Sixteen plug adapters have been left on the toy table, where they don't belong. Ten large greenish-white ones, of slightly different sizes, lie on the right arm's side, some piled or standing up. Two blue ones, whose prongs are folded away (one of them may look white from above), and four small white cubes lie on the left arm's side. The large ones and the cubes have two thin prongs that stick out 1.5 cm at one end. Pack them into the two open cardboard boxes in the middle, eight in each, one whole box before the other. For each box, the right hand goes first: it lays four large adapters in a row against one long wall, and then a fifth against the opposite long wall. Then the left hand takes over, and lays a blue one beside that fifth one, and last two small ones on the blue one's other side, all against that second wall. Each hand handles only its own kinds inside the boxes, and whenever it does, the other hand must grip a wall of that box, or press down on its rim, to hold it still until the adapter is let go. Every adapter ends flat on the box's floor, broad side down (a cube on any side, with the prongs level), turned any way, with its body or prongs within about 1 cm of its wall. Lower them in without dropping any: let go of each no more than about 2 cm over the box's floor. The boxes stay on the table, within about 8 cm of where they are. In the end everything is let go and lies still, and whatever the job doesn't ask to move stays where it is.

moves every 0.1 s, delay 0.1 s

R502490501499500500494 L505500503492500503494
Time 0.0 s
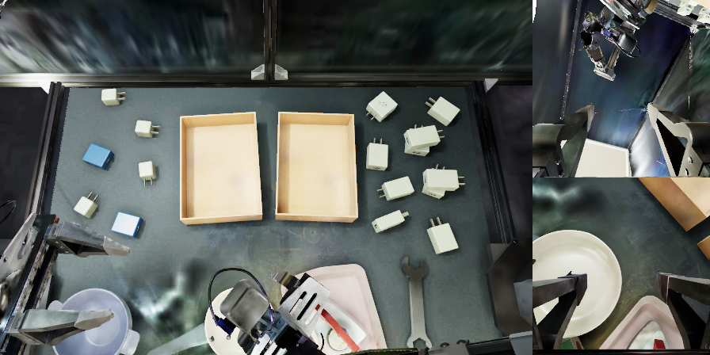C571 R498663256462581544441515421064 L463607258600491503500534594064

R504481501499501500494 L510501506484500505494
R522468507494505500488 L521499514472496508487
R538458512489509500491 L529497520464493511487
R556468519485514499495 L534506521458490514487
R568483524483516498500 L535515522457489516487
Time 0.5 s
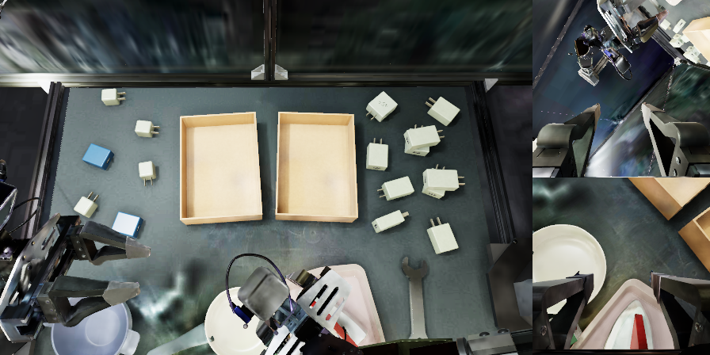C571 R510653258467587537434508425050 L471610263599509510487572569045

R574494524483517497500 L535526521455486517487
R575498524483517496500 L535531523457484519490
R574498522483517495500 L534534523457480518495
R575499522484518494500 L534534524458478518500
R575501521484518493500 L534534523459476516500
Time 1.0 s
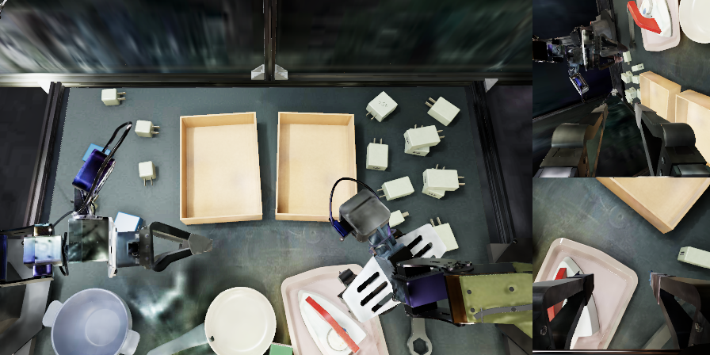C571 R542651269482596521417496445050 L486627272587547516452588498031

R576503520485518493500 L534534523459474515500
R575512520485518492500 L534533523460471514500
R574521520486519491500 L535532523462469514500
R558524515488516492500 L535532522465468513500
R544522510491512494500 L535531523466467513500
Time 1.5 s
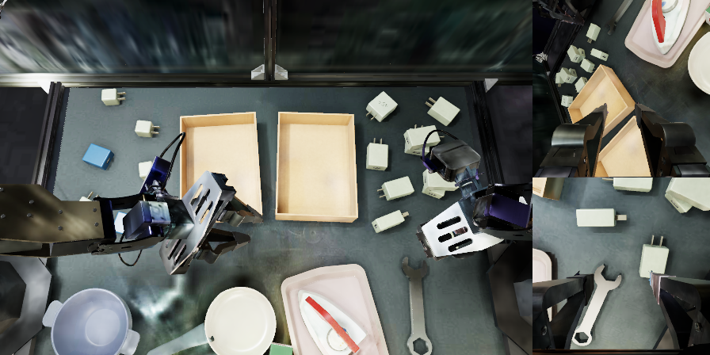C571 R574656280496600504404498470050 L500647281564576511454550427031

R523513503494506496500 L534530523468466512500
R510507500497502498500 L534530523468465511500
R502503499 L528522519475470509500
R501502499 L521514515481477507500
R500502499 L513501509490487502500
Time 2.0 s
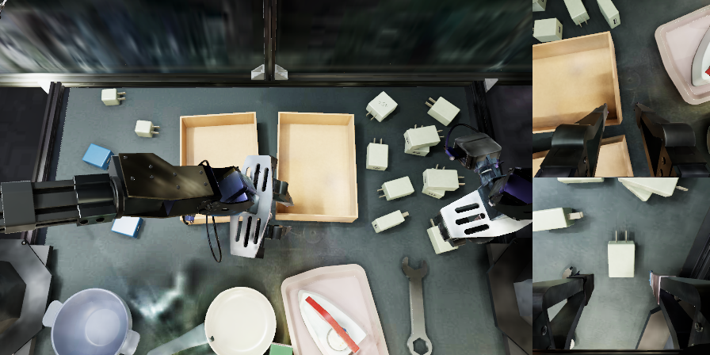C571 R579658281499600501403499475050 L512664289545589501492506400031

R500502499 L507493506496495499500
R500502499 L505487504499498498500
L504486504
L504485504500499497500
L503485503501499497500
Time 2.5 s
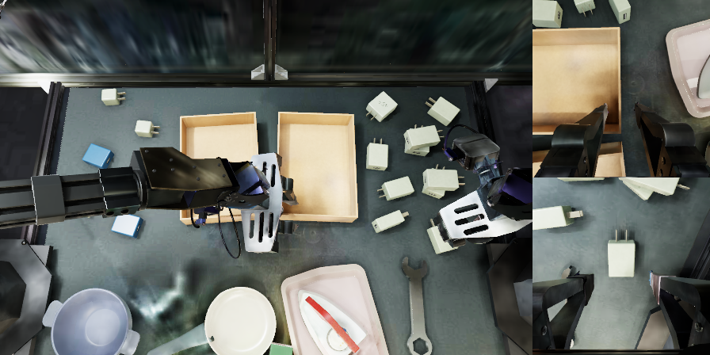C571 R580659281500600500403499475050 L513665289543590500496501400031

L502487503
L502488502
L502491502
L501494501
L500497500
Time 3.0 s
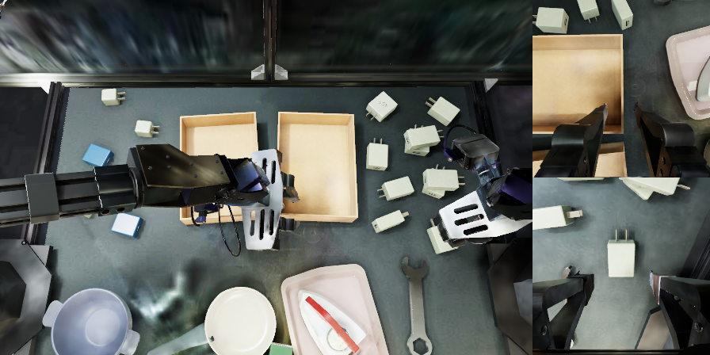C571 R579659281500600500403500475050 L514662290545589501497502400031

hold
hold
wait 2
R501518499 L498505499499500500494
R504537497499500499500 L495509499499500500494
R503539497 L494517499499500501493
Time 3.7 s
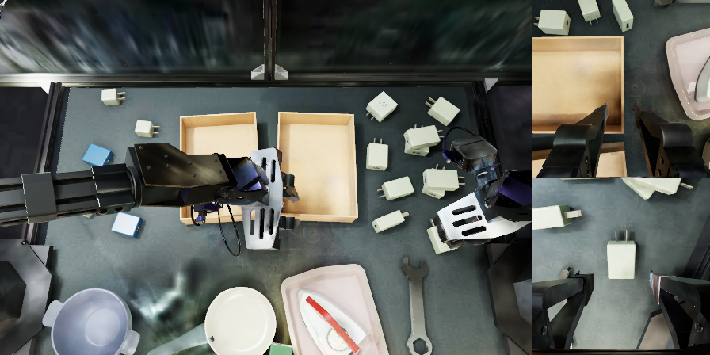C571 R580665280500600499403500475050 L514662290546589500498502400026

R502531498 L494524499
R500519501 L497523500
R498513502501500500500 L497522500
R498507501 L497518499
R500503500 L497514499
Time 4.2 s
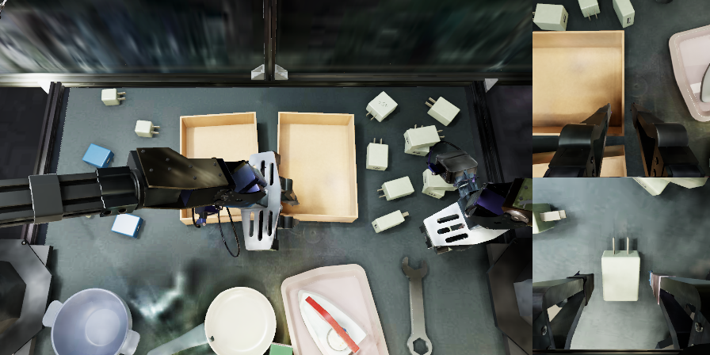C571 R579673281500600499403500475050 L514666290547588501498502400023

L497513499
L496512499
L497511499
L497511499
L497510499
L498506499
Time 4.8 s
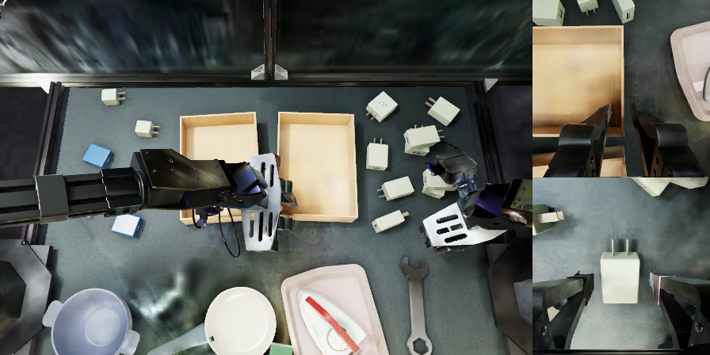C571 R580674281501600499403500475050 L513668290546589500497501400023

L498504500
L499502500
hold
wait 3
R499500501500500501494 L500500499501500499494
R499500501500500501494 L500499500501500499494
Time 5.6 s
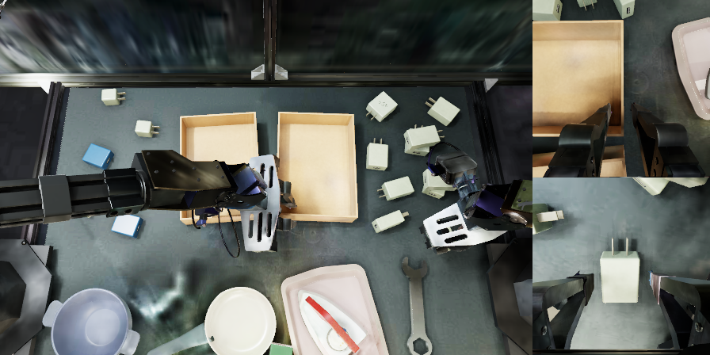C571 R580674281500600500403500475048 L513669290545589500498501400020

R500500500500500500487 L500499500500500500489
R501500500500500500487 L501498499500500500490
R501500500500500500487 L501497499500500499492
R501501500500501500487 L501498499500500499495
R500500500500500500487 L501498500
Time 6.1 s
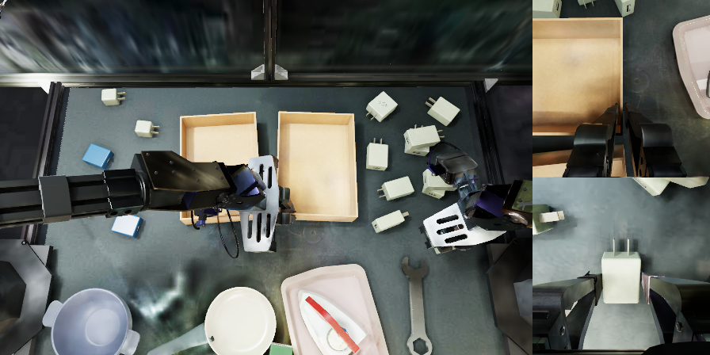C571 R580674281500600500403500475034 L512670290545589500498501400003

R500500500500500500494 L501498500
R500500500500500500494 L501498500
R500500500500500500494
R489491505500511500504 L501498500500500500504
R478482510500522501500 L501499500
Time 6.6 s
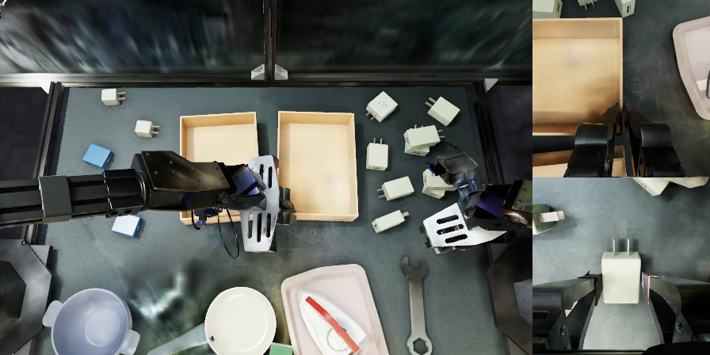C571 R579673281500600500402500479034 L512670290545589500498501400003

R459469518501538501500
R446460521501549501500
R440464522500554501500
R440472521500555500500
R439483523500556500500
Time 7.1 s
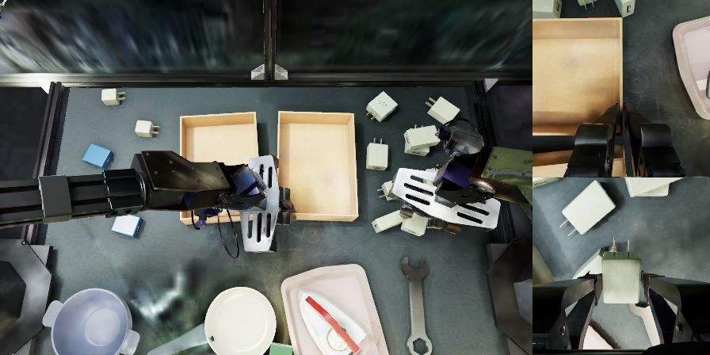C571 R559661289500600499416501554034 L512669290545589500498501400003

R438491523501556500500
R437495524501556501500
R436495523501556501500
R448495519501545501500
R460494514501535501500
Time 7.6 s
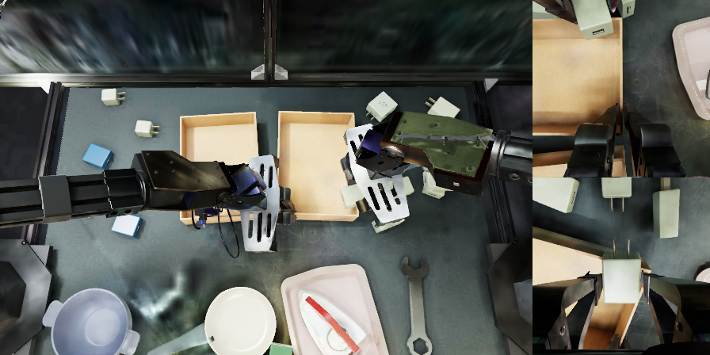C571 R535660299501600499488501599034 L513669290545589500498501400003

R476494507501518501500
R487493503501507501500
R493493500
R494493500
R494493500
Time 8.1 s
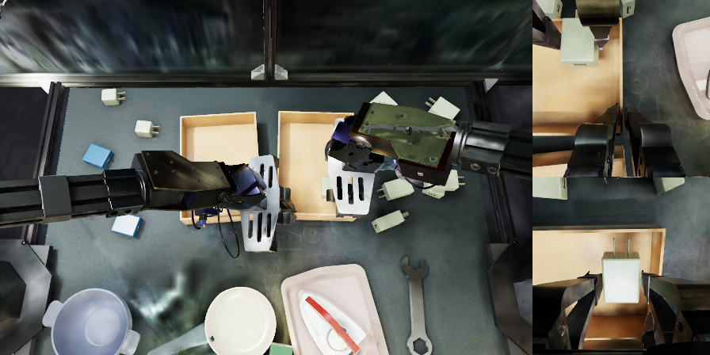C571 R531661300502600499504501600034 L513669290545589500498501400003

R494493500
R496495500
R498496500
R499497501
hold
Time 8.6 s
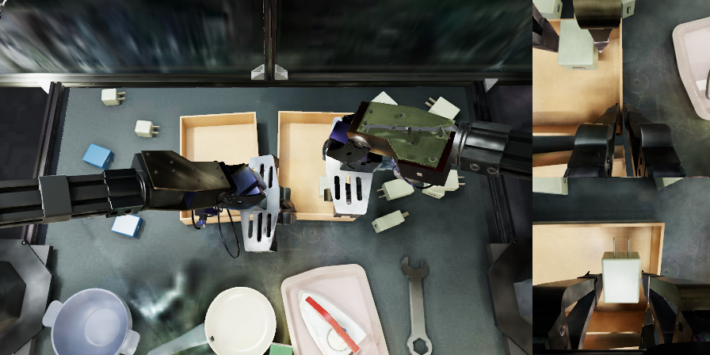C571 R529659300501600499504501600034 L513669290545589500498501400003

hold
R500498500
R502512500
R504525501500499500500
R507534499
R509538498
R507531500
R505523500
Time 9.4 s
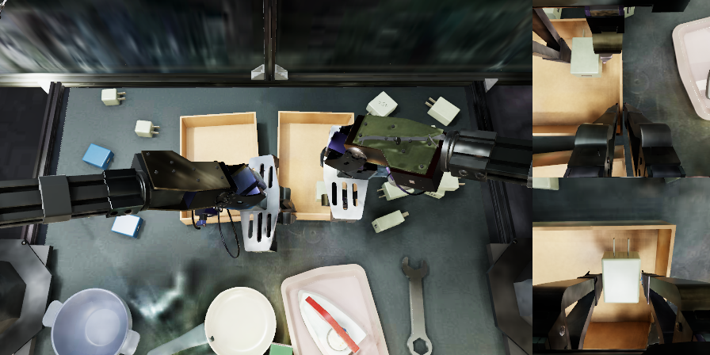C571 R529669301499600500504500600034 L513669290545589500498501400003

R504516501
R505512500499499499500
R506509500
R506508499
R506507499
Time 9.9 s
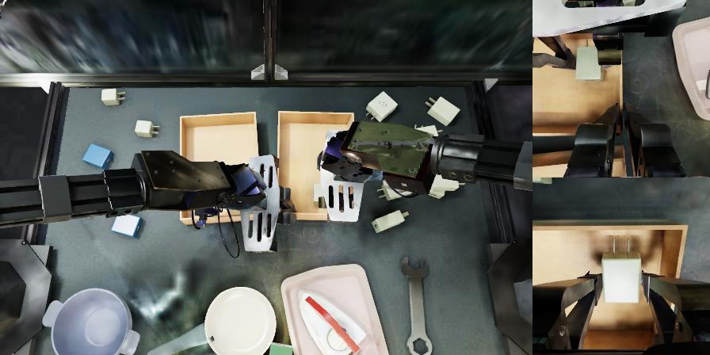C571 R528671301498600501503499600034 L513669290545589500498501400003

R506507499
R506507499
R506505500
R504503500
R503502501
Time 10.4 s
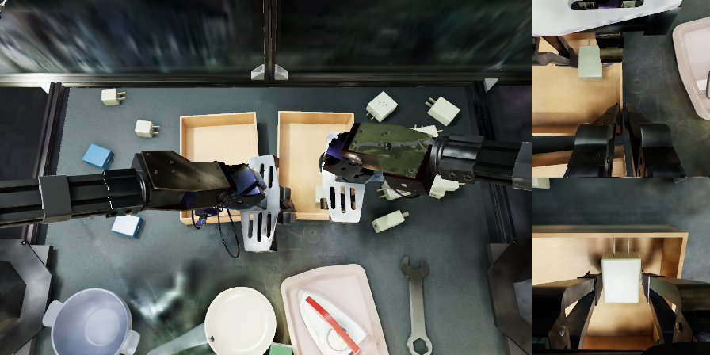C571 R529673301499600500503500600034 L513669290545589500497501400003

R502502500
hold
R501501500500501499514
R501501500500501499507
hold
hold
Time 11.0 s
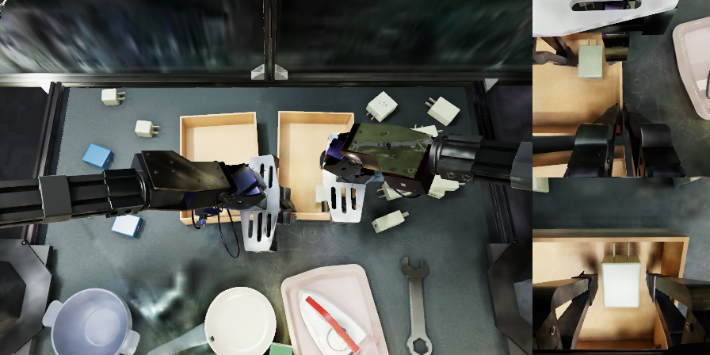C571 R530673301500600499503501600041 L513669290545589500497501400003

hold
R499498500
hold
R499488501501500501500
R498476503
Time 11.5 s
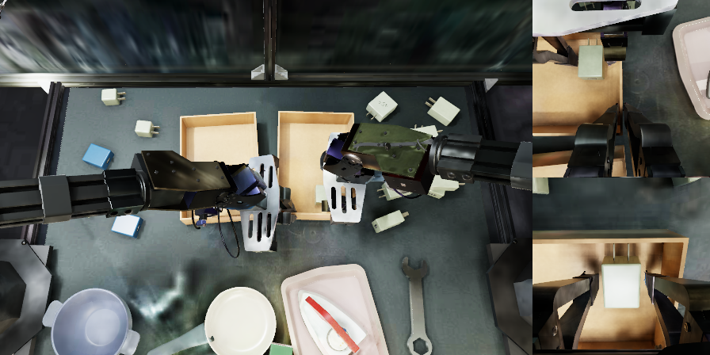C571 R531673301501600499504501600041 L513669290545589500497501400003

R514460505
R530448508502500503500
R551461508
R566481507500500501500
R569493507
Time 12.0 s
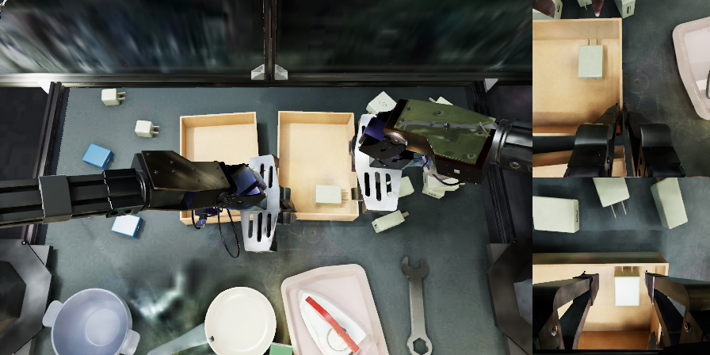C571 R546659303500600500504500600041 L513669290545589500498501400003

R568497507
R567499507
R566499507
R552500505
R538500503
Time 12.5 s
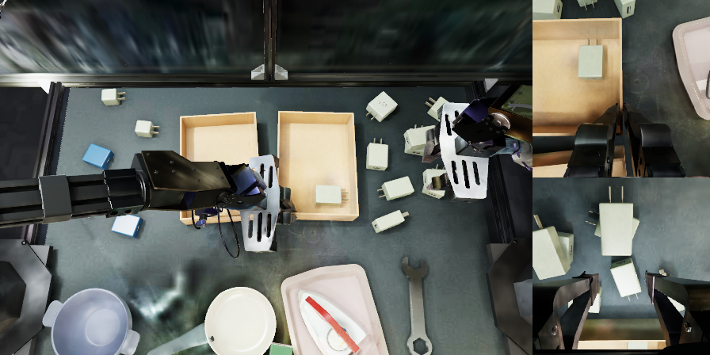C571 R575658307500600500505500600041 L513669290545589500498501400003

R519501501
R508501500
hold
hold
hold
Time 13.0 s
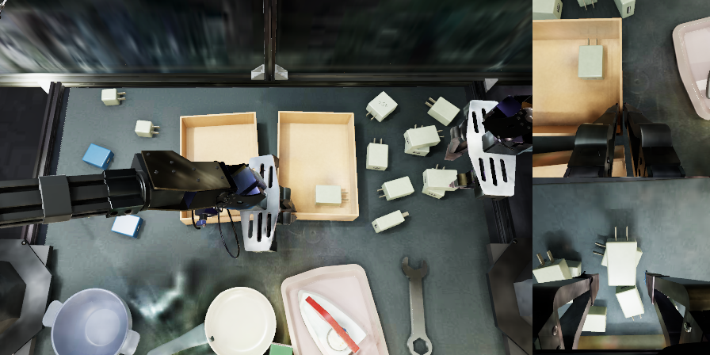C571 R580658307500600500505500600041 L513669290545589500498501400003

R500510499499500499509
R501519497499501499509
R502525497499501499506
R501525498
R500519501
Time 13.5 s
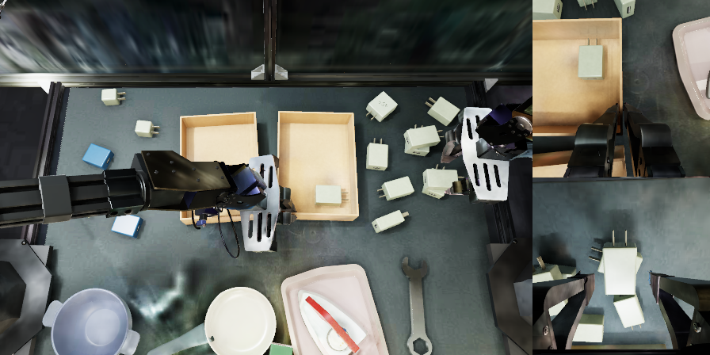C571 R581665306500600500505500600049 L513669290545589500498501400003

R499515502
R499508502
R499505501
R500502500
hold
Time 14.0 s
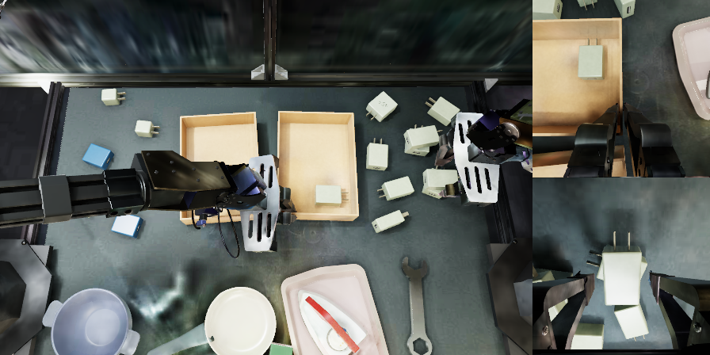C571 R580668307500600500505500600049 L513669290545589500498501400003

hold
hold
R500501500500501500494
R500501500501501500494
R500501500501500500487
R500500500500500500487
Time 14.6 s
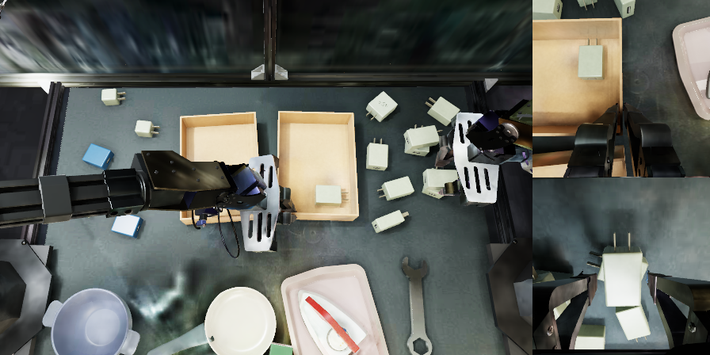C571 R580668307500600500506500600040 L513669290545589500498501400003

R500500500500500500487
R500500500500500500487
R499500499500500500487
R500500500500500500494
R500500500500499500494
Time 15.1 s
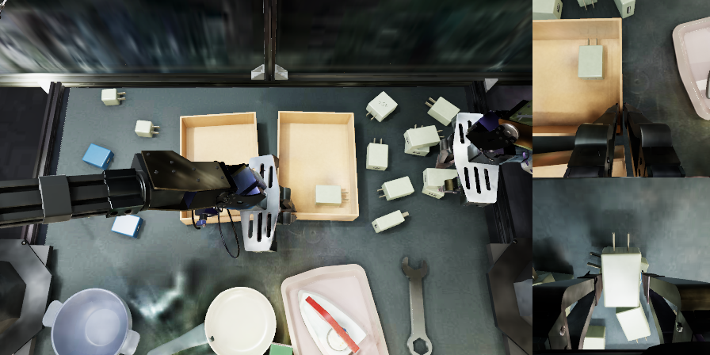C571 R580668307500600500506500600034 L513669290545589500498501400003

R486491503500499501494
R473483507501500501504
R449472511
R433467512501499501500
R425476511
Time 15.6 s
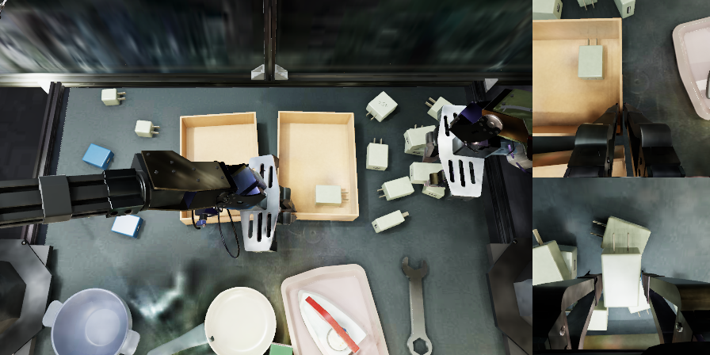C571 R570663309500600500506500600034 L513669290545589500498501400003

R424487509500498500500
R423494511
R422495512
R436495511501499502500
R452494509
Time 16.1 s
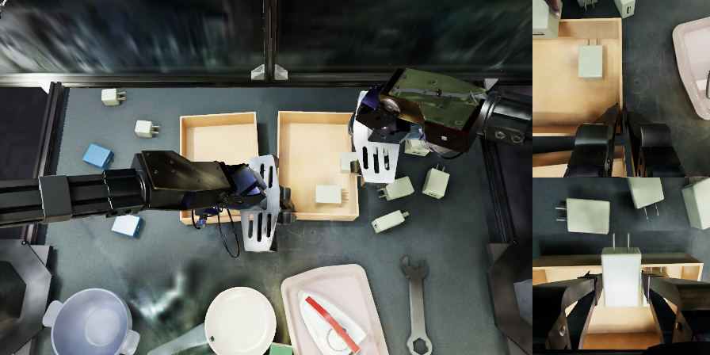C571 R535660312502600499504501600034 L513669290545589500498501400003

R473493507
R486492505
R493492504
R495492503
R495492503
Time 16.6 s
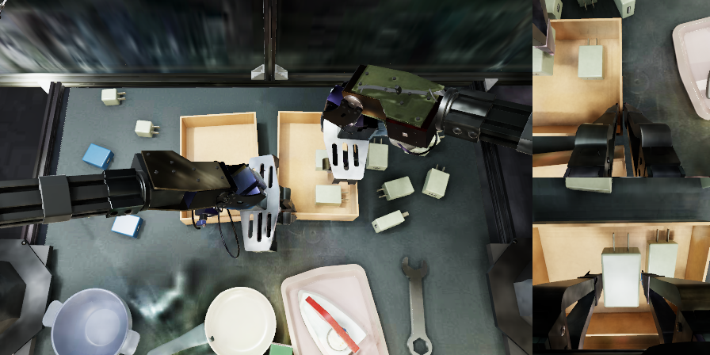C571 R529661313501600499504501600034 L513669290545589500498501400003

R496492503
R496494502
R498495502
R499495502
R499496500
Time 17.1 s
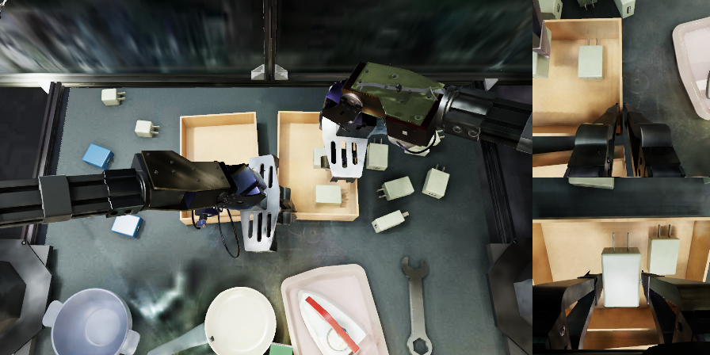C571 R529660314500600499504501600034 L513669290545589500498501400003

R500497500
R500497501
R500498500
hold
hold
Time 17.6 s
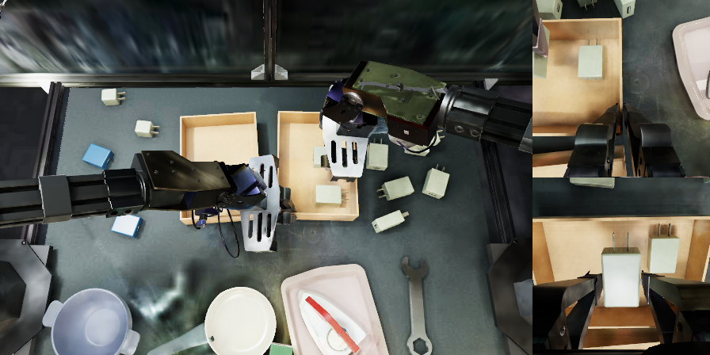C571 R528659314500600500504500600034 L513669290545589500498501400003

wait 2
R502514498499499499500
R504527497
R506538496
R508542497499499497500
R506534498499500497500
R504526499
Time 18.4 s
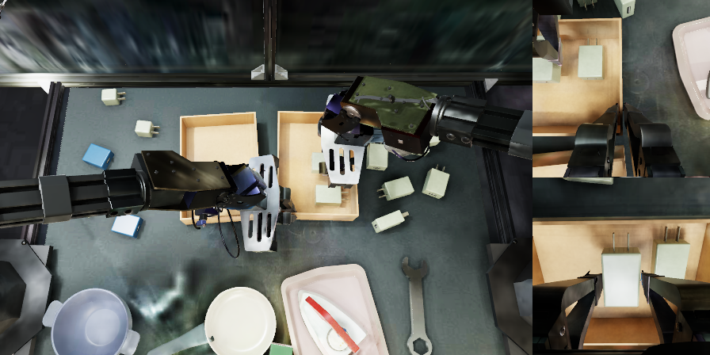C571 R528668314499600501504499600034 L513669290545589500498501400003

R504519499
R504515499499500498500
R504513498
R505512498
R506512497
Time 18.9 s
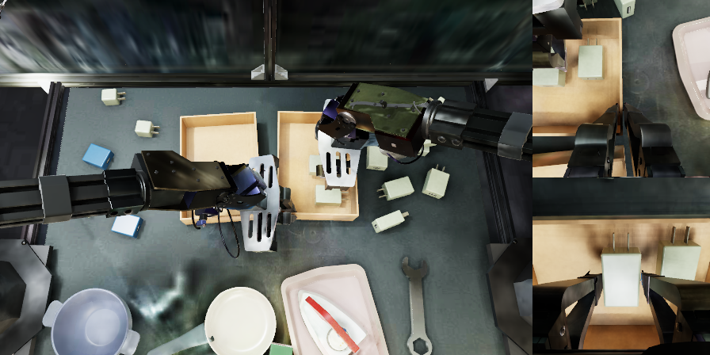C571 R528670314498600501504499600034 L513669290545589500498501400003

R506511498
R506511498
R504507499
R503504499
R502502499
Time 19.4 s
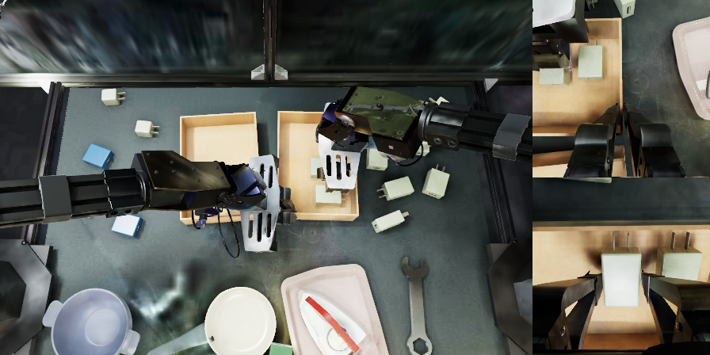C571 R529673314500600500503500600034 L513669290545589500498501400003

hold
hold
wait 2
R500501500500500500514
R500500500500500501507
hold
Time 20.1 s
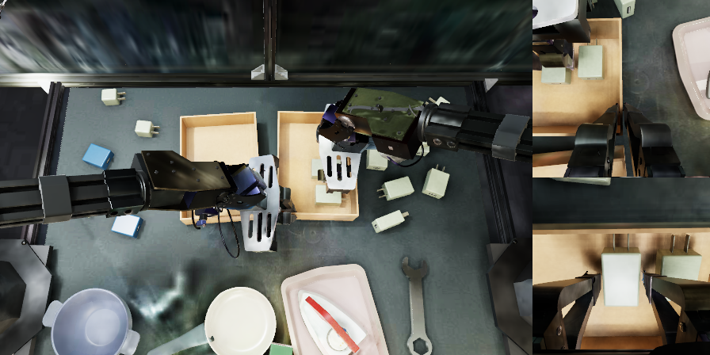C571 R529673314500600500503500600043 L513669290545589500498501400003

hold
hold
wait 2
R498486502
R496475503501500501500
R503460506501498502500
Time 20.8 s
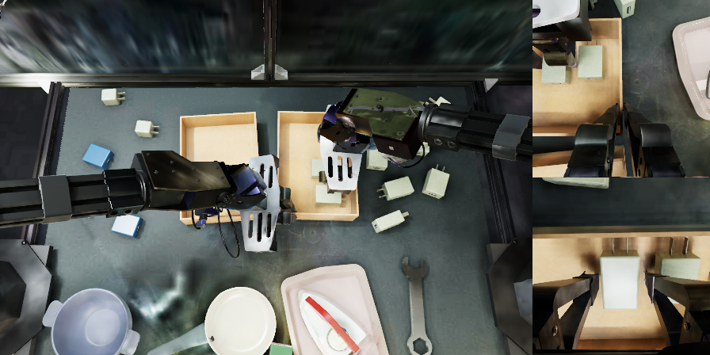C571 R530672313501600499504501600041 L513669290545589500498501400003

R510449509502497502500
R534462514501494501500
R554478517501492501500
R567492520500492500500
R569496521500493500500
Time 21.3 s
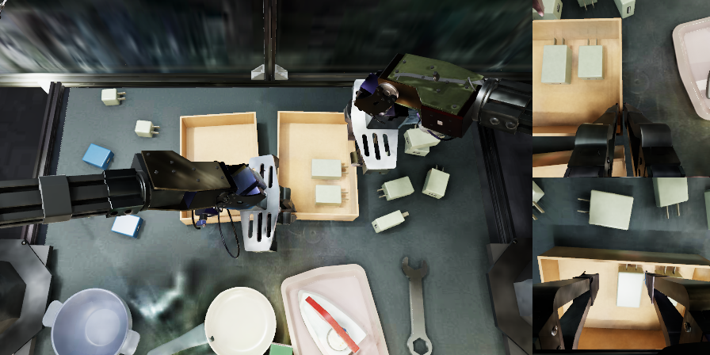C571 R543659318500600499495501600041 L513669290545589500498501400003

R568498521501492500500
R568499520501492500500
R553499515500494500500
R540499512500495500500
R520500505500496500500
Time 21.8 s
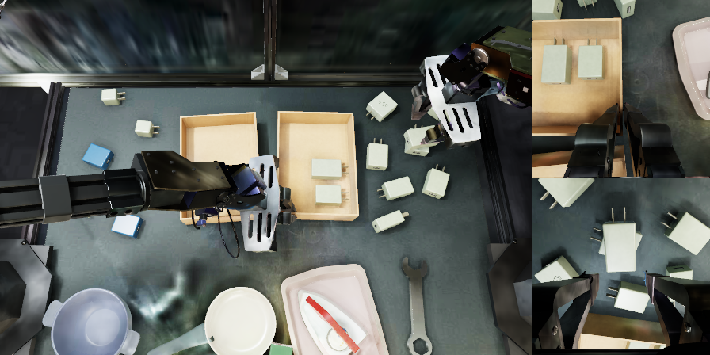C571 R572658328500600499483501599041 L513669290545589500498501400003

R507500502
hold
hold
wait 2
R499508498500500500509
R500517497500501500509
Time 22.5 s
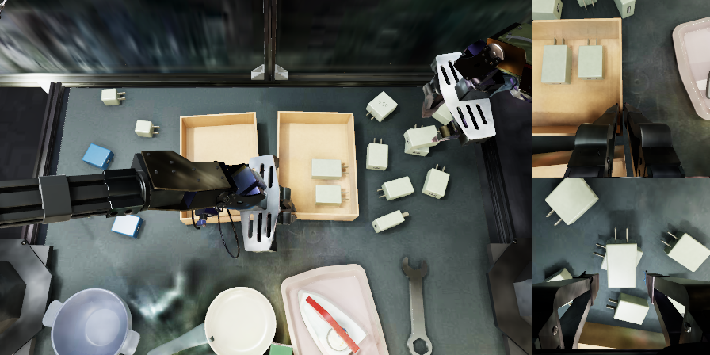C571 R575659328500600500482500598044 L513669290545589500498501400003

R500523497499501499506
R500526498
R499522500499500499500
R498517501500500500500
R498510500
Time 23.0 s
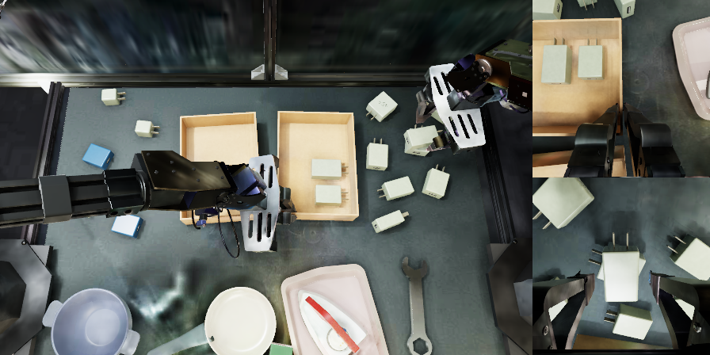C571 R574666328499600500482500598049 L513669290545589500498501400003

R500507499
R500505498
R500505498
R500505498
R500504499
R500503499
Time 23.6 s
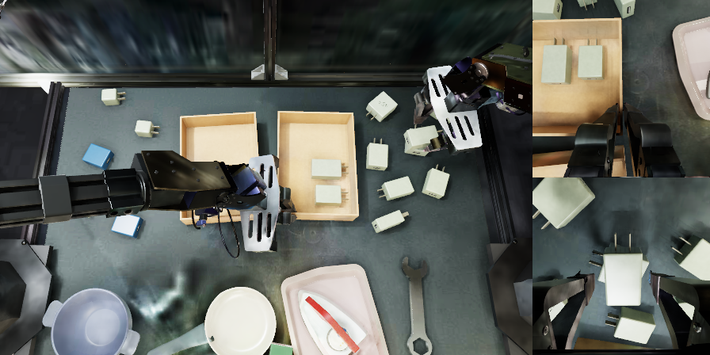C571 R574668328499600500482500598049 L513669290545589500498501400003

R500502499
hold
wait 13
R500500500500500500494
R500499500500500500494
R500500500500500500487
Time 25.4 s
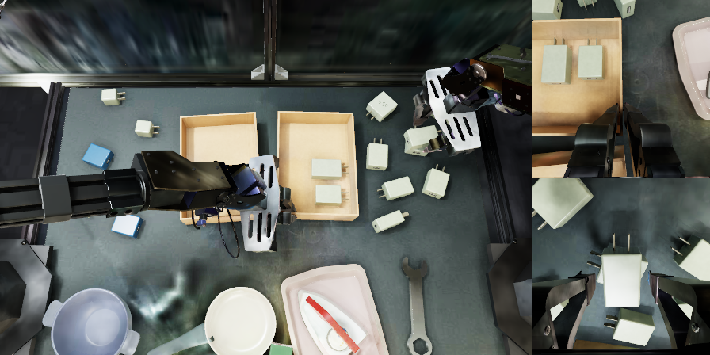C571 R574668328500600500482500598046 L513669290545589500498501400003

R500500500500500500487
R500500500500500500487
R500500500500500500487
R500500500500500500487
R500500501500500500494
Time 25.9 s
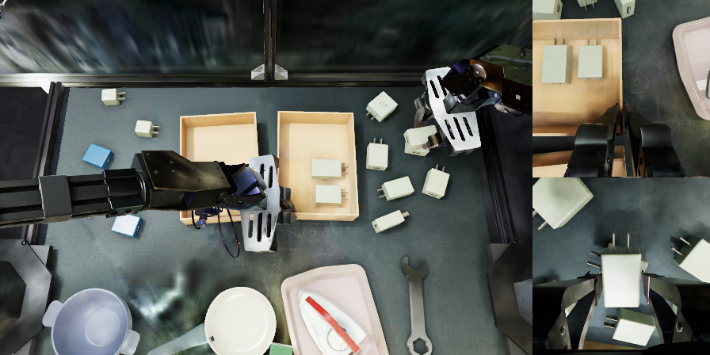C571 R574668328500600500482500598034 L513669290545589500498501400003

R500500500500500500494
R489492502501502500494
R477484504501503501504
R455473504501505501500
R441468502501506501500
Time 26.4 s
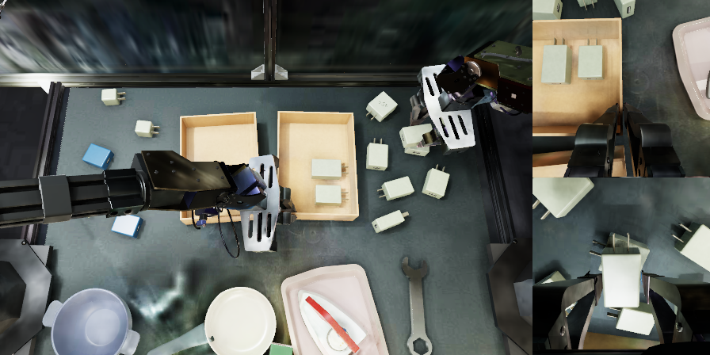C571 R568664328500600500487500599034 L513669290545589500498501400003

R433477498500507500500
R432488497500507500500
R433495499500507500500
R433496501500507501500
R446496501501506501500
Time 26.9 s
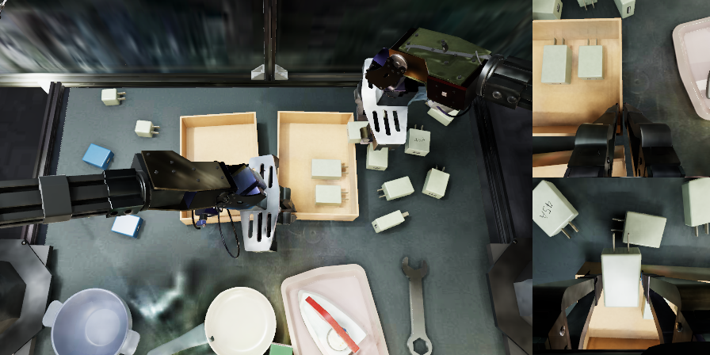C571 R539660327501600499499501600034 L513669290545589500498501400003

R459495501501505501500
R477495502501503501500
R490495503
R496494504
R497494504
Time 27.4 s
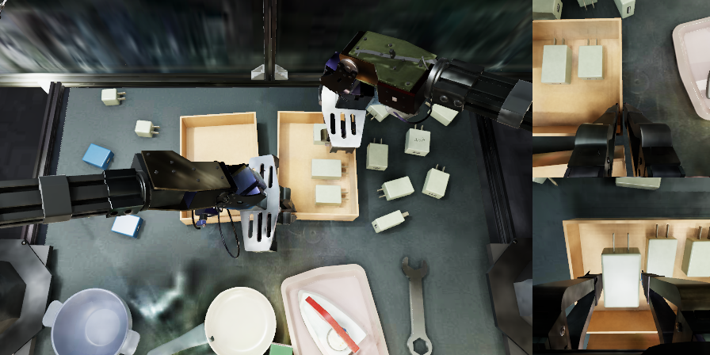C571 R529660326501600499503501600034 L513669290545589500498501400003

R498494504
R498494504
R499495503
R499496502
R500497502
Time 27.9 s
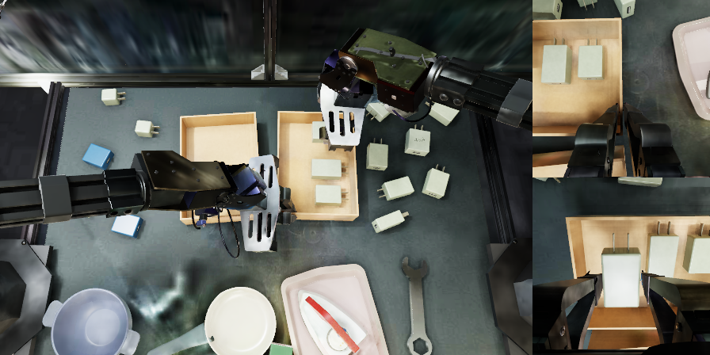C571 R528659326500600500503500600034 L513669290545589500498501400003

R500498501
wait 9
R501512499
R503525498499500499500
R506534497
R508541496498500498500
R506536498
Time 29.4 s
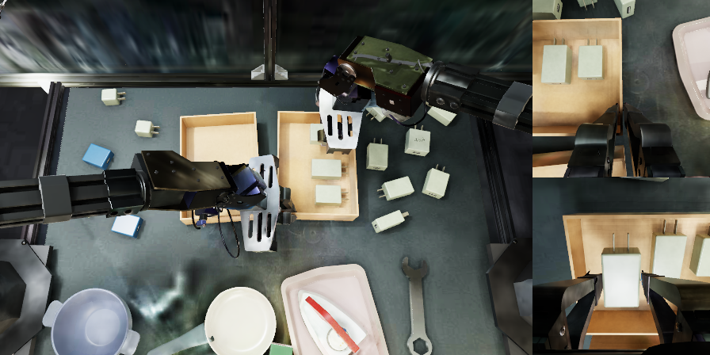C571 R528666327498600501503499600034 L513669290545589500498501400003

R504529499
R503520495
R504516490499499498500
R505513485
R504510480
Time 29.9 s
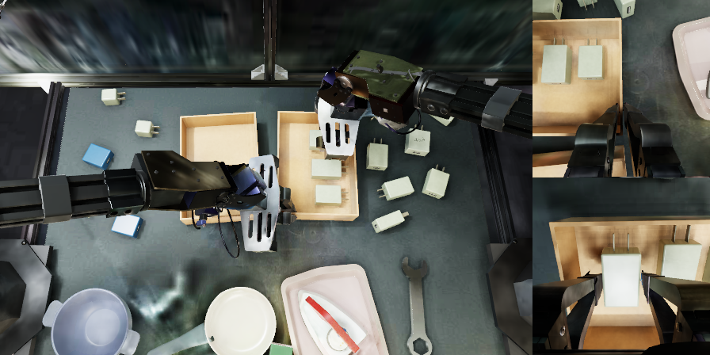C571 R529671327499600501504499600034 L513669290545589500498501400003

R501506478
R500503477
R501504480
R502504483
R502505488
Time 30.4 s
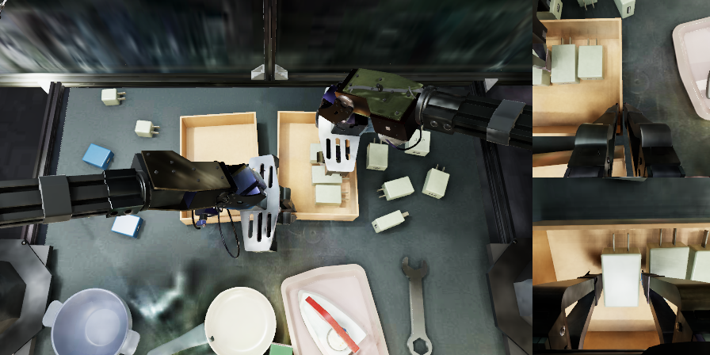C571 R529672320499600501504499600034 L513669290545589500498501400003

R502505491
R503505493
R502505493
R502504493
R502505493
R501503495
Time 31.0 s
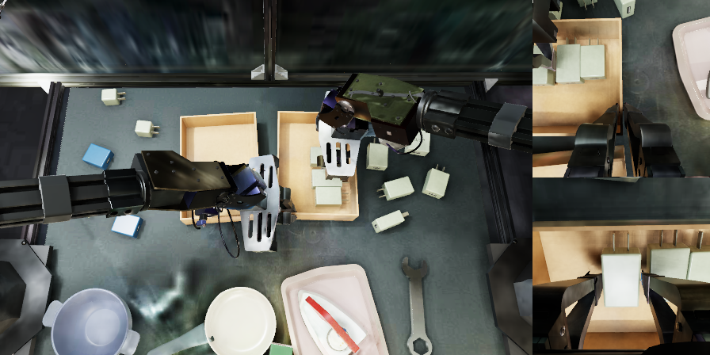C571 R529672319499600501504499600034 L513669290545589500498501400003

R501502496
R501502499
hold
hold
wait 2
R501501500499500500514
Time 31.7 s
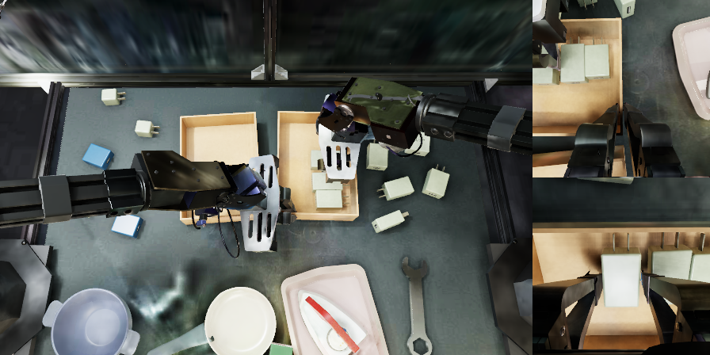C571 R529673318500600501503499600034 L513669290545589500498501400003

R500500500499500500507
hold
hold
hold
hold
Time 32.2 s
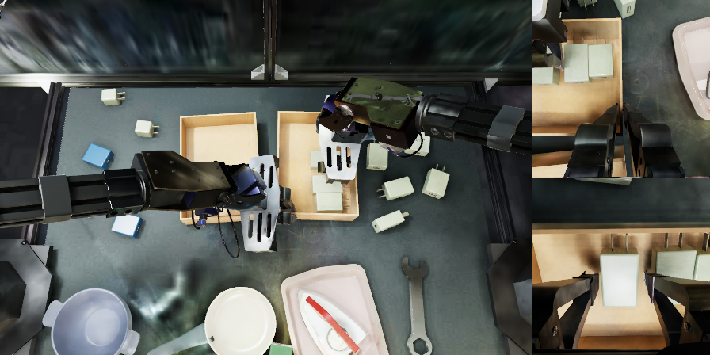C571 R529673318500600500503500600041 L513669290545589500498501400003

hold
R498489503501500501500
R496477504
R505463501501493502500
R515452499502486502500
R541466492501472501500
R566485486500461499500
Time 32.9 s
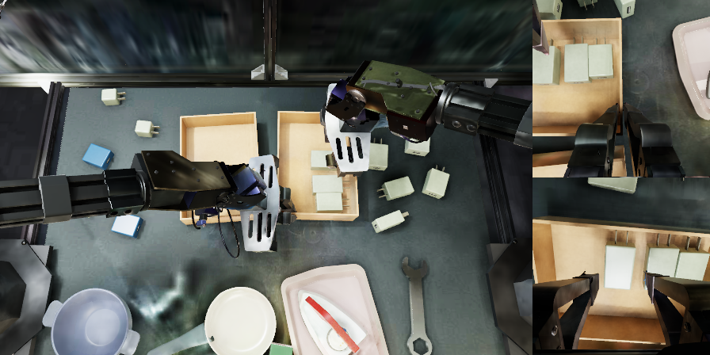C571 R534660316499600501483499599041 L513669290545589500498501400003

R579497483500456499500
R581500484500455500500
R579505483500454500500
R578511482500454499500
R562514485500463499500
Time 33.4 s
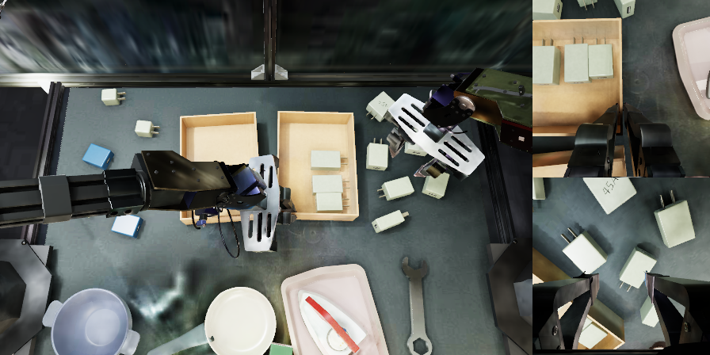C571 R568659310499600500420499560041 L513669290545589500498501400003

R547516488500472499500
R526513493500485499500
R511508496500495500500
R504505498
R502504499
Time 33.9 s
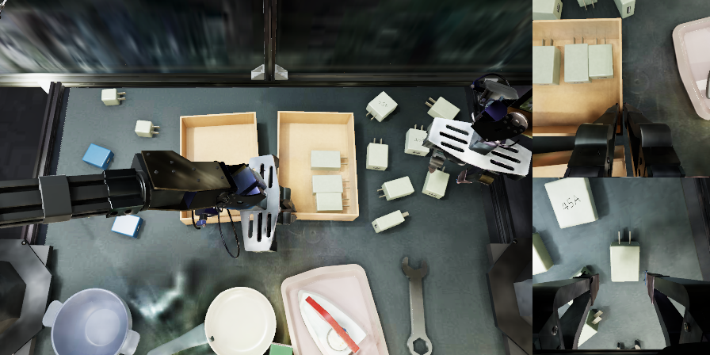C571 R579662307499600501408499539041 L513669290545589500498501400003

R502504498
R502504498
R502503499
R501502500
hold
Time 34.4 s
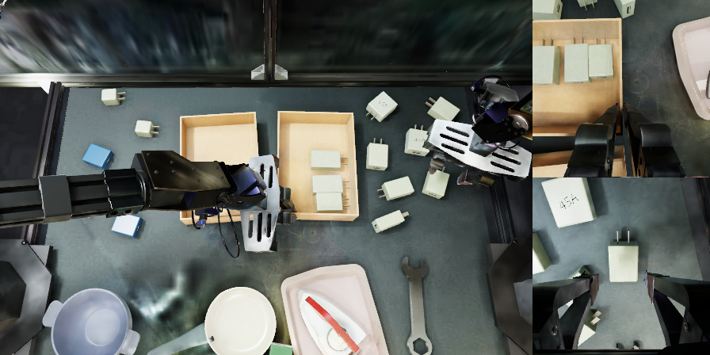C571 R580663307499600500408499539041 L513669290545589500498501400003

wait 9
R501509499499500499509
R502519497499500499509
R502524497499500499506
R502524498
R500518500500499500500
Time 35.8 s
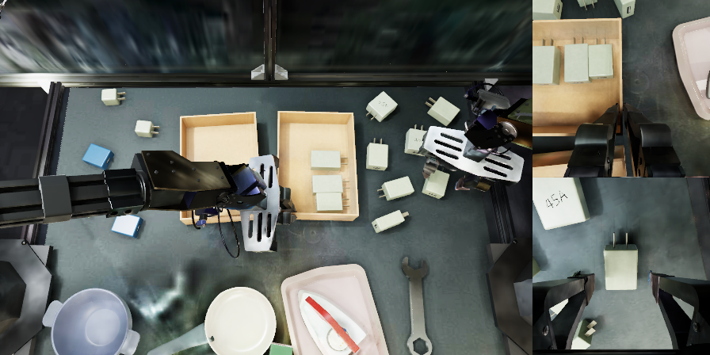C571 R580670306500600499408500539049 L513669290545589500498501400003

R499513502
R499507502
R500504501
hold
hold
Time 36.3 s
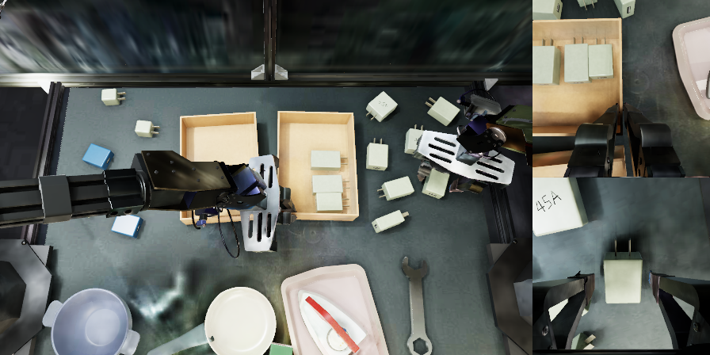C571 R580673307500600499408500539049 L513669290545589500498501400003

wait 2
R500500499501500500494
R500500499501500500494
R500500499500500500487
R500499500500500501487
R499499500500501501487
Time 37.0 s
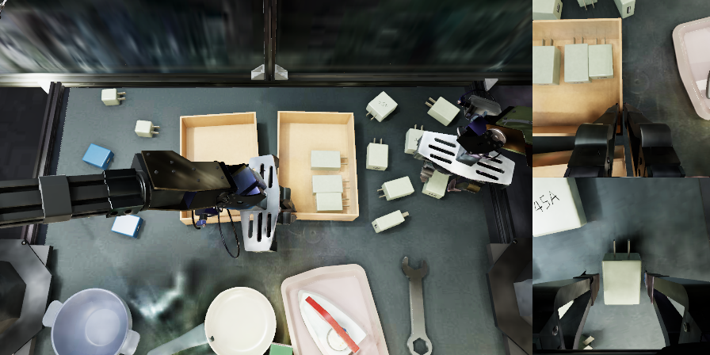C571 R580674307500600500408500539034 L513669290545589500498501400003

R500499500500500500487
R500499500501500500487
R500499500500500500494
R500499500500501500494
R497488504501502501494
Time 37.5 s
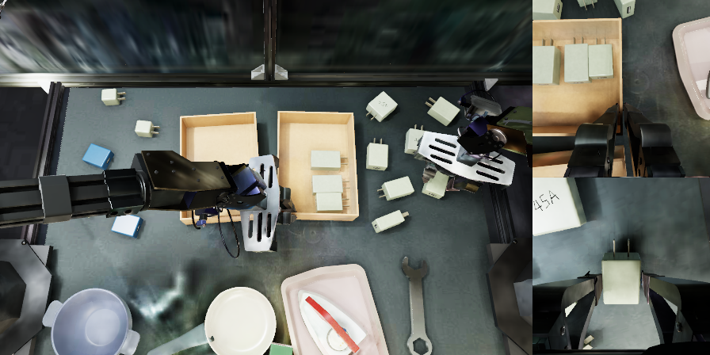C571 R580674307500600500408500539034 L513669290545589500498501400003

R493476506502503501504
R475461515502515501500
R459452521501526501500
R445464526500534501500
R438480527499538500500
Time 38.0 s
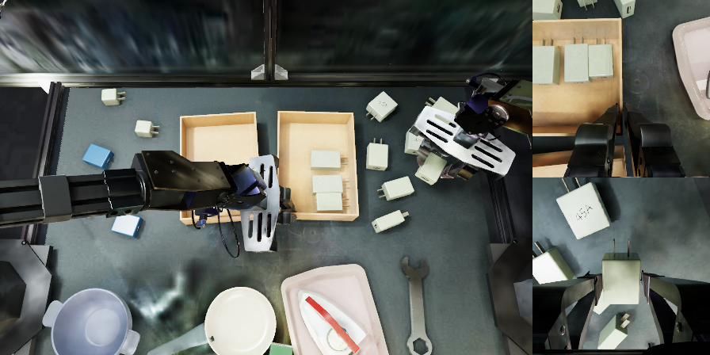C571 R570660312499600500424499565034 L513669290545589500498501400003

R433493530499540500500
R430497531500540500500
R430498532501541500500
R430498532501541500500
R444497526501533500500
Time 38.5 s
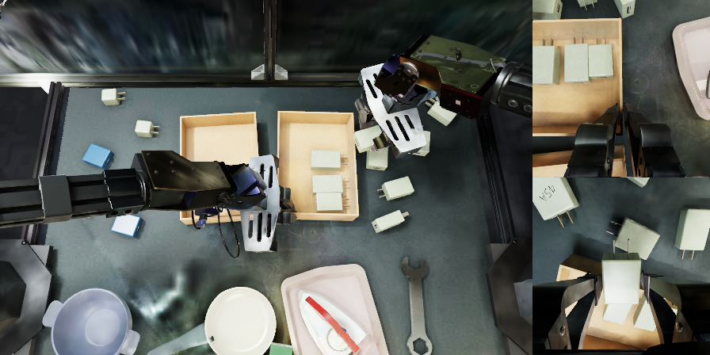C571 R541659326500600499482501598034 L513669290545589500498501400003

R457497519501525500500
R476497511501513500500
R487496505501504501500
R495496502
R495496501
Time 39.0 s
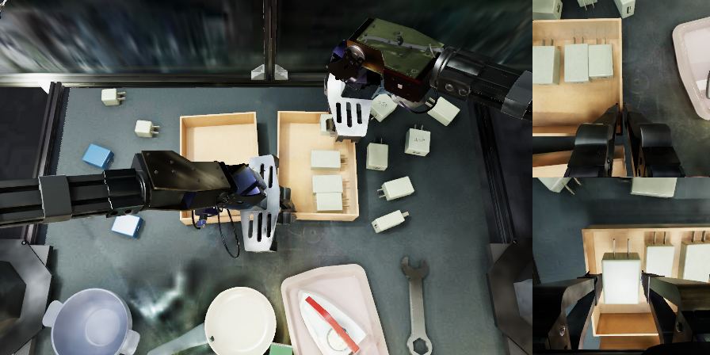C571 R531660330500600499503501600034 L513669290545589500498501400003

R496496501
R496496501
R496497501
R497497500
R498498500
hold
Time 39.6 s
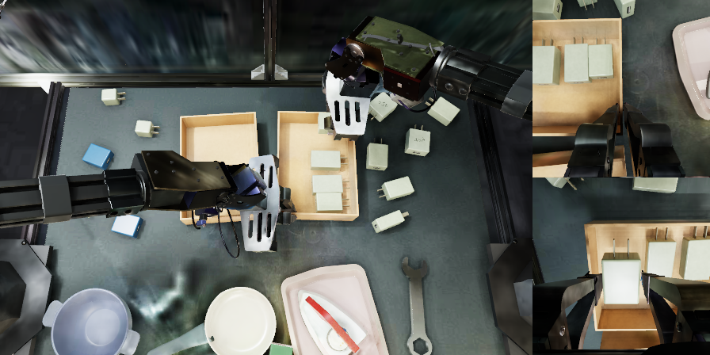C571 R530659330499600500503500600034 L513669290545589500498501400003

hold
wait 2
R502515498499500499500
R504529497
R506536496
R508537496
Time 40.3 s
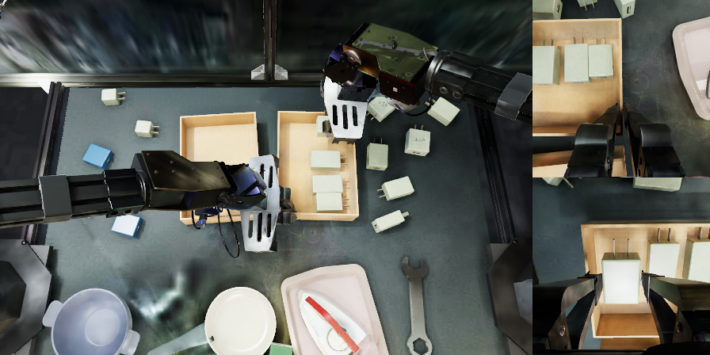C571 R530665330499600500503500600034 L513669290545589500498501400003

R505527496
R503519497
R503513498
R503510497
R503507497
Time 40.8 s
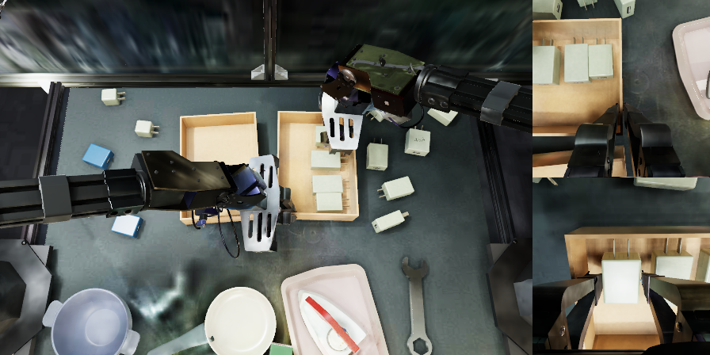C571 R530672330499600500503500600034 L513669290545589500498501400003

R503505497
R503504497
R503504497
R503504497
R503503497
R502502498
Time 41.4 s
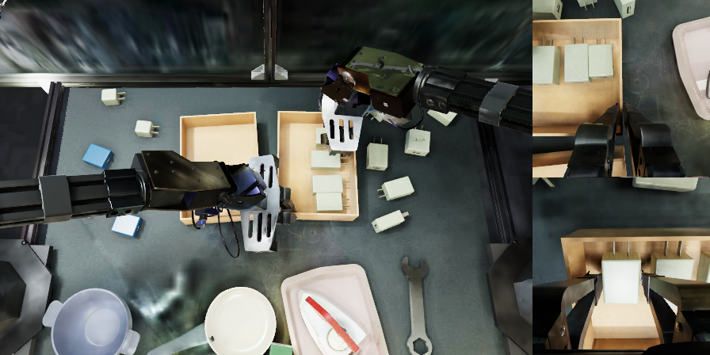C571 R531673329500600500503500600034 L513669290545589500498501400003

hold
hold
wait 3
R500500499500500500514
R500500500501500500507
hold
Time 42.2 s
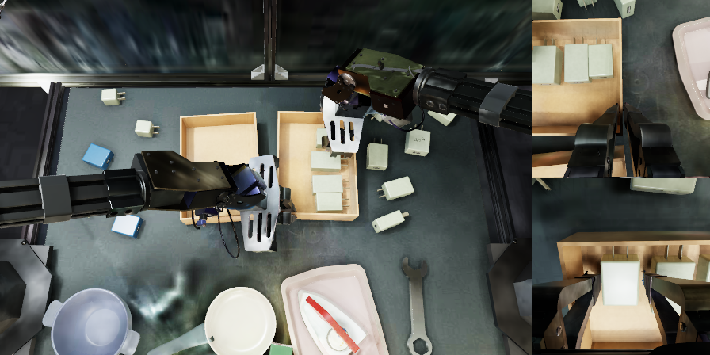C571 R531673329500600499503501600043 L513669290545589500498501400003

R500498502
R500498502
R500498502
R500498502
R497487502
R496474504501500502500
R502460508501494503500
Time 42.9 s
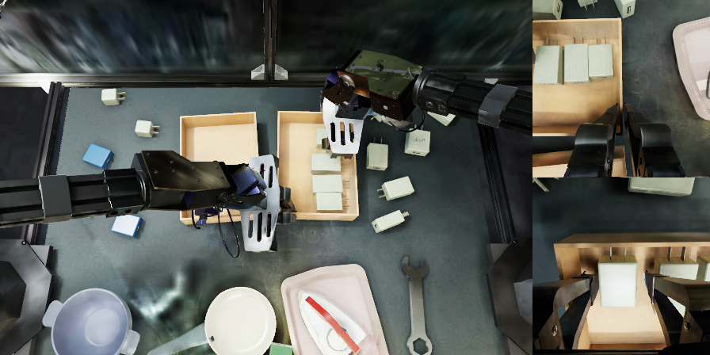C571 R532672329501600499503501600041 L513669290545589500498501400003

R510452513500488504500
R531466523498477505500
R548482533497468506500
R558497539497464507500
R561506538497463507500
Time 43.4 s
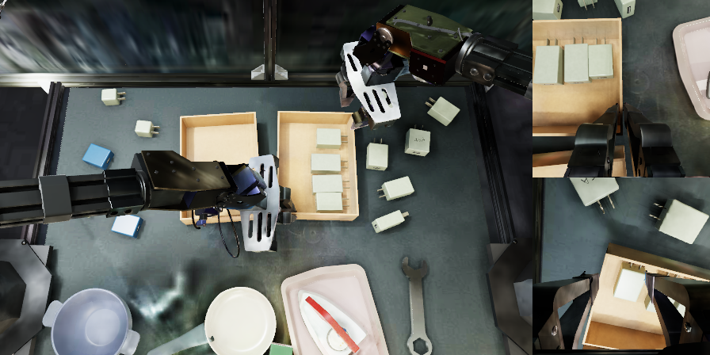C571 R544660338495600495463502593041 L513669290545589500498501400003

R547509530498470507500
R534512522499477506500
R516510510499488504500
R506509503498495501500
R501506499
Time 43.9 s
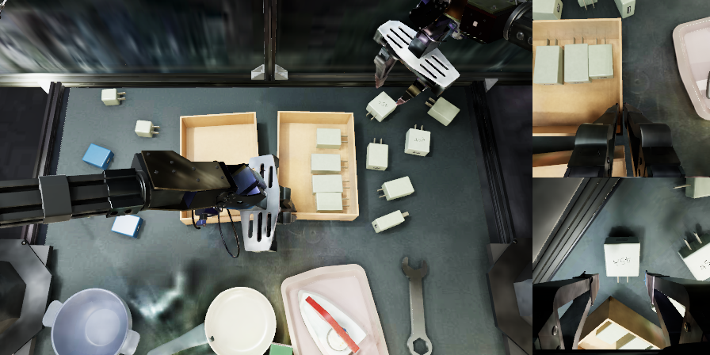C571 R558662347489599492436499577041 L513669290545589500498501400003

R500505500
R500504501
R500503502
R499502501
hold
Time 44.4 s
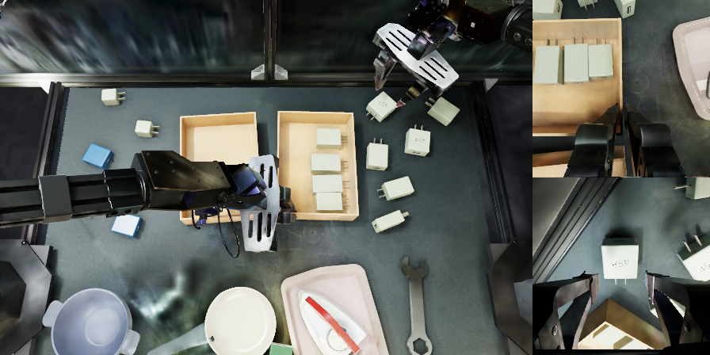C571 R559664347490599490435501576041 L513669290545589500498501400003

hold
hold
R499499502
R500499501
hold
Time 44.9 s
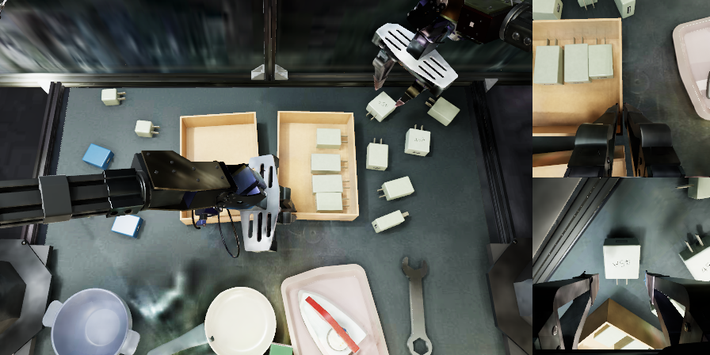C571 R558664347490599491435500576041 L513669290545589500498501400003

hold
R502509499500500500515
R502519497500500500515
R502524496499500500509
R503526496
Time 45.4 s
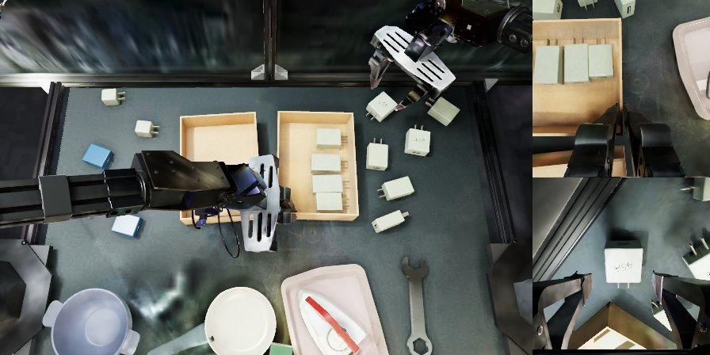C571 R558668347489599491435500576055 L513669290545589500498501400003

R502521498
R501516500500501500500
R502510499
R502507498
R503504496
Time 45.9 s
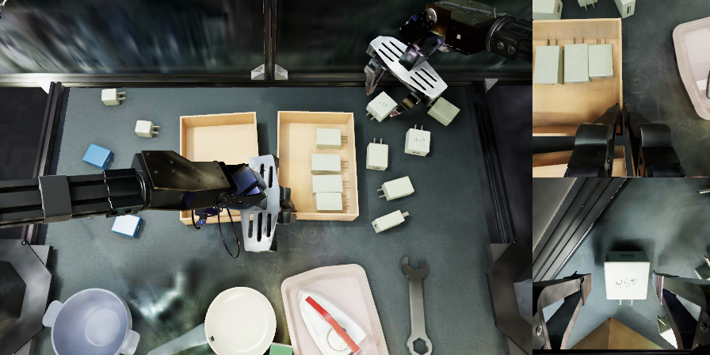C571 R558673348489599492435499576055 L513669290545589500498501400003

R503504496
R503504496
R502502497
R501502498
hold
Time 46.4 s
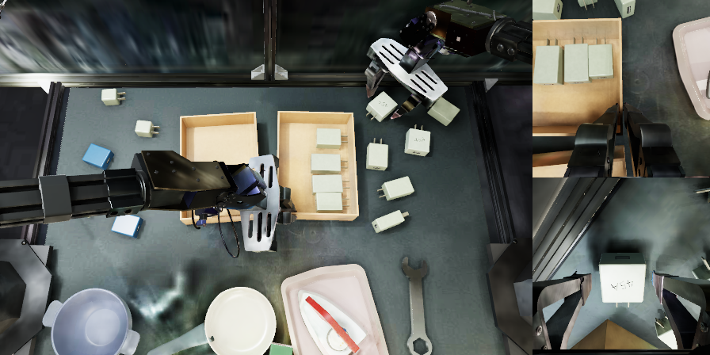C571 R558674347489599491435500576055 L513669290545589500498501400003

hold
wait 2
R500500500500500500494
R500500500500500500494
R500499501500500500487
R500499501500500500487
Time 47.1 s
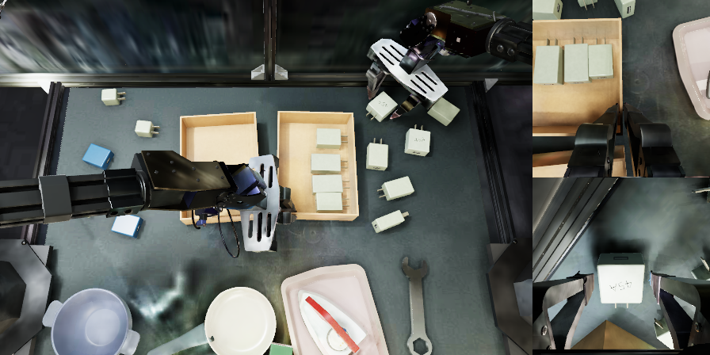C571 R559674347489599491435500576046 L513669290545589500498501400003

R500499500500500500487
R500500500500500500487
R499499501500500500494
R500500500500500500494
R497488502501501500494
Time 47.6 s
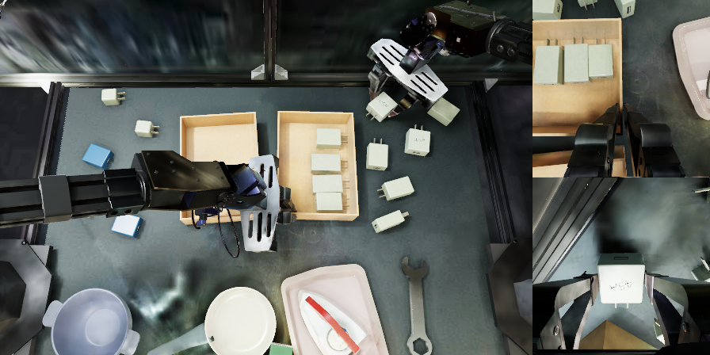C571 R559674347489599491435500576040 L513669290545589500498501400003

R495477503502502501504
R475458495502512501500
R457442487503521501500
R437451473502526500500
R427466465502528500500
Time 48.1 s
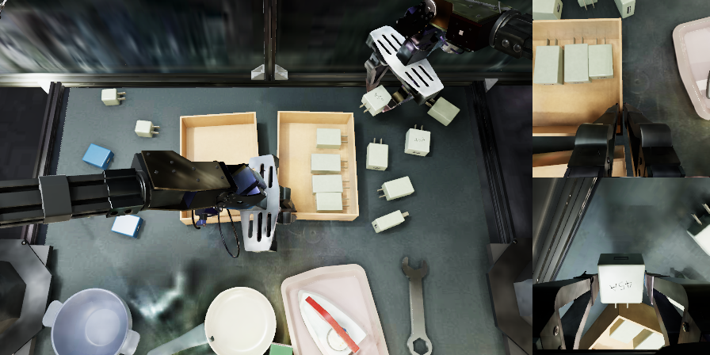C571 R548661343489599493457502590040 L513669290545589500498501400003

R424482464502530501500
R425490466502531502500
R440499474502525502500
R455505480501519501500
R475503491501511501500
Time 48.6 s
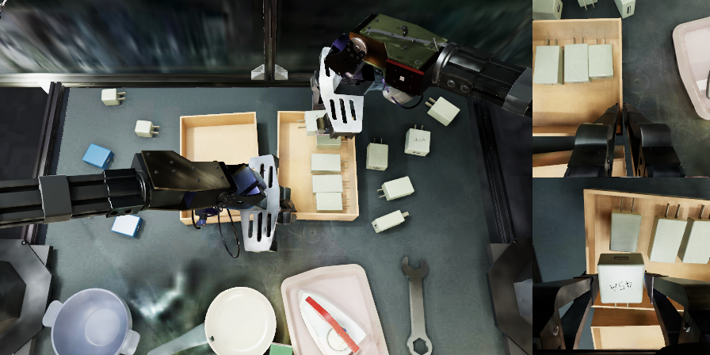C571 R521659328487599499499501600040 L513669290545589500498501400003

R489499498501504501500
R495497501
R497497502
R497498502
R497497502
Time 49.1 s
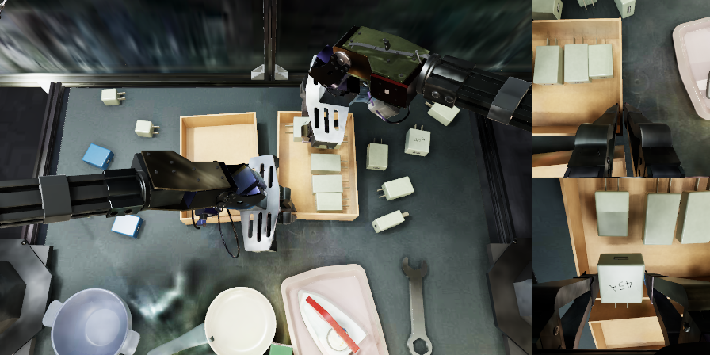C571 R519659328486599500503501600040 L513669290545589500498501400003

R497498501
R498499500
hold
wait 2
R502514498
R503527497499500499500
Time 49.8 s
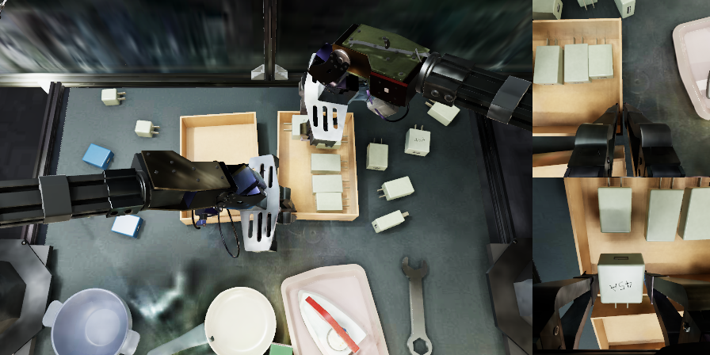C571 R518659328485599500503500600040 L513669290545589500498501400003

R503537496
R502537496
R501528497
R500519498500500499500
R500512498
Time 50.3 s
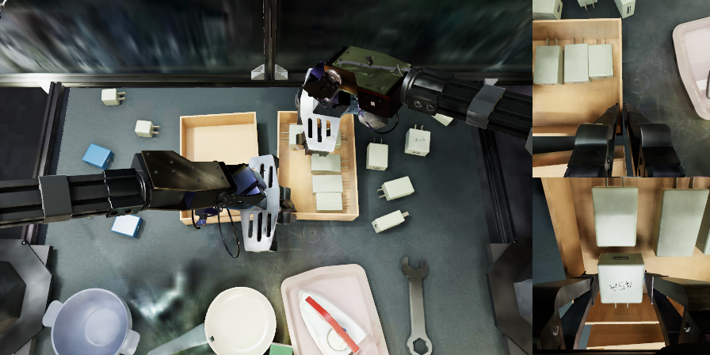C571 R517670329486599501504500600040 L513669290545589500498501400003

R500508497
R501506496
R501504496
R501502496
R501502496
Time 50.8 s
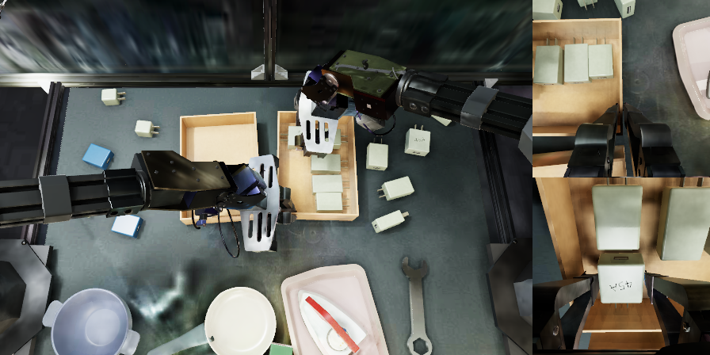C571 R517672329486599501504500600040 L513669290545589500498501400003

R501502496
R501502496
R501502497
R501501498
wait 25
R501500501500500501514
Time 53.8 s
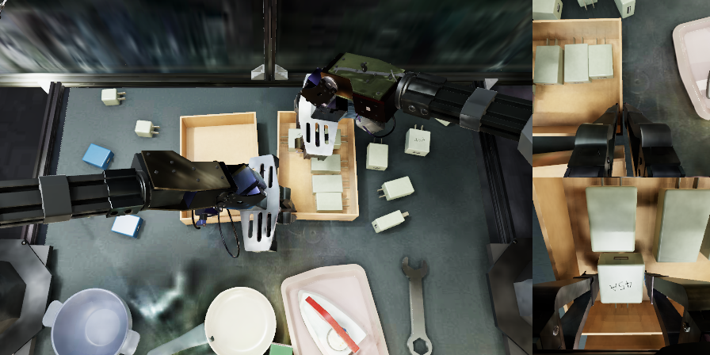C571 R517673328487599500504500600040 L513669290545589500498501400003

R501500501500500501507
hold
R500498502
R500498502
hold
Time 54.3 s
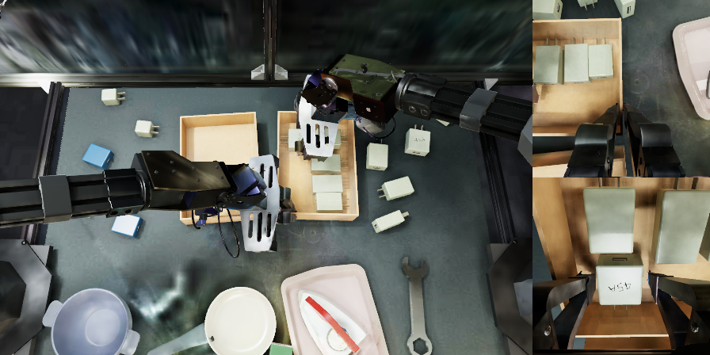C571 R517673328486599500504500600047 L513669290545589500498501400003

hold
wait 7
L500499499501500499524
L500501499501500500524
L499501499500500500516
hold
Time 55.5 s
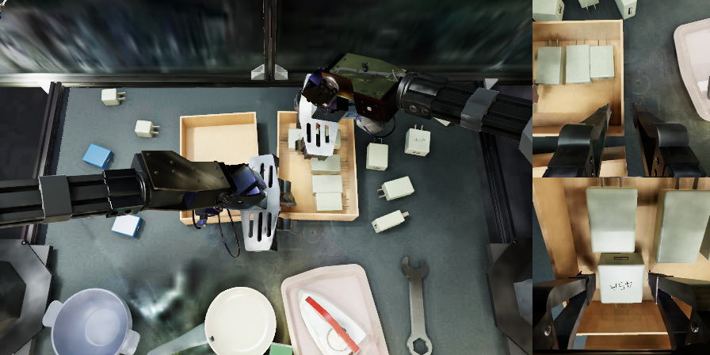C571 R517673328486599500504500600047 L513669291546589501498502400024

hold
hold
hold
R498489501 L502487500
R496477502501500501500 L504474502501500498500
R502460507501500506500 L497461502501501499500
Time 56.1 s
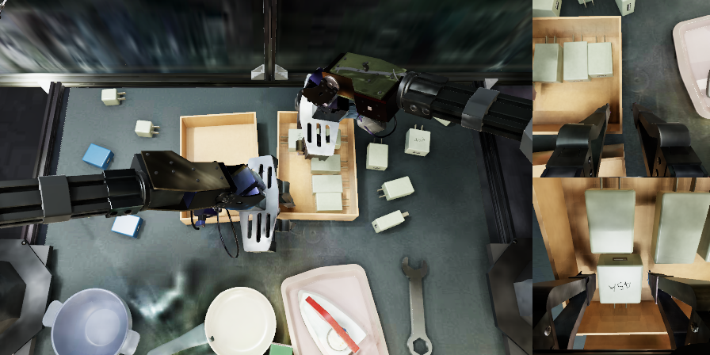C571 R518671328487599500503501600047 L512668290544590500498501400026

R509449512502500510500 L488454502502501500500
R530463522500501517500 L463469500502503504500
R548485528498501522500 L441485499501504507500
R546501529498503521500 L428497501501505509500
R536507524498504517500 L425500502501505510500
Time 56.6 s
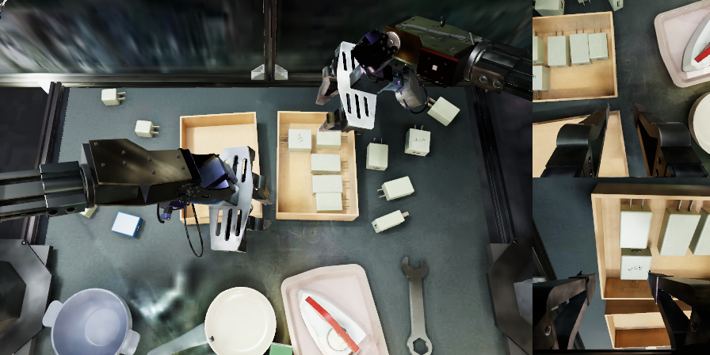C571 R531658337463593500502501600047 L495657288538592499491502400026

R515507509498503510500 L425501501501505510500
R504504501499502505500 L425501500501505510500
R498502498 L424503500501505510500
R498502499 L424504500500505510500
R498503499 L425513500500505510500
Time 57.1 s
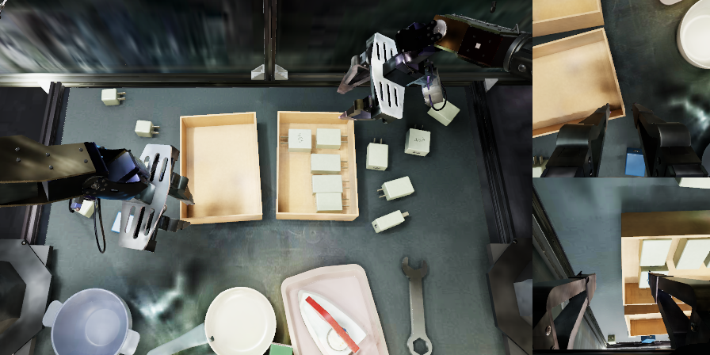C571 R535659340455589500504502600047 L463656287526597498482502402026

R498502499 L425522499500505510500
R499502499 L440525499499504509500
R499503498 L455523499499503508500
R499503498 L474516499499502505500
R499503498 L487510500499501503500
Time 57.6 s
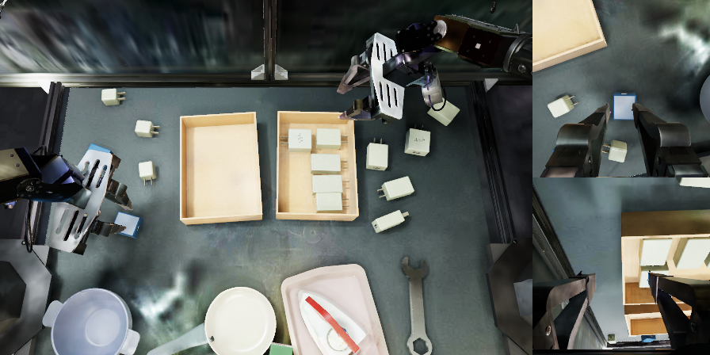C571 R535659340454589500504502600047 L440663287516599496475500403026

R499502499 L495506501
L497505501
L497505500
L497505500
L498505501
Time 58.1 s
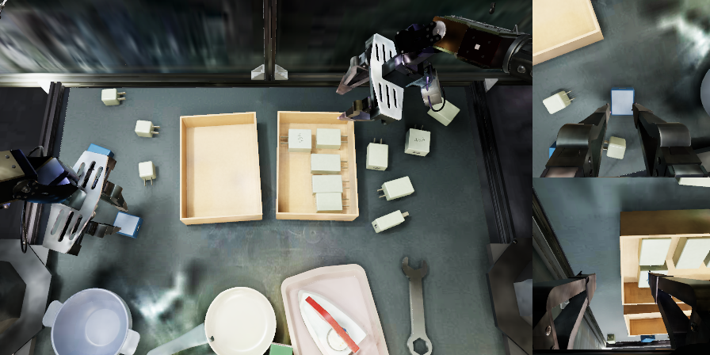C571 R535659340454589500504502600047 L439663287515599496475500403026

L498504501
L499502500
hold
hold
hold
R501508500499500499494 L500503499500500500528
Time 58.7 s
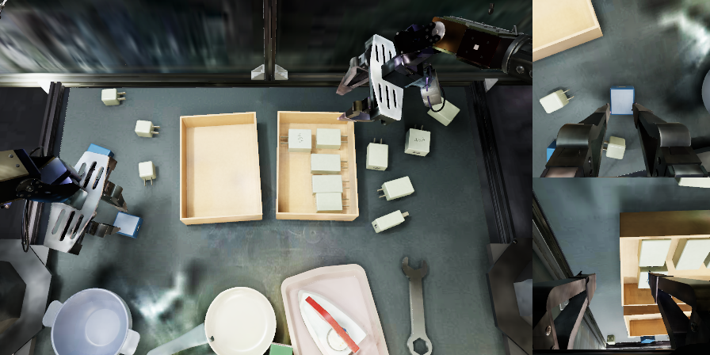C571 R535659339454589500504502600047 L438664287514599496475499403026

R502516498499499499494 L499506499500500500528
R501520499499500499487 L498511498500500501516
R500521499499500500487 L498514497
R500516500500500500487 L498519497
R499511502501500500491 L499521498
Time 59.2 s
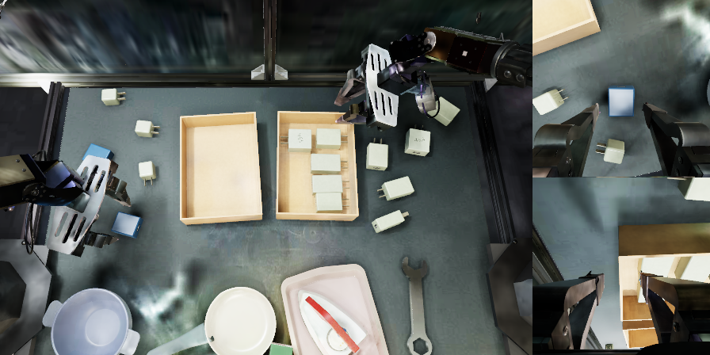C571 R535667339455589498503503600027 L437669287513599496476499403053

R499506501501500500494 L502517500
R500503501 L504512501
L503506500
L502503499
hold
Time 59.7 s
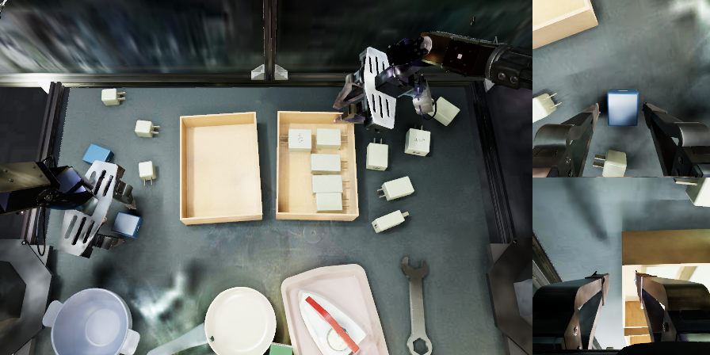C571 R535668340455589499503502600022 L438674287513599496475499403053

hold
hold
L501500498
hold
hold
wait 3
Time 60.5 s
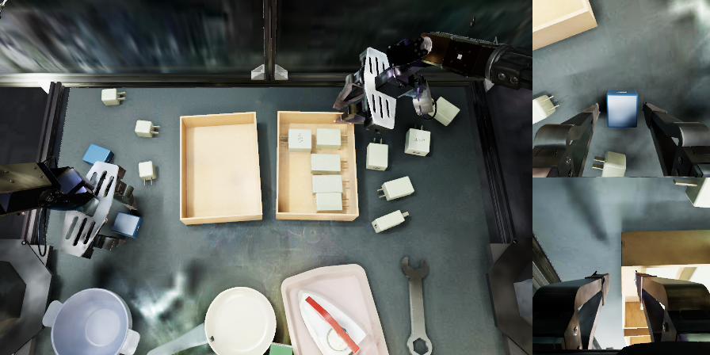C571 R535668340455589499503502600022 L438674287513599496475499403053

R500500500500500500494 L500499500500500499494
R500500500500500500494 L500499500500500499494
R500500500500500500489 L500499501500499499487
R500500500500500500490 L500499501500499500487
R500500500500500500492 L500499501500499500487
R500500500500500500495 L500499501501500500487
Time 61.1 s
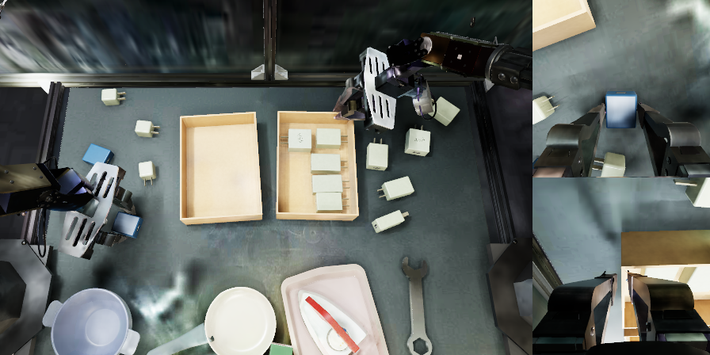C571 R534668339455589499503502600004 L438674286513599496475499403037

L500500501500499500487
L500500501500499500494
L500500500500500500494
R500500500500501500504 L504488502501500499494
R500501500 L507477504501499499504
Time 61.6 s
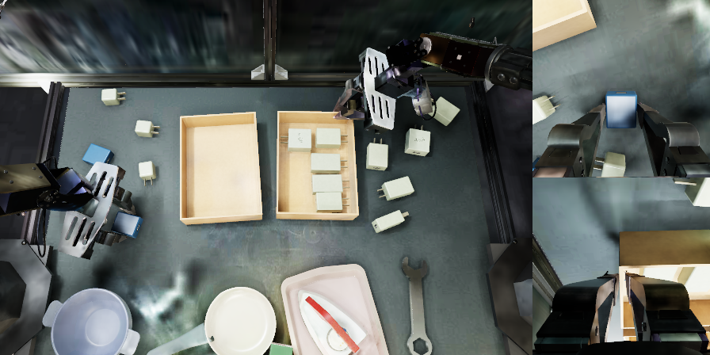C571 R534668339455589499503502600003 L438674286514599496475499403036

L525462511501498499500
L541453515501497499500
L556465518500497500500
L562482519499496501500
L568494521500496500500
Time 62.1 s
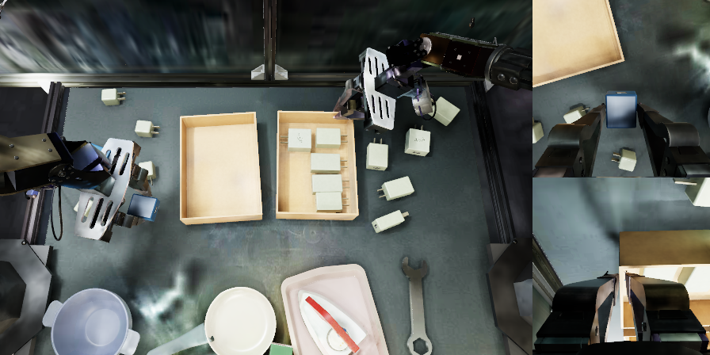C571 R534668339455589499503502600003 L455660293514599496482499402036

L570497523501496500500
L573497524501496499500
L573497524501495499500
L573496524501495499500
L573495523501496499500
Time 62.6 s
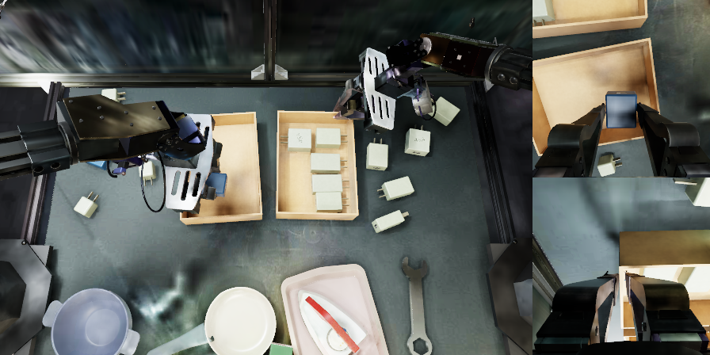C571 R534668339455589499503502600003 L484661304513599498491499400036

L572495522501496499500
L573493523501495498500
L558492518501496498500
L544492512501497498500
L525490506
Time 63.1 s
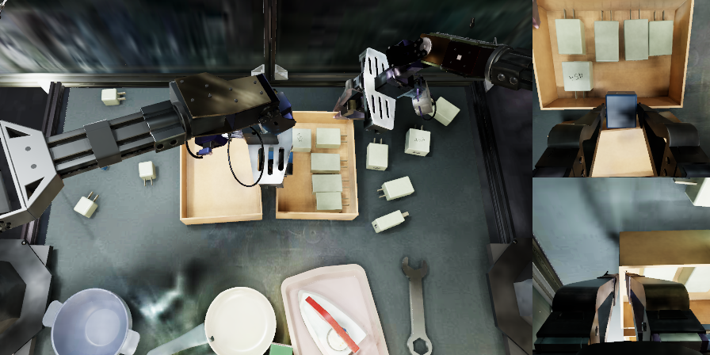C571 R534668339455589499503502600003 L510662313512599498499498400036

L514489502
L508488500
L506489499
L505489499
L505490499
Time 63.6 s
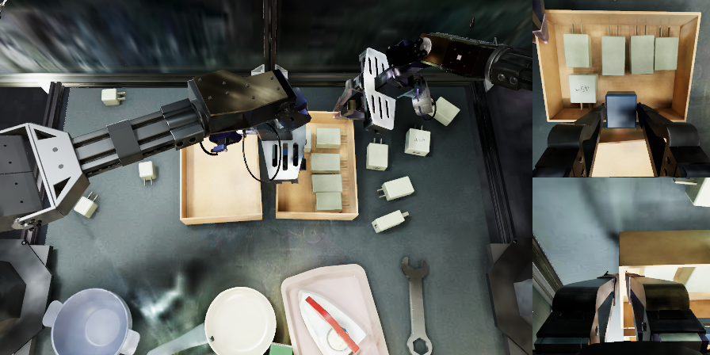C571 R534668339455589499503502600003 L512662314512599498500498400036

L504490499
L503492499
L502492500
L501494501
L501494500
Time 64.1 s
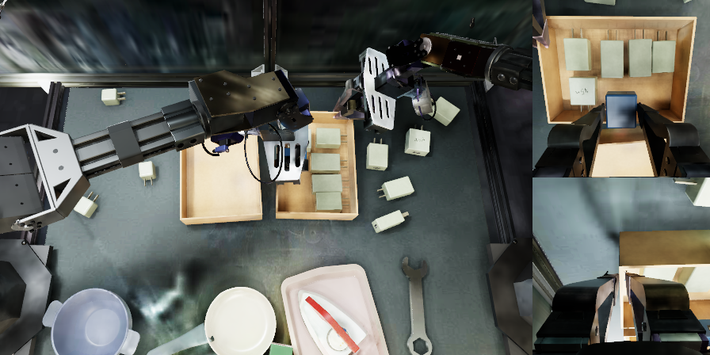C571 R534668339455589499503502600003 L513661313513599499499499400036

L501495501
L501496500
L500498501
hold
hold
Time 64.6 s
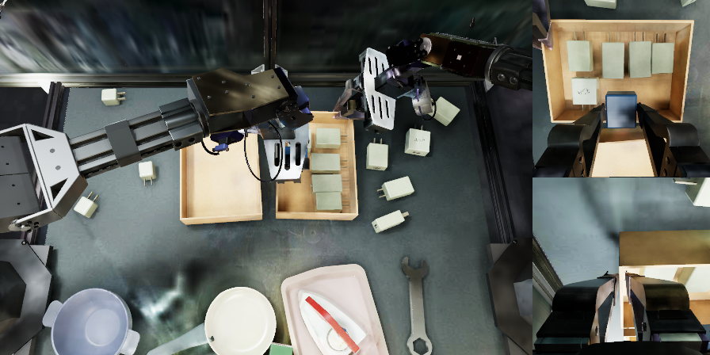C571 R534668339455589499503502600003 L513660314514599499499499400036

hold
L498514500
L497528499499501501500
L495537499
L493541500
L493538500499500503500
L494532501499500503500
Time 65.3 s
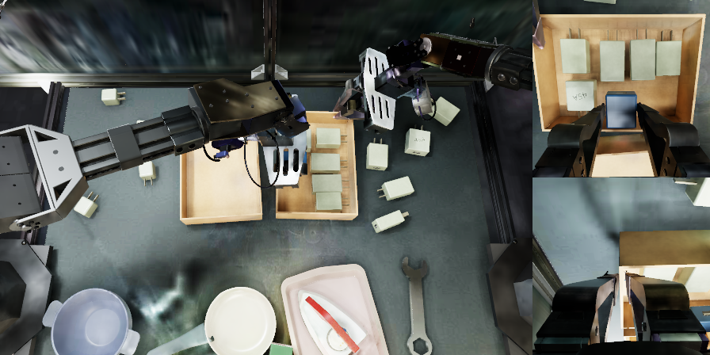C571 R534668339455589500503502600003 L514668314516599500499500400036

L496524501
L496520501
L495519501
L495517501
L495515501
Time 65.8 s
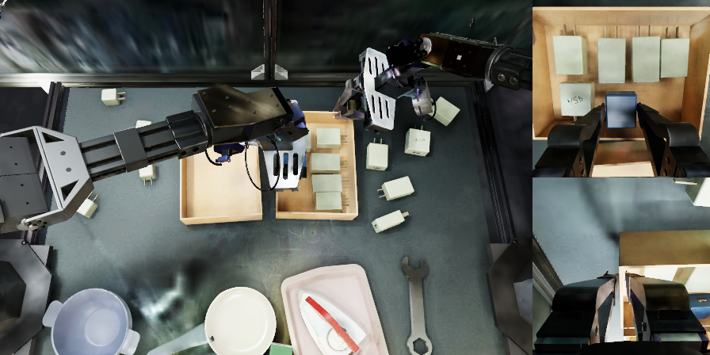C571 R534668339455589500503502600003 L514670314516599500499500400036

L495515501
L495515501
L495512501
L496508501
L497505501
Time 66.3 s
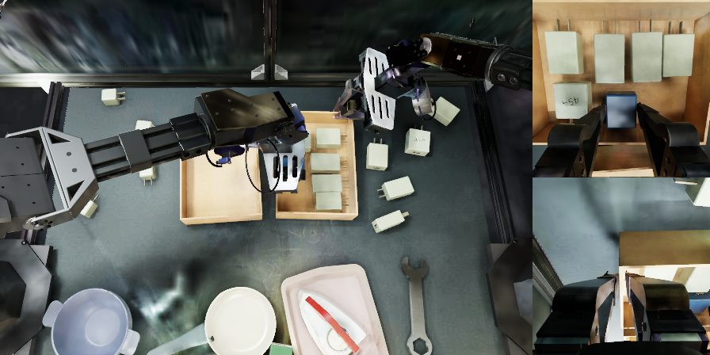C571 R534668339455589500503502600003 L513673313514599499498499400036

L498502501
hold
hold
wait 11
L500500501500500499514
L500500501500500500507
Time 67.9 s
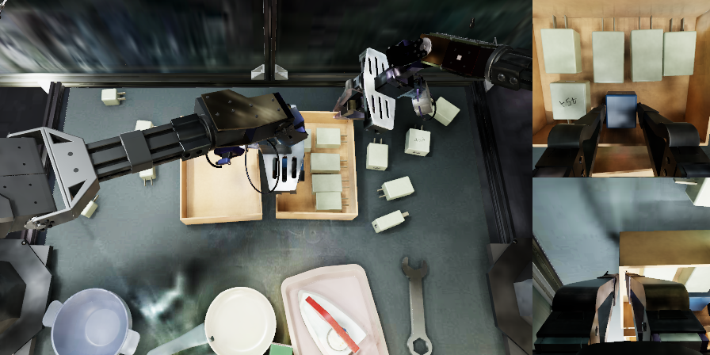C571 R534668339455589500503502600003 L512674313513599499499499400040

L501498500
L504497497
L503497496
L504497497
L504498497
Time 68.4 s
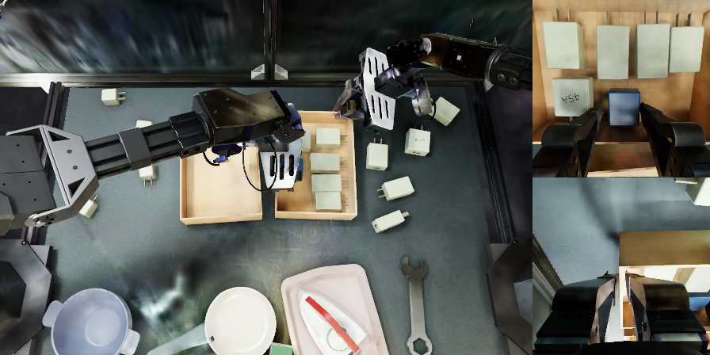C571 R534668340455589500504502600003 L512674314513599499499499400044

L505486498501500498500
L506476499
L505458498
L504443498
L491450496501509499500
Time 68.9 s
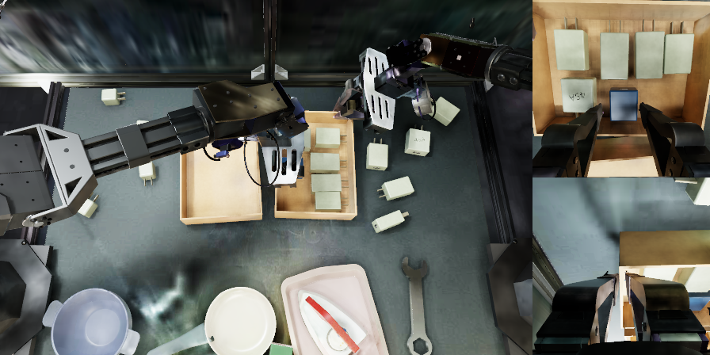C571 R534668340455589500504502600003 L512665315513599499499499400044

L477466493502517500500
L454481490502530502500
L436490490502538502500
L425495491502542502500
L421497492501542502500
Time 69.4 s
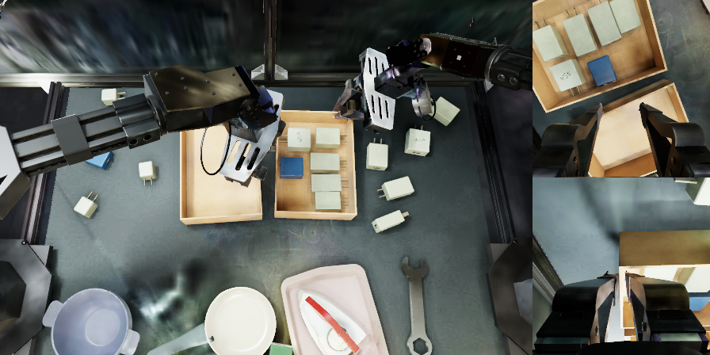C571 R534668340455589500504502600003 L493657310509600496451501413044

L421498490500542502500
L421499488500543502500
L421500489499543502500
L420502488499543502500
L421503488498543502500
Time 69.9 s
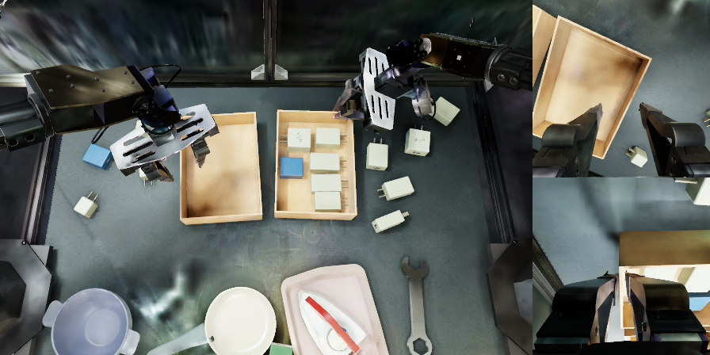C571 R534668340455589500504502600003 L460655305502600491406499466044

L421504488497543501500
L421513488496543501500
L421522487496543501500
L437525489496534501500
L453523491496526501500
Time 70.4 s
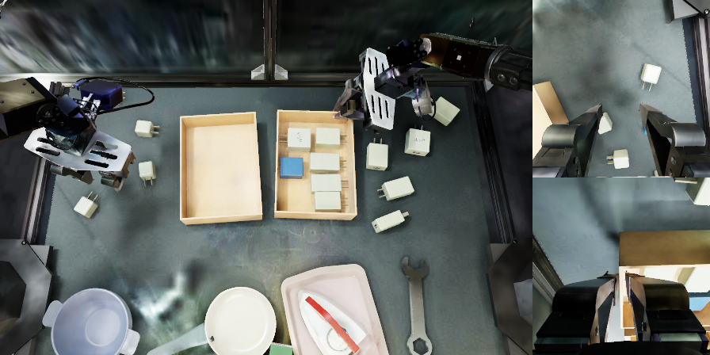C571 R534668340455589500504502600003 L430658300496599488404500528044

L474516494497514501500
L487510497499505501500
L495506498
L497505498
L497505498
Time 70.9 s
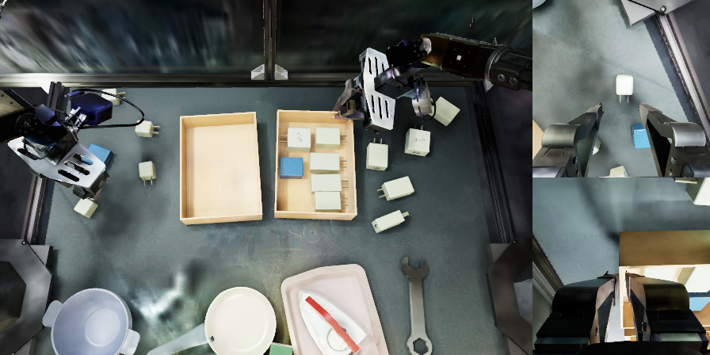C571 R534668340455589500504502600003 L422662299494599488410500544044

L497505498
L497504498
L498503499
L499503499
hold
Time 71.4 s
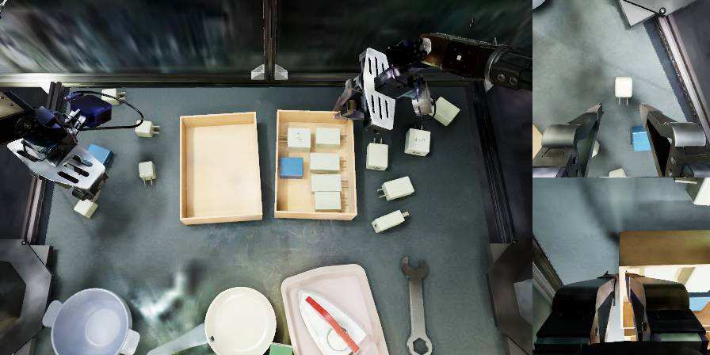C571 R534668340455589500504502600003 L421663298494599487410500544044

hold
hold
hold
L493510491499500501500
L486520481
L488524485
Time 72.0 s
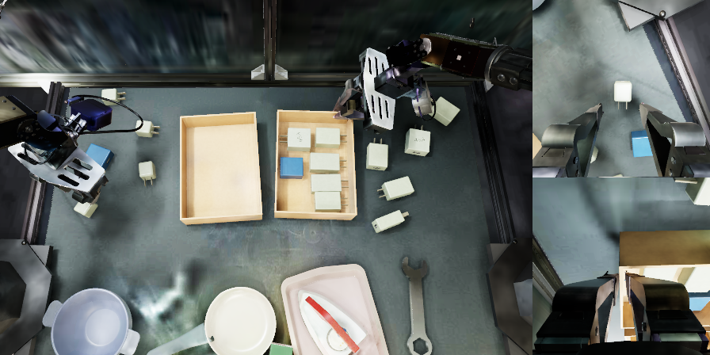C571 R534668340455589500504502600003 L419667295492599485410500544044

L495522493
L501517499
L502513502501501499500
L502507502
L501503501
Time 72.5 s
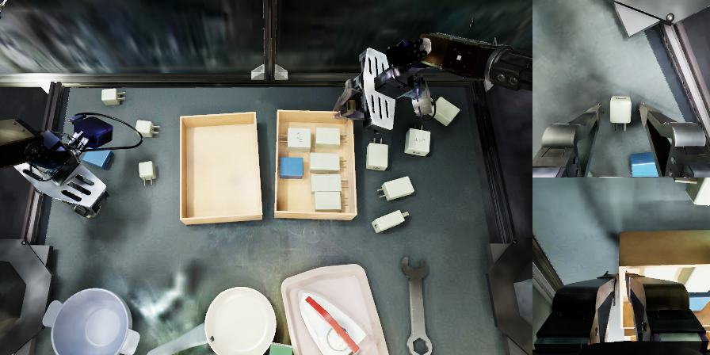C571 R534668340455589500504502600003 L418674294493599487410500545044

hold
hold
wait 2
L500500500500500500494
L500500500500500500494
L500500500500500500487
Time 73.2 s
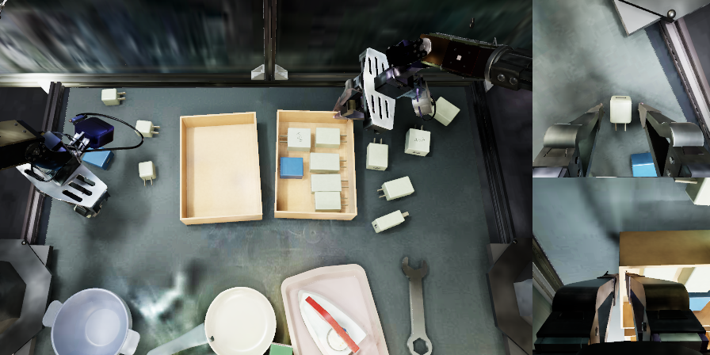C571 R534668340455589500504502600003 L418674294493599487411500545039

L500500500500500500487
L500500499500500500487
L500500500500500500487
L500500500500500500487
L500500500500500500487
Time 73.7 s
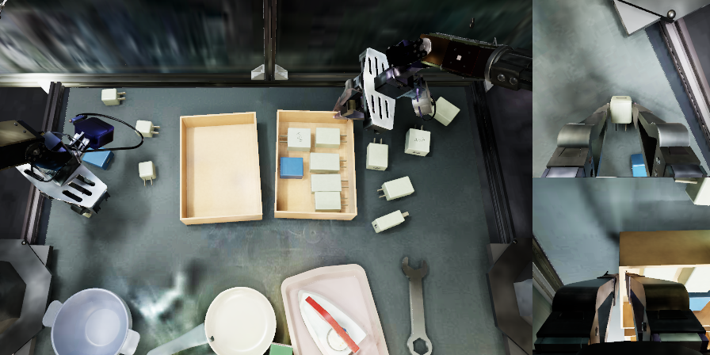C571 R534668340455589500504502600003 L418674294493599487411500545024

L500500500500500500494
L500500499500500500494
L514493502501491500494
L527486505502483500504
L553475508504471499500
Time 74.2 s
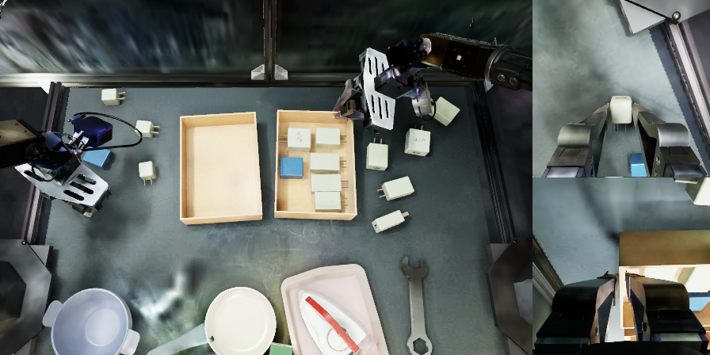C571 R534668340455589500504502600003 L420673295494599487408499538024

L571468507505463499500
L580466504504459499500
L581467502503458500500
L582472503502457499500
L584476505503457498500
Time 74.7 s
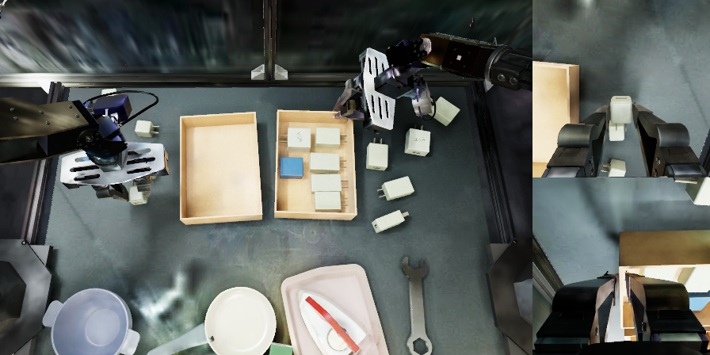C571 R534668340455589500504502600003 L452660297500600490405497469024

L584484506502457497500
L584490505502457497500
L585493505501457496500
L585493504501457496500
L585494504500457496500
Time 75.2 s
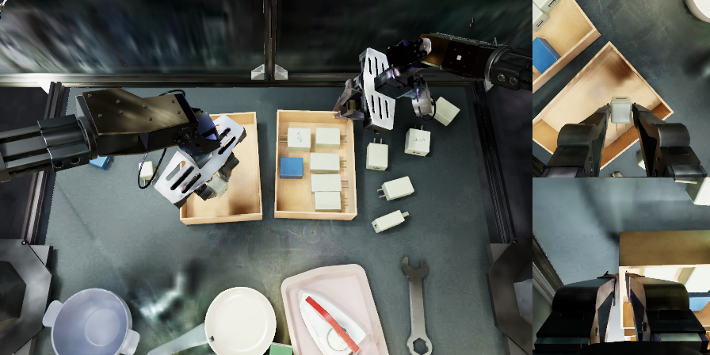C571 R534668340455589500504502600003 L488659300507600495449499414025

L584495503500458496500
L567496502500466495500
L551497501500474495500
L529494501500486496500
L514491500501494497500
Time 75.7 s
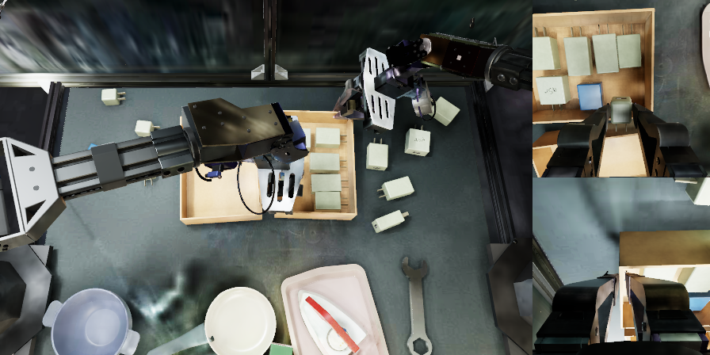C571 R534668340455589500504502600003 L513662302512599498497499400025

L507487499
L506487499
L506487499
L506487498
L505489498
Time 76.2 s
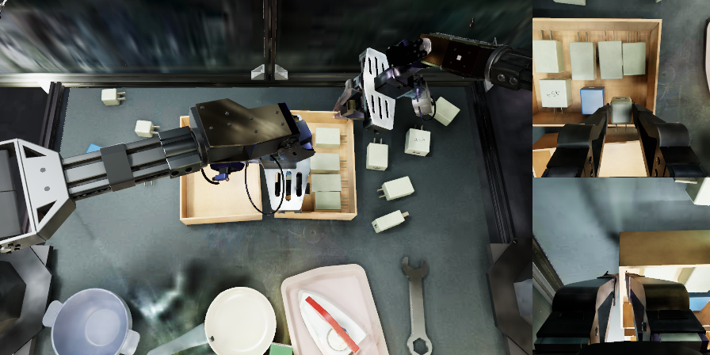C571 R534668340455589500504502600003 L514661303513599499499499400025

L503492498
L501493499
L500493501
L500494501
L500496500
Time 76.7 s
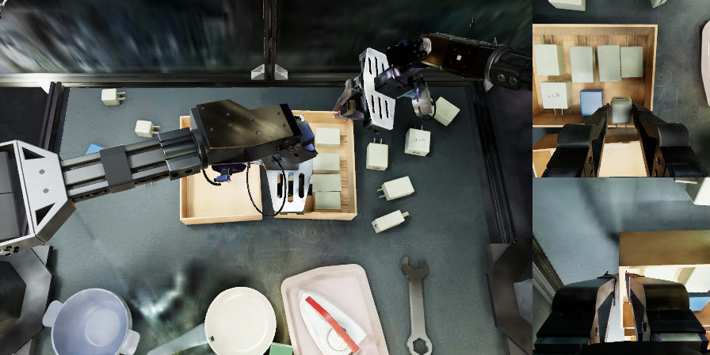C571 R534668340455589500504502600003 L514660302514599499498500400025

L500498500
hold
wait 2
L498514500499500501500
L497528499
L495537499
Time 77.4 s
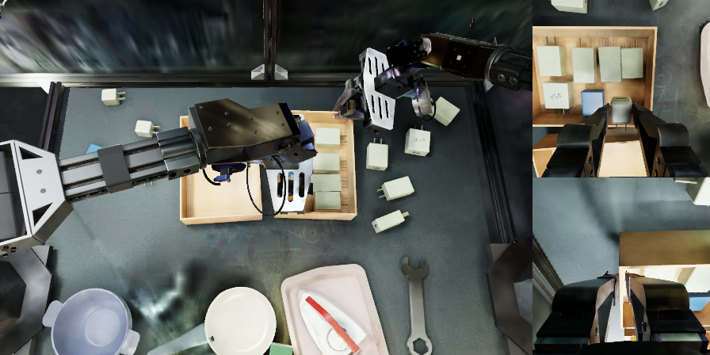C571 R534668340455589500504502600003 L515661302515599500499500400025

L493542499
L496538499
L498530501499501502500
L498522506
L497517509
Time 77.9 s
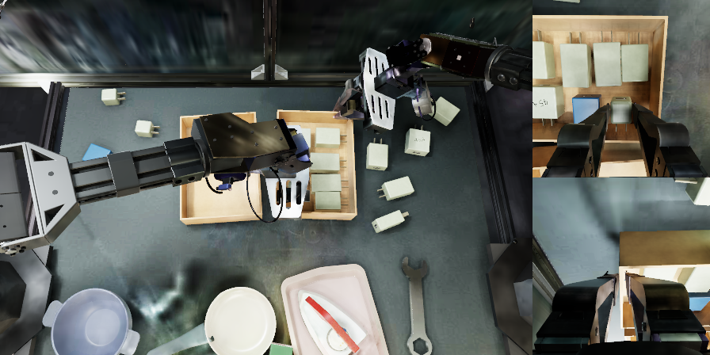C571 R534668340455589500504502600003 L515670302516599500498500400025

L497514516
L497512523
L496511525
L496511520
L497511513
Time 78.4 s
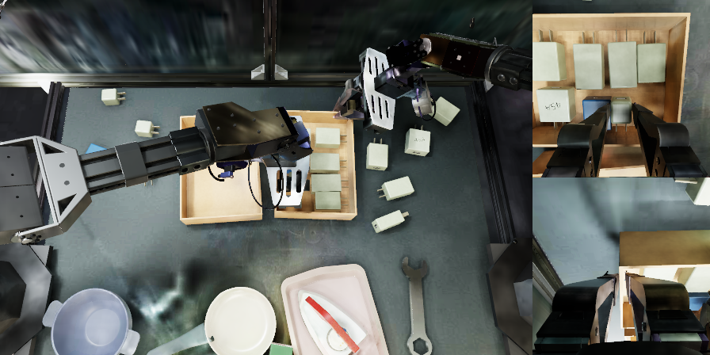C571 R534668340455589500504502600003 L515671308515599500497500400025

L497511508
L497511505
L496511505
L496511504
L497511504
L496510504
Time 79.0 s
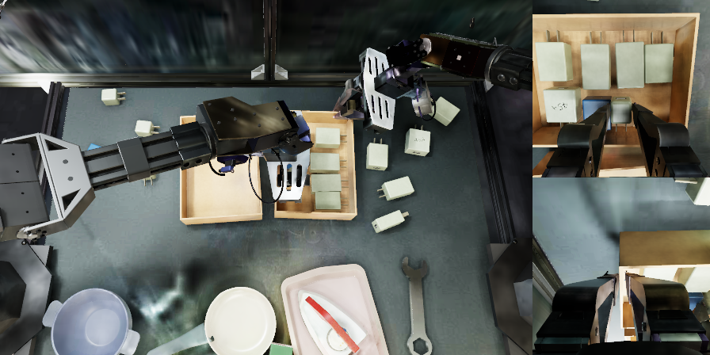C571 R534668340455589500504502600003 L515671309515599500497500400025

L496511503
L496510502
L496510503
L496509503
L495509503
L495510503
L495510503
L495510503
L495510502
L497503501
L500495500
L499487492
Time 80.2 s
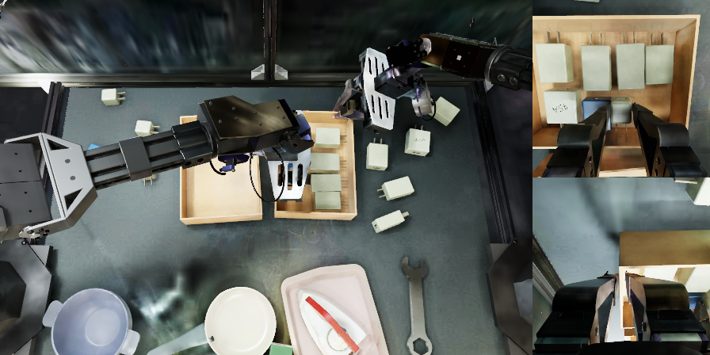C571 R534668340455589500504502600003 L515671309515599499497499400025

L498478485
L500465478
L501454473
L502463477
L501478485
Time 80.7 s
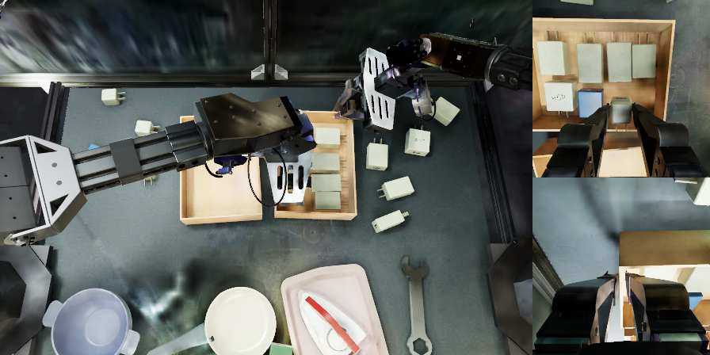C571 R534668340455589500504502600003 L515661304513599498498499400025

L500488493
L500490496
L500490496
L500490496
L501492496
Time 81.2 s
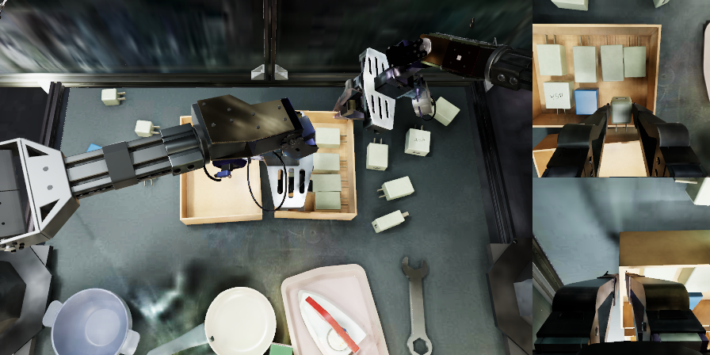C571 R534668340455589500504502600003 L514659303513599499498499400025

L501495496
L501498497
L501499498
hold
hold
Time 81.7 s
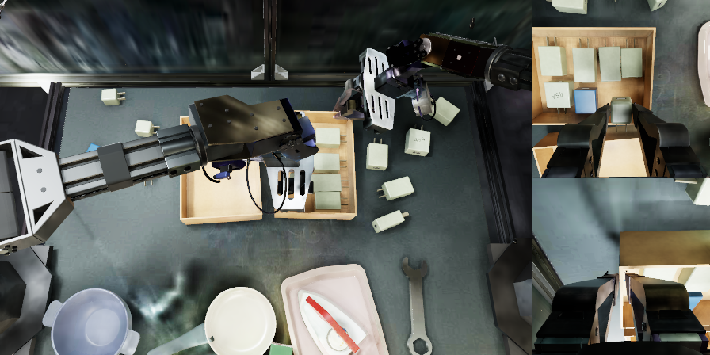C571 R534668340455589500504502600003 L515658302514599499498499400024

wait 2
L499516500
L497532499500500501500
L495538500
L495540500
L497535500
L499529500500501501500
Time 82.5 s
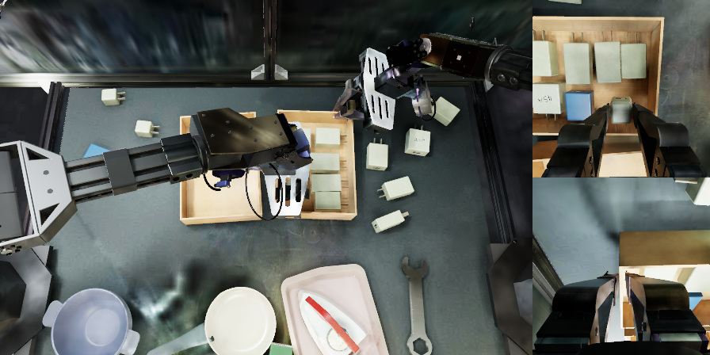C571 R534668340455589500504502600003 L514668302515599500499500400024

L499519505
L498515509
L498513516
L499510524
L498509526
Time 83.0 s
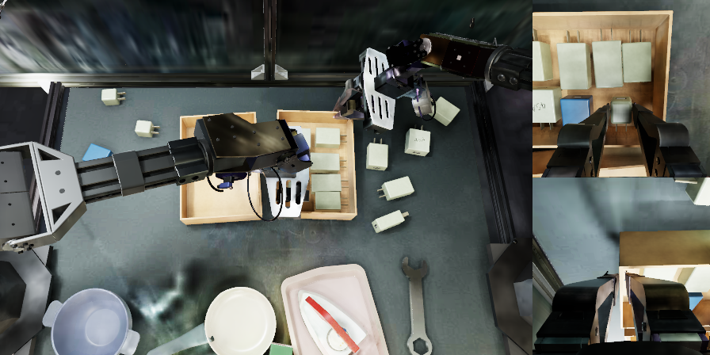C571 R534668340455589500504502600003 L515671304515599500497500400024

L498508523
L498508514
L499508507
L499508506
L498508504
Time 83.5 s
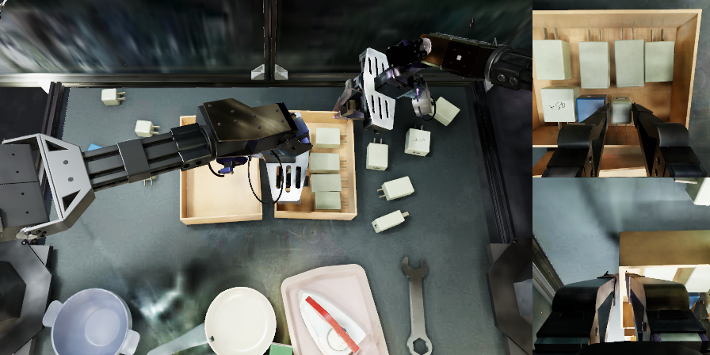C571 R534668340455589500504502600003 L515671309515599500497500400024

L498507505
L498508505
L498506505
L499504504
L499502503
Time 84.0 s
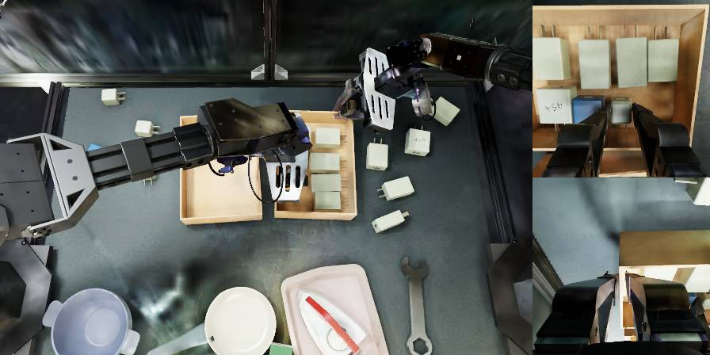C571 R534668340455589500504502600003 L514673310514599499497500400024

hold
hold
hold
L499501500500499500514
L499501500500499500507
hold
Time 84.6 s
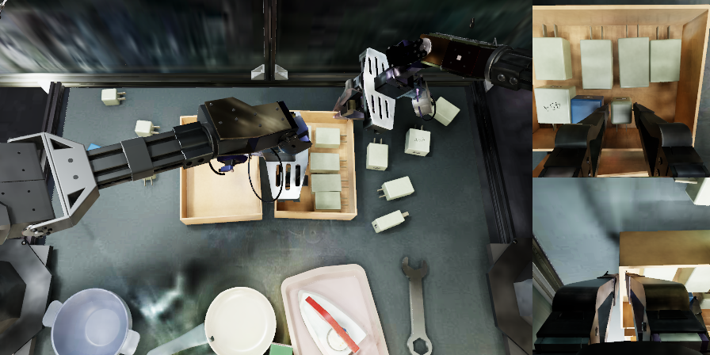C571 R534668340455589500504502600003 L515673310515599500498500400033

hold
hold
hold
hold
L502487499
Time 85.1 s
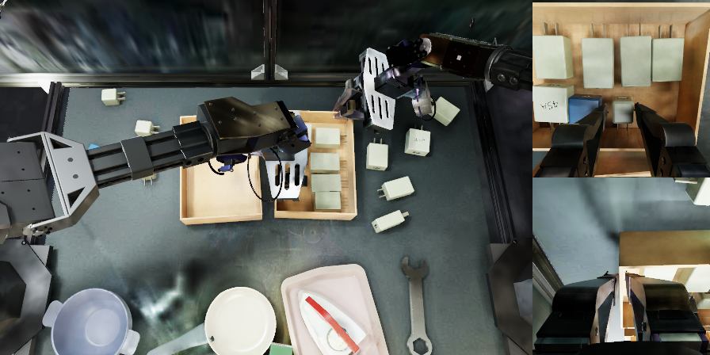C571 R534668340455589500504502600003 L514674310514599500498500400032

L504475500500500499500
L502458501501502498500
L500444501502504498500
L478450502504516500500
L457465502506527502500
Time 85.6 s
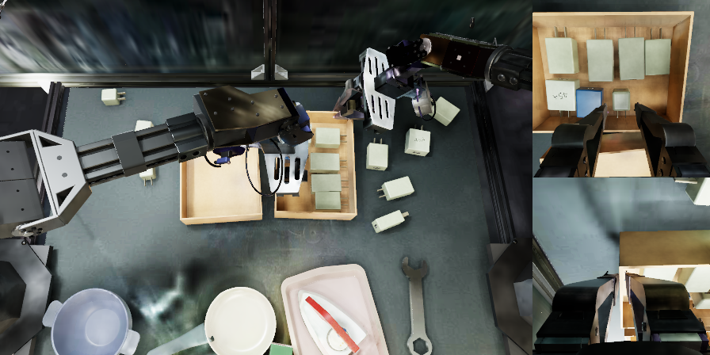C571 R534668340455589500504502600003 L512662310512599499491500400032

L437481504507533503500
L429489506508536504500
L426492506508537505500
L426495505508537506500
L426496504507538506500
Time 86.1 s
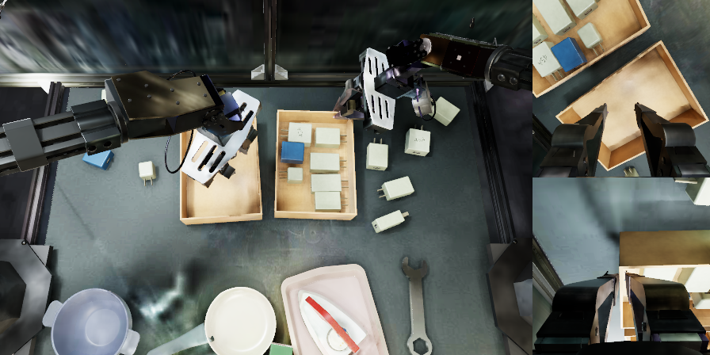C571 R534668340455589500504502600003 L482658311505600505438507422032

L426498504506538507500
L426507504506538507500
L426517504505537508500
L442520504504530507500
L457519503503524506500
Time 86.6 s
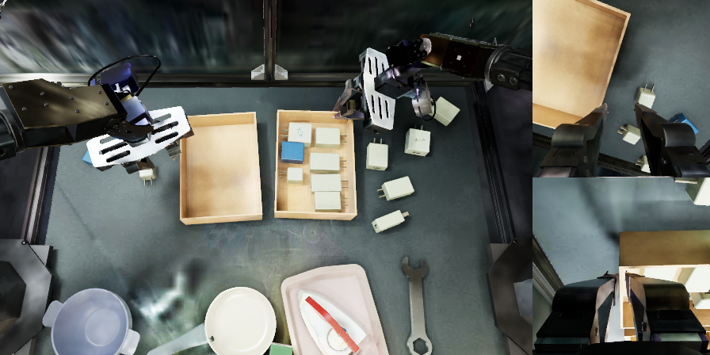C571 R534668340455589500504502600003 L450661313499599511405502468032

L477512501502514504500
L490505501501506502500
L498501501
hold
hold
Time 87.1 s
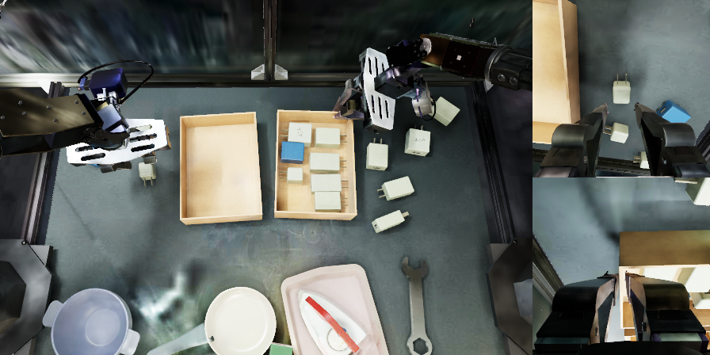C571 R534668340455589500504502600003 L445664313497599512402500479032

L498511499500501501510
L496521498499501501510
L497526498499501501507
L498527499
L500521501
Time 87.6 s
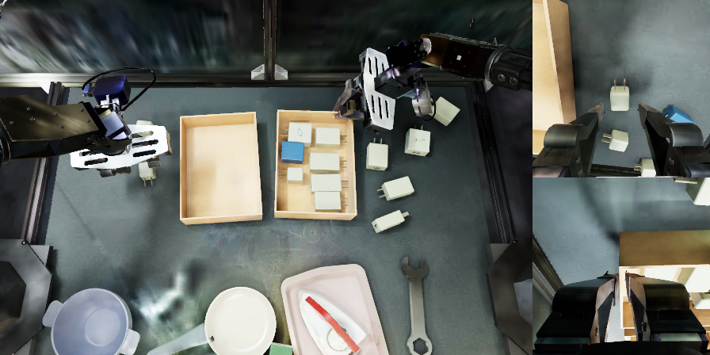C571 R534668340455589500504502600003 L444670312497599513402500481041

L502516502500499500500
L500511501
L500507500
L498505500
L499504499
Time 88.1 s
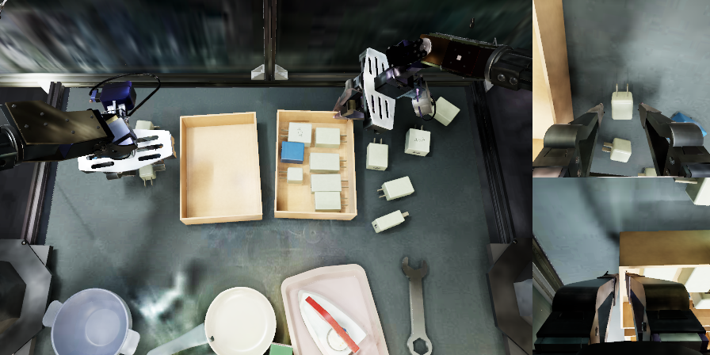C571 R534668340455589500504502600003 L445673313498599513402501481041

L498505499
L499504499
L499503499
hold
hold
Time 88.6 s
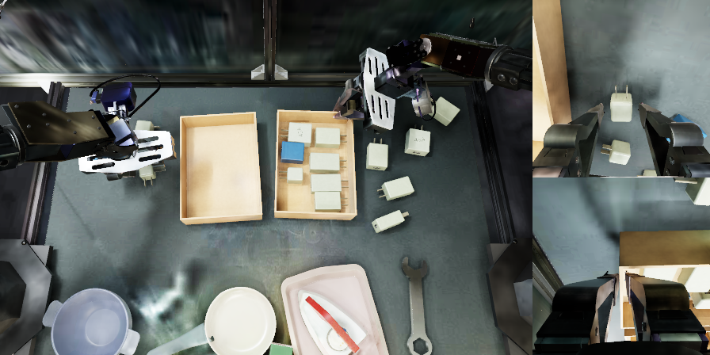C571 R534668340455589500504502600003 L444674313497599513402500480041

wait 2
L500500500500500500494
L500500500500500500494
L500500500500500500487
L500500500500500500487
L500500500500500500487
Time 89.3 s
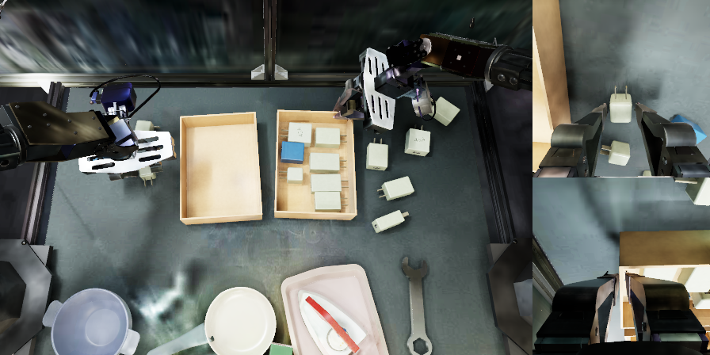C571 R534668340455589500504502600003 L444674313497599513402500480026

L500500500500500500487
L500500500500500500487
L500500500500500500487
L500500500500500500494
L500500500500500500494
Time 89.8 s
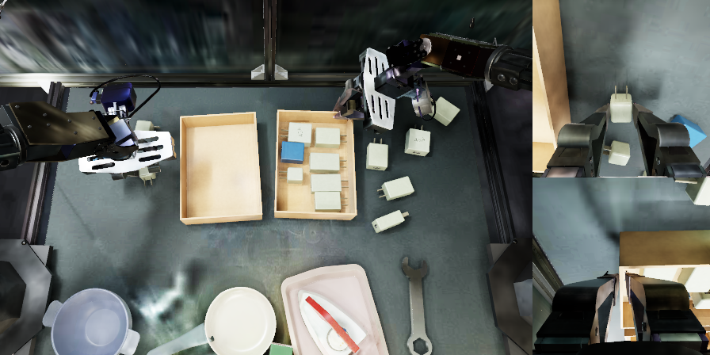C571 R534668340455589500504502600003 L444674313497599513402500480024

L504489501500502499494
L507477502500503499504
L528458499500518499500
L547445495499533499500
L565454487498545499500
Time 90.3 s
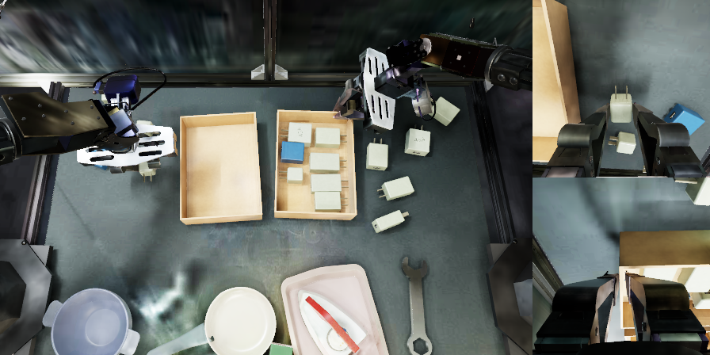C571 R534668340455589500504502600003 L450665313498599511400498499024

L574468482497551499500
L579484480497553499500
L581491481497553498500
L583494482499552497500
L583494482500552496500
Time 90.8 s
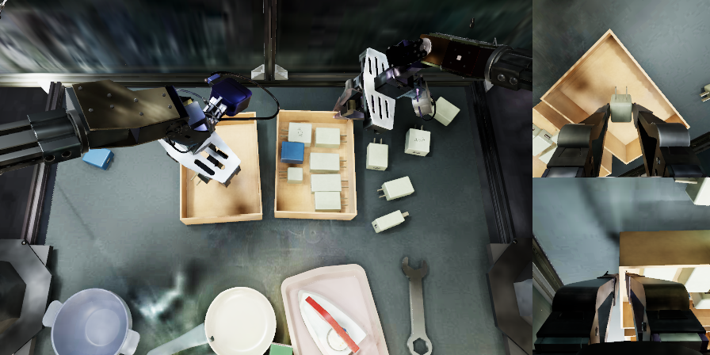C571 R534668340455589500504502600003 L481659306504600505430499572024

L583494481500552495500
L583494481501553494500
L566497484501543494500
L552497486501533494500
L530494492501518495500
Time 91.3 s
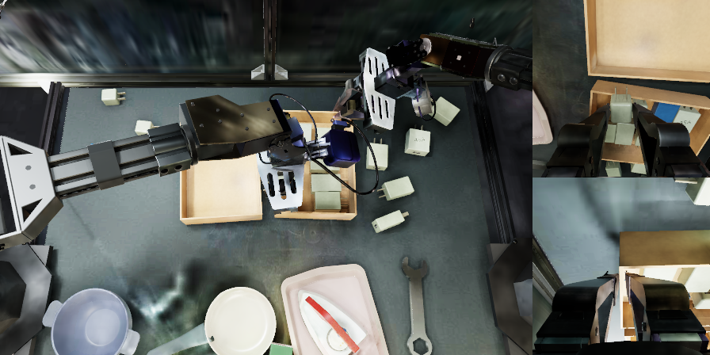C571 R534668340455589500504502600003 L510662301509600500495501600024

L517490494500508496500
L510488496500503496500
L509488496500502496500
L508487496501502496500
L508488496501502496500
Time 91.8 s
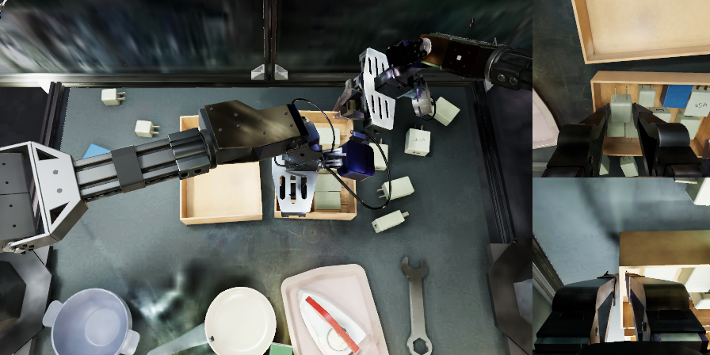C571 R534668340455589500504502600003 L513662300510600499501501600024

L507489497501501497500
L505490497
L503492498
L500495500
L500495501
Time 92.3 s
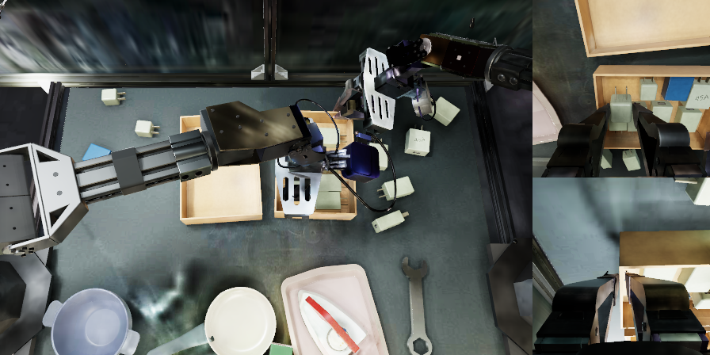C571 R534668340455589500504502600003 L514661299511599499502501600024

L500495501
L500497500
hold
hold
hold
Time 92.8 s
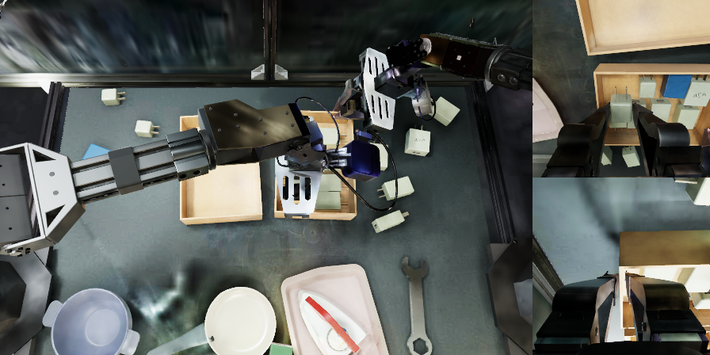C571 R534668340455589500504502600003 L515660299512599499502500600024

hold
L498514499
L497528498499500501500
L495536499
L494539498
L495535501
L496529504
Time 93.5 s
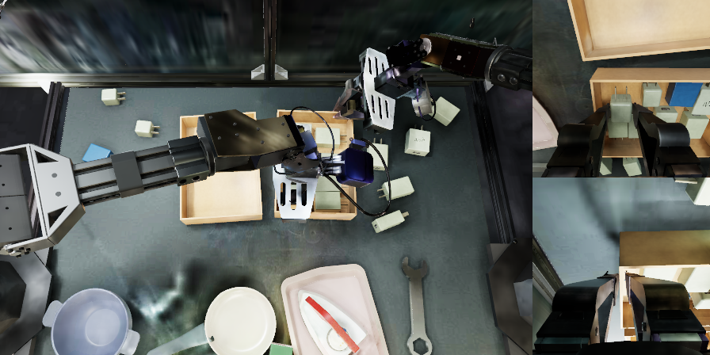C571 R534668340455589500504502600003 L515668299514599500502500600024

L497522505499500502500
L497520506
L497516505
L495516504499499503500
L495514505
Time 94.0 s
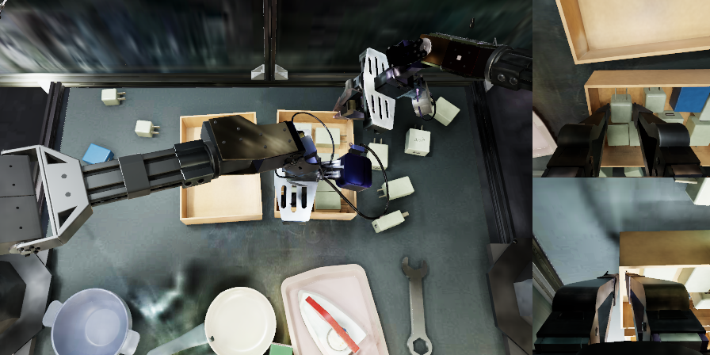C571 R534668340455589500504502600003 L515670299515599499503500600024

L495513505
L495513505
L495513505
L496510504
L498506503
L499503500
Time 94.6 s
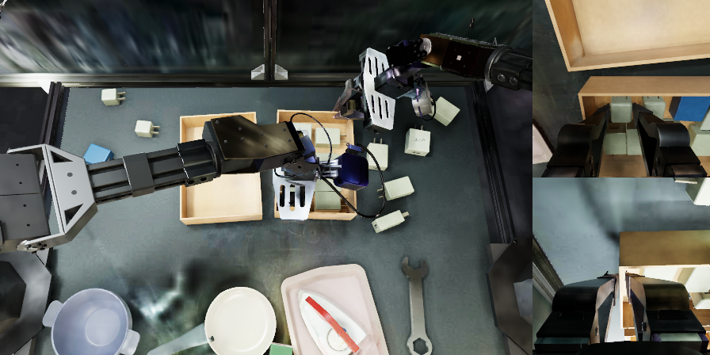C571 R534668340455589500504502600003 L514673300513599499502501600024

hold
hold
L500501500500500500514
L500500500500500500507
hold
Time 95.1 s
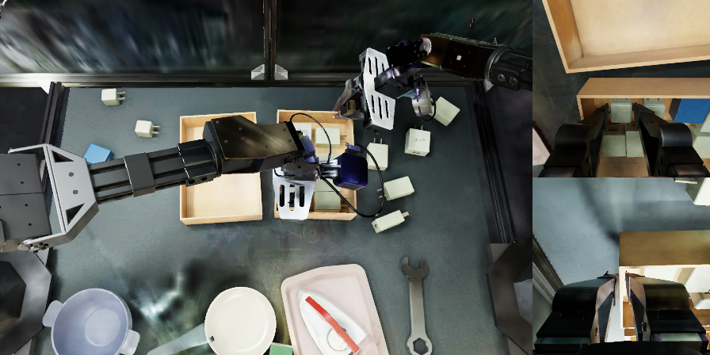C571 R534668340455589500504502600003 L514674300512599499502501600033

hold
hold
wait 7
R500500500500499500523
R500500499500500500523
R500500500500500500515
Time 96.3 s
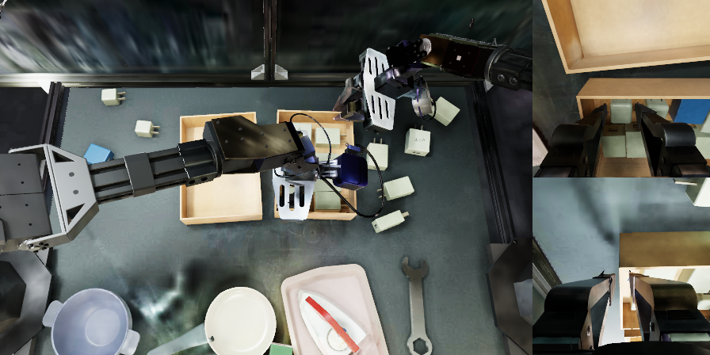C571 R535669339455589500504502600023 L514674300512599499502501600032

hold
hold
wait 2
R498487503 L502489500500500499500
R497475504501500501500 L503477501
R506467506501504500500 L498459507501499495500
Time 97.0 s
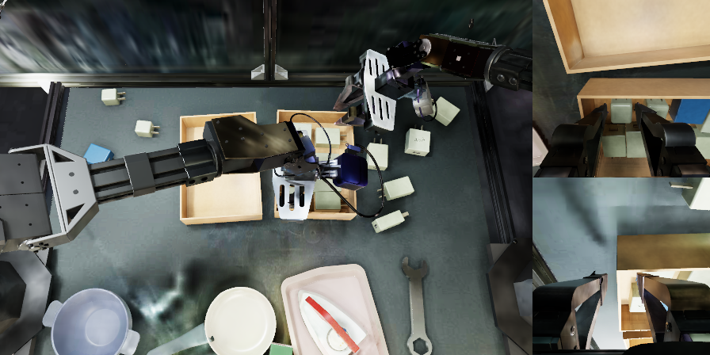C571 R535668339456590498504504600025 L514673300512599499502501600032

R516463508501507499500 L492446512501499491500
R543474509499516495500 L473455527501497485500
R566488508498523492500 L457474537501496482500
R581495508498527491500 L448488546501495479500
R585498508498528491500 L447493547500494478500
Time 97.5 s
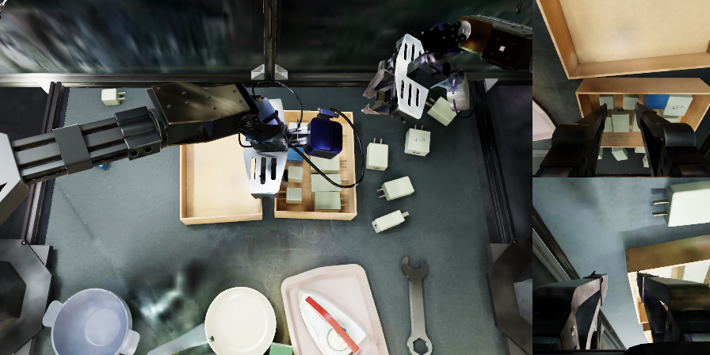C571 R554660342465593505530506595025 L502659311531595500501500600032

R583501508499528491500 L448495545499494478500
R582505509500528492500 L450495543499494478500
R565509506501523493500 L449498542498493478500
R549512504501518495500 L450500542497493478500
R525508502501509497500 L461502533497494481500
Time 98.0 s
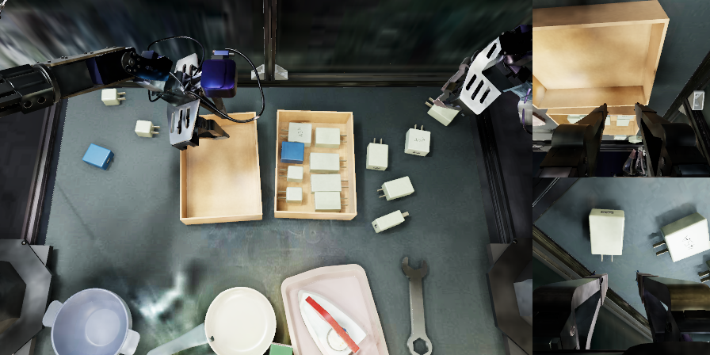C571 R586662345479597516564501577025 L479658332560580502497500600032

R511503500500503499500 L471505523497494485500
R503500499 L486505508497497492500
L496506499496499497500
L500506495497500499500
L500507495
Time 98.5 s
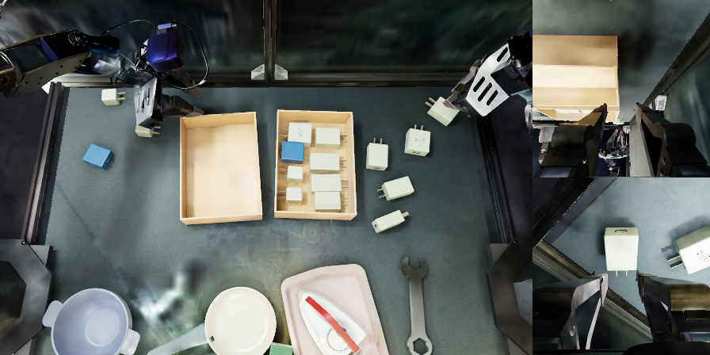C571 R588663346481597517566500575025 L472658339570571505492501600032

L500507494
L500507495
L500506496
L500504497
L500502498
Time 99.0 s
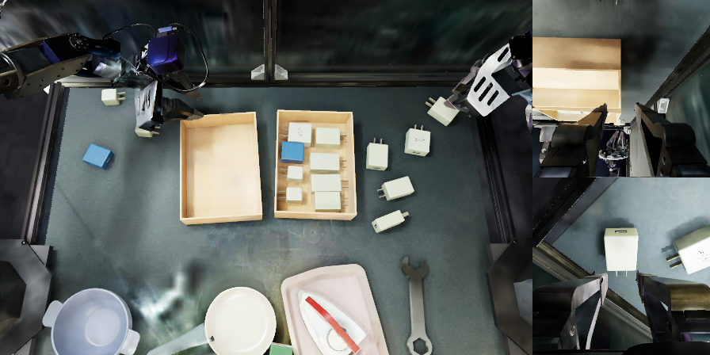C571 R589663346481597516566500575025 L471659338570571504492503600032

hold
hold
hold
R500504500500500500526 L500508498499500500494
R500507500500500500526 L499516497499500501494
R500512498499500500515 L499520498499500501493
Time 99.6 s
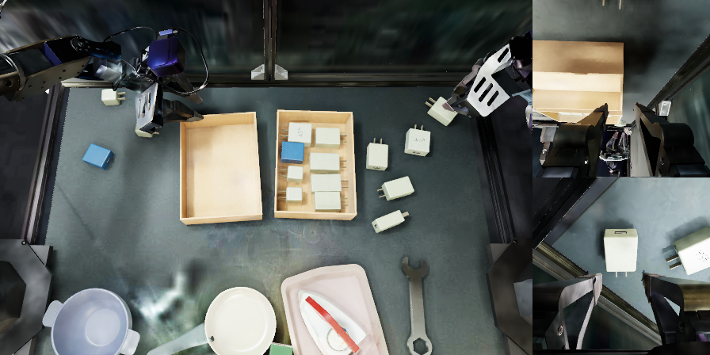C571 R589664346481597517566500575049 L471662337570572503492504600027

R501517497 L500521499
R501523497 L501516501501500500500
R501525498 L502511502
R500521500 L502504502
R499516502500501500500 L502502501
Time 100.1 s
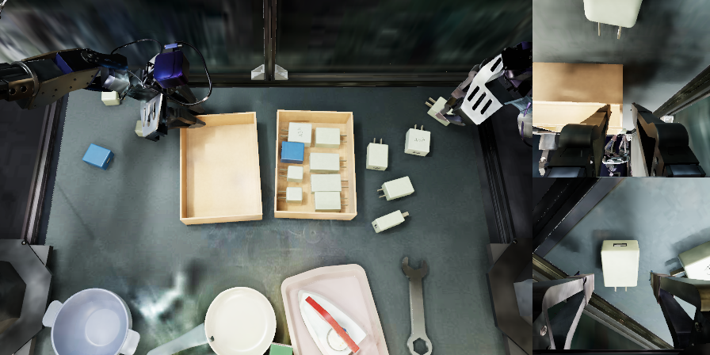C571 R589671345481597517566500575051 L471668337569572503492504600023

R499511502
R500508500 L501499500
R500505499 L502498501
R500504498 L501498500
R499504499
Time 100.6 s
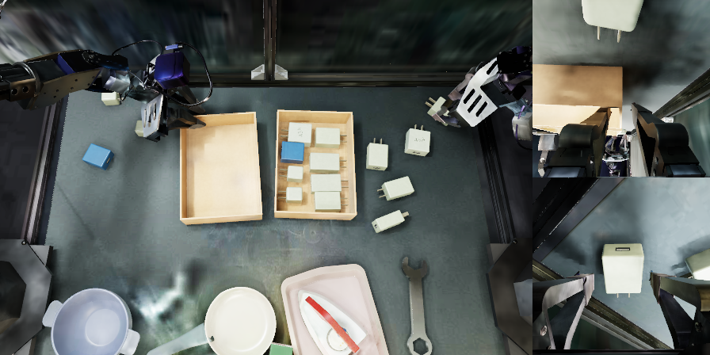C571 R589672346481597517567500575051 L471669337569572503492504600023

R499504499
R499503499 L501498500
hold
L501498500
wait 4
R500500500500500500494 L500499501500499499494
R500500500500500500494 L500499501500500499494
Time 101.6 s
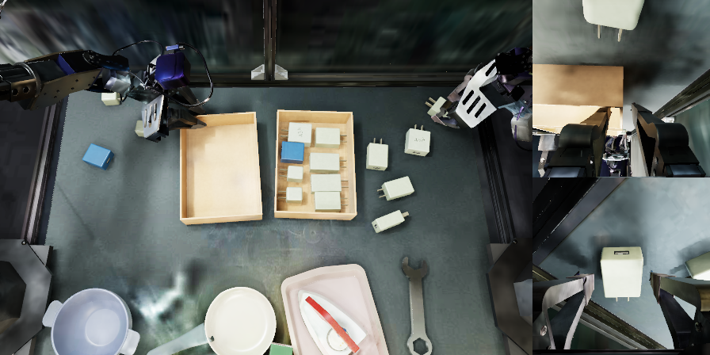C571 R589673346481597517567500575049 L471669337570572503492504600021

R500500500500500500487 L500499500500500500488
R500500500500500500487 L499500500500500500490
R500500500500500500487 L500499500500500500492
R500500500500500500487 L499499501500499500495
R500500500500500500494
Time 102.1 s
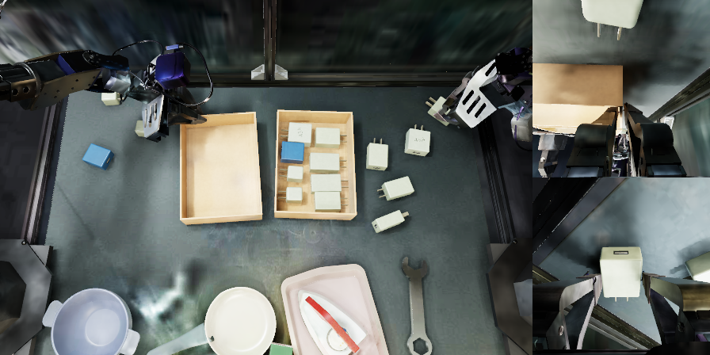C571 R589673346481597517567500575035 L472669337570572503492503600003

R500500500500500500494
R500500500500500500494
R500500500500500500504
R498488502501499500500 L500500500500500500504
R495477505 L500501500
R474460502502494500500
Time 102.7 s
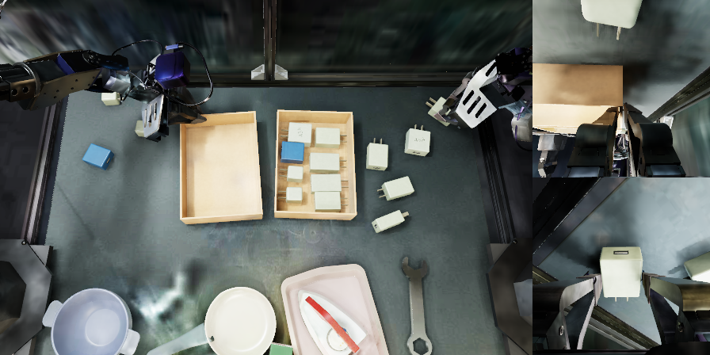C571 R589672345481597515566501575035 L471668337570572504492503600003

R454447499503489500500
R434458492502485500500
R425475487500483499500
R421488487500482499500
R420494489500482499500
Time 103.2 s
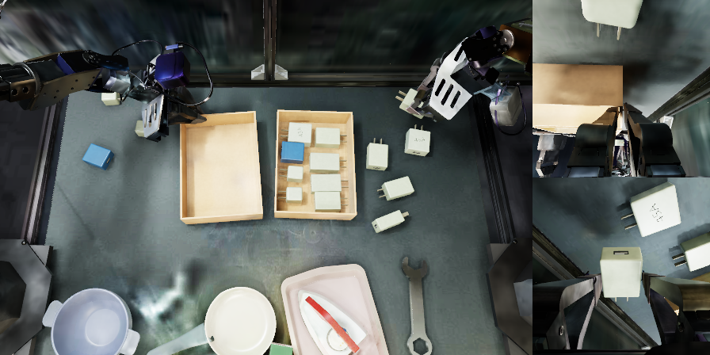C571 R563659340480597511549501587035 L471668337570572504492503600003

R419494491501483500500
R419495490501483501500
R418495490501483501500
R418494490501483502500
R417493489501483502500
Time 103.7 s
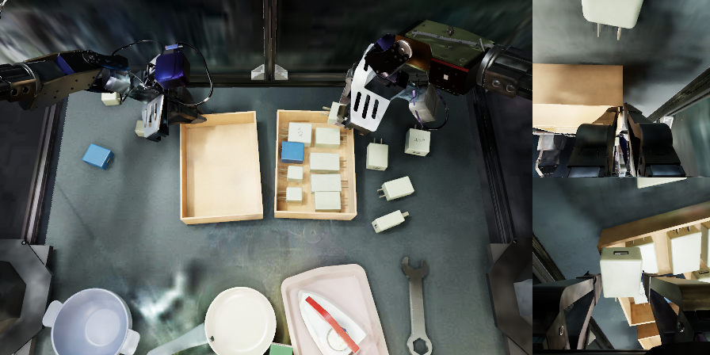C571 R528660334478598504525501597035 L471668337570572504492503600003

R417493489501483502500
R417492489501483502500
R418491488501482503500
R434490490502485503500
R451489493502489503500
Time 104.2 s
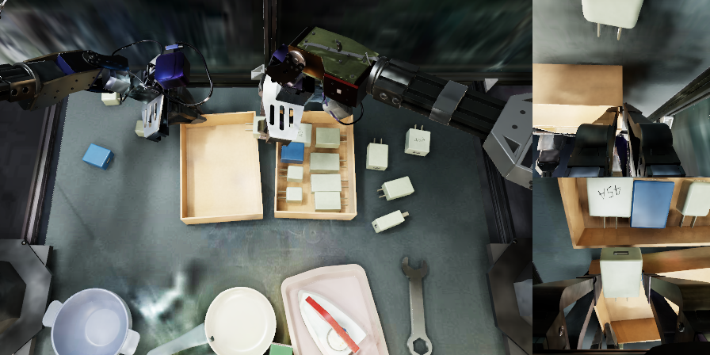C571 R494662328477597498500502600035 L471668337570572504492503600003

R473488499502494503500
R487487502502497503500
R494487503501499503500
R496487503
R496486503
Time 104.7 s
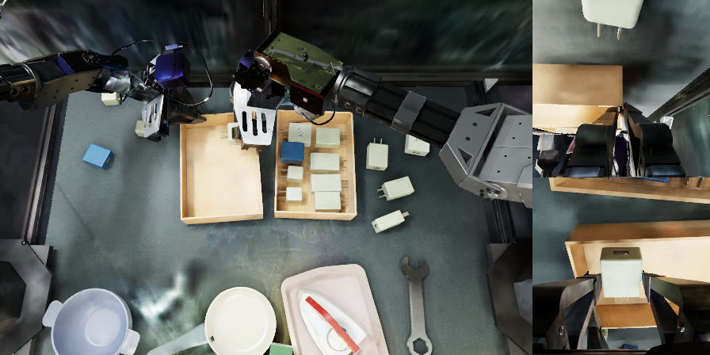C571 R488662327477597497495502600035 L471668337570572504492503600003

R497487504502499502500
R498490503
R498491503
R499493501
R500495501
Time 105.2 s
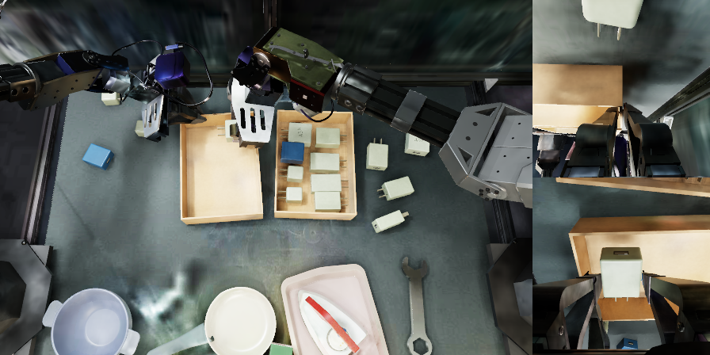C571 R487660327476597498494501600035 L471668337570572504492503600003

R500496501
R500497500
R500497500
R500497500
R500498500
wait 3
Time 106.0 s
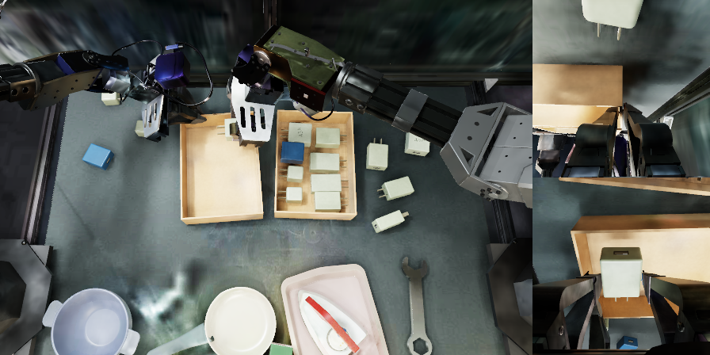C571 R487659328475597498494501600035 L471668337570572504492503600003

hold
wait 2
R502515500
R503529498499500499500
R504535499
R504536499499499499500
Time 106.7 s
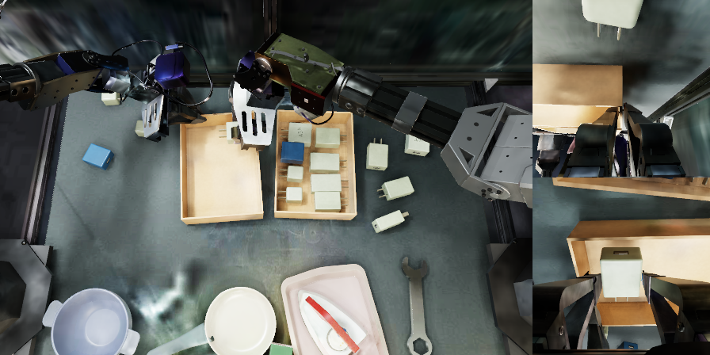C571 R488664327475597498494500600035 L471668337570572504492503600003

R503531501
R501526501499500499500
R501521501
R501518500
R502516499
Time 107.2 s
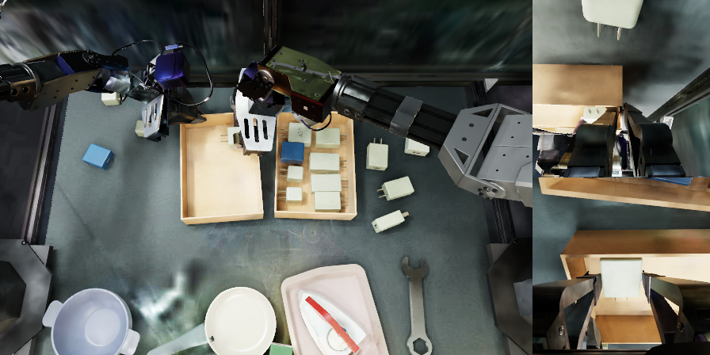C571 R488669328474597499493499600035 L471668337570572504492503600003

R502514499
R502513499
R502513499
R501511499
R501506500
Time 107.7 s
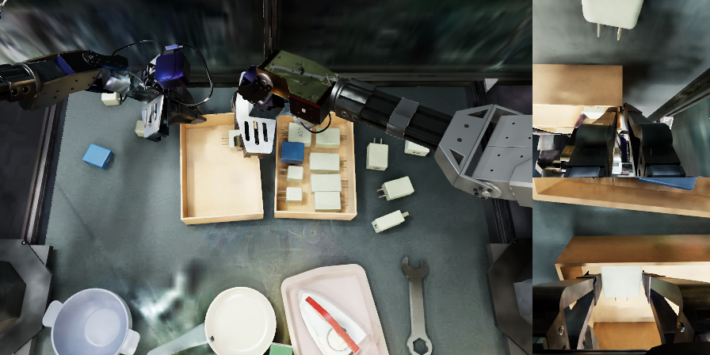C571 R488672328475597498493501600035 L471668337570572504492503600003

R500502500
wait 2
R500502500
hold
R500501500500500501514
R500501500500500501507
hold
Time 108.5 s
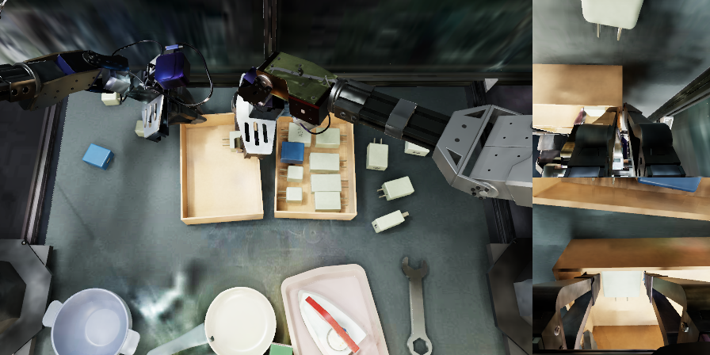C571 R488673328474597498493500600044 L471669337570572504492503600003

hold
hold
hold
R499498499
R498485502
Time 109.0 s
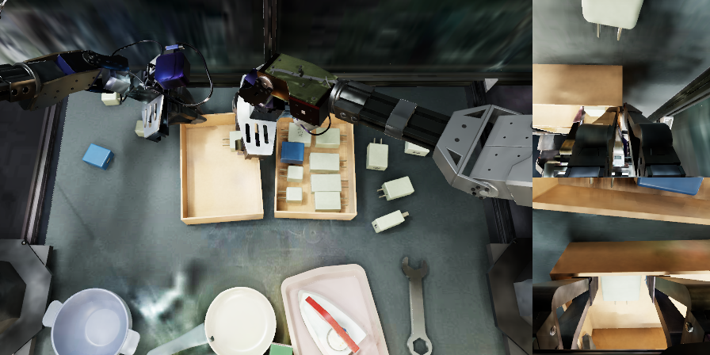C571 R488674328475597497493501600042 L471669337570572504492503600003

R496473503501500501500
R496456504
R496443503502500502500
R509450501505493501500
R522465498508486498500
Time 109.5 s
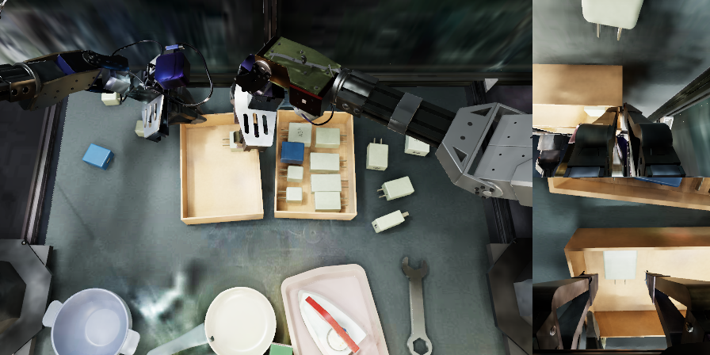C571 R489662328476597497490501599042 L471669337570572504492503600003

R546480495513474495500
R564489494516466492500
R574490495517461490500
R577493495516460488500
R578496493514460487500
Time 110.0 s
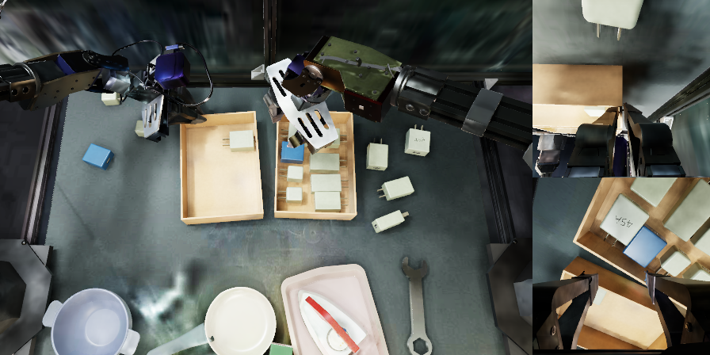C571 R515657325488599508440486578042 L471669337570572504492503600003

R578497493513460486500
R578506493512460484500
R577516493511460483500
R561520494509467485500
R545519497507474488500
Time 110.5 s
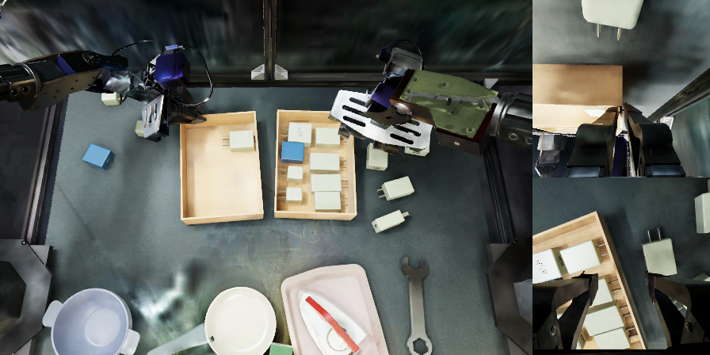C571 R548660321501598522404495526042 L471669337570572504492503600003

R524512499504486493500
R510505500502494497500
R503502501
R501502501
R501501502
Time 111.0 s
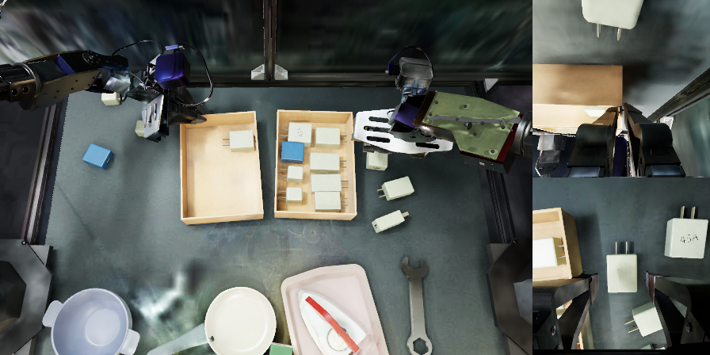C571 R554663321503597525401499514042 L471669337570572504492503600003

hold
R501502500
hold
hold
hold
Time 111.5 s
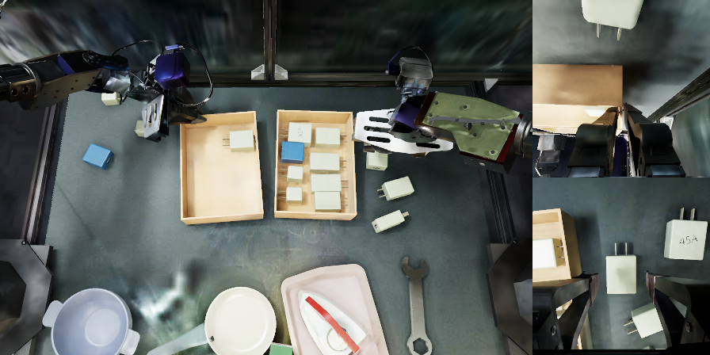C571 R554663321503597526401500514042 L471669337570572504492503600003

R502510499499500499509
R504520498499500499509
R504525498499500499506
R503526499
R501521500
R499516501
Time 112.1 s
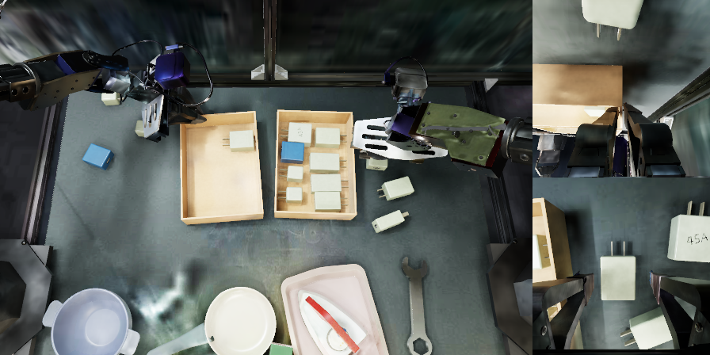C571 R555671321503597525401500512051 L471669337570572504492503600003

R498509501
R499505501
R500503500
R500502500
R499502501
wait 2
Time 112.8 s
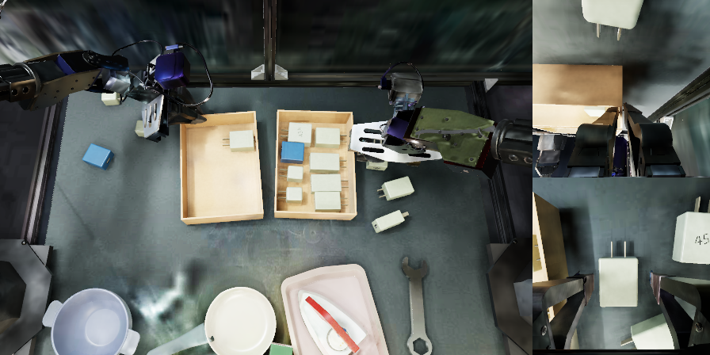C571 R555674321504597525401501513051 L471669337570572504492503600003

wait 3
R498499501
R499499501501500501494
R499499501501500501494
R500499500500500500487
R501499499500500500487
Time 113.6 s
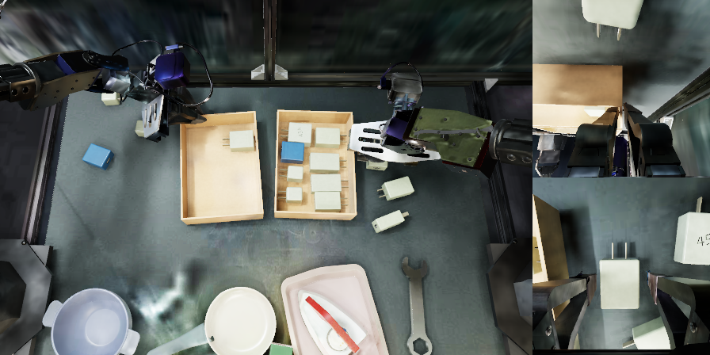C571 R554674321504597525401500513042 L471669337570572503492503600003

R501499499500500500487
R500499499500500500487
R501499499500500500487
R500499499500500500494
R500500499500500500494
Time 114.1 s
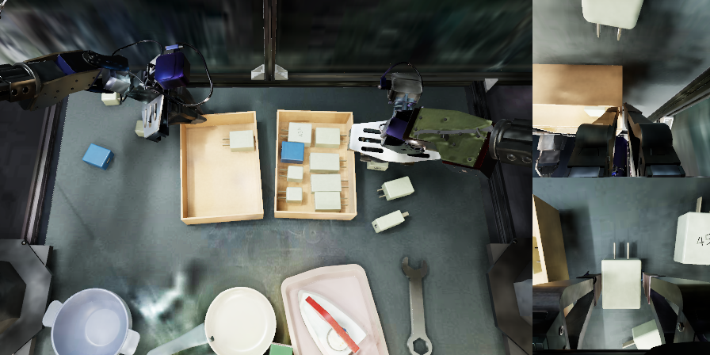C571 R554674321504597525401500513035 L471669337570572503492503600003

R498488501501500501494
R497477503501500501504
R486459502499492501500
R476448501498483500500
R455458496495466499500
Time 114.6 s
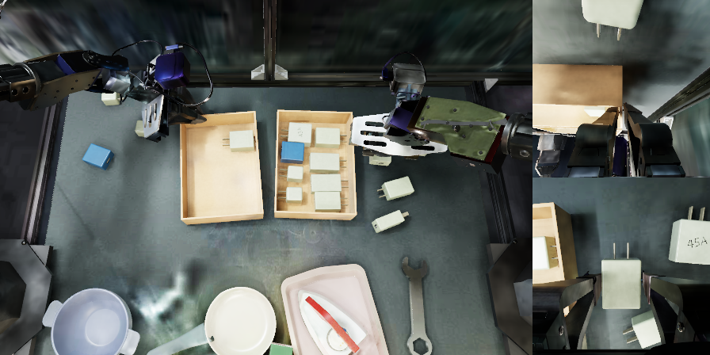C571 R552663322503597524400501505035 L471669337570572503492503600003

R436473491493452498500
R422489489493444499500
R418497489494443500500
R416500490496443502500
R415499490497444504500
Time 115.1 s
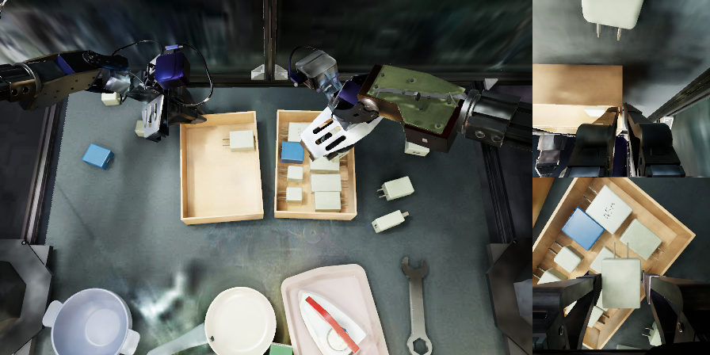C571 R523657318490599512429501429035 L471669337570572503492503600003

R415500490499444506500
R415500489500443508500
R432503491501454508500
R448505492502465508500
R470502495501481506500
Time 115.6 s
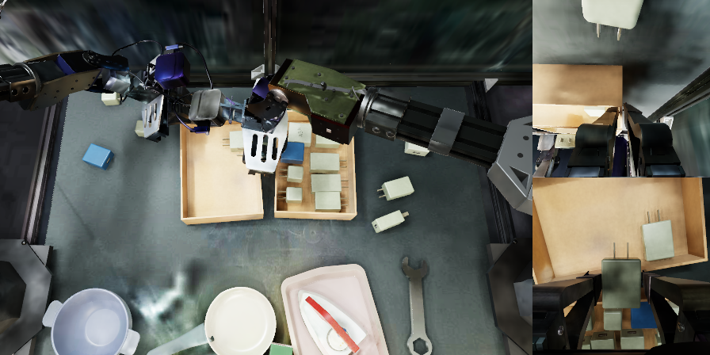C571 R493660315478598499499499400035 L471669337570572503492503600003

R484498497500492504500
R491495498500497503500
R493495498
R494495498
R494495498
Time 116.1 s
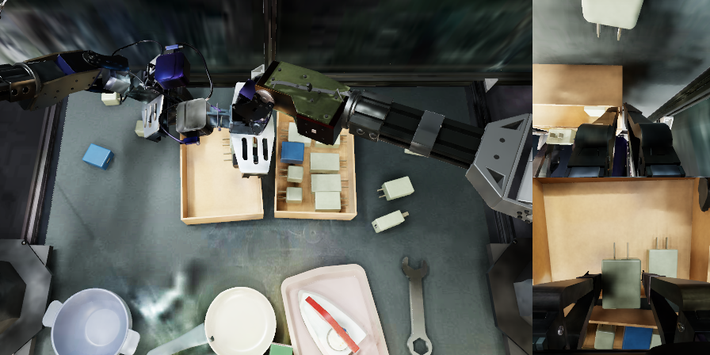C571 R490660314476597498506499400035 L471669337570572503492503600003

R495495498
R496497498
R497498498
R498499499
hold
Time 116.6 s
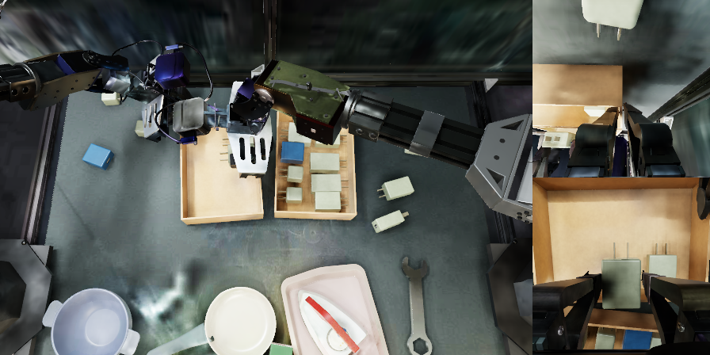C571 R489659314475597498507499400035 L471669337570572503492503600003

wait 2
R502514499499500499500
R504528498
R507537497
R508539498
R506529499
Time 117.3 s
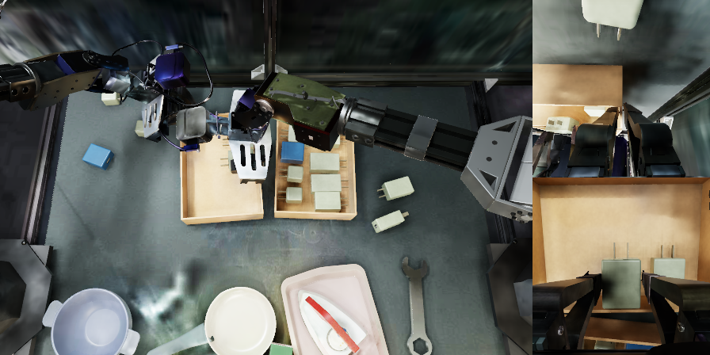C571 R489668314474597498507500400035 L471669337570572503492503600003

R504521500
R503513500
R504510501
R504506501
R504505500
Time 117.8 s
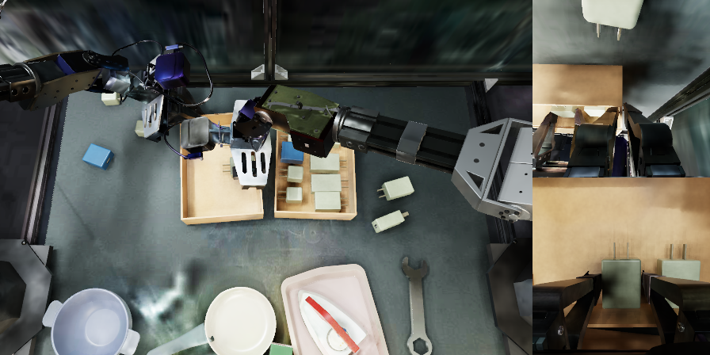C571 R489672313474597497507499400035 L471669337570572503492503600003

R503504501
R504504500
R503503501
R503502501
R503502500
R502502500
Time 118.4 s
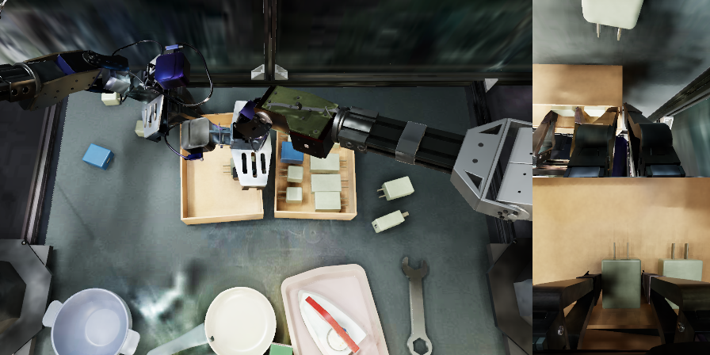C571 R489673313475597497508499400035 L471669337570572503492503600003

hold
R502501501
R502501501
hold
R501501501
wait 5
R501501500501500500514
R500500500501500500507
R499499501
R498498499
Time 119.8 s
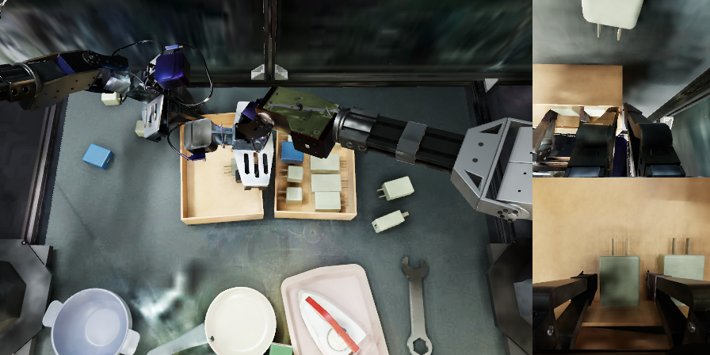C571 R490674314476597497507499400042 L471669337570572503492503600003

R497498498
R497498498
R498498499
R497486501500500502500
R495474501
R497457500500503502500
R499441501500506503500
R515450498495524502500
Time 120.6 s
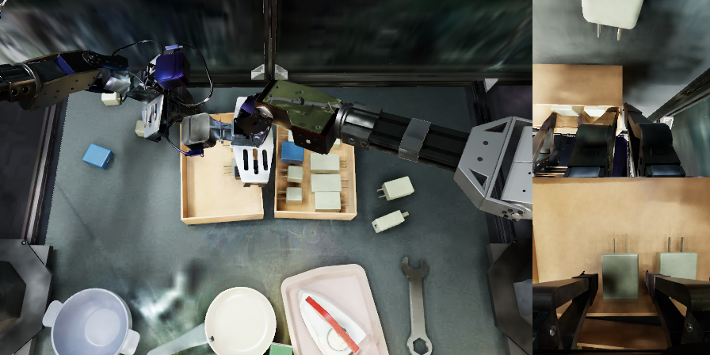C571 R491666314476597497504498400042 L471669337570572503492503600003

R532466494490540500500
R547483493486552499500
R555491494485556499500
R557494495484558499500
R556495493484559499500
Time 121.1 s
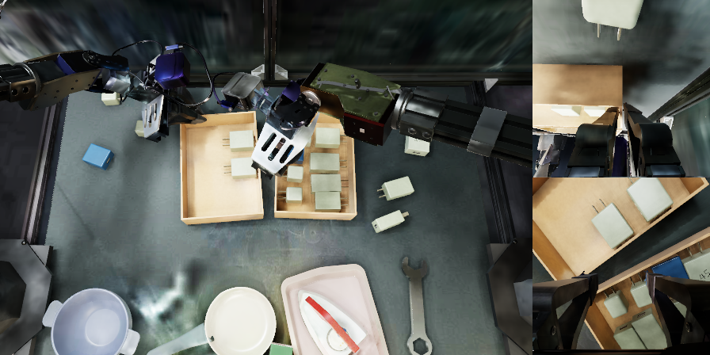C571 R509657310476597496433480428042 L471669337570572503492503600003

R557497492484559498500
R557498492484558498500
R557499491484558497500
R557500491484558497500
R558502491484558496500
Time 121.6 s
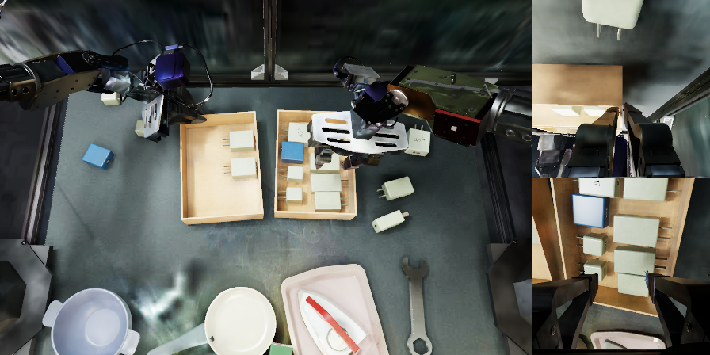C571 R533656308475597494405476518042 L471669337570572503492503600003

R558503491484558496500
R558513490483559495500
R557522490483559495500
R546525491486548496500
R535523493489537496500
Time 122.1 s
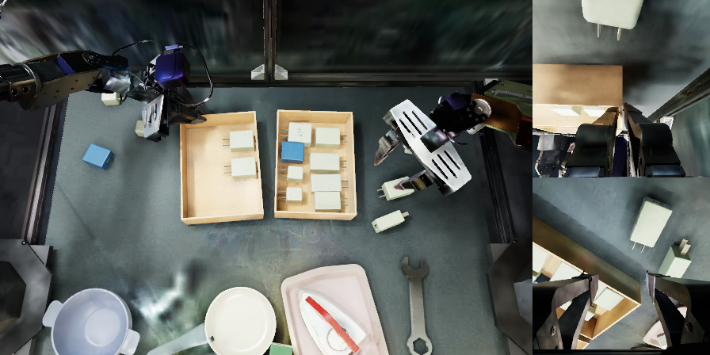C571 R556659305474596494457494590042 L471669337570572503492503600003

R520516494493519497500
R510511495496508498500
R506507497497502498500
R505506497498501498500
R504505498
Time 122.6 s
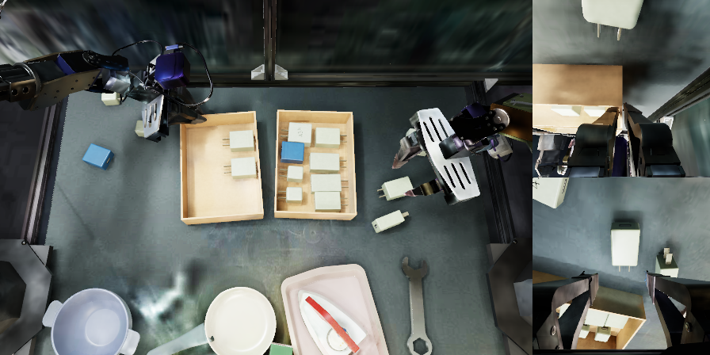C571 R560662305474596494473498596042 L471669337570572503492503600003

R504506497
R504506497
R503504498
R502503499
R501502499
hold
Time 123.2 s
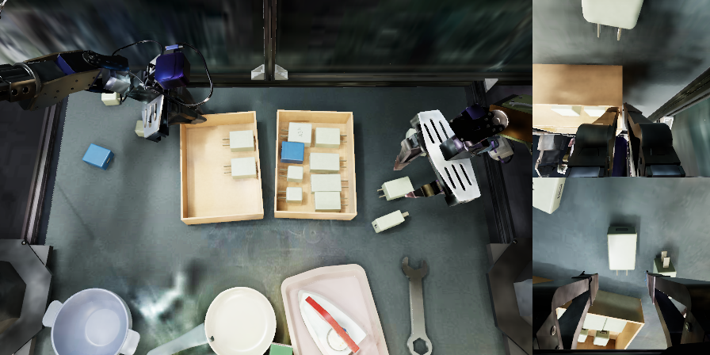C571 R561663304475597493473500596042 L471669337570572503492503600003

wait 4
R501509499499501500505
R502518498499501500505
R502523499
R500523499
R498518501
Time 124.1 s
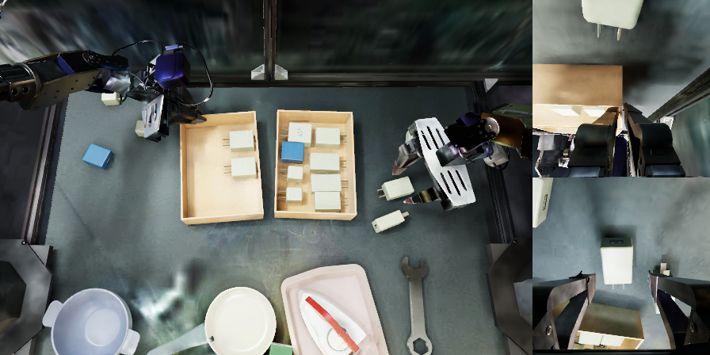C571 R562670303476597492474502597046 L471669337570572503492503600003

R497513503
R497506502
R498502502
hold
hold
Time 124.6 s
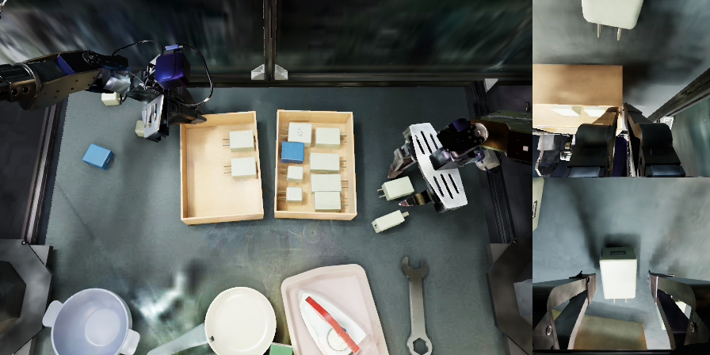C571 R561674304477597492474502597046 L471669337570572503492503600003

hold
hold
R498499501
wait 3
R499499500501500501494
R500499500501500501494
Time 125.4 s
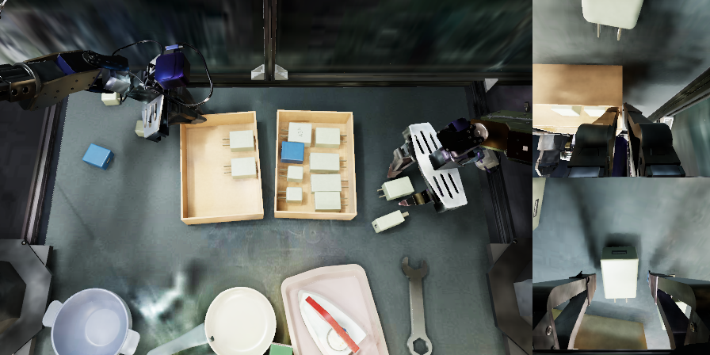C571 R561674304476597492474501597045 L471669337570572503492503600003

R500499500501500500487
R501499499500500500487
R500499499500500500487
R501499500500500500487
R500499500500500500487
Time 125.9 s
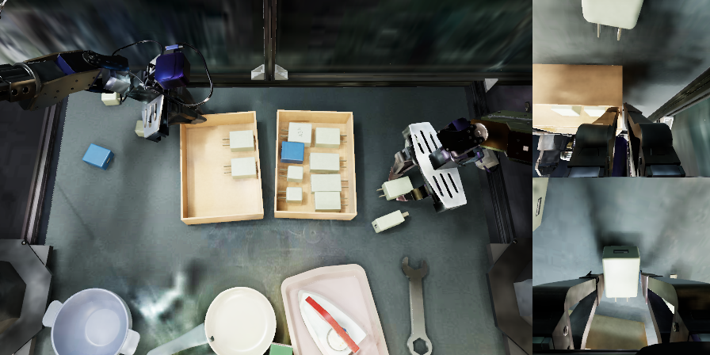C571 R561673304476597493474500596031 L471669337570572503492503600003

R500499500500500500494
R501501499500500500494
R497489502501501500494
R493477504501501501504
R472460504501502501500
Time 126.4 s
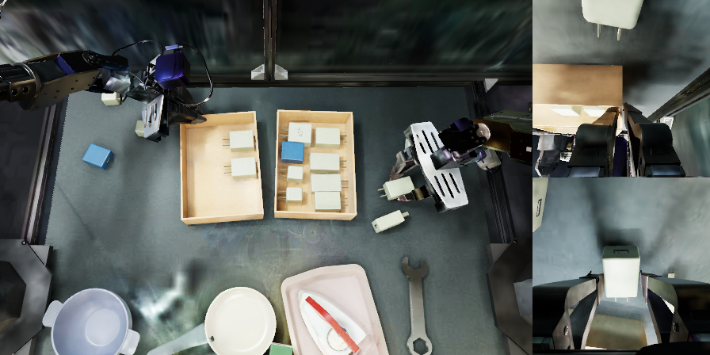C571 R561671304476597493475501597031 L471669337570572503492503600003

R453449502501502501500
R435459497501502501500
R427473495501503500500
R422488497501504500500
R419494497501504500500
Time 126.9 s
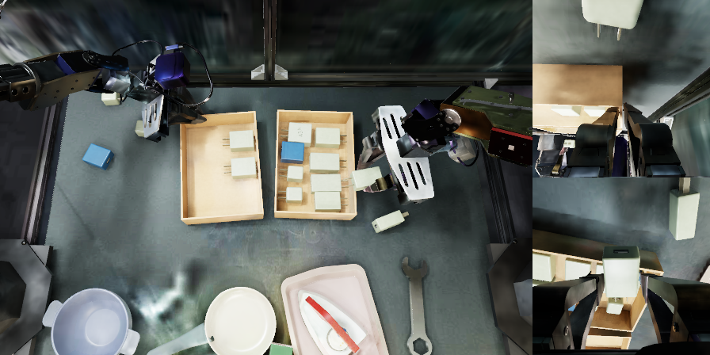C571 R536657303475597495483501598031 L471669337570572503492503600003

R418497499501504500500
R418497499501504500500
R418498498501504501500
R418500498501504501500
R434502498501503501500
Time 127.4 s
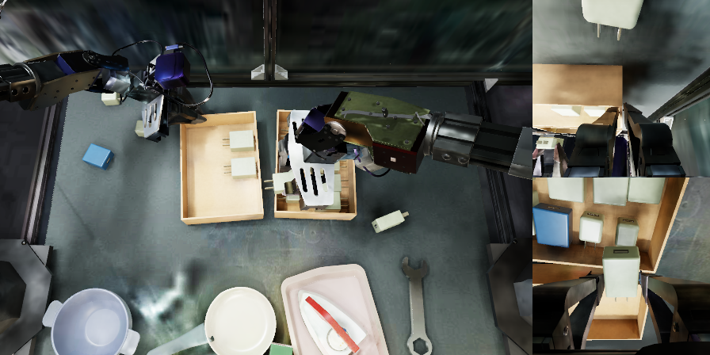C571 R502658302476597496491501600031 L471669337570572503492503600003

R450503498501502501500
R472500501
R486496501
R493493501
R493493500
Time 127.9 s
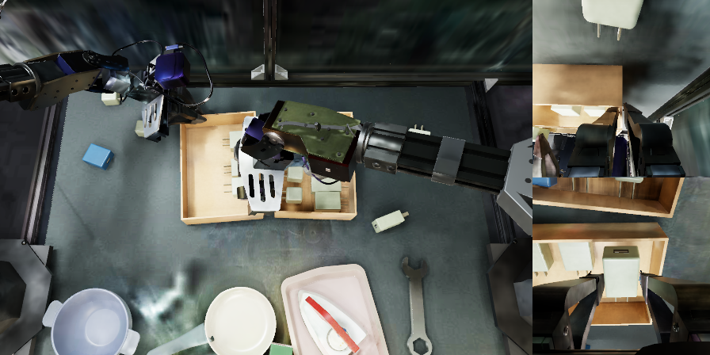C571 R491661301477597497493501600031 L471669337570572503492503600003

R494494500
R494493499
R496495499
R497497500
R499498500
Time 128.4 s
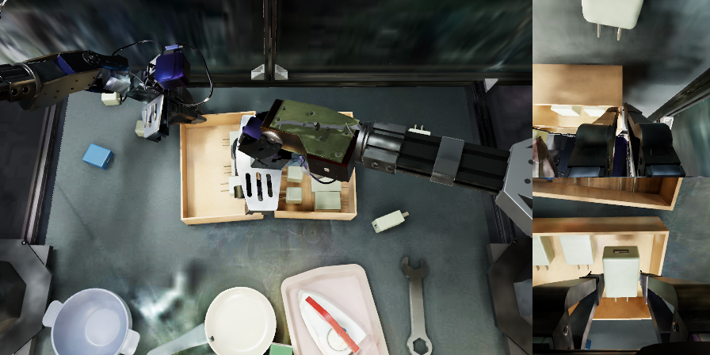C571 R490659301475597498493501600031 L471669337570572503492503600003

R499498500
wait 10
R502513499
R503527497
R506536497
R507539498
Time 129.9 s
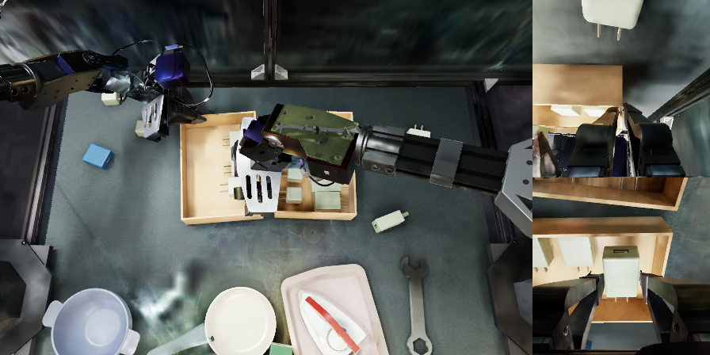C571 R490664301474597498494500600031 L471669337570572503492503600003

R505531499
R502524500
R502515503
R502510507
R501506514
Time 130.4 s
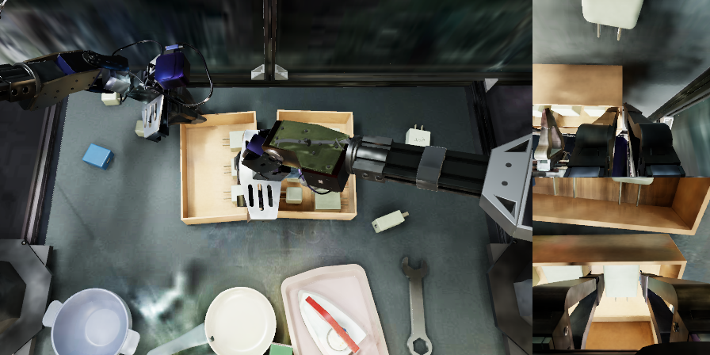C571 R490672301475597498493500600031 L471669337570572503492503600003

R500503521
R501503524
R502504525
R501504521
R501503518
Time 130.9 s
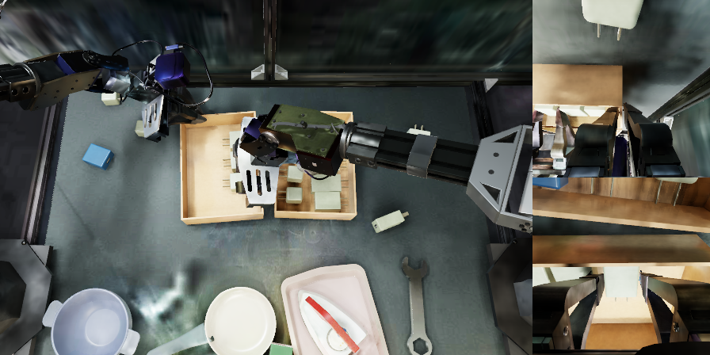C571 R489672309475597498493500600031 L471669337570572503492503600003

R501502511
R502502507
R502503505
R502503505
R502503505
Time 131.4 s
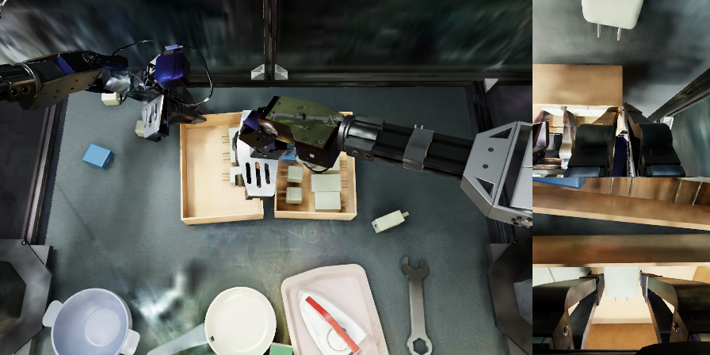C571 R489673310475597498493500600031 L471669337570572503492503600003

R502502504
R502502502
R501501502
hold
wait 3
R501501500500500500514
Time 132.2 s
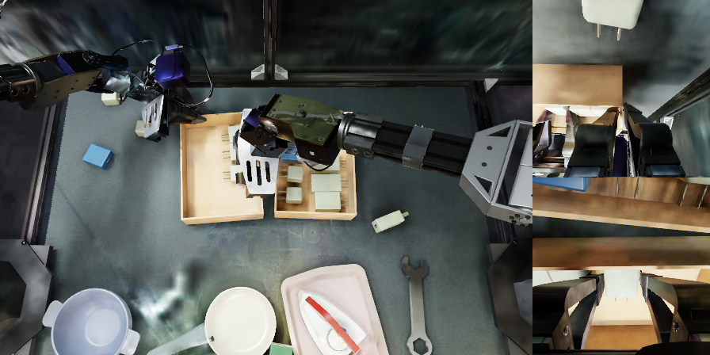C571 R489673311475597498493501600031 L471669337570572503492503600003

R501500500500500500507
hold
hold
R500500498
R500500498
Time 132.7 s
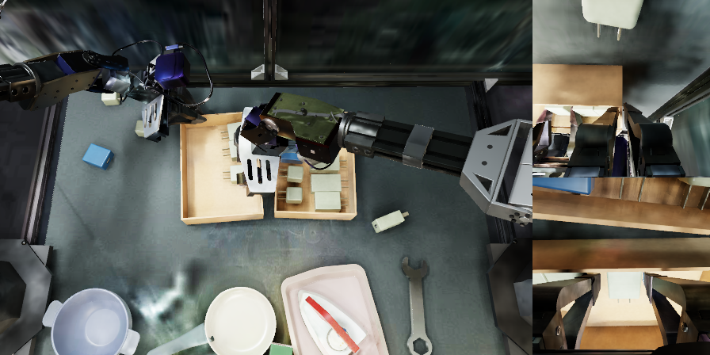C571 R489673312475597498493501600038 L471669337570572503492503600003

R500500498
R498488499501500501500
R497476500
R499458500
R500442500
R520451491502497500500
R541467485502495497500
R559483478502493494500
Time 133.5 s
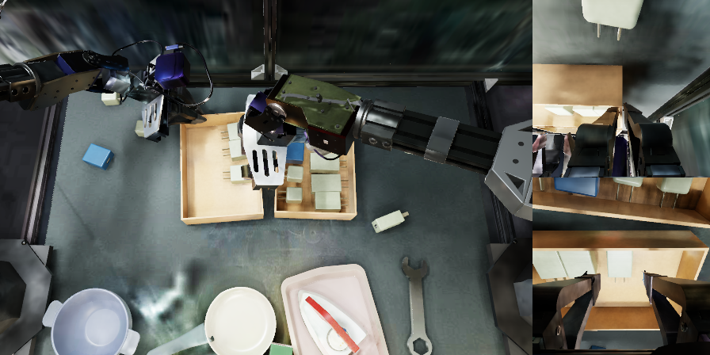C571 R496660309478598497490500599038 L471669337570572503492503600003

R566490475503492494500
R570494474503492494500
R570495475503492493500
R571498475502491492500
R571499475502491492500
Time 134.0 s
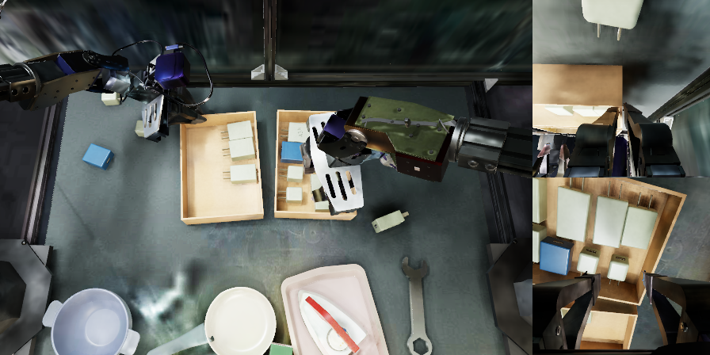C571 R526657299489599499476498597038 L471669337570572503492503600003

R572504475501492493500
R572508475501492492500
R557513480500493493500
R543515485500495494500
R524512492500497496500
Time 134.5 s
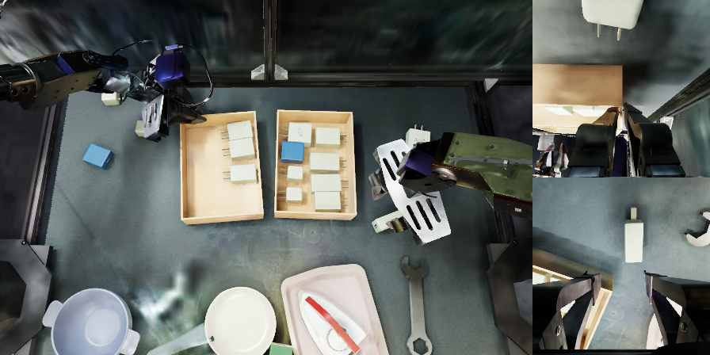C571 R553659289498600500465500594038 L471669337570572503492503600003

R512507497
R505504500
R503503500
R503503500
R503503500
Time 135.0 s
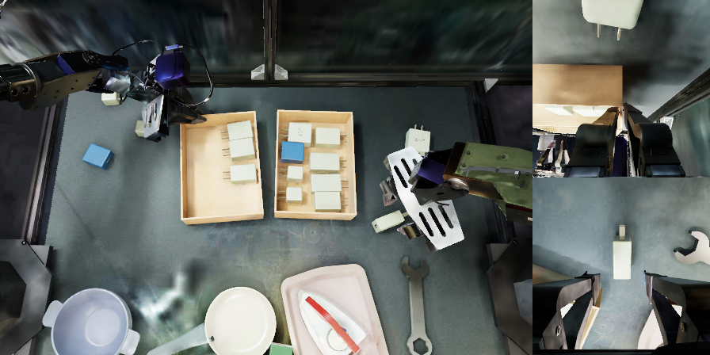C571 R555660288500600500464500593038 L471669337570572503492503600003

R502503500
hold
hold
hold
hold
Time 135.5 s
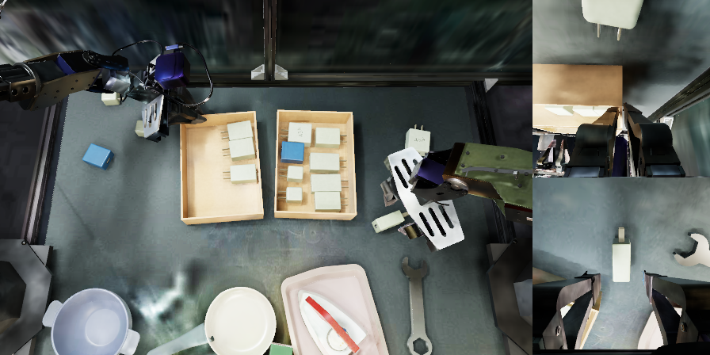C571 R555661288500600500464500593038 L471669337570572503492503600003

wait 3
R502509499500501500500
R503518499500502500500
R503523498
R502524499
R499518500
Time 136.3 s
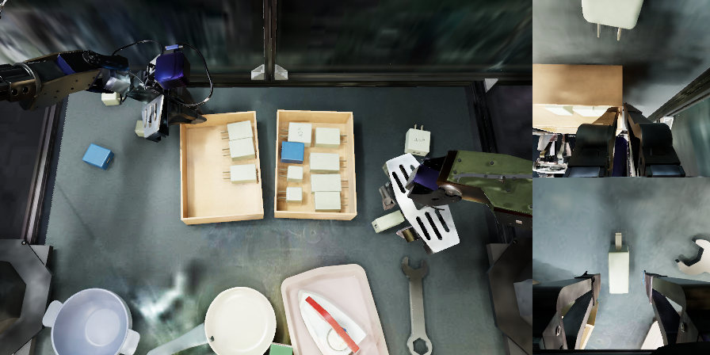C571 R556668288501600500464501593038 L471669337570572503492503600003

R497512501
R498506501
R499502500
hold
hold
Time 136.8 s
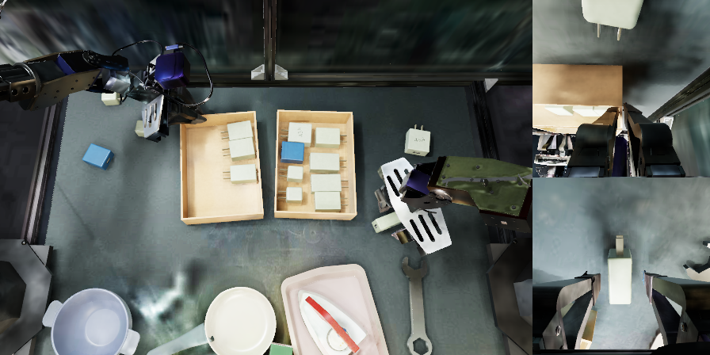C571 R556671288501600500465501594038 L471669337570572503492503600003

hold
R499500500500501501494
R499500500500501501494
R500500500500501500487
R500499500500500500487
R500500500500500500487
R500500500500500500487
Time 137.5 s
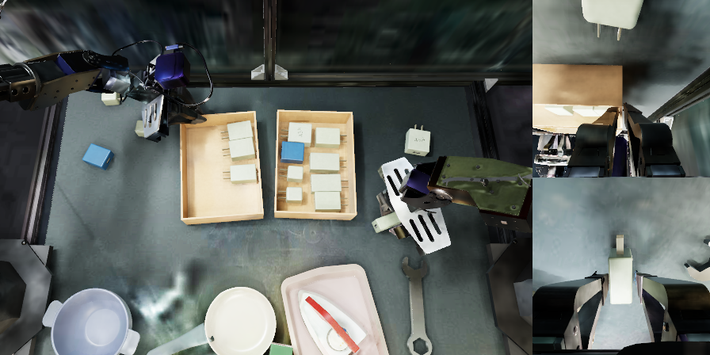C571 R556671288500600500465500594021 L471669337570572503492503600003

R500499500500500500488
R500500500500500500494
R500499500500500500494
R500494500499500500494
R500488501498500499504
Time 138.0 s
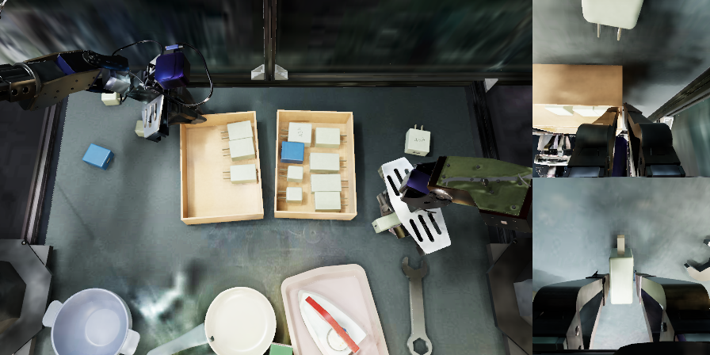C571 R556671288501600499466501594021 L471669337570572503492503600003

R502486504489500496500
R502485508481500494500
R504490511473501491500
R504493511468501490500
R505495511466501489500
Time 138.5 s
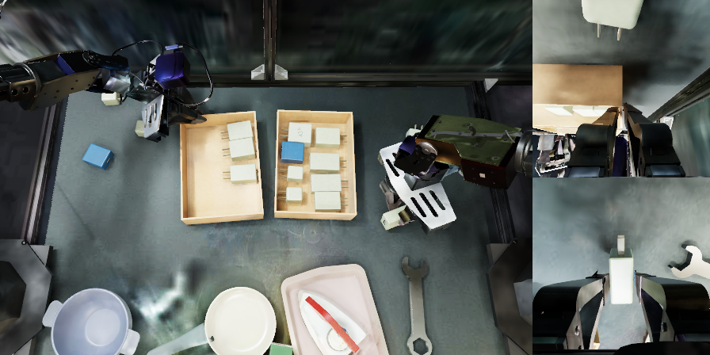C571 R559668291513594470467533589021 L471669337570572503492503600003

R504496511466501489500
R503501510470501490500
R502506508474501491500
R500507506485500495500
R498506503494500499500
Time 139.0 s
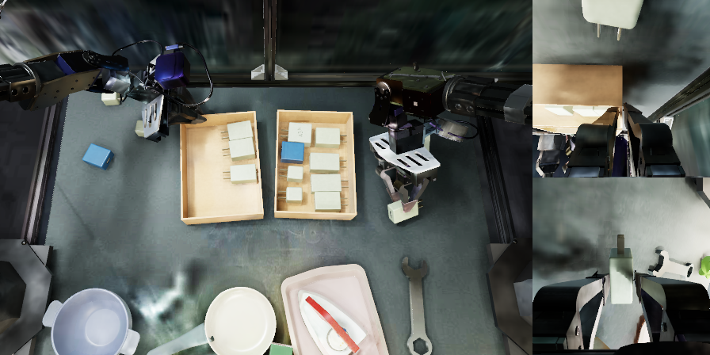C571 R562670294526570433478572566021 L471669337570572503492503600003

R496502502
R496499502
R496498502
R496499502
R496498501
R496498501
R497498501
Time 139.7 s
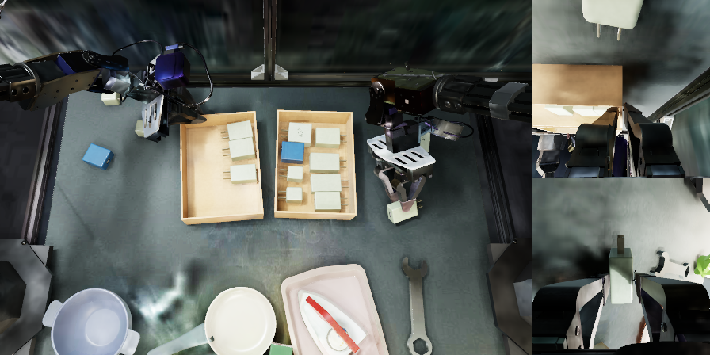C571 R562671294526569432477572565021 L471669337570572503492503600003

R498498501
R499498501
hold
hold
hold
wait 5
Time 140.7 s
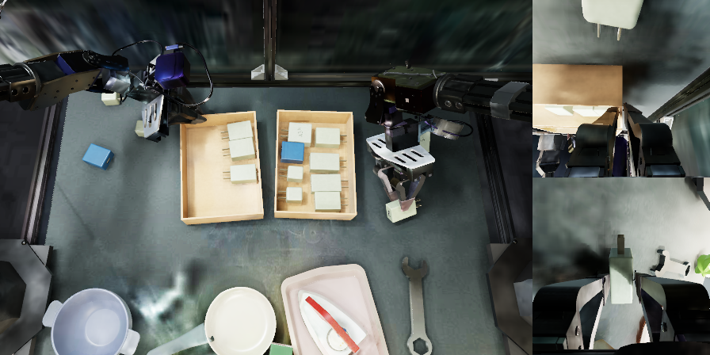C571 R562671295525570433477572566021 L471669337570572503492503600003

R500500500500500500525
R500500500499500499525
R500500500499500499516
hold
hold
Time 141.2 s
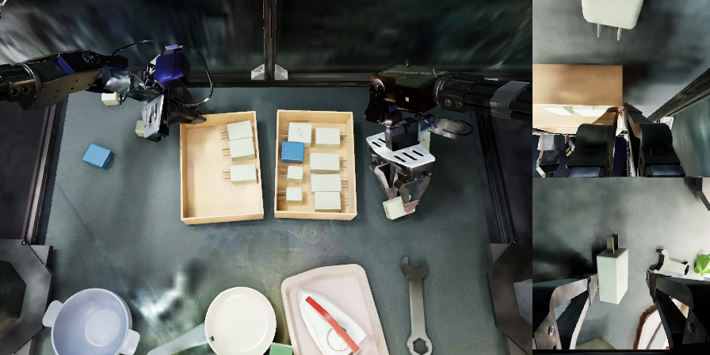C571 R561670295526569433477572565044 L471669337570572503492503600003

hold
hold
R500500501
R499499502
R497493508
R496488513
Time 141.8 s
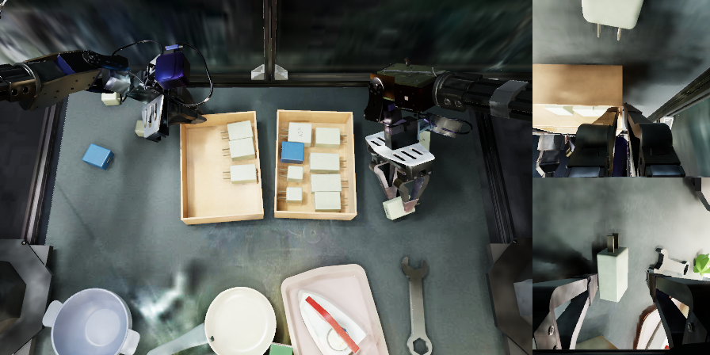C571 R561669296526569433476572565044 L471669337570572503492503600003

R496485511512500504500
R498485507523501509500
R502489498540500515500
R505495490552499519500
R504498490548498518500
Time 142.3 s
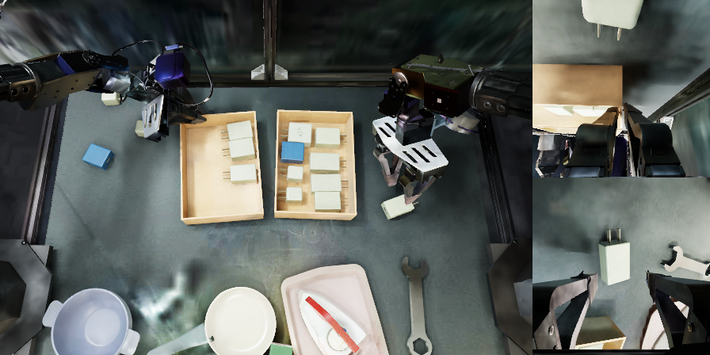C571 R560664298513593467470536588044 L471669337570572503492503600003

R503501493539498515500
R505503497522498508500
R505503499509498503500
R504504500
R504504500
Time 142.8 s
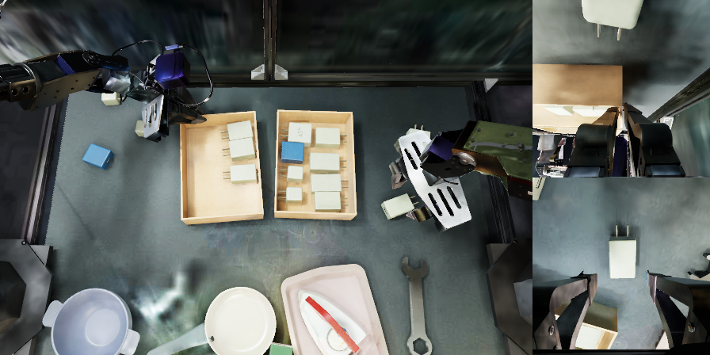C571 R560663296499600499466500594044 L471669337570572503492503600003

R503504500
R503504500
R503503500
R502502500
hold
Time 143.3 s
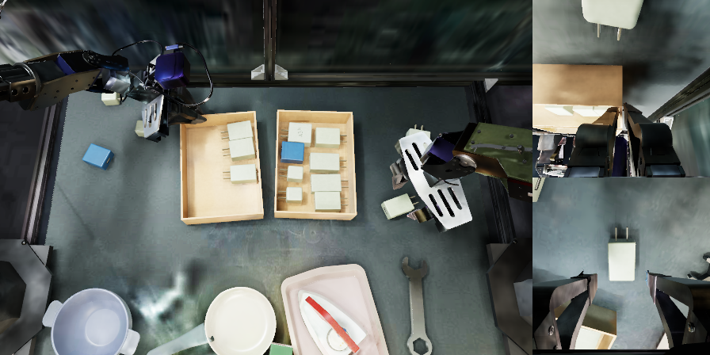C571 R561663296500600500466500594044 L471669337570572503492503600003

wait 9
R502509498500501499500
R504518498
R503523498
R501523498
R498517500
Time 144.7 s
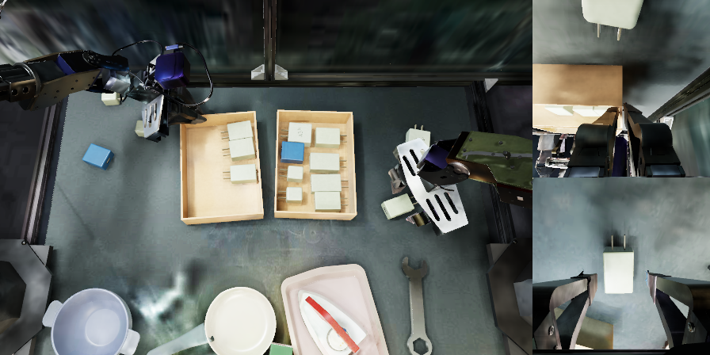C571 R562670295501600500465501594044 L471669337570572503492503600003

R497513501
R497507501
R498502501
hold
hold
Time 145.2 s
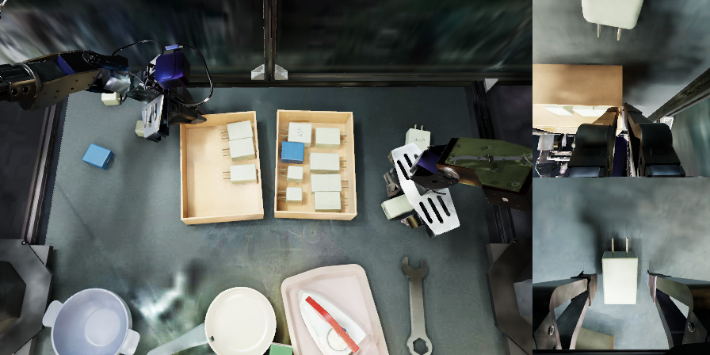C571 R561674296501600500465501594044 L471669337570572503492503600003

hold
R499499500501502501494
R499499500501501501494
R500500500500500501487
R500499500500500500487
R500499499500500500487
R500499499500500500487
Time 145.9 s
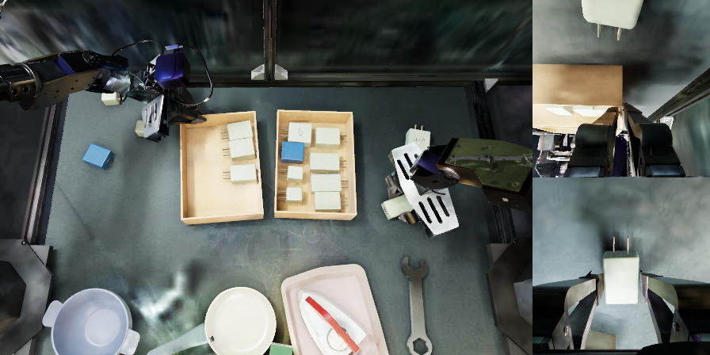C571 R561674296501600500467500594031 L471669337570572503492503600003

R500499500500500500494
R500499500500500500494
R497489501500498501494
R493477503501497502504
R478462505501479502500
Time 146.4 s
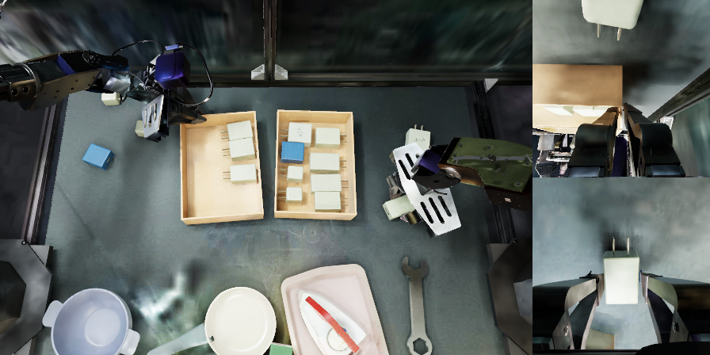C571 R562671295501600500466501594031 L471669337570572503492503600003

R464452506501462502500
R453465503500448501500
R447480501500442500500
R443493502500440500500
R440497503500439500500
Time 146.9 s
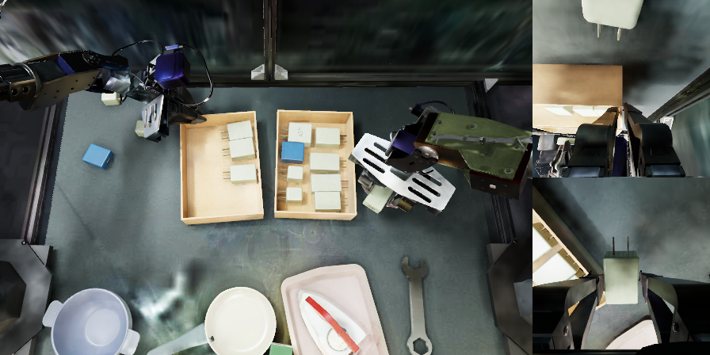C571 R544660296501600499410501543031 L471669337570572503492503600003

R439497505500439501500
R438497504500439501500
R438497505500440502500
R438497504500440502500
R437496504500440502500
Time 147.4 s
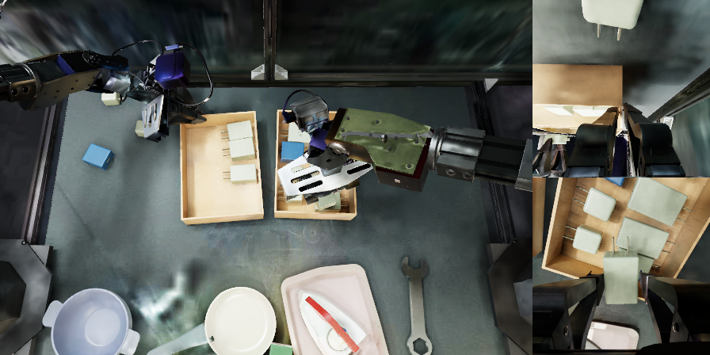C571 R520661298502600499414501449031 L471669337570572503492503600003

R437495503500440502500
R437495502500440502500
R438494503500440503500
R449493502500451503500
R461492501500462503500
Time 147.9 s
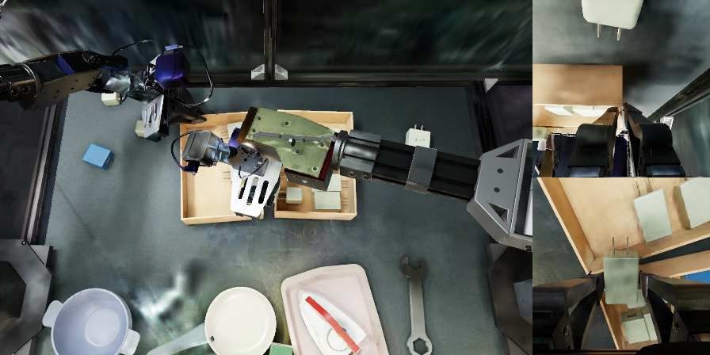C571 R497662299503600499489499401031 L471669337570572503492503600003

R476491500500479503500
R486490499501491503500
R491490499501498503500
R492490499501498504500
R492491498500498504500
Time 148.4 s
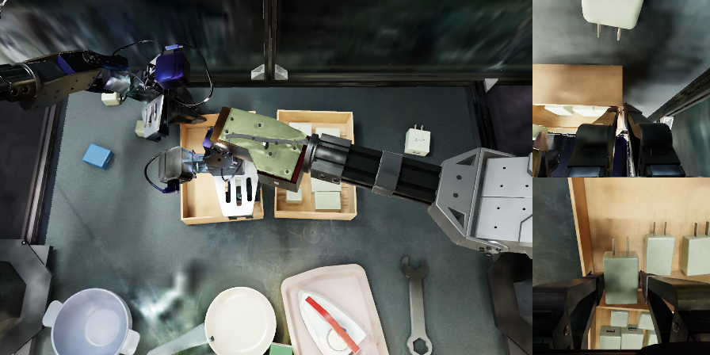C571 R493662299504600499506499400031 L471669337570572503492503600003

R493491498500499503500
R494491498500499503500
R496494498
R498496499
R499496500
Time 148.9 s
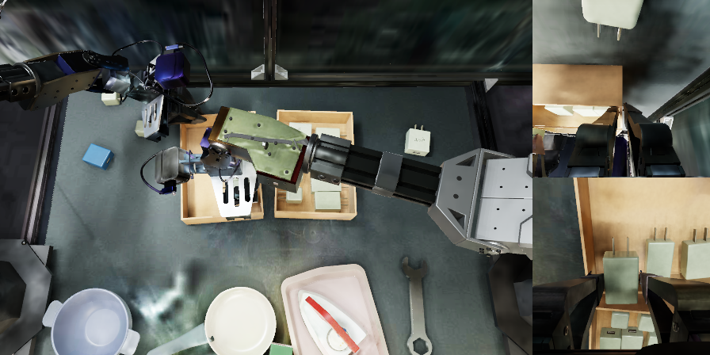C571 R491661299502600499507499400031 L471669337570572503492503600003

R499497500
R499497501
R499497500
R499497500
R499497500
R499497500
R500498500
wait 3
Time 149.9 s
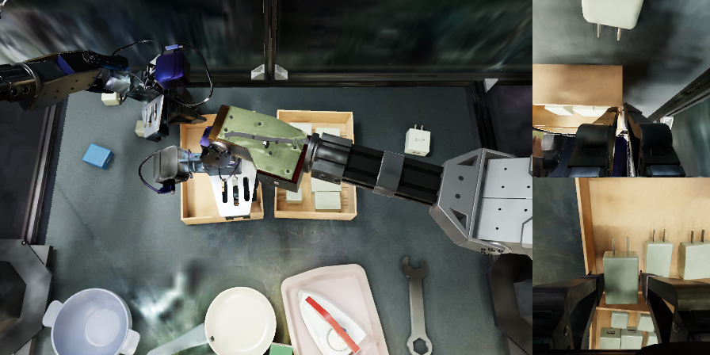C571 R491660299501600499507499400031 L471669337570572503492503600003

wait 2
R502515499
R504528499500500498500
R506536498
R507538499
R505534501
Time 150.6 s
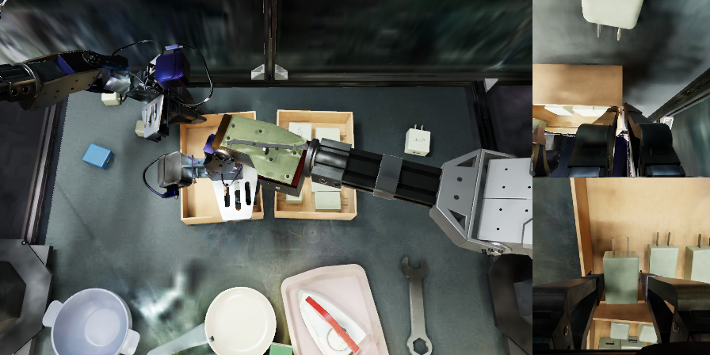C571 R491666299500600500507500400031 L471669337570572503492503600003

R504528503499500498500
R504523504
R504520505
R505518504499501497500
R505514503
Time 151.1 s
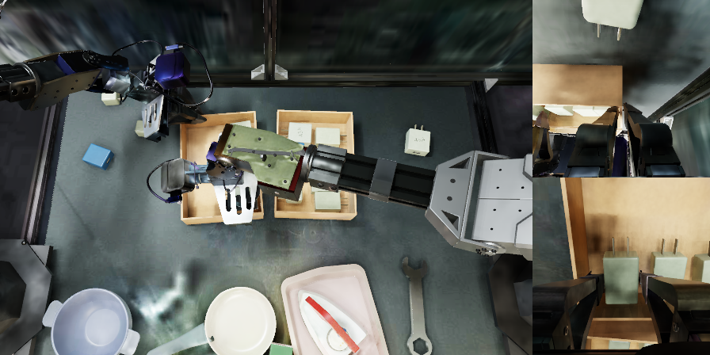C571 R491671299499600500508500400031 L471669337570572503492503600003

R504513503
R505513503
R506513504
R505510503
R503507502
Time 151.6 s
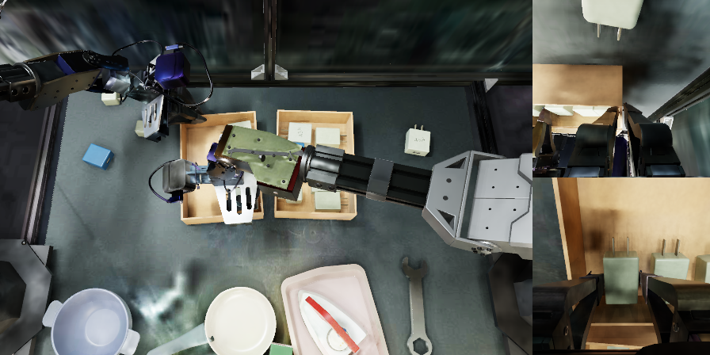C571 R491673300500600500507500400031 L471669337570572503492503600003

R502505501
R501503499
R501502499
R501502499
R501502499
hold
R501502499
hold
R501502499
R501502500
R501502500
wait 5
R501501500500500500514
R501501500500500500507
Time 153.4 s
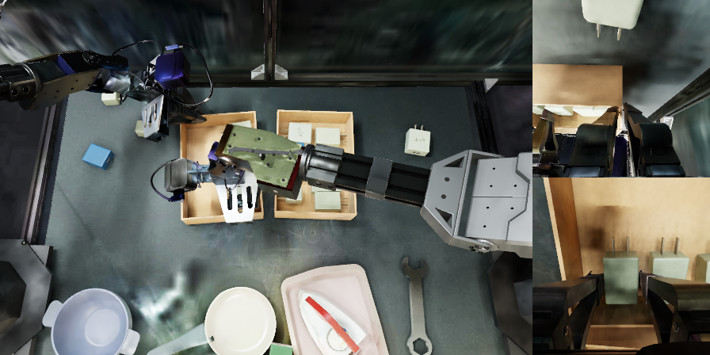C571 R492674300501600499507499400034 L471669337570572503492503600003

hold
R497495500
R497495499
R497495500
R497495500
R496483500
R494471501501500503500
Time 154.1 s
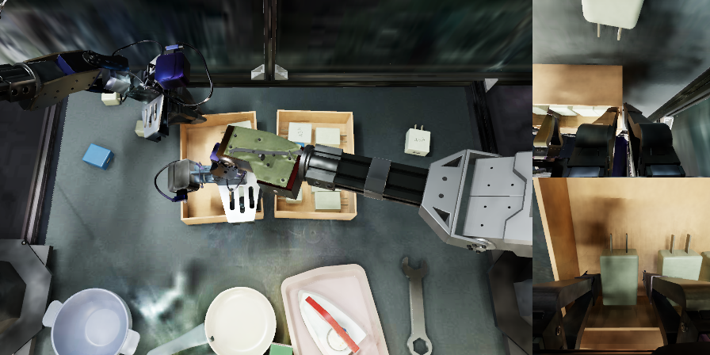C571 R492675300502600499507499400038 L471669337570572503492503600003

R497455502502502503500
R500441503502504503500
R523449508505517502500
R545465514507530501500
R564481522509539501500
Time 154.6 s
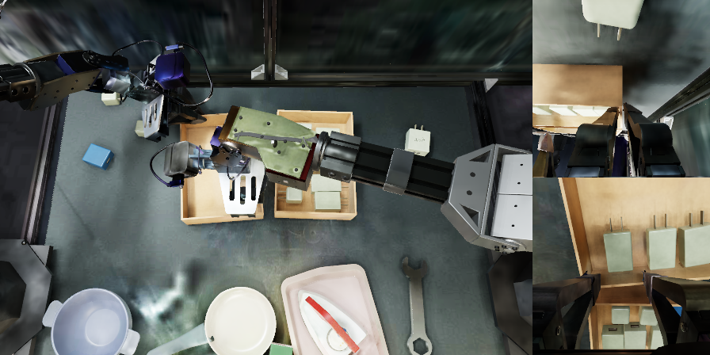C571 R498659301502600503489503401038 L471669337570572503492503600003

R573491528510543501500
R577495530511545503500
R578497529511544504500
R578497527511544505500
R578499527512543506500
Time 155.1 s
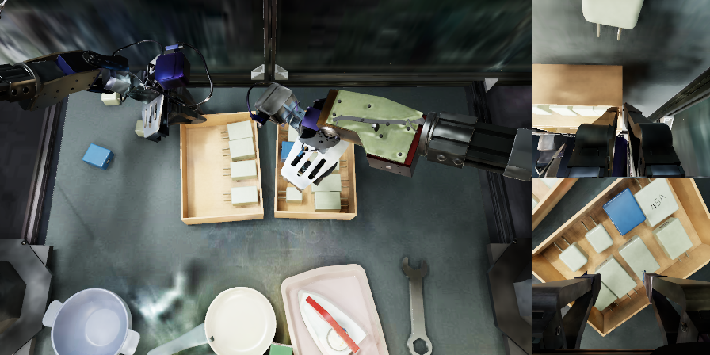C571 R530656312503599515427513433038 L471669337570572503492503600003

R578501527512543507500
R579502526512543507500
R579512525511543508500
R579521525512542509500
R563524520510534508500
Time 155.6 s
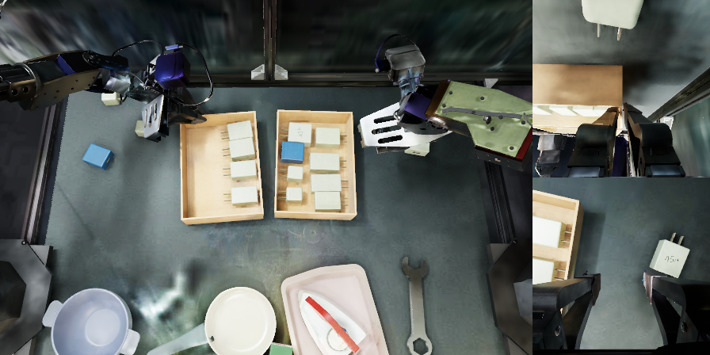C571 R559657322505596528401508491038 L471669337570572503492503600003

R548522514507526506500
R526515507504513502500
R514509503501505500500
R506506500
R505505500
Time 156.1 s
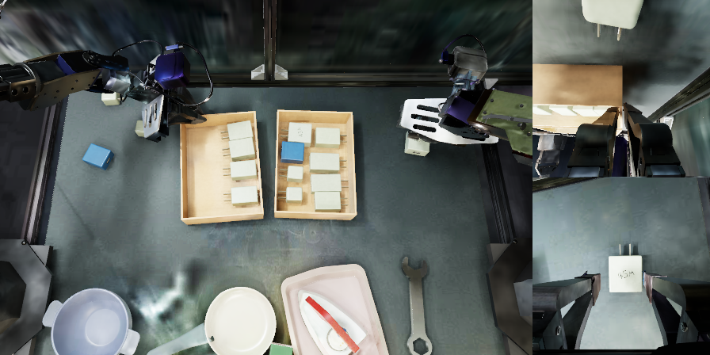C571 R573662328505594535402498520038 L471669337570572503492503600003

R505505499
R505505499
R504504500
R503504500
R502503500
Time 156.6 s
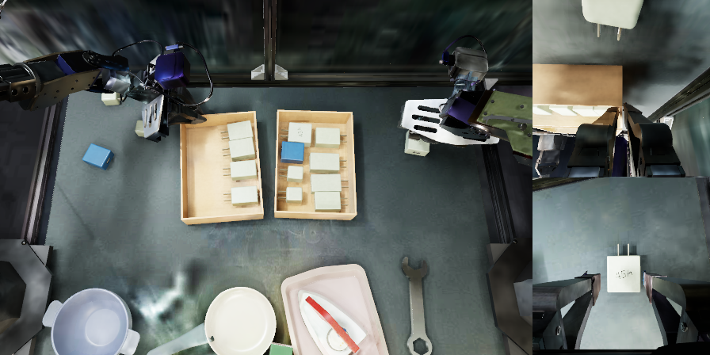C571 R573662328506594535402499520038 L471669337570572503492503600003

R502503500
R501502500
hold
hold
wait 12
R501503499500500500518
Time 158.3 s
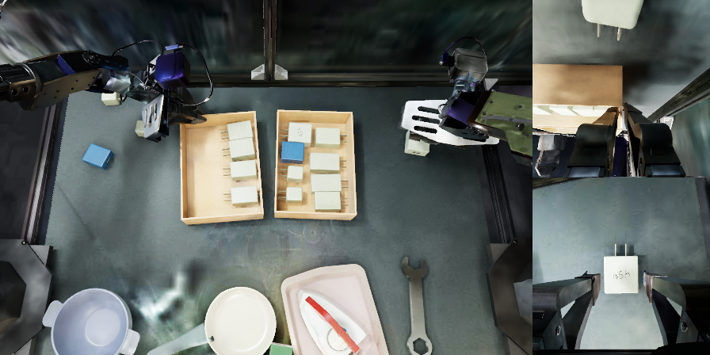C571 R574663328507594534402500520038 L471669337570572503492503600003

R501506499500500499518
R502511499500499499511
R502515498
R501519498
R500521499
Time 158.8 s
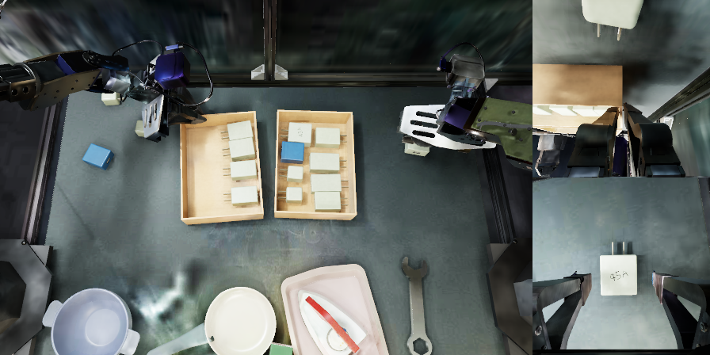C571 R575668327507594534402500521055 L471669337570572503492503600003

R498517501
R498513502
R499506502
R500502501
hold
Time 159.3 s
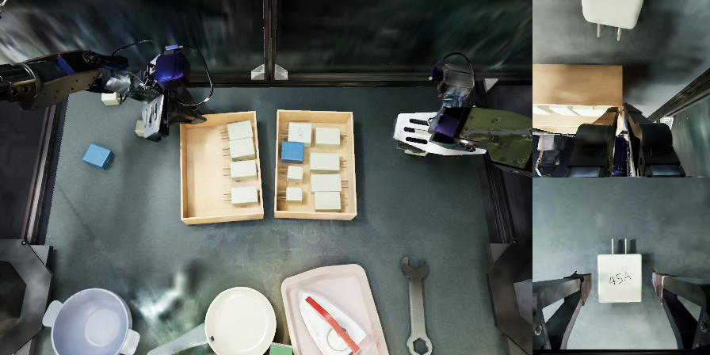C571 R574673327507594534402500520055 L471669337570572503492503600003

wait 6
R499500500500500500494
R500501500500500500494
R500500500500500500487
R500500500500500501487
R500500500500500501487
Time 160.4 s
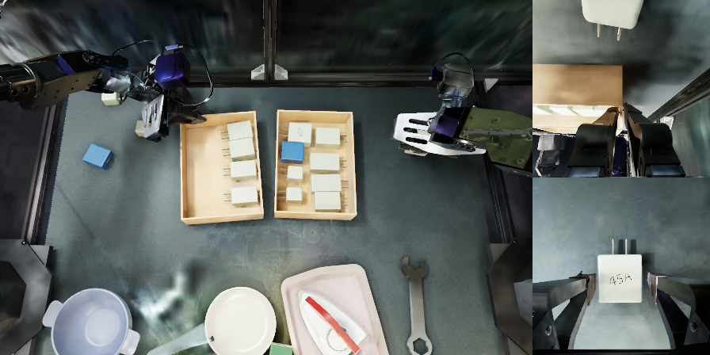C571 R574673328507594534402500520040 L471669337570572503492503600003

R499500500500500500487
R500499500500500500487
R501500499500500500494
R500500500500500500494
R497488501500499500494
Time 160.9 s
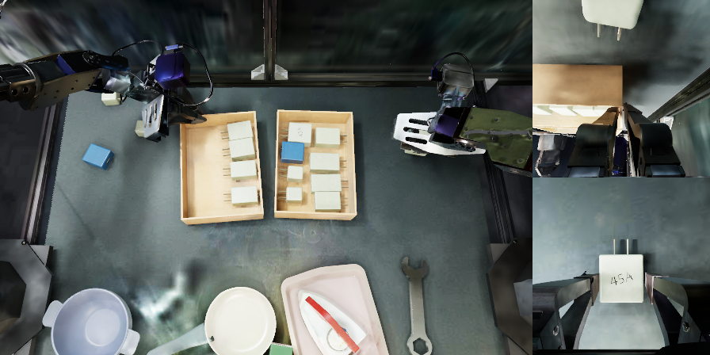C571 R574673328507594534402500520040 L471669337570572503492503600003

R494477502500498501504
R472459499498487500500
R452448495496477500500
R432461485494467500500
R423477479493463500500
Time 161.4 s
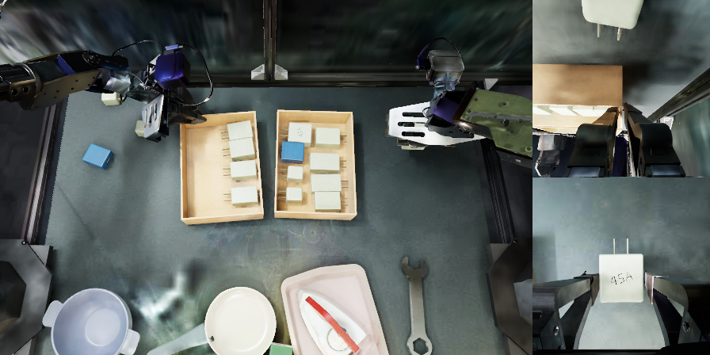C571 R563661325502596529400504495040 L471669337570572503492503600003

R418489479493462500500
R417494479494461501500
R416494481495461503500
R415494481496461504500
R414494480498461505500
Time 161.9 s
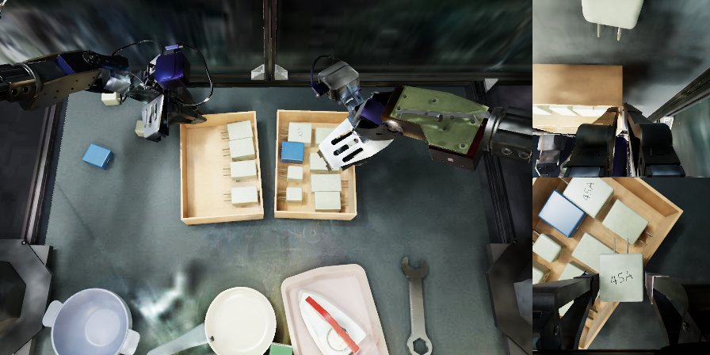C571 R530660315489598516422502437040 L471669337570572503492503600003

R414494479499461506500
R414493478500461508500
R413491478500461509500
R414490479502461510500
R414489478503461511500
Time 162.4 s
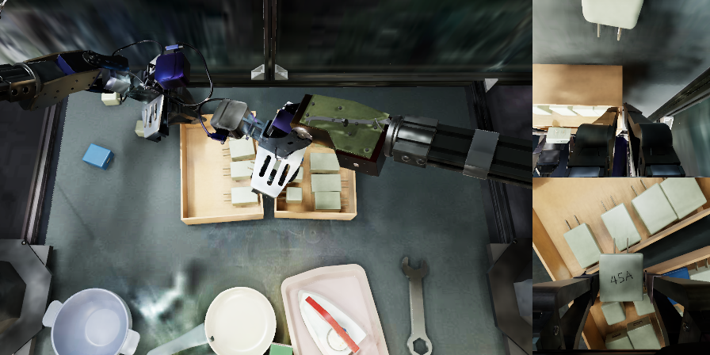C571 R495661306476597504474497404040 L471669337570572503492503600003

R431488482503469510500
R446487485502476510500
R468486492501487507500
R483486496501495505500
R490485497501499504500
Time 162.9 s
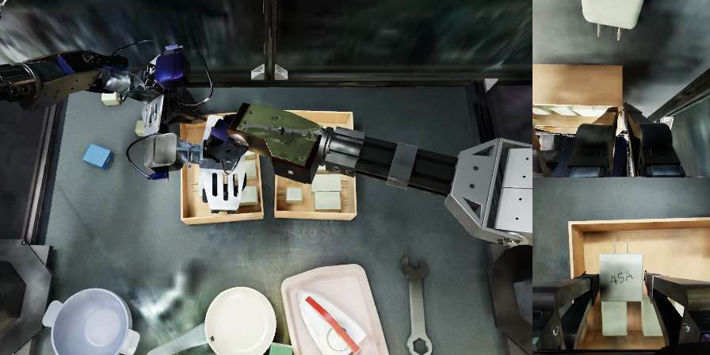C571 R477662301469595497506498400040 L471669337570572503492503600003

R492486497501499504500
R491485497501499504500
R491485497500499504500
R493487497500499504500
R496492498
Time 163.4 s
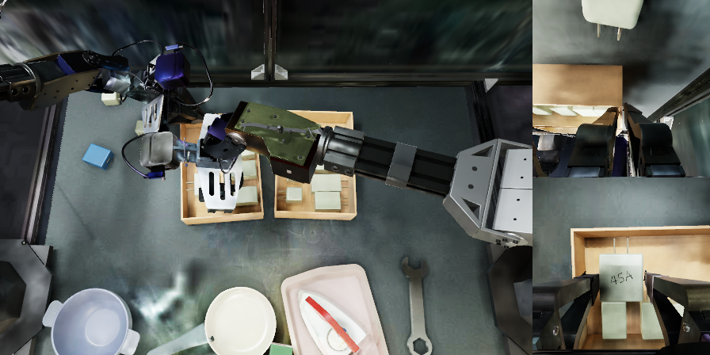C571 R476661301467594496507498400040 L471669337570572503492503600003

R498492499
R499494500
R499494501
R499494501
R500495500
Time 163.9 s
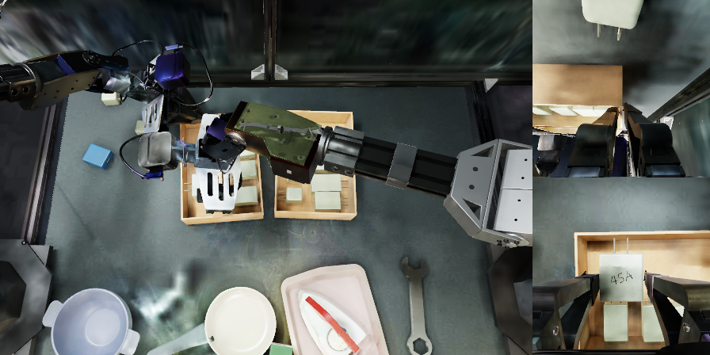C571 R475660301466594496507499400040 L471669337570572503492503600003

R500497500
hold
hold
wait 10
R501515500500500499500
R502529499
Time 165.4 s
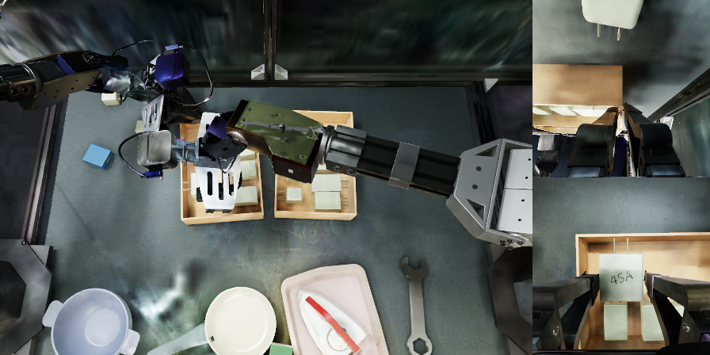C571 R475659301465594497507499400040 L471669337570572503492503600003

R501536499
R501541498
R500534498
R499526498
R498519498
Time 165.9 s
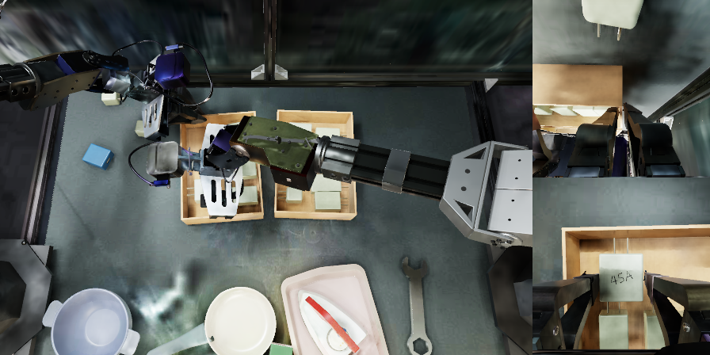C571 R475669301464593497506499400040 L471669337570572503492503600003

R499516498
R499511499
R498509499
R498508499
R498508499
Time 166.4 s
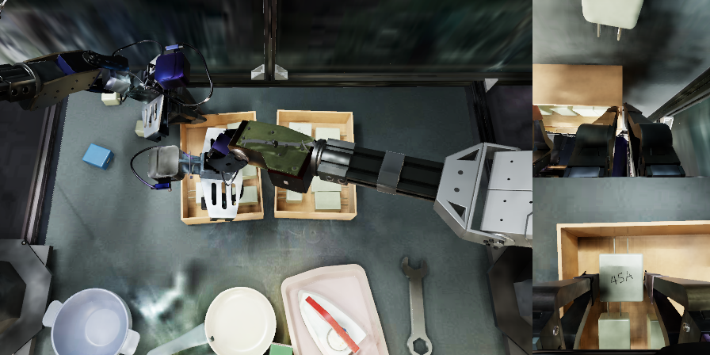C571 R475671300465594497506499400040 L471669337570572503492503600003

R498507499
R498504499
R499502500
R500502500
hold
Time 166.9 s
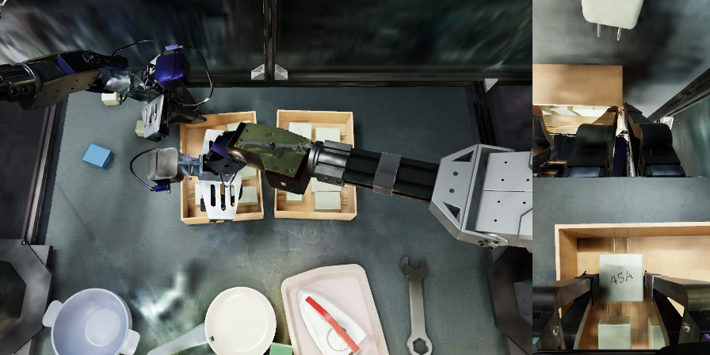C571 R475673300465594497507499400040 L471669337570572503492503600003

hold
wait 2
R501501500500500500514
R501501500500500500507
hold
hold
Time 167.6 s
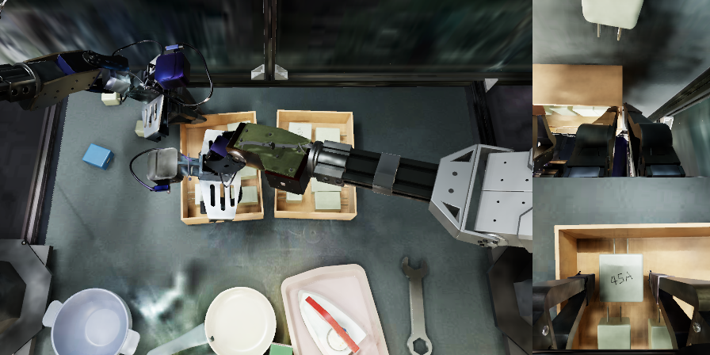C571 R474673300465594497507499400047 L471669337570572503492503600003

hold
hold
hold
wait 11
L500500500500500500524
L500500500500500500524
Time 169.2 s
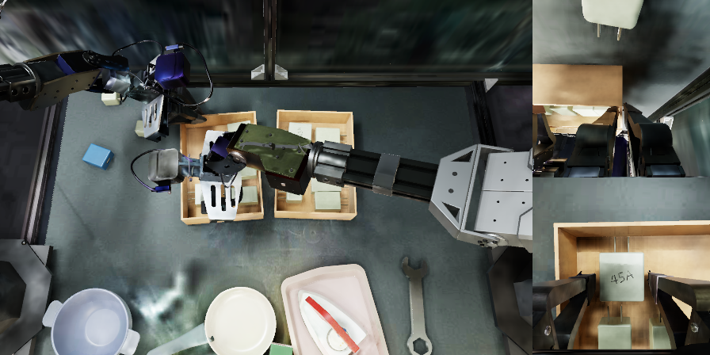C571 R475673300466594496507499400047 L471669337570572503492503600010

L500500500500500500516
hold
hold
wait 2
R498487501500502501500 L499488501
R497475502500503502500 L499476503502501500500
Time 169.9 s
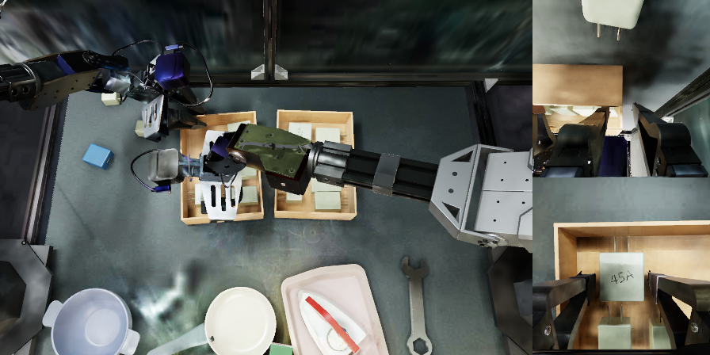C571 R475673300466594496507499400047 L471669337569572503492504600026

R499458500494519502500 L483464498505505506500
R501443498488535503500 L466456492507509511500
R506455495484546503500 L446469484507512516500
R510473493481551502500 L433487478506513519500
R513490492479552501500 L428500475504514520500
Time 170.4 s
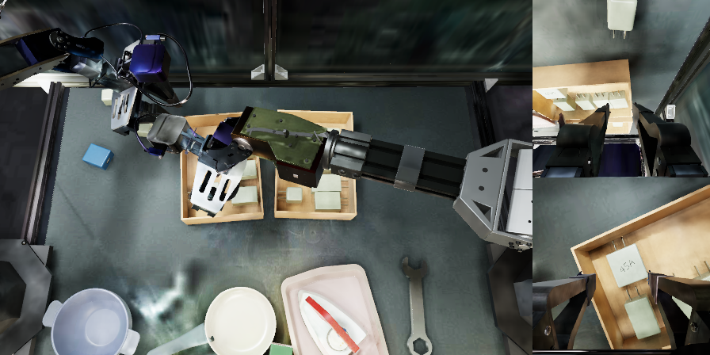C571 R477659299464593497454479413047 L456657331556583499506498600026

R513496492479552501500 L428502476504515520500
R512495493479553502500 L430510476503516520500
R512495493479553502500 L431518477502516519500
R512496494479553502500 L445521481501514516500
R512497493478552501500 L458519486500511512500
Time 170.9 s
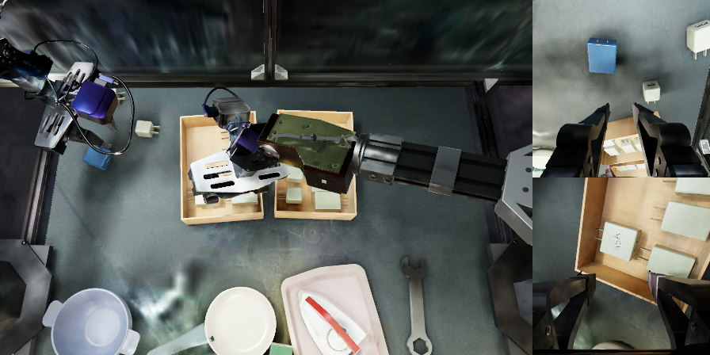C571 R483658295461592497409461489047 L427661321530595492529499596026

R511497493478552502500 L477512491500506507500
R512498492477552501500 L489506496500502503500
R512499492477551501500 L496502498
R513500491477551501500 L497501500
R512501491477551501500 L497501500
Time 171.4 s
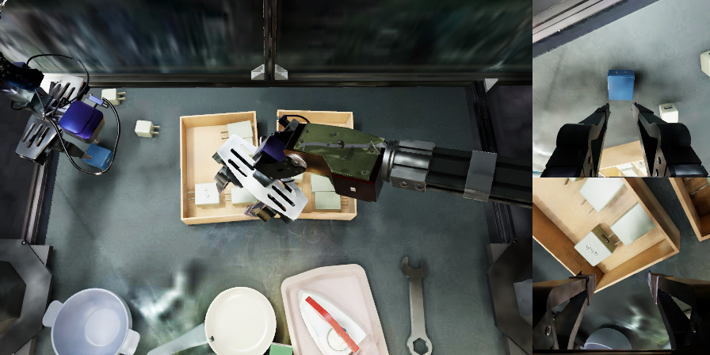C571 R488657293458590498438473574047 L422664319524597490534501594026

R512503490476550501500 L498501500
R510507491480541501500
R508509493485531501500
R505508495492517500500
R502505497496507500500
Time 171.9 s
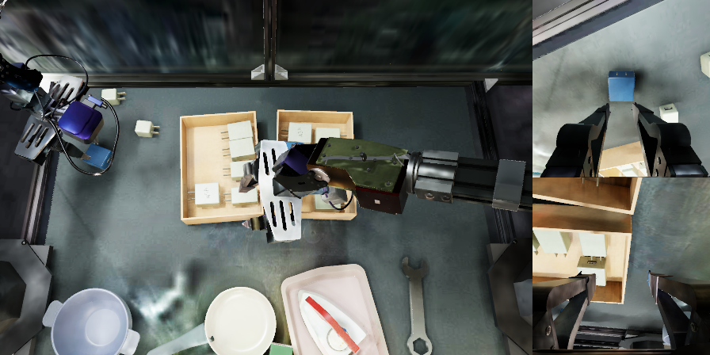C571 R492659291455589499492497600047 L422664319524597491534501594026

R501503497
R501503498
R502504498
R502504498
R502503498
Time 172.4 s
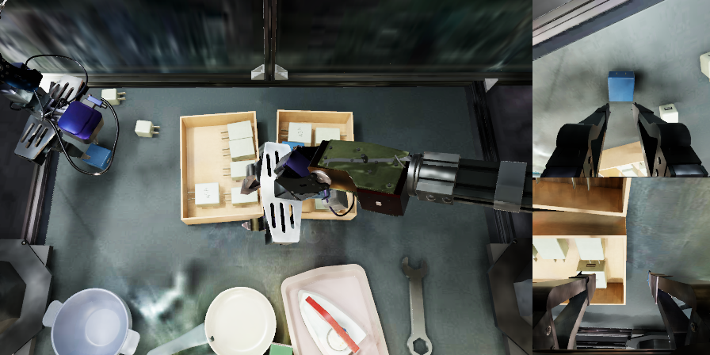C571 R492659291455589499494498600047 L422664319524597491534501594026

R501501499
hold
hold
hold
R501509499500499499494 L500503499499500500528
R502516498500499499494 L499506499500500501528
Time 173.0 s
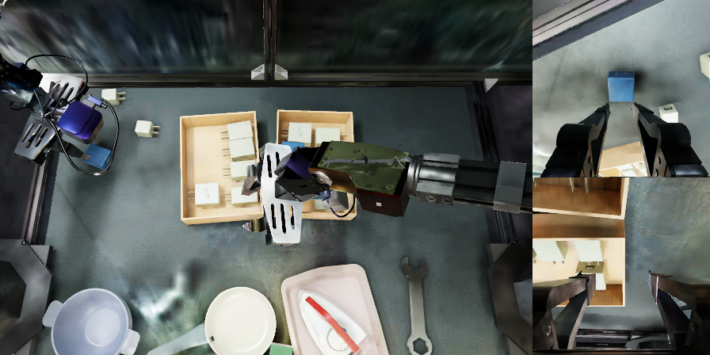C571 R492660291455589499494498600044 L422664319524597491534501594037

R502523498500499499487 L499511498499500501516
R502528498500499498487 L498516496
R500524500500499499487 L499521496
R499519500500499499491 L500523498
R499512500500499499494 L501519500
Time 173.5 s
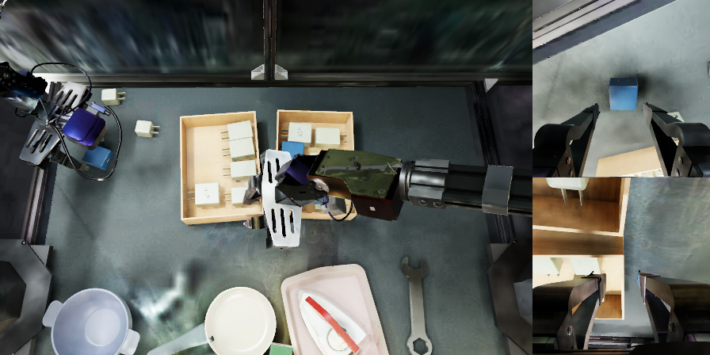C571 R492665290454589499494498600026 L421669318523597491534501594053

R501510500 L502515502500500499500
R501508500 L501509501
R501508499 L501506500
R501508500 L500504498
R501508500 L500503498
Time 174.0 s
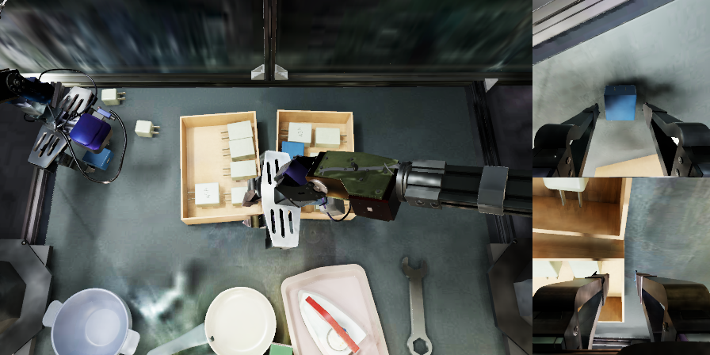C571 R492667290455589499493498600022 L422673319524597492535500594053

R501505500 L500502498
R500503500 L500502499
L500502498
L500502499
L500501499
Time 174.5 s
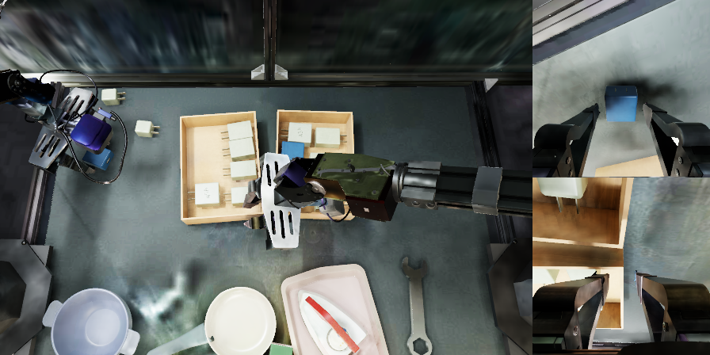C571 R492668290456590498493498600022 L422674319524597491535500594053

hold
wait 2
R500499500500500500494 L500500500500500500494
R500499500500500500494 L500500499500500501494
R500500500500500500489 L500500500500500500487
R499499500500500500490 L500500500500500500487
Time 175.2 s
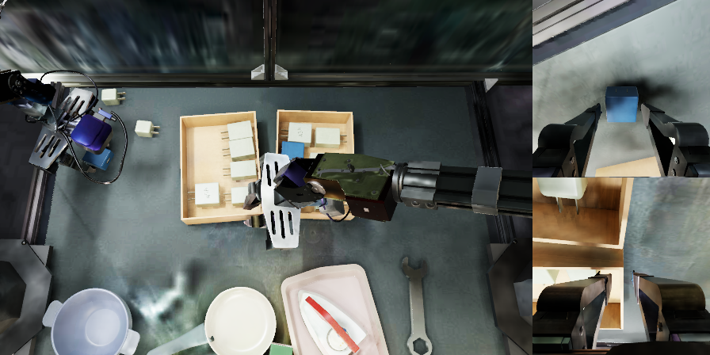C571 R492668290456590498493498600013 L421674319523597491535501594044

R500499501500501500492 L500500500500500500487
R500499500500500500495 L500500499500500500487
R499499501 L500500500500500500487
L500500500500500500494
L500500500500500500494
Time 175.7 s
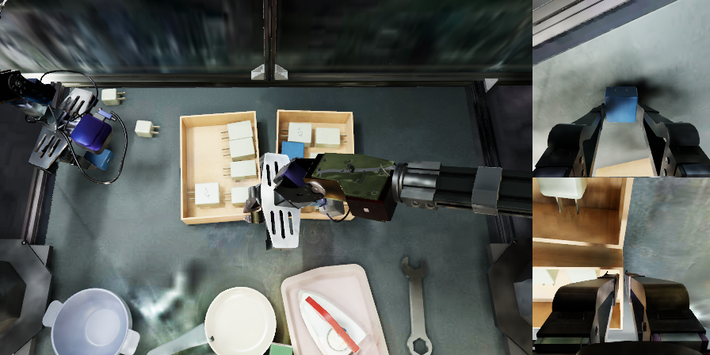C571 R492668290456590498493498600003 L422674319524597491535501594036

R500500500500501500504 L512488502501496500494
R499500500 L524477503501494500504
L548461501502490500500
L566450499503487499500
L576461494503486499500
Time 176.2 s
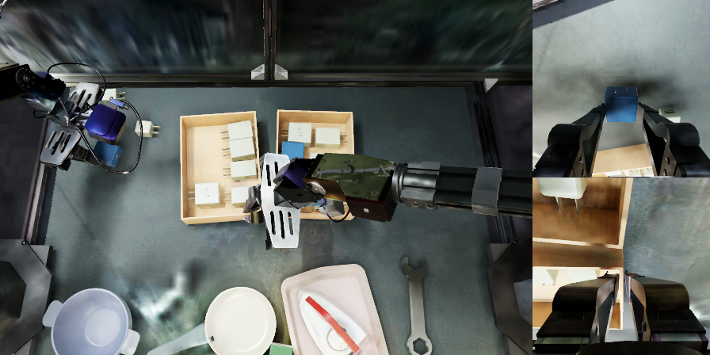C571 R492668290456590499493498600003 L434665318523597493519503598036

L577476492502486500500
L576489493502485500500
L576494495502485499500
L563495498503488498500
L549494500503492498500
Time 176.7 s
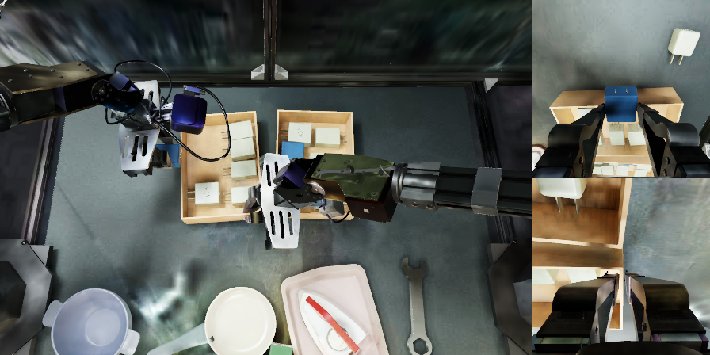C571 R492668290456590499493498600003 L464661314523597498494503600036

L529494502503496498500
L516493504503499498500
L509494504503500498500
L508493504502500498500
L507494503
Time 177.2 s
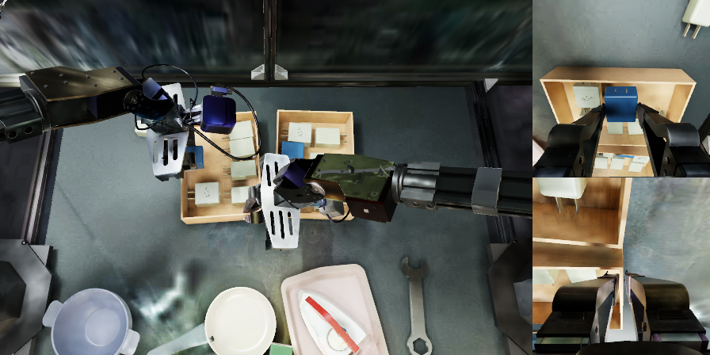C571 R492668290456590499493498600003 L469661314523597500490502599036

L507493502
L505495502
L504496501
L502498501
hold
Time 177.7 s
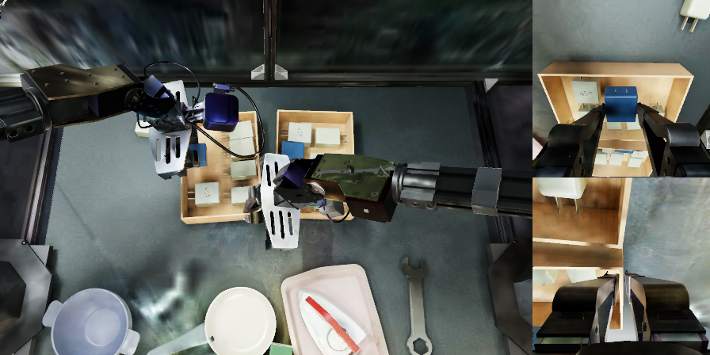C571 R492668290456590499493498600003 L471660315524597501490501600036

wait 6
L499513498
L498526497499501501500
L495536496
L493539495
L494531497
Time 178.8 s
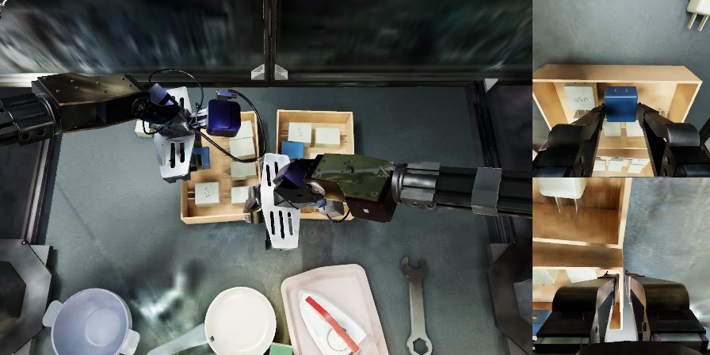C571 R492668290456590499493498600003 L471668315525597502491501600036

L496522499500500501500
L497515500
L497511499
L496509498
L495508497
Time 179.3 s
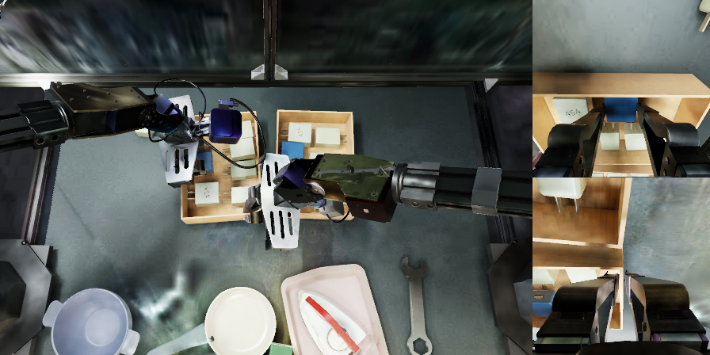C571 R492668290456590499493498600003 L472672316525597503490500600036

L495506497
L495506497
L495507497
L496506498
L497503499
L498502500
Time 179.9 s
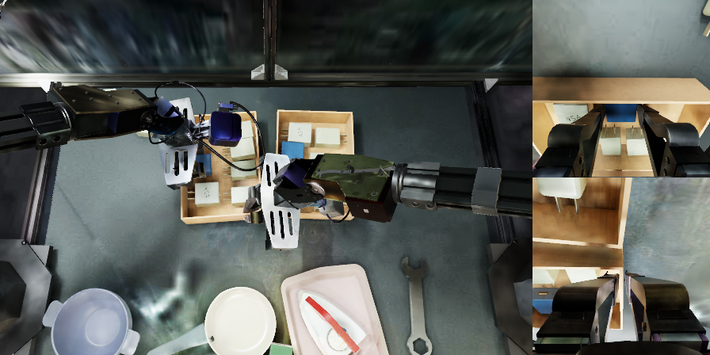C571 R492668290456590499493498600003 L471673315524597502491500600036

hold
hold
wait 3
L500500500500500499514
L500500499500500499507
hold
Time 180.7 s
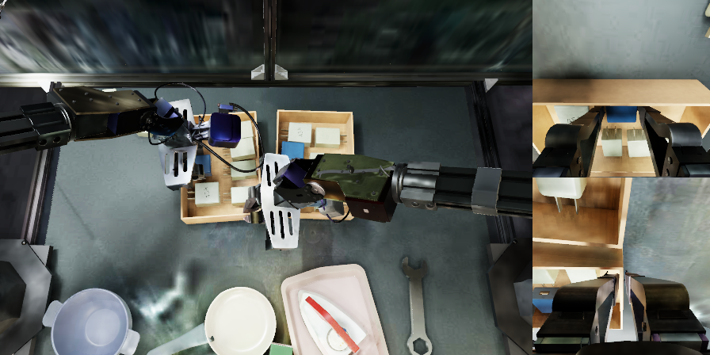C571 R492668290456590499493498600003 L471674314524597501491501600045

hold
L501498501
hold
L501498501
L502487503
L504475504
L497461509501501501500
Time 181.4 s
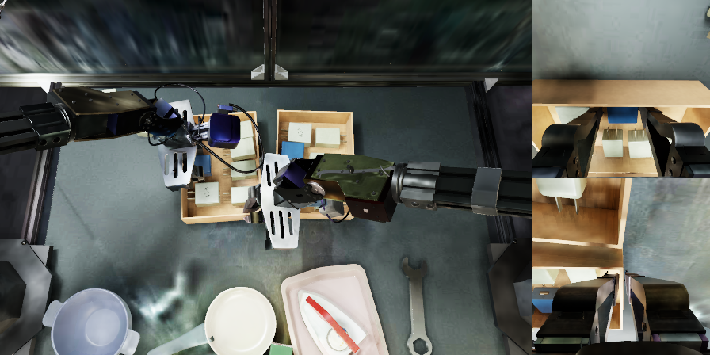C571 R492668290456590499493498600003 L471672314524597500492502600043

L490451515502503502500
L468464525502505507500
L450481534502508512500
L440497540501508514500
L440502543501509514500
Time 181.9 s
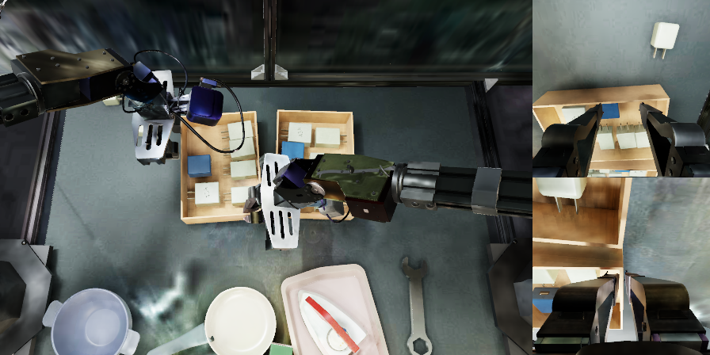C571 R492668290456590499493498600003 L456661324511599500502500600043

L453507535500507512500
L465512526500506510500
L482509514500503506500
L494504506
L500500503
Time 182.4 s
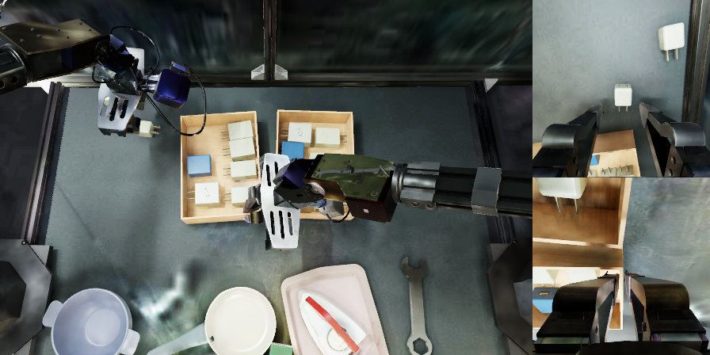C571 R492668290456590499493498600003 L441664333499600500509500600043

L500500502
L501500502
L501500503
hold
hold
hold
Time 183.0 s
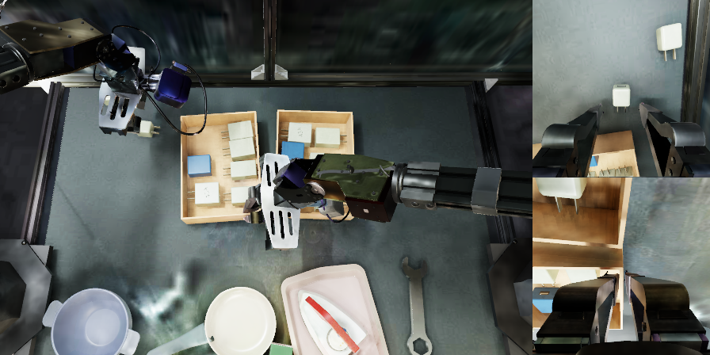C571 R492668290456590499493498600003 L442664334499600500509500600043

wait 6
L499509498
L498518497499500500500
L497524497
L497525496
L498520498
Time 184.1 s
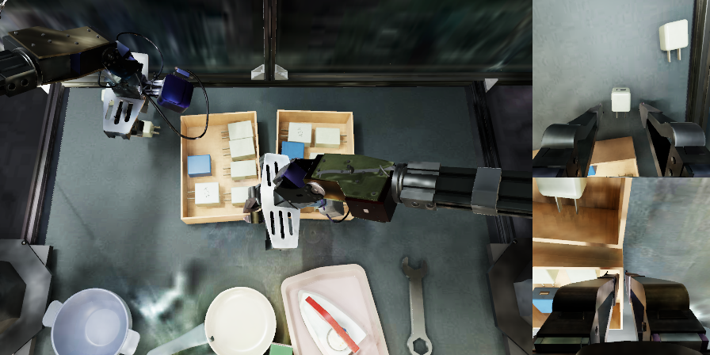C571 R492668290456590499493498600003 L442670334499600500510500600043

L500515500
L500509500
L499505499
L499502499
L498501499
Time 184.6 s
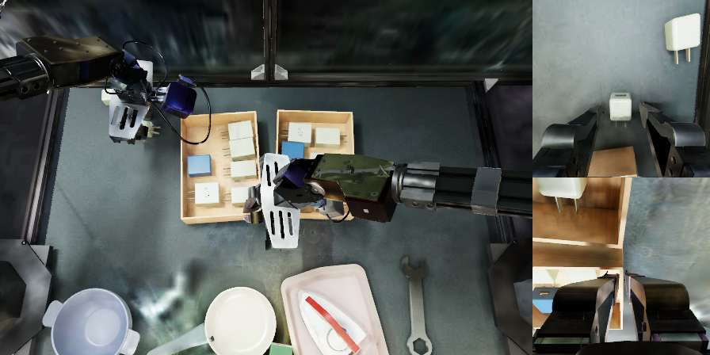C571 R492668290456590499493498600003 L442674334498600499510501600043

L499501499
L499501499
L498501499
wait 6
L500499500501500499494
L500499501501500499494
L501499501501500500487
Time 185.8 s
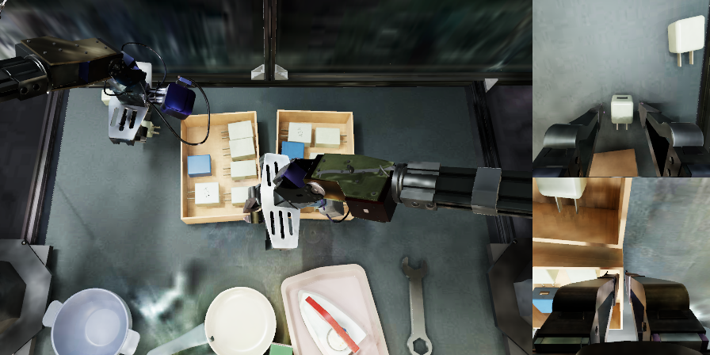C571 R492668290456590499493498600003 L441675334499600499509501600038

L501498501501500500487
L500498501500500500487
L501498500500500500487
L501498500500500500487
L501498501501500499494
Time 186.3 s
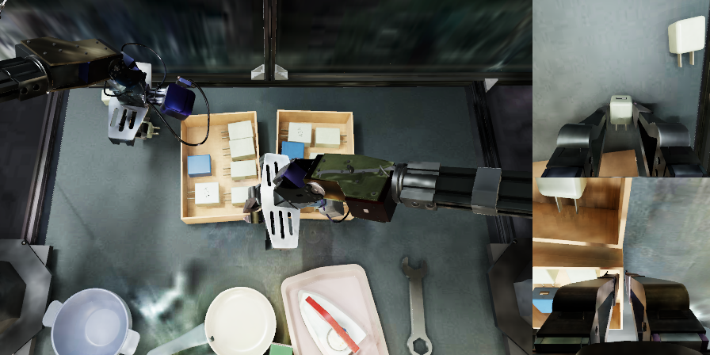C571 R492668290456590499493498600003 L441675333498600499509501600025

L501498501501500499494
L510487500501498499494
L519476500501496499504
L536460494501494499500
L549450487501493499500
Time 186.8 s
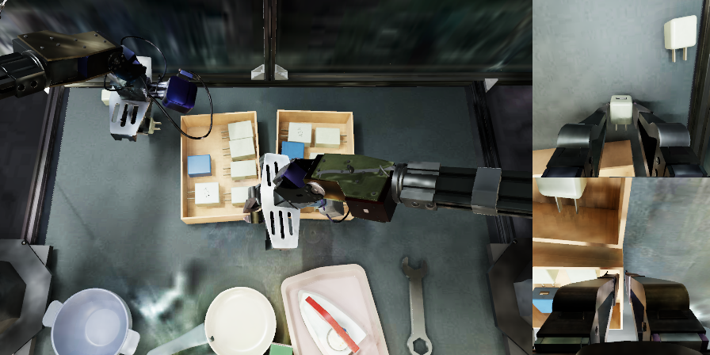C571 R492668290456590499493498600003 L445668334499600500503500600025

L554461481500493500500
L554475479500493500500
L542493484499494500500
L532507489499496501500
L518509494
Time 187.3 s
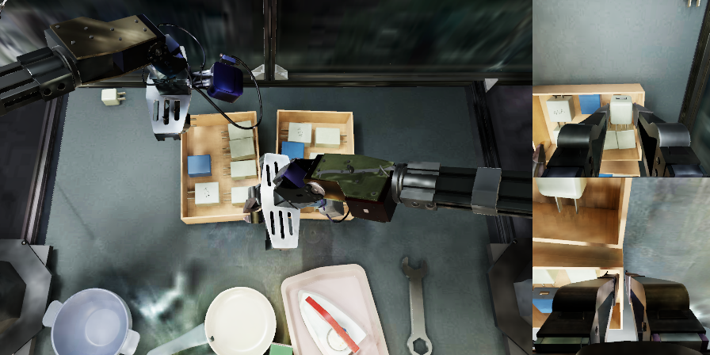C571 R492668290456590499493498600003 L464657328499600500493500600025

L509506498
L505504499
L504504499
L504504499
L504504499
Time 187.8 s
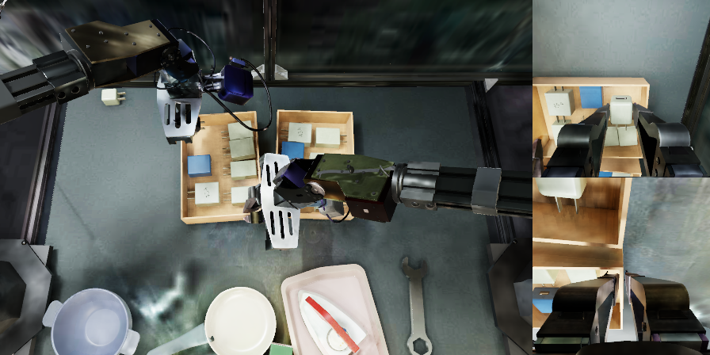C571 R492668290456590499493498600003 L467658327499600499491500600025

L503502499
L502502499
L502500499
hold
hold
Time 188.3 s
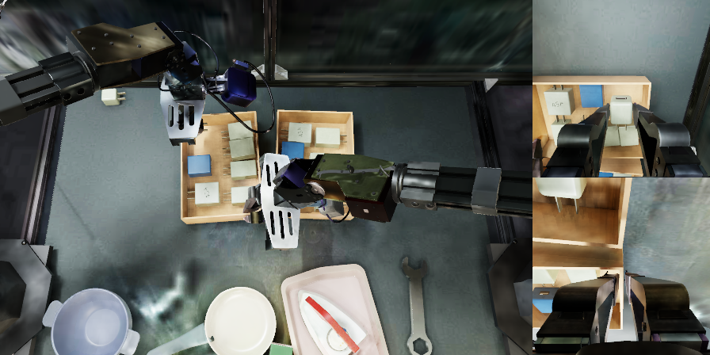C571 R492668290456590499493498600003 L467659327499600499492500600025

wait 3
L498514499
L496528498499500501500
L494536496
L493536497
L496527500500500500500
L498520502
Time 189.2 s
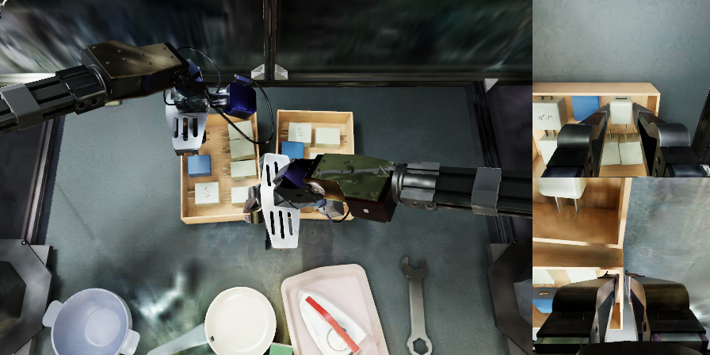C571 R492668290456590499493498600003 L467671327498600499492501600025

L497512498
L496506494
L496503488
L498502483
L500499481
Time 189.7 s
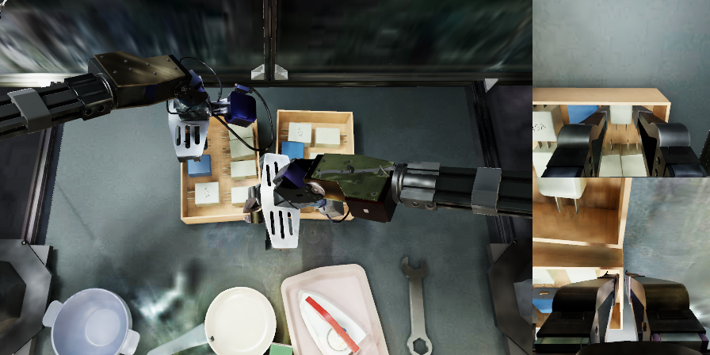C571 R492668290456590499493498600003 L467674324498600499491501600025

L500497480
L500498482
L499498485
L499498491
L498497494
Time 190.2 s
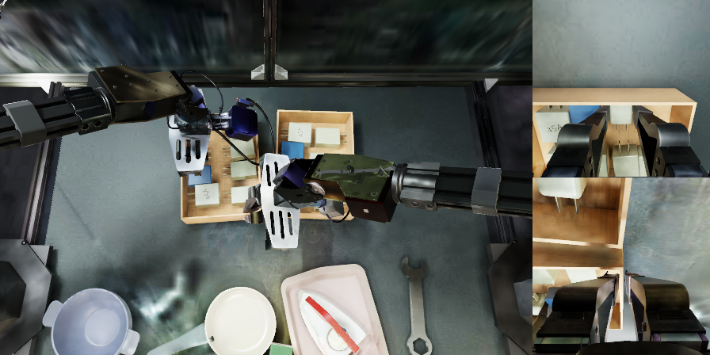C571 R492668290456590499493498600003 L467674319498600499492500600025

L498497496
L498497496
L499498496
L499497496
L499498497
L500498498
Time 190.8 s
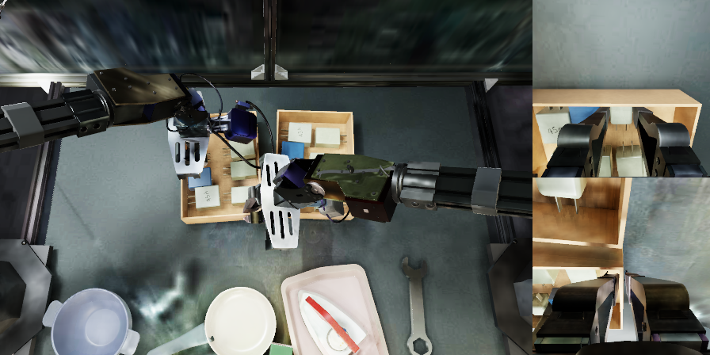C571 R492668290456590499493498600003 L467674318498600499492501600025

hold
hold
hold
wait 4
L500500501500500499514
L500500501500500499507
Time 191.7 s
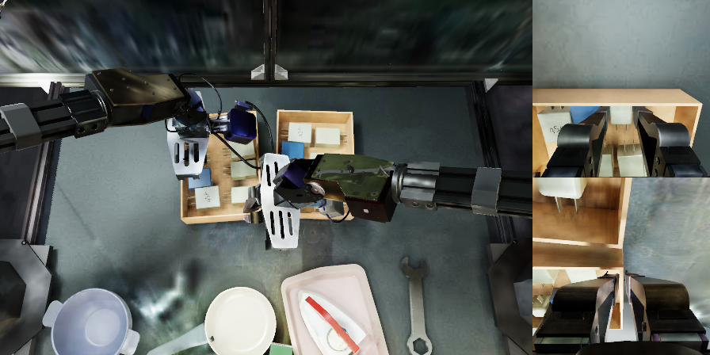C571 R492668290456590499493498600003 L467673318498600499492501600028

hold
hold
hold
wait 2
L501488502
L503477503501500499500
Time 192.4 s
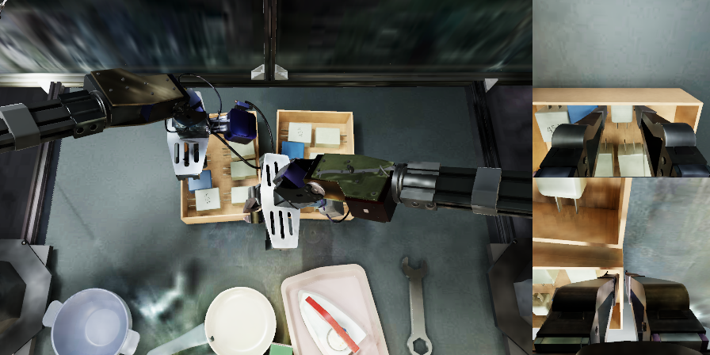C571 R492668290456590499493498600003 L467673318499600499492501600032

L497464509
L491456514
L471469526501498500500
L456485535
L446496542500497501500
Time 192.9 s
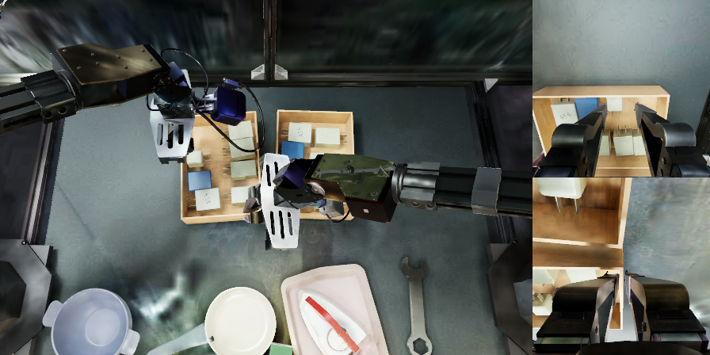C571 R492668290456590499493498600003 L460660324500600500492500600032

L442501543500497501500
L444501542
L445501542500498501500
L445505542
L446509542500497500500
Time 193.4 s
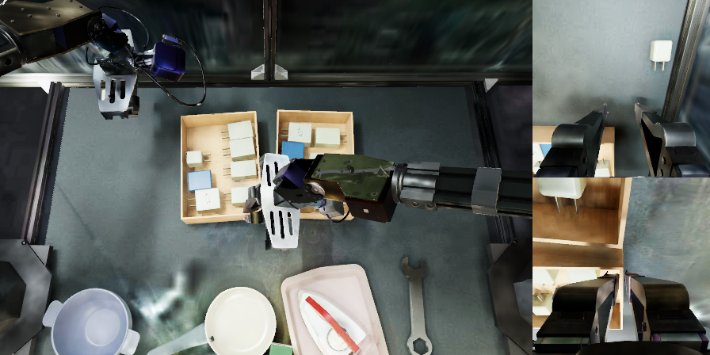C571 R492668290456590499493498600003 L435660342499600500490500600032

L457515534
L468517527
L485513515
L495508508
L500505504
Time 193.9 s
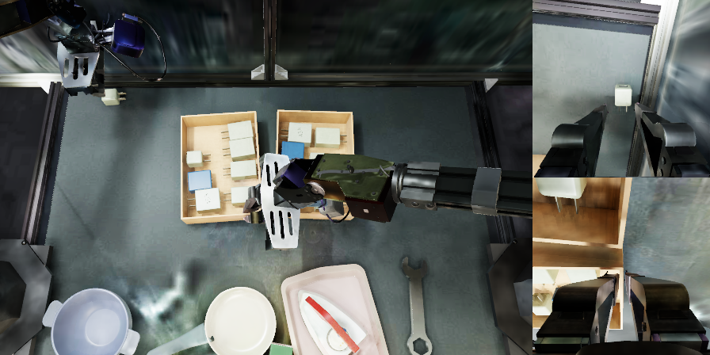C571 R492668290456590499493498600003 L422663351499600500488500599032

L501505503
L501505502
L501504503
L501504502
L500502501
hold
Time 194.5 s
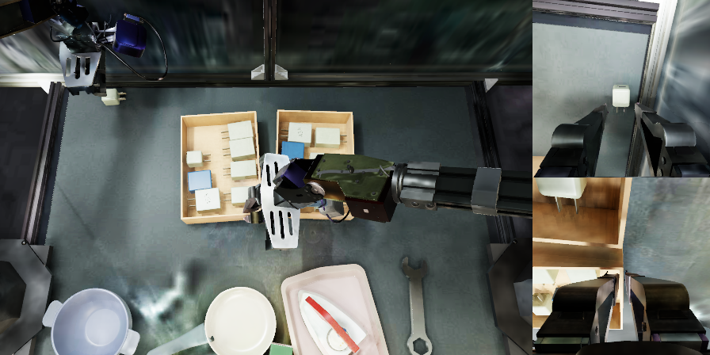C571 R492668290456590499493498600003 L422665352499600500488500599032

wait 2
L499510498499500501504
L499518496
L499524495
L498526495
L499521497
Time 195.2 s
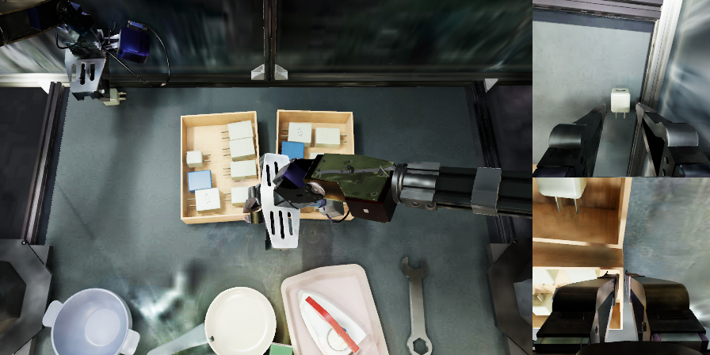C571 R492668290456590499493498600003 L423671352499600500488500599035

L499515498
L499509498
L499505498
L499502497
L499502497
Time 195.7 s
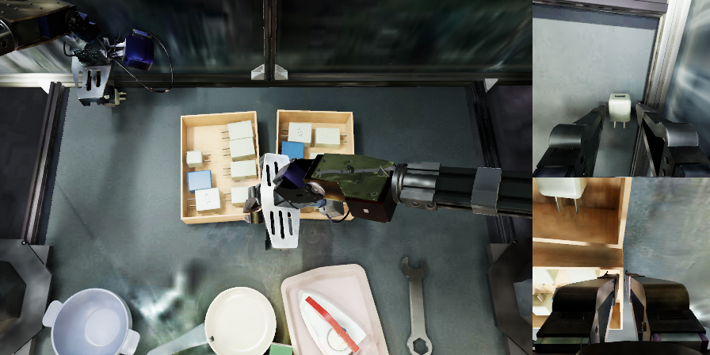C571 R492668290456590499493498600003 L423674352499600499488501599035

L499502497
L499501498
L499501497
L499501497
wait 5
L500499501501499499494
L501499500500500499494
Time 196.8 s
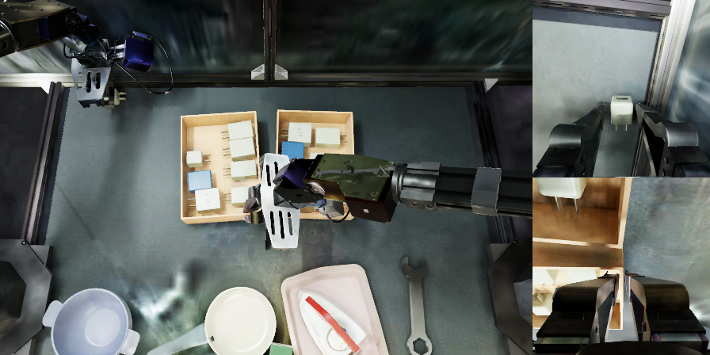C571 R492668290456590499493498600003 L422675351498600499488501599034

L501499501501500499487
L501498501500500500487
L500498501501500500487
L500498501501500500487
L500499501500500500494
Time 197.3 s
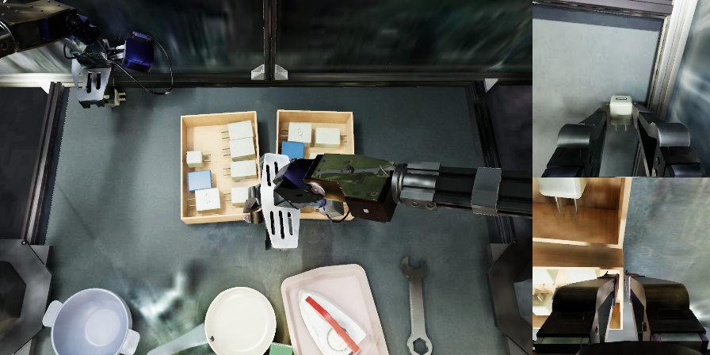C571 R492668290456590499493498600003 L422675351499600499488501599024

L500499501500500500494
L511487498501500499494
L522476495502500499504
L544461485502501499500
L560452475501503499500
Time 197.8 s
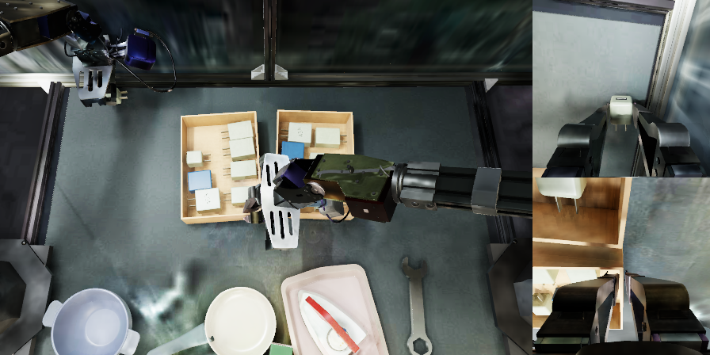C571 R492668290456590499493498600003 L428669349499600500486500599024

L568465467500504500500
L567480464500503500500
L566493464
L565497467500502500500
L553502474
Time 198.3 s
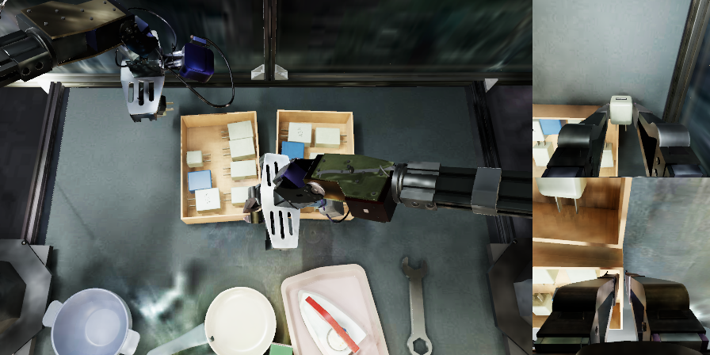C571 R492668290456590499493498600003 L457658334499600500489500599024

L540504481
L521505492
L508504499
L502504501
L501505502
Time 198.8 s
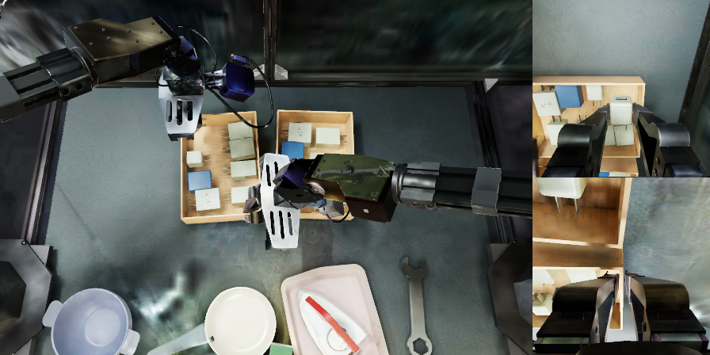C571 R492668290456590499493498600003 L467659329499600500491500600024

L501505502
L501505502
L500503502
hold
hold
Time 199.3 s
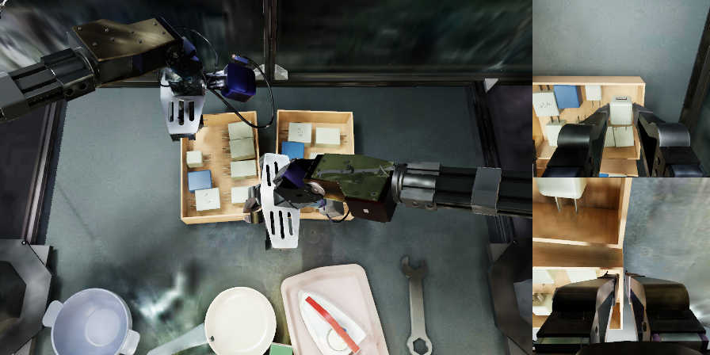C571 R492668290456590499493498600003 L467660329499600500491500600024

hold
L499514499499501500500
L497528498
L495535497
L493536497
L495526497
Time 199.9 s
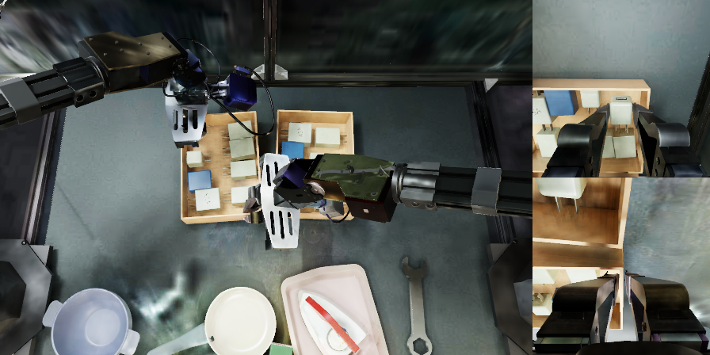C571 R492668290456590499493498600003 L467669329499600499491501600024

L496518497
L498510497
L498508496
L498505496
L498504497
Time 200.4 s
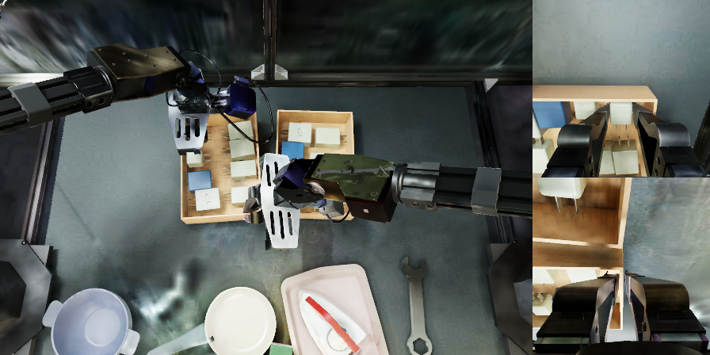C571 R492668290456590499493498600003 L467673329499600499491501600025

L498503497
L497503496
L498502497
L498502497
L499501498
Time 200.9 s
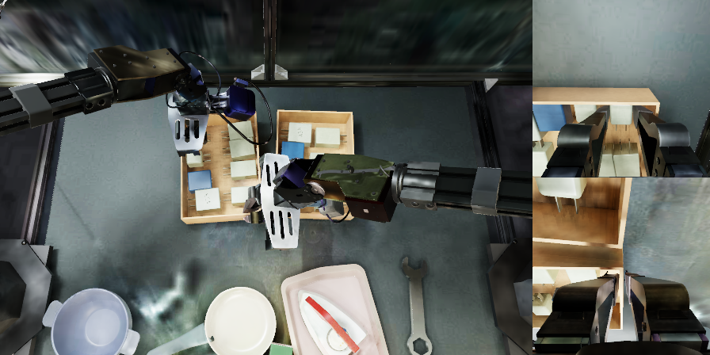C571 R492668290456590499493498600003 L467674328499600499491501600025

hold
hold
hold
hold
L501499500501500500514
L501499500501500500507
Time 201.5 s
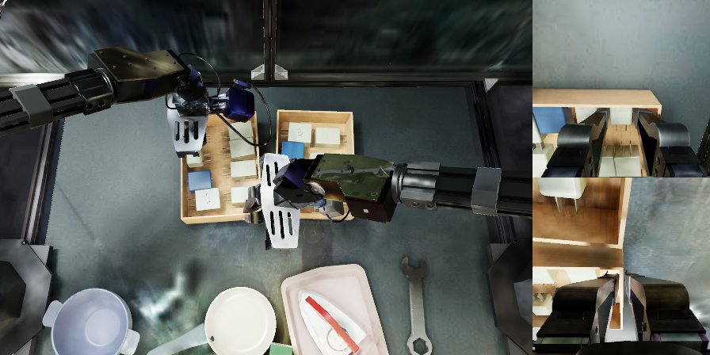C571 R492668290456590499493498600003 L466674328498600499491501600028

hold
hold
L500499501
L499499501
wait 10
R500500500500499500523
R500500501500500500523
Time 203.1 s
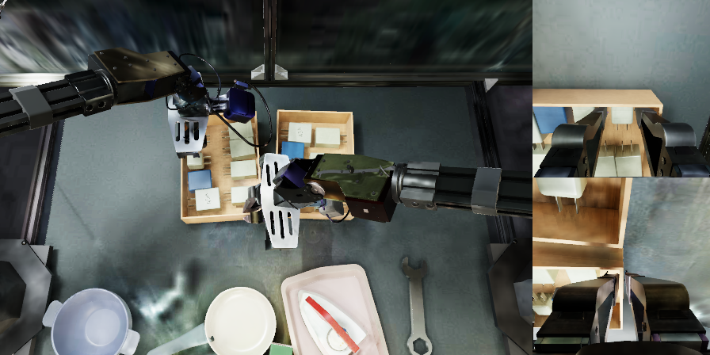C571 R492669290456590499493498600010 L466674328498600499492501600032

R500499500500500501515
R500498501
hold
R499498500
R500498500
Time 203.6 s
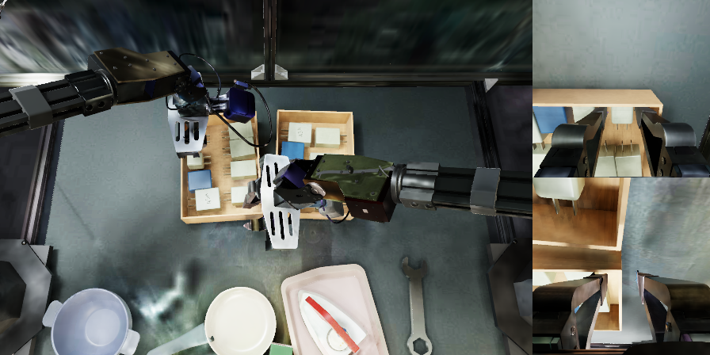C571 R492669290456590498493499600025 L466674328498600499492501600032

R498486501 L502489501500500499500
R496474502501500501500 L504477503
R504455502501500500500 L502459503
R513441502501500499500 L500447502
R540451501501501493500 L482449498
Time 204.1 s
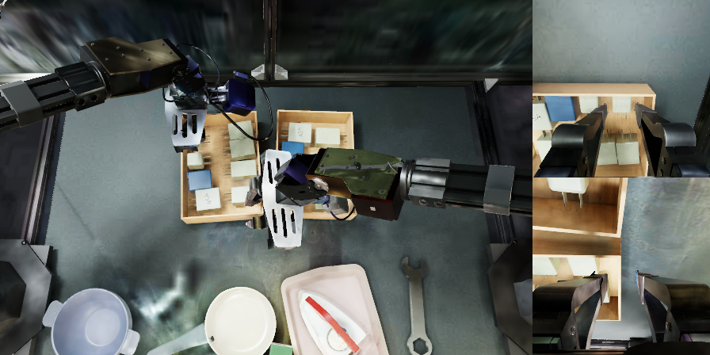C571 R495659290458591498492499600025 L467663328498600499491501600032

R562466501501501488500 L466455495
R576484502500501485500 L453474493
R580494501500501484500 L447490492
R581499501500501484500 L457499493
R581500500501501484500 L467502495
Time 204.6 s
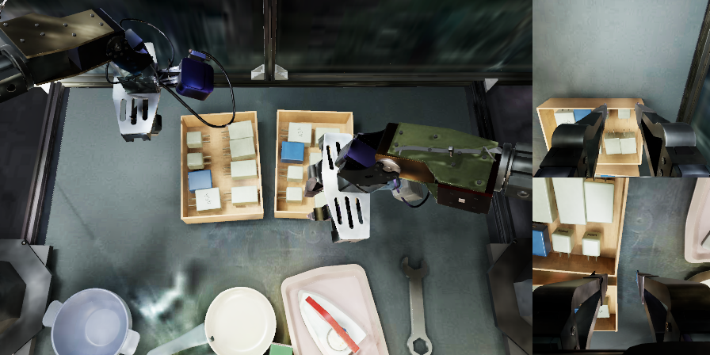C571 R525650290477597499492499600025 L449651325500600500491500600032

R581501499501501484500 L482503497
R581502499500500483500 L492504498
R564502500500500486500 L498504499
R549503500500500488500 L498504499
R527502500500500493500 L499504500
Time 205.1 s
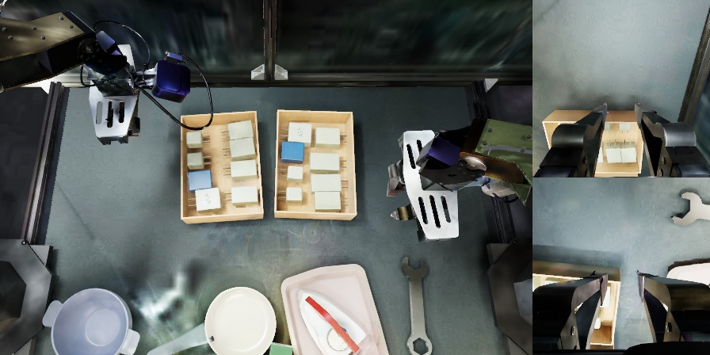C571 R555650290497600500493500600025 L445651324500600500491500600032

R513503500500500496500 L499504500
R505503500 L499504500
R502503500 L499504500
R502503500 L499503500
R502503500 L499503500
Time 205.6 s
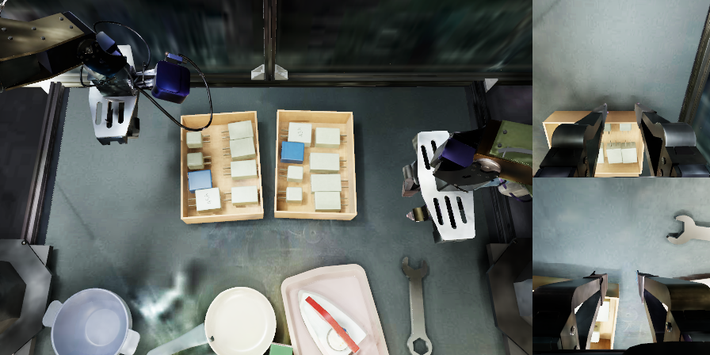C571 R558650290499600501492499600025 L445651324500600500492500600032

R501503500 L500503500
R501503499
R501502500
hold
hold
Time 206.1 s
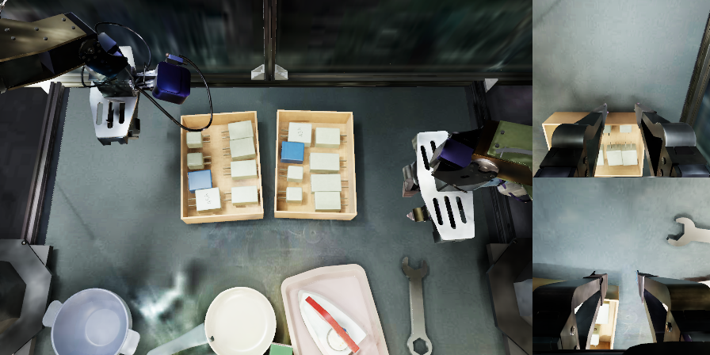C571 R558650290500600500492500600025 L445652324499600499492501600032

hold
hold
hold
hold
hold
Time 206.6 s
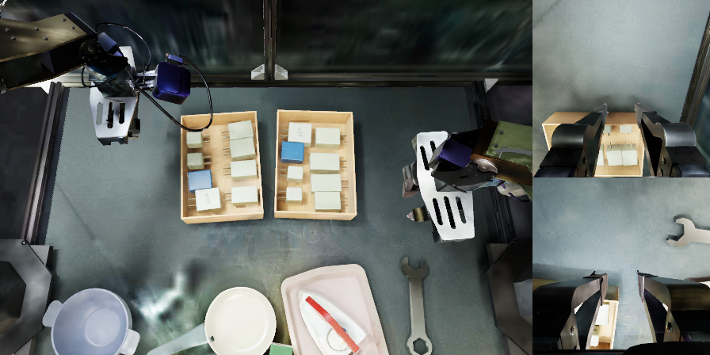C571 R558650290500600500492500600025 L445652324499600499492501600032

hold
hold
hold
hold
hold
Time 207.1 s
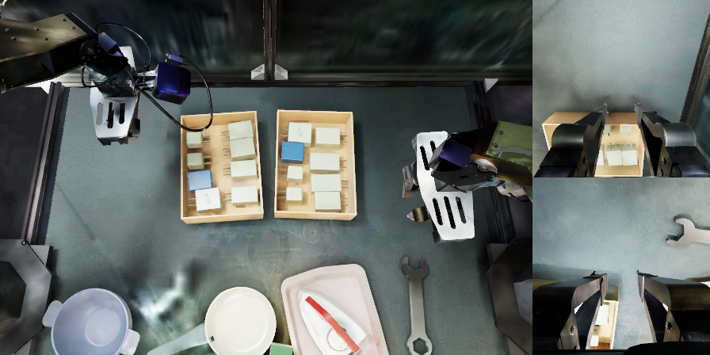C571 R558650290500600500492500600025 L445652324499600499492501600032

done
